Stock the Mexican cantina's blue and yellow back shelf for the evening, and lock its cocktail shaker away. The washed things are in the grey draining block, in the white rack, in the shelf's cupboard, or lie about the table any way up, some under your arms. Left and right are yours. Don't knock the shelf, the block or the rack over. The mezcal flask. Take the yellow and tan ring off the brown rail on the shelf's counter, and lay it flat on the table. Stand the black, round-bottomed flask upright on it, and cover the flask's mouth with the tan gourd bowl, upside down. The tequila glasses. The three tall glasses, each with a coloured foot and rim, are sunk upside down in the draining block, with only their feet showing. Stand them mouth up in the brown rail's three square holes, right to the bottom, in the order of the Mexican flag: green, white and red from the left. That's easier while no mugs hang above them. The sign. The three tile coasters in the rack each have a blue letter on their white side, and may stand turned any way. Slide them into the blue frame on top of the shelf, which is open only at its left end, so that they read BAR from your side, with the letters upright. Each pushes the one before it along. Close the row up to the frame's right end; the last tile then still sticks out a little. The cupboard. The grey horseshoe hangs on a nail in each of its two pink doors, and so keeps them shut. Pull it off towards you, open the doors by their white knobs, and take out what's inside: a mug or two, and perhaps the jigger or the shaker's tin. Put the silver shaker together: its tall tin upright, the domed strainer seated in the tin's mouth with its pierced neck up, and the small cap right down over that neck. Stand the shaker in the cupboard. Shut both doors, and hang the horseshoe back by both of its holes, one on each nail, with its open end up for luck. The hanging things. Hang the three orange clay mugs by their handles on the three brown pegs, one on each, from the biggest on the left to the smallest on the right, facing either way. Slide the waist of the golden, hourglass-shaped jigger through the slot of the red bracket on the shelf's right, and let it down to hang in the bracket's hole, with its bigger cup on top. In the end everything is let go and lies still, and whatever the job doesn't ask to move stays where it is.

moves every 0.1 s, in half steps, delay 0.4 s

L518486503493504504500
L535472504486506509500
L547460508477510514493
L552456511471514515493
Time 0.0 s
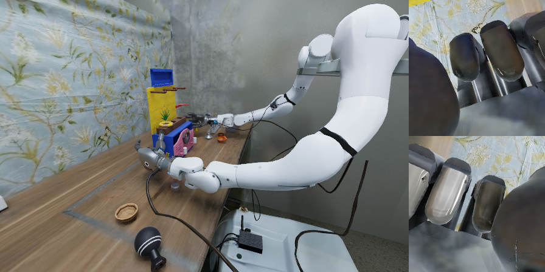C521 R467567503429492430565455439094e615545497 L444567414496484599411545503095e563544330

L547456510468516518485
L541458510468516518488
L533464511468516518484
L527464512468516518490
L521466512468514518486
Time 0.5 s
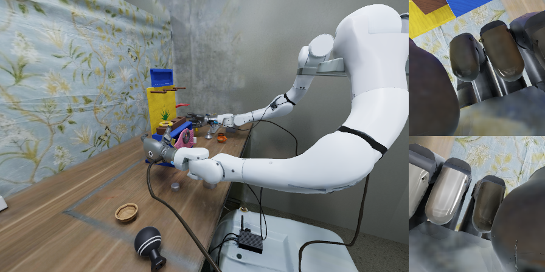C521 R467567503429492430565455439094e615545497 L453560415504502600407538503085e565539319

L517464514468514518490
L511466515468516518485
L507466517468516518491
L503468518468516518486
L502468518468516518490
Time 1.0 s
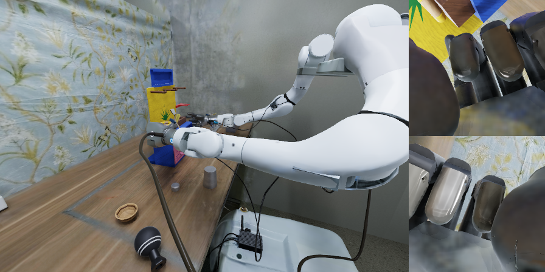C521 R467567503429492430565455439094e615545497 L460553417514532594403524506056e562529308

L498470520468514518494
L495472523468514518500
L491478526470516518500
L489480526470516518500
L489496531470514518500
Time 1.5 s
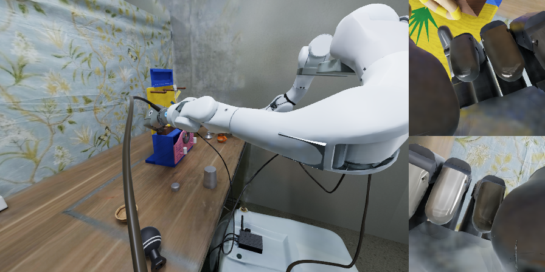C521 R467567503429492430565455439094e615545497 L461547421518560578402512513032e554519305

L492506534471512515500
L498508528482510508500
L500510519491506505500
L499514511
L504516511
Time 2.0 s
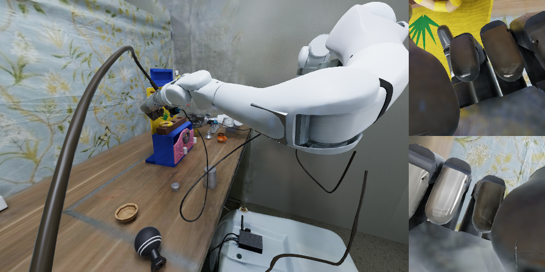C521 R467567503429492430565455439094e615545497 L458545426515581556403502523031e544514309

L501514510498500501500
L500514508496500501500
L500512508
L500512508498502501500
L499508504
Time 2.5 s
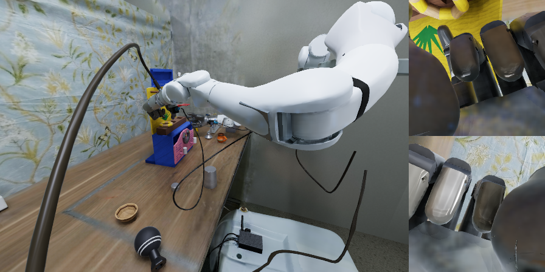C521 R467567503429492430565455439094e615545497 L459548430514585550404501527031e540514312

hold
hold
hold
hold
L502508506
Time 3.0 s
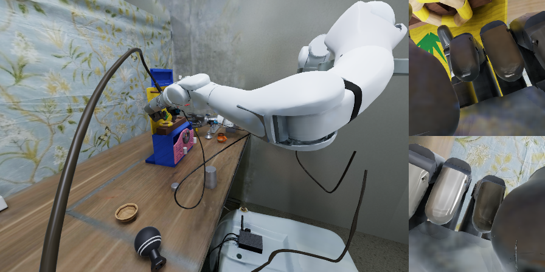C521 R467567503429492430565455439094e615545497 L459550432514586548404501528031e540515314

L506516511
L505516509
L504514507
L502514506
L502514506
L501514504
L504514505
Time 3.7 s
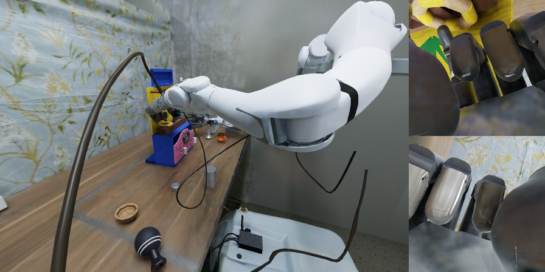C521 R467567503429492430565455439094e615545497 L459552434514586548404500528031e540516315

L504512505
L503510503
L500506500
L501504502
hold
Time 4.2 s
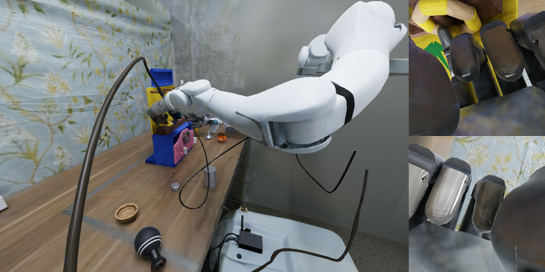C521 R467567503429492430565455439094e615545497 L460555435514586548404500528031e540517316

hold
hold
hold
L499502498500500500471
L499502498500500500471
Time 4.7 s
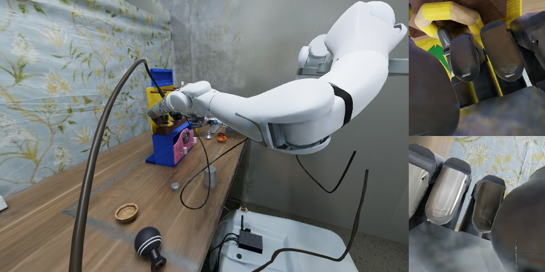C521 R467567503429492430565455439094e615545497 L460556436514586548404500528031e540518316

L500502500500500500495
L500500500500500500495
L500500500500500500495
hold
hold
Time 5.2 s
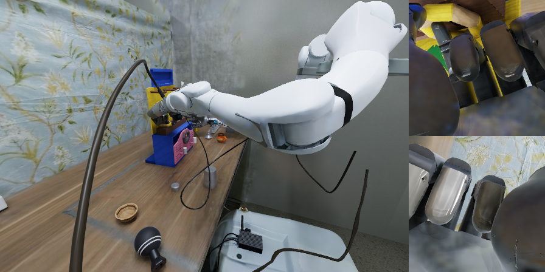C521 R467567503429492430565455439094e616544498 L460556436514586548404500528008e540518316

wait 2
R518498511503500497500 L501478497
R538496522507500496500 L501456497
R558494536512502492500 L513458475
R564494538513502489500 L524470450504500501495
R548494527510502493500 L523490453
R550494526512502492491 L527498454505502496495
R560496530515500489491 L534496447509502495495
R567496540519502488500 L535504432507502496495
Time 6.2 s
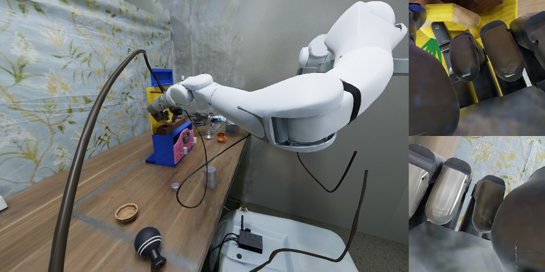C521 R474567508428499430563455436094e623542502 L462550432514586549404500528008e541515313

R543496524512502492500 L524502457
R545498522514500491491 L525504459504502499495
R557496528517500488491 L533504450508502498495
R568496542521502485500 L538512434507500496495e551464461
R545498524513502489500 L526510456e539492477
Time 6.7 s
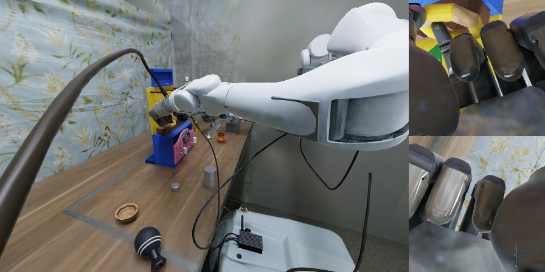C521 R487566516428514432558459430085e638534510 L468551418518583553404502528008e550508300

R545500524514502491492 L524512455503500497495
R555500527517502488491 L529508447505502496495
R566500538522502485500 L536520434
R545498524513500489500 L526518456501500497495e533488485
R546500525513500489492 L527520460e544518486
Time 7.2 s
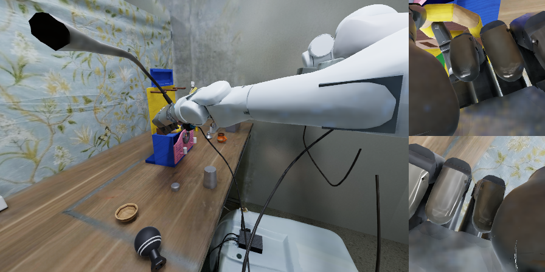C521 R499565523429529436553463424074e648524516 L476552407520580557405503530008e559501293

R556502531517502488492 L531518451
R566502538521502487500 L535522439502500499495
R548500525513502489500 L522516457e556550493
R548500525513502489493 L519520460e558554497
R555500529517500488493 L523522459499498503495
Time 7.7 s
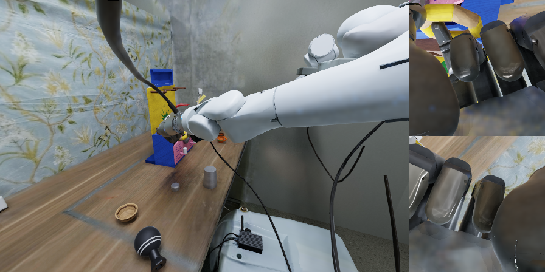C521 R512565530432545442549469418061e657513519 L483556395522578559405504531008e567495289

R566502538519502488500 L530534449
R546502527512502492500 L522524464
R546502525512502490500 L517532467495500504495e532520502
R555504529515502489500 L518542465492500507495e534520502
R566506538519502488500 L523552459491498505495
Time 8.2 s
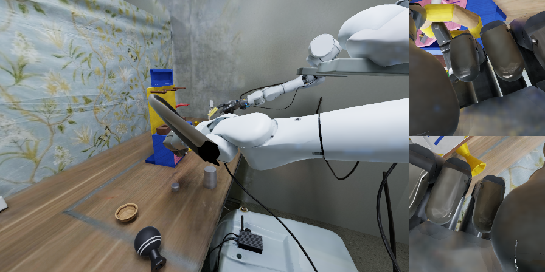C521 R525566538436559451545478414052e666505517 L490563384522578558405504531008e581504287

R546504525512502490500 L516534472495498504495
R544506526512502490500 L513536475495498504495
R553508527515502489500 L511550474492498507495
R566512538517502488500 L515564468489498506495
R545508524512502492500 L512544479494500502495
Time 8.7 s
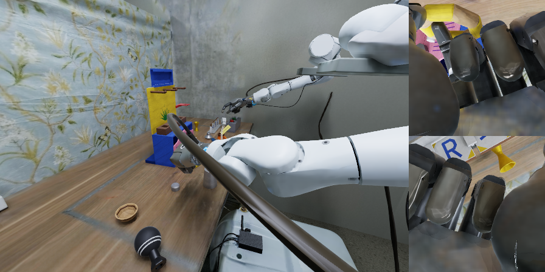C521 R538567545441571461542485411052e675500514 L496573374519582553405503530008e589507286

R536514520512502492500 L508538485
R533520519513502489500 L504540486
R534524521513502489500 L503542484
R528518516510502493500 L503534489
R518512509507502496500 L500520494
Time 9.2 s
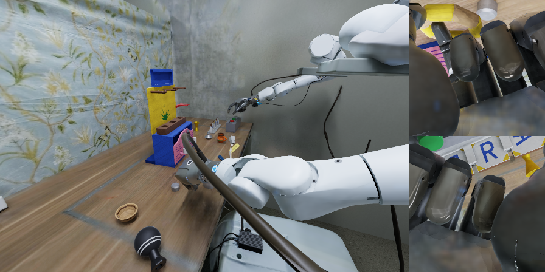C521 R549570552447580471540493409052e680496511 L499584368515586548404501529008e591509287

R507514502 L499516498
R496516495501500497500 L496514501
R492518494 L498516501
R493516498501500497500 L499514503
R496516499504500499500 L499514503
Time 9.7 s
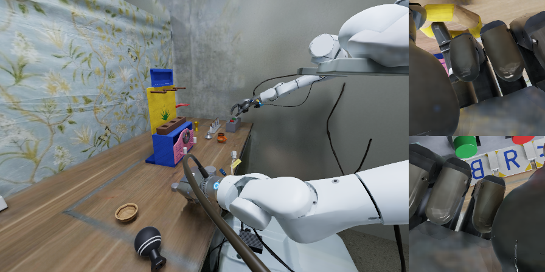C521 R555574556452585479538499408052e682494510 L500593365516586548404501529008e590511288

R496516499 L498512501
R495516497 L498512501
R496510499 L498506501
R498504501
L497496503
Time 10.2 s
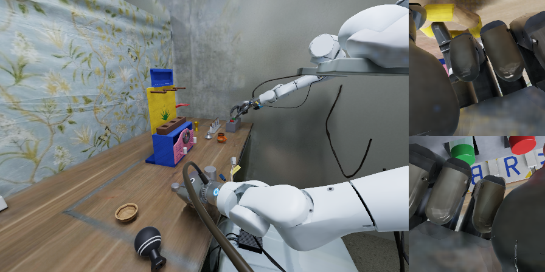C521 R554577555453586480539500408052e680495511 L500597365516586548404501529008e589513289

L497496503
L497496503
hold
hold
hold
hold
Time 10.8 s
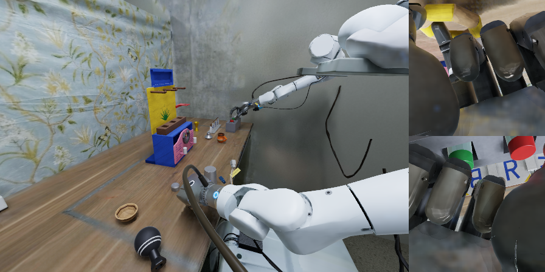C521 R554579555453586480539500408052e679496512 L500598365515586548404501529008e588514290

L500506500
L500512500497500499495
L499514498
L499514498
L499516498
L501516496
L499512498
L499508498
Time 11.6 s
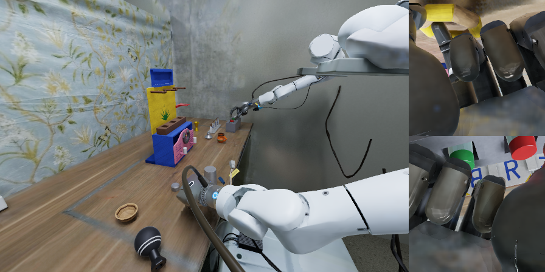C521 R554579555453586481539500408052e679496512 L499599365516587548404501529008e588515290

L499506498
L499506498
L499506498
L499506498
L501504496
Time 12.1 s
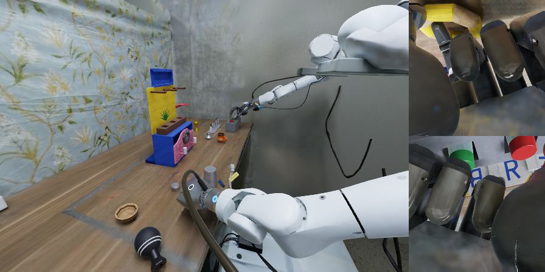C521 R554579555453586481539500408052e679496512 L499602365516587547404501529008e587517291

L501504496
L501504496
L501504496
L501504496
L501504497
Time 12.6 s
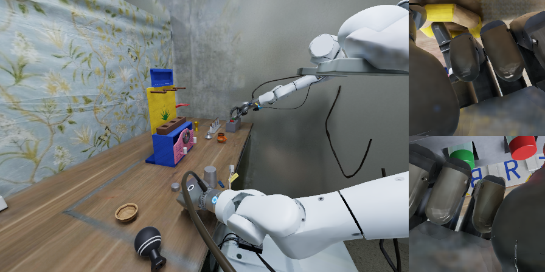C521 R554579555453586481539500408052e679496512 L499603365516586548404501529008e587517291

L501504497
L500500500
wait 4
R495508497
R491516497
R491516497
R493514498
R493512498
R494512495
R495512497
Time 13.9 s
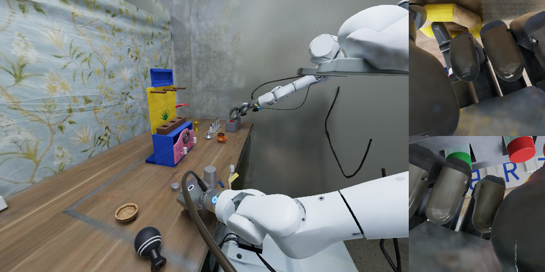C521 R552581554453586481539500408052e678497512 L499603365516587547404501529008e587517291

R495512497
R495508497
R497506497
R497504499
R500504500
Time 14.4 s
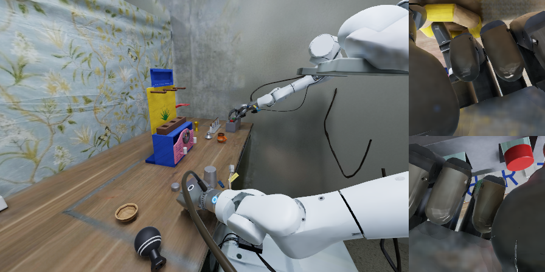C521 R551583554453586481539500408052e676498513 L499603365516587547404501529008e587517291

hold
hold
hold
hold
R500500500501500497460 L500500500500500500525
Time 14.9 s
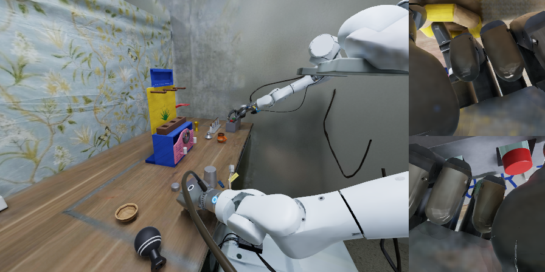C521 R550584553453586481539500408052e675499514 L499603365516587547404501529008e587517291

R500500500501500497460 L500500500500500500525
R497498497500500500475 L500500500500500500517
R499498496500500500479
R499500498500500500479 L498496501
R500500500500500500479
hold
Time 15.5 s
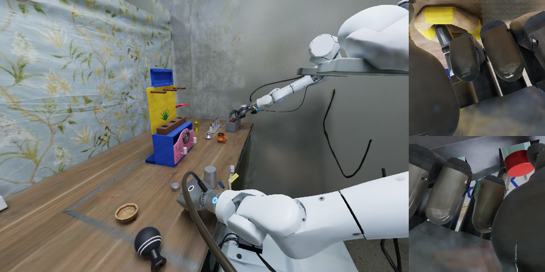C521 R550585554454587481538500408024e675499514 L499603365516587547404502529026e587517291

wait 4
R500490500 L497480490
R500480500 L493462479
R500472500 L492438482499500504500
R500468500 L494428489500502506500
R500478500 L497448497
R498480501 L500458521497500505500
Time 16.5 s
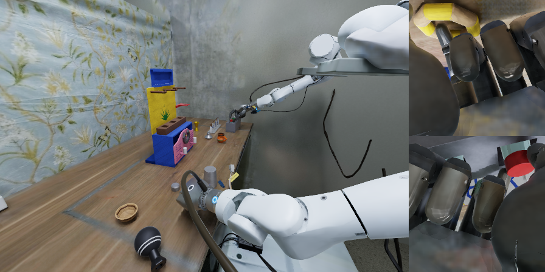C521 R550584553454587481538500408024e675499514 L499601364516587547404502529027e588515290

R500482500 L507456544496500508500
R500476500 L512444559499502509500
R500484500 L508462539
R498484501 L507466542500502506508
R500482500 L508464552498500507508
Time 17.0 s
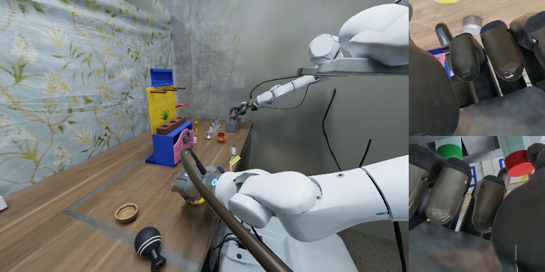C521 R550578553454587481539500408024e677497513 L498588364512588546404498529027e590508287

R500476500 L513454567498502507505
R500484500 L511466547
R500484500 L510466545500502506505
R500482500 L510464551498500507505
R500476500 L515456567499502509500
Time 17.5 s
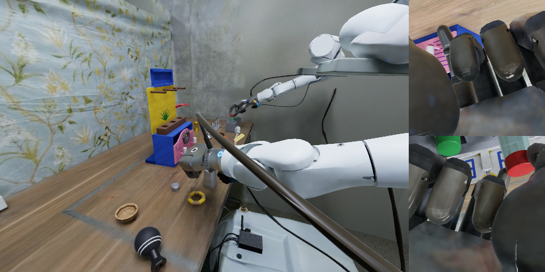C521 R550574553454587481539500408024e679496512 L499578376507589545405493530034e594507286

R500482500 L511468549
R500484500 L511466547499502504505
R500482500 L509462554498500507505
R500478500 L513452567500502508500
R501482502 L511466549
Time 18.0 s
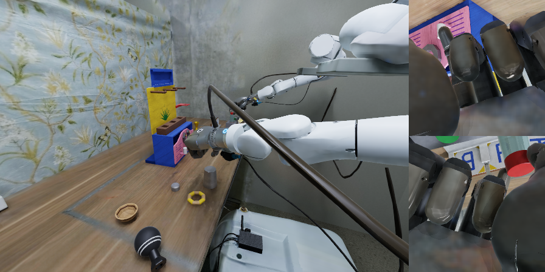C521 R550570553454587481539500408024e680495511 L501569388503590543406488531039e595507286

R500478500499500503490 L511466547499502504505
R499470496495498504490 L510460553498502507505
R496462493493498504490 L517450566499504509500e468514510
R497470499 L512466546e478514509
R490474480492498507490 L511464547499502504505
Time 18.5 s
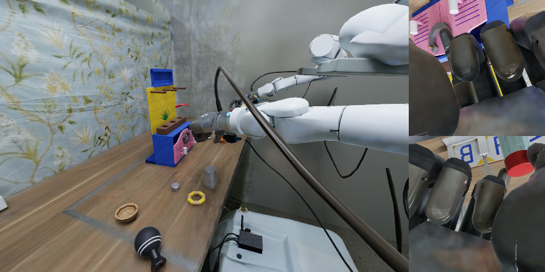C521 R550565553454587481539500408024e681494510 L503561399499591542406484531043e592509287

R483474459483498512490 L510458551498500507505
R478468448479496515490 L514446565500502508500
R483478466487496511490 L515464548
R482484462487496511490 L512464546500502506500
R478488450483496514490 L510458551498502507500
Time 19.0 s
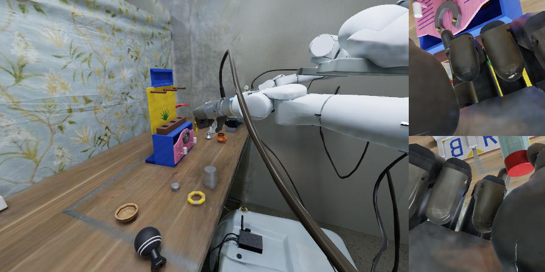C521 R549559550450583474540495409024e683494509 L505553410494592540407480532049e584511289

R474488437479496515490 L516446564500504506500e441550546
R482492457486498509490 L513462548e464546539
R482492457487496511490 L516462550501502504500
R478490448481496514490 L513460555498502507500
R475492439478496515490 L518448570500504508500
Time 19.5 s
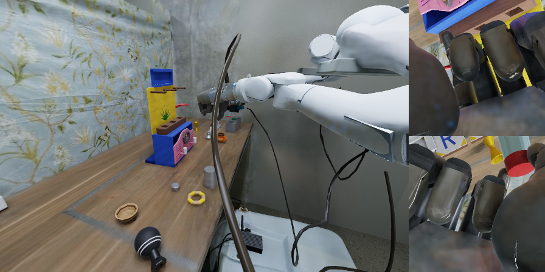C521 R544554538443572460544486411024e684497506 L507543422489592538409475532050e571515294

R483494459486498509490 L516468550
R481494453485496511490 L512478551501504504500
R475490441479496515490 L505482555498502507500
R475494439477496514490 L508480560498502507500e473546582
R475494439478494515490 L504508545e493532552
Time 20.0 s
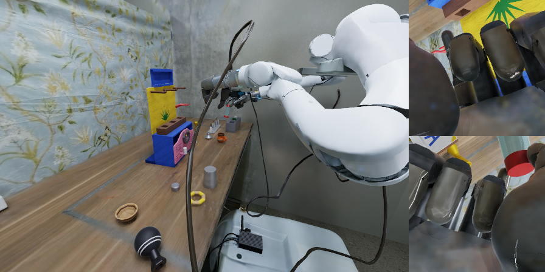C521 R539552526437559449549478415024e684502504 L509533434484591537411470534050e560527308

R471490434476494518490 L498532532
R476494443477496514490 L493538519
R476494443477496514490 L499522511
R473490439476496516490 L501506504
R476494445479496515490
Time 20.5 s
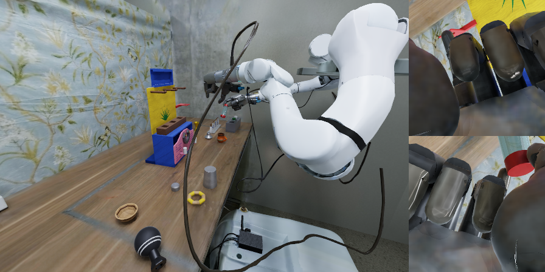C521 R533549513434541437555471422024e682508503 L509530445479591537413466535050e555536322

R476494443478496515490
R472490438476494516490
R476492443477494514490
R475490441479496513490
R474488437477496514490
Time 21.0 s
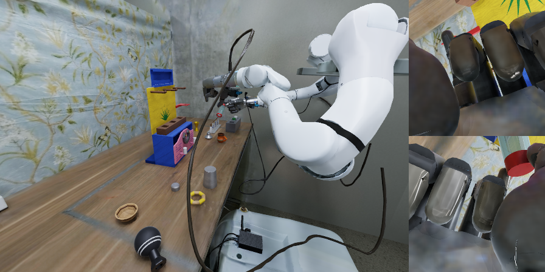C521 R528546498432519429563465430024e678517500 L509534447480591536412467535050e556537323

R473486433478494515490
R472486438479494513490
R474490445484496509490
R479490452488496508490
R484492463490498507490
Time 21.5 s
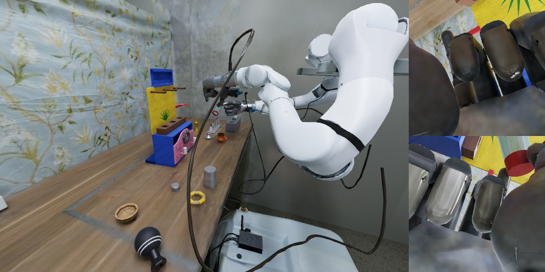C521 R522543484434496425570461440024e673527496 L509534447480591536412467535050e556537323

R490496476493498504490
R492498482495500504490
R491496484
R490498482496498501490
R493496483
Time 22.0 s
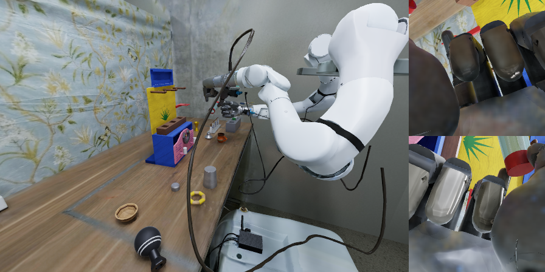C521 R517540473437482424575460447024e667535491 L509534447480591536412467535050e556537323

R493496483496498501490
R493496483496500501490
R493496483497500503490
R496498489
R499500496
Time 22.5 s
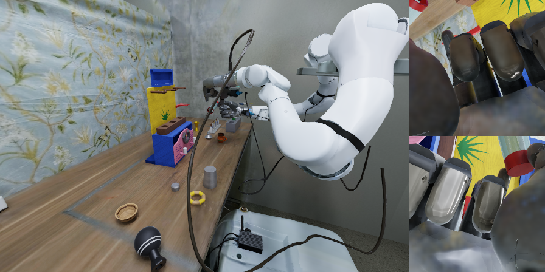C521 R515539469438479424576460449024e666537490 L509534447480591536412467535050e556537323

hold
hold
hold
L497514505
L493524511
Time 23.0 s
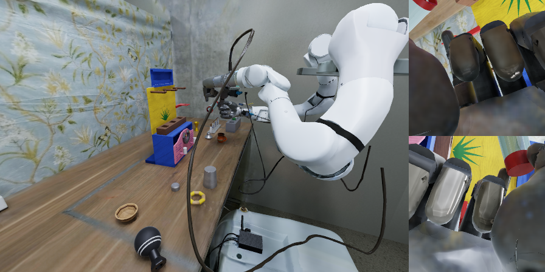C521 R514538467438477425577460450024e665538488 L509534447480591536412467535050e556537323

L495530510
L497526509
L496522508
L496520508
L497520505
L499520504
L497520505
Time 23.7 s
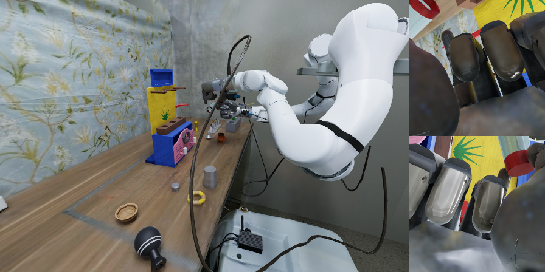C521 R514539467438477425577460450024e665538488 L507538449479591536413466535050e557538324

L499514504
L501510502
L501506502
L500506500499498498460
L500504500499498498460
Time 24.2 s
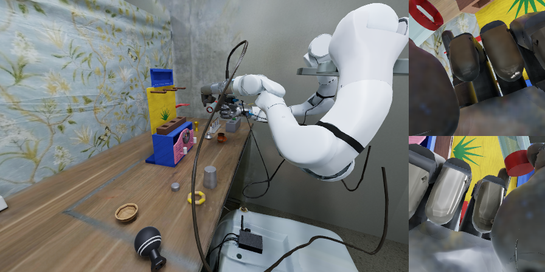C521 R514539467438477425577460450024e664539488 L507541451479591536413466535050e557539324

L500504500500500500473
L500502500500500500475
L500502500500500500475
L500502500500500500475
hold
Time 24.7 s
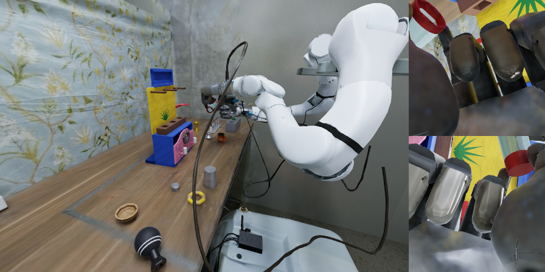C521 R514539467438477425577460450024e664539488 L507542451480591536412467534029e558539325

hold
hold
hold
R499500498500500500528
R499500498500500500528
R500500500500500500522
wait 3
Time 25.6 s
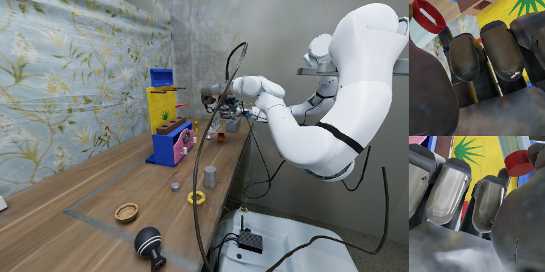C521 R514539467438477425577460450034e665538488 L507542451480591536412467534029e558539325

hold
R513504515
R527510531
R537520551503502497500
R542528560506502494500
R530520543505502496500
R527522546510504493500 L494498487496504508490
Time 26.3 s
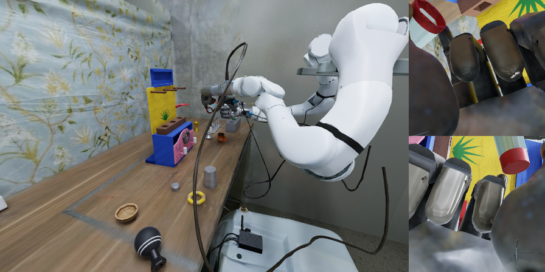C521 R516538468439476424577461450045e666538489 L507543451480591536412467534029e558539325

R532524555514506491500 L488498474493508517490
R536526566518506490500 L483498467492510521490
R534528569517506488500 L487500471493510523490
R533530571517506488500 L488500474491508524490
R533528571517506488500 L488500476491508524490
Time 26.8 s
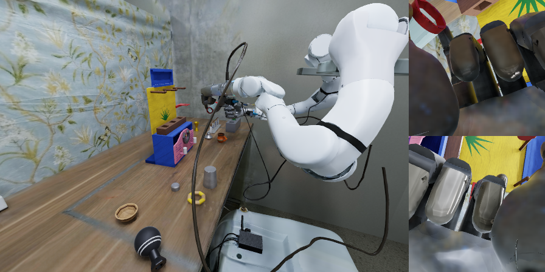C521 R524542479437483425575461446045e672531492 L506542450477591535414464537029e558537322

R521520546512504492500 L493500485494504514490
R519518547512504492500 L492500488494504514490
R524522555516506491500 L492500488494506521490
R531528572519508488500 L491502484491506524490
R521520546510504493500 L494508489492504513490
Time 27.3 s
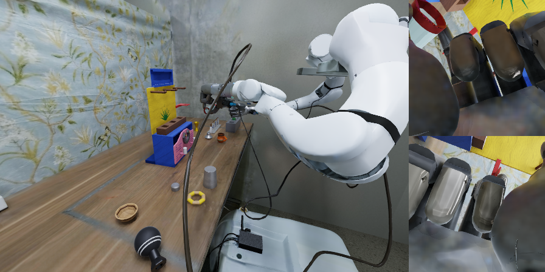C521 R531548495433498426569463438045e678523495 L503542444463587532425452546029e557529311

R521518546510504493500 L495506491492504515490
R526522555516504491500 L491502490492504521490
R533526571519508488500 L489504491491504524490
R521516548512506492500 L494508494493502513490
R521516546510504493500 L494506495492502513490
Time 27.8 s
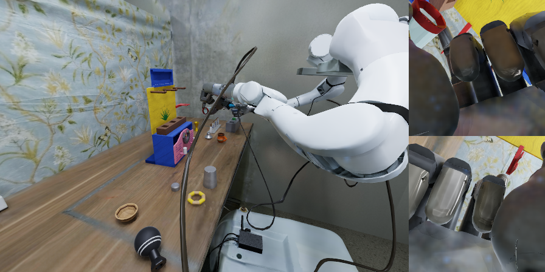C521 R536552506430510429564466431045e680518497 L502542441451582529436443552029e558525307

R526520557514504491500 L491502497490502520490
R533524571517506488500 L489504497489502524490
R521516548512504492500 L491506497494502514490
R521514546512504492500 L492504500493500513490
R528518556514506491500 L488500502490500520490
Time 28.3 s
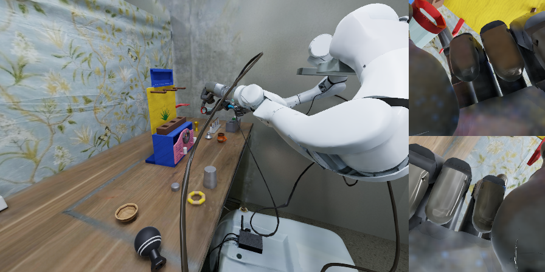C521 R541556518429523434559470425045e682515498 L500541440439575526448437557029e558524306

R535522571518508490500 L487500504489500524490
R523516547510504493500 L490504501492500515490
R523514547510504493500 L489504506492498513490
R528518556514504491500 L486498509490498520490
R535520571518506490500 L485498511488498523490
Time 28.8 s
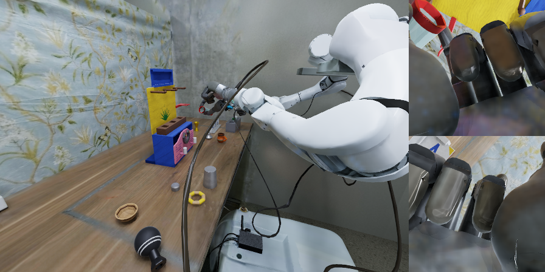C521 R547560531428536441554475420045e683512499 L498541440426564521460433563028e558524306

R521514546510504493500 L487502506492498513490
R521512546510506493500 L487500511492498513490
R528518554514506491500 L481496514489496518490
R535522573518508490500 L478498517486496521490
R524514549510504493500 L487500511492498513490
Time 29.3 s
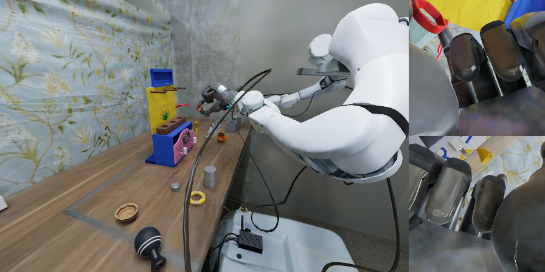C521 R554564544429547448550481415045e683510500 L495540441417553515470433568028e557527309

R519512548511504494500 L483498514492496513490
R522518556514504491500 L477494520486494517490
R528522571518508490500 L475494527483494520490
R522528571520508490500 L466490532480492523490
R517538568522508489500 L460490540479490526490
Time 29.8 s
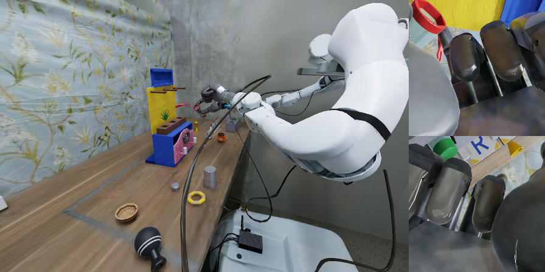C521 R559568555430557456546487412045e683509501 L491540444410542509477436573028e554530314

R510530545514506491500 L470492530485492517490e483516547
R490530516506504494500 L467492534482492516490
R474536498507502496500 L454490542475488520490
R477526493 L443482553470486524490
R490510495 L449484552473486521490
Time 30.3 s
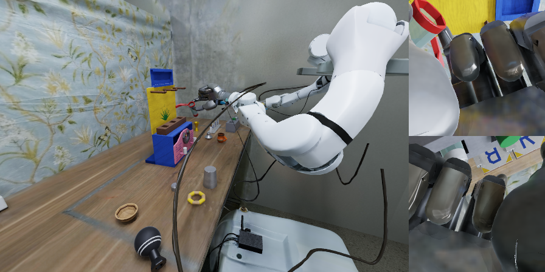C521 R564575570434568469540498409046e680511504 L484538452403526498483444581028e549533325

L463490535481490514490
L471496528482492510490
L470498524482492510490
L472494525484492509490
L476496518485494507490
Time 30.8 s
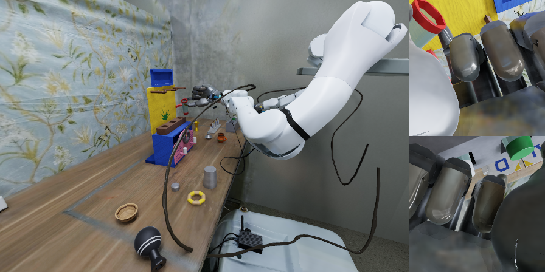C521 R561580570435571473539500408046e677513505 L474535462402508485483459590028e542534342

L485496511489496506490
L489502506493496504490
L493510504495496504490
L495516504494496502490
L495516504492496502490
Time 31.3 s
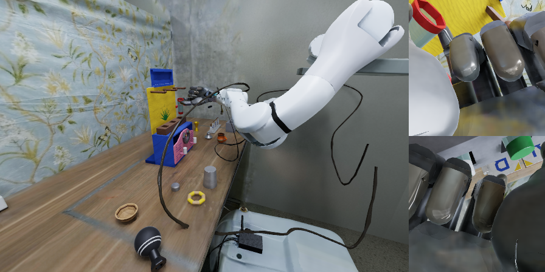C521 R561580570435571473539500408046e677513505 L468535467402499479480471594028e538533351

L495514504493498504490
L494508502
L496504499
hold
hold
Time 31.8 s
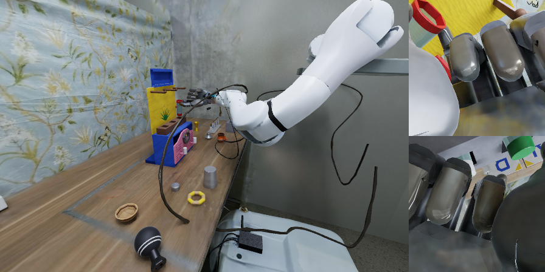C521 R561580570435571473539500408046e677513505 L467538469403496476478475594028e537532355

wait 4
L503506501502498499490
L503512503
L505512503
L503512501
L502510499
L502510499
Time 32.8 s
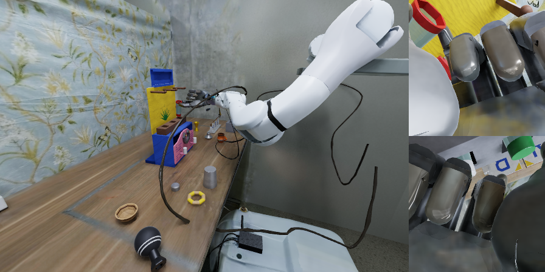C521 R561580570435571473539500408046e677513505 L466538469403495476478475594028e537532355

L503510497
L503508495
L505506494
L505504496
L505504496
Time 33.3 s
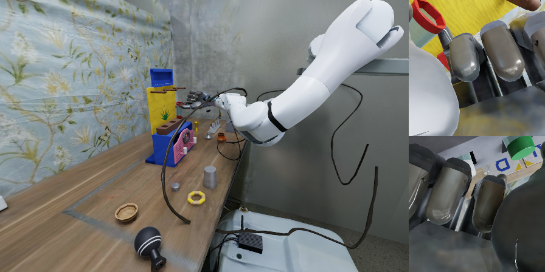C521 R561580570435571473539500408046e677513505 L467540469403495475477475594028e538533356

L500506500495500497490
L499508504490500495490
L497506509490500495490
L495504510490498495490
L494506508490498495490
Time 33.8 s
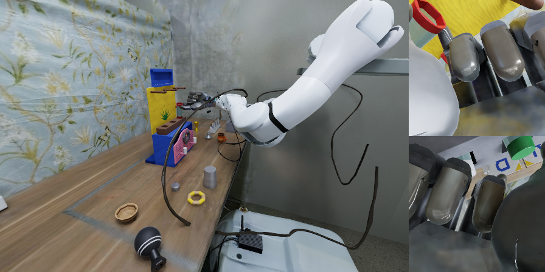C521 R561580570435571473539500408046e677513505 L467542468403495475477476594028e538533355

L494506508490500495490
L494510506489500493490
L494510506489500493490
L494508506490500495490
L494510506490500495490
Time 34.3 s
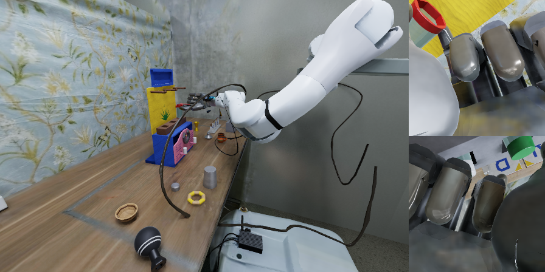C521 R561580570435571473539500408046e677513505 L467544470403497475476486596028e536532359

L497508505492500496490
L497504505495500497490
L499506503494500495490
L498506501
L498504501
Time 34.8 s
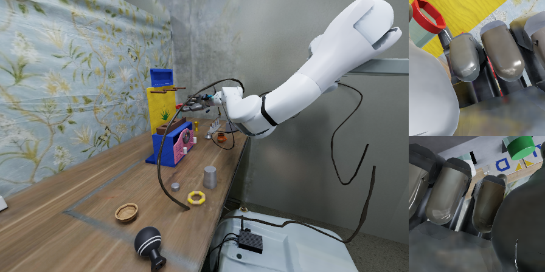C521 R561580570435571473539500408046e677513505 L465546472403500476476496597028e535530362

hold
hold
hold
hold
R493508498
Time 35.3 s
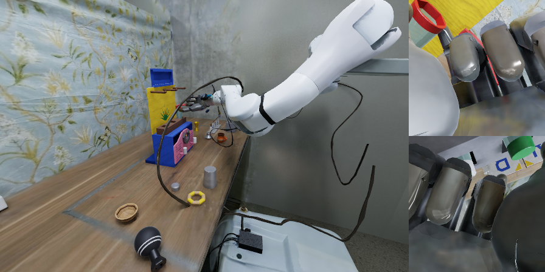C521 R561580570435571473539500408046e677513505 L465547472403501476476499597028e534529364

R486514496
R488512495
R488510495
R489510497
R491508497
R492508496
R491508497
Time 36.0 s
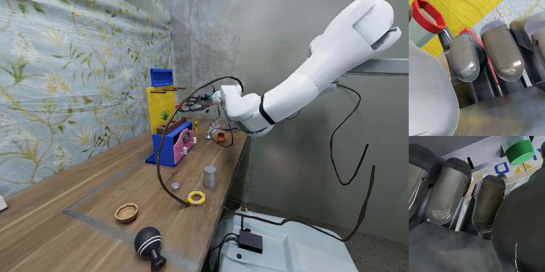C521 R559582570435571473539500408046e676514505 L465547472403501476476499597028e534529364

R492508496
R495504497
R497504499
R498504501
R498502501
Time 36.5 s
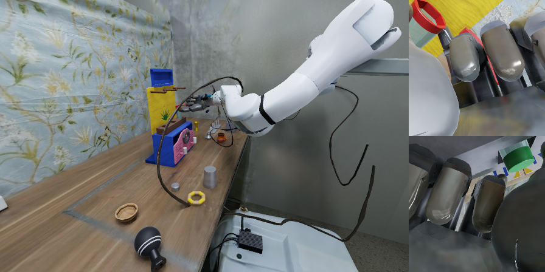C521 R557584569435571473539500408046e674515506 L465547472403501476476499597028e534529364

hold
hold
hold
R499500498500502500460 L500500500500500500528
R499500498500502500460 L500500500500500500528
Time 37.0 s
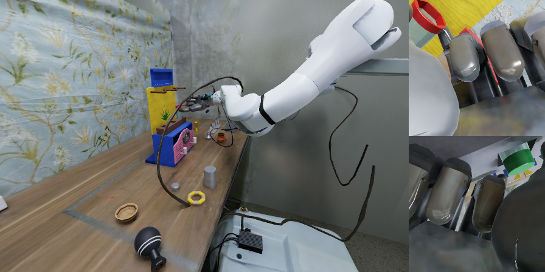C521 R556585569435571473539500408046e674516506 L465547472403501476476499597028e534529364

R499498496500500500480 L500500500500500500523
R501500497498500501480 L500498500500500500505
R501500497498500501480
hold
hold
hold
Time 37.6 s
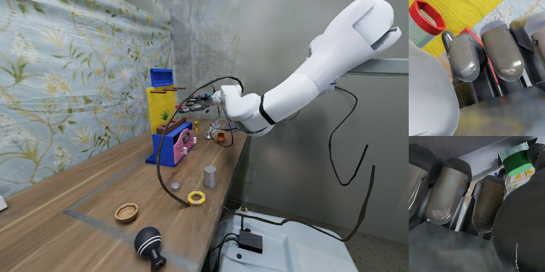C521 R556585569435571474538500408023e674516506 L465547472403501476476499597051e534529364

R499490498 L523500505
R499480498 L543500512
R498470501 L566500515506506494500
R498466501 L572498509511510488500
R498464501 L557488486520514483500
R498464501 L541478470525516480500
R499464503 L527470454529516480500
R499464503 L528466449532516482500
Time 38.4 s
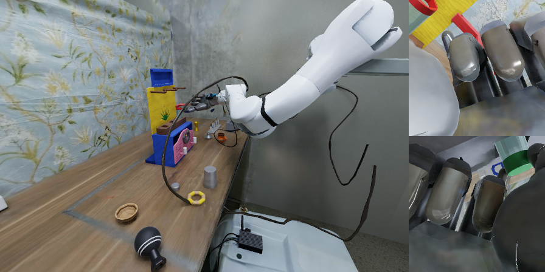C521 R557581569435571473538499408023e676514506 L474547474403504478477497597051e536531362

R499464503 L531466444531516484500
R499464503 L535466443531518486500
R499462503 L541466445532518490500
R499462503 L543472444533518492500
R501476504 L531486465519510494500
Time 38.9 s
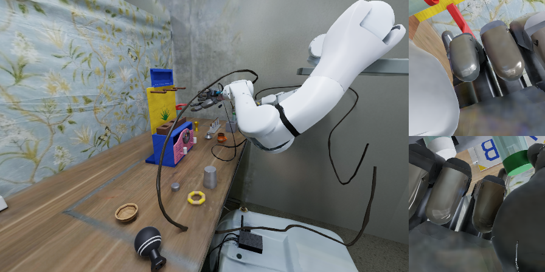C521 R556573568435571473538499408023e679510505 L484542466403524495490478597051e540533343

R501476504 L535492466518510497500
R501472504498500501490 L552484467525516499500
R499470504 L546494467519512500500
R492474494487502498490 L550502472518510503500
R483478480475504495490 L563500474520514504500
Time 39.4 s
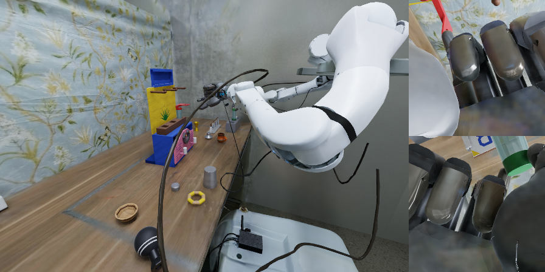C521 R556566568435571472539500408023e681508505 L493535455406530516500455589051e549529319

R480476477478502496490 L563508474518514503500
R473480469478500496490 L565512480517516507500
R470488463475502495490 L568516483518516511500
R467490462478500496490 L562524485513514508500
R463492455474500498490 L557530495512516511500
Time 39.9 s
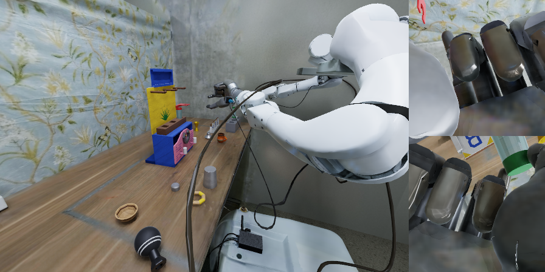C521 R555561565436568464538487408023e682505505 L506532448408523532512439578051e559526307

R457496451470502497490 L553528502514520519500
R465496463479500498490 L534528502510514512500
R464500459479500498490 L493520513504506505500
R460506454470504497490 L468508525504504505500
R467504460479502498490 L469502520502504506500
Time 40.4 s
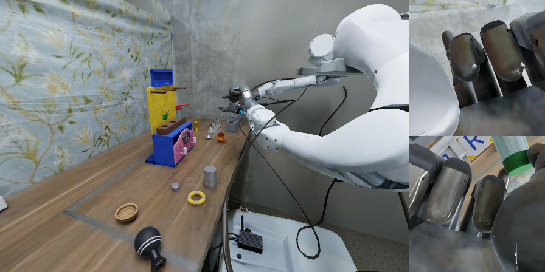C521 R547559556437560450535465413023e680504508 L521534446413506549531431565051e567527303

R465502461479500498490 L485502507
R460508454470502497490
R468506464479500498490
R468506466479502498490
R463510455468504499490
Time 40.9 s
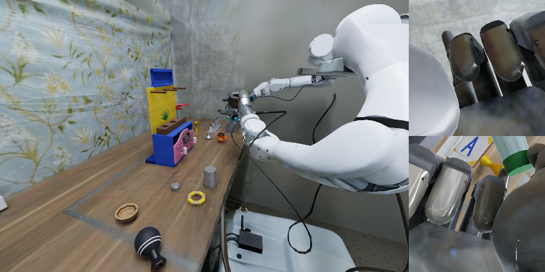C521 R539560545438548439534446423023e675506511 L520537449416499554539430560051e566531308

R473510469479502498490
R472510471479502498490
R465510461468504499490
R458512446463502501490
R459514450462502499490
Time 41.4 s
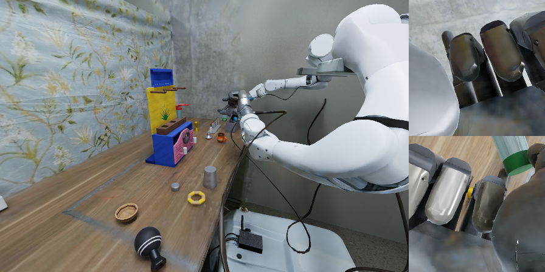C521 R531562533437533429533428438023e669510513 L520537449416499554540431560051e566531308

R462514451462502499490
R464512453463502501490
R468510451463502501490
R469508449461502502490
R471504448461502502490
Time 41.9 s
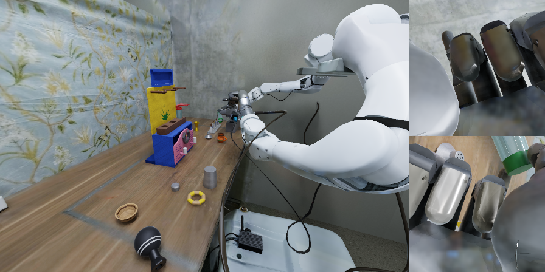C521 R523564521436510424532413462023e662516514 L520537449416499554540431560051e566531308

R473504448461500502490
R475500447461500502490
R477496446461500504490
R480490443461498504490
R483488440461498504490
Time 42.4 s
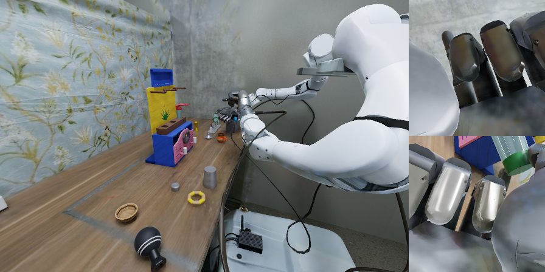C521 R515564508435482426534406493023e656525512 L520537449416499554540431560051e566531308

R487480437461498504490
R490476434461496504490
R493486458478496503490
R495482458482498502490
R496472449476498503490
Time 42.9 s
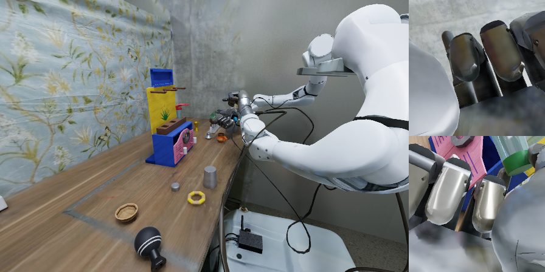C521 R510561494437455436537411525023e651533507 L520537449416499554540431560051e566531308

R498470440476496503490
R502476445480496502490
R502476453484496501490
R501478458485496500490
R502482466490498501490
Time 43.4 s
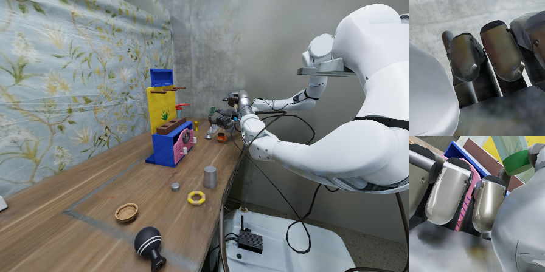C521 R509555481440440447540421546023e650538501 L520537449416499554540431560051e566531308

R502490479494498502490
R503492482
R501492483496498499490
R501490483
R501494483
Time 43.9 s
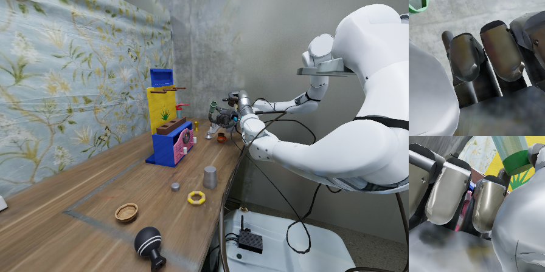C521 R509549472442432454540428556023e651541496 L520537449416499554540431560052e566531308

R502492485496500501490
R502492485
R502494485496498499490
R501496489
R500500494
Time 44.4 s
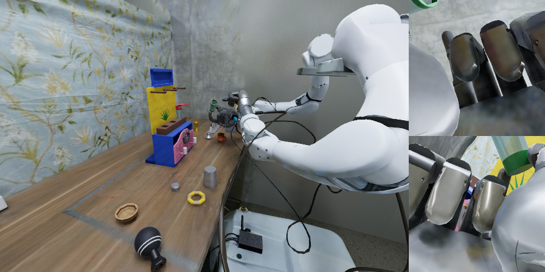C521 R509547468443431455540429558023e651541495 L520537449416499554540431560052e566531308

hold
hold
L487500511
L474500519497498499500
L472496517
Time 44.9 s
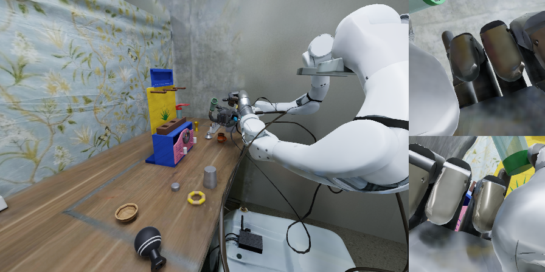C521 R509545466443430457540431560023e651542494 L520537449416499554540431560052e565531308

L477494514
L481494512498500501500
L483496512
L484494509
L489496506
L489498506
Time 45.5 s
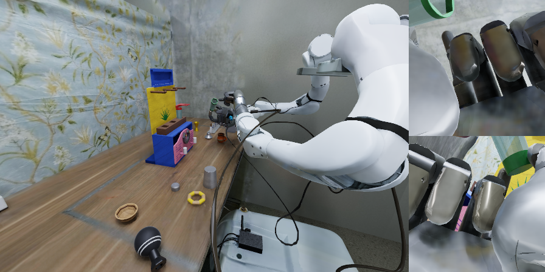C521 R509545466443430457540431560023e651542494 L515537453416501554539432562052e563532311

L488498508497500499500
L490496507
L495492504
L497494503
L497496503500500500460
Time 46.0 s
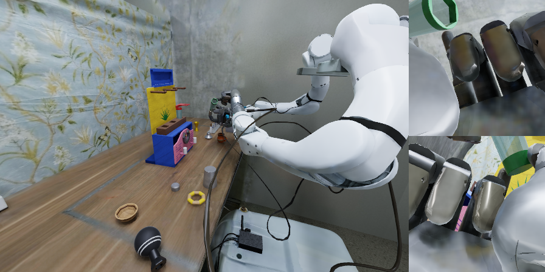C521 R509545466443430457540431560023e651542494 L512537454416501554539432563052e561533312

L498496501500500500460
L500496500502500499472
L500496500502498499476
L498496501502498499476
L500496500500500500476
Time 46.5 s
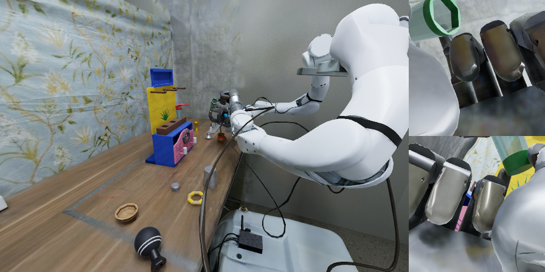C521 R509545466443430457540431560023e651542494 L511537455416502554539433563029e560533313

hold
hold
hold
hold
R501502502500500500528
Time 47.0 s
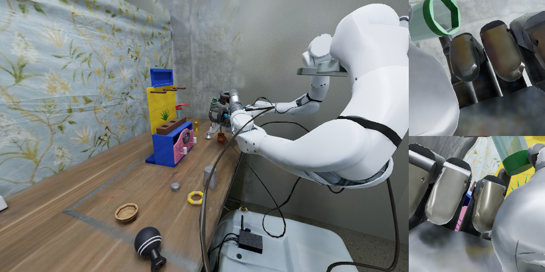C521 R509545466443430457539431560023e651542494 L511537455416502554539433563028e560533313

R501502502500500500528
R500502500500500500523
R500502500500500500505
hold
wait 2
R514516510
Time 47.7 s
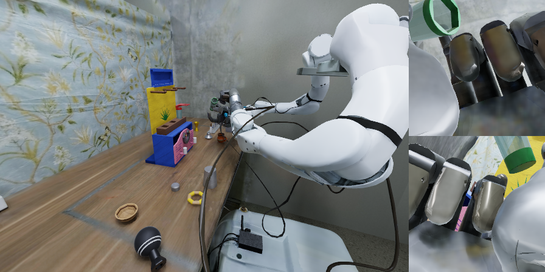C521 R509545466443430457540431560046e652542494 L511536455416502554539433563028e560532313

R527532521
R537550532509500495500
R542554539517500495500
R528532529511500496500
R525524538519498494500 L487492485
R531520551531496492500 L476484470
R522512543523498495500 L480482477
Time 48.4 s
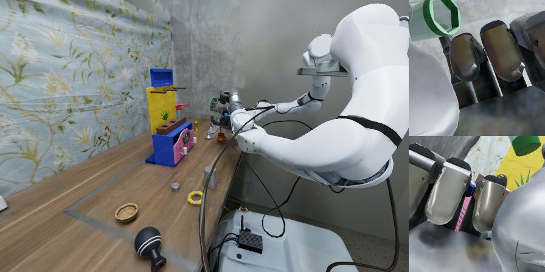C521 R515552469444432454539429558046e654540496 L511536455416502554539433563028e560532313

R522506543523496495500 L475482472495496497490
R527512552532494494500 L462484459489492493490
R519504548526498496500 L469484468491492497490
R518502545522498495500 L465490475488492495490
R523506547527496494500 L452502473481490491490
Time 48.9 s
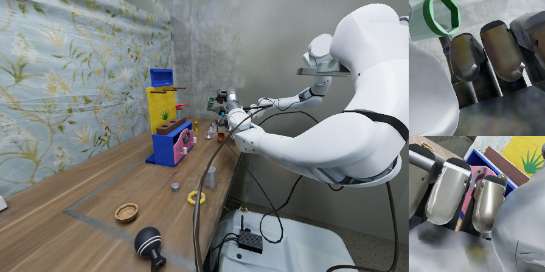C521 R521558479441444441534417545046e658533502 L507535451415504553537433564028e559528309

R519504548526498496500 L450500474481490493490
R521502546525498494500 L450496480482490495490
R524504549527496494500 L442502481477490495490
R519500548526496496500 L444498482480490496490
R519500547523496495500 L443494484480492498490
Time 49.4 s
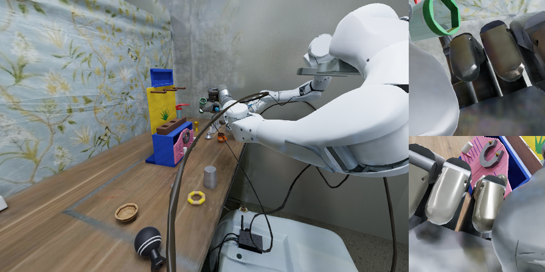C521 R526560491441462428529408525046e661524509 L496535442412517544526440575028e556518303

R521504548527496494500 L436498484480492496490
R520502550527496494500 L429494482479490498490e476492512
R519500548525496494500 L425492482479490498490e476496516
R521500546525496494500 L426490484480490498490
R521500548526498496500 L421488481481488500490
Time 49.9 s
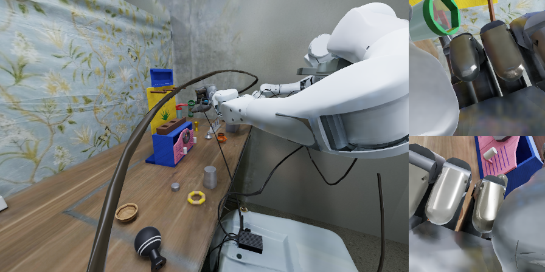C521 R531562502442482420523403505046e663517514 L483537438410530533516453587028e550511302

R523500554530496495500 L423494482481490500490
R525500559534494494500 L424498484479490498490
R518496543523496495500 L444500488485492498490
R520496542523496495500 L469512495494496500490
R525502553533494492500 L485536498
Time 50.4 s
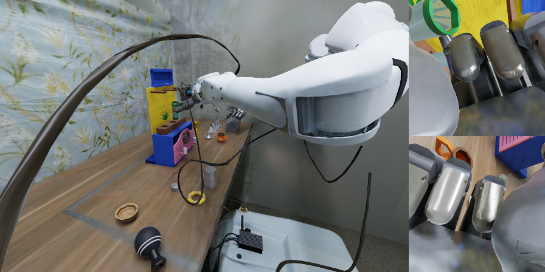C521 R536563515444504417518403483046e664510517 L465538433409537518507470595028e544509306

R517498541523496495500 L491534499
R518496538522496497500 L498518501
R525502553532496494500
R517498541523498495500
R518496538523496495500
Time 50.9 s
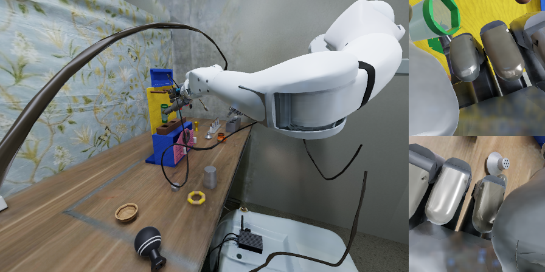C521 R542564528448528419514410459046e666504518 L455541431409539511503479598028e539509310

R525502553531494492500
R517498541522496495500
R518498536522494495500
R524502551532494494500
R518500538523496495500
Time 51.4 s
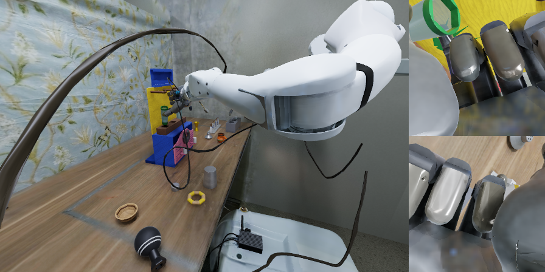C521 R547565540452549427510421440046e668500518 L455542431409539511503479598028e539509310

R518502536522496495500
R525504553529494493500
R519502540523496495500
R518504538523496495500
R524506551532494494500
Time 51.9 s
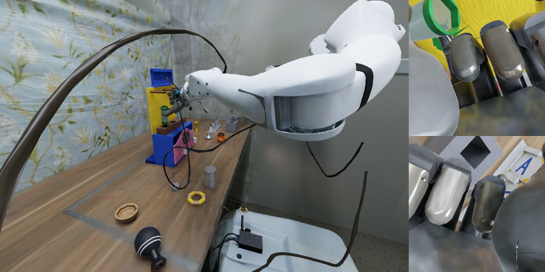C521 R552565552458566438509435424046e670496518 L455542431409539511503479598028e539509311

R521504540522498495500
R520508536522498495500
R522508552532494494500
R520508536522496495500
R521516533521496493500
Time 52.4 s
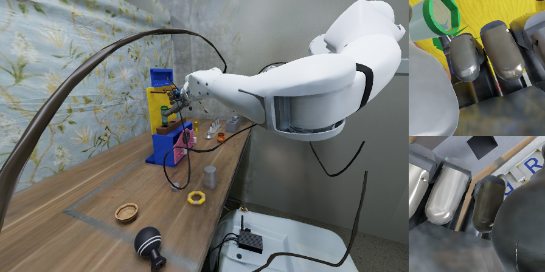C521 R558566565464581455509455411046e672494517 L455542431409539511503479598028e539509311

R523518547529496493500
R519516534521498493500
R515524521519498494500
R510524526523496495500
R508526520521496493500
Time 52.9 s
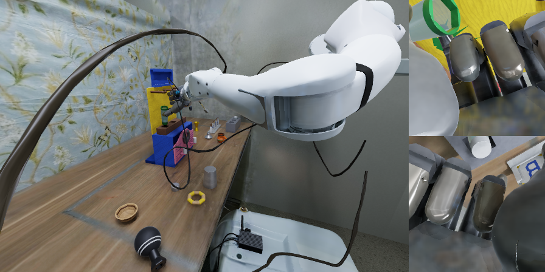C521 R562568576469591474511476403046e674492517 L455542431409539511503479598028e539509311

R506520511511496494500
R501518504506498498500
R498520501506500498500
R497520499
R495516497504498499500
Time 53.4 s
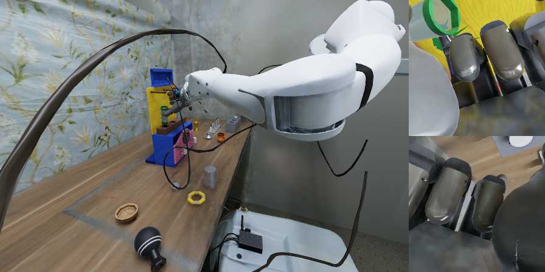C521 R565572583473596491512494401046e674492517 L455542431409539511503479598028e539509311

R496514501
R494516500504498499500
R494514500
R496508499
hold
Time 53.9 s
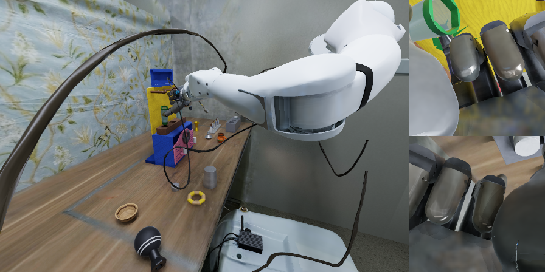C521 R566576584475597495513498401046e673493517 L455542431409539511503479598028e539509311

hold
hold
hold
hold
hold
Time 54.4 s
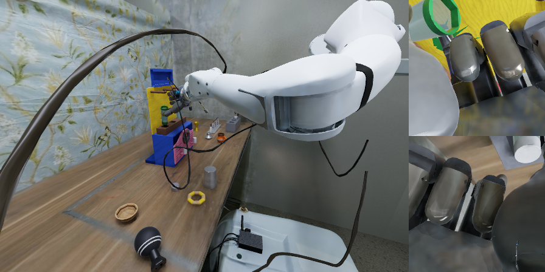C521 R565579584475597496513499401046e672494518 L455542431409539511503479598028e539509311

hold
L500506500
L501512502496500501490
L501514504
L501510504
L499506498
L499504496
L503504495
L502504493
L503502495
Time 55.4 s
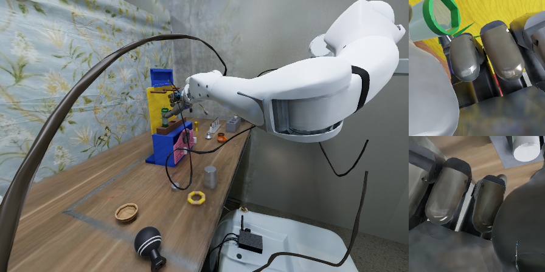C521 R565578584475597496513499401046e672494518 L455545431409539510503480598028e539510311

L504500499
L503502501495502497490
L499504504490502495490
L496506508489500493490
L497510509487500493490
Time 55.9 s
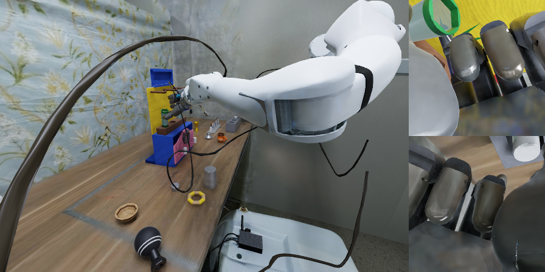C521 R565578584475597496513499401046e672494518 L455546430409539510502480598028e539510311

L496508508490500495490
L496508508490500495490
L496510508489500493490
L496508508490500495490
L497508505490500495490
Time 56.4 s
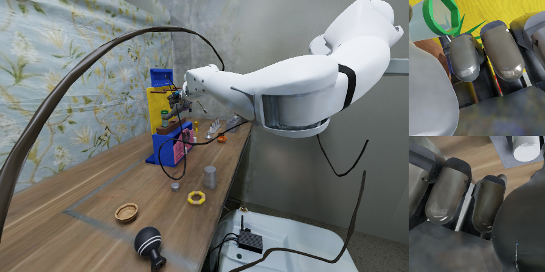C521 R565578584475597496513499401046e672494518 L455547431410544507502488599028e535509314

L497510505490500495490
L497506505492500496490
L499504504494500495490
L499502503494500495490
L498502501
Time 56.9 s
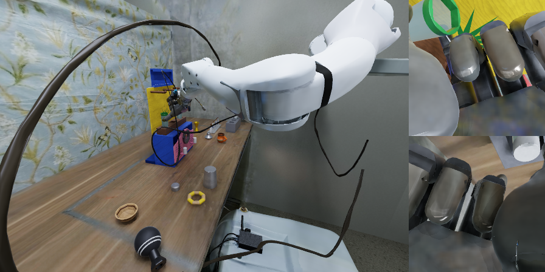C521 R565578584475597496513499401046e672494518 L454550433413549503502497600028e531509319

L498502501
hold
hold
hold
hold
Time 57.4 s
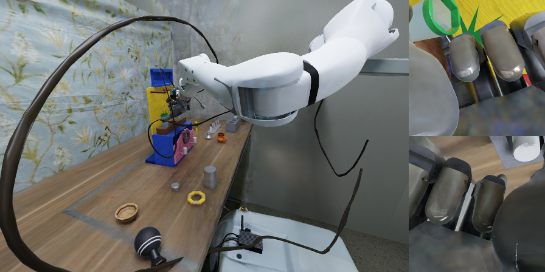C521 R565578584475597496513499401046e671494518 L454551433414551501501501600028e529508322

R497510499
R493518498503500501500
R494516495
R496516495
R495514497
R496514499
R497512499
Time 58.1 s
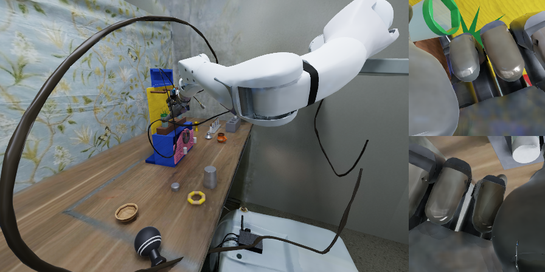C521 R564580584475597497513501401046e671495518 L453551434414551501501501600028e529508323

R497512499
R497510497
R497508497
R499506498
R500504500
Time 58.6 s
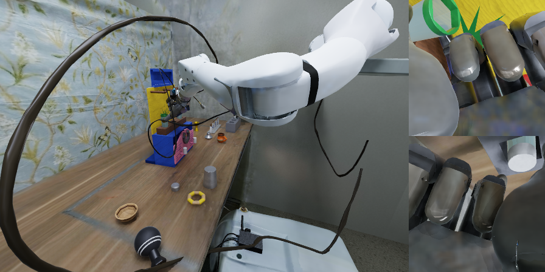C521 R563583584475597497513501401046e669496519 L453551434414551501501501600028e529508323

hold
hold
hold
hold
R500500500500502500460 L500500500500500500528
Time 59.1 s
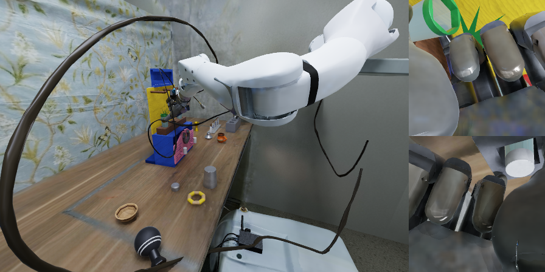C521 R562584583475597497513501401046e668496519 L453551434414551501502501600028e529508323

R500500500500502500460 L500500500500500500528
R499500498500500500477 L500500500500500500523
R499500496500500500480
R499500498500500500480
R500500500500500500480
hold
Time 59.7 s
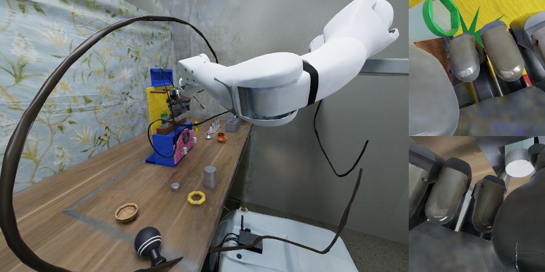C521 R563584584475597498513501401023e668496519 L453551434414551501502501600048e529508322

hold
R500490500 L521490500
R500480500 L542478499
R500470500 L555470502506500492500
R498466501 L557468501512498486500
R498464501 L546474500516494478500
R498462501 L539480503520492471500
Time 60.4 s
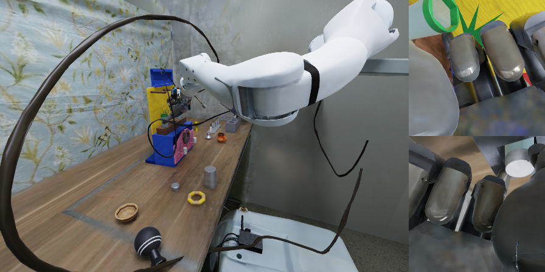C521 R563584583475597497513501401023e669496519 L456550433414551500501501600050e529508322

R498460501 L530486501522492470500
R498460501 L525490499522490470500
R498462501 L525496500521490468500
R498462501 L526498502521492468500
R498462501 L523500501521492468500
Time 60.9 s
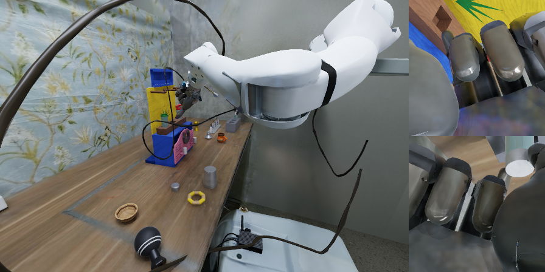C521 R563576583475597497513500401023e671494518 L469544435426566506497488599051e532507317

R498460501 L523500501521490468500
R494452495498500501490 L523502501521490468500
R493442492494500502490 L524504503523492468500
R479448473482502503490 L521506502521492468500
R467458456470504505490 L519506500520492471500
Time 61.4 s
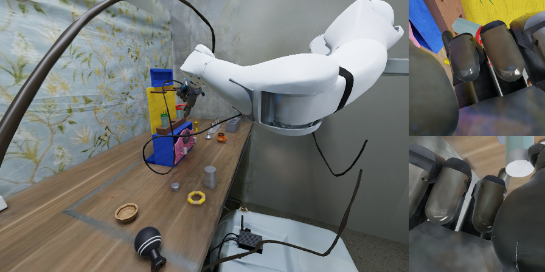C521 R562568583475597497513500401023e672492518 L477543436446583516485472595051e535509314

R465468463478502505490 L512504498513494481500
R462470466481502506490 L512506498513494481500
R462482451473502506490 L518502503516494476500
R463484457477502505490 L515506500514494479500
R465486461477504505490 L513504500514494479500
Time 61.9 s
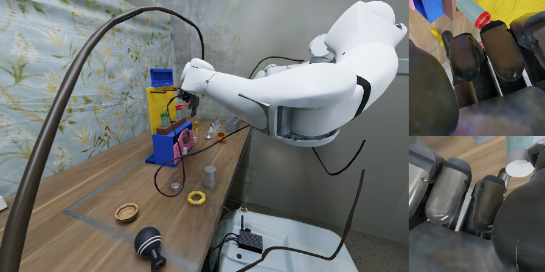C521 R559559576474595482511485402023e672491518 L483542438468590530470460587051e540513311

R464492451472504505490 L515504502518494476500
R468494458477502505490 L513506500512496479500
R467494460477504505490 L515508502514496479500
R464498453470506505490 L518502503518494476500
R469498462478504503490 L515506502514494479500
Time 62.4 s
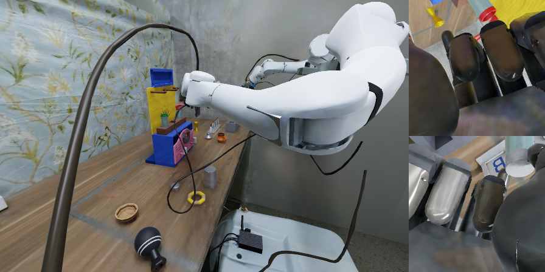C521 R550556563469587462510464407023e666492521 L487542439483590541459456580051e544515310

R468498466477504505490 L513506502514494479500
R464500453468506506490 L516502503519494473500
R473500467478504503490 L513506500512496479500
R473500469478504505490 L513508500514496479500
R467502454468506506490 L518502503521494473500
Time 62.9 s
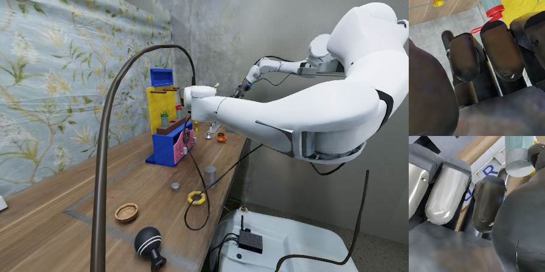C521 R543556551465575444510444418023e660494524 L491542440498585553447454572051e548518309

R477504465476504503490 L513508500512496479500
R476502472478506505490e482524502 L515508500512496479500
R469502455468508506490e481530500 L515500502519494473500
R464504440460506506490 L520506502523494468500
R466504446463506508490 L520508502523494466500
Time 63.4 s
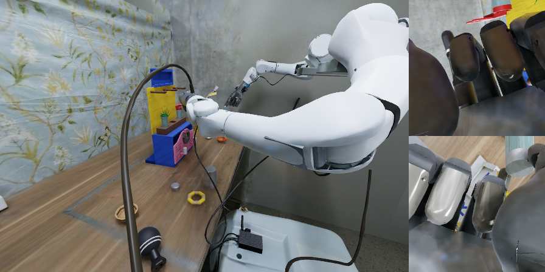C521 R535557539460557428510425434023e655497525 L495542441512575565436456563051e552523309

R469506449463508508490 L520508502523494466500
R471506446461508508490 L521508502521494468500
R473504448461508508490 L519506500521496468500
R475504447460508506490 L519504500523496466500
R477502446460508506490 L515504502523494466500e536530514
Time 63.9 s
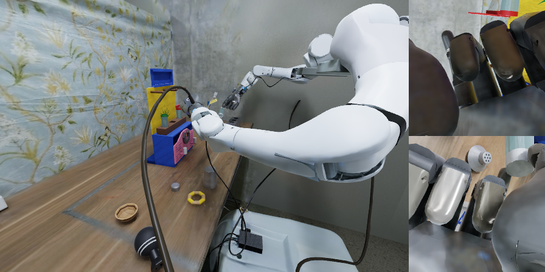C521 R528557526454532417512410458023e651503525 L498542441525557578423463552051e557527310

R476500445461508508490 L517506501523494468500
R478500444461508510490 L515502500523494468500
R482500443461508508490 L511502501523494466500
R483496440461508508490 L511502503523496466500
R483494440461506508490 L513500502523496468500
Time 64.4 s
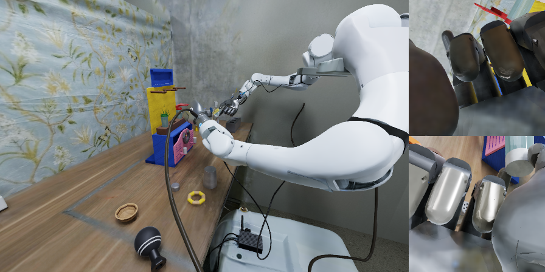C521 R522557511448499415516402491023e649514522 L502541442534531589412478542051e564534312

R486492435461506510490 L511500503523496468500
R487490433459508511490 L509500503523496466500
R492486427459506511490 L508498506521496468500
R493486425461506508490 L509496510521496468500
R496490449477504505490 L509496510514498479500
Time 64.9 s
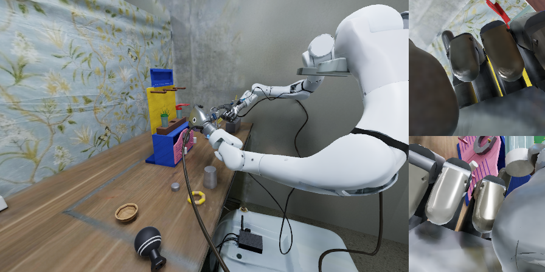C521 R517556497444467424524406523023e649526514 L504540442534502594406496535051e572540316

R498492453482502503490 L512498517507500489500
R497488457481502506490 L507494521505500494500
R499486450479502507490 L509492522505500494500
R500490460485502505490 L508492518503500495500
R501494477492502502490 L506496511
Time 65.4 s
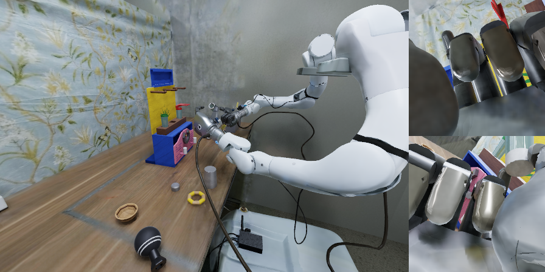C521 R515553482443443440533418547023e651536502 L505539443529479593406513532051e578544320

R501494483494500500490 L504498505
R498492482492500500490
R500492479492500502490
R500494481494502502490
R501494483494502502490
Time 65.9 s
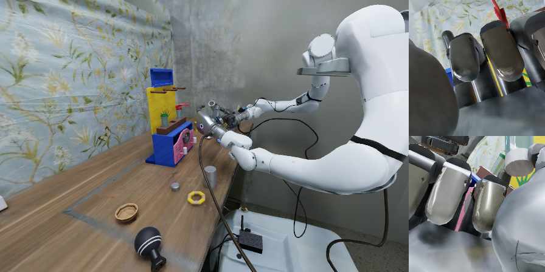C521 R515551474444435448536425555023e652540496 L506538447528476593407515532051e579545322

R501496483
R499496484494500502490
R501496489
R500498494
hold
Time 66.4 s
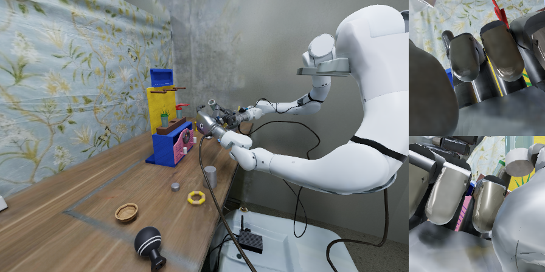C521 R515549470445432452538428559023e653542493 L506538447528476593407516532051e579545322

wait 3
L503496516
L506494527
L508490527498502501500
L507492521
L504494520
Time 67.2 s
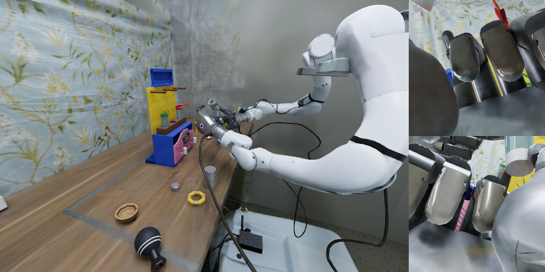C521 R515549468445430454538430560023e653543492 L506538448528476593407516532051e579545322

L503496518
L505496515498500501500
L503498510
L503496510
L502496512
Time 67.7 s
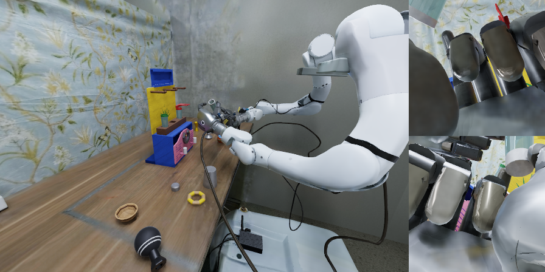C521 R515549468445430454538430560023e653543492 L508537453529477593407516533051e578546325

L503498510
L502498506
L501500504498500501500
L501498504498500501460
L501498502498500501460
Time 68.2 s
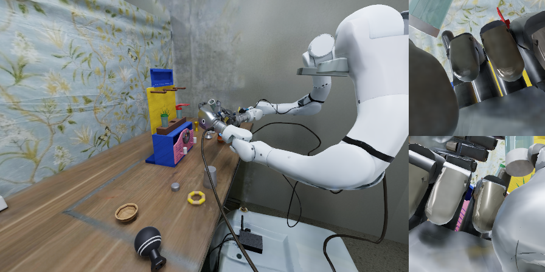C521 R515549468445430454538430560023e653543492 L508536456529478593407516532051e578547326

L500500500500500500474
L500500500500502500474
L499502498500502500474
hold
hold
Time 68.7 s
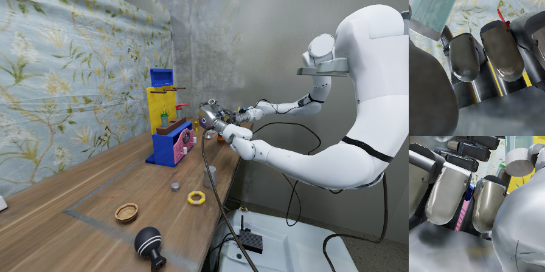C521 R515549468445430454538430560023e653543492 L509536457528478593407517532029e578547327

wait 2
R501498502500500500528
R501498502500500500528
R501498502500500500523
R500502500500500500505
hold
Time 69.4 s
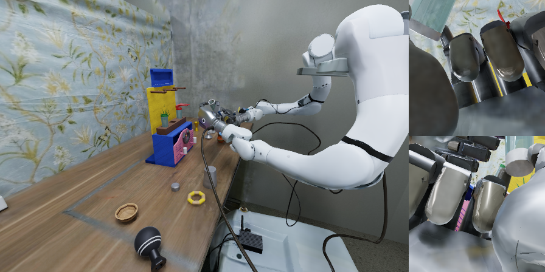C521 R515549468445430454538430560024e653543492 L509536457529478593407517533029e577547326

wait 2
R514518510
R526532521
R534550533508498500500
R537554539515496502500
R526544544525492505500 L479502500497492503490
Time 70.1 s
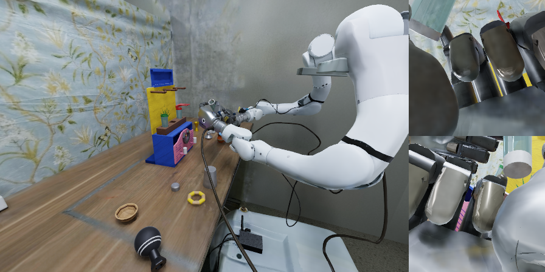C521 R515549468446430454539430561046e653542492 L509536457529479593407517533029e577547326

R517532547532488507500 L460504498493484504490
R504520553535486510500 L446506500487474504490
R499514557535486510500 L444504501483468505490
R496514556535488510500 L444494501483468505490
R496512554535488510500 L441494498483470505490
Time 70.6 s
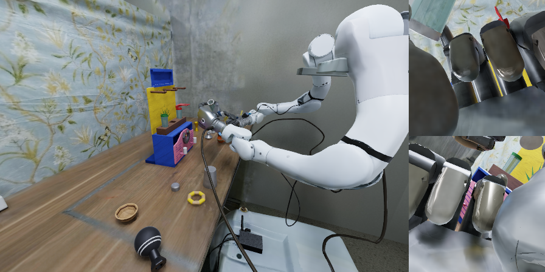C521 R522559475451435442538424553046e654538498 L506537457526480594406516529029e577547327

R495512552535486510495 L435488493481470506490
R493510552535486510495 L432486492480468504490
R493508552535486510500 L432480490480468504490
R493508550535486510500 L432480490480470504490
R493504532521492506500 L458484492489482504490
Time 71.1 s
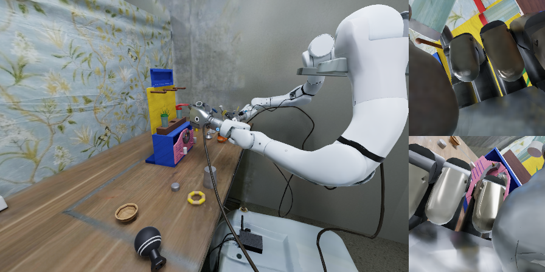C521 R523563488465453419540414532046e647531510 L491539456500497600401515500029e577548331

R493502532521492506500 L458484492489482504490
R497508539528488508500 L441490487483476505490
R496504533521492506500 L455484491489482504490
R494502533523492505495 L455488491487482504490
R497508539530488507495 L445498486480474504490
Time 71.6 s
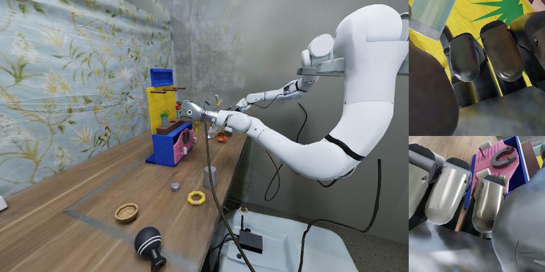C521 R522565499477475406544411513044e640525518 L476537454476512596404510475029e573550337

R491504553535486510500 L453508490485478505490e497506549
R491504553535486510500 L474528498490486501490e513508540
R493504552535486510500 L491534499495494497490
R493504550535486512500 L497516497
R493504550535486510495
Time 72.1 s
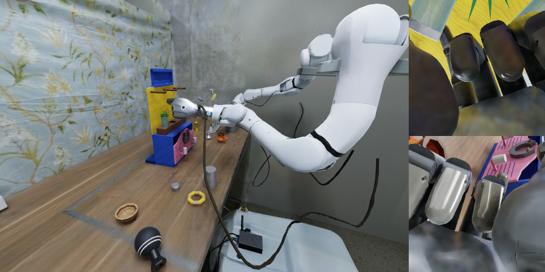C521 R521566508488497401549413496038e635520522 L463535450457523587410501456029e569550345

R495504550535486510495 Le516504510
R493502552535486510500 Le518506511
R495504552535486510500 L499504498
R495504552535486510500e485474513 L499504498
R495504550535486510500e489476512
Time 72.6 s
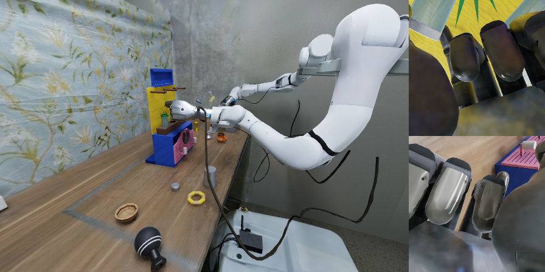C521 R520568520499528404559422477034e629515526 L461539450454526585412500452029e570551350

R495506552537486509494
R495506552537486509494
R495504552535486512500
R495504552535486512500 Le514504510
R497506551535486510500 Le514504510
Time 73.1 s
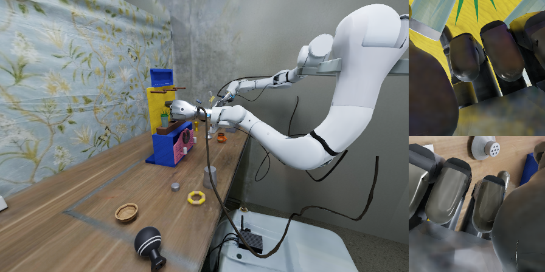C521 R519569533508557418569438463032e625510528 L461539450454526585412500452029e572551351

R497506551535486510500
R497508551535486510500
R499510551535486510500
R499510549535486510500
R499512549535486510500e501506497
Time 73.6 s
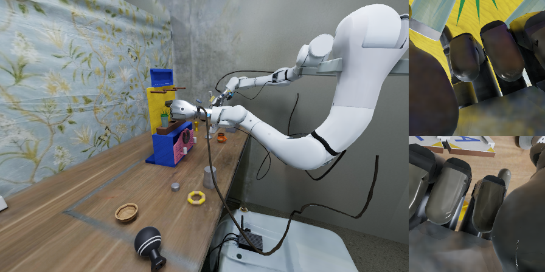C521 R518571545510580442579458456027e624507530 L461539450454526585412500452029e574552352

R499516544535486510500e503510497
R496514541531486511500
R500520534530486509500
R502524527528488508500
R504524513521490506500
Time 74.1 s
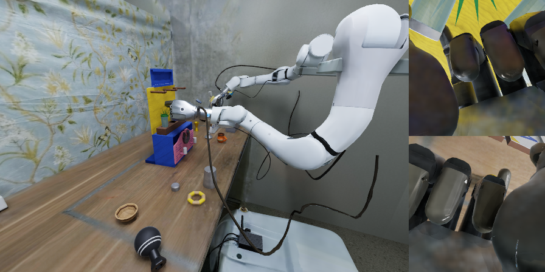C521 R518574558509596472588479457027e624505530 L461539450454526585412500452029e574552352

R503522503511494503500
R502520499507498502500e504520492
R499518498e501524491
R498516494501498502500 Le509502508
R500514500503498501500 Le509502508
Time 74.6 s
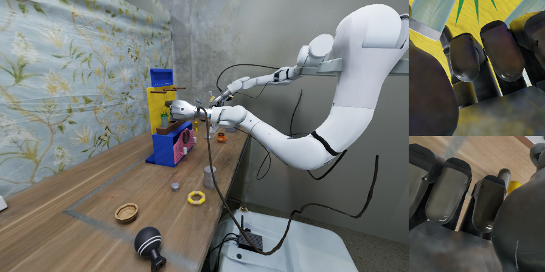C521 R517579566503600495593496463027e626506530 L461539450454526585412500452029e574552352

R501514502503498501500
R502516499
R501512497
R499504498
hold
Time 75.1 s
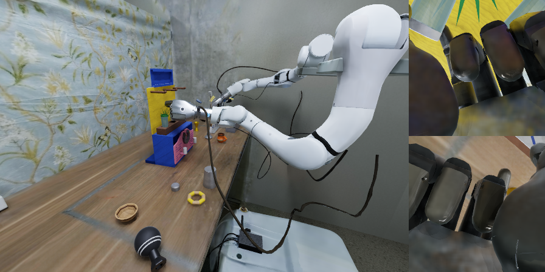C521 R517583566502600500593498464027e627509529 L461539450454526585412500452029e575552353

hold
hold
L500504500
L500508500
L500510500
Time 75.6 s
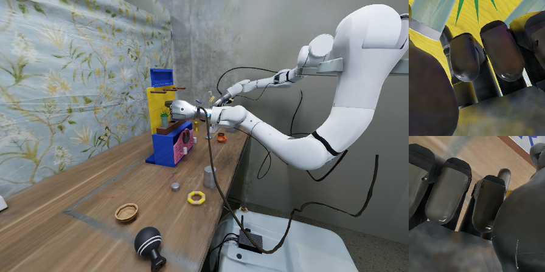C521 R517584566502600500594498465027e626509529 L461539450454526585412500452029e575552353

L500510500
L499508498
L501506497
L501504496
L503504495
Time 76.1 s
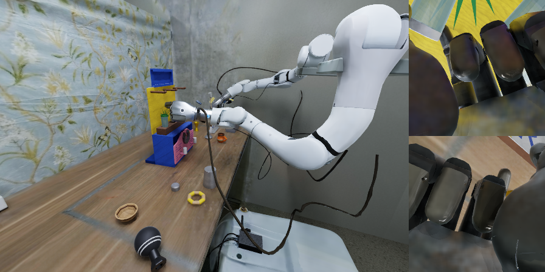C521 R517584566502600500594498465027e626509529 L461540450454526585412500452029e575552353

L503502495497500499490
L503502495
L500500500495500497490
L497504505492500496490
L497506509490500495490
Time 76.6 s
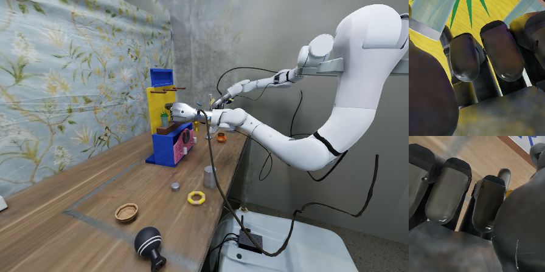C521 R517584566502600500594498465027e626509529 L461542449454527584412500452029e576552353

L495508510487500493490
L497506509490500495490
L496506508490500495490
L497506509488500495490
L496506508490500495490
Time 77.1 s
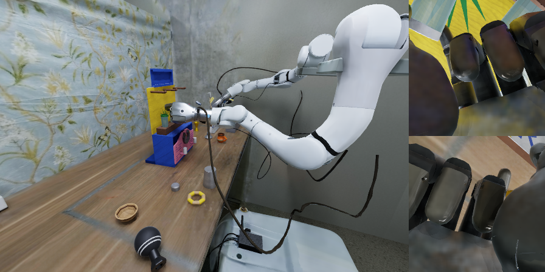C521 R517584566502600500594498465027e626509529 L461543450455534583412500452029e574552353

L496506508490500495490
L496506508490500495490
L498504507492500496490
L497500505495500497490
L497500505495500497490
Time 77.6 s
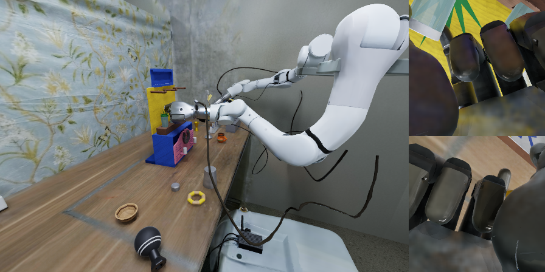C521 R517584566502600500594498465027e626509529 L460546452457544579412500452029e570551355

L499500504
L501500502
hold
hold
hold
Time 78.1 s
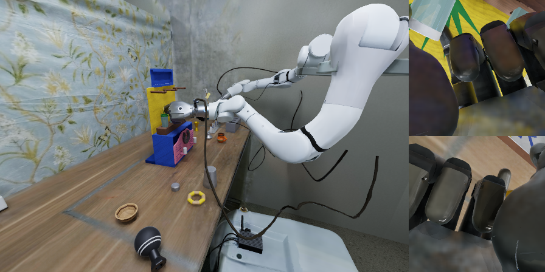C521 R517584566502600500594498465027e626509528 L459547453458550576413501452029e567550357

hold
R500510500503500501500 L501500502500500500528
R502520499 L501500502500500500528
R503520495 L500500500500500500522
R501516496
R502516499501498502500
R503516501
R502512499
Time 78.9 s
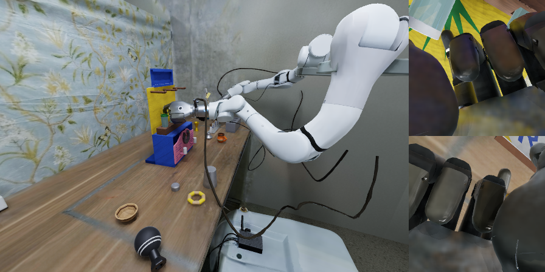C521 R517586566501600501594499465027e627510528 L459548453458550576412500452049e567550357

R500510500
R500506500
hold
R498500501500500500474
R500500500500500500474
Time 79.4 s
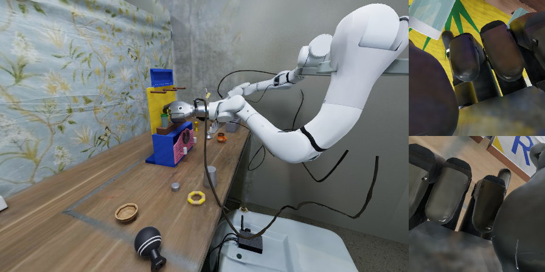C521 R518590565500600501594500466027e626511528 L459548453458550576412500452051e567550357

hold
hold
hold
hold
hold
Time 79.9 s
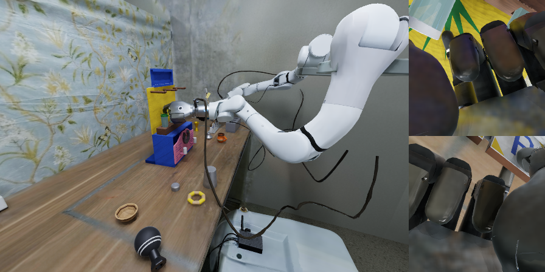C521 R518591565500600501594500466005e626512528 L459548453458550576412500452051e568550356

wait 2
R500490500 L509488482
R500480500 L519476467
R498470501 L525468461508504500500
R499466503 L529466466518508497500
R499464503 L533468483527512494500
R499464503 L533466498533514492500
R498464501 L532468507534516487493
R498464501 L530468507534516487493
R499450498492502502498e504500499 L531466505534518487492
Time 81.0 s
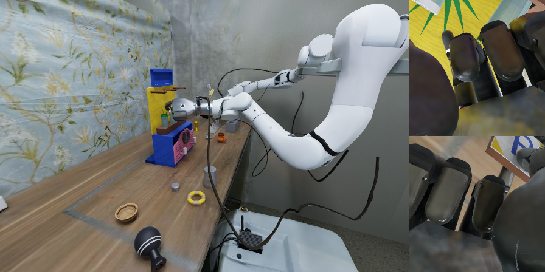C521 R518586565500600500594500466005e628509528 L465541447463544582410506456051e572551350

R501438496485502505498e502502499 L532472501531518484500
R499428484475504508498 L529476493528516483494
R505432477469506508498 L531478490526516483500
R507454481478506505498 L520486490517512488500
R511466476478506503498 L522492485515512487496
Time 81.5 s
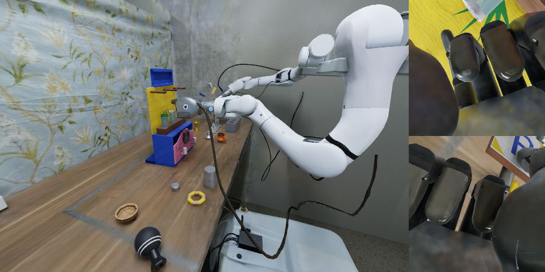C521 R518576564500600497594499466005e629507529 L473534450481521596407527476043e581553346

R511460455470504505498e518518490 L532492482520514483500
R508468464478504505498e514520491 L526496481515510487500
R504470461477504505498 L530504474514510483496
R505462448468504504498 L544508467516514476500
R506474458476504503498 L535512470511510482500
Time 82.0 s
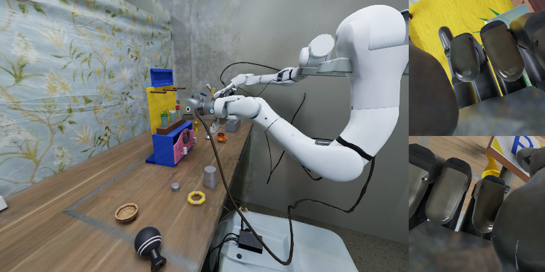C521 R520562556495596473593495463005e632507529 L481530449497504600410543495033e587553343

R506478458478504503498 L533516466507506483500
R505472448473504502498 L547522464507510477500
R505476450475504501498 L547524464507510477500
R505476448473504500498 L547526470505506475500
R504474440469506501498 L556530478504506472500
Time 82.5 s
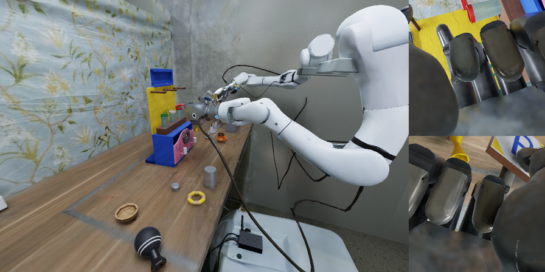C521 R521554546490588453592489461005e636510527 L490532443507492599418556510028e596552340

R503480449475504501498 L550526484504506478500
R502480447475504500498 L528510508502502487500
R500474439470506499498 L517500533501500491500
R500480448477504499498 L514490538502502493500
R500482446475504500498 L508492520
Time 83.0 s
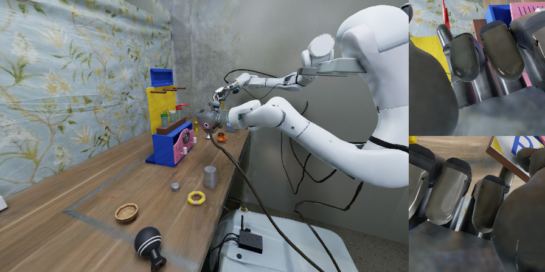C521 R522548533487573433590481461005e642514524 L503538437512484598433572520027e605551337

R497476438470506499498 L502494506
R498482446477504499498
R497482444477506499498
R493478439470508497498
R497484444474506498498
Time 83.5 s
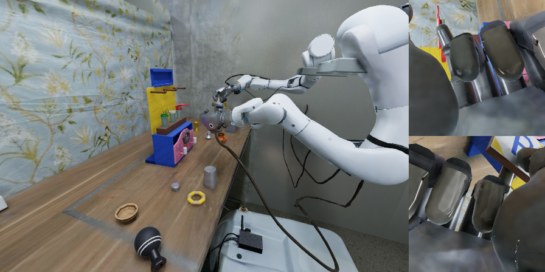C521 R521542519484556419588471463005e647518520 L506539441511483598438576521027e607551340

R495484445476506497498
R490480436471508494498
R493484444475506495498
R492486440477508495498
R488486435473510494498
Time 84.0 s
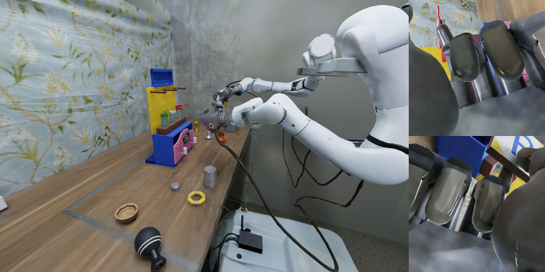C521 R520538506480537409585461466005e652522516 L506539441511483598438576521027e607551340

R492488440477506495498
R490490440477508495498
R483488434473514494498
R488490437477510493498
R487494437479510492498
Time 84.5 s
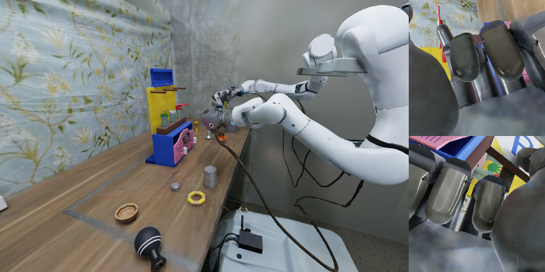C521 R518534492474516405581449469005e655526511 L506538442511483598438576521027e607551340

R480492435476514491498
R484494436479510494498
R485494440484510495498
R482498449486514494498
R485498446486510494498
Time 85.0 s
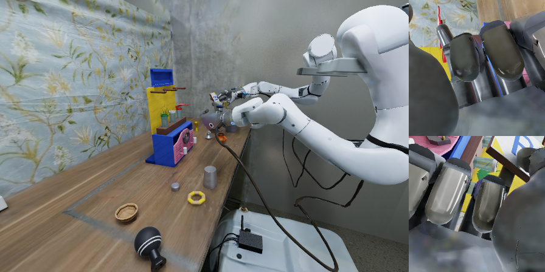C521 R513532479464499407573438472005e656532504 L506538442511483598438576521027e607551340

R488496456489508497498
R492496473493504498498
R493498479496502499498
R492500482497504499498
R492500480
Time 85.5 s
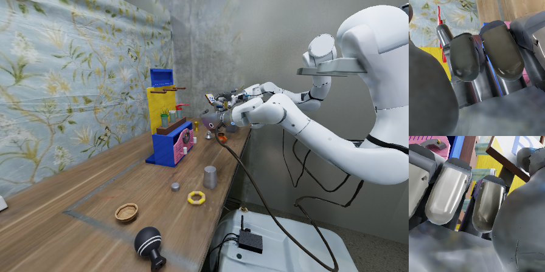C521 R510532467453490412566430473005e655539496 L506538442511483598438576521027e607551340

R493498479497502499498
R493498483
R494498481496502499498
R493498483
R496498487
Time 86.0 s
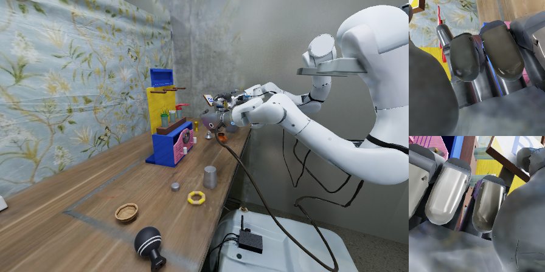C521 R508533462450488414564428473005e654542493 L506538442511483598438576521027e607551340

R498498492
R497498499
hold
hold
hold
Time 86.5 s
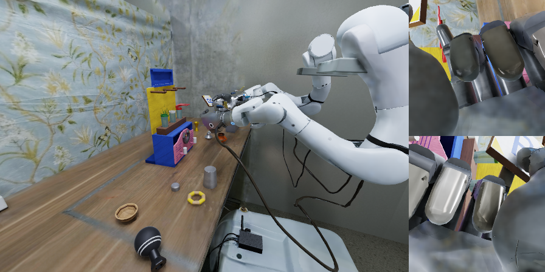C521 R507533459449487415563427473005e653543491 L506538442511483598438576521027e607551340

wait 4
L501496516501500502500
L503494529
L503494530503502501500
L503498524
L500500519501500502500
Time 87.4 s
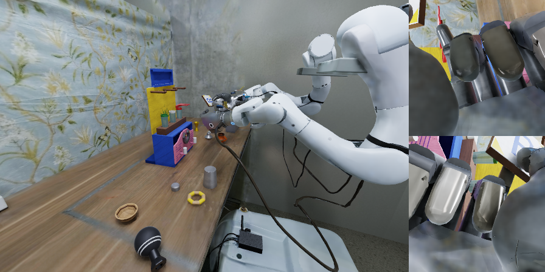C521 R507533458449487415563427474005e652543491 L506538442511483598438576521027e607551341

L501498516
L501500516503500501500
L501500510
L501502510
L499500511
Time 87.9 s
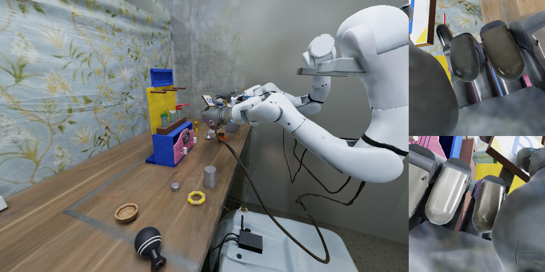C521 R507533458449487415563427474005e652543491 L507537448512482598437574522027e605552343

L499502511
L500504506
L499504504
L498502501501500502474
L498504501500500500474
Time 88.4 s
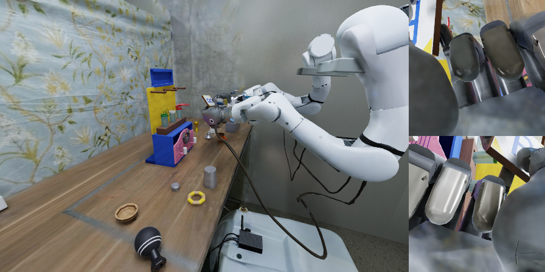C521 R507533458449487415563427474005e652543491 L507536451513480597437574523027e605552345

L500504500
L500504500
hold
hold
hold
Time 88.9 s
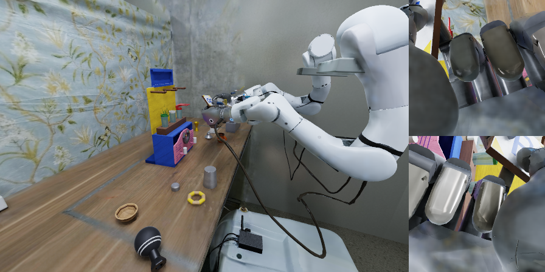C521 R507533458450486415563427474005e652543491 L507536452512480597436574523005e605552345

hold
hold
R500500500500502500524
R500500500500502500524
R500498500500502500516
R505498494
R503500495
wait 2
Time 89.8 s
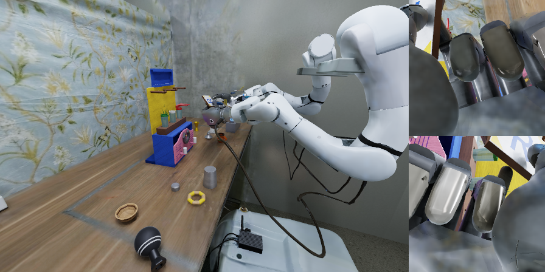C521 R506533459448487416563427473023e652543491 L507536452513480597437574523005e605552345

R512504517
R524506536
R532514561506498500500
R533520571513496500500
R523518560512498498500
R513524561519496500500 L494484489496504508499
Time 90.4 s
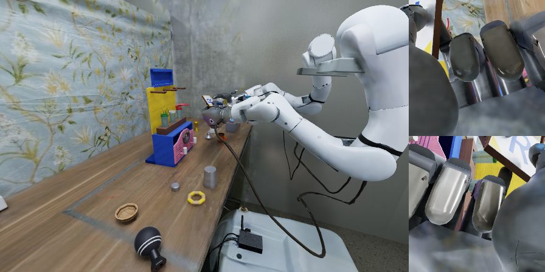C521 R508533460449486415564427474024e654542491 L507536452513480597437574523005e605552345

R510530564528490502500 L492468480493508513499
R505528561525492499500 L488464481493506513499
R502528560525492499500 L483454478490508516499
R499532565530490501500 L481446472486512521499
R496526556523492501500 L477448474490510522499
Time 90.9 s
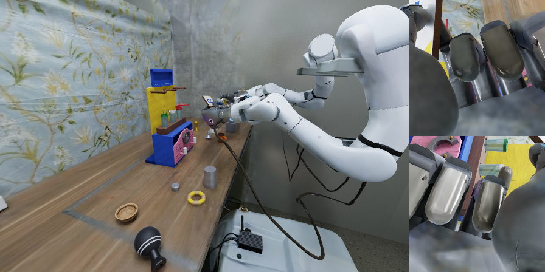C521 R514537473454496411566432469024e660536497 L507535451515482597436573523005e602552344

R496526556523492501500 L474452477490510522499
R496530562530488501500 L472454477485512526499
R494524554523492501500 L473460479488508523499
R494522554523492501500 L469460480488508523499
R495530558530488501500 L464460480483512526499e415462451
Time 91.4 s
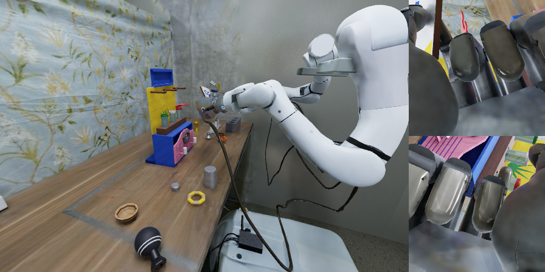C521 R515544486462515409569439461024e658528507 L503526445525494597428565523005e588552337

R495524550523492501500 L465466482486508521499e430464457
R495524550521490502500 L461468483486506521499
R497530558529486499500 L459470483485510526499
R494522554523492499500 L462472485488506523499
R493520552523492501500 L455478485486506521499
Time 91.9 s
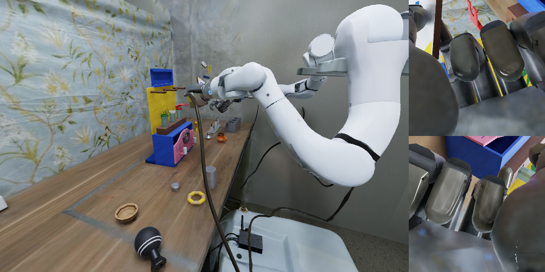C521 R514550499470536412574450454024e654523514 L497517440534512593418553523005e571546328

R498528559528488502500 L448476483482508524499
R497522551521492502500 L453478483486504521499
R495520552521492502500 L452480486486504521499
R497526558529488499500 L445484484482508524499
R496520554523492499500 L447482483486504521499
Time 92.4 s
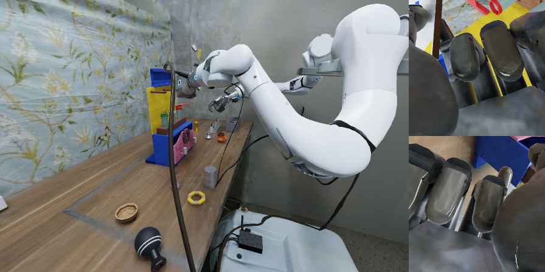C521 R514556510478554419579461452024e649519519 L488511436537529588411540523005e558536320

R497518551521492502500 L446488481485502519499
R498526555525488500500 L442490481483504520499
R498522555523490501500 L438488477485502519499
R496518554523492501500 L438492477483502520499
R498522555525490500500 L436496476481502521499
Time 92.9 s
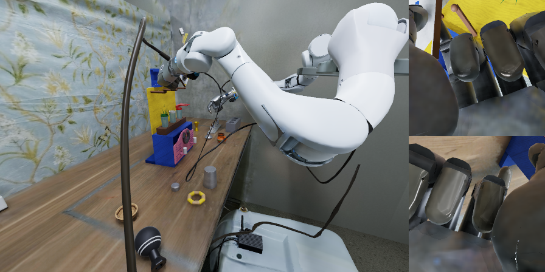C521 R513561523484570430583472452024e642515523 L475506432533547582406525523005e547524315

R496522556523490501500 L433494475483500518499
R496522556523492501500 L433498475483500518499
R498526555525492500500 L433502473481500519499
R498524553524490503500 L432502471481498519499
R496528547524490503500 L436502478480496517499
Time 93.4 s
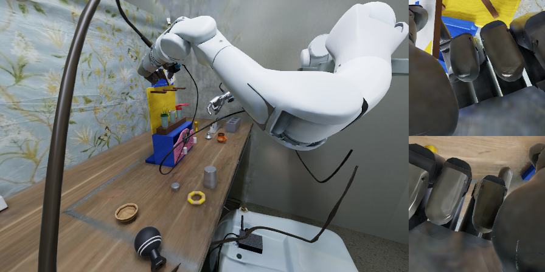C521 R513568535489583446588483456024e636513526 L460505426525564573403512522005e540515313

R496530539521492502500 L447504483479498515499
R496528528517492501500 L458504488483498512499
R497522524515494500500 L465504490487498511499
R495518512509496501500 L482504503490498507499
R496516501504498501500 L496502514493500504499
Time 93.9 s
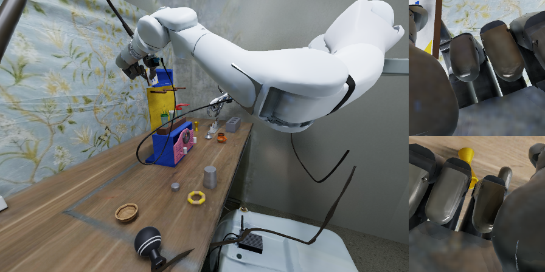C521 R513575547492593465592493461024e629513527 L444505420513578561402500520005e534507314

R499520498504500501500 L504500520
R499518498 L504500520496500501499
R501516496502498499500 L501500516
R499514496 L503498518497500503499
R497514499503498501500 L503498516
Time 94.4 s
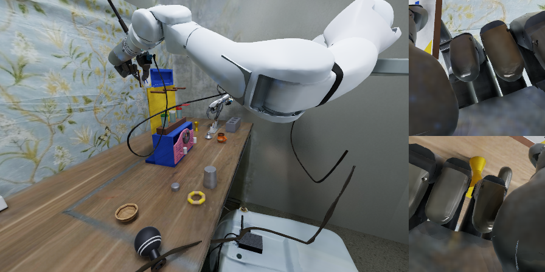C521 R513580550493596473593497464024e625514527 L438506420506584554402495519005e531504316

R498510501 L504498513
R500504500 L502498508
hold
hold
hold
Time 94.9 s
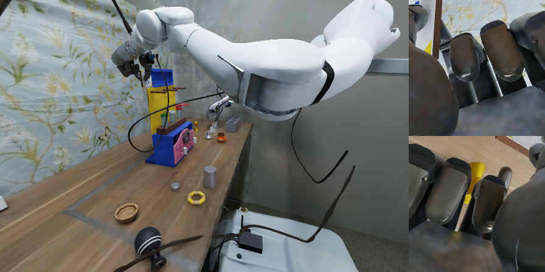C521 R513584550493597475594498465024e625515526 L439507423505585552402495518005e530504318

L502498508499502503499
L502500512
L504500511
L502502508
L502500506
L502500506
L502498506
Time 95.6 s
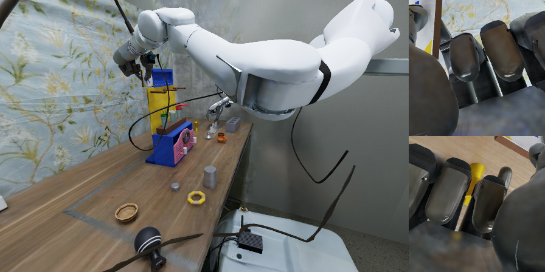C521 R513585549493597475594498466024e625515526 L439506425505586551402494519005e529504319

L501500504
L501500504
L502500506
L502500506
L503500510
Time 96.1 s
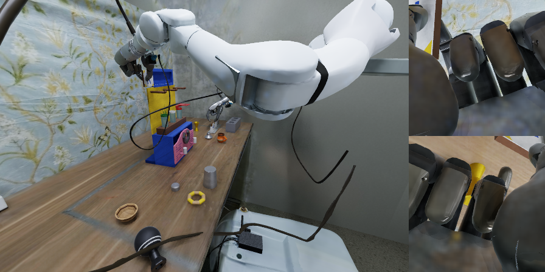C521 R513584549493597475594498465024e625515526 L439506426505586551402494519005e529504320

L504500513
L504500513
L504500513
L504500513
L504498513
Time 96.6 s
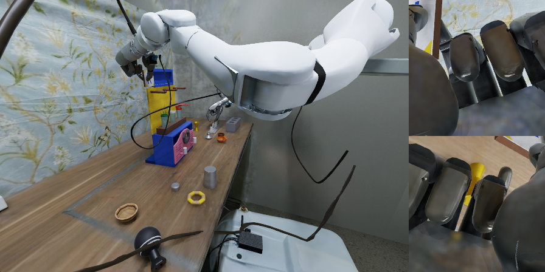C521 R512584550493597475594498466024e625515526 L440507427505586551402494519005e528505320

L504498513
L504500513
L506500513
L506500513
L504500513
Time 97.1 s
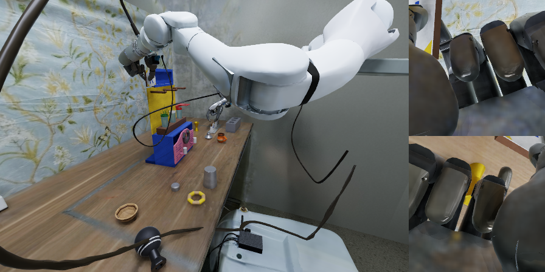C521 R512584550493597475594498466024e625515526 L441506430505586551402494519005e527505322

L504500513
L504500513
L504500513
L504500513
L503500510
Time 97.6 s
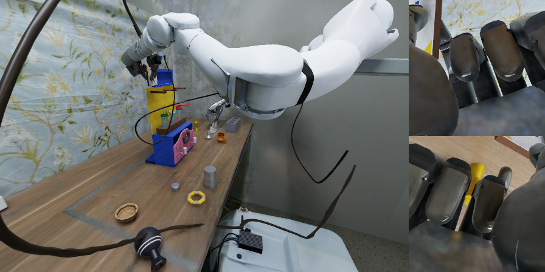C521 R512584550493597475594498465024e625515526 L442506433505586551402494519005e527505324

L502500508
L502500506
L501500504
hold
hold
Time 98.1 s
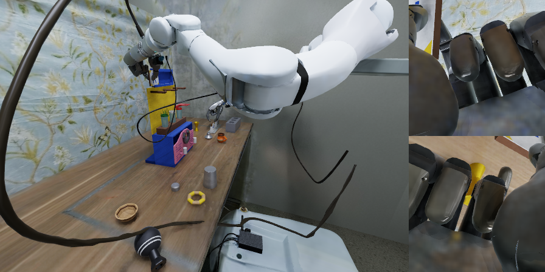C521 R512584550493597475594498465024e625515526 L442507436505586551402494519005e526505326

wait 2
R499510498 L500500500501500502525
R501518496 L500500500501500502525
R502520493501498502500 L502502499500502500516
R501518491
R503518491
R503518491498498501500
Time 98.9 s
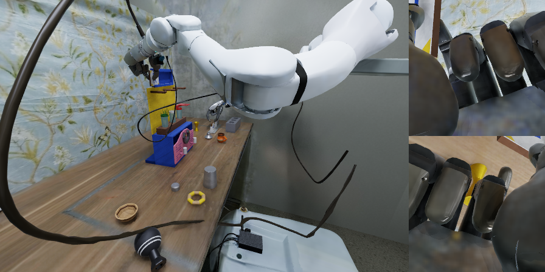C521 R512585550493597476594498465024e625515526 L442506437504586551402493519016e526506326

R503518491
R502516493501498502500
R498508494
R500506494
R503506495497500499475
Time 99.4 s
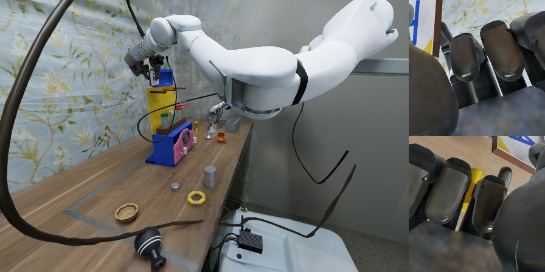C521 R513589549492597476594500467024e624516525 L443506437504586551402493520024e526506326

R503506495497500499475
R501504496500500500495
R501504496
R501504496
R503504497
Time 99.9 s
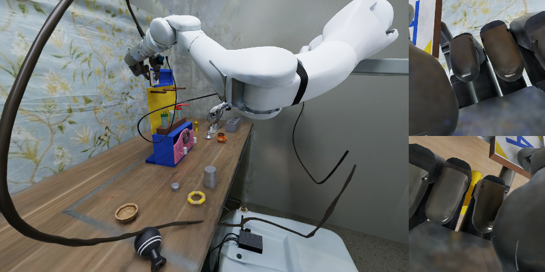C521 R513590549491597477594501467006e624517525 L443506437504586551402493520024e526506326

R501502497
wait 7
R502494499 L499482490
R502484499 L498462480
R500474500 L502440468503502503500
R497466503 L509428463504504505500
R495472504 L507450475
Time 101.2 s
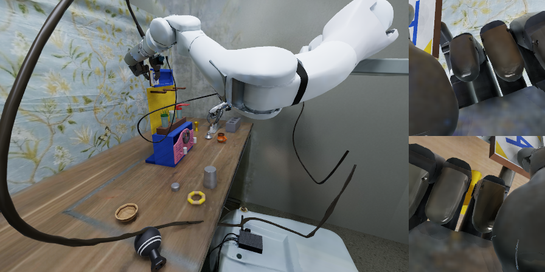C521 R513590548491597477594501467006e624517525 L443506436505586551402493520024e526505325

R495474504 L533474492507506502500
R497474503 L563490501513510500500
R495468504 L575498499515512500500
R495470504 L575506504516510497500
R495470504 L572516509518508497500
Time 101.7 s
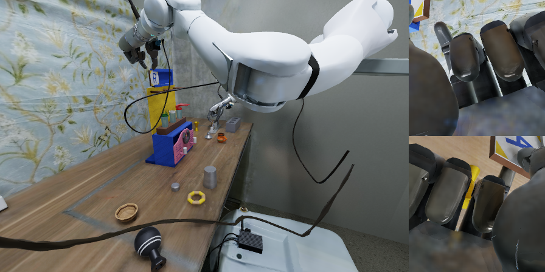C521 R513586548492597476595500467006e626515526 L444495430505585553403492522024e527502321

R495470504 L573524513517506495500
R495476504 L549518508511504494500
R497472503499500503497 L547520508513502494500
R497466503 L555524508518500492500
R495460504499500503497 L571540513519502488500
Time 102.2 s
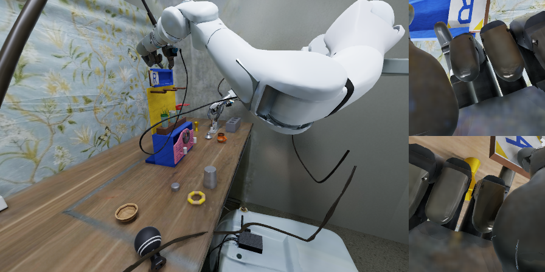C521 R513582547492597476595500467006e628514526 L461496431511576564405490529024e536510314

R495470504 L547528508512502492500
R495462483491502505497 L542530508512502492500
R494450462483502507497 L549534510516500491500
R496444453482500508497 L565550513519500488500
R497462471489500506497 L544534507512500492500
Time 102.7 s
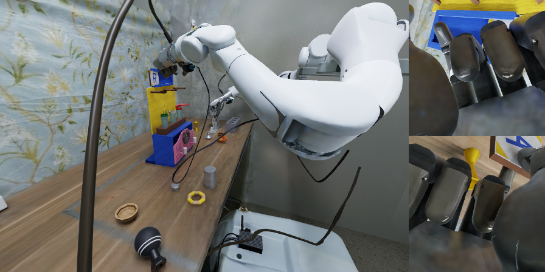C521 R513576547492596475595500468006e629512527 L474502433517566573405493529024e547520311

R497470465489502506497 L540536508510500493500
R496466449483502507497 L545540509512498492500
R496462434482500508497 L559556513513500489500
R498474459487500506497 L538538509508500493500
R497476457487502506497e519516488 L536540514506500494500
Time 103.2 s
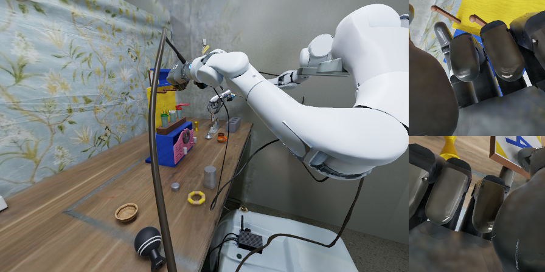C521 R513567539487592463594500466006e634511527 L485510435521555580404496528024e559528309

R495470445482504508497 L541544517507498496500
R497464430478500509497 L555560522506500494500
R497476457487500506497 L538540515
R496476459487502506497 L529534518
R493468445482502508497 L524534524
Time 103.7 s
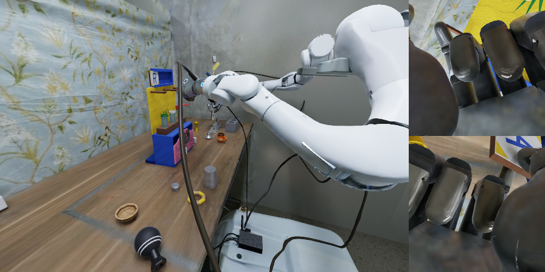C521 R513562526483585451594499465006e639513525 L494520438522547585403499526024e570534309

R497464430478502509497 L532544530
R497476457487502506497 L523530520
R497476457485500507497 L515520521
R494468447480502508497 L508516527
R496464432476502510497 L513518534
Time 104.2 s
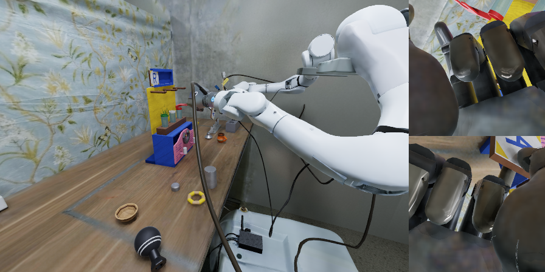C521 R512556512478576438594498465006e644517521 L502530442523545586403500526024e576537310

R499476456485502507497 L509510522
R497474457487500506497 L503504510
R496468447482502508497
R496462432478502509497
R498478454485500505497
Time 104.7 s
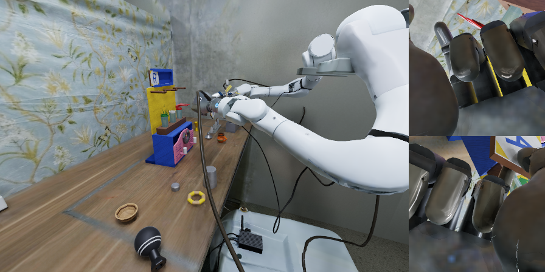C521 R512550499474564427593497464006e648522517 L506536448524545586404500526024e577539313

R499474456485500507497
R496466447482502508497
R497462432480502508497
R499476456487500504497
R501478462490500503497
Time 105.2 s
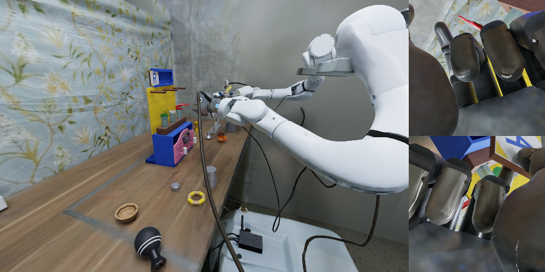C521 R511545487470552420593497463006e650526513 L506536449524545586404501526024e577539313

R497476463490502503497
R499472458489500506497
R498478467491500505497
R498486482
R499488484
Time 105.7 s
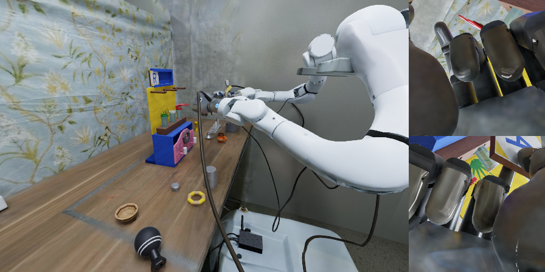C521 R511539476467540415593496463006e652529509 L506536449524545586404500526024e577540313

R498486486496500501497
R497486484
R496488489
R496486489497502503497
R498484488
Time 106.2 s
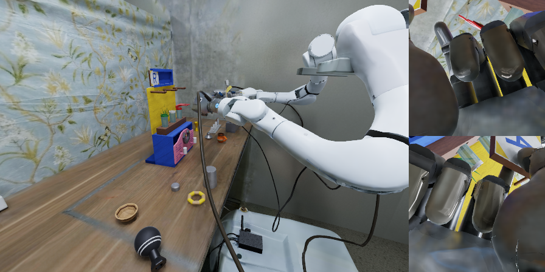C521 R511535469467535413593496463006e653531507 L506536449524545586404500526024e577540313

R498488488
R498492492
R497494499
R498494501
R499494503
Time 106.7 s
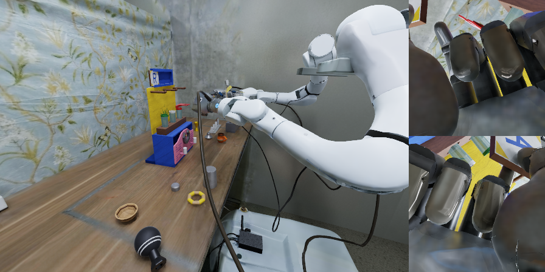C521 R511534466466533412593496463006e653532507 L506536449524545586404500526024e577540313

R497494503
R497494503
R499494503
R499496503
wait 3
L504506513
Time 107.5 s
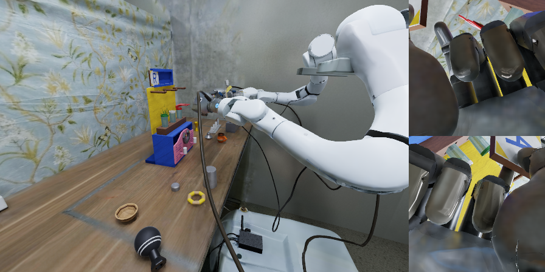C521 R511533465466533412593496463006e653532506 L506536449524545586404500526024e577540314

L507510523
L510510524
L506510519502502499500
L505508515
L505510515
L506506513
L504506513
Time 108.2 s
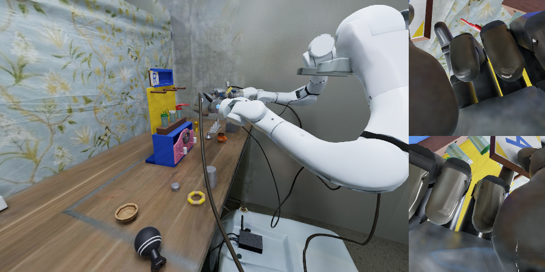C521 R511533465466532412593496463006e653532506 L507537452524545586404500526024e576541316

L504506513
L503506510
L502504506
L501502502500500500475
L500500500501500502475
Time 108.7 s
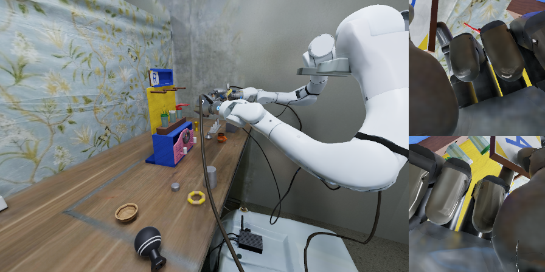C521 R511533465466532412593496463006e653532506 L508539456524544586404500527024e576542318

hold
hold
hold
hold
hold
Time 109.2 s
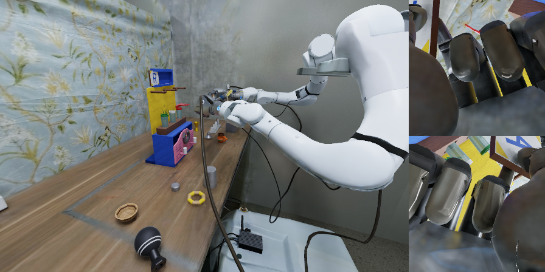C521 R511533465466532412593496463006e653532506 L508539457524544587404499527005e575543319

hold
hold
hold
R500500500498500501523
R500500500498500501523
R500500500500500500516
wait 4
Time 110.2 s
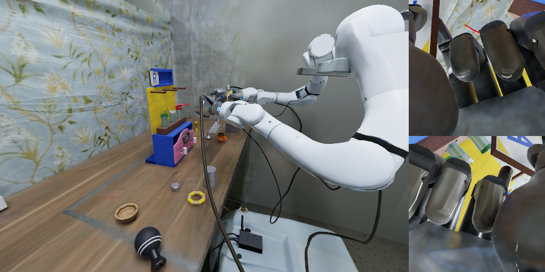C521 R511533466465532412593496462022e653532506 L508540457524544586404499527005e575543319

R508492518
R516486539
R520486565506500498500
R521492575511502494500
R515494562511502496500
R511508562517502495500 L491492492
R509522568520500492500 L484486482
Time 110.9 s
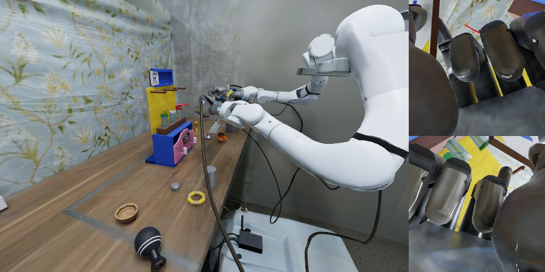C521 R513530469467532411593496464024e654530507 L508540457524544586404499527005e575543319

R508526579524500490500 L477480474499500503498
R505518557517502495500 L484486482
R505520555517502495500 L480482477495498504498
R506530559520500492500 L475476468493498504498
R502534575524500490500 L465468461494498508498
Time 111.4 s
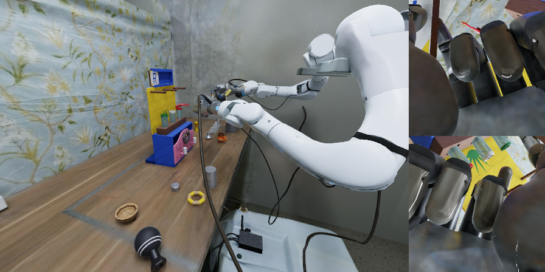C521 R516532484469546417593497464024e656524512 L506538454524544586404499527005e575542318

R500520554517500495500 L475476472495498506498
R500520554517502495500 L470472470494498506498
R504528560520500492500 L465466461490498509498
R504532572522500491500 L451456450489496512498
R500520552515502495500 L466468467492496509498
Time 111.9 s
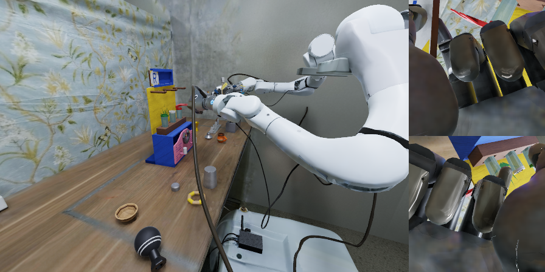C521 R518538498473561426593497463024e655519517 L500534448521549584403497526005e572538313

R500522552517502495500 L465468467492496507498
R503528558521500493500 L461464462490498507498
R503530570522500491500 L448454454489496512498
R503522549515500493500 L462466466492496509498
R501522550517500493500 L461470468492496507498
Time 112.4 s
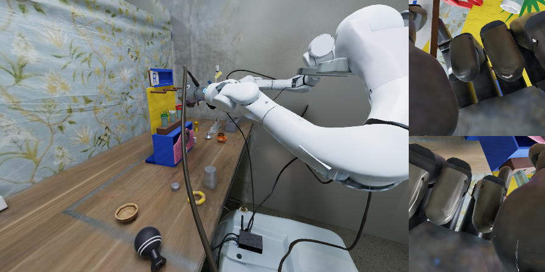C521 R518544511477574436593498463024e652515520 L492527439516557581403493524005e568533309

R503530558520500492500 L455468464489496506498
R503532568524500490500 L444458455488494508498
R502522547517500493500 L458468467492496507498
R502520547515500495500 L457472470491496505498
R503526558519500494500 L452472467489496504498
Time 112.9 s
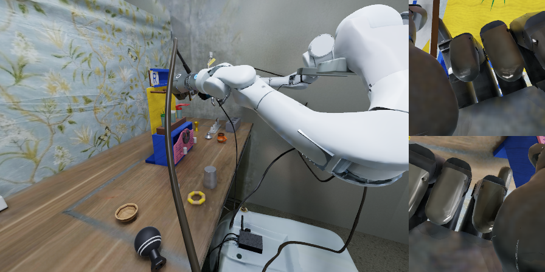C521 R519550524482585450593499464024e648510524 L483520430511564576403489523005e563527306

R503530570522500491500 L439462460489494506498
R503520549517500493500e480508502 L456470472493496504498
R503520549517500493500e481514500 L454474475492498502498
R501522556517500495500 L445476473490498503498
R501522569521502493500 L430470465489496504498
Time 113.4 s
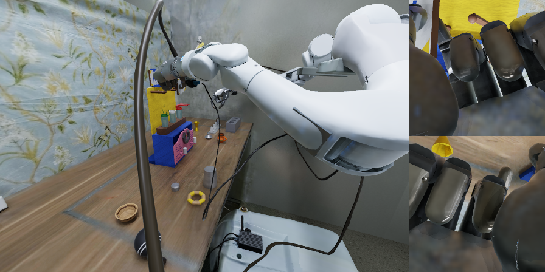C521 R520557537488593466593499464024e644506526 L472513422506572569403487521005e557520304

R501518550515502495500 L452480475490496503498
R502520547517500495500e480508502 L450484480490496501498
R504526560520498492500e473512502 L440490481489498499498
R502528566520500492500 L424486478489496499498
R500516548513502496500 L447488483491496499498
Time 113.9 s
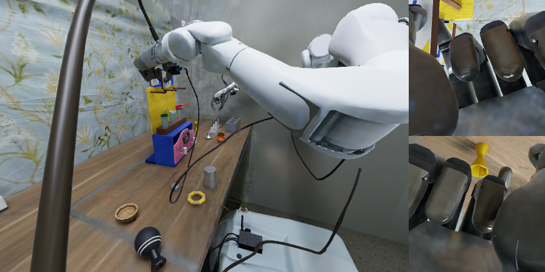C521 R520563551494598482593499464024e639506528 L459506415502577563403486520005e549513304

R502520546515500495500 L456498499492498496498
R506528559521500493500 L450506509491500497498
R506534567522500491500e471510501 L443508512490500495498
R504522545515500493500e477514499 L461504508494498495498
R498522534511500496500 L483500520
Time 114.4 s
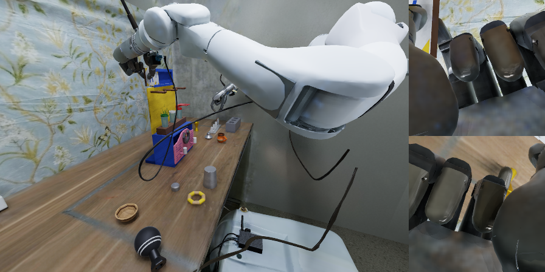C521 R521568564500600498594500465024e634506529 L446504411501583556402489519005e541507308

R499526538515500495500 L498502528497500499498
R504532534513500494500 L504504532
R502528527511500496500 L504500526
R501518516506500498500 L503500516
R502518508501500497500 L502500508
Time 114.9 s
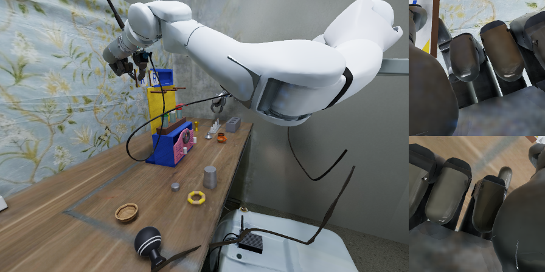C521 R523575577506599515594500466024e629507529 L437506414503586552402493518005e533505314

R502520508502500499500
R502520506502502499500
R503520503501502497500
R506520505
R504520505502500499500
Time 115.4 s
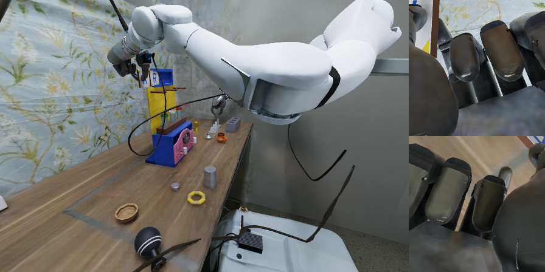C521 R523580582508597522594500466024e627508529 L438506418504586551402493519005e531505317

R502518506
R503514501
R504510501
R500502500
R502504499
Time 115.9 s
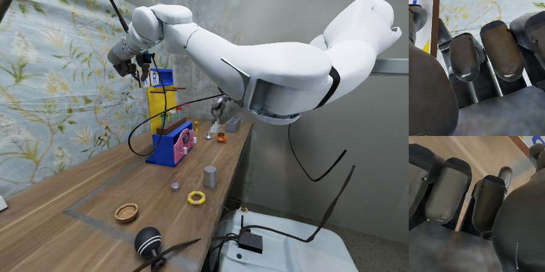C521 R523584584509597524594500466024e626509529 L438506418504586551402493519005e531505317

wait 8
L500500506
L502500512501500504498
L503500516504502505498
L505504515
L504504513
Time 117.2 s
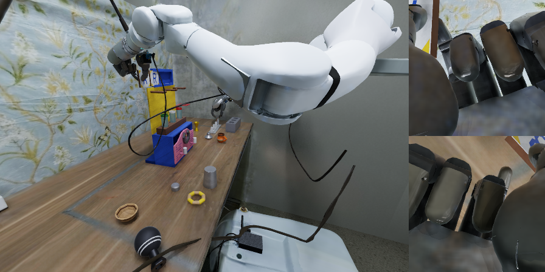C521 R524585584509597524594500466024e626510528 L438506418504586551402493519005e531506317

L504502511
L506500513
L507500515
L505500515
L504500511
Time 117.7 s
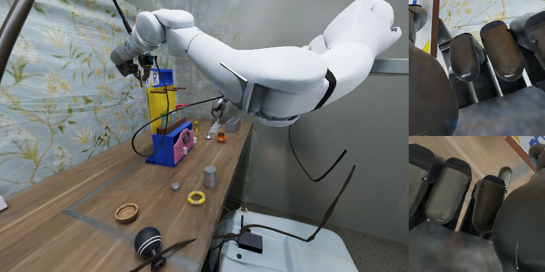C521 R524585584509597524594500466024e626510528 L438506422502585552402491519005e531507318

L502500508
L502500506
L501502504
L501502504
L501500504
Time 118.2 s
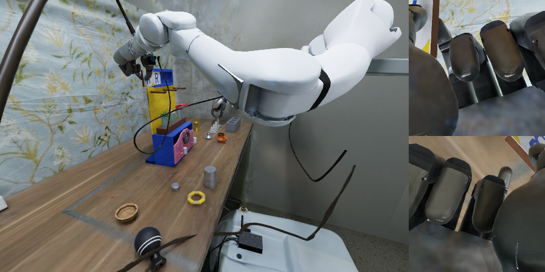C521 R524585584509597524594500466024e626510528 L439506425502585552402491519005e530507319

L504500505
L504500505
L503500510
L504502513
L504500513
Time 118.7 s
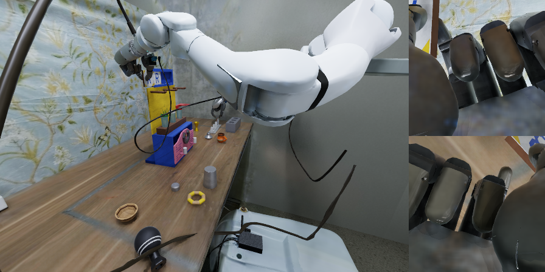C521 R524585584509597524594500466024e626510528 L439506426502585552402491519005e530507320

L504500513
L504500513
L506502511
L506502513
L504500513
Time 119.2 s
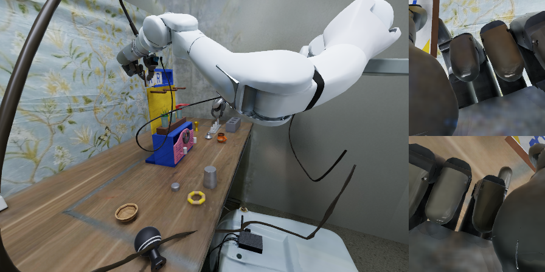C521 R524585584509597524594500466024e626510528 L440506428502585552402491519005e529508321

L504500513
L504500511
L504500513
L504500513
L504500513
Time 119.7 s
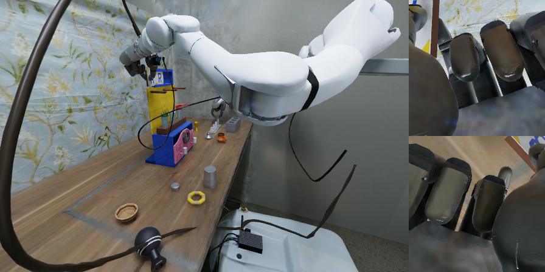C521 R524585584509597524594500466024e626510528 L441506431502585552402491519005e528508323

L504500513
L506500513
L505500509
L502502506
L501502504
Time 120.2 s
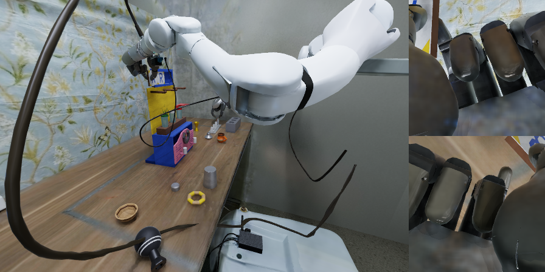C521 R524585584509597524594500466024e626510528 L442506434502585552402491519005e528508325

L501502504
hold
hold
hold
hold
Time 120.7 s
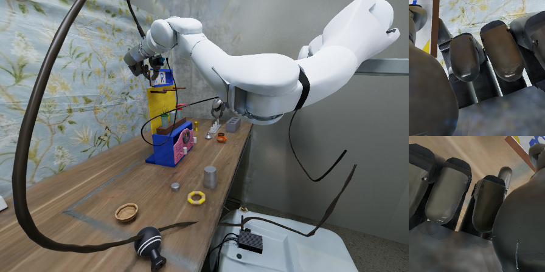C521 R524585584509597524594500466024e626510528 L442506436502585552402491519005e527508326

R501508502 L500500500500500500524
R503516503502498499500 L500500500500500500524
R503518503 L500500500500500500516
R503516501
R503514501
R503514501501498502500
R503512501
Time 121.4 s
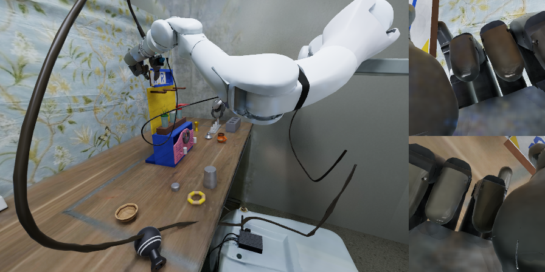C521 R524587584509596525594500466024e626510528 L442506436502585552402491519023e527508326

R504512501
R504510501
R502506499
R500502500500500500475
R500500500500500500475
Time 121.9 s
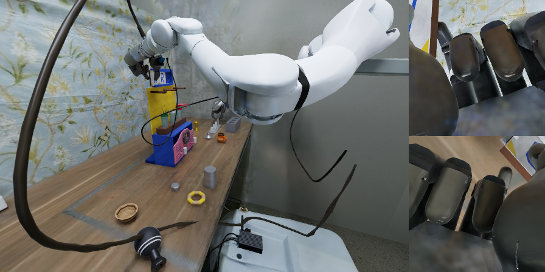C521 R524590584508596526594501467024e625511528 L442506436502585552402491519024e527508326

hold
hold
hold
hold
hold
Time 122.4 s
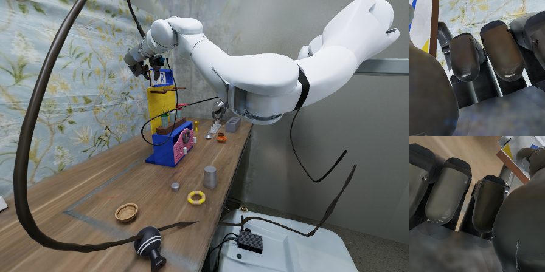C521 R525591584508596525594501467005e625511528 L442506436502585552402491519024e527508326

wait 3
R500490500 L499482490
R500482500 L498464480
R498470501 L501440468499502503500
R498466501 L506430465497504505500
R498476501 L505450475
R498480501 L530470495495504506500
R498478501 L559482509494508506500
R498474501 L569480512493510511500
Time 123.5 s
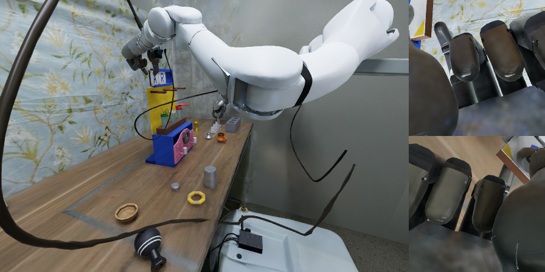C521 R525588584508596525594500467005e626510528 L443500432503586551403491520024e527505324

R498474501 L568490516494508508500
R498474501 L570500522495508506500
R498474501 L573504525495508506500
R498464494 L572508523497506503500
R496456487e512502498 L575510525
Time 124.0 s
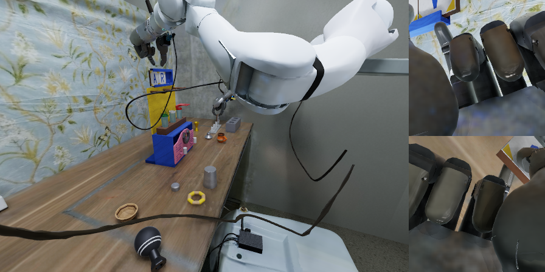C521 R525583584508596525594501467005e627508529 L453492432500588548404486526024e527502320

R495450485e512504498 L575514527500504500500
R489452464497500505498 L572518528
R486456443 L569522527502504499500
R489462432497498503498 L569522527
R493474450 L550518518
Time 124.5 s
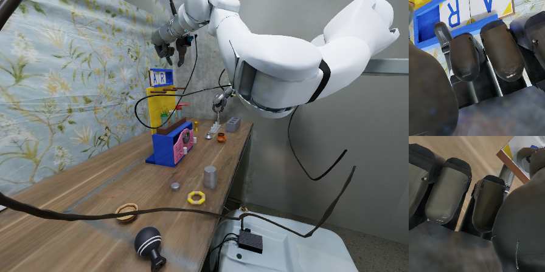C521 R525575583509596525594500467005e629507529 L470492437499589546406483530024e529504319

R493478450493500504498 L550522518501502497500
R492478440489502506498 L552528519503502497500
R488474428487500506498 L566534523503502495500
R491480450491500505498 L547526517
R492480448490500507498 L546530519501502497500
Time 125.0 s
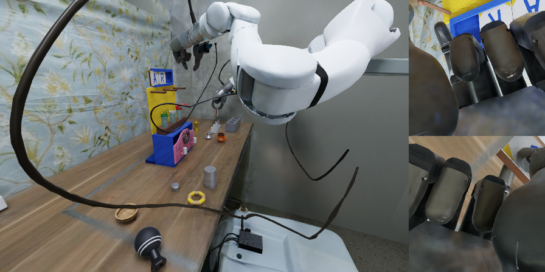C521 R523567571507597522594501467005e635508528 L484496443500588547406483531024e529507320

R491478438488502508498 L546536521503500497500
R489476426486500509498 L556548524503502495500
R492482448489500506498 L543540518
R493482450489500506498 L533538517
R492480440485502507498 L524538518
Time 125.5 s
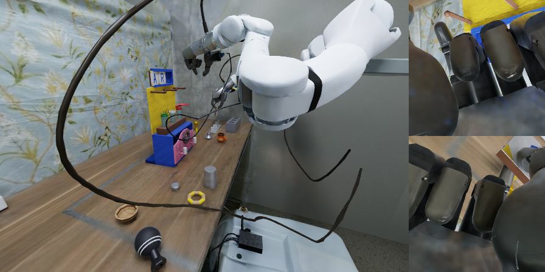C521 R521562557502599512594502465005e639512526 L495502447501587550406484530024e530510322

R489476426482500510498 L530546522e513536521
R492484448488500508498 L522534516e514536519
R493482450488502508498 L515538514
R491480438483502507498 L504536513
R491476425482500508498 L503536516
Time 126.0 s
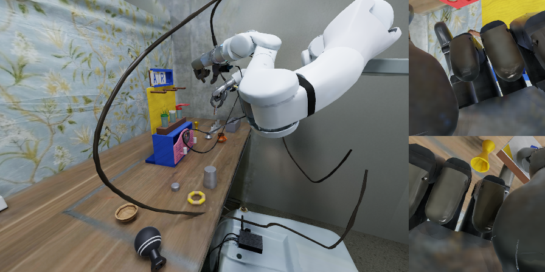C521 R519557542497600500593503464005e642517523 L503511452502586551406484530024e531515325

R493482450489500506498 L504528513
R493482450488502508498 L502516506e514522510
R491480438484502509498 L498506501e515522508
R491476423482500510498 L500506500
R493482445487500506498
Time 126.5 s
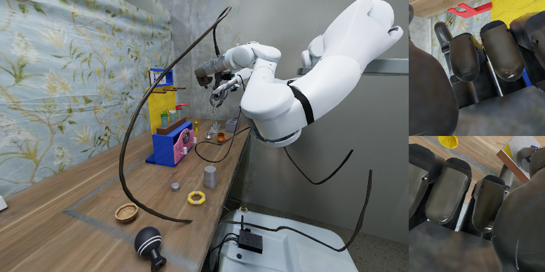C521 R517553528491599487593504463005e644522519 L506518455503586551406485531024e534521329

R493482445487500506498
R491480438483502507498
R491476423482500510498 Le512516505
R493482445487500506498 Le514520506
R493482445489500506498
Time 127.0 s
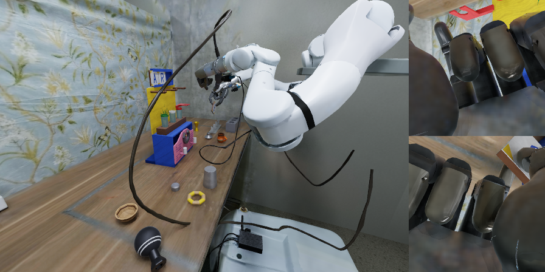C521 R515549514484596475592505461005e645527515 L506519456503586551406485531024e535524330

R491476438487502506498
R491472423486500509498
R493480444490500507498
R493480445491500505498 Le513516507
R493476437493500504498 Le515518508
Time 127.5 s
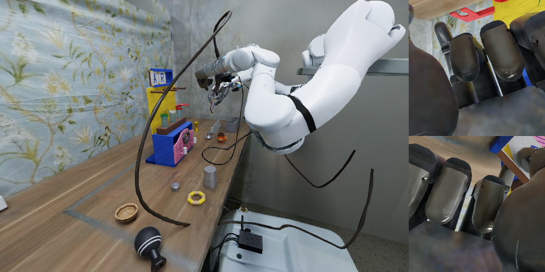C521 R513544501479591464591505459005e645532510 L506520456503586551406485531024e537526331

R491470423493498504498
R493476444495498504498
R493478450
R493480452
R494478447e481496512
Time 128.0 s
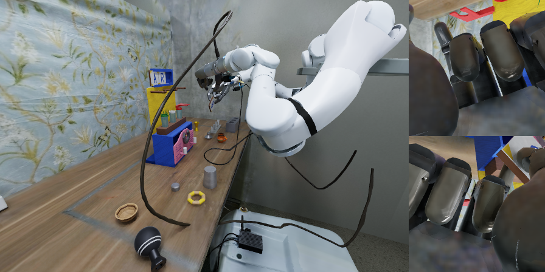C521 R511539486475587457590505457005e644536507 L506520456503586550406485531024e538528331

R496482455e483494514 Le510514505
R495486472 Le513514507
R497488478
R498490480
R498490480
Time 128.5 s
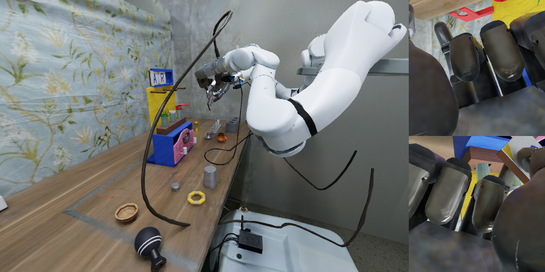C521 R509535474474586455590505457005e640537507 L506519456503586550406485531024e539528332

R498492482
R499492484
R498492482
R498490482
R498492488 Le510510505
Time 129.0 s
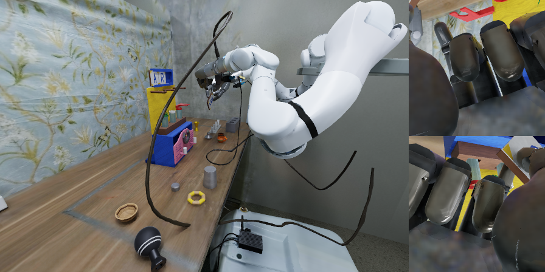C521 R509533470474585455590505458005e637536508 L506519456503586551406485531024e540530332

R500496494 Le510510505
hold
hold
hold
L500512506
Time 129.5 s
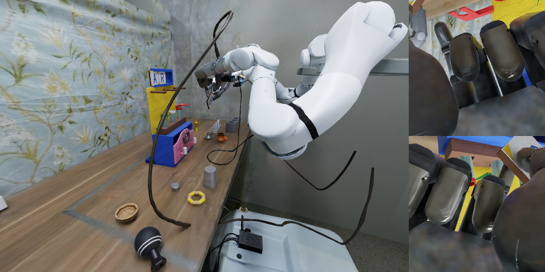C521 R508531466474585455591505458005e635536509 L506519456503586550406485531024e541531333

L500522515501498502500
L503526516
L507524515499500503500
L503520510
L505518509
L505516509
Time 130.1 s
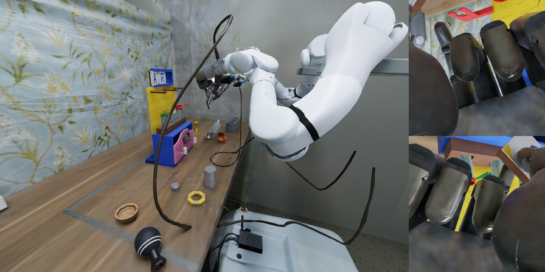C521 R508531466474586455591505458005e635536509 L506522457502586551406484530024e542532334

L503514510
L503514510501500502500
L502510506
L503508503
L503504503
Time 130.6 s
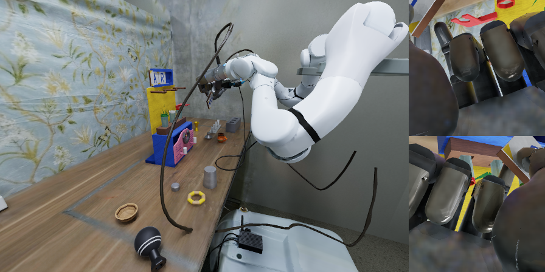C521 R508531466474586455591505458005e635536509 L506526460501586551406483530024e543534335

L503504503500500500475
L503502501500500500475
hold
hold
hold
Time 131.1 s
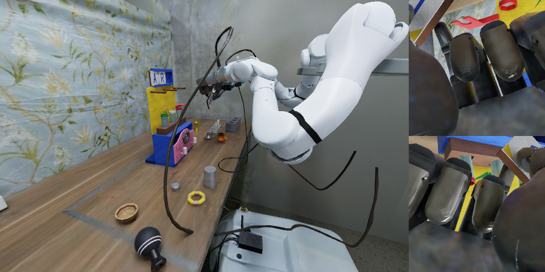C521 R508531466474586455591505458005e635536509 L507527461500586551406482530015e544535335

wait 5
R500498500500500500524
R500498500500500500524
R500500500500500500516
hold
hold
hold
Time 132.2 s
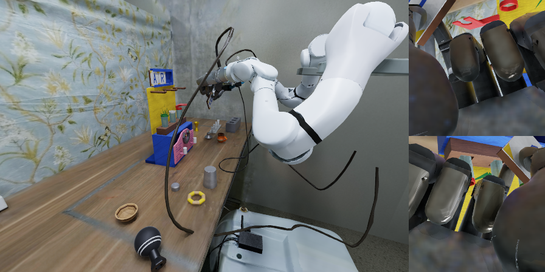C521 R508531466474586455591505458015e635536509 L507528461500586551406482530006e545535335

hold
R506480511
R510462520
R516446539
R522444550
R514462539
R511508534503500501511 L491496490502500499498
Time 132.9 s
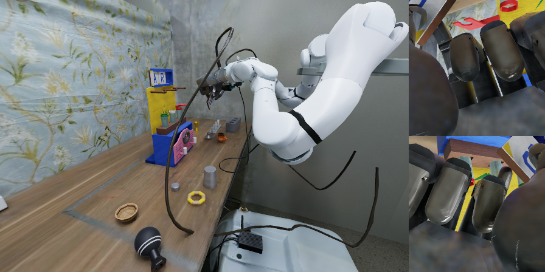C521 R509530467475586455591504458024e635536509 L507528461500586551406482530005e545535335

R516548531506494498511 L482492483504500499498
R520570542505494494506 L473488473506500500498
R514548531 L481490481
R511550528503496495511 L476488476506498500498
R511558528507490496511 L473484473508500498498
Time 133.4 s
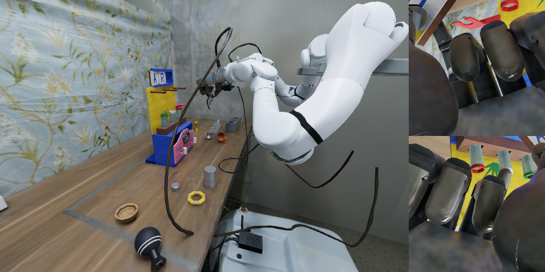C521 R513524475475586456592507460031e637534510 L506527460501586551406483530005e545535334

R513574536508490493506 L461480462510500497498
R508552527505496496500 L468484470506500500498
R510550526505494496511 L461482464508498500498
R513558529509490495511 L458476461513500496498
R516572539510488493506 L443470451515498495498
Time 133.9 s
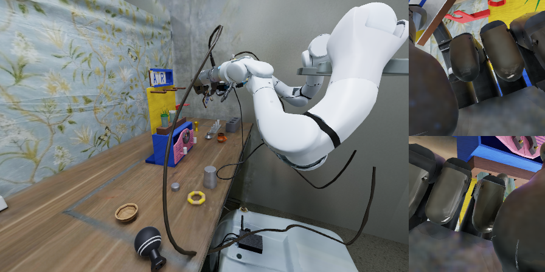C521 R516537481480589459594506467043e645534508 L501525455503583556406482531005e549534327

R510550526506492494500 L454480462510498497498
R511550528506494494510 L456478461511498496498
R514558531509490495510 L456472461515500493498
R516572539508488493506 L443466451517498493498
R513552527505492494500 L458476465511498496498
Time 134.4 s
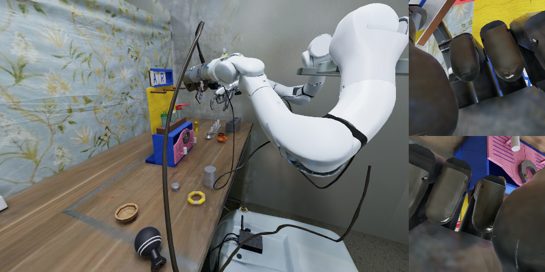C521 R519550488487593464597505476053e648532509 L493519447506576564406482530005e554534320

R511550528505494494500 L458476467511498494498
R511556530507492496500 L458470467514500491498
R516568537509490495500 L444462457518498492498
R512548526505494496500e496486514 L461474468513498494498
R510544518e498492507 L459474469510496493498
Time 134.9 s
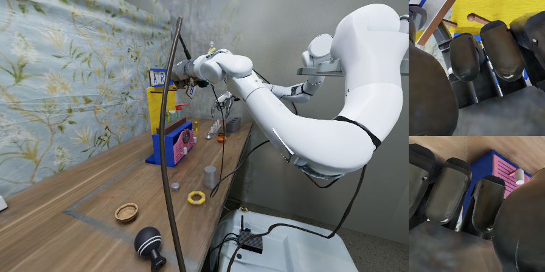C521 R522563494493595470599502484062e648529512 L484512439510568572406483529005e557534318

R511552513501498497500 L456468466514498491498
R514566512 L443458457518498490498
R508558504 L440462456519498488498
R503546497 L436462457519496488498
R501542489 L437464459517496488498
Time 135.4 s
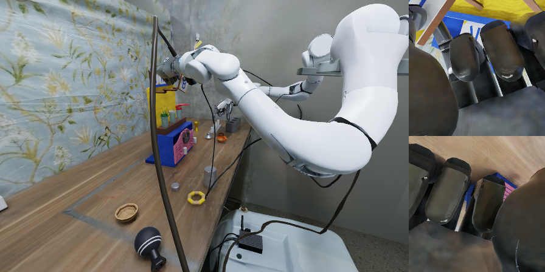C521 R524574501496597474599501490062e647527514 L474505432515558580405486527005e557535319

R500526494 L437472459517494488498
R501510496 L434478458517494486498
L435482460519494486498e478490509
L434494462517494486498
L432510463513492488498
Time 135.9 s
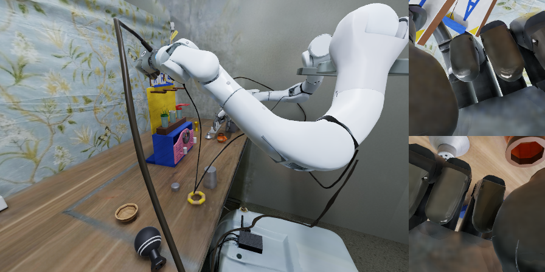C521 R526586501497597475600500490062e647529513 L460496422518543589403492524005e552535323

L433518467513492488498
L460510481508496493498
L472520496
L475526506
L473536506
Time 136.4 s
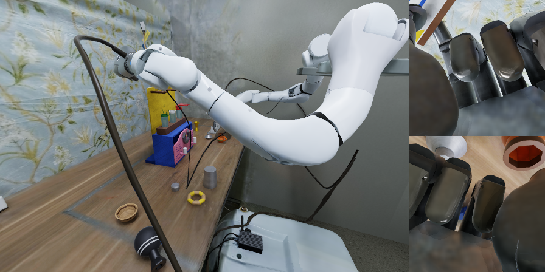C521 R526587501498597475600500490062e646529512 L445495413518528594402500518005e548533326

L478530505
L491516511
L499506517
L504502520
L503500518
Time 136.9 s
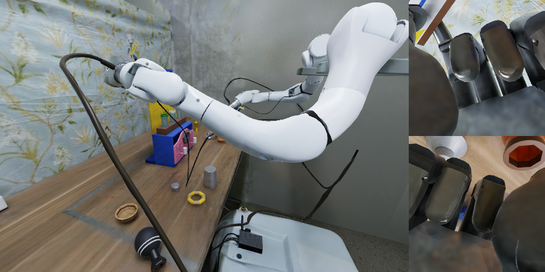C521 R526587501498597474600500490062e646529512 L437501412517525595401502517005e545533329

L505500517
L505500515
L504502513
L502502508
L501500504
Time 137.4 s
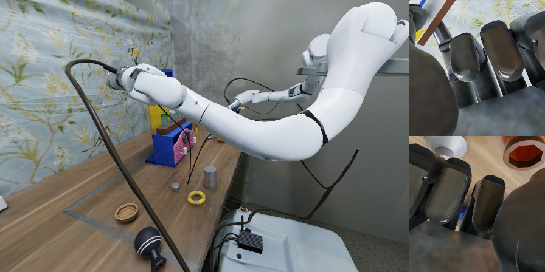C521 R526587501498597474600500490062e646529512 L437502416517525595401502517005e545533331

hold
hold
L500500508
L502500514498498501498
L503498516
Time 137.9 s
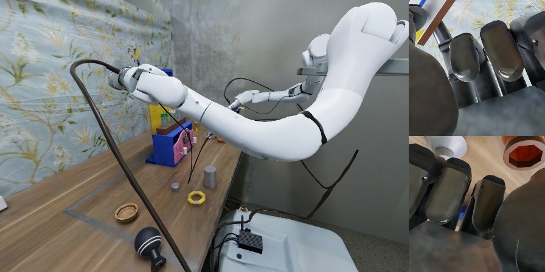C521 R526587501498597474600500490062e646529512 L438502418517525595401502517005e545534332

L504498511
L502500512
L502500514
L504498513
L506500513
L505498515
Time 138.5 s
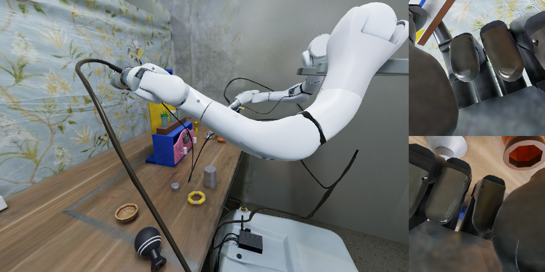C521 R526587501498597474600500490062e646529512 L438502420516526595401502516005e545534333

L505500515
L504500511
L502500508
L502500506
L502498506
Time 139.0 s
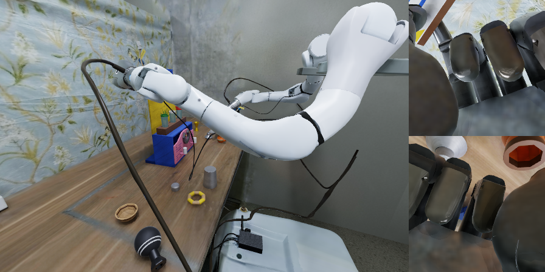C521 R526587501498597474600500490062e646529512 L439502423516526595401502516005e545535334

L502498506
L502498506
L502500506
L502500508
L504500511
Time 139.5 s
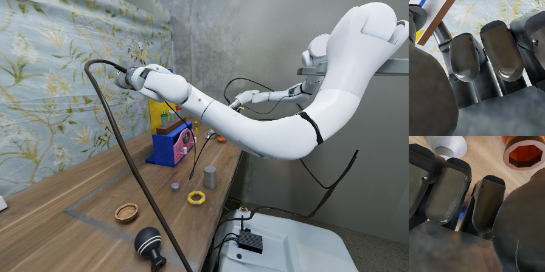C521 R526587501498597474600500490062e646529512 L439502425516526595401502516005e545535334

L507498515
L506498513
L504500513
L505500515
L504500513
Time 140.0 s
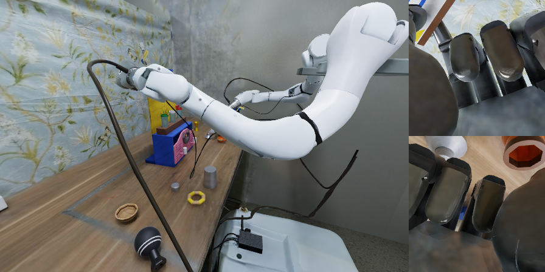C521 R526587501498597474600500490062e646529512 L439502426516526595401502516005e545535335

L504498513
L505498515
L506498513
L506500513
L505500515
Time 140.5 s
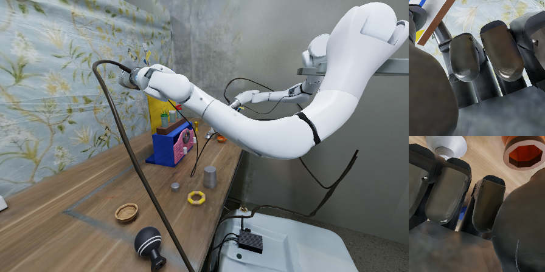C521 R526587501498597474600500490062e646529512 L440502429516526595401502516005e545535336

L505500515
L504500513
L504498513
L506500513
L506498511
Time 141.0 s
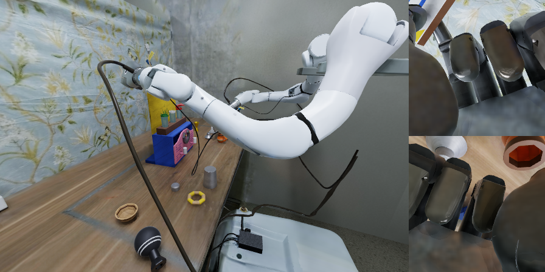C521 R526587501498597474600500490062e646529512 L441502432516526595401502516005e545536337

L502500508
L502500508
L502500506
L502500506
L501500504
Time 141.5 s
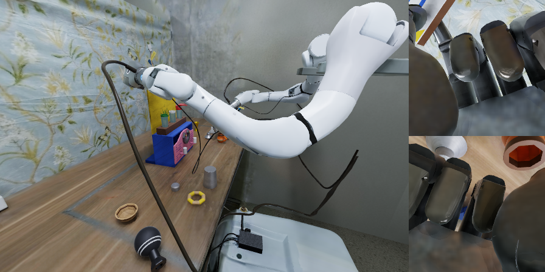C521 R526587501497597474600500490062e646529512 L442502435516526595401502516005e545536338

L504500505
L504500505
L501500504
hold
hold
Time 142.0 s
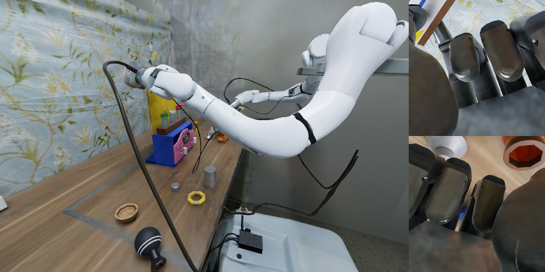C521 R526587501497597474600500490062e646529512 L442502436516526595401502516005e545536339

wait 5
R499510498 L503500501500500500524
R499518496 L503500501500500500524
R500520494 L503500501500500500516
R500518494 L497500497
R501516496 L497500497
R501518496 L499500496
R501512496
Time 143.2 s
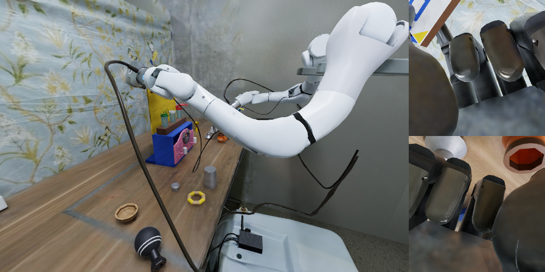C521 R526589500497597474599500490062e646530512 L443502437516526595401502516023e545536339

R501510496
R501510497
R501508497
R502506499
R500504500500502500460
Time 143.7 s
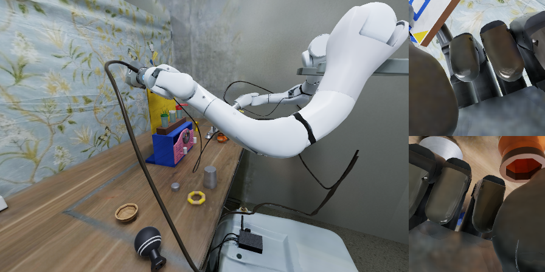C521 R526592499497597474599500490062e646531511 L443502437516526595401502516024e545536339

R500502500500502500460
R502502499502500499461
R502502499502500499464
R502502499500500500464
R502502499500500500464
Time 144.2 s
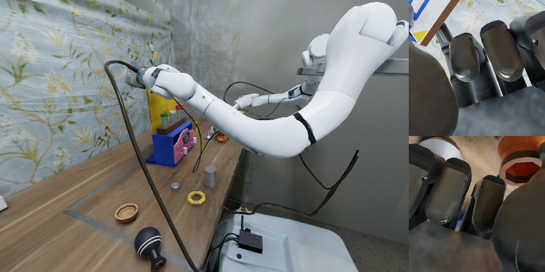C521 R525593499497597474599500489040e646531511 L443502437516526595401502516024e545536339

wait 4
R500478500 L497496482
R500456500 L494492466
R492432494492504500490 L491488457
R485422492483510499490 L491488459
R488448495489506499490 L494492475
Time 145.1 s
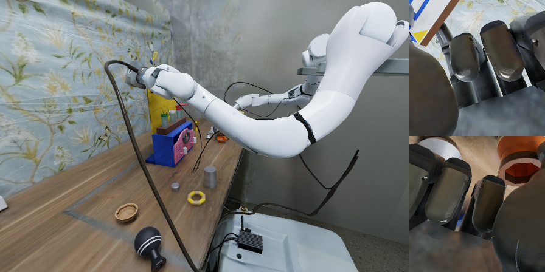C521 R526593499497597474599500489039e646531511 L443502436516526595401502516024e545536339

R477454486485510498490 L497498490
R466448473474514496490
R469456476481510500490
R468460472481510500490
R463454463472514496490
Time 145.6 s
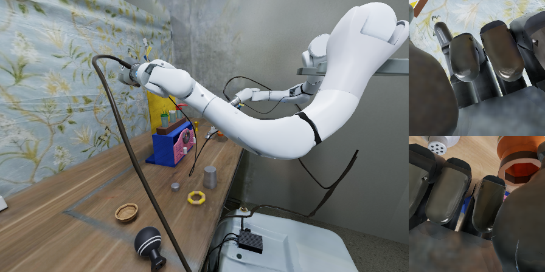C521 R524581498498594466599496484039e647530511 L441500428515526595401501515024e545535335

R470462472480510498490
R468462470480510498490
R461454462472514496490
R469464468479510500490
R469464468481510500490
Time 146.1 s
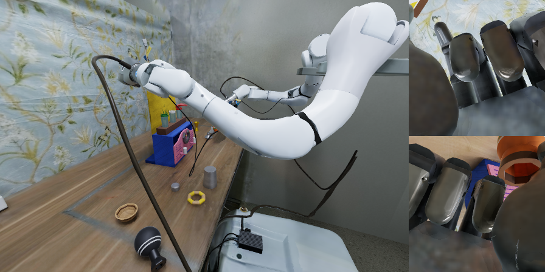C521 R517571491497585448596488474039e643534509 L441500428515526595401502516024e545535335

R463456461472516496490
R455444451467516496490
R457444451467516496490e471520482
R457444451467518496490
R457444451468518498490
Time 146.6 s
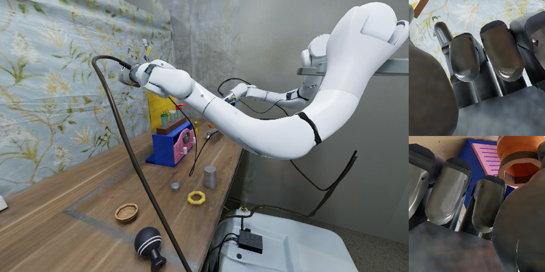C521 R510564485493574433592479466039e639538506 L441500428516526595401502516024e545535335

R459442448466516498490
R461440449465516496490
R459440450467518496490
R459438450468518498490
R476456464481508500490
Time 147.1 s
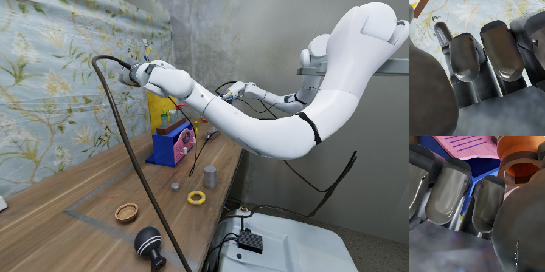C521 R500552474484552416584463460039e633544499 L441500428516526595401502516024e545535335

R477456465481508500490
R466450465474516496490
R475456466479510498490
R473454467479508500490
R465452469474514498490
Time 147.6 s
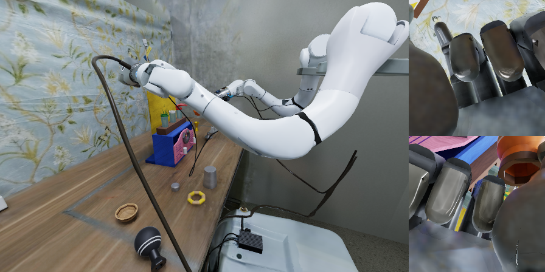C521 R492542465473532409576449460039e624549489 L441500428516526595401502516024e545535335

R473458469479510500490
R471462475484508501490
R465470484482510497490
R465468482480508498490
R474474485485506500490
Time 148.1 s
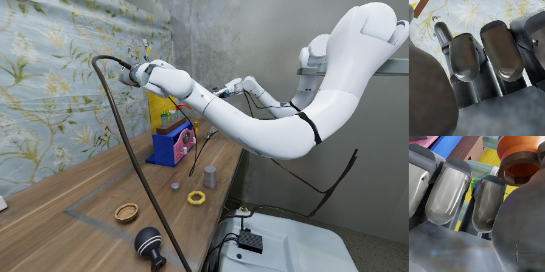C521 R485533458463514408569438463039e615552478 L441500428516526595401502516024e545535335

R477484495492504500490
R479492498e482496502
R480494502496502501490
R482494502
R484494501496500499490
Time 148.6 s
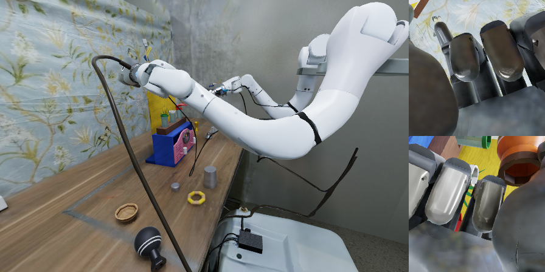C521 R479528455457503410566433466039e608552470 L441500428516526595401502516024e545535335

R482492503
R484492503496502501490
R490492501
R496494499
R498496501
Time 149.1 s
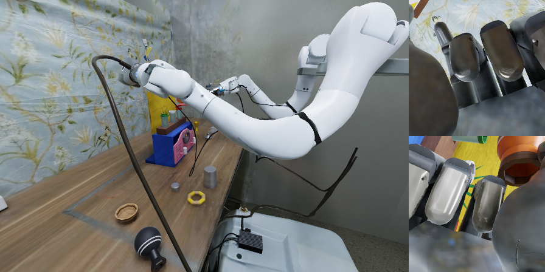C521 R475528456456501410565431467039e605551469 L441500428516526595401502516024e545535335

R498496501
R498496501
R498496501
R498496501
R498496501
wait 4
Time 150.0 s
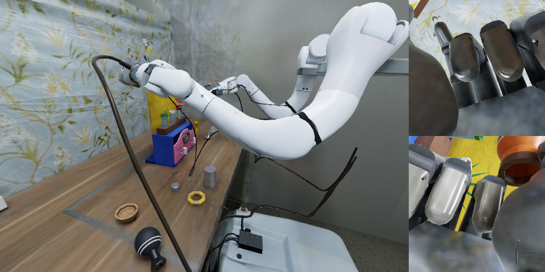C521 R473527456455500411565431468039e603551468 L441500428516526595401502516024e545535335

R496500499500498494490
R490500501501498489490
R486496502502498493490
R484496503
R488500502
R487502500
R487500500
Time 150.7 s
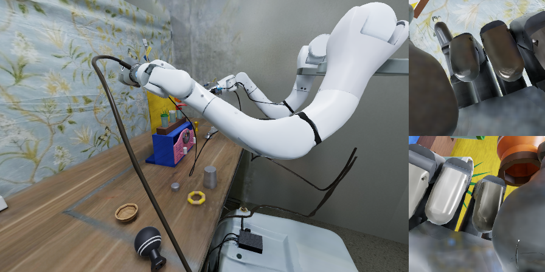C521 R472527456455501410562428468039e600550470 L441500428516526595401502516024e545535335

R488502502
R488500502
R486502502
R488500502
R488502502
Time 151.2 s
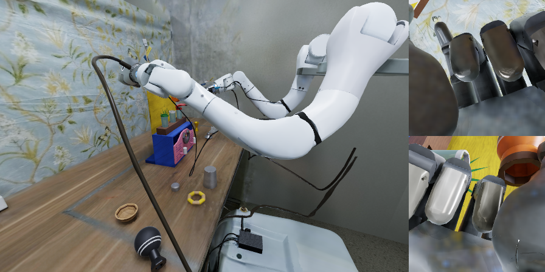C521 R468527457456502410562428468039e597548471 L441500428516526595401502516024e545535335

R488500502
R488502502
R494506500
R499512498
R501514497
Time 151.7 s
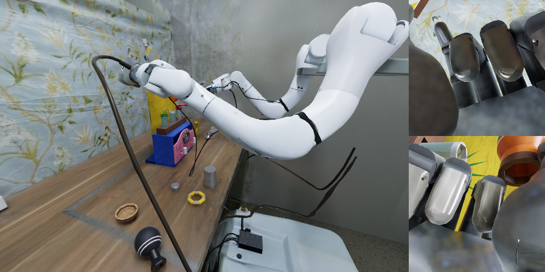C521 R465527458456502410562428468039e595547472 L441500428516526595401502516024e545535335

R501516497
R501512497
R502510499
R502508499
R502508499
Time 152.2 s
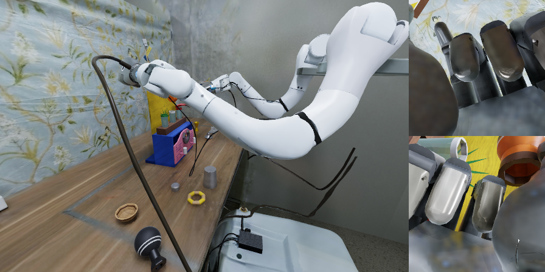C521 R464527458456501410562428468039e594547472 L441500428516526595401502516024e545535335

R501506497
R503504497
R504504499
R502504499
hold
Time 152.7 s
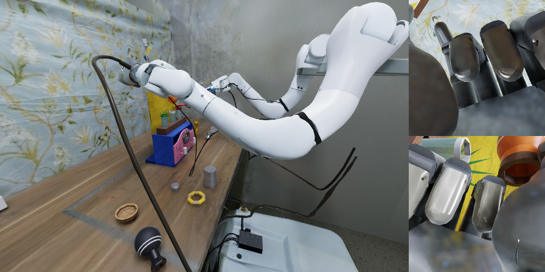C521 R464528458456502410562428468039e594547472 L441500428516526595401502516024e545535335

hold
hold
R500500500500500500528
R500500500500500500528
R500500500500500500525
R500500500500500500505
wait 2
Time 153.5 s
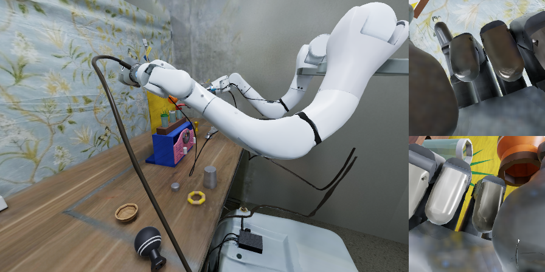C521 R464529458456502410562428468049e595547472 L441500428516526595401502516024e545535335

hold
R510500518
R520500538
R531504559504502501500
R538506568507504502500
R528504548505504503500
R535508539509504503500
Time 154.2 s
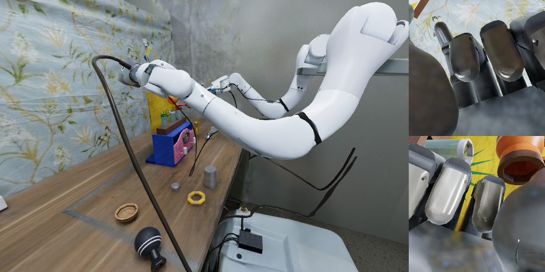C521 R465529460457502410562428469062e596548473 L441500428516526595401502516024e545535335

R550512539514502504500
R559520548516504503500
R559524548516504503500
R560528544516504503500
R562530543516506503500
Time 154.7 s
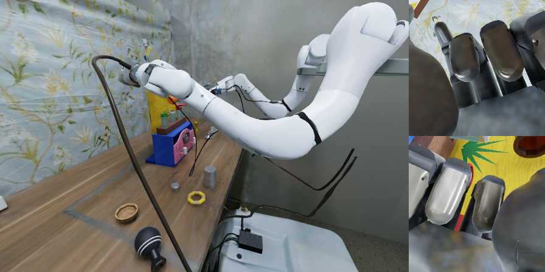C521 R474530471455507411563432463062e604549479 L441500428516526595401502516024e545535335

R540520527509504501500
R539522530511504501500e554498510
R546524538516504503500
R555534550518506503500
R537524530511504501500
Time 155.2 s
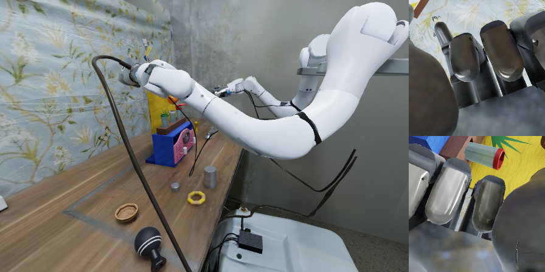C521 R487536481452517414564439452062e620551483 L441500428516526595401502516024e545535335

R534526533511504501500
R538528542516506503500
R546540555519508500500
R530528535510506499500
R525528538511506501496
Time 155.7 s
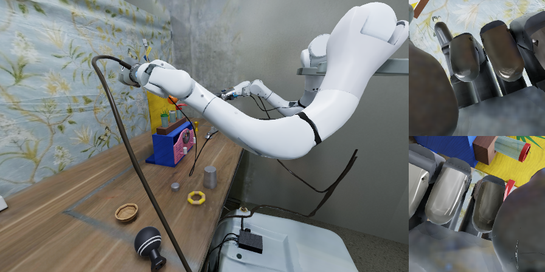C521 R497541489449525418564447444062e634551484 L441500428516526595401502516024e545535335

R524534551517506501500
R531546566519508500500
R522530543513506500500
R514532546512506498500
R511536555515506500500
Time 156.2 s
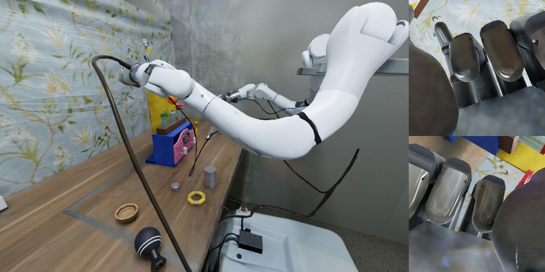C521 R504547498445534424562456435061e644549483 L441500428516526595401502516024e545535335

R511544570518508498500
R510532545510506499500e513490515
R502528546510504499500
R497534558515506500500
R495540571516508499500
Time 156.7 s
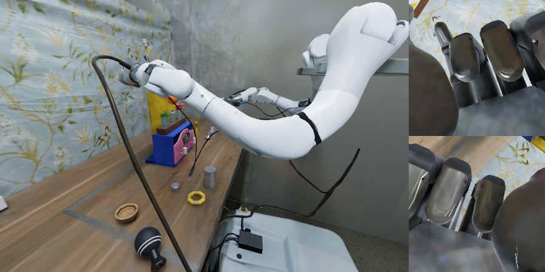C521 R508555510442544432559466427060e649547484 L441500428516526595401502516025e545535335

R497526545510504499500
R491524545510504499500
R484528557515506500500
R482534569515506500500
R486522542508504500500
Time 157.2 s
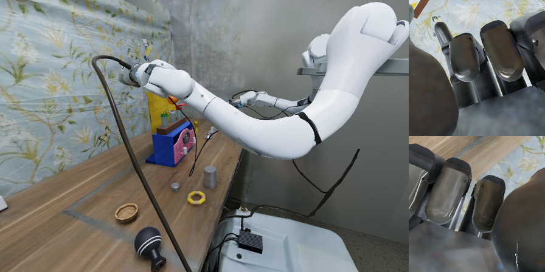C521 R509563523439552440556474421060e650546488 L441500428516526595401502516025e545535335

R482522543508504498500
R476526551512504498500
R472532565514506498500
R482522541508504500500
R477522539508504500500
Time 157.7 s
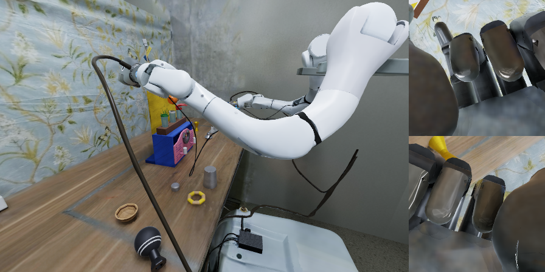C521 R506569535438558448553482417060e645545492 L441500428516526595401502516025e545535335

R469528549512504498500
R464532559513504496500
R474518537508504498500
R474518529506504500500
R472522525508502500500
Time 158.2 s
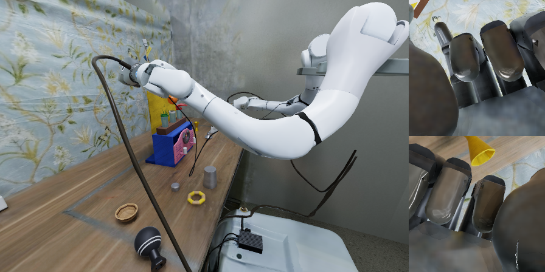C521 R500575546437564456550490414060e638544497 L441500428516526595401502516025e545535335

R473524527508502498500
R476518524508502498500
R484510516
R487510504
R487512500
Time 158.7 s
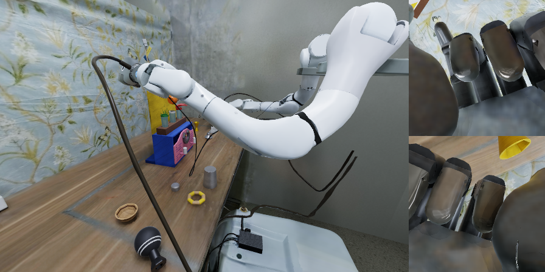C521 R494581555437569464547497412060e629543501 L441500428516526595401502516025e545535335

R487514498502502499500
R486512496
R486512496
R489512497
R489510497503502501500
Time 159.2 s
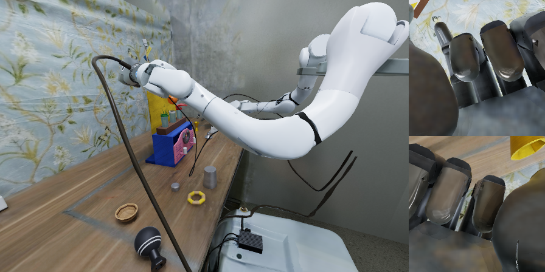C521 R490584557438571466547499412060e625542502 L441500428516526595401502516025e545535335

R493506498
R497502497
hold
hold
R491508497
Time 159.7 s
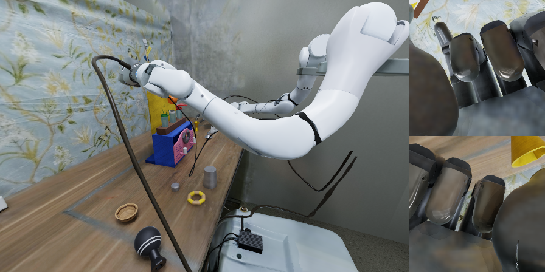C521 R488587557437571468546501411060e622543501 L441500428516526595401502516025e545535335

R486514494498504501500
R487514492
R489512493500504500500
R490510495
R489512493500504500500
R492508496
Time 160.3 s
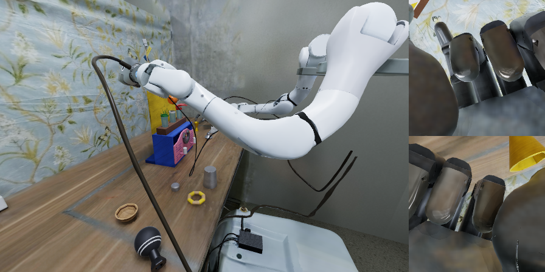C521 R486588556437571469545501411060e621543500 L441500428516526595401502516025e545535335

R492506496
R493506498
R493506498498502501500
R495504497
R497502499500502500460
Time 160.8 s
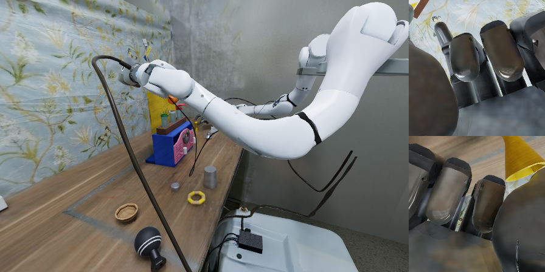C521 R484591555436571471542501409060e619544499 L441500428516526595401502516025e545535335

R498502501500500500460
R497500499500500500467
R500500500500500500472
R500500500500500500472
R500500500500500500472
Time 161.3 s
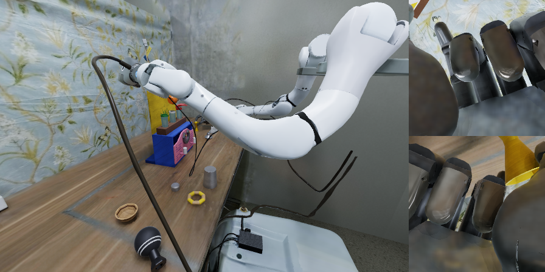C521 R484592554436571471541501409033e618544498 L441500428516526595401502516025e545535335

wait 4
R500478500 L507512481
R500458500 L515524462
R501436496501496502490 L520536443501496496500
R505432490501490502490 L523538438500492494500
R506446492501492502490 L519532452500494494500
R512456479501488502490 L516532451499490490500
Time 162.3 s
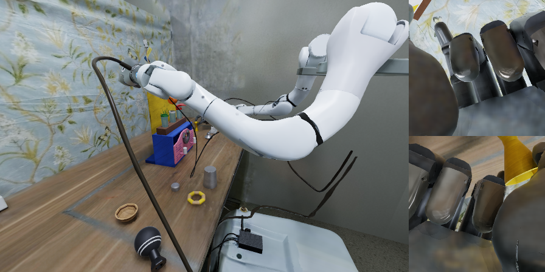C521 R484590554436571471541500409031e619544498 L442501426516526595401502516025e546536334

R517458461499484503490 L519536446498486486500
R521456454499482503490 L523542438497486484500
R516468470501488502490 L518528457497490490500
R515470468501486502490 L516528457494488489513
R517468455501482502490 L518534450493486485513
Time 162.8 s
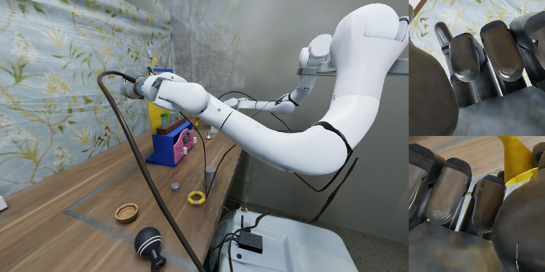C521 R485578549438570465549500413031e624543500 L446510414512525596401509510025e557540328

R519462446501480502490 L521544441493484483507
R513474462501486502490 L516530457494490489500
R511474461503486501490 L515530460493490490511
R512470452501482502490 L514536452489488487511
R513462441501478502490 L517546442489484485506
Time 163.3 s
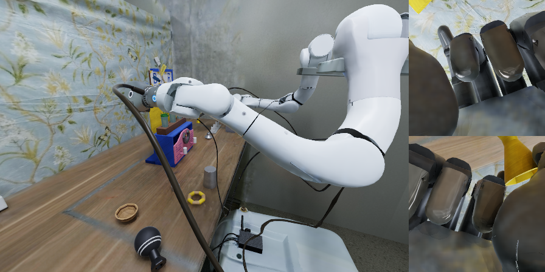C521 R489570538443569456561500421031e630542502 L450519402504528596402521498036e567542321

R509474463503486501490 L512530458493490490500
R507472462503486501490 L513532460489490491510e521488473
R506466452500482500490e506486519 L514538452484488490510
R505458442501478502490e503484522 L516548445481488487506
R504472459503484501490 L511534461487492492500
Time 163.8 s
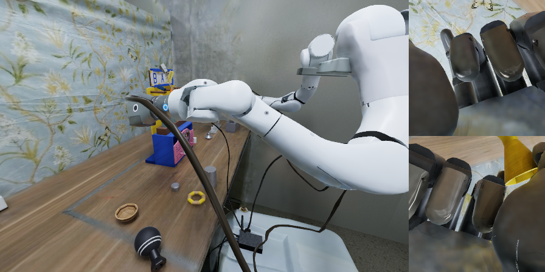C521 R492563526450569448572501431031e633541503 L454528390498534594406532486046e576541316

R499474458502484499490 L511530461486492494510
R495464451502482499490 L514538452483490493510
R492452442503478501490 L513548441479490492505
R493464458503484501490 L510534459486494494500
R488466462503484501490 L511532461484494497510
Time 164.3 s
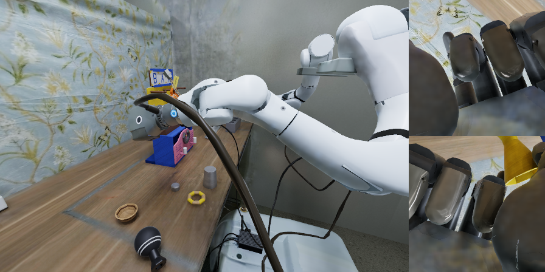C521 R493556515457569441581501442031e634538506 L457538380493545589411537474057e581538310

R484462455502482499490 L512538452480492498510
R478454450502478499490 L514548443476490497505
R483466466501484502490 L511534461483494499500
R476472478501488502490 L511532463484496501509
R471478480501488497490 L512538452480494502509
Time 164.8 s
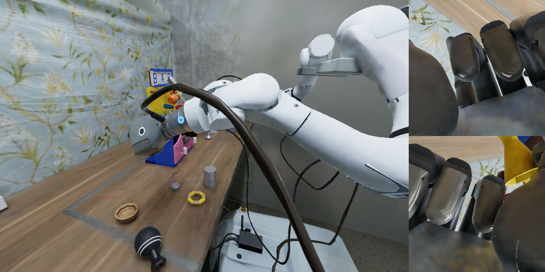C521 R492548504467570436589501455031e630536509 L459547368490558581415537463070e585535305

R463470476502484499490 L516548443477492501506
R470474484503488501490 L513534462483496499500
R470488499502494499490 L513532460484496501500
R471496507 L511536448480494504500
R465496509500496500490 L516548443478492503500
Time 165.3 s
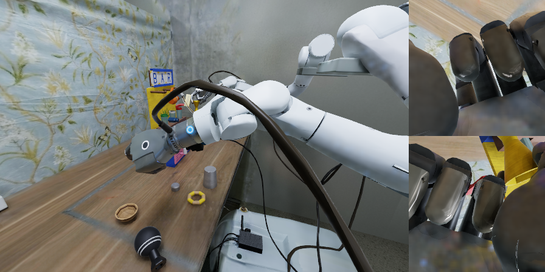C521 R486541495477570433595500468031e620533512 L462557356485571569418529451080e591531301

R475496506 L512536458484496501500
R487498504 L513536460484496503500
L514538450481494506500
L517550442478494505500
L515540460486496502500
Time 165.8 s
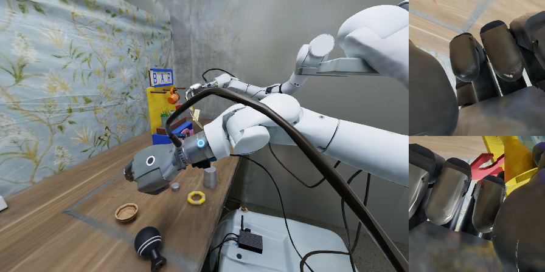C521 R479539495481571432596500473031e610530514 L465566344480581555420519443081e597528299

L514538458489498504500
L514540450489498504500
L518552438487494504500
L511536455490496503500
L512536465
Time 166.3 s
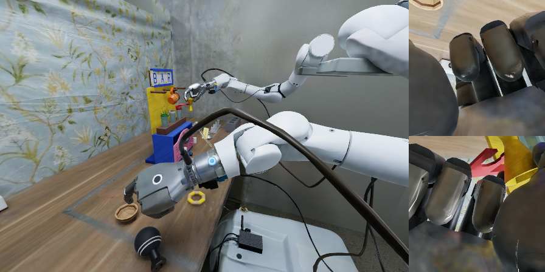C521 R478539496481571432596501473031e608530514 L467574333474587542421506438081e602526298

L508534464
L508534460
L506528467
L504518478
L499518490
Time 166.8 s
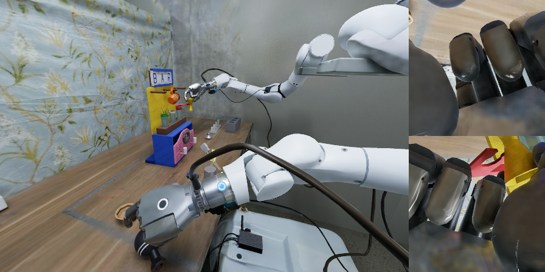C521 R478539496481571432596501473031e608530514 L470583323471589536422500437081e607526298

L497518499
L497518503
L495514504
L494514502
L494514502
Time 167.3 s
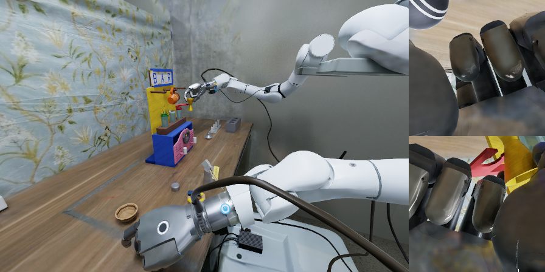C521 R478539496481571432596501473031e608530514 L470589317471589535423500437081e608526298

L496514501
L498508501
hold
hold
hold
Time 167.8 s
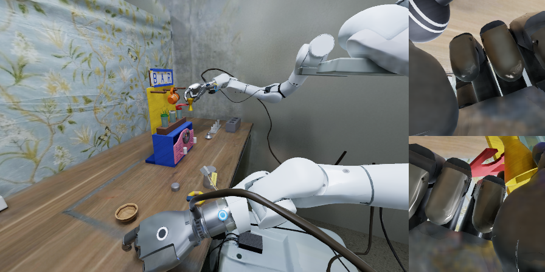C521 R478539496481571432596501473031e608530514 L470593318471589536423500437081e607527299

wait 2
R494498500
R488498502499500498490
R488498502
R490500503
R494500502
R496500501
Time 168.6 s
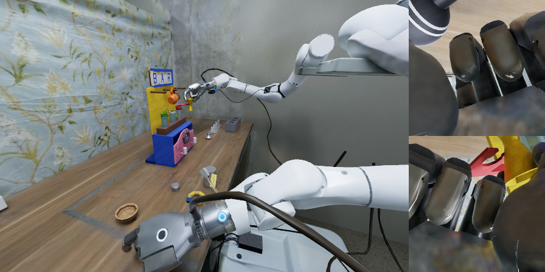C521 R478538496481571432596500473031e608530514 L470593318471589536423500437081e606528299

R496500501
R496500501
R496500501
R494500502
R490500503
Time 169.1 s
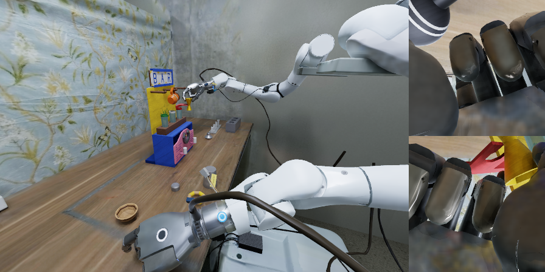C521 R476538496481571432596500473031e606529514 L470593318471589535423500437081e606528299

R487500504
R489498504
R489500504
R487500504
R488500502
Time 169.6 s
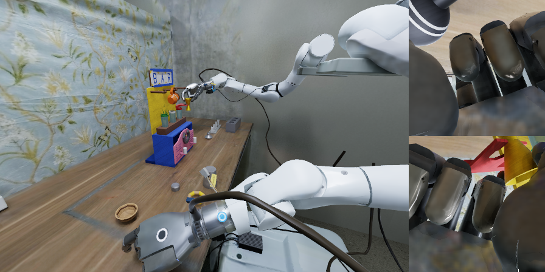C521 R474538496481571432596500473031e604529514 L470593318471589535423500437081e606528299

R490498503
R492498502
R494504502
R498510501
R500512500
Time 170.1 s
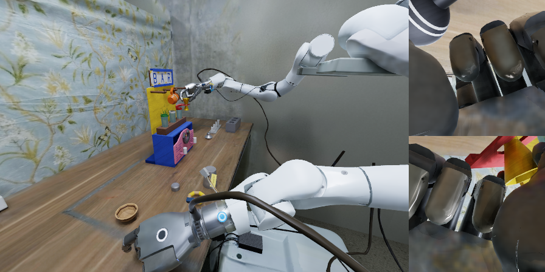C521 R471538497481571432596500473031e601528514 L470593318471589535423500437081e606528299

R498510501
R500510500
R500508500
R500504500
hold
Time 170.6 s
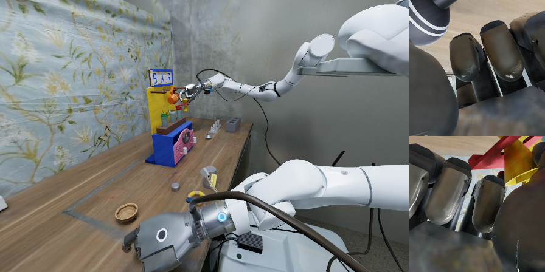C521 R471540498482571432596500474031e600527514 L470593318471589535423500437081e606528299

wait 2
R500502500500500500529 L495508504
R500500500500500500529 L492516507498500501500
R500500500500500500524 L494516508
R500500500500500500505 L496514508
L495514506
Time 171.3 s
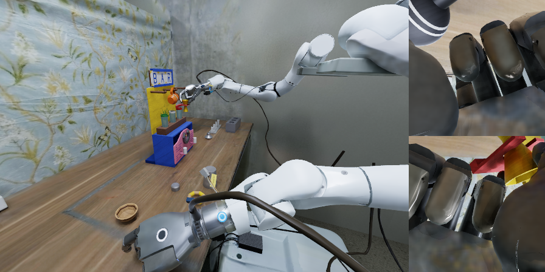C521 R471541497482571432596500473031e600528513 L469594318471589535423500437081e606528299

L494514506499500503500
L497508503
L499508504
L497508503
L497508503
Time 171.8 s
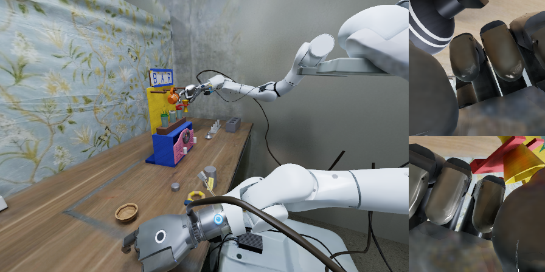C521 R471541497482571432596500473055e600528513 L468597320470589534423498437081e604529300

L498504501
L500502500500500500460
L500500500500500500460
L500500500500500500460
L500500500500500500460
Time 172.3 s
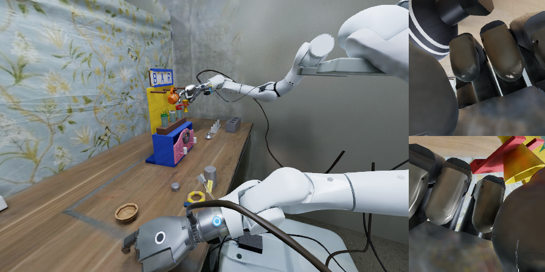C521 R471541497482571432596500473055e600528513 L467599320469589534423498437081e603530301

L500500500500500500460
L500500500500500500460
hold
hold
hold
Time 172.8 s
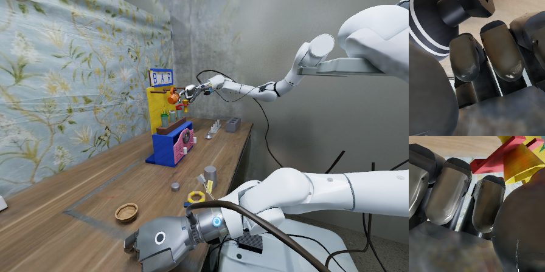C521 R471541497482571432596500473055e600527513 L467599320469589534423498437060e604530301

hold
R504488511 L500476500
R508476525 L500454500
R507466536 L506436505492510507490
R506462538 L513432507485518513490
R503474524 L528446510481524519490
R502488512 L538460513479528519490
R501496504 L545476517478528517490
L545478517479526519490
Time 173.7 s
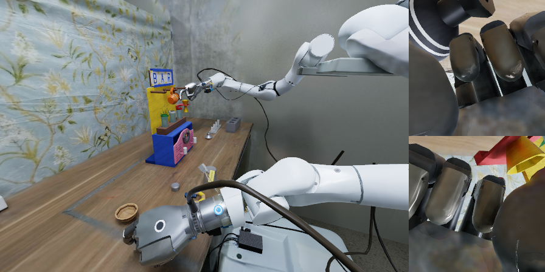C521 R472537501482571432597499474055e600526515 L468591321469589533420494440060e606527299

L541482518477526520490
L540488519477526520490
L536492520476524518490
L535496518476524518490
L532494521477524520490
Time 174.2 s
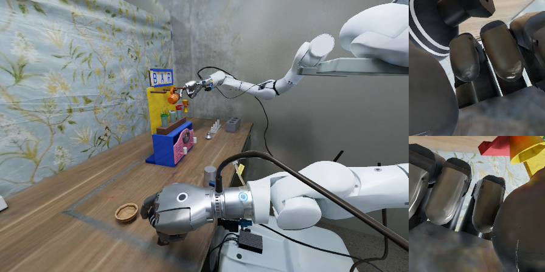C521 R472535503482571432596500474055e600525516 L477582325459588524412469463060e614518294

L529498520476524518490
L527500521476524518490
L524498522474524519490
L521500521474522519490
L517500522475522520490
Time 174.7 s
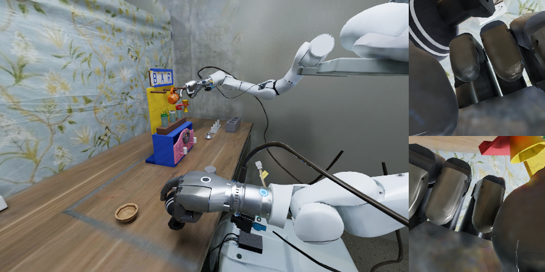C521 R472535503482571432596500474055e600525516 L485579331447584516415448491060e617512291

L515502522475522520490
L514502523474522519490
L512500524474522519490
L510498524475522520490
L507502523475522520490
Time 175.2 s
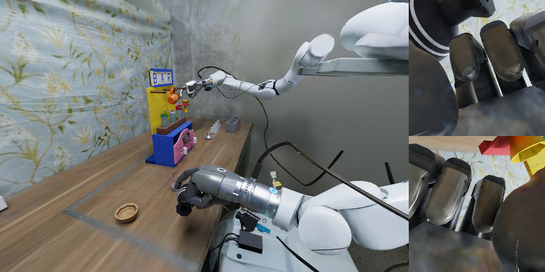C521 R472535503482571432596500474055e600525516 L490578336436576509427435522060e615509289

L505502523474522519490
L501500525472520519490e487504500
L502498527473522521490e487506500
L500498525475520520490
L498500526474520519490
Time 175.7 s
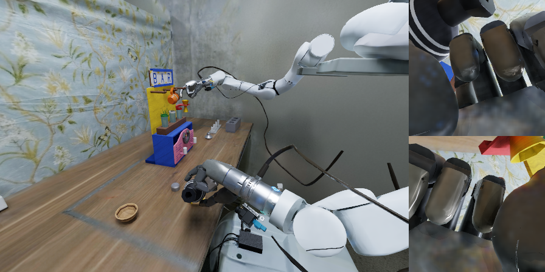C521 R472535503482571432596500474055e600525516 L493579343425566507446433550060e610508288

L496500528474522519490
L496500528472522519490
L496502526472522519490
L496502528472522519490
L494504527472520519490
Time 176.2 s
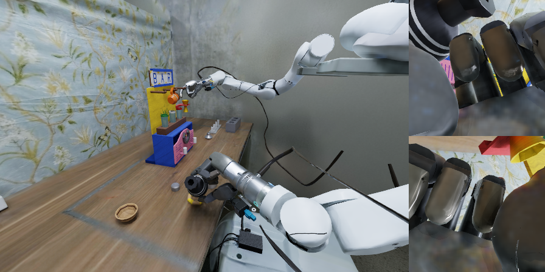C521 R472535503482571432596500474055e600525516 L494579350416554508469441574060e606508287

L493502530472520519490
L493504530474522519490e454482493
L493504530474522519490e455482495
L494510527472522517490
L494512527472522517490
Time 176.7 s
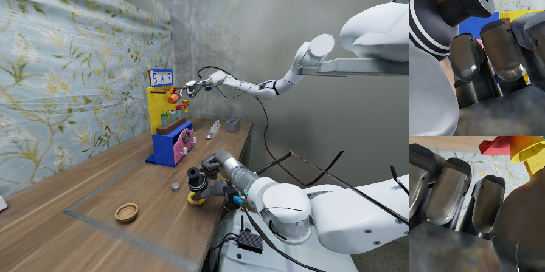C521 R472535503482571432596500474055e600525516 L494581357410542513494459591060e598506286

L493514523472522517490
L493516519474520517490e485510505
L495512510482512510490e504518505
L494508506493506504490
L494504506497504505490
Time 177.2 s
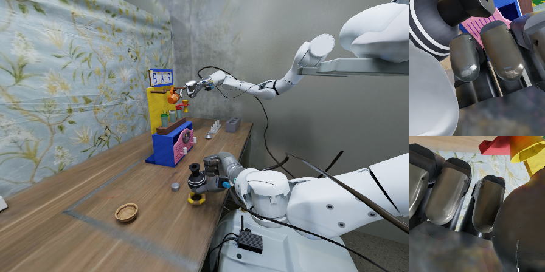C521 R472535503482571432596500474055e600525516 L493584363408532522518484597060e589503285

L497510503
L499514503497502503490
L497512503497504503490e504520507
L496512501497504503490e506520506
L496506499
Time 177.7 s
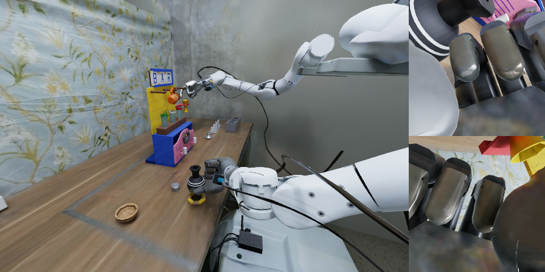C521 R472535503482571432596500474055e600525516 L492588365408528527527497596060e587505286

hold
hold
hold
hold
L498504501503500503490
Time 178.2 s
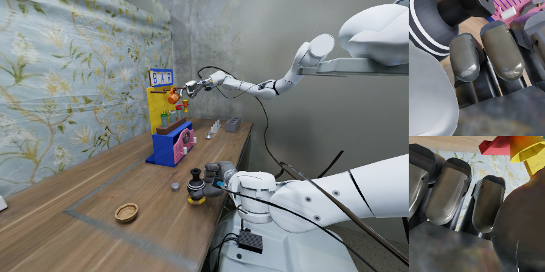C521 R472535503482571432596500474055e600525516 L492591365408527528529500596060e588509287

L498510501508500504490
L499512498507500502490
L499512498
L498512501
L500512500
L500510500e489496499
L500506500e489494499
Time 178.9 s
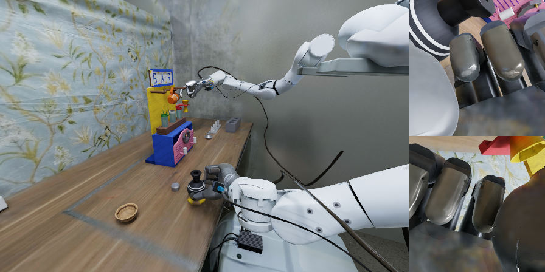C521 R472535503482571432596500474055e600525516 L492592365408525529529497596060e588512289

L500506500
L500504500
L500504500
L500504500
hold
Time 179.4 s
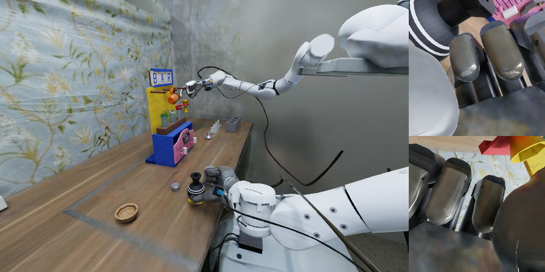C521 R472535503482571432596500474055e600525516 L492595365408524529529497596060e587513289

hold
hold
hold
hold
hold
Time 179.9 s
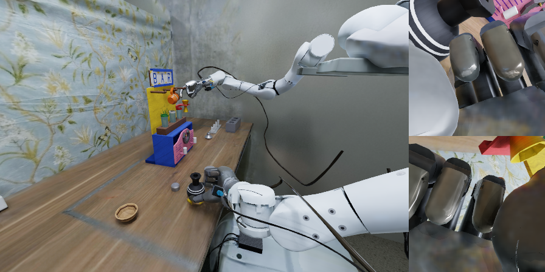C521 R472535503482571432596500474055e600525516 L492595365407524529529497596060e587514290

hold
hold
L502502499500500500529
L502502499500500500529
L500502500500500500524
L498498501500500500505
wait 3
R514488491501498504500 L520492496
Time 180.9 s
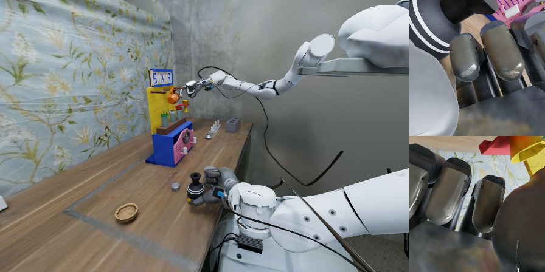C521 R472535503482571432596500474055e600525516 L492596365407524529529497596083e587513289

R530476482500498506500 L539486490
R545468469502496512500 L556480485
R551466461502494518500 L560472483
R535478470502494512500 L543478489
R533484465502494512510 L510462497
R538478453503492518510 L485442500
R544476440503490522506 L477428505e513468489
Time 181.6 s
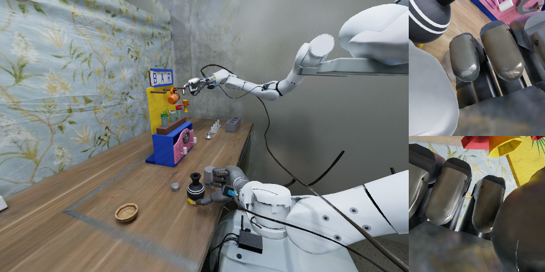C521 R478529499478570432597506476055e606527516 L499593363407524529529497596083e590508287

R541482437503490522508 L468438504504496501500e511488496
R538488434504490520507 L453440502513492500500
R537488430504490520500 L446444502515492500500
R524492455502494514500 L465466501509496501500
R521496454502492514507 L458482492508492498500
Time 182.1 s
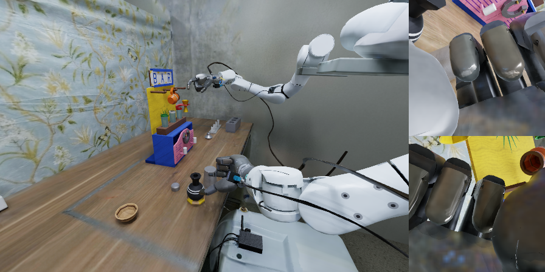C521 R487523489472568432596521482065e615531514 L500581362408525529529496596083e593500284

R524496444503492518507 L443490486510486493500
R531496425504488520500 L431486486512484492500
R522500449502492512500e516508491 L456492493507490496500
R520502450502492512500 L458510486502490493500
R521506439503490516500 L449528478500484487500e484524509
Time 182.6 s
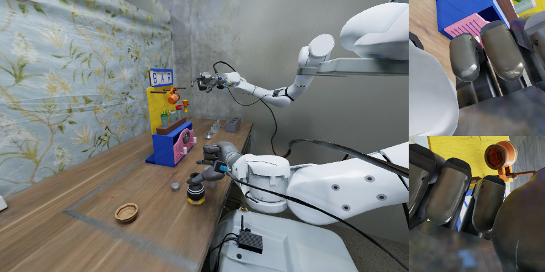C521 R494521476467566432593536490074e621536510 L489572362406524524521486597083e591500284

R527506420504486520500 L437530472500480485500e481528512
R517504448502492512500 L460516485500488492500
R517504448502492512500 L462522485496488493500
R518510438503490516500 L455538478494484487500
R524512421502486520500 L447546473491482486500
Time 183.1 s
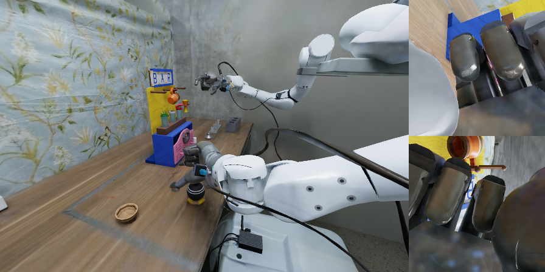C521 R499521462463563432587549498076e624539506 L476574358406531514508480598083e586503286

R515506449502490512500 L466526485494490494500e487524512
R510510451501490510500 L469528487493490492500e488528514
R509518441503490516500 L457538482492486488500
R514520424502488520500 L445540478488484489500
R510510453499492511500 L464524486494490494500
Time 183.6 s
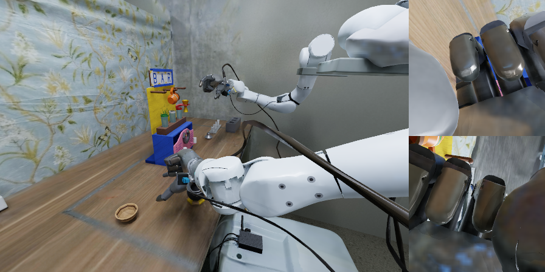C521 R503523448460560431579561507076e624543501 L465581353408540501494485599083e580507288

R503510461500492508500 L472522490494492494500
R496516461502492512500 L469528489493492492500
R499516456502492512500 L467526489492492494500
R497512465500494508500 L470520491494492495500
R498504480499496504500 L484512495497496497500
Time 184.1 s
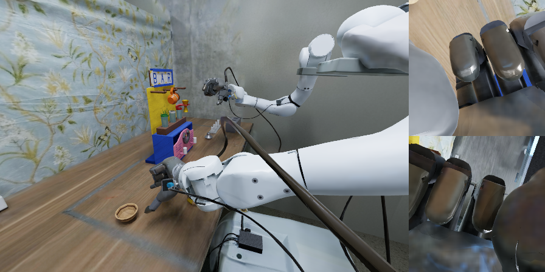C521 R506526436458557430571569515076e621546495 L456589350412547489483493598083e574512291

R495506485 L486508496
R493508485501498502500 L486510494497498499500
R495508483 L484512495
R495506485 L484508497
R495506485499498503500 L486508496
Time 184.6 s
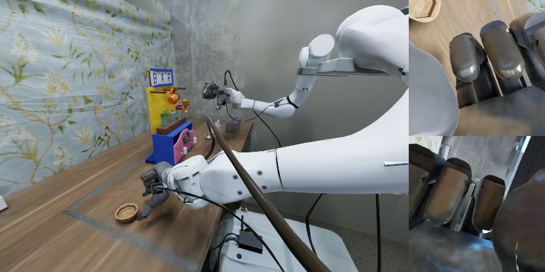C521 R505530429457556429565574519076e617548492 L451594348415550482478498598083e569515294

R493508485 L488510495497498499500
R494506487 L488510495
R497502490 L493504498
R500500494 L497502497
hold
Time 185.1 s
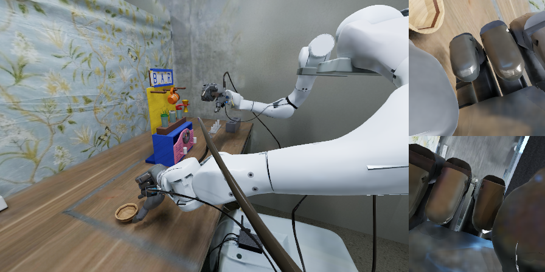C521 R503532426457555428563575520076e615548490 L447596347416550481477499597083e567516296

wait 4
L491506499
L484510497
L486508496
L487506498
L487506498
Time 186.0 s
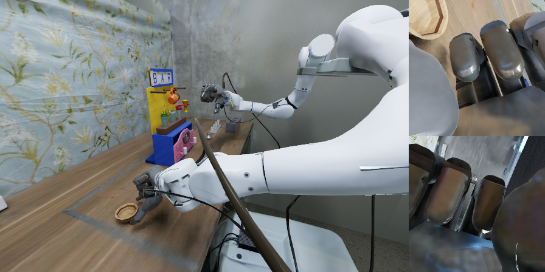C521 R503533424458555428563575520076e614548489 L446597346416550480477500597083e566517297

L489506497
L489506497
L489506497
L491504499
L493502498
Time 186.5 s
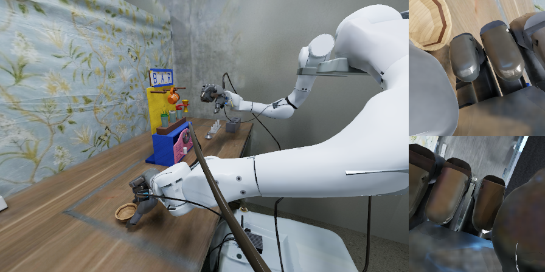C521 R503533424458555428563575520076e614548489 L443599345416550480477500597084e563519299

L494500500
L496500499
hold
hold
hold
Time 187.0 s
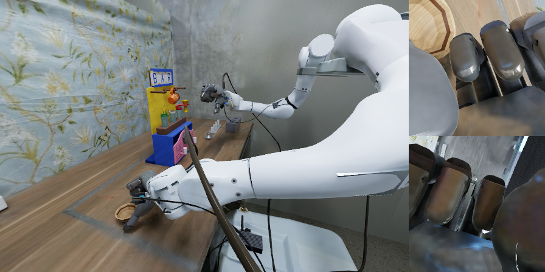C521 R503533424458555428563575520076e614548489 L441600345416551480477500597084e562520301

hold
L498500501500500500460
L498500501500500500460
L500500500500500500460
L500500500500500500460
L500500500500500500460
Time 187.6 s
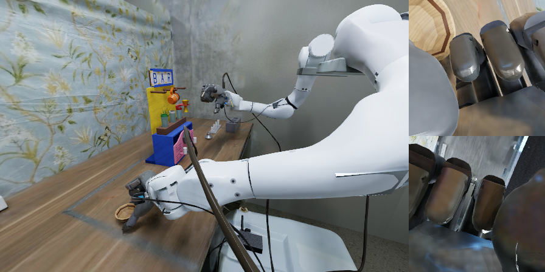C521 R503533424458555428563575520076e614548489 L440600345416550480476500597073e561521301

L500500500500500500460
L500476500
L500452500
L507430508508500491490
L516426516514498483490
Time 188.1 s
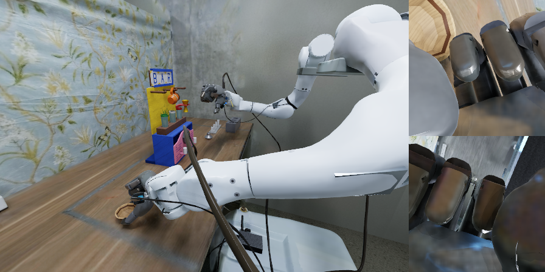C521 R503533424458555428563575520076e614548489 L440600345416550480476500597052e561520301

L528430529520496477490
L537438539523496472490
L545446544524496469490
L546448546523496472490
L546454546523496472490
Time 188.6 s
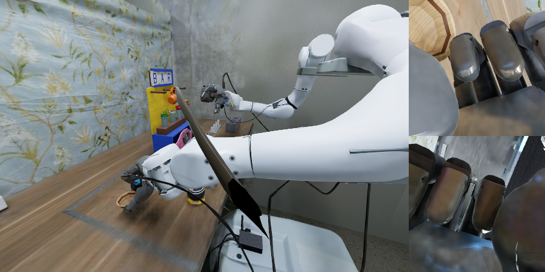C521 R503533424458555428563575520076e614548489 L443588347422559482475495597052e562514297

L546460546523496472490
L529472531514498483490
L527472533515498483490
L538470542521496474490
L527474531515498483490
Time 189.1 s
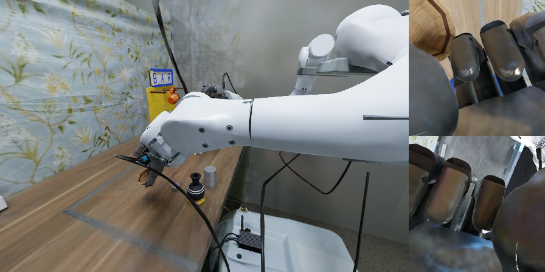C521 R503533424458555428563575520076e614548489 L455576359441581495467482593052e561509295

L524476528515498483490e495516510
L535472539521496474490e493518513
L522476531515498483490
L521478527514498483490
L533474540521498473490
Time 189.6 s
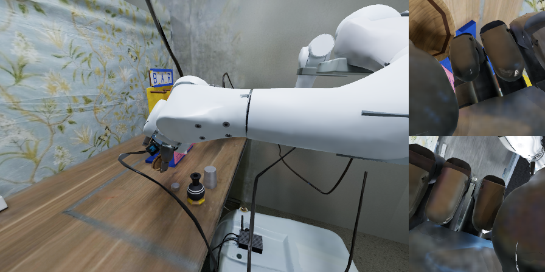C521 R503533424458555428563575520076e614548489 L464570368457590506462475589052e560510296

L540472548526498469490
L537476545524498469490
L537478545523498468490
L537478543523498468490
L534480542523500468490
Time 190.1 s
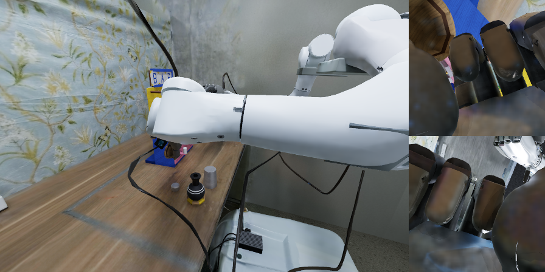C521 R503533424458555428563575520076e614548489 L472563378476595522454469583052e559513298

L534482542523500468490
L532482542523500468490
L532484542523500468490
L529484539523500468490
L527484540523500468490e492508509
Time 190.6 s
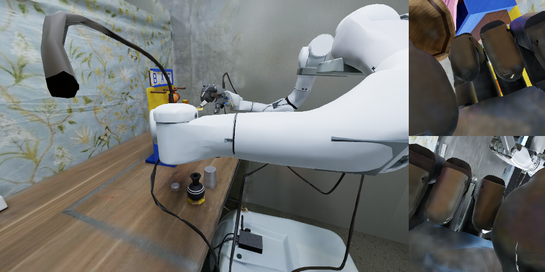C521 R503533424458555428563575520076e614548489 L481555389502590543443466575052e557515300

L527484538523502468490e491508511
L528486537523502466490
L527484538523502466490
L527484540521504466490
L529480539521504466490
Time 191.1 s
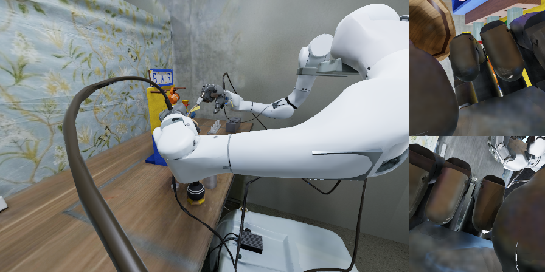C521 R503533424458555428563575520076e614548489 L488549399526574562433467567052e555518303

L530478541521504466490
L535476544520504469490
L539476544518504469490
L527486527511504482490
L514498510503502495490
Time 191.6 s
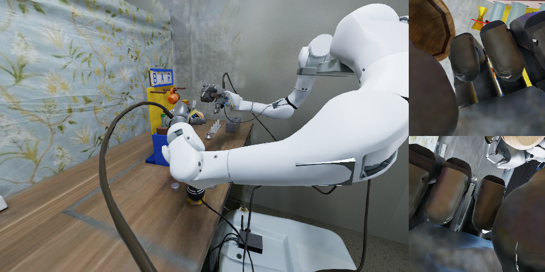C521 R503533424458555428563575520076e614548489 L494543408546549574426475562052e555521306

hold
hold
hold
hold
R493508490501500502500
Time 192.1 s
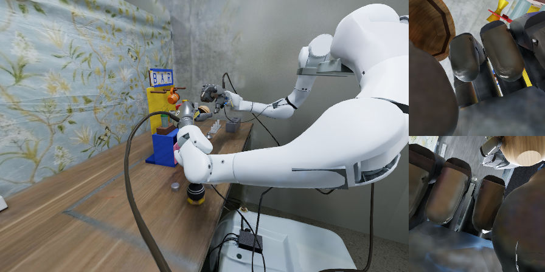C521 R503533424458555428563575520076e614548489 L499539415554534577423481562052e557524306

R486516481
R488514481501498502500
R491510484
R489510487501500502500
R491510486
R492506488501500502500
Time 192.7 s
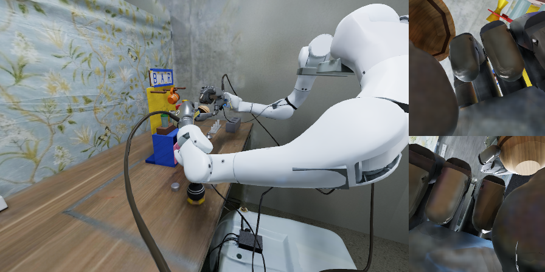C521 R501535422457555428562575520076e613549487 L499539415554534577423481562052e557524306

R496502493
R496504495
R493506492
R496506493
R496502495501500502500
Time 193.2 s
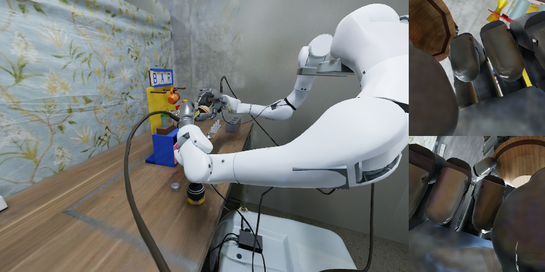C521 R499537419456555429561576521076e611549485 L499539415554534577423481562052e557524306

hold
R499498498500500500460e499496509
R500498500500500500460e499496511
R500500500503498501460
R500500500503498501460
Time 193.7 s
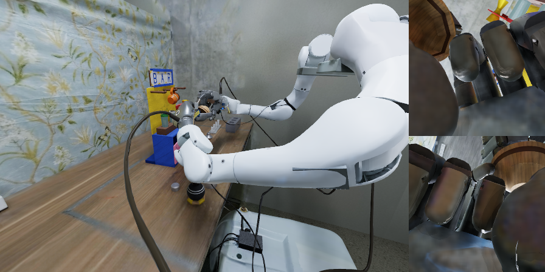C521 R498539418456555429561576521076e610549485 L499539415554534577423481562052e557524306

R500500500502500499460
hold
hold
hold
hold
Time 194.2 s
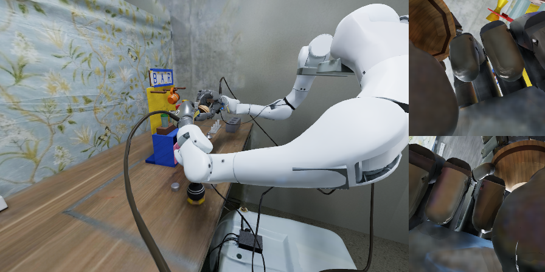C521 R498538417456555429561577522056e610549486 L499539415553534577423481561052e557524306

L502500499500500500533
L500500500500500500533
L500500500500500500527
L500498500500500500505
hold
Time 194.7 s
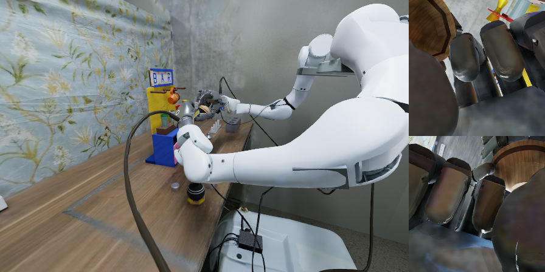C521 R498538417456555429561576522056e610549486 L499539415554534577423481561052e557524306

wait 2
L489492485
L478484469
L462480453
L455478445500498500500
L470486463
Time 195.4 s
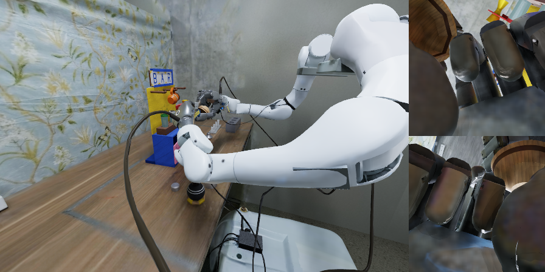C521 R498538417456555429561576522056e610549486 L499539414554534577424482562079e557523306

L460488479499492498500
L445482486500488494500
L434480483502486493500
L434480491502484493500
L429482501501480491500
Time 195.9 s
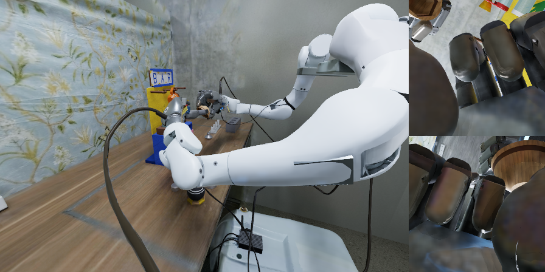C521 R498538417456555429561576522056e610549486 L491534405553533578422482560079e554520305

L430478505501480491500
R508514487501494496490 L432476503502482493500
R515526474503490489490 L430474499504482492500
R514526477503492489490 L451480497503488495500
R505526463508490485490 L461484496501492497500
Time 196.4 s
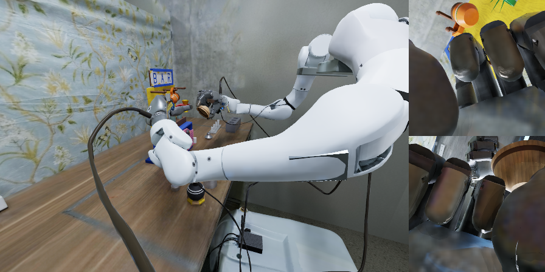C521 R498538417456555429561576522056e610549486 L475530403544528585413488548079e552519306

R500534446514486477490 L456486495501494497500
R500526452513488481490 L465488494501494497500
R495522449512490484490 L482492497
R490526440515492481490 L496498499
R489524438517492482490
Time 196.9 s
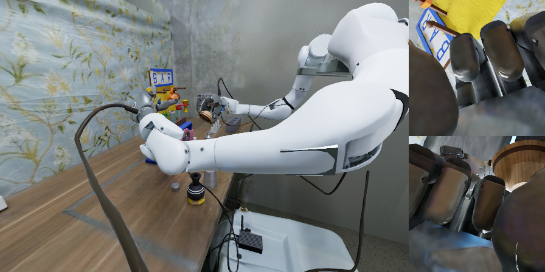C521 R500544411468562429567568529056e607548486 L462525403535525590408491538079e550518307

R490522436518494484490
R485524433520496483490
R490522434518496484490
R488524437521498485490
R486532435524500484490
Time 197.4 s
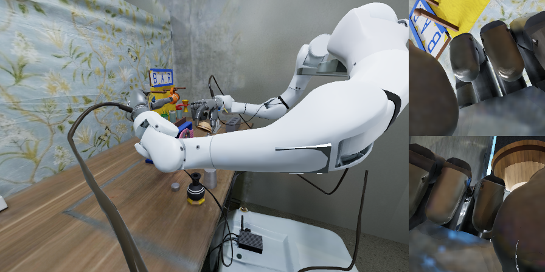C521 R499551398484575436575551542056e599546483 L459524403534524591407492536079e549518308

R490524442521500485490
R490526442521502485490
R486538443526506483490
R493530450521504487490
R496528459517504488490e471484475
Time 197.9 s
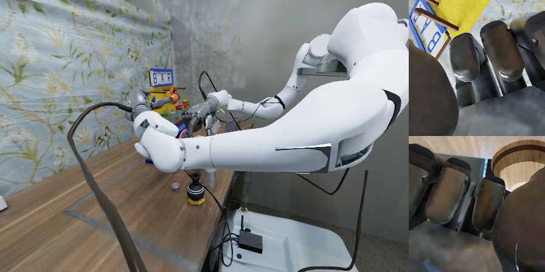C521 R495558383497587451581531550055e590545474 L459524403534524591407492536079e549518308

R493536471517506488490e473484479
R496538474517504488490
R499528475514502491490
R496524489509502495490
R498522494505502496490
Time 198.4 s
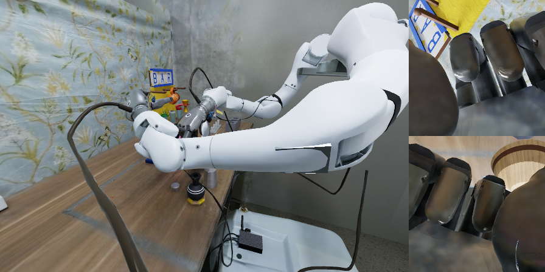C521 R493566372506594467586512550055e583542466 L459524402534524591407492536079e549518308

R498522501
R499518498504500499490
R497516499
R499516498504500499490
R497518499
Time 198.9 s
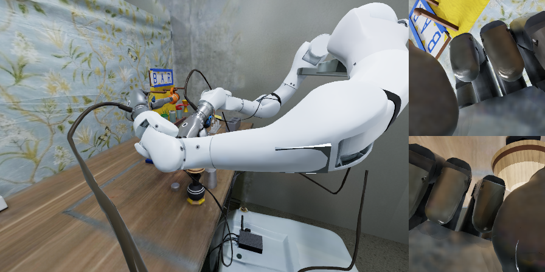C521 R492572368511596475588502548055e580539462 L459524402534524591407492536079e549518308

R497512499
R498506501
hold
hold
hold
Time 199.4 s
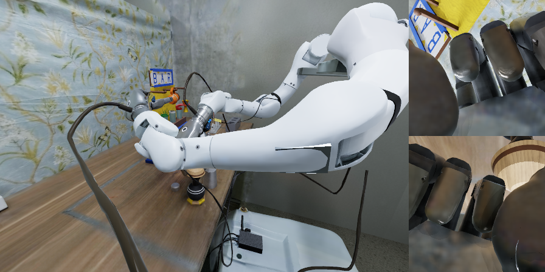C521 R492576368512596477588500548055e579539461 L459524402534524591407492536079e549518308

R500506500
R500512500499500503490
R502516499
R503522503
R503522501
R503520501
R503520501
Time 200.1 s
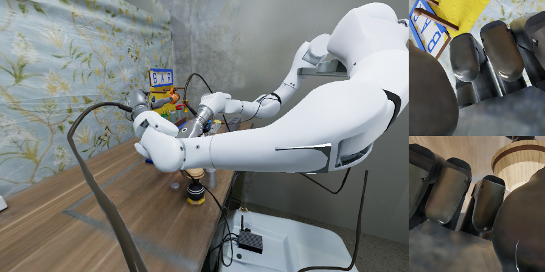C521 R492577367511596476588502548055e580539461 L459524402534524591407492536079e549518308

R503520503
R501520504
R501516504
R503512501
R501510502
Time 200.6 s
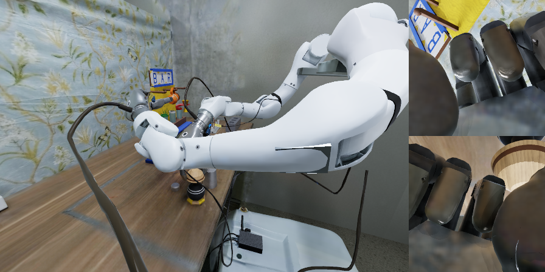C521 R492580367511596476588502548055e580540461 L459524402534524591407492536079e549518308

R501510502
R501508502
R501504502
R501504502
R501504502
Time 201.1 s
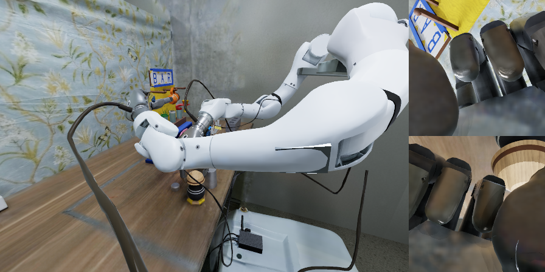C521 R492582367511596476588502548055e580540461 L459524402534524591407492536079e549518308

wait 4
R502500499498500501529
R502500499498500501529
R500500500500500500524
R497496499
R498496501
hold
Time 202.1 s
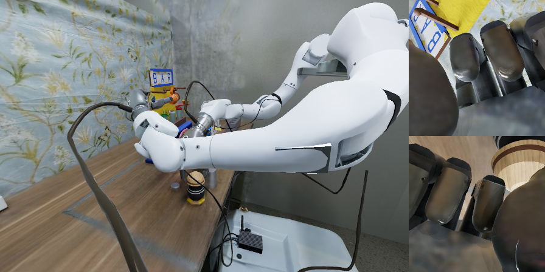C521 R493584368511596476588502548066e581540462 L459524402534524591407492536079e549518308

hold
R497478505 L520492490503500495500
R495456510 L539484477505498488500
R488446516502498506500 L556482472507496483500
R486450523506496513500 L567484473509498481500
R491466519506496513500 L559492480505500484500
R492482528509492516500 L559490480507498481500
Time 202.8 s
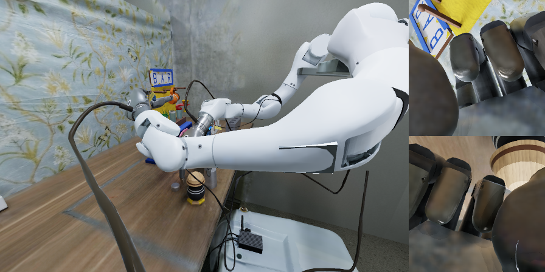C521 R493582368512596476588501548079e580540462 L460522401533522592407493535079e551516305

R492498540514490519500 L563484474512496477500e548436458
R491502545514490519500 L570488476509498476500e540426467
R494502548515488521500 L571490478511498474500
R493506557518488524500 L573484479512498473500
R493506546514490519500 L562488483511498476500e586508475
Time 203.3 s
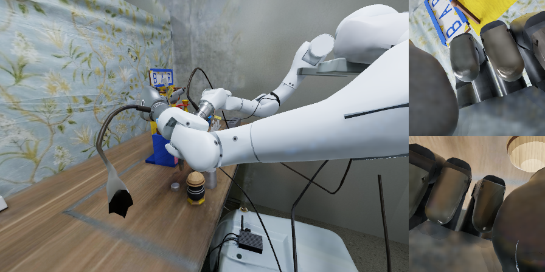C521 R491573374503598482585507552079e579539466 L472516393532509594405505531079e561503293

R494506548515488521500 L567484475516494470492e623534470
R492508561519486526500 L568478468519492467492
R493506546514492517500 L545482484513496481500
R495504545514490517500 L543486489510498480495
R495502556518486524500 L552490484514496472495e586500494
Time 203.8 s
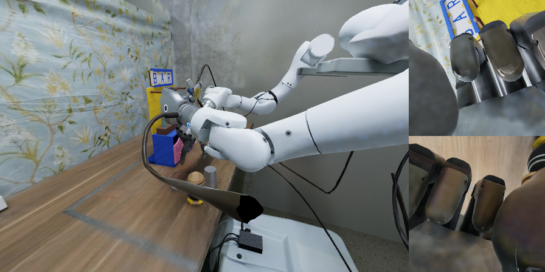C521 R489575386486599495578514561079e580538476 L487514388529493595407523530078e575494286

R492506576524486528500 L562494485518494465493e599496496
R493500571524484528500 L562494489520494464495
R498496568523482526505 L559498494518496465492
R497492570523484526505 L555504495518496465495
R499490570523484526500 L552508500518496465493
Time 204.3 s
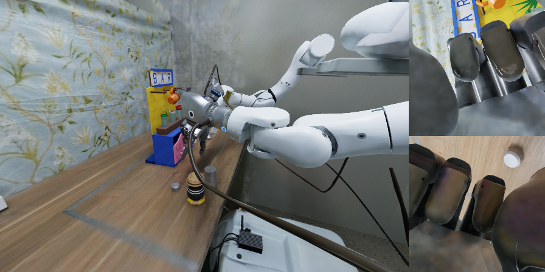C521 R487577400467594508568518571079e582537486 L499510383521474594414540530066e598496283

R503486568523484526500 L549510503518496465495
R505482570523484526500 L544514505518498465493
R507480569525484526500e530466562 L542518508518498465495
R506488540515490514500e517474541 L527512506510498478500
R507488536512490513500 L521512508510498480495
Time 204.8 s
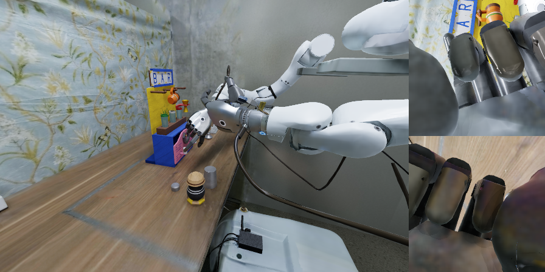C521 R485576419444581520553517583083e587533499 L512510382505454589428559535052e615491283

R506486538515488514500 L519514507512498477495
R507488548517490514500 L521518508512498477500
R506490525509494510500 L514512504507498487500
R504494520506494506500 L510510505505500490495
R502498520506494506500 L508510506505500488495
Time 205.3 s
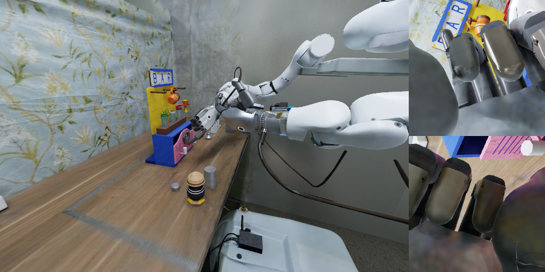C521 R486572432429566525541511590083e593527511 L519513383492444582442570542041e622486284

R500500525508494506500 L510510505505500488500e512500505
R502498518508496506500 L508510506505500490500e512502505
R502498514506496505500 L505508503506498492500
R502500512506496505500 L505506503504498492500
R500500515506496505500 L506506505504498492500
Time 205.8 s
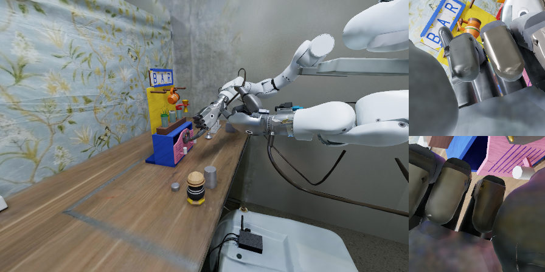C521 R486571440423558526535506593083e597523516 L522516385484440579450574546035e624484285

R502500514506496505500 L506506505504500492500
R501498510 L504506501503500495500
R501500504 L503502501
L502502499
hold
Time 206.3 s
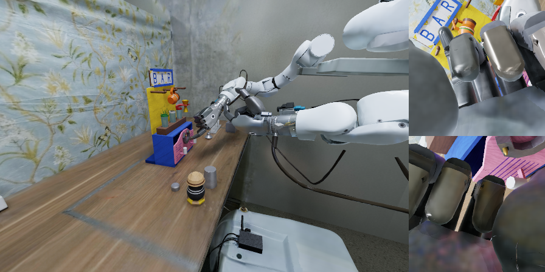C521 R486570443419553526532502595083e599521518 L523518386479439576455575548035e625485285

hold
R484512509503496501500 L507516510508498485495
R466522517506496505500 L515530521516498470495
R472520517 L516538531518500465492
R493510504 L513540534518500465495
L508544537518500465493
L507546542518500465495
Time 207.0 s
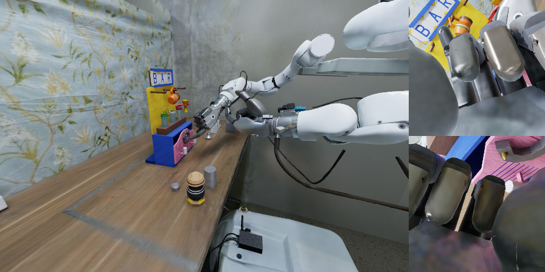C521 R484571445417550526530500595083e599520519 L524520387473437573461577551031e625485285

L502548546518500465492
L496552547518500465495
L490554547517500467495
L485556547516500470500
L487538533512500479500
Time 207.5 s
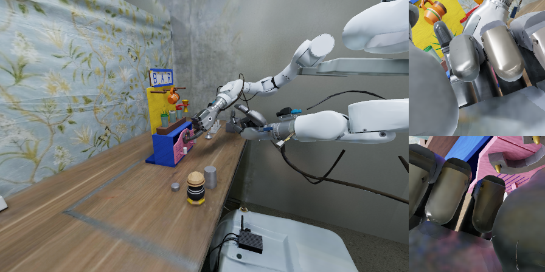C521 R482573447417549526530499595083e598521518 L526532395452439563485576563016e620492285

L483538533510502480496
L479548540511502476495
L480544538510502478500e483560526
L477542539510500480500e486562529
L471548541510500478500
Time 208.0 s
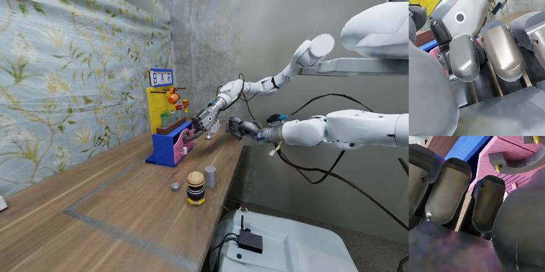C521 R482573447417550526530499595083e598521518 L524544405437445555504568573003e612506287

L470550543510500478500
L468550544510500478500
L465550542510500478500
L463550543510502478500
L474534529506502486500
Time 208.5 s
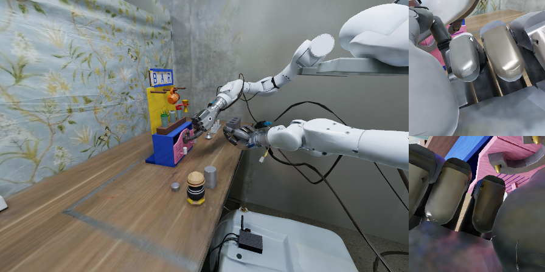C521 R482573447417550526530499595083e598521518 L518556415427455551518559578000e606520294

L471534528505500488500
L465542536507500483500
L459550542508500479500
L469532529504500486500
L469532527505500488500
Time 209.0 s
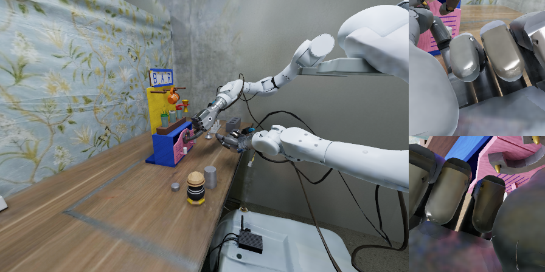C521 R482573447417550526530499595083e598521518 L511568424420465549528550582000e600532302

L462540533507500483500
L454548540507500481500
L465532528505502488500
L464530526504502486500
L457540530503500482500e473526555
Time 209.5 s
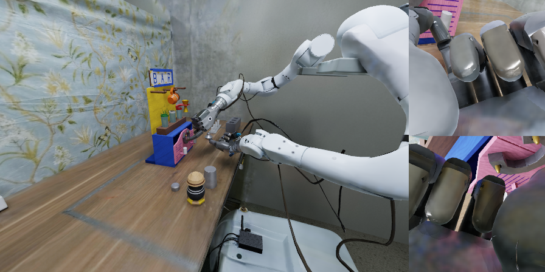C521 R482573447417550526530499595083e598521518 L504578432415475547535540585000e594540311

L447542538505500482500e471530568
L462528525505500488500
L460524519503498489500
L462526520504500486500
L463522522504500486500e483516553
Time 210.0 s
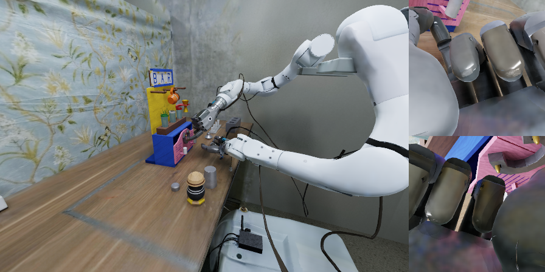C521 R482573447417550526530499595083e598521518 L495588440413486547542531586000e586546322

L467520517503500491500e493514552
L478510509502498493500
L476508503501498496500
L478506505501500496500
L481504506500500494500e494504527
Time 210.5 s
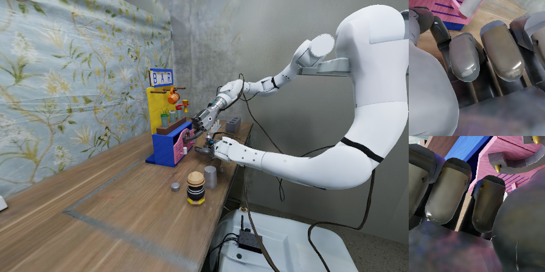C521 R482573447417550526530499595083e598521518 L487594446412494547545523586000e580550333

L483502505500500494500e498506528
L480502504
L480504502501498496500
L483502505503500495500
L489500504
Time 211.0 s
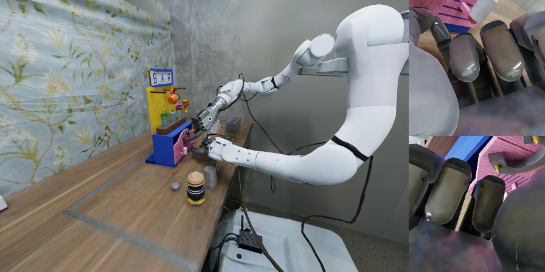C521 R482573447417550526530499595083e598521518 L483596448412498548546520586000e578551339

L494502500
Le505502509
Le505502509
hold
L499502496
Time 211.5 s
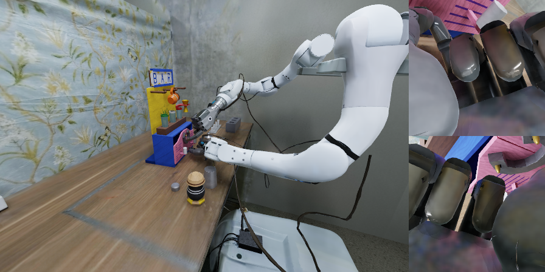C521 R482573447417550526530499595083e598521518 L479596449412500547547518587000e576551343

hold
hold
hold
hold
hold
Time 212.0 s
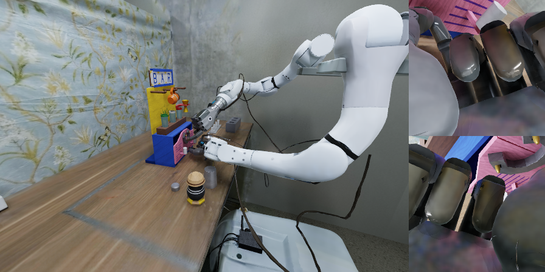C521 R482573447417550526530499595083e598521518 L479596449412500547547517587000e577552343

R490504503 L494500502
R485508505 L490500503
R483508507 L490498503
R485506505 L493498504
R485506505 L493498504
R485506505 L490498503
R489504506 L495498504
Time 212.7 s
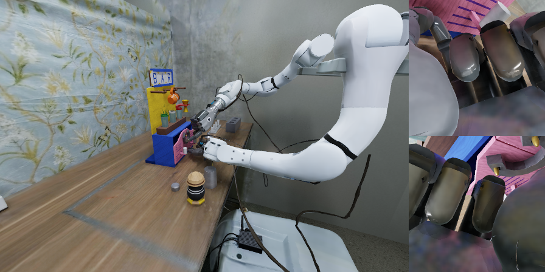C521 R481574447417550526530500595083e597521518 L478597449412501547546517587000e576552344

R490502503 L497498503
R490502503 L497498503
R492502502 L495496504
R495502504 L497496503
R497500503500500500472
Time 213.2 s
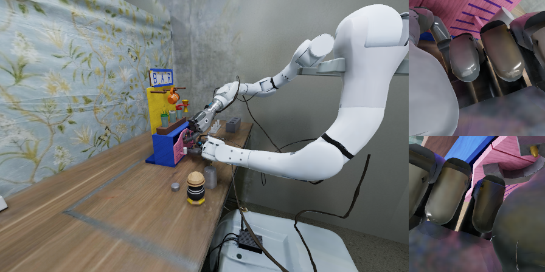C521 R478576448417550526530500595083e595521517 L477597449412501547546517587000e575551345

R499498503500500500472 Le505502509
R498498501500500500488 Le505502509
R498498501500500500491
R498498501500500500491 L499504498
R498498501500500500492
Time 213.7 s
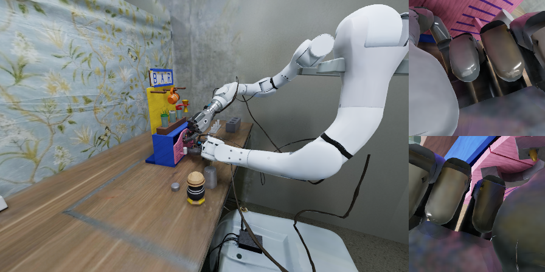C521 R477576448417550526530500595069e595521516 L476596449412500547547517587000e574551345

hold
hold
hold
hold
R506498498
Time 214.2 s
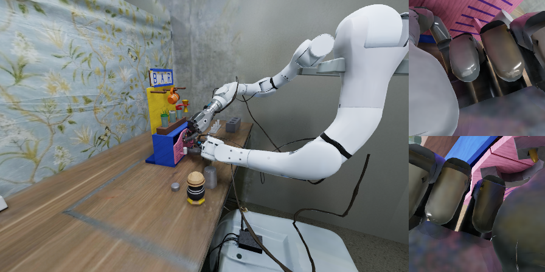C521 R477576448417550526530500595068e594521516 L476596450412500547546517587000e575552346

R511498496
R515498495
R517498495
R517498495
R517498495
R517498495
R517498495
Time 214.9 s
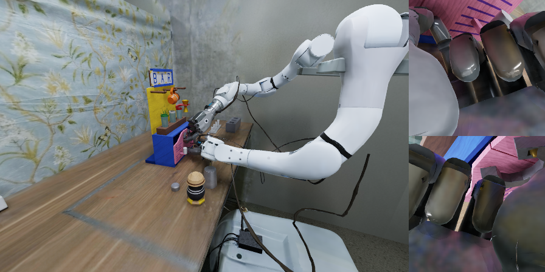C521 R478576448418550526530500595068e595521517 L476596450412500547547517587000e575552346

R511498494
R505498496
hold
hold
L523500493
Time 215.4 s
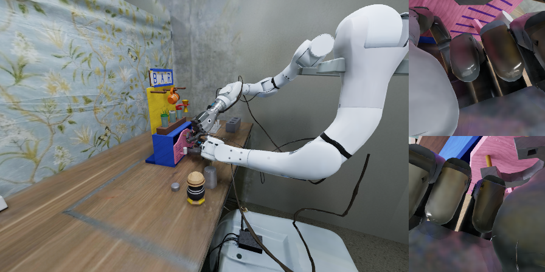C521 R482576447418550526530500595068e597521518 L476596450412500547547517587000e575552346

L546500486
L564494484
L570486482
L557482486
R514484498 L546478492495506512514
R529466493 L540470494489512526506
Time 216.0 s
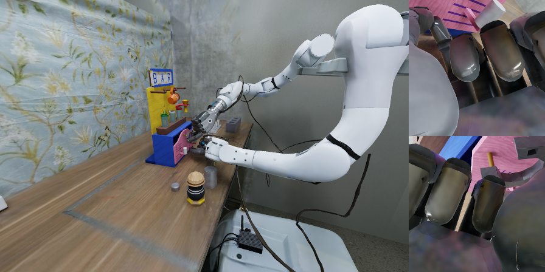C521 R482575446417550526530500595068e598521518 L482596448412501547547517587000e580552343

R525442499494506495490 L535468497487516531505
R513428508487512492490 L532472502487516531500e489486453
R497442516491510497490 L518480503492510521500e484488463
R491444526488516495490 L516480505488510523500
R499446530481522485490 L514476506484512530500
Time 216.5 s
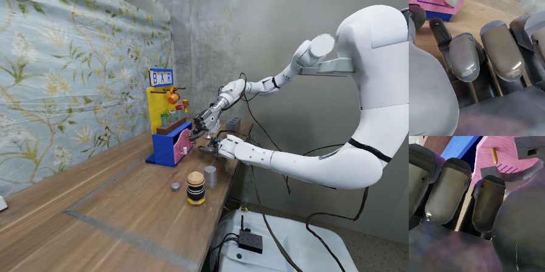C521 R486572446419552526531500595068e599520519 L494592445415493552548527583006e589551336

R494444542476526484490 L512472505483514533506
R491450551477526486490 L512474505483514533506
R496466556476526484490 L510474505482512535506
R504478553476526482490 L510474505482510535500
R512492557475526481490 L508478504481508533505
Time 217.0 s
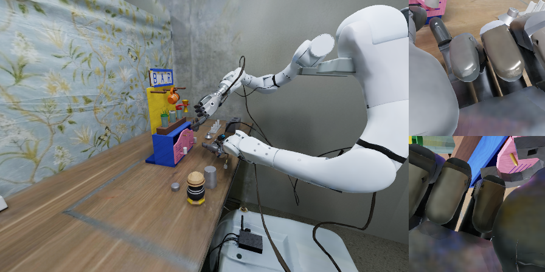C521 R488558449429565528544510589068e600517522 L498587445424481562547549573006e587549328

R515498556475524481490 L506478505479508532500e481488481
R522510558474524479490 L505480503479506532505e480490483
R526516557474524479490 L506478505477506532500
R533526557474524479490 L506484505476506531505
R538532555474522479490 L503482503476506531500
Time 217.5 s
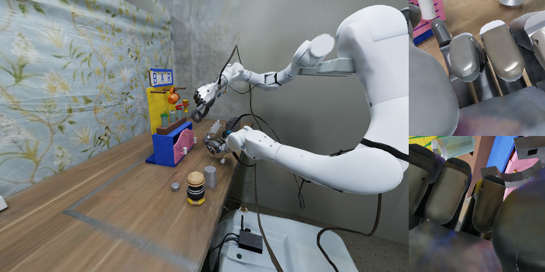C521 R491551459447581524564520574068e605513525 L499583445437473573534574558014e585547324

R544542553476520478490 L503486501477504528505
R547546550476520478490 L503486501477502528500
R534536535484514484490 L503490501485502517500
R535538531485512486490 L503492501486502515500
R543540529480512483490 L497492499481500521500
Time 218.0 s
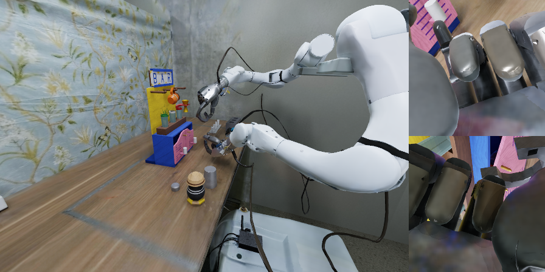C521 R499555471466594511580522555068e615509529 L499580444448474581513592538020e582545321

R542546533484512482490e530508495 L500492500485500517500
R543548530486512483490e529516491 L503492501484500516507
R546550525482512483490 L499492498480500517507
R548554527482512483490 L497492499482500516500
R548558527484512482490 L497492499482500516500
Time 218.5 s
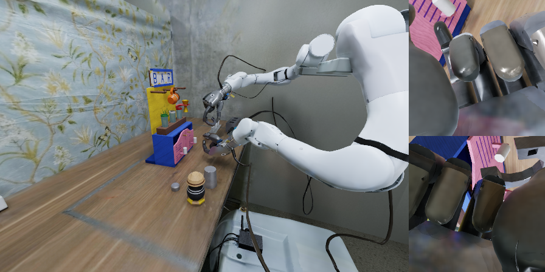C521 R509564478481598498589518542068e624506530 L499578443453479586495598521022e581545322

R548560520484512482490e524524488 L499496498481500514500
R550564520483510480490e521532485 L500496500481500514500
R533544513488508487490 L501494502488500510500
R525546513490508488490 L498502492485498507507
R527556506487508485490 L491502486477496514507
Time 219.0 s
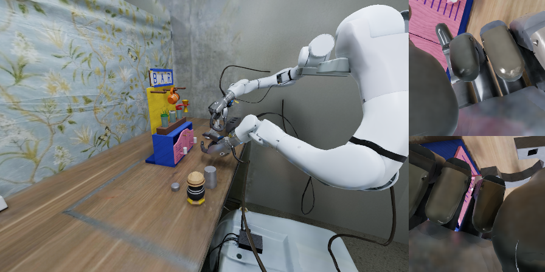C521 R520576484495599485594510532068e630508529 L498578441454488588481598504028e581546324

R530560507487508485490 L493504483480496510500
R518558505491506490490 L493504483476496512500
R507558502494504494490e488540481 L488500483469496516500e561508567
R502540499496502495490e489530485 L491502484466496513500e556504571
R499514498 L490504480466498511500
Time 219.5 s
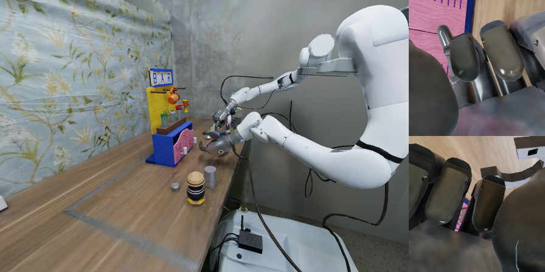C521 R528588486506596474597501525068e632513526 L497577441455498589469594487034e595551335

R496498501 L485502479466498511500
L483502478464498511500e517498549
L485502478463500508500e511498549
L486508477462502506500
L479506473462502506500
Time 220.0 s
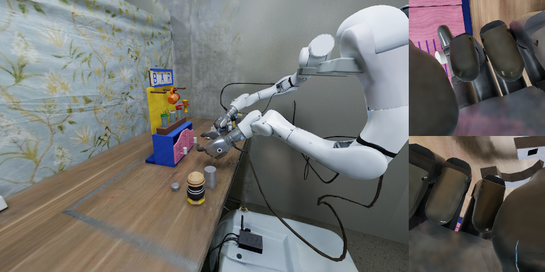C521 R530597487510595471597497523068e630519523 L494578435452518586459581459034e605552348

L475502472461502504500e480502531
L476504472465504501500e478502530
L478504476471504501500
L481502479477504501500
L482500483481502500500
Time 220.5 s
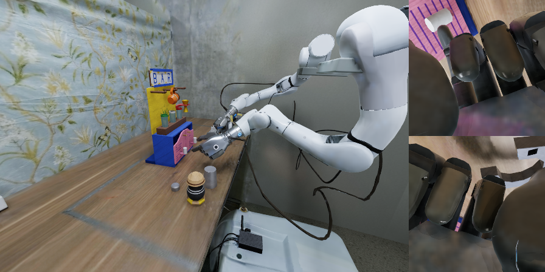C521 R530597487510595470597497523068e630519523 L489580427450544574454559434034e605553356

L485500486485502500500e495498518
L486500490490502501500e504498520
L496506493495502497500
L494506489493502498500
L490500488491502499500
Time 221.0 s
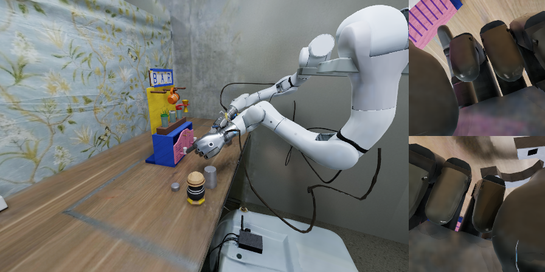C521 R530597487510595470597497523068e630519523 L484581421451560563452542423034e599553360

L488498489492502500500e498498515
L492498496e508496520
L501502504
L501502504
hold
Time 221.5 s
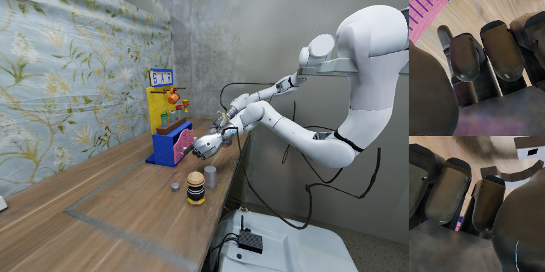C521 R530597487510595470597497523068e630519523 L482582418452565559451536421034e598553362

hold
R500506500500502500490
R499512498501504497490
R501514497
R505512494
R505514494
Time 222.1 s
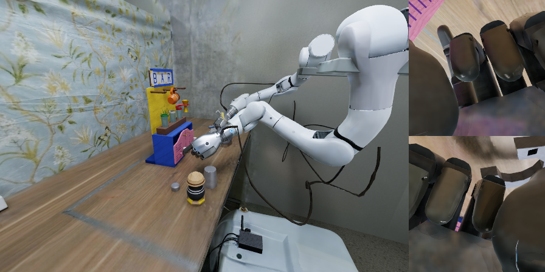C521 R530597487509595470597497523068e630519523 L482582418453566559451536421034e600553364

R503514497
R501512497
R500508500
R500506500
R502506499
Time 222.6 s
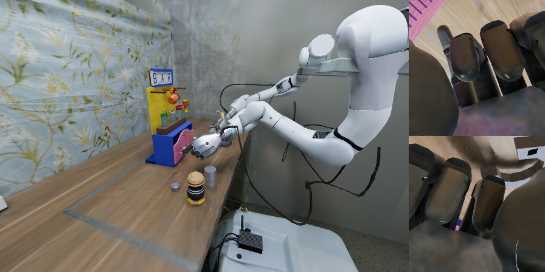C521 R530600486510595471598496521068e630520523 L482582418453566559451536421034e599553364

R499506498
R499506498
R502504499
hold
hold
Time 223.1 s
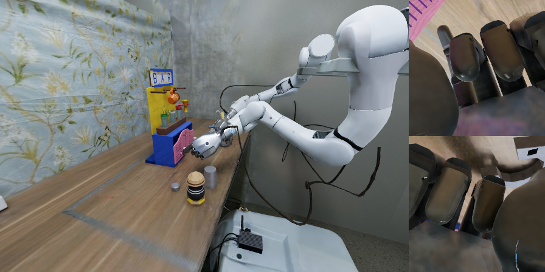C521 R530602486510595471598496521068e630521522 L482582418453566559451536421034e599553364

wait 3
R502502499499500498523
R502502499500500500523
R500502500500500500514
hold
R497496499
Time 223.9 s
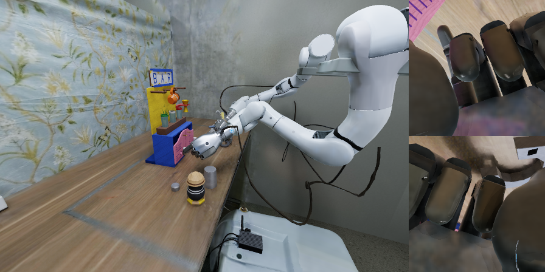C521 R529602486510595470598496521069e630521522 L482582418453566559451536421034e599553364

hold
hold
R496476508 L497498516512500492500
R494454514 L493496532522500485500
R489438518499510503500 L484504536521500487500
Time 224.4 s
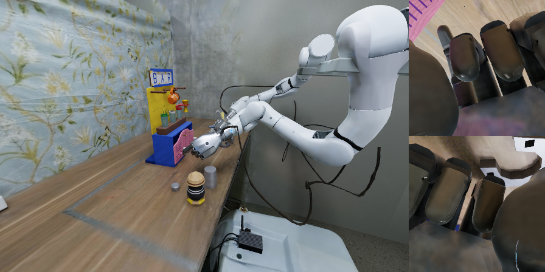C521 R530602486510595470598496521085e630521522 L482582418453566559451536421035e599552364

R488436514495520506500 L477516532513498494500
R488452495494528506500 L487520519e497494524
R486466481492534509500 L496510508
R484476469492536509489
R485480465492536509489e564522471 L502504499
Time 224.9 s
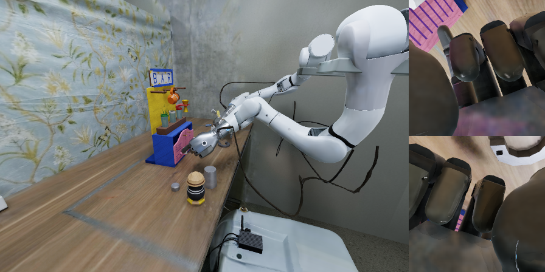C521 R527593489507594468599498516085e633517524 L480582424458561567454549426035e597552368

R482482462491536511488e559538461 L502504499
R478482463489536512494 L502504499
R477484465490536514491
R478484463490536514494
R481488460490536514491
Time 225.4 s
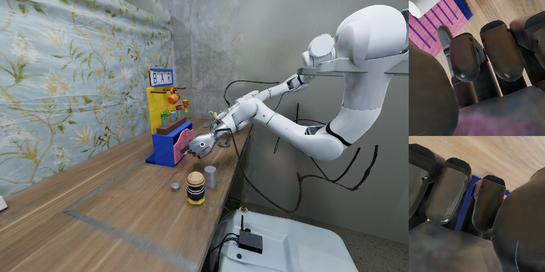C521 R521585485489592463599505484074e646516521 L478584426458561567454550426035e597551371

R481490460490536514494
R479492459490536516491
R479492459490536516494
R479492459490534516491
R477492459490534516494
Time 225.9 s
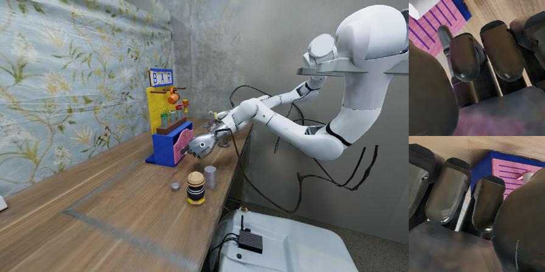C521 R515582480466587465587515453057e656527509 L478584426458561567454550426035e597551371

R477496461488534516492
R477498461489534518495
R478506465491534518500
R478508465490534516500
R479508467490534516500
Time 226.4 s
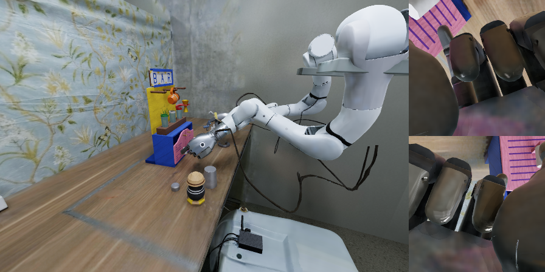C521 R509579473443578475564523427040e656542490 L478584426458561567454550426035e597551371

R477508467491534518500
R474510470491532519500
R472514471491532518500
R469518476489532518500
R470518478491528518500
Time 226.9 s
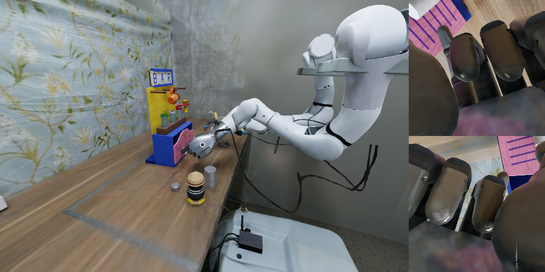C521 R503578467425566490534525409036e649551464 L478584426458561567454550426035e597551371

R477516488495520510500
R483516499497510505500
R485512505499506503500
R485512505e478494477
R484508503501504502500e480494477
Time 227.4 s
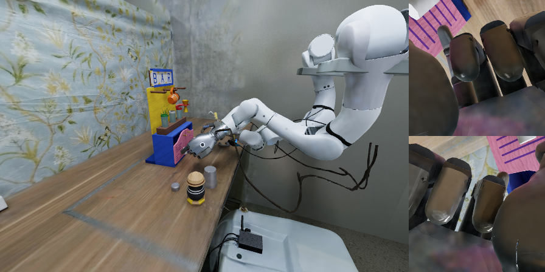C521 R497580462415552507504521402036e636552443 L478584426458561567454550426035e597551371

R489512506499504503500
R490514507499504503500
R489508504
R492504502
hold
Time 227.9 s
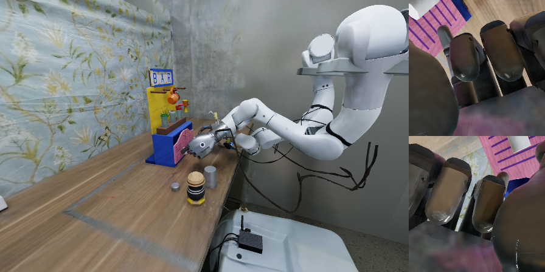C521 R493582462414550511499520402036e630551438 L478584426458561567454550426035e597551371

hold
hold
hold
hold
hold
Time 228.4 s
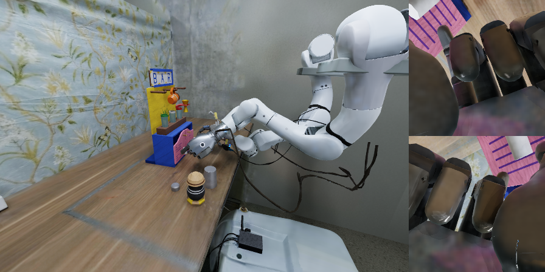C521 R491584462414549512498520402036e627551438 L478584426458561567454550426035e597551371

hold
R494504502 L497504505
R488508502 L495510510
R484510503 L492512513
R482510503 L490510514
R482508503 L490508514500500500495
R484508503 L492508513500500500495
R488506502500502500491 L493506511500500500493
R492504502500502500491 L494506508
R494502500500500500491 L495502506500500500493
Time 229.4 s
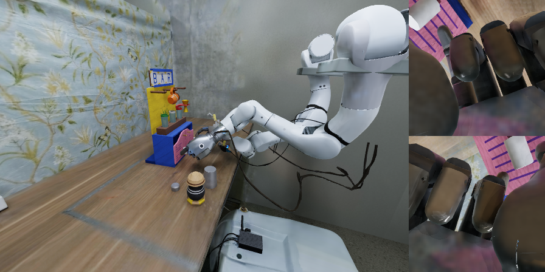C521 R488586463414549512498519402036e623551438 L477587428458561567455550426034e596551372

L497500505500500500495
R498502501500500500493 L497498503500500500493
hold
R504500501500496500494 L501498497501506502492
R509500503499490498495 L502498493501510502492
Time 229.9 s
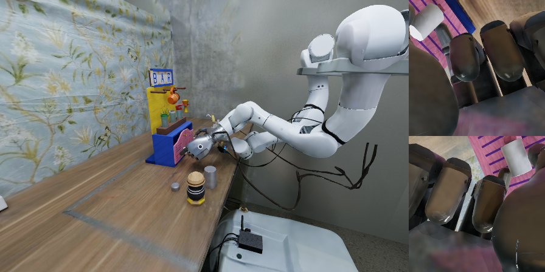C521 R486587463414549512497519402023e620551439 L476589430458561567455550426023e595551373

R514500506502486499493 L505498490500514500489
R517500507502486499493 L507498487500514500489
R517500507502484499490e544506520 L508498485500516500488
R518500509500484500490 L508498485500516500490
R521500512500484500490 L507498483500518500490
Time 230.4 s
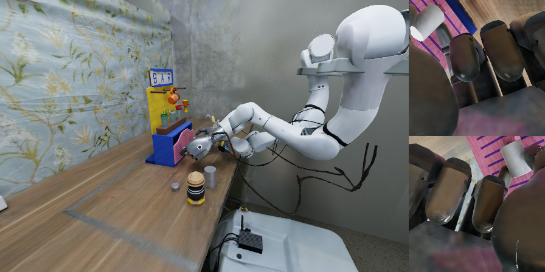C521 R486587463413549508502519402017e623551440 L477589429461561569451550428022e594552370

R519500513500482500490 L507498483500518500490
R519500513500480500490 L507498481500518500490
R517500515502480499490 L506498479500518500490
R518500517502480499490 L504498478500520500490
R518500517502480499490 L502498479500522500490
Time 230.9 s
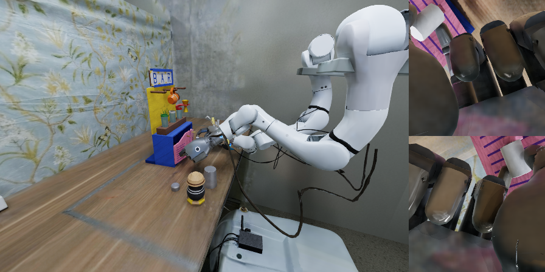C521 R489587465413549495516519403017e633553447 L479589427472561574441550437022e592553357

R517500520502480499490 L502498479500522500490
R515500521502480499490 L501498477500520500490
R513500521502478499490 L499498475501520502490
R514500523502478499490 L497500476501522502490
R512500526502478499490 L495500477498522501490
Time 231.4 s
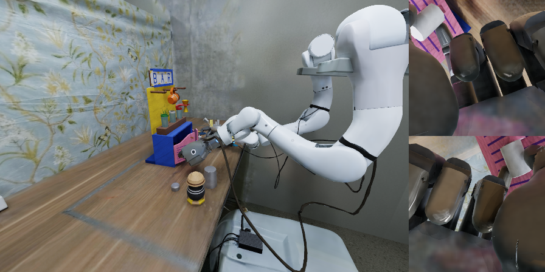C521 R493587468415549480533519408017e641553459 L480588422486561578431550448021e588552341

R510500524502480499490 L495498477498522501490
R508500525503480501490 L493500477500520500490
R507500521503478501490 L490500476500520500490
R505502523502478499490 L488500476500520500490
R503500522502478499490 L488500476498520501490
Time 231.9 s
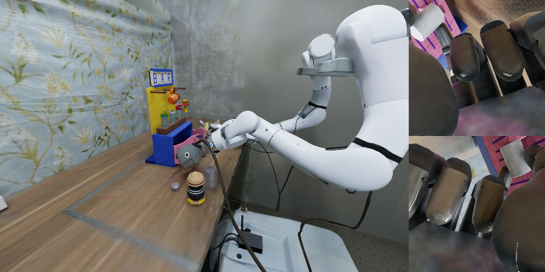C521 R495587472421549464550519416017e645551472 L480588418501561579422550463021e583548326

R503500522502478499490 L487500479498520501490
R500502521502480499490 L485500479500520500490
R500500521503480501490 L486500481500518500490
R500502519503480501490 L483500480498516501490
R498502521502482499490 L484500482498516501490
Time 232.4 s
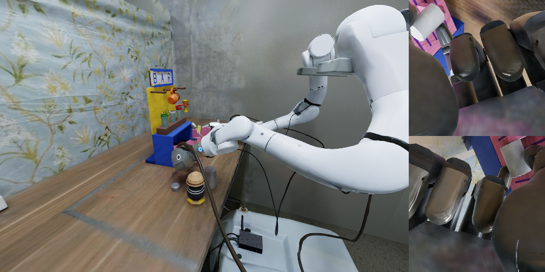C521 R497587476429549449565519426017e644549484 L479588413516561578416550478021e578541316

R497502518502482499490 L482500483500516500490
R497502511502490499490 L486500490500510500490
R497502511502492499490 L487500492500508500490
R499500509500488500490 L487500493500512500490
R496502514500486500490 L487500492500512500490
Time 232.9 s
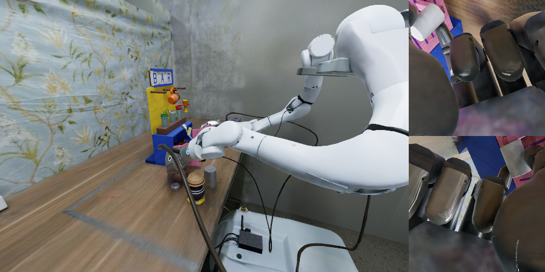C521 R496587481438549438576519438017e637546494 L477588410529561574414550492021e572536311

R495502516502486499490 L485500492500510500490
R497502511502492499490 L491500497500506500490
R498502507 L496500499
hold
L501500504
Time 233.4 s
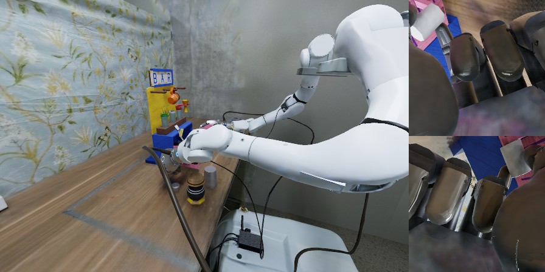C521 R496587483445549432582519447017e631544498 L474588407536561571413550501021e567533310

L501500504
L501500504
L504500505
L504500505
R502502499500500500521 L504500505500500500521
R502500499500500500521 L504500505500500500521
R502500499500500500514 L504500505500502500515
hold
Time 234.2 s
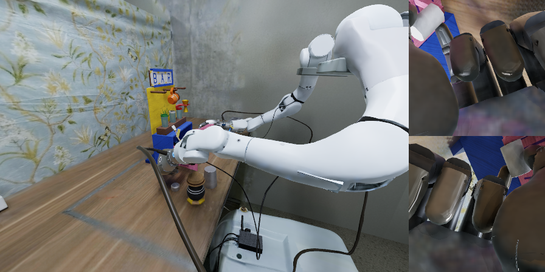C521 R495587484446549431583520448017e628544500 L473588406537561570413550502021e566533310

hold
hold
hold
R511488515 L491486486
R524478530 L485476471
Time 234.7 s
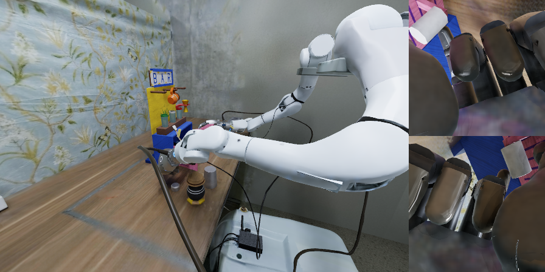C521 R495587484446549432583519448032e629543500 L474589407537561570413550503036e565532310

R540462546 L473460460
R548452548 L470456457
R561434514 L461438477
R569422480 L454422500
R560434445497498499511 L459426515
R545454438493500498511 L469442514
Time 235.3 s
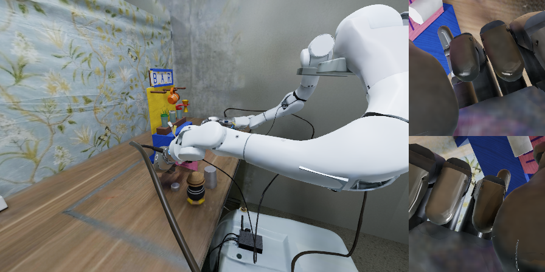C521 R501581490446549431583519448032e635541503 L471583402538561569414550503037e564530308

R537462436491502497506 L476454512
R524472457493502498500 L486470509
R518478450491504499509 L487472506
R513482441491508497509 L489476504
R518480423488506495506 L485470505500498500500
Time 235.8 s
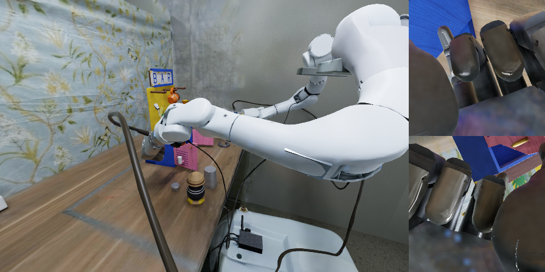C521 R513567484446548431583517447041e653533505 L462569401537561570413550502037e557526308

R514484443491504497500 L489478504
R503496442491508497510 L497488503
R494504435492512494510 L501496502
R495502416490512495505
R496498440491508497500
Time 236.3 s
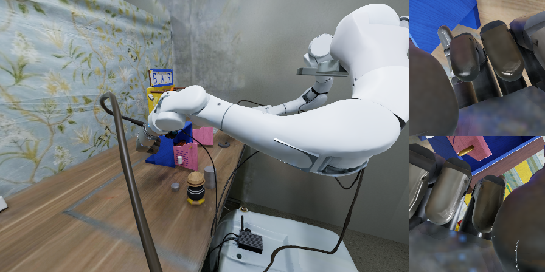C521 R517562470444544430581511442050e662533499 L458563402537561570413550502037e554525309

R483508447492512496510
R469522449496518495510
R462522432492520494506
R474512450492514496500
R465516461497514497506
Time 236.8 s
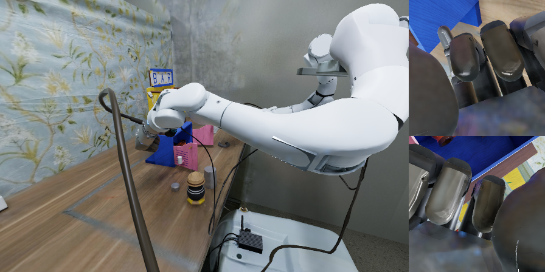C521 R516564457439543433575504434061e665538489 L458562402537561570413550502037e553524309

R449528472501518496506
R438538463498522494500
R457526471499514496500
R455526478499512498500e450520467
R443532491503516497500
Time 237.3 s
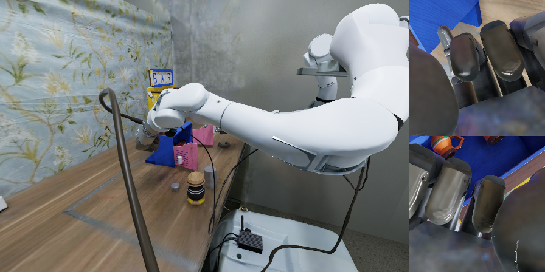C521 R507569448431545443564500423071e659546476 L458562403537561570413550502037e553524309

R433538486503518497500
R452524486501512497500
R450526493503510497500
R440530502504514499500
R427532502504514499500
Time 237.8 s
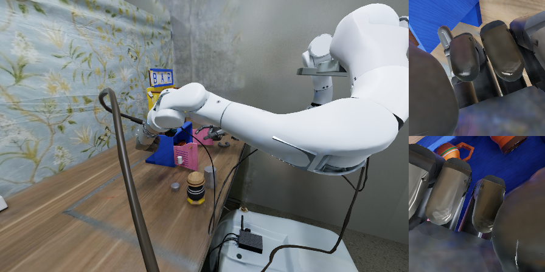C521 R495577444424548455551499414072e646552464 L458562403537561570413550502037e553524309

R449524499504508499500
R453516502
R453518504
R452514507
R461512508
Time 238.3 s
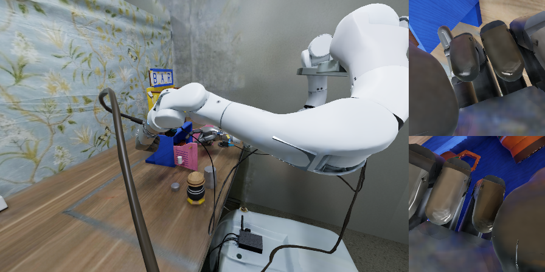C521 R481584443421550465541500409072e630554456 L458562403537561570413550502037e553524309

R475508506
R479504500
R478502496
R480500496
R482498495
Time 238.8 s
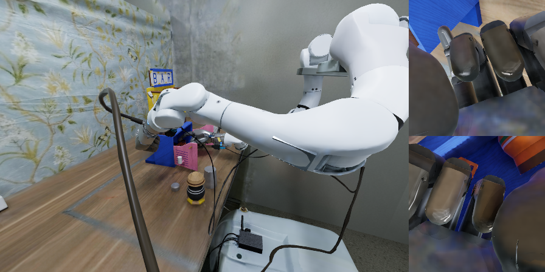C521 R472587444421550466540501408072e620554455 L458562403537561570413550502037e553524309

R484500495
R482500495
R482500495
R488500495
R495498497
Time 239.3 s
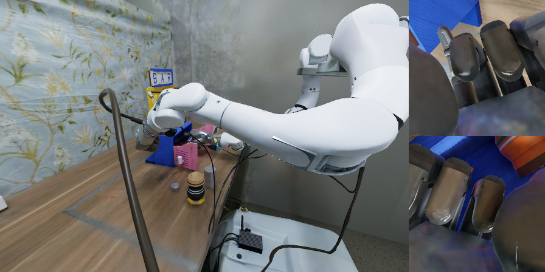C521 R468588444421550466540501408072e616554455 L458562403537561570413550502037e553524309

hold
hold
hold
R489500493
R482500489498502501500
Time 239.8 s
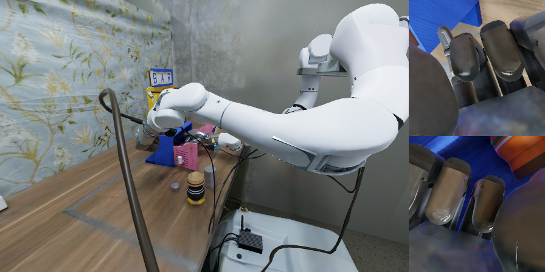C521 R465588443420550466540501408072e613553454 L458562403537561570413550502037e553524309

R484498490
R487500493
R488502495
R487500493
R487498493
R487500493
R490500495500502500500
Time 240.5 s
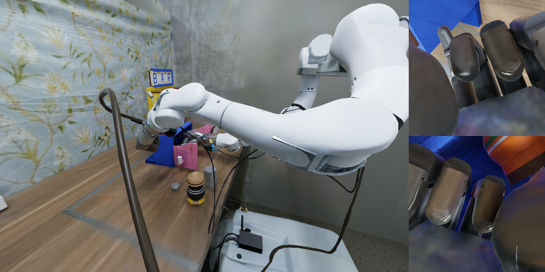C521 R462588441420550466539500408072e610552453 L458562403537561570413550502037e553524309

R492500496
R497500497
R497500499
Re495500510
Re495500510
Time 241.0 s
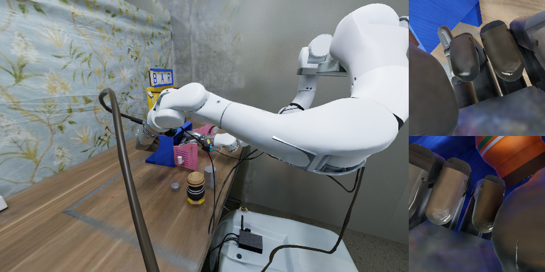C521 R460588440420550467538500408072e607551452 L458562403537561570413550502037e553524309

hold
hold
hold
R500500500500500500460
R500500500500500500460
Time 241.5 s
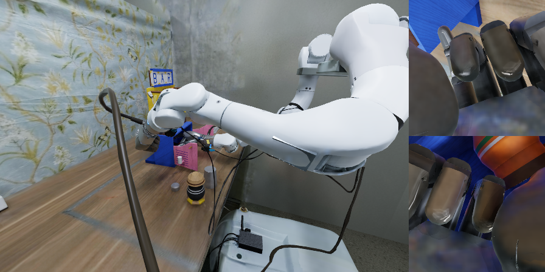C521 R459588440420550467538500408072e606551452 L458562403537561570413550502037e553524309

R500502500500500500460
R501502502499500498460
R501502502500500500460
R501502502500500500460
hold
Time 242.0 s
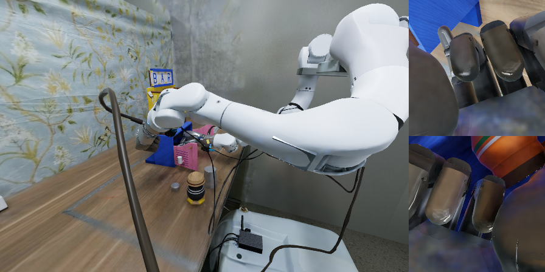C521 R459588440420550467538500408051e605551452 L458562403537561570413550502037e553524309

hold
hold
R502494499 L500500500507494510500
R506486498 L500500500514490519500
R517486495 L506506500517488520500
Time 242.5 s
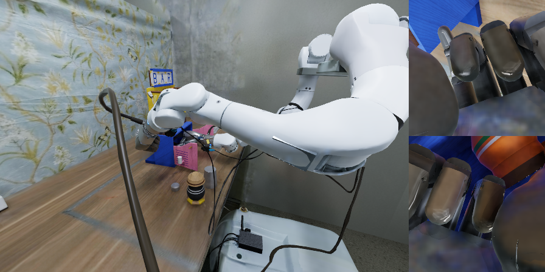C521 R459588440420550467538500408051e606551452 L458562403537561570413550502037e554525309

R526490488 L506508500517486520500
R537496484 L506506498511492513500
R543496484 L508506498
R551494482
R557494480 L497500497
R562492478495498506490
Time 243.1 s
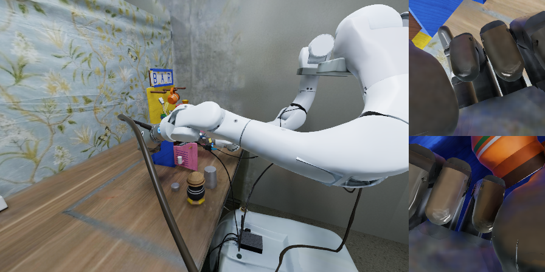C521 R463587439420550467538500408051e610552452 L458561403521557579407536499037e564530308

R565492480490498509490
R556486491480496517490
R546482498472494524490
R536474514470494526490
R531476520470492524490
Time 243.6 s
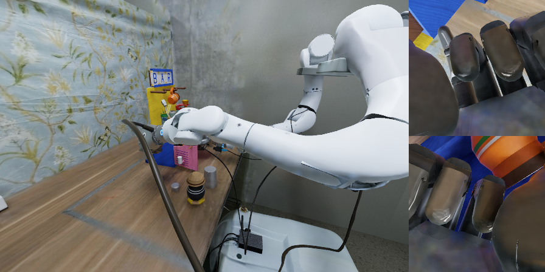C521 R475586436419548466539499408051e621554452 L459562403520557580406535499037e565531308

R527474521470492524490
R524472522469492522490
R519470519469490520490
R515466521469490520490
R512462519469490520490
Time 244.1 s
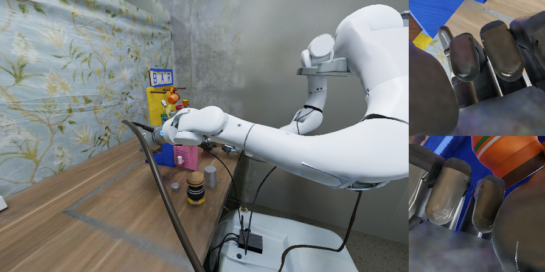C521 R485580436415520452546485413051e632554457 L458562403520557580406535499037e566531308

R507460517468488518490
R502454514467488515490
R500450513467488515490
R495440506464490511490
R492436500463490508490
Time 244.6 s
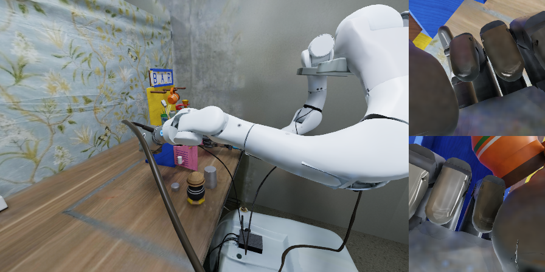C521 R489572441419490443558469424051e633554461 L458562403520557580406535499037e566531308

R486424490463490503490
R484418484465492501490
R489438487477496501490
R488442483480498498490
R482440476476498489490
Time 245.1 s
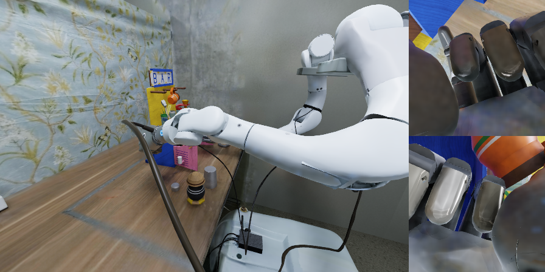C521 R488561443426465443567452443051e634554461 L458562403520557580406535499037e566531308

R481430472476498491490
R478424471479502492490
R474430470479504486490
R473424467479504486490
R466426473481506487490
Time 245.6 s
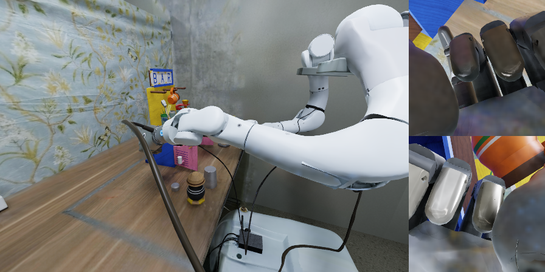C521 R484548438425458449565437457051e635554457 L458562403520557580406535499037e566531308

R464440480486506488490
R467450483488506489490e451492469
R474458489491506492490
R484468490495502497490
R485480498497502499490
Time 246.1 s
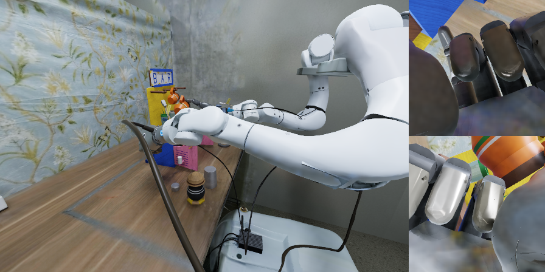C521 R477535432417462459552422467051e629553447 L458562403520557580406535499037e566531308

R482490503497502497490
R480490504
R482492508
R483496507499504498490
R483496507
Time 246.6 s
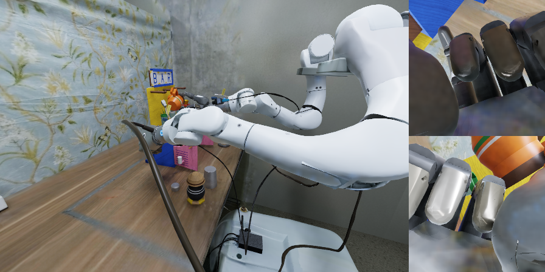C521 R471529429414466463546417469051e621552443 L458562403520557580406535499037e566531308

R485494505497502499490
R489494506
R495496504
R497498503
hold
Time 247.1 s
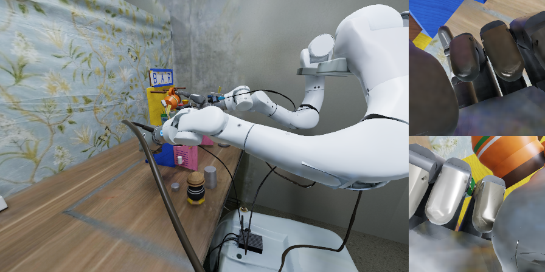C521 R468528430413467464544416470051e616551441 L458562403520557580406535499037e566531308

R499496503
R499496503
hold
hold
hold
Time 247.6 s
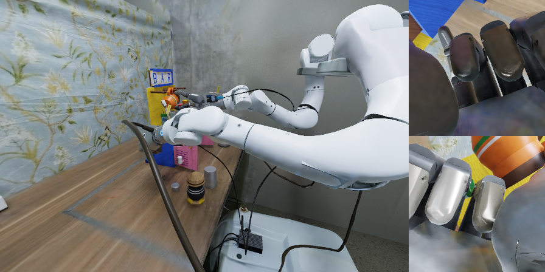C521 R467528430412467465544415470051e615551441 L458562403520557580406535499037e566531308

hold
R494498502498496494490
R490498503498492488490
R486490509498496494490
R485488511
R487498504
R488502502
R487500504
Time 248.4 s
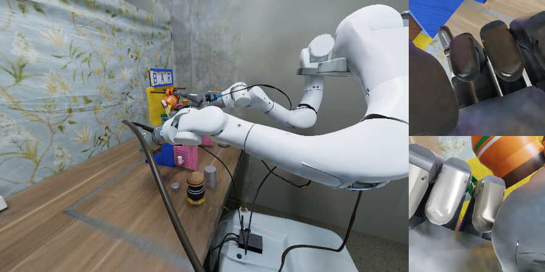C521 R465529430412471463541413472051e613550441 L458562403520557580406535499037e566531308

R487498504
R486498502e483500514
R486500502e484500516
R489500504
R488500502
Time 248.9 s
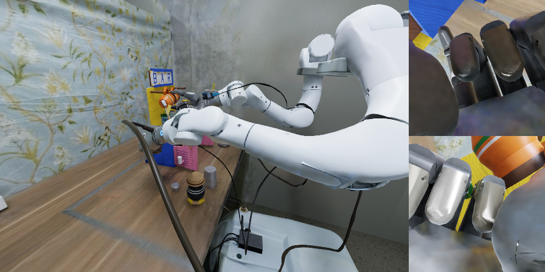C521 R462528432412470463541413473051e610550441 L458562403520557580406535499037e566531308

R487502504
R486500502
R492504500
R497508499
R500512500
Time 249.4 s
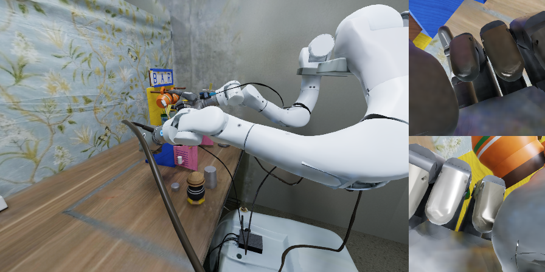C521 R459528433412470463541413473051e607550443 L458562403520557580406535499037e566531308

R502514499e500504515
R502514499e500504515
R501508496
R500500500
R500500500
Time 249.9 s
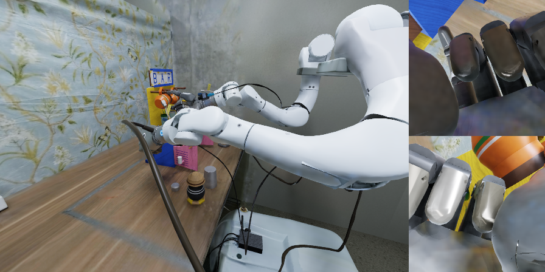C521 R457529433412470463541413473051e606549443 L458562403520557580406535499037e566531308

hold
hold
hold
R500500500500500500527
R500500500500500500527
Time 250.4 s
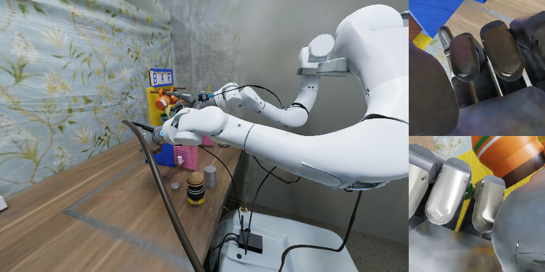C521 R457530433412470463541413473051e606550445 L458562403520557580406535499037e566531308

R500500500500500500524
R500500500500500500505
hold
hold
hold
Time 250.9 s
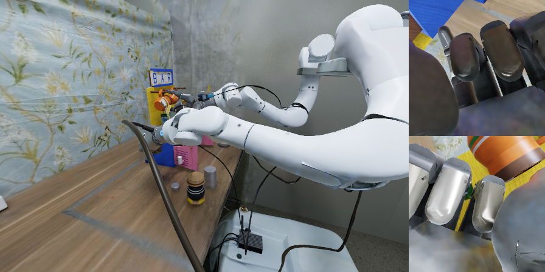C521 R457530433412470463541413473070e606550445 L458562403520557580406535499037e566531308

R521508508 L520492504
R543516516 L540486508
R561520514506494505500 L561480514
R570518509511488509500 L570478516
R552514507509492508500 L554484512
R544506501511492509500 L555488514
R546496492514486512500 L562490516501498502500
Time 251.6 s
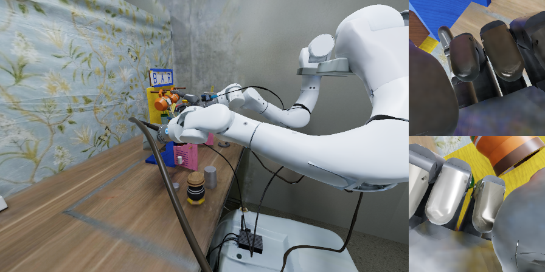C521 R462530436413469462542414472072e611551447 L463560404520557580406535498037e569531307

R551498490517484514500e558504538 L576490522
R549496495517484514496e554502540 L578498528504496505500
R544498501515486514500 L575502531507492508500
R542498506517486514500 L580510534509492508500
R526502502511492507500 L556508524505496503500
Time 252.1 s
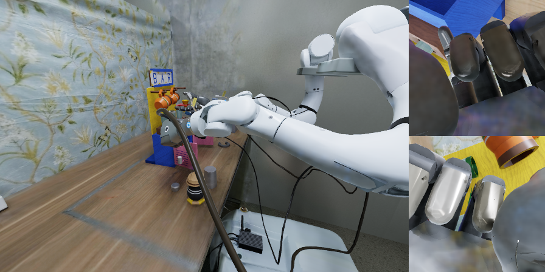C521 R475531435420466450554422468072e625554457 L478557407519557580406534498037e579531304

R521502508511492509500 L551514528504496505500
R528500508512488513500 L551518534506490511500
R532504515517486514500 L572530549509490510500
R520506510511492507500 L553524536505496503500
R516504516511492509493 L542528539505494503506e519510515
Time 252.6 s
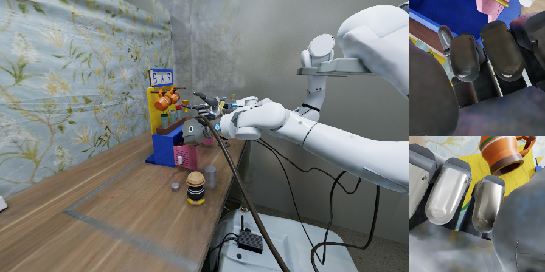C521 R484529435431465437565432466071e634554467 L492558413509555583404527492037e593534304

R520504517513488515493 L533532544506488511506
R524512528517488515500 L548546560507488510500
R514516519511494507500 L536534541505494503500
R511514522511494507500 L520534544503494503500
R518510524514488512500 L501538550503488510500
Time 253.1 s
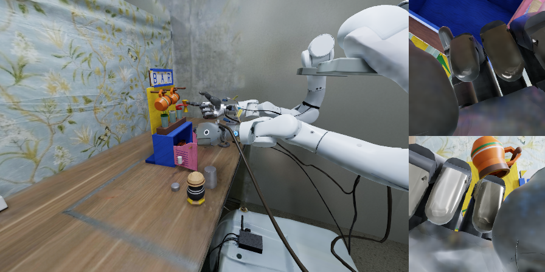C521 R490528437442464427576444467065e639552476 L501563420496551586403518484040e602537308

R518514536517488515500 L508552567504486507500
R508514527511494509500 L507536544501492504500
R508514527511494509494 L492530542499494503500
R515510529512490513494 L470530545498490507500
R515514541517488515500 L465540557500488506500
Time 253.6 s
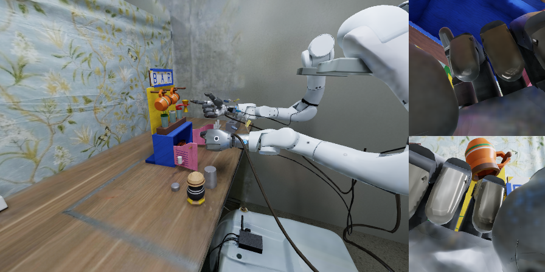C521 R495529442454467418585457469063e641549485 L506572431482547586404511474042e606543318

R507512529511494509500 L480528538499494503500
R506510532511494509500 L471520534496494501500
R514510531513490515500 L453518536495492504500
R513512542516490516500 L441520546495492504500
R505512530509496510500 L461514529497494503500
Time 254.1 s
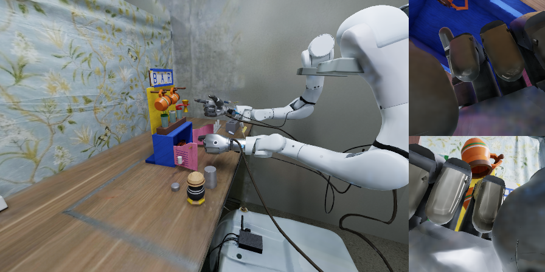C521 R498530448465472411592471473057e640547491 L502580442473547584406507466042e603550334

R505506522509496510500 L457510524496494501500
R514504517513490515500 L446512528494494502500
R514504523516490518500 L433508534494494502500
R504506520511496509500 L455504523496496501500
R497504497508498504500 L461502516494496500500
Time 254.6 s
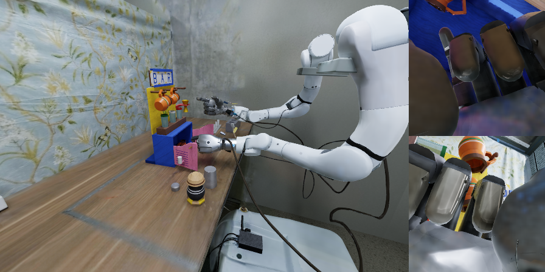C521 R501531455474477406596484477057e637546495 L492584450467549581409504460042e596553346

R498502480506496505500 L459504515494496500500
R499498475504496505500 L458498520494498502500
R498500480 L465500515496498501500
R498502486 L478502509
R500500492 L484504509497498499500
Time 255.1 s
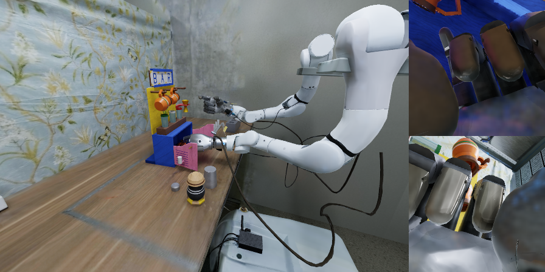C521 R504531456482484403598495482057e633545497 L480587455463552577410502456042e588554355

R501500496 L487506511
L487504512
L488506510498500501500
L489506512
L489506512
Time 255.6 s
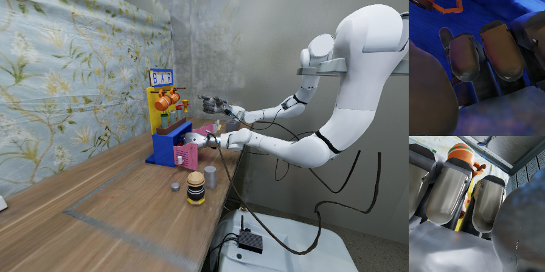C521 R503531453483485403599497483057e631546496 L474587458462554575411501454042e583553361

L493504511498498501500
L495502506
L499500504
hold
hold
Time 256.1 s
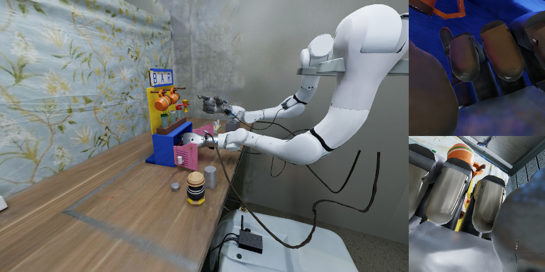C521 R503531453483485403599497483057e631546496 L471589461461555574411500454042e580552364

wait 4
L496506508
L494510514
L494508514
L495508512
L495508510502502499500
L497508509
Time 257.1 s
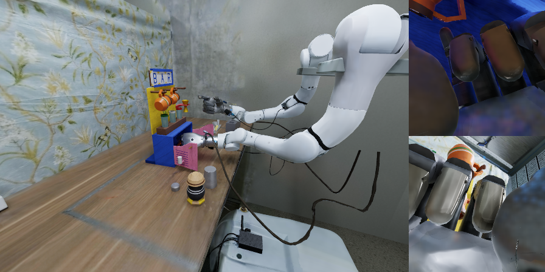C521 R503531453483485403599497484057e631546496 L471590462461556573412499453042e579552366

L497508509
L497508509
L497506509
L498504507
L499502504e509500510
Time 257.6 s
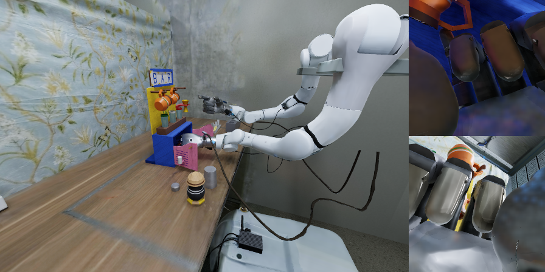C521 R503531453483485403599497484057e631546496 L469591464461555574411499454042e577551368

Le511500509
L500504500
L501506496
hold
hold
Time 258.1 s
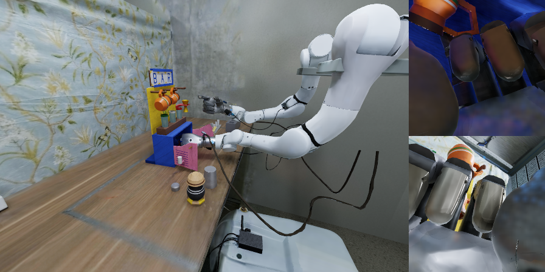C521 R503531453483485403599497484057e631546496 L469592467461555574411499454042e576550371

L500500500500500500460
L500500500500500500460
L500500500500500500474
L500500500500500500474
L500500500500500500474
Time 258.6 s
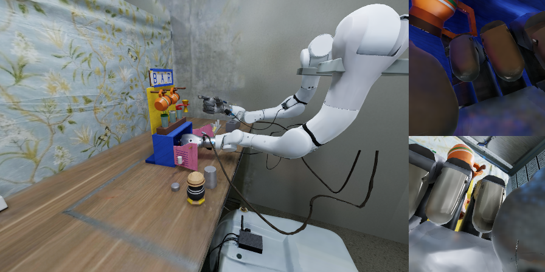C521 R503531453483485403599497484057e631546496 L469593466461555574411500454036e577550371

hold
L502494499
L504486501
L516486497
L525492492
L537500491
L541500489
L549498489
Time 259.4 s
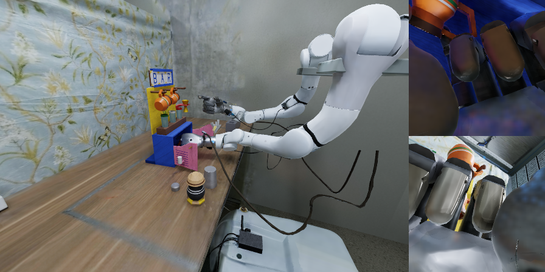C521 R503531453483485403599497484057e631546496 L469591466461555574411500454030e579551371

L554498485
L556496485506500500490
L556492485515498502490
L541482483526496504490e553500490
L526476481535494504490e547498498
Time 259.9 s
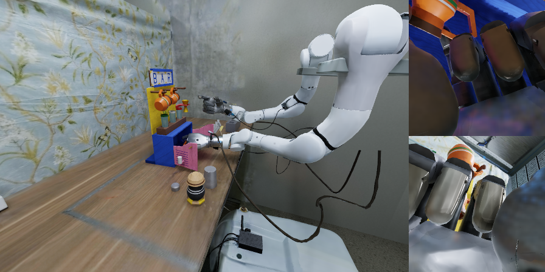C521 R503531453483485403599497484057e631546496 L479591463461555574411500454030e586552366

L511470474539492503490
L508468472539494503490
L506462473539496503490
L504460474537496503490e527496506
L504458472537496503490e527494512
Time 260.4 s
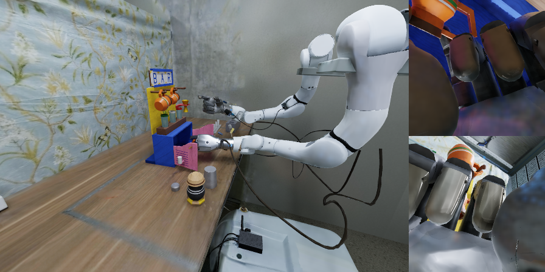C521 R503531453483485403599497484057e631546496 L488585460458538582412507452030e597553363

L504460472539498503490
L503460470539498503490
L504458474539500503490
L507458475539502503490
L505458477539502503490e510496512
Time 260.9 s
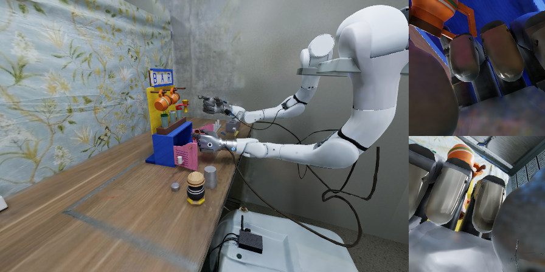C521 R503531453483485403599497484057e631546496 L490574454455506589413521454030e602552363

L505458477538504501490e511496513
L506460473540504500490
L506460473540504500490
L508460479537506499490
L509458482537506499490
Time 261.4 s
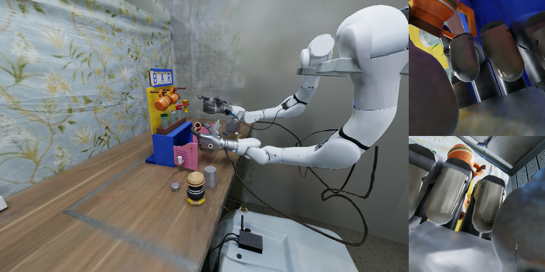C521 R503531453483485403599497484057e631546496 L491562447456474586412533465030e603552363

L511456482539506498490
L512458484539508498490e497502490
L514458485539510498490e496502487
L515458489537510497490
L516456491537510497490
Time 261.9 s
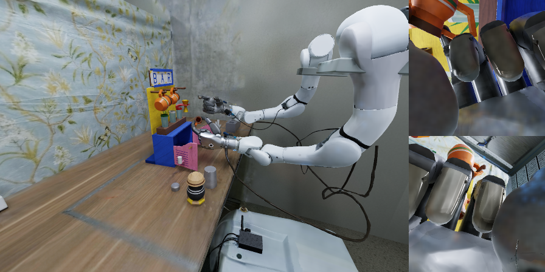C521 R503531453483485403599497484057e631546496 L493552441459447574412544482030e605552364

L516462491538510494490
L514466491537510492490
L515466495537512491490
L515468495537512491490
L516470499536512489490
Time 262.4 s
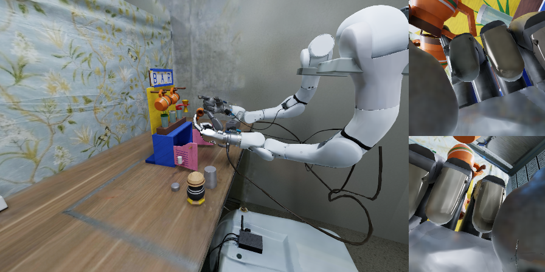C521 R503531453483485403599497484057e631546496 L495544436461426555413550505030e606552363

L515472502536510487490
L514474506536510487490
L514478510535510485490
L513482515526508488490
L511484515515506493490
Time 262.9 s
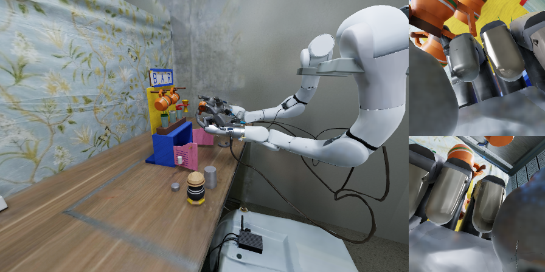C521 R503531453483485403599497484057e631546496 L498537434457416533420552529030e610551362

L507490515511504494490
L504492513511504494490
L506492513509504495490
L504494507505502496490
L501498504
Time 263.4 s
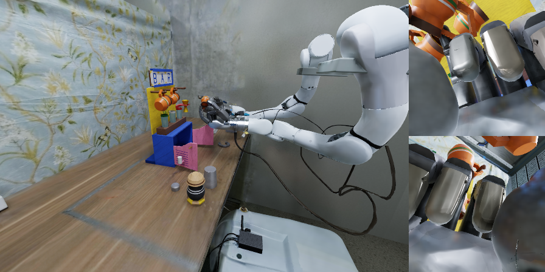C521 R503531453483485403599497484057e631546496 L500533436450415518427552545030e613550363

Le491502499
Le491504497
hold
hold
hold
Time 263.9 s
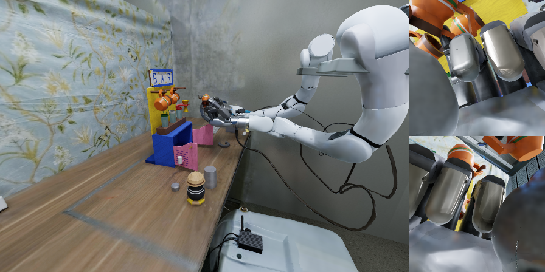C521 R503531453483485403599497484057e631546496 L501532438448416514430552549030e614549364

R497498484499502498500
R495496470498504494500
R498494467498502494500
R500492473498500494500
R498494480
R500494481499502496500
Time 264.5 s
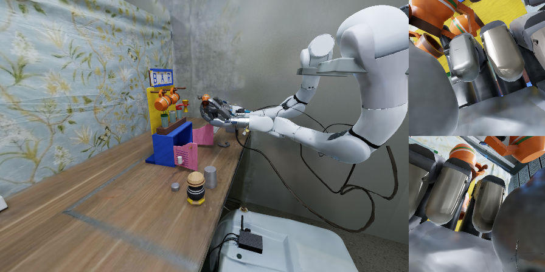C521 R502531451482485403598496482057e632546496 L501532438448416514430552549030e613550363

R499496484
R502496487
R498496488497500499500
R498496486497502497500
R500498487
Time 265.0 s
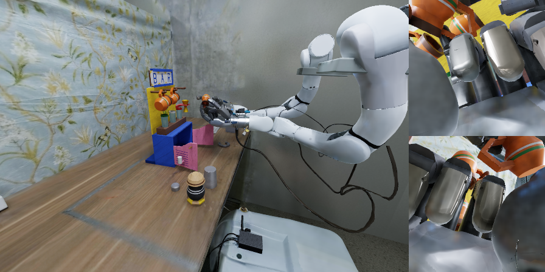C521 R502530446479485403598491480057e634546494 L501532438448416514430552549030e613550363

R501498491
R501498496
R501498496500500500460
R501498497500500500460
R499498498500500500467
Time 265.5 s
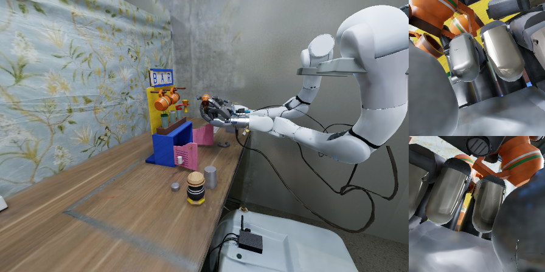C521 R501530443478484404597489480057e635547493 L501532438448416514430552549030e613550363

R499498498500500500467
R499498498500500500467
hold
hold
hold
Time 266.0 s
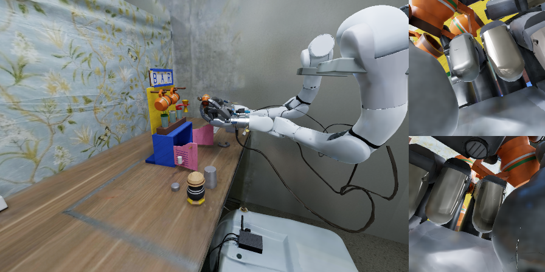C521 R501530443478484404597489479036e635547493 L501532438448416514430552549030e613550363

hold
L500500500500500500521
L501500502500500500521
L501500502500500500518
L500502500
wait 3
L511520496
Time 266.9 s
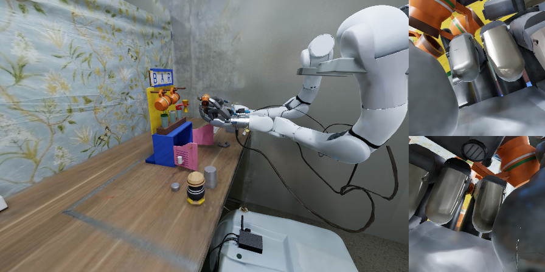C521 R501529443478483404597489480036e635547493 L501532438448416514430552549044e613550363

L525540492
L531554490493500504500
R499498504 L532558494486502509500
R495496506515500508490 L523540493476500518500
R490496507529500514490 L512522492470500524500
R485494513537500518490 L506510492469500527500
R485494513537502518490 L503504491469500527500
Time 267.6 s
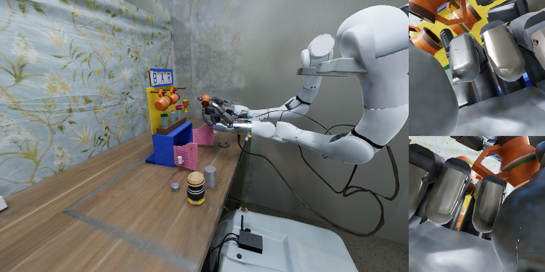C521 R501530442478484404597489480036e635546494 L505538437451414516428550548045e614550362

R485494513536504516490 L501500489469502529500
R488494514536506516490 L498500488470502526500
R490492514536508516490 L498498488469502527500
R491492511535510516490 L499494490469500529500
R493494511536510514490 L496496489469500529500
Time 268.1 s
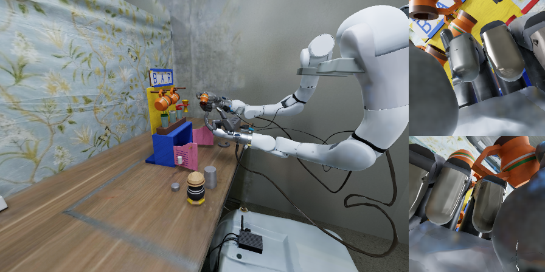C521 R499529444478506403597506478036e631544499 L509542436470413538418544537045e610551356

R493494511535512512490 L496494489470502526500
R493492513535514512490 L496494487470502526505
R495494510535514510490 L496490489469502527505
R497496509535516510490 L496488489469502529500
R497494511535516510490 L496488487471502528500
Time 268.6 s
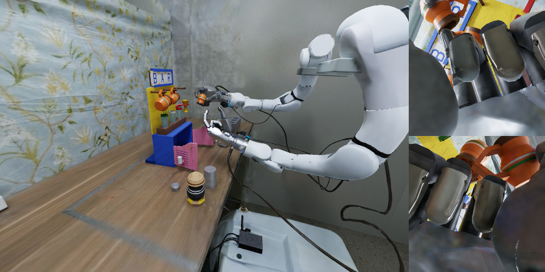C521 R496528446467533412593526476036e630540504 L510540434492421561410532528045e603553347

R499494511533516506490 L496488489470502526500
R497494511533518506490 L496488489470504526500
R497494509533520504490 L498488486471504528505
R499496509532520502490 L498490488469504529505
R500498506532518501490 L496488489469504529500
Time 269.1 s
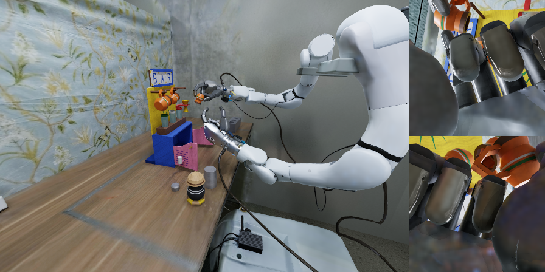C521 R494528450452555431587542474036e633537508 L510539433510441580404517524049e597551336

R499498504532518501490 L496488487471504528500
R499496504531520499490 L496490489471504528500
R499496503530520497490 L498490488469504529500
R500496500528518495490 L498490488472504525505
R500496500524516497490 L499492490476504522505
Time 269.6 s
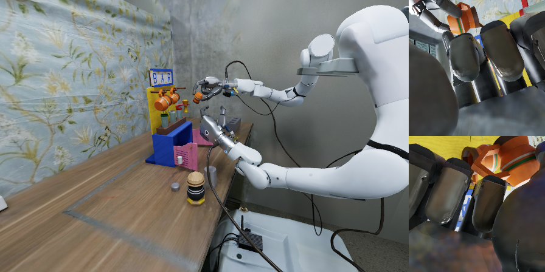C521 R492528455440570461580553472036e635535510 L511537431525469592404501526052e591547324

R499498496518512497490 L502496493480504517500
R499500496517510495490 L502496493481504519500
R498500501521512493490 L504498492479504519500
R498498501519512494490 L501496491481504519500
R498500494508506498490 L500496494490502509500
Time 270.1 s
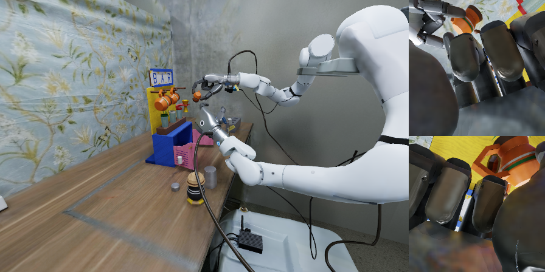C521 R491527458437578492576559473036e628535511 L511536429532497595406487531056e586542314

R500500492
hold
hold
hold
R499502509513508494490 L503500497487502512500
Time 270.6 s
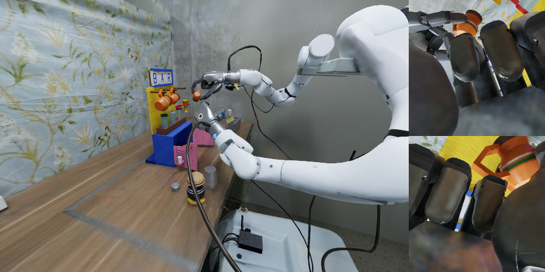C521 R490527459440580508576560474036e620537509 L511536427533514593409480536056e583537309

R495500516526518490490 L504502492476506522500
R491498511530518489490 L500500485471506528500
R490500503529516487490 L498502486471506528500
R490500507531518484490 L500502485471506528506
R488498510531518484490 L502504485469506529506
R487496511530516482490 L502506485469508529505
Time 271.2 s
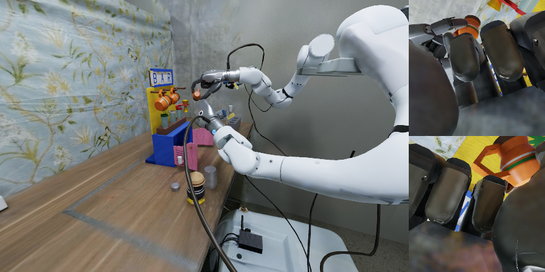C521 R490526462445580523576560474036e614538507 L512537427534527590412476541056e581534305

R487496512530516482490e470548390 L502508485470508526500
R486492515530516482490e497574329 L502510485471506528500
R492512521524518476490 L503510482471506528500
R490516528525518473490 L503512482471508528500
R486510523528516475490e477502381 L502516480471508528500
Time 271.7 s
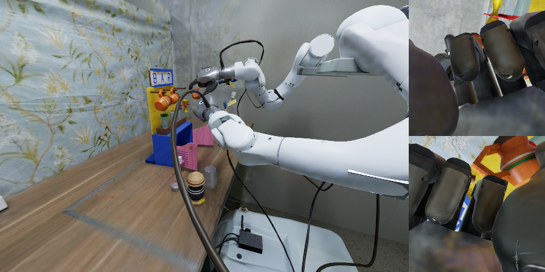C521 R488525466461576552580556478036e598539497 L512540423529558577421469553062e576524298

R482508516526514475490e470488398 L502518480471508528505
R478510511525512473490 L502520480471508528505
R466508513521508479490 L502522479471508528500
R456502514516506484490 L503524476471508528500
R473500513508504493490e482484464 L505526475472508530500
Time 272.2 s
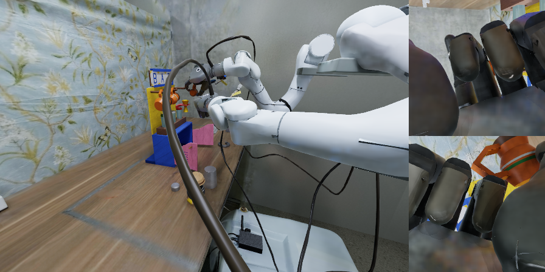C521 R484524471483564575586546480036e594547463 L513544419516581557433467566064e573515293

R489500506e503494457 L505528475474510529500e511500496
R502510499 L504532474473510527500e515508500
R503508503 L504532472473508527500
R503502501 L504534472474508529500
R501502502e506498479 L506538471475510529500
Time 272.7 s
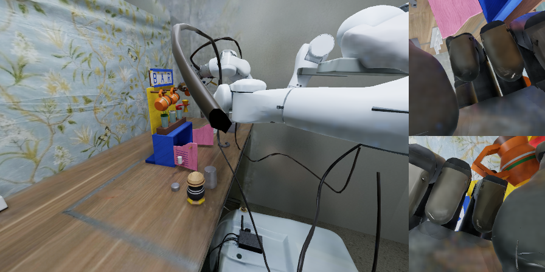C521 R477524473495553584590538481036e586543453 L513552413497594533447470579067e573509290

Re507498475 L507544468475510529500
R502504499 L508546466474508529500e529510497
L508548466475508529500e533512498
L508550466477510528500
L507554462475510529500
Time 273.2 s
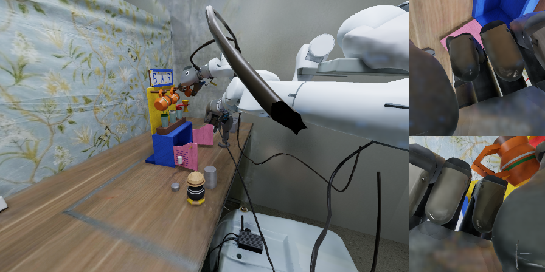C521 R477525473495554584591538481036e587543449 L513562405473596511460479589067e577509289

L508552464477508526500
L509532481488504514500
Re504498486 L508528487491504511500
Re504498486 L499528484488504516500
L503532484488504516500
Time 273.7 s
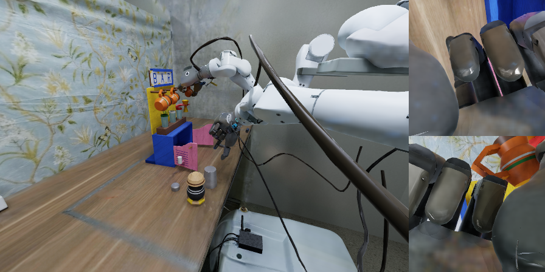C521 R478525473496554584591537481036e588543447 L512574394448585492471491595067e584510288

L505524490491504511500
L503518495495502506500
L495514497497502503500
L492514496497502503500
L488512495
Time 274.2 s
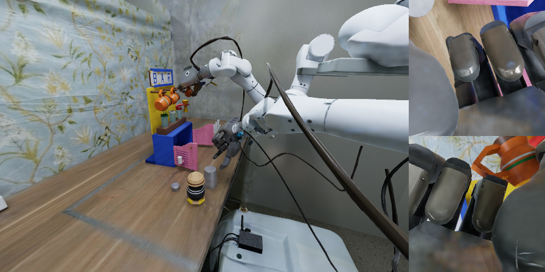C521 R478525473496554584591537481036e588542446 L512581390436575486475497597067e588510288

L488512495497500505500
L488512495497500505500
L495510497
L497506497
L497502499
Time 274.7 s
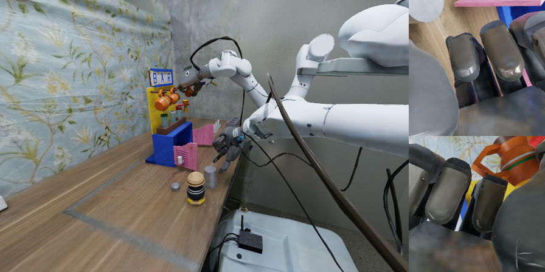C521 R478525473496554584591537481036e588542445 L511585389433572484476499597067e588510288

hold
hold
hold
hold
hold
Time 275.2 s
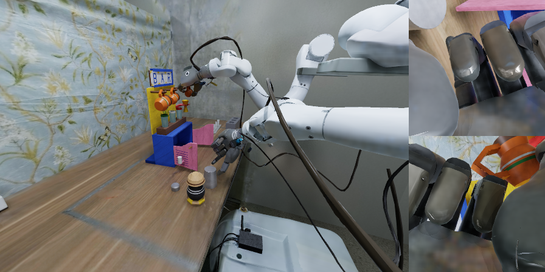C521 R478525473496554584591537481036e588542445 L510586388432571484477499597067e587511288

hold
R496502499499502498490
R489502499497504497490
R485500500
R484498503
R487500504
R484500503
R484500503
R486500502
R487500504
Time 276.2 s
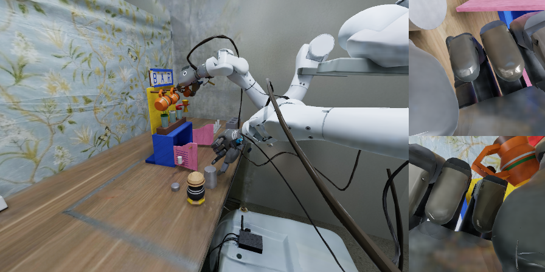C521 R475525474498555583591536479036e586541444 L510586388432571484477499597067e587511288

R484500503
R484500503
R484500503e486496517
R484500503e487496519
R487498506
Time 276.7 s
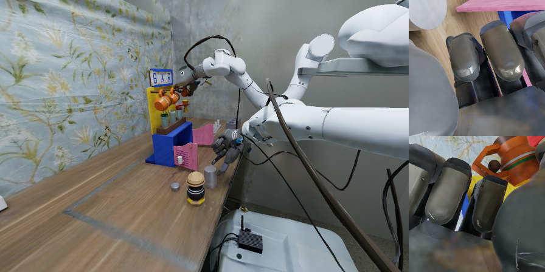C521 R472525475498555583591536478036e583539445 L510586388432571484477499597067e587511288

R492504500
R498512501
R498514501
R500514500
R499510498
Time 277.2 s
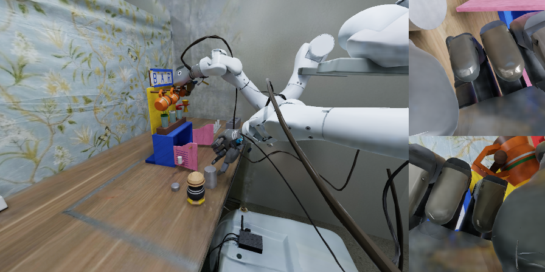C521 R469525475498556583591536478036e581538447 L510586388432571484476499597067e587511288

R499508498
R499506498
R500504500
hold
hold
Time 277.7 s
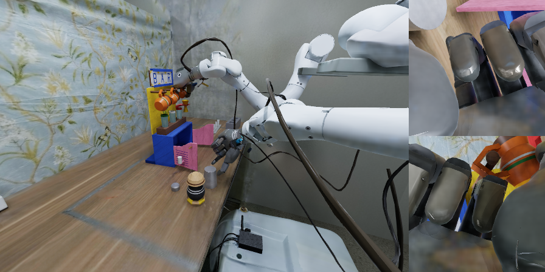C521 R469527475498556583591536478036e582539448 L510586388432571484476499597067e587511288

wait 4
R500502500502500499523 L491508499
R500502500502500499523 L486514496500502500500
R500502500500500500521 L486514496
R500498500500500500505 L489510497500502500500
L489510497
L489510497500502500500
L493508498
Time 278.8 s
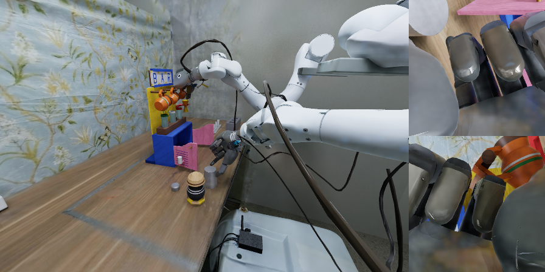C521 R469528475498555584591536479052e582539448 L508588388432571484477499597067e586511289

L494506500
L494506500500502500500
L496506499
L497504499
L500502500500500500460
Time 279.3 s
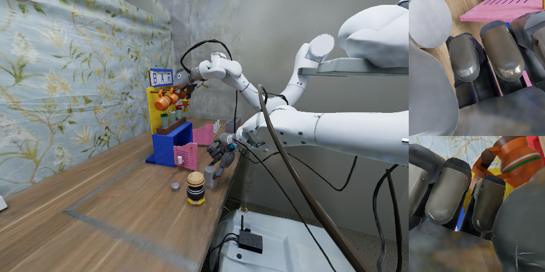C521 R469528475498555584591536479054e582539448 L506590387431571485478499598067e585512289

L500500500500500500460
L500500500500500500460
L500500500500500500460
L500500500500500500460
hold
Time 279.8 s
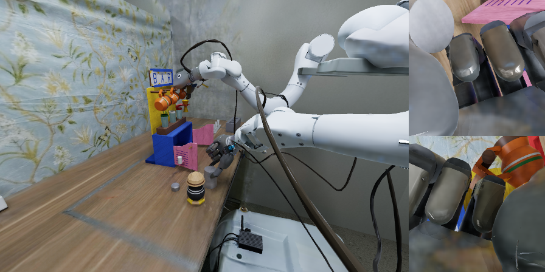C521 R469528475498555584591536479054e582539448 L505591387431571486479499598046e584512289

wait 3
R505482490 L500476500
R512462477 L500454500
R514452471495496510500 L498434507508500493490
R515454468491492518500 L497430509516498484490
R521476473484488524500 L489436512523494480490
R525492473479484527500 L486446517527492479490
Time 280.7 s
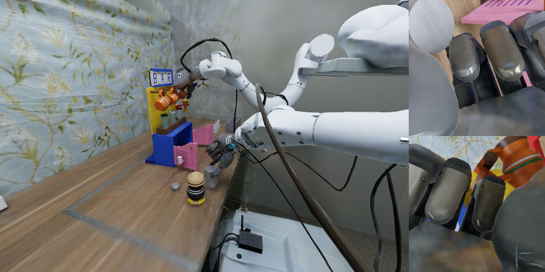C521 R470526474499555584591535478054e582539447 L505589387432572485479500598045e584511289

R533508479479482527500 L485458517528492476490
R535512478479480526500e580546529 L484462522528492476490
R538516480478480524500e582544535 L484466522526492475490
R537512484478480524500 L488470523528492475490
R536514487477478522506 L488474523528492475490
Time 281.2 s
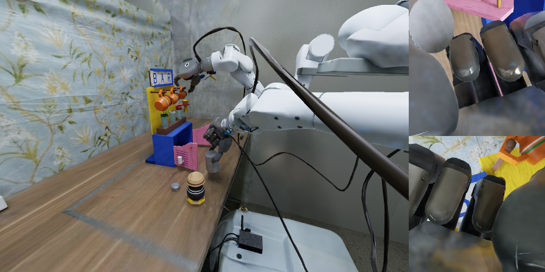C521 R474518468480562575585549482054e589543446 L506575391446584498474486596045e583509288

R536518493479478519506 L491478524528492475490
R535520499478478517506e591520530 L491478524528492475490
R536522501478478517500e590514533 L493478525527494473490
R535522506478478515500 L493480523527494473490
R533524504476478512500 L491482524528492475490
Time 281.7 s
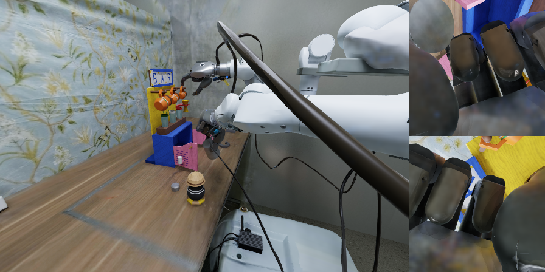C521 R481519461452568555576564487058e609552452 L503567397466592517463470588045e579510290

R530522509478478509505 L493482523528492475490
R530522509478476509505 L495482525529492472490
R528522514477476507505 L495482525529494472490
R526526517476476503500 L495484525530494474490
R522530518475478501505 L493482525530492474490
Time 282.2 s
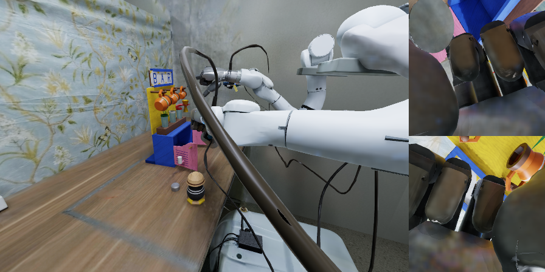C521 R488522457432569526568572489062e628554459 L502561404486591538449460577045e575514292

R522528516477478501500 L495482525529492472490
R521528514474476498505 L495482525527494473490
R519528513474476496500 L495484525527494473490
R516526516474478496500 L496482526530494474490
R514522512473478494500 L498482526530494474490
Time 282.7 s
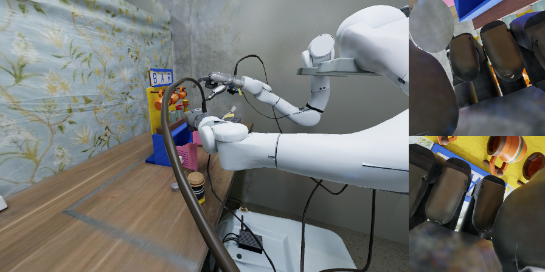C521 R495524457425565492566574488069e638554467 L500556410503580560435456562045e574521297

R514522510472480492500 L498480528529492472490
R514524506470480491500 L496480528527492473490
R513524502470482491500e499490536 L497480530527494473490
R513526502469482489500e498490534 L495478531529494472490
R515524495469482487500 L494476535530494474490
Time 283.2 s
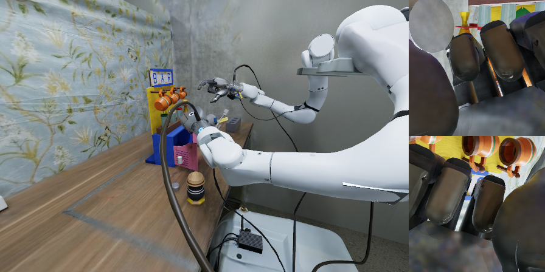C521 R501527457432560459571569484072e638552476 L499551416516560578421460547045e574529302

R512526492468484485500 L496474539528494475490
R513524488468486485500 L498482526516496484490
R512524486466486485500 L502490512505500496490
R511524482466486485500 L503494501
R510528478465488484500 L500496500
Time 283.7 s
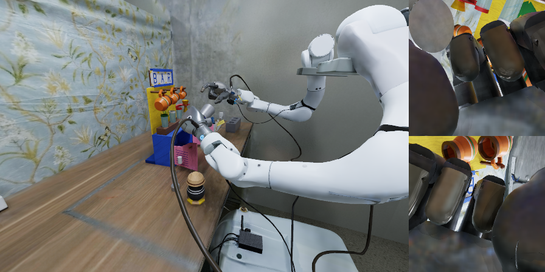C521 R505530457445549432579558478072e637551483 L497545423522534591410470533045e577536309

R506524471465490482500
R503524470467492483500
R503520476479496488500
R498516480489498493500
R497510482494500495500
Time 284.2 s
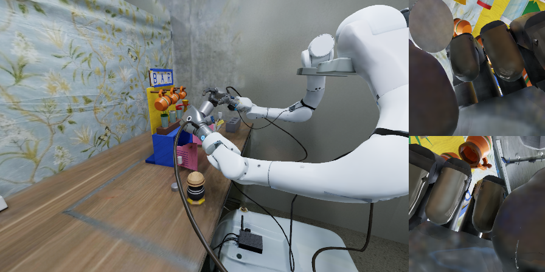C521 R508532453459531414587541473072e637551482 L497544425522529593409472531045e577538311

R495506483
R495506485495500497500
R495504485
R495508485495498497500
R494508489
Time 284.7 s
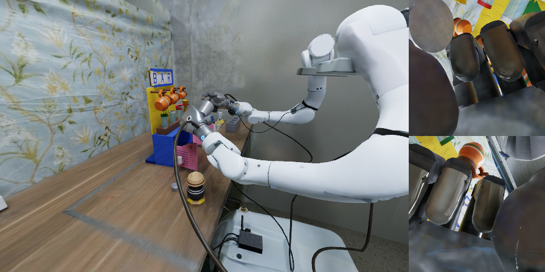C521 R507535448463522410590531470072e638552478 L497543425522529593409472531045e577538311

R496506495
R497504499
R497504499
R499504498
hold
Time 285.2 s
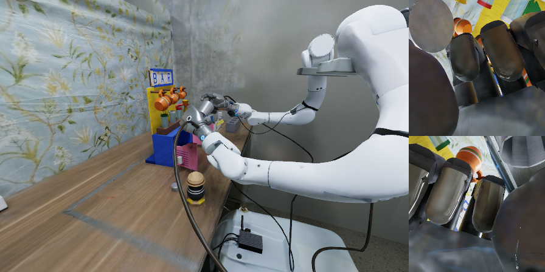C521 R507536445464520409591529470072e637552476 L497543425522529593409472531045e577538311

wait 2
R493506485
R490508474499502498500
R490506474
R493500477
R494500481
R495500483498502501500
R493502485
R497502490
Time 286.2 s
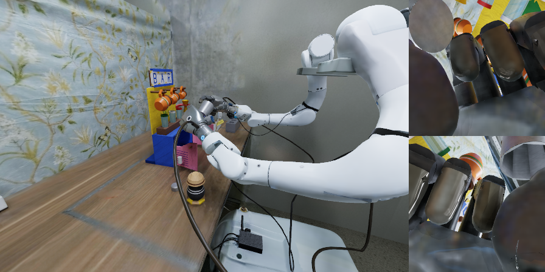C521 R505538441463520409591527469072e636553474 L497543425522529593409472531045e577538311

R497502490
R496502489
R496502489
R498500494
R497500497
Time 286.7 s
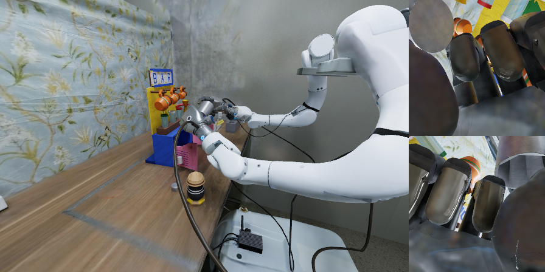C521 R503538438462520409591527468072e636553472 L497543425522529593409472531045e577538311

R497498499500500500460
R500498500500500500460
R500498500500500500460
R500498500500500500460
R500498500500500500460
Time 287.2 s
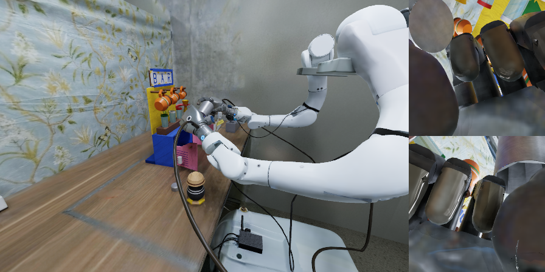C521 R503539436462520409591527468063e635554471 L497543425522529593409472531045e577538311

hold
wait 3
L502500499500500500529
L500500500500500500529
L501500502500500500523
hold
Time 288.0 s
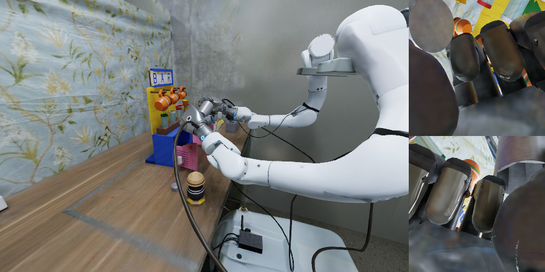C521 R503539436462520409591527468053e635554471 L497543425522529593409472531045e577538311

hold
hold
hold
R501522504510500497490 L497496482
R500544508520498492490 L492490463
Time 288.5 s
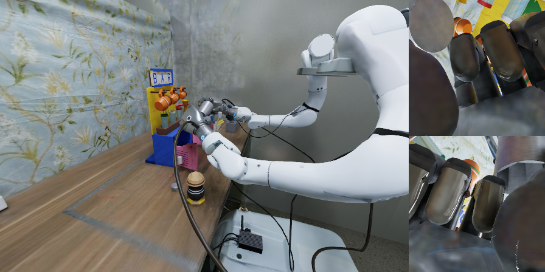C521 R503539436462520409591527468053e635553471 L497543425522529593409472531068e577538311

R502556512529496487490 L486486450
R500554515535496485490 L486488448
R500546513538496486490 L490494468491486497500
R500540513538494486490 L496500487483474493500
R499536511538494486490 L511498501481474491500
R500532513538496486490 L511496503483474493500
R501530510536496487490 L509494501491484497500
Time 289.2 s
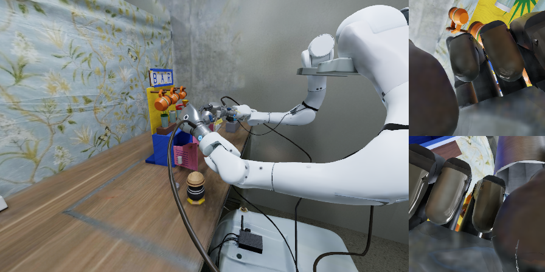C521 R503551437468543415594524476053e636552476 L495540417521530593408473529068e578534307

R500530506536494487490 L509494501
R499532504535494485490
R499532504537494484490
R499536504538494486490e469488535
R497536503536492487490e465488534
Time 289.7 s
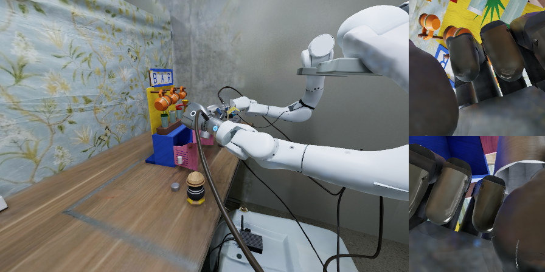C521 R503562440479572433598516487053e635551484 L495540416505541591403481514068e589530300

R499542503532492488490
R497540499524494490490
R499538498520496492490
R502530499515498493490
R502524499507498496490
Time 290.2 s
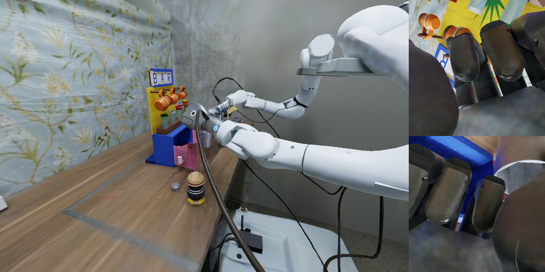C521 R503573443493591459600505494053e629549490 L495540416505541591403481514068e589529300

R500522500
R499522503504500499490
R499520503
R500518500
R501520502503500497490
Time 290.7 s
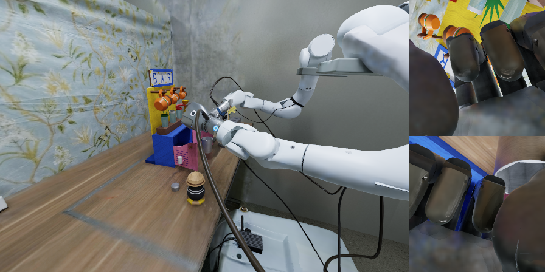C521 R503580443499596471600500497053e624548491 L495540416505541591403481514068e589529300

R503522501
R500514500
R498508501
hold
hold
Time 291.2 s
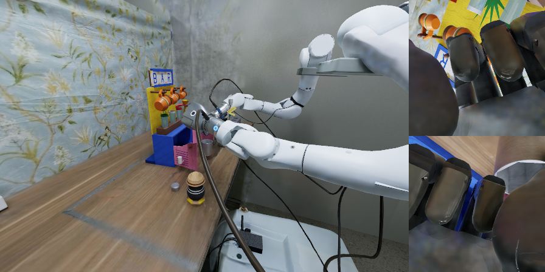C521 R503584443500596473600500497053e624548491 L495540416505541591403481514068e589529300

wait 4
R500506500
R500512500
R503514501
R504516501
R504518501
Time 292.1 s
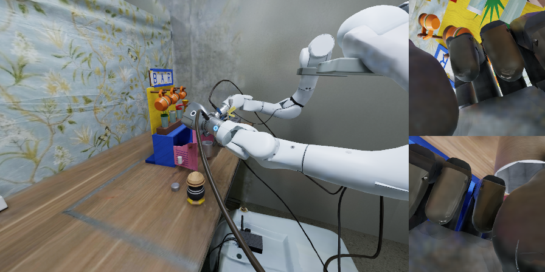C521 R503586443500596473600499497053e624548491 L495540416505541591403481514068e589529300

R504518499
R502514499
R502510499
R502508499
R502506499
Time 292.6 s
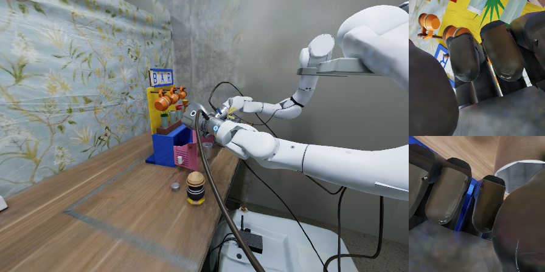C521 R503589443500596473600500497053e624548491 L495540416505541591403481514068e589529300

R502506499
R502506499
R502504499
R502504499
hold
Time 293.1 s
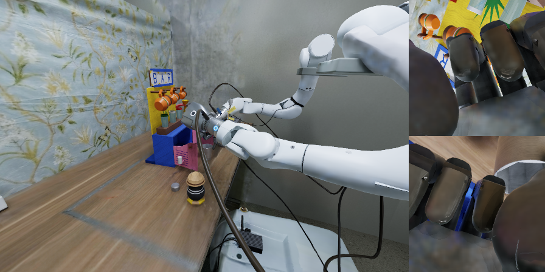C521 R503590443500596473600499497053e625548491 L495540416505541591403481514068e589529300

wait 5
R500500500
hold
hold
hold
R500500500500500500528
R500500500500500500528
R500500500500500500523
hold
hold
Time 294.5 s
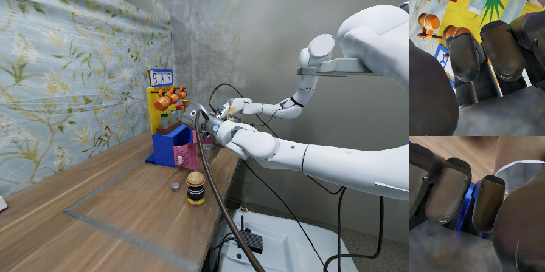C521 R503591443500596473600499497053e625548491 L495540416505541591403481514068e589529300

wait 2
R500478506
R499456511
R498434521
R496422528
R500412548499504503500
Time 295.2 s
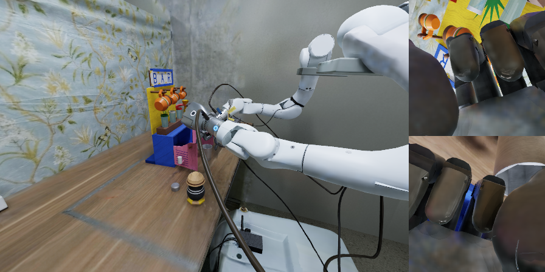C521 R503591443500596473600499497075e624548491 L495540416505541591403481514068e589529300

R505406563499506503500
R510416585494516502492
R513428596490524501492
R517458595489526499489e546486521
R517478587491526499494e545486517
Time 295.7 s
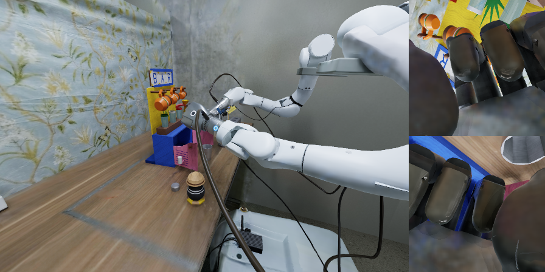C521 R505575449501596472600498497075e625547494 L495540416505541591403481514068e589529300

R517488581493524498500
R516496577492524500494
R513504580492526502493
R514512579492526500500
R513520576494524500494
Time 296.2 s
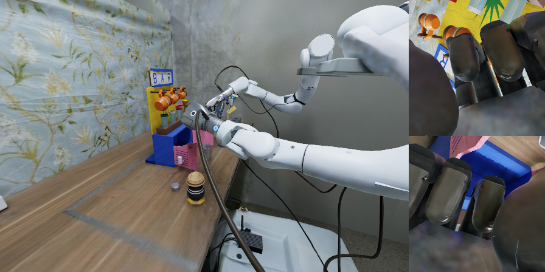C521 R508563469496593464598496479062e632544499 L495540416505541591403481514068e589529300

R509528577494524500494
R509532575494524500500
R508536573494524502500
R506540572497524503500
R507544569496522501500e520498492
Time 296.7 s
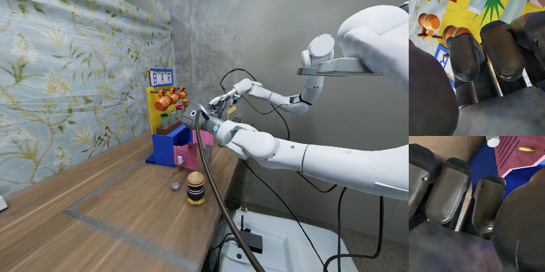C521 R511564487487591460591496460050e641544496 L495540416505541591403481514068e589529300

R505528542498514501500e513496500
R502532541498514501500
R499540549499516504500
R500552559499520503500
R503536537498512501500
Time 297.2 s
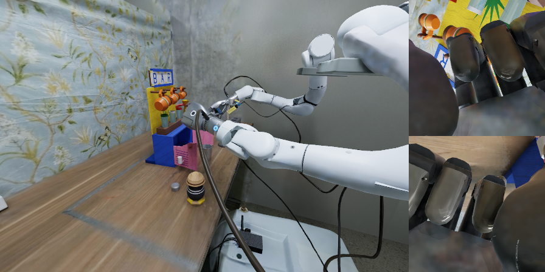C521 R511572503477589460582496443049e646545493 L495540416505541591403481514068e589529300

R498532528499510503500
R494532527501512504500
R496538526499512503500
R497532516499510503500
R497520511501506502500
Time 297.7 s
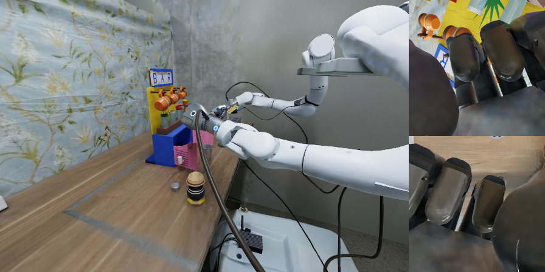C521 R511580513470588463575498434049e647545490 L495540416505541591403481514068e589529300

R496516501
R495518497500502500500
R494518495
R492516494
R492514496498502501500
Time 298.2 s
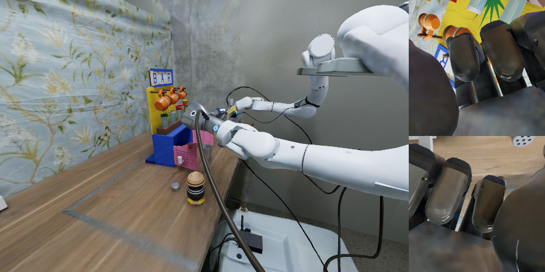C521 R510587518465587466570500428049e646547488 L495540416505541591403481514068e589529300

R492514496
R495512497501502502500
R496508499
R499504496
hold
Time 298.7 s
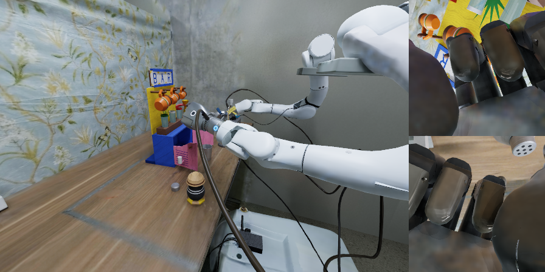C521 R508591517464587466569500427049e645547487 L495540416505541591403481514068e589529300

hold
hold
R497510497
R494518494500498500500
R493518492
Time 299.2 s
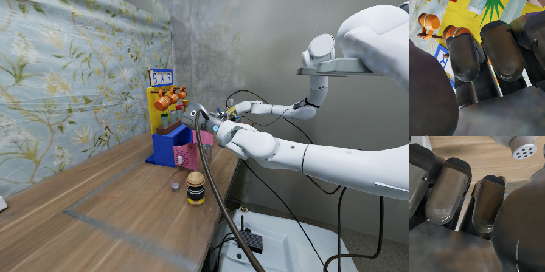C521 R508592517463587466568501427049e645548486 L495540416505541591403481514068e589529300

R492512496500496500500
R492512496
R493512498
R495508497
R495506497500498500500
R495506497
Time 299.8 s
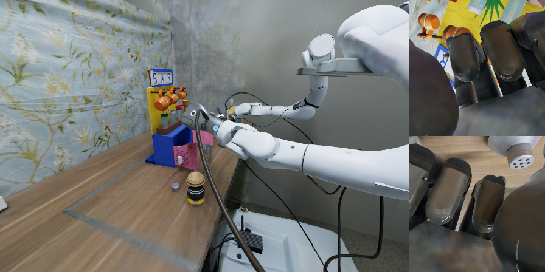C521 R507595515464587466570501428049e644548486 L495540416505541591403481514068e589529300

R496506499
R498502501
R498500501500498500460
R498500501500498500460
R499500503500500500479
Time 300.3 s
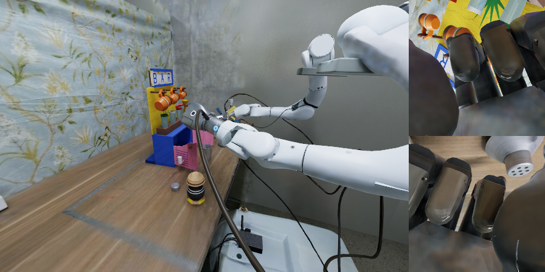C521 R506597515464587465570500429049e643548486 L495540416505541591403481514068e589529300

R499500503500500500481
R500500500500500500481
R500500500500500500481
hold
hold
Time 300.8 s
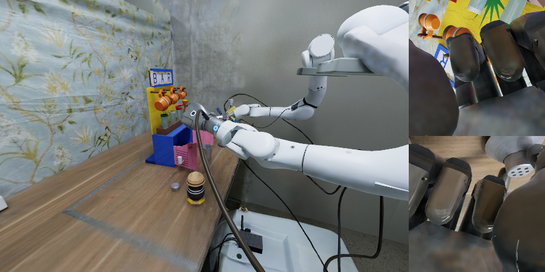C521 R506597514464587465571501429022e642548487 L495540416505541591403481514068e589529300

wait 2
R500478500 L491512486
R500456500 L483526472
R495430497503496501490 L471540461493500498500
R494420494503492503490 L466544458489498497500
R494438494503494503490 L473530469489498499500
R489442485503490503490 L472532471486500496496
R483438474505486503490 L465538469482500495500
R478424469506484506490 L455544464478498496500
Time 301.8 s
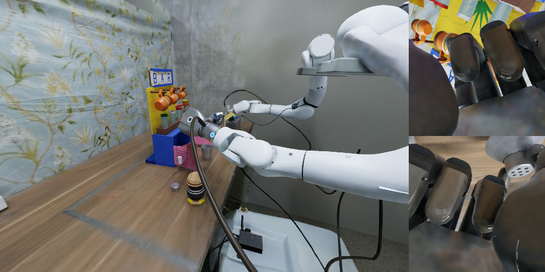C521 R506590513466587464572500431022e643548488 L492546411506543590403482515068e588529299

R483446480504490505490 L472528477487500498500
R485454471503490503490 L471528480485500498500
R481450460505486503490 L465538475480502496500
R474436450506482505490 L455546470476500497500
R481454466506488505490 L468530479485500498500
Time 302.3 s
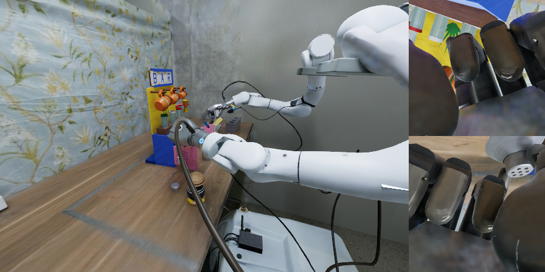C521 R503576508468587463578503438022e641546492 L485555404507555583402487517066e584526297

R482462462506490505490 L473532479485502498494
R480462450505488503490 L467544475480504498494
R476452436505484503490e473492521 L459550469476502497500
R482464457503488503490e481492519 L471532480485502498500
R487474452505488503490 L476532476487502500500
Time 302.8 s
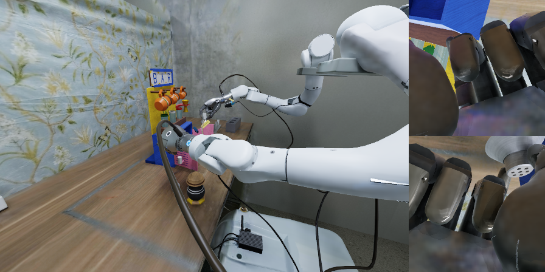C521 R499566500470588463584506446022e637546495 L478564399509567574402492519065e577524297

R487480439505488503490 L477546467484504501500
R482472424505486503490 L473556460479504500500
R488480447504490501490 L480534475487502500500
R493488445503490503490 L489532470489504499500
R497496436505490503490 L496542459487506500500
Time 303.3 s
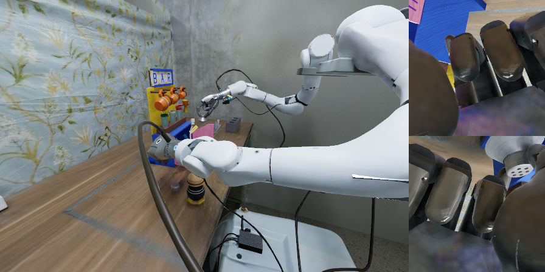C521 R496559488473589464589509455022e633545497 L471574393512577563403496523060e571523298

R498498419504488501490 L495554449485504500500
R497494442503492501490 L496534468490502501500
R502502445503494501490 L504526472
R507512437504494501490 L509526470
R512514419502492499490 L515540460496500499500
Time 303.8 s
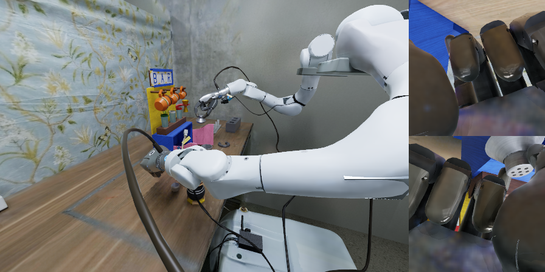C521 R494558474476591465592511463022e629546496 L468585384514584552404499527060e567522300

R509510443500494500490 L512530471
R513516448500496500490e506502494 L510524491
R518526444504496499490e512504490 L508526504
R525532427504494499490 L511532507
R517520448 L506520505
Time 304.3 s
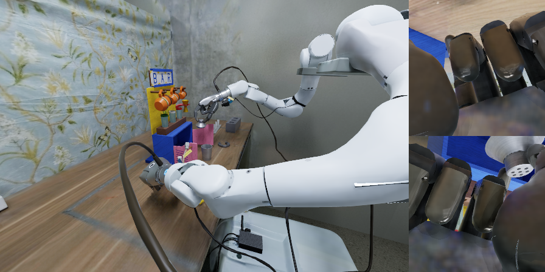C521 R495560459478592467594511469022e628547493 L469592376514586549404500528060e567522300

R518520457499496498490 L501506502
R515524466
R517526461
R515522468500498500490
R510514480
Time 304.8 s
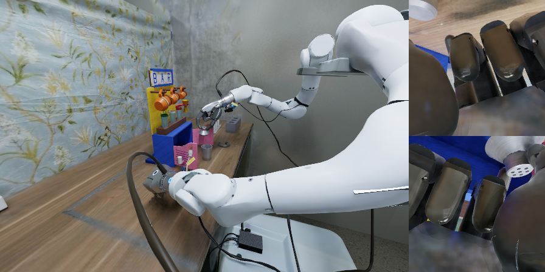C521 R499566448480593469595511471022e631549490 L471598377514587548404500528060e568524301

R505514488
R501516496
R501518497501500497490
R503516497
R501514496
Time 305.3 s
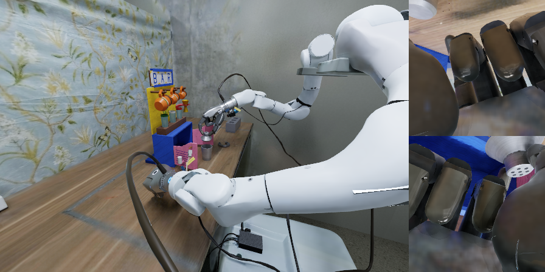C521 R502571441480593469596511473022e633550487 L471597377514587548404500528060e567524301

R499512496
R501514496
R501508496
hold
hold
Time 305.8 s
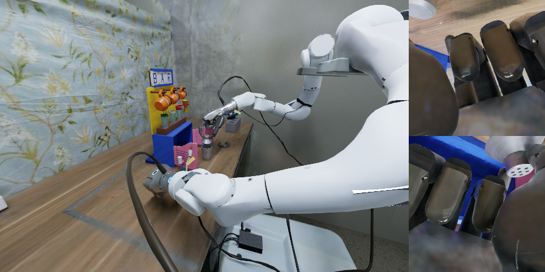C521 R502575441481593470596510473022e634550487 L471597377514587548404500528060e567524301

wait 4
R500504500503500501490
R501508497504502501490
R503512497
R503514495
R499512498
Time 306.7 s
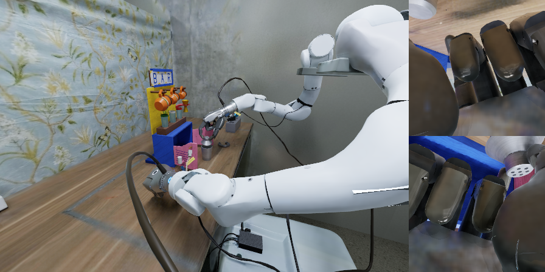C521 R502577440481593470596511473022e634550486 L471597377514587548404500528060e567524301

R501508497
R503504495
R502502493
R501500491498498501490
R500500494496500499490
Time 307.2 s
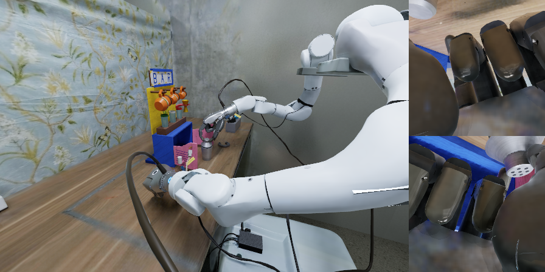C521 R502579440481594472595511472022e635550485 L471597377514587548404500528060e567524301

R500504500491500497490
R500504506484500497490
R498506513484502497490
R497506516486502496490
R498508513484500497490
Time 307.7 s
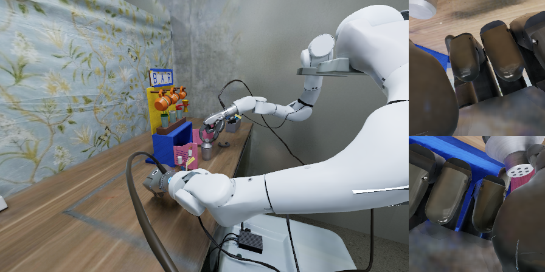C521 R503579438481593469596510473022e635550485 L471597377514587548404500528060e567524301

R496508514484500497490
R497508516492502496490
R497504511
R499500503
R499502503
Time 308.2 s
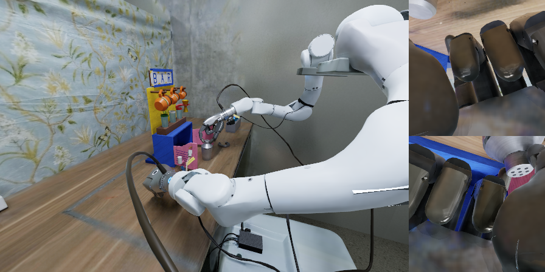C521 R503581439484588456596503472022e636550486 L471597377514587548404500528060e567524301

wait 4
L502510506
L503518510500498500500
L504516507
L504512505
L502514506500498500500
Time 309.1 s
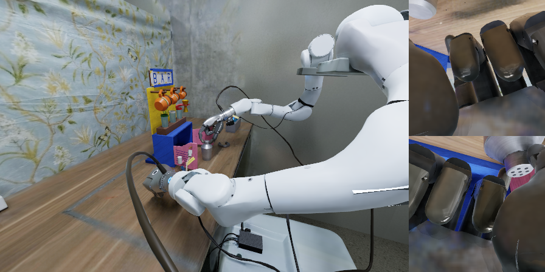C521 R502582440485587454596501471022e636550486 L471598377514587548404500528060e567524301

L502514506
L502512506
L501510504500498500500
L501508504
L503508503
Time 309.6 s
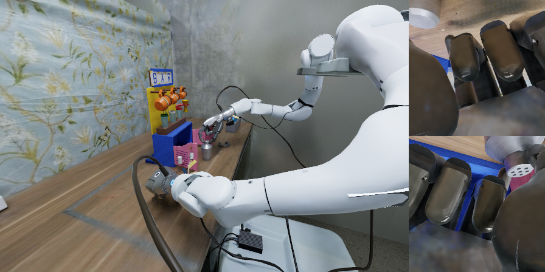C521 R502582441485587454596501471022e636550486 L472601379513586548404500526060e568526302

L503506503
L503506501
hold
hold
hold
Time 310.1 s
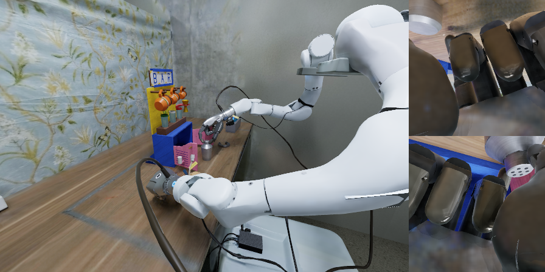C521 R502582441485587454596501471022e636550486 L472603380512586549403500526060e568527303

hold
R500500500500500500528 L500500500500498500460
R500500500500500500528 L500500500500498500460
R500500500500500500521 L503500501500500500467
L501498502500500500474
L500500500500500500474
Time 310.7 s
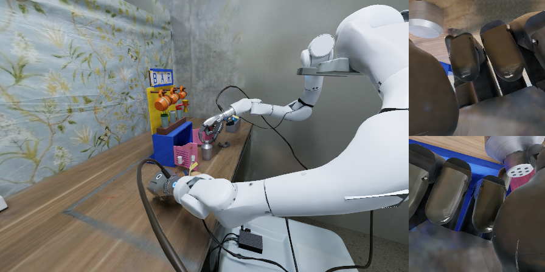C521 R502582441485587454596501471022e636550486 L472603380512587549403500525047e568527303

L500500500500500500474
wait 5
R503480510 L500476500
R507460521 L500452500
R508438533 L497424505
R512430538504500499500 L499410509
R519440547 L499414523
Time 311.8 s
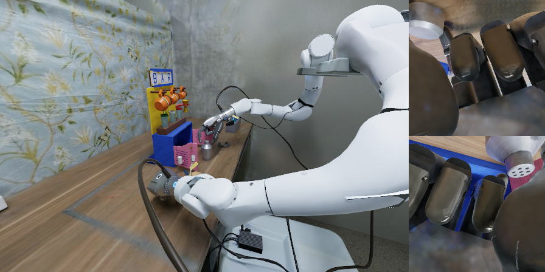C521 R502581441485588454596501471044e636550486 L472603380513587549403500525029e569527303

R522452552504500501500 L500424534
R528464556 L500430540
R521476540 L500450527
R517486541 L499456538
R520492544 L500458548
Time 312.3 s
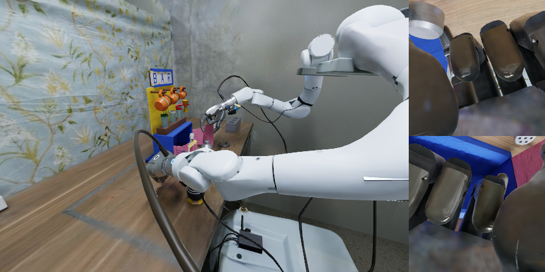C521 R506568449486588455596500472044e637548491 L471585382512587548403500524029e571521297

R522494556498502501500 L503446564
R516496543 L502458547e486494502
R513502540 L508466552503504501490e483498505
R513500536 L508470560
R514500539498502501500 L513464574504506501490
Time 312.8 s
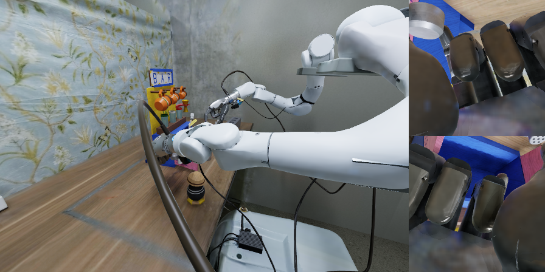C521 R511562458486588455596501473044e642544495 L471574391512587548403500524029e570519297

R511502530 L510472553504506501490
R505506517e509492510 L518482551506510505490
R502504506e503494510 L527486559507514508490
R501504502 L537484572509518508490
R502504499 L526488550506514505490
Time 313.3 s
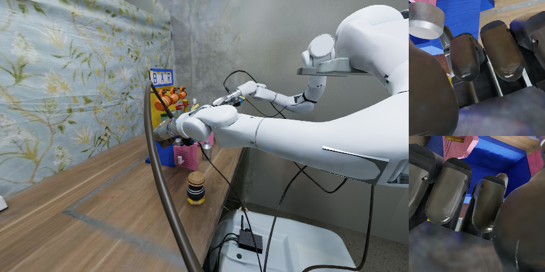C521 R514561467485587454596502472044e646542497 L473566405513586550404499527029e566521299

R502504499 L531494545505512509490
L541500550506514513490
L558502559508516512490
L545504543504512507490
L544508539502510508490
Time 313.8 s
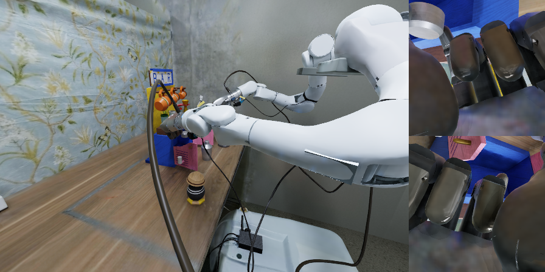C521 R515561468485587454596502471044e647541498 L478563417514584552407493537029e564524302

L551514541500508513490
L564516551502510514490
L549512537503508510490
L543516530500506508490
L540518527497504511490
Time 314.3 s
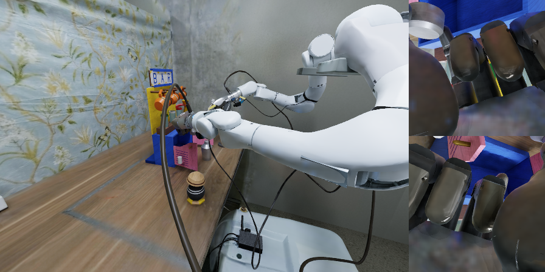C521 R515561468485587454596501471044e647541498 L488564427510584554412482545029e566527305

L543520530499504509490
L536516527500504506490
L524510518499502504490
L516512510499502504490
L511516507
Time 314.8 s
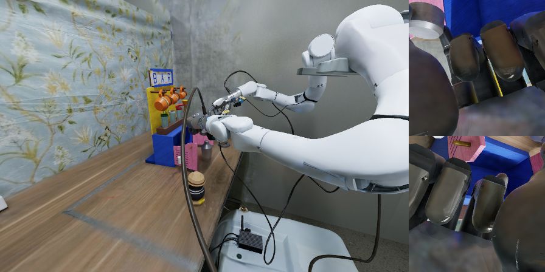C521 R515561468485587454596501471044e647541498 L499568436503585553417473549029e569531306

L508518504499500503490
L508518504
L508516504499500503490
L506516505
L505516503
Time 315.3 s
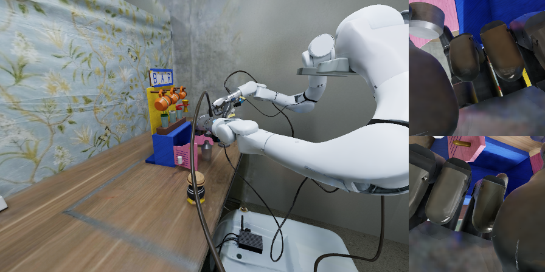C521 R515561468485587454596501471044e647541498 L503571439501585552419470551029e571533308

L503510501
L502504499
hold
hold
L500506500501502502490
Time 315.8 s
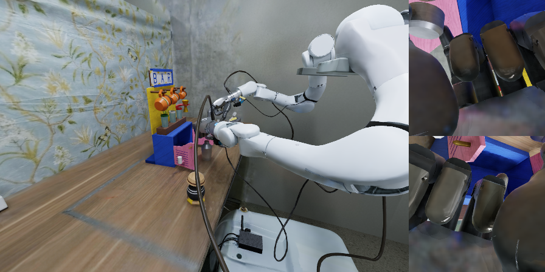C521 R515561468485587454596501471044e647541498 L504575440499586551420469551029e571534308

L502510499503504501490
L499516498
L497514499
L498510501
L499506503
L497504503
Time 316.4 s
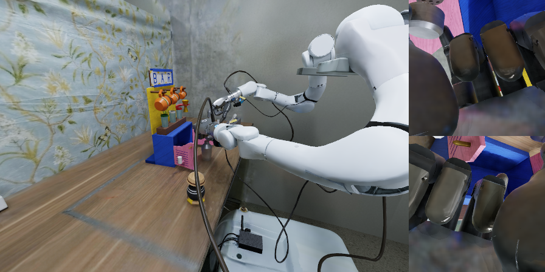C521 R515561468485587454596501471044e647541498 L505576439499585552421468552029e571534309

L494502502
L492500502499500498490
L490500503498500494490
L493500504495500485490
L495500504493500477490
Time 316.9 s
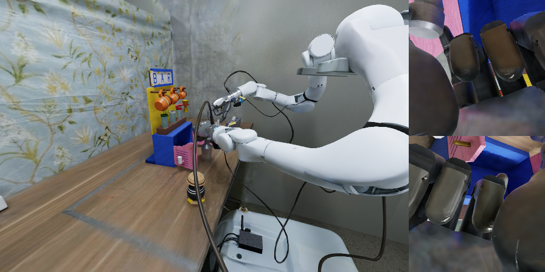C521 R515561468485587454596501471044e647541498 L504578439500585552421468552029e571534309

L492498502492500475490
L492498502494500475490
L492500502494500475490
L494502500492498475490
L496504499496498487490
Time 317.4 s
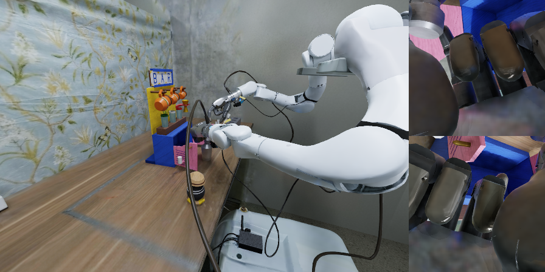C521 R515561468485587454596501471044e647541498 L503579440511587548417481553029e568535311

L498506501
L500508500
L501508502
L501504502
hold
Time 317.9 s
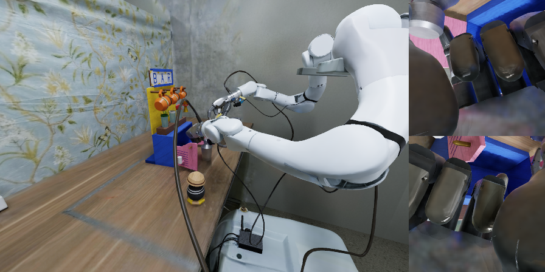C521 R515561468485587454596501471044e647541498 L502580440526586544415498553029e564535314

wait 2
L500500500498502501529
L500500500498502501529
L500500500500500500524
L499502498500500500505
hold
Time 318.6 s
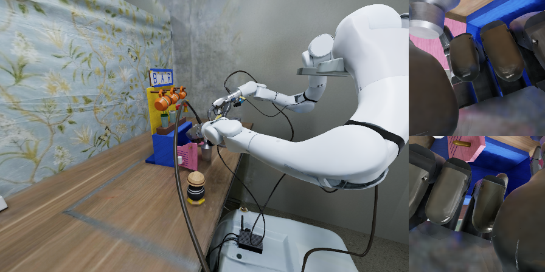C521 R515561468485587454596501471044e647541498 L502581440526586545415499553030e564535314

hold
hold
R483496485 L495480491
R467492468 L490462482
R453484452501500502500 L484444476
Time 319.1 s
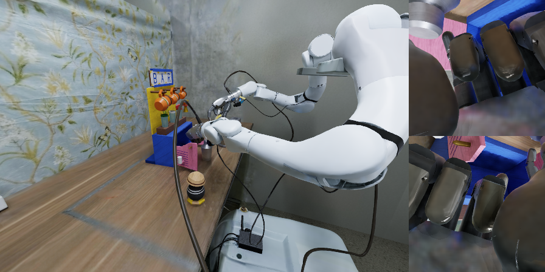C521 R515561468485587454596501471044e646542498 L502581440526586544415499553053e564535314

R449478443503502503500 L485440471
R459478450 L486452477
R459478444502504508505 L498462467
R453480444508510512505 L508468453503500501500
R454476426508508512500 L511466442
R471480442503504510500 L506476460501500504500
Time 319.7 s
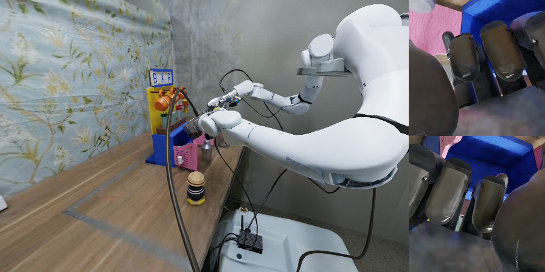C521 R506560461484588456595502469044e638544496 L500572435527586544416499554053e563531309

R473482439504508513509 L498484459
R464486440508516518509 L494488447501500497500
R472486425503512518505 L487492445
R489504430498514520511 L481492447
R500518441495520525511e542514432 L486488448499498498500
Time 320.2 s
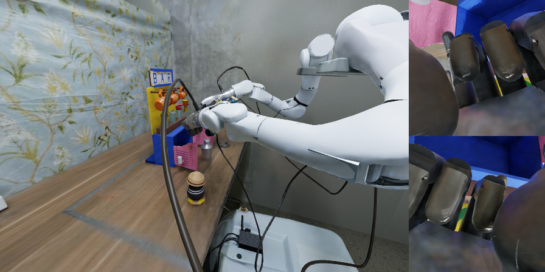C521 R496557451473589464591512461049e630549490 L501565425525586545416497554053e566523301

R528550456484518522515 L487492464
R549568474474514517510 L493498485
R541558498482508508506
R536554516484506503500
R536550527479506507500
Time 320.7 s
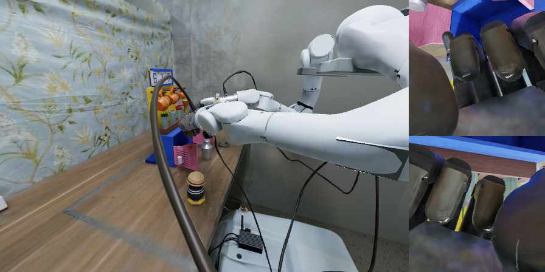C521 R491555439449581471579531446067e633553476 L498562413527585545415498553053e569516295

R541560531478506505500
R540564534477506501500
R539564536473506500500
R534560535477504501500
R527554531479502500500
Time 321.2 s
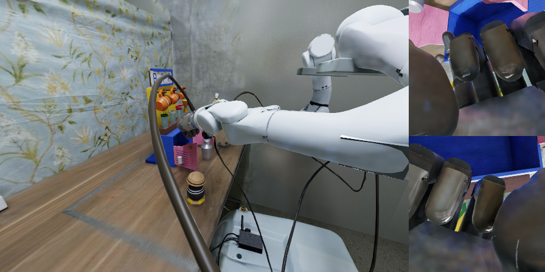C521 R500567438440569460572526436074e650550472 L498562412527585545415499553053e569515295

R519544526480502498500
R514540523483502499500
R512530517485502500500
R508522512491502499500
R499514503496502499500
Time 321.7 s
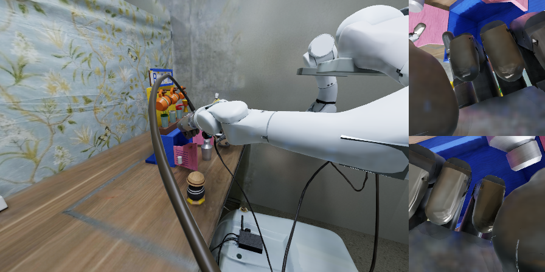C521 R508580445438557447570511430074e658547472 L498562412527585545415499553053e569515295

R492510496496500499500
R489508493494500500500
R489508493
R489508491496500501500
R489508491494500500500
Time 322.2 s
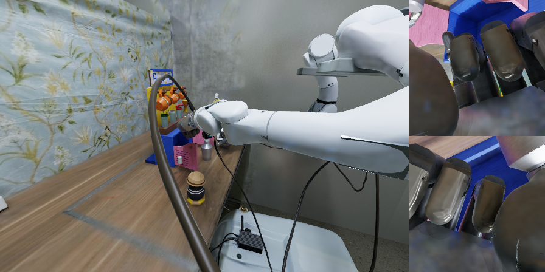C521 R510587447437553443569504428074e658547472 L498562412527585545415499553053e569515295

R492502494
R495498497
R496496499
R496496499
R497496499
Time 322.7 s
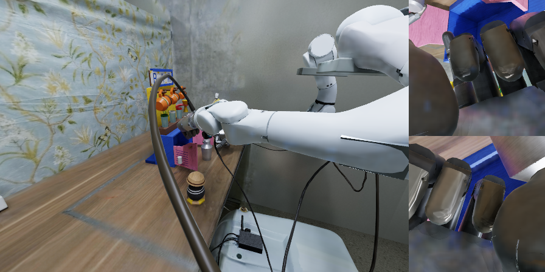C521 R508589446438551441569500428074e656548471 L498562412527585545415499553053e569515295

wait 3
R492504494
R488510487
R488510487
R490508488
R491508490
R491508490
R494506494
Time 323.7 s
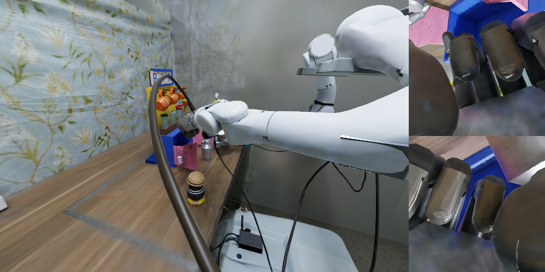C521 R506590444438550440569500428074e654549470 L498562412527585545415499553053e569515295

R494504495
R494506495
R496506495
R497504497
R499502498500502500460
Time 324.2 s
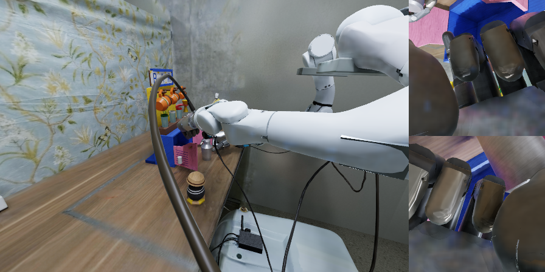C521 R504591442438550440569500428074e652550469 L498562412527585545415499553053e569515295

R500500500503502501460
R502502499502500499460
R502502499500500500460
R500502500500500500460
R500502500500500500460
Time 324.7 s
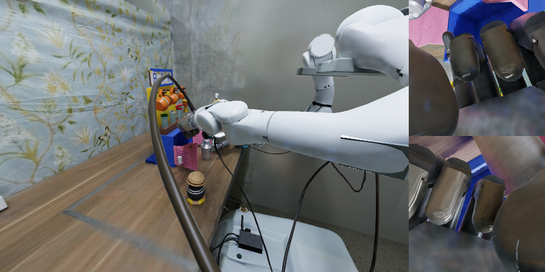C521 R503592441437550440569500428053e651551469 L498562412527585545415499553053e569515295

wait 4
R500478500
R500456500
R487434500501510502490
R471424503501520504490
R448454495497530505490
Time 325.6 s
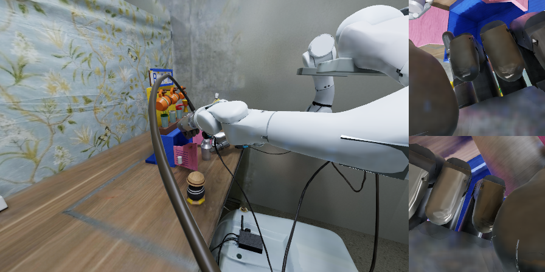C521 R503592441437550440569500428053e651551468 L498562412527585545415499553053e569515295

R434488489497536505490
R454504487496522501490
R455506485498522501490
R446508496501532502490
R437504486499532503490
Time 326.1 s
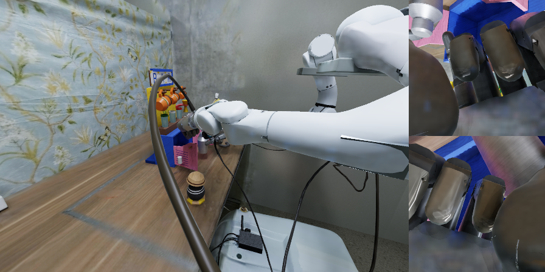C521 R497583443428551452556501417053e649551459 L498562412527585545415499553053e569515295

R442498489499524503490
R451496497499518503490e433498479
R465494501501514502490e449500497
R469490501503506501490
R471486501
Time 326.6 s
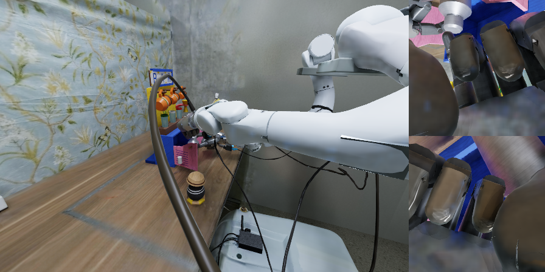C521 R485587441419551471534500406053e634552444 L498562412527585545415499553053e569515295

R476488503499502504490
R481490506
R481490506
R480488508e477502514
R479488507501502502490e476502516
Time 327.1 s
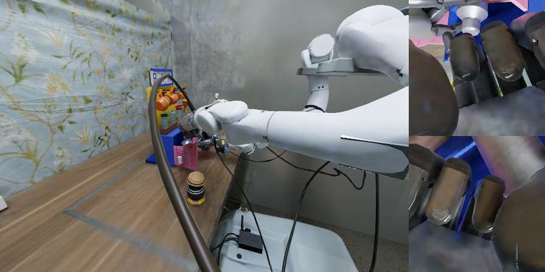C521 R478587441417551477527500404053e624552442 L498562412527585545415499553053e569515295

R485486505
R492486500
R496490501
R496492501
R496492501
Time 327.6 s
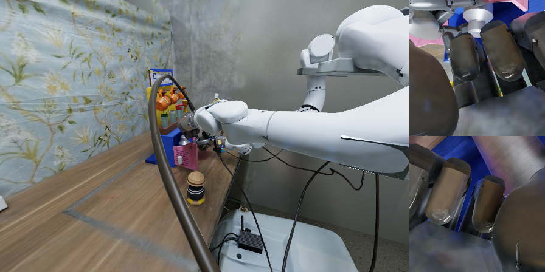C521 R475588442417551478525500403053e620552443 L498562412527585545415499553053e569515295

R496490501
R498492501
R498492501
R498494501
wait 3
R496498499497502499490
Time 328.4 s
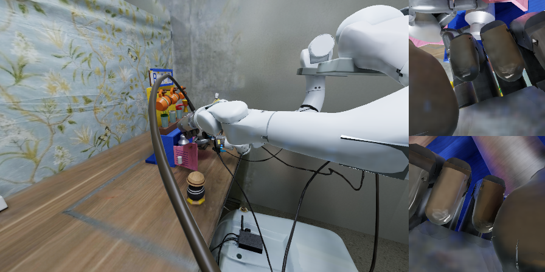C521 R474587442416550478525500403053e619552443 L498562412527585545415499553053e569515295

R490498501495500497490
R486498502
R486500509
R487502506
R489506504
R487506504
R489506504e483502514
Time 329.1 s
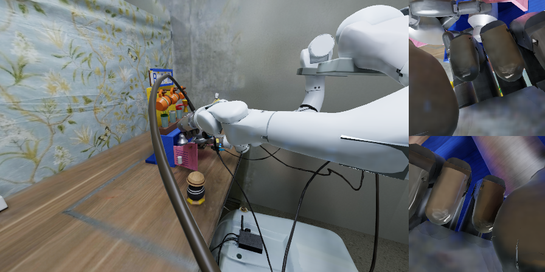C521 R472586442417550477525499403053e617552443 L498562412527585545415499553053e569515295

R487504504e482502516
R487502504
R489502504
R489506504
R487506504
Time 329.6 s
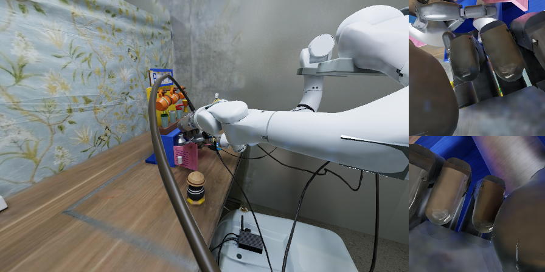C521 R469586443417550477525498403053e614551444 L498562412527585545415499553053e569515295

R489504504
R489504504
R487506506
R487504506
R487504506
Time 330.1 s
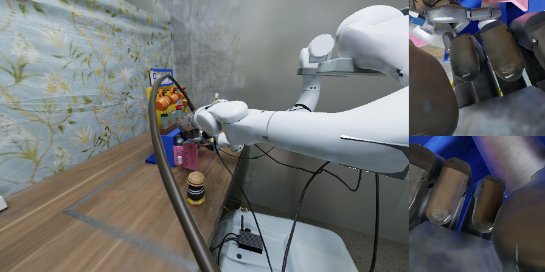C521 R466586444417550477525499403053e611551446 L498562412527585545415499553053e569515295

R487504504
R489506506
R494508502
R498514501
R500516500e491500511
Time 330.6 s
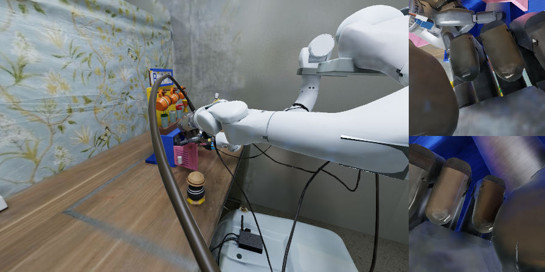C521 R463585445417550477525499403053e608551446 L498562412527585545415499553053e569515295

R501514502e493500511
R500510500
R499508498
R502508499
R502504499
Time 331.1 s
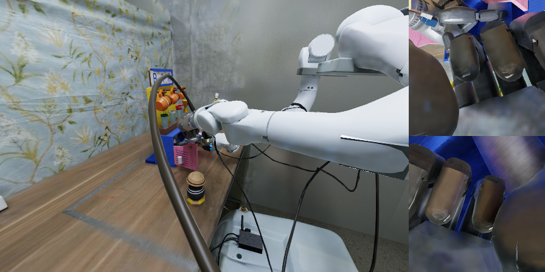C521 R462587445417550477525498403053e606550447 L498562412527585545415499553053e569515295

R502504499
R502504499
R502504499
R500504500
R500504500
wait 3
R500502500500502500528
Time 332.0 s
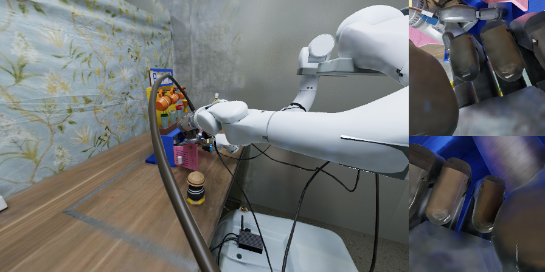C521 R462588445417550477525498403053e606550448 L498562412527585545415499553053e569515295

R500502500500502500528
R500502500498500501523
hold
R503502503
hold
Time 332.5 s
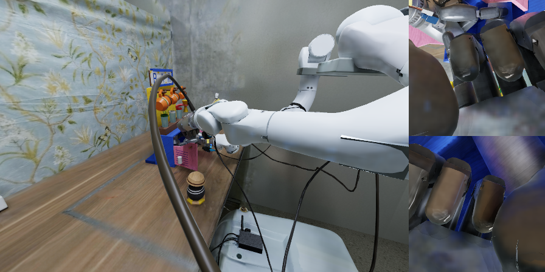C521 R462588445416550478525498403062e606550448 L498562412527585545415499553053e569515295

hold
R521502506 L484494490498498507500
R543502512 L468486479498496513500
R564504516 L451486471498496521485
R573504513 L444490467498496526485
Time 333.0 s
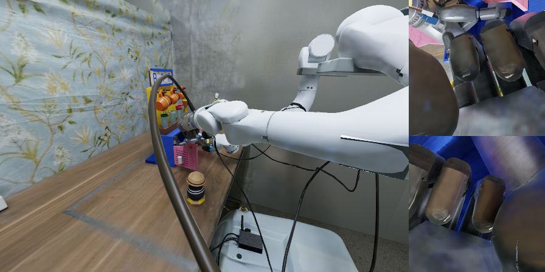C521 R462588445416550477525498403075e607551448 L498562412527585545415499553053e569515295

R555502508 L459496475499496517494
R554488500503498503500 L464502480500498519485
R559470494506494506500 L462510480501502525484
R560472492506494505500 L465512482501502523494e500518508
R546458488508492506493e560500504 L469516487502502520488
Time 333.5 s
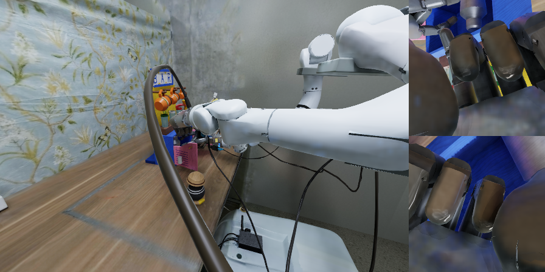C521 R473589449416550478524498403075e618553450 L489559407513589545415486551040e569514294

R536440480512490511493e550498507 L468516493505504522486
R532430482511488513500 L468520493505506522495
R521458487507492508500 L480514496502504512500
R517452495509492508486 L483516499504504511492
R518438498514488510486 L482520502506508519492
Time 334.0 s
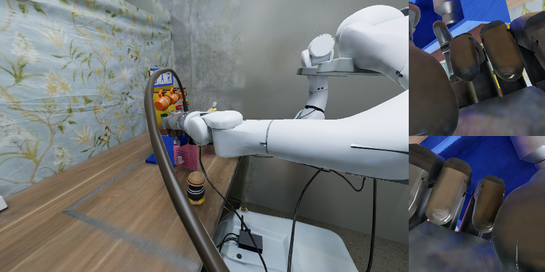C521 R485581448415548477529506405073e632554453 L481561403495589546421469552012e569516295

R522424504517488514495 L479530500506508519500
R515452502511492507500 L485520500504504511500
R513454508511490507488 L487522506504506511500
R512444519516486510487 L489528512506510519500
R513432529518486511495 L487536511508510518500
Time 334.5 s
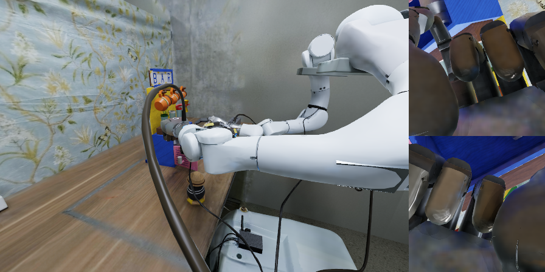C521 R490567447413543474536519409055e639554459 L476566402484585550430455555000e566521299

R511436541520486510489 L490536516506508513500
R509440550523486512488 L491538519505506509500
R505450551521488508495 L495532518504506507500
R503458556521486506488 L497518509
R501462563523482507488 L497504503
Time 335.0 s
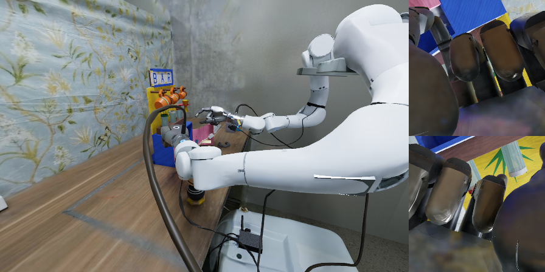C521 R494554451413540470544533416040e644552472 L473573404476580555442443558000e562526305

R500470561521488508500
R498482566523486505491
R497492570526482502490
R495496564523488501500
R494508561523486501496
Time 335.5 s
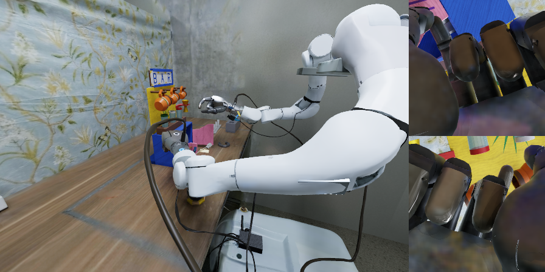C521 R495544463415540466552550430017e646545491 L473577407475578558446439558000e559529310

R496522562525480500500
R493520559519488500500
R496532547518488498500
R501550537522480497500
R497546539520486496500
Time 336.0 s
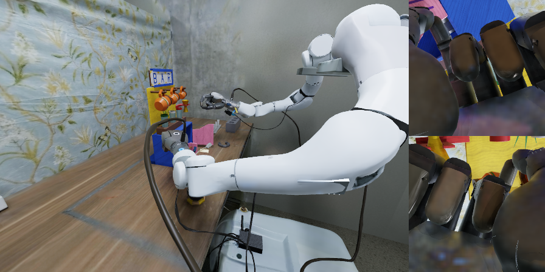C521 R495543476420545461560562449000e645536506 L472577407475578558446439558000e559529310

R498552526515488495500
R504564505515484495500
R504578507517484493500
R503568503513488494500
R503554497507492496500
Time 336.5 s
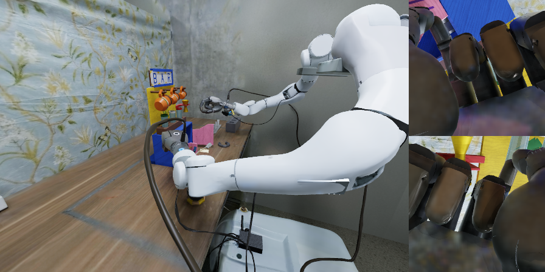C521 R495552486426553459566568469000e638529515 L473577407475578558446439558000e559529310

R504544492506492498500
R503538491504494499500
R501522496
R502518493501498497500
R502518493
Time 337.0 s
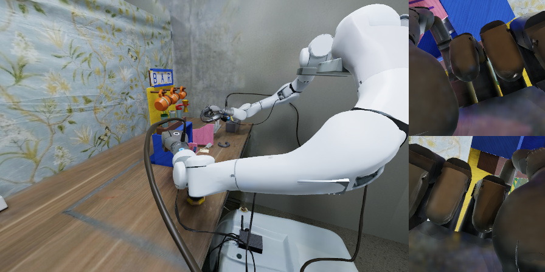C521 R496567486433560458571568484000e631529516 L473577407475578558446439558000e559529310

R502518493502496499500
R502516493
R501514496
R502516493502498499500
R502516493
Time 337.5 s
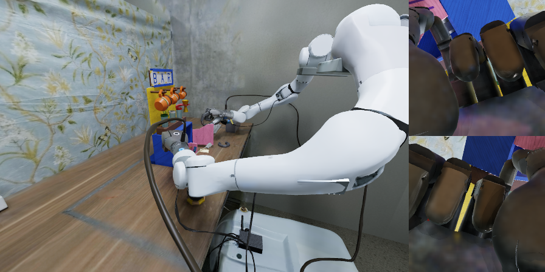C521 R497573485434562457572568487000e628530515 L473577407475578558446439558000e559529310

R501508496
R501504497
hold
hold
hold
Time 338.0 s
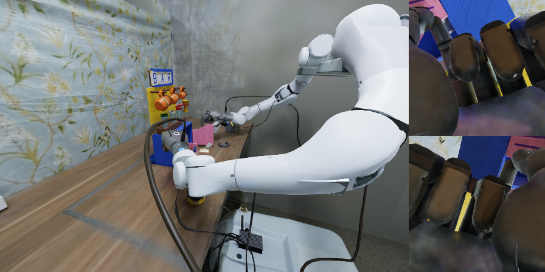C521 R497576484435563457573568489000e627531515 L473577407475578558446439558000e559529310

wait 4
R503500484 L508500506500496500500
R507500470 L518500509500494500500
R511500461499502498500 L528500516502492499500
R509498462 L529500518502490499500
R506496458 L531498526502490499500
R501496456498502501500 L531498532500490500500
R493498452498504501500 L527496538500490500500
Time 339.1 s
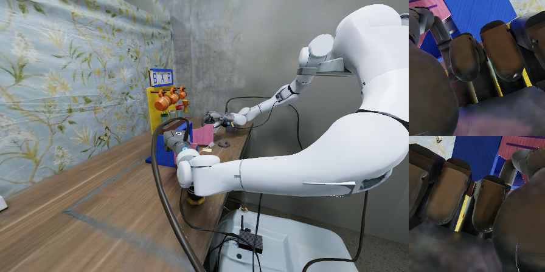C521 R498577480435563457573568489000e628532514 L474578408473578557444439556000e562530309

R491498450 L523496541502490499500
R485498452500502500500 L518498543502490499500
R480498456 L512498546502488499500
R475498460498502501500 L506500546502490499500
R470496463498504501500 L504500547502490499500
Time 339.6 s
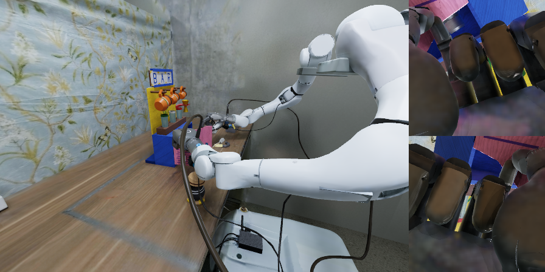C521 R497577471434563459573567487000e632535511 L479578415467578554439439551000e571533308

R465496469 L494500542500490500500
R465496475 L492496540500492500500
R476498489 L493496525
R479500494502502499500 L491496519502496499500
R479502494 L486498517
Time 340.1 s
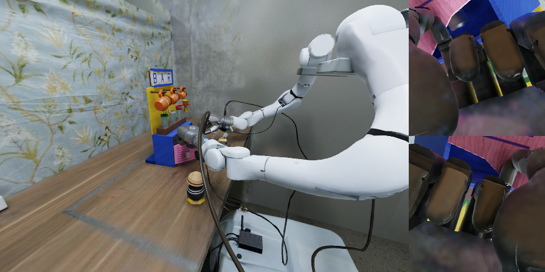C521 R492577462433563460572567485000e629539506 L480578425462577550434439544000e576539313

R482500495 L488498516500496500500
R483500499500502500500 L489500512
R483502499 L490500509500496500500
R485502498 L490500507
R487502500 L492500507499496498500
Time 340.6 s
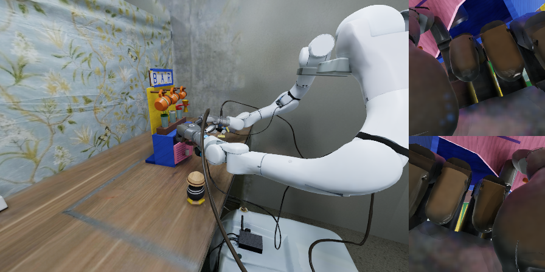C521 R486576459433563461572567485000e625541504 L477577431460577549432439541000e575542318

R487502500 L490502507
R489502499 L492500507500496500500
R492500500 L493500504
R496500501
hold
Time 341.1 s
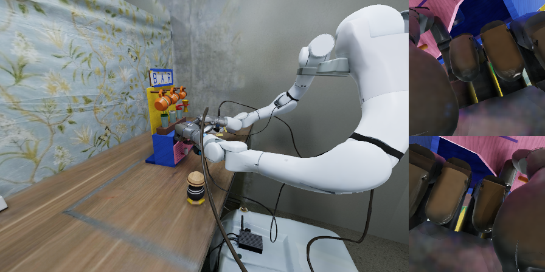C521 R482576458432563462572568484000e622542503 L475577433458578547431439539000e575544321

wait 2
R518492503 L515490489
R537482505 L531478480
R561480512505500494500 L544460472
R571482518509498489500 L544448467
R552486513508498491500 L530458476
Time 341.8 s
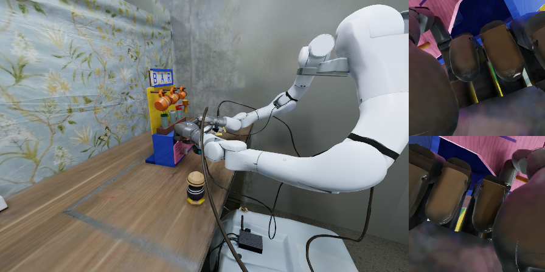C521 R481576458432563462572568484000e622541503 L474577433458578547431439538000e575544321

R541496517509496489522 L510452478
R543510524511494482522 L498440473
R546514532515494481516 L490424469
R529506518511496488500 L495450483
R529510520512494486524 L498452482
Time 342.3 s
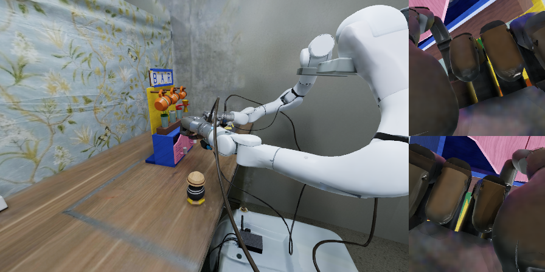C521 R494573461437569464576563488003e633536509 L482569427458578547430439538000e581540313

R541516529514492479524 L503444476
R535514531515494481512 L499440477
R539514532517494480523 L502446479
R549518535519492475523 L505450477
R534510527515494483512 L503464484
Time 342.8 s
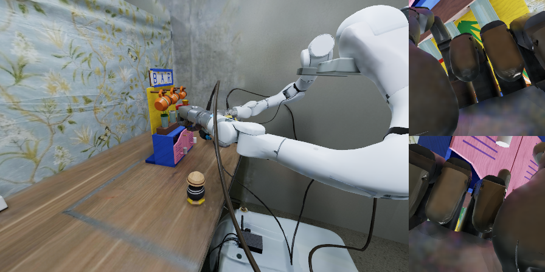C521 R503577467451581469586551498036e638527516 L481556421458578547430440538000e582536307

R536508527514492483524 L503484495
R550514533518490476522 L504498501
R535510531515494483511 L505498503
R536506527514494483500e511488503 L505498503
R551514530518492476500e513490500
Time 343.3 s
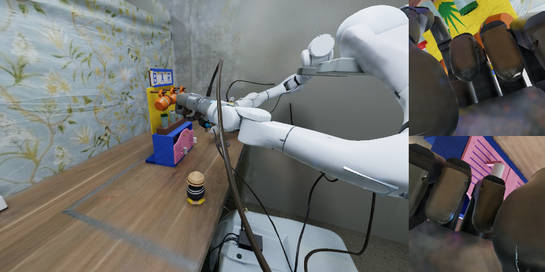C521 R512582475468592479593535509069e640516523 L480545417457577547430439538000e582531303

R536506528514494483500
R524512524510496486500
R528524516512494484500e500514494
R527528519512496486500e501524491
R515516514508498491500
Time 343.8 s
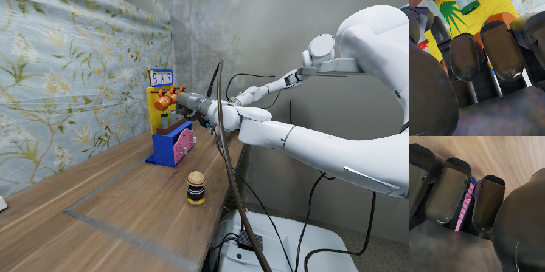C521 R523586483487599491597515518084e641509526 L481545417458578547430439538000e582531303

R507516510505498494500
R504518505
R503518501e500530487
R500516500501500497500e502532485
R498514501
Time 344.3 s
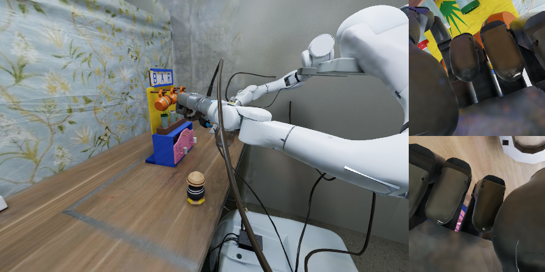C521 R529591487498600499597502523084e641511525 L481544417458577547430439538000e582531303

R497512503
R501516502
R502510499
hold
hold
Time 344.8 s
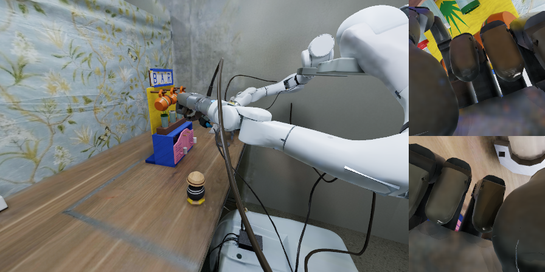C521 R529595487500600500597500523084e640515524 L481544417458577547430439538000e582531303

hold
R500510500
R500518500
R502516499
R502514499
R500514500500502500500
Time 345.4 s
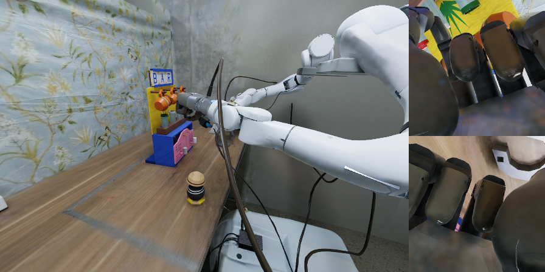C521 R529597487500600500597500523084e640516523 L481544417458577547430439538000e582531303

R500514500
R500512500
R500512500
R500508500
R500506500
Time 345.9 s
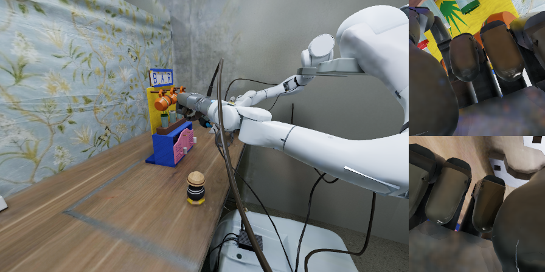C521 R529600487500600500597500523084e640518522 L481544417458577547430439538000e582531303

R500504500
R500504500
hold
hold
hold
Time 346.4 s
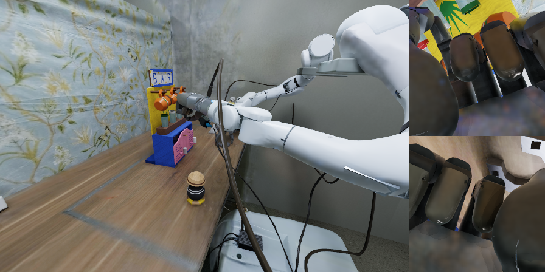C521 R529603487500600500597500522084e640519522 L481544417458577547430439538000e582531303

hold
R500500500500500500460
R500500500500500500460
R500502500502500499460
R500500500500502500460
R500500500500500500460
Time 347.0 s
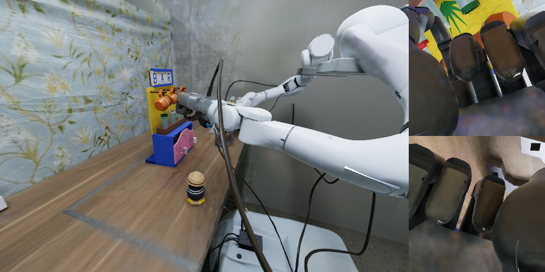C521 R529603487500600500597500523077e640519522 L481544417458577547430439538000e582531303

hold
hold
hold
hold
R500478500
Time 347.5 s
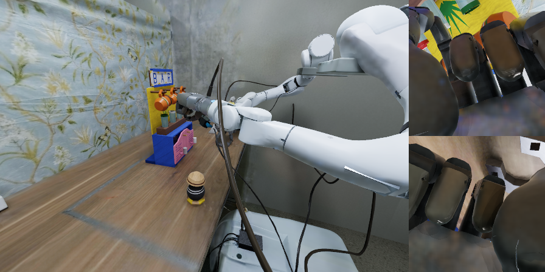C521 R529603487500600500597500522069e640519522 L481544417458577547430439538000e582531303

R500456500
R492436496509494508490
R487432492516490516490
R480444477521484521490
R475458468524482524490
R470468457522480524490e503518491
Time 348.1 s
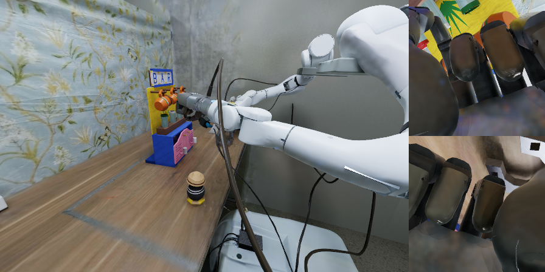C521 R529598487500600501597500523069e640517523 L481544417458577547430439538000e582531303

R469474453522480524490e498524488
R466478452522480524490
R467478449522480524490
R467480449520480525490
R469482449520480525490
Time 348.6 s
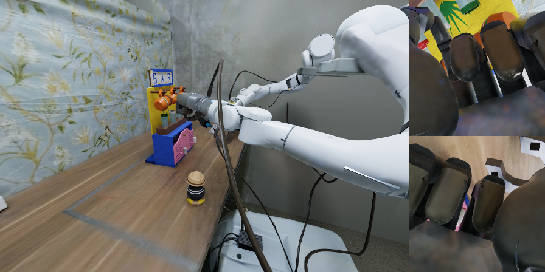C521 R524589483480596520592511537069e642515523 L481544417458577547430439538000e582531303

R469486449522482524490
R471486448522480524490
R472484446520480523490
R474484450520480523490
R473482448522480524490
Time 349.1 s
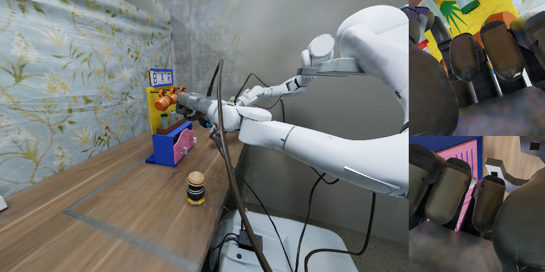C521 R515585474456582536581519555069e640521521 L481544417458577547430439538000e582531303

R474484450522480524490
R475484447522480523490
R476484449522482523490
R474482450522480523490
R474482450522480523490
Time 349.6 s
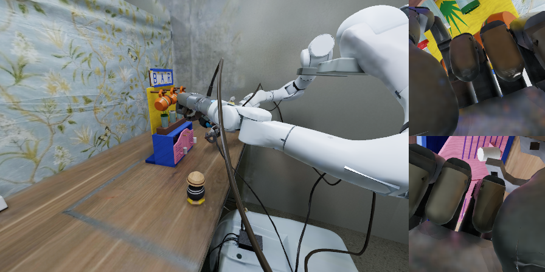C521 R508582465434561543566521572069e637526517 L481544417458577547430439538000e582531303

R472484456522482523490
R474484456522482523490
R470486459522480523490
R467486460524480522490
R464490472522484523490
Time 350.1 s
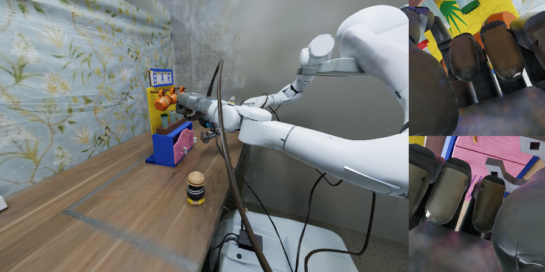C521 R501578454416536542549516586069e632531514 L481544417458577547430439538000e582531303

R464492478519486519490
R470498484515488514490
R473498494509492508490
R477500501504496505490
R480498504
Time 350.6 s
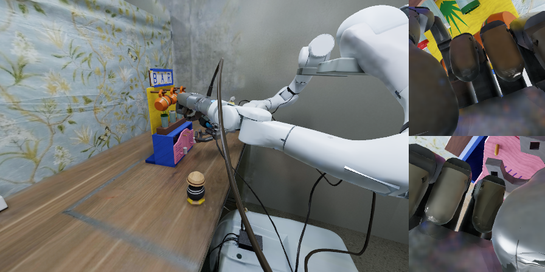C521 R493574446406509532533505594069e626534512 L481544417458577547430439538000e582531303

R482500503503498501490e481494506
R484500501503498503490e479492507
R482498503
R485502505503498503490
R490498503
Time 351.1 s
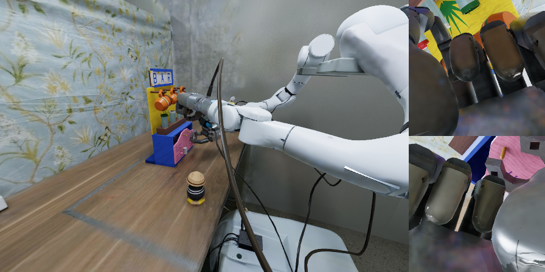C521 R488575445404502528528501596069e622535511 L481544417458577547430439538000e582531303

R496498501
hold
hold
hold
hold
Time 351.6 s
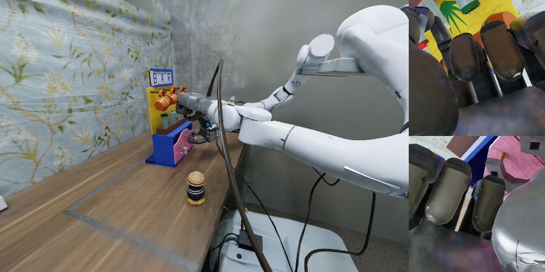C521 R485575446404500527527499596069e619534512 L481544417458577547430439538000e582531303

R494500500
R492504502499502498490
R492502502
R492500502
R492500502
R494500502e488492508
R496500501e488490508
R495500504
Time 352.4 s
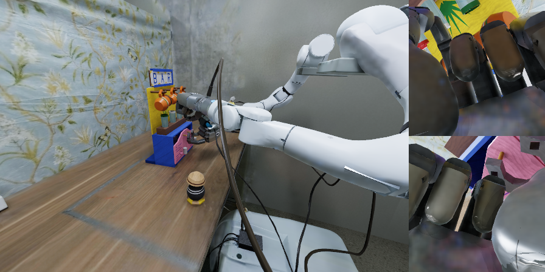C521 R484575446404500527527499596069e618535511 L481544417458577547430439538000e582531303

R495502504
R495502504
R490502503
R488500502
R486500502
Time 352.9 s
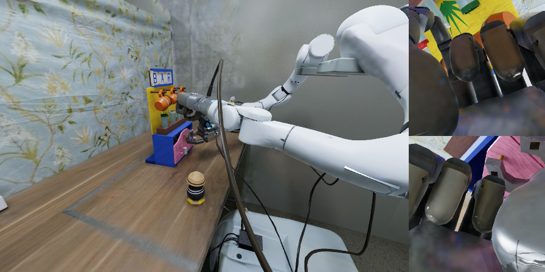C521 R482575446404500527527500596069e616534512 L481544417458577547430439538000e582531303

R486502502
R489502504e485494505
R490500503e487492506
R494500502
R497502503
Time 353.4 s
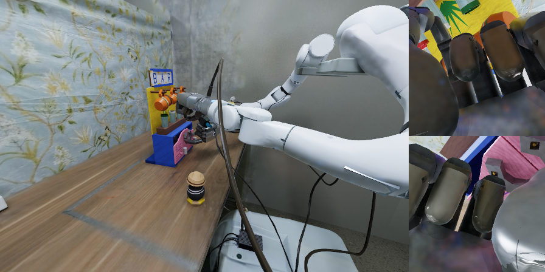C521 R480576447404500527527499596069e615534512 L481544417458577547430439538000e582531303

hold
hold
hold
hold
R500500500500500500521
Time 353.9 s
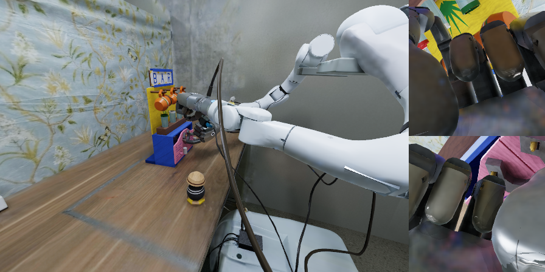C521 R478576448404500527527499596069e613533512 L481544417458577547430439538000e582531303

R500500500500500500521
R500500500500500500518
hold
hold
hold
hold
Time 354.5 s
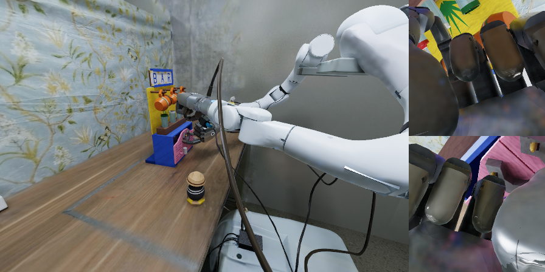C521 R478576448404500527527500596083e613533512 L481544417458577547430439538000e582531303

R519500494 L500500500502500499521
R540500487 L500500500502500499521
R563502480 L498502501500500500536
R572502475 L497502499500500500524
R551502482 L497500499500500500512
R545498482 L500500500500500500524
R544492486 L500500500500500500523
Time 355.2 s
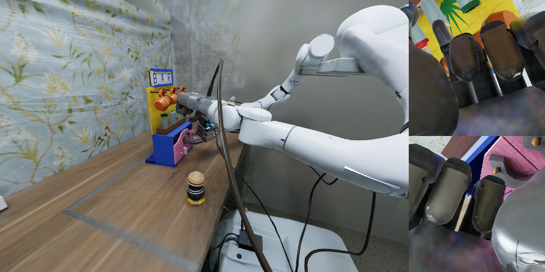C521 R482575447404500528528500596085e615532513 L481544417458577547431439538023e582531303

R545492484e517484515 L500498500500500500512
R538496486e511484513
R522498491
R518494490 L500500500500500500522
R517494493 L500500500500500500522
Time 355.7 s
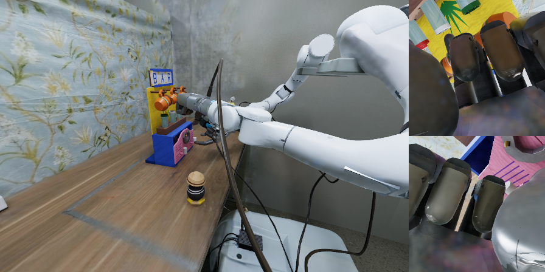C521 R494575443404500528528500596085e622531515 L481545417458577547430439538061e582531303

R518496492 L500500500500500500512
R519500494
R519498494
R519498494
R515498495
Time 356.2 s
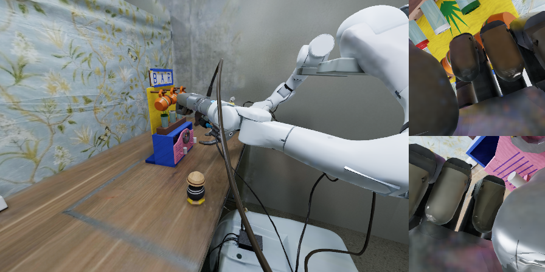C521 R499574441404500528528500596085e624528517 L481545417458577547430439538082e582531303

R510500497
R506500498
R504500499
hold
hold
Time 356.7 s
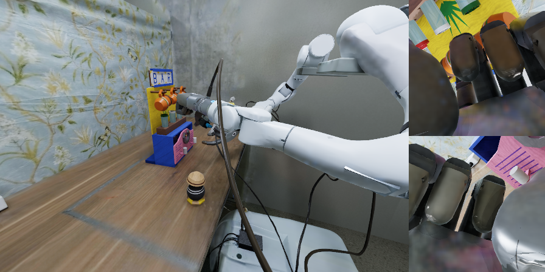C521 R503573441404500527527500596085e626528518 L481545417458577547430439538083e582531303

hold
hold
hold
hold
hold
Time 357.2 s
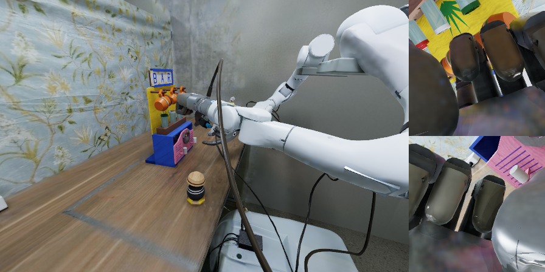C521 R503573440404500527527500596085e626528518 L481545417458577547430439538083e582531303

hold
hold
hold
hold
hold
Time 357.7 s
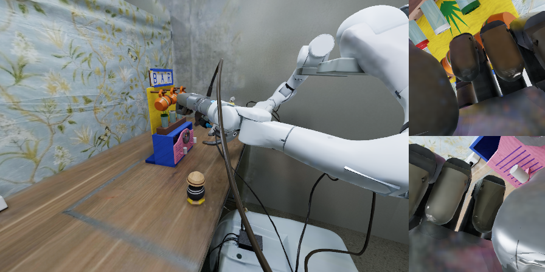C521 R503573440404500527527500596085e626528518 L481545417458577547430439538083e582531303

hold
hold
hold
hold
hold
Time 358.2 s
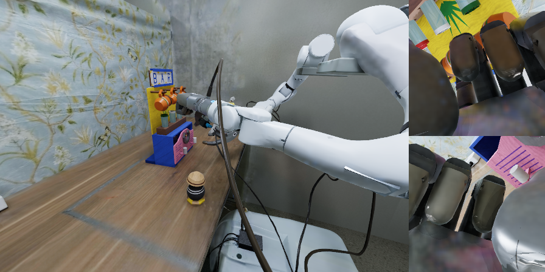C521 R503573440404500527527500596085e626528518 L481545417458577547430439538083e582531303

done
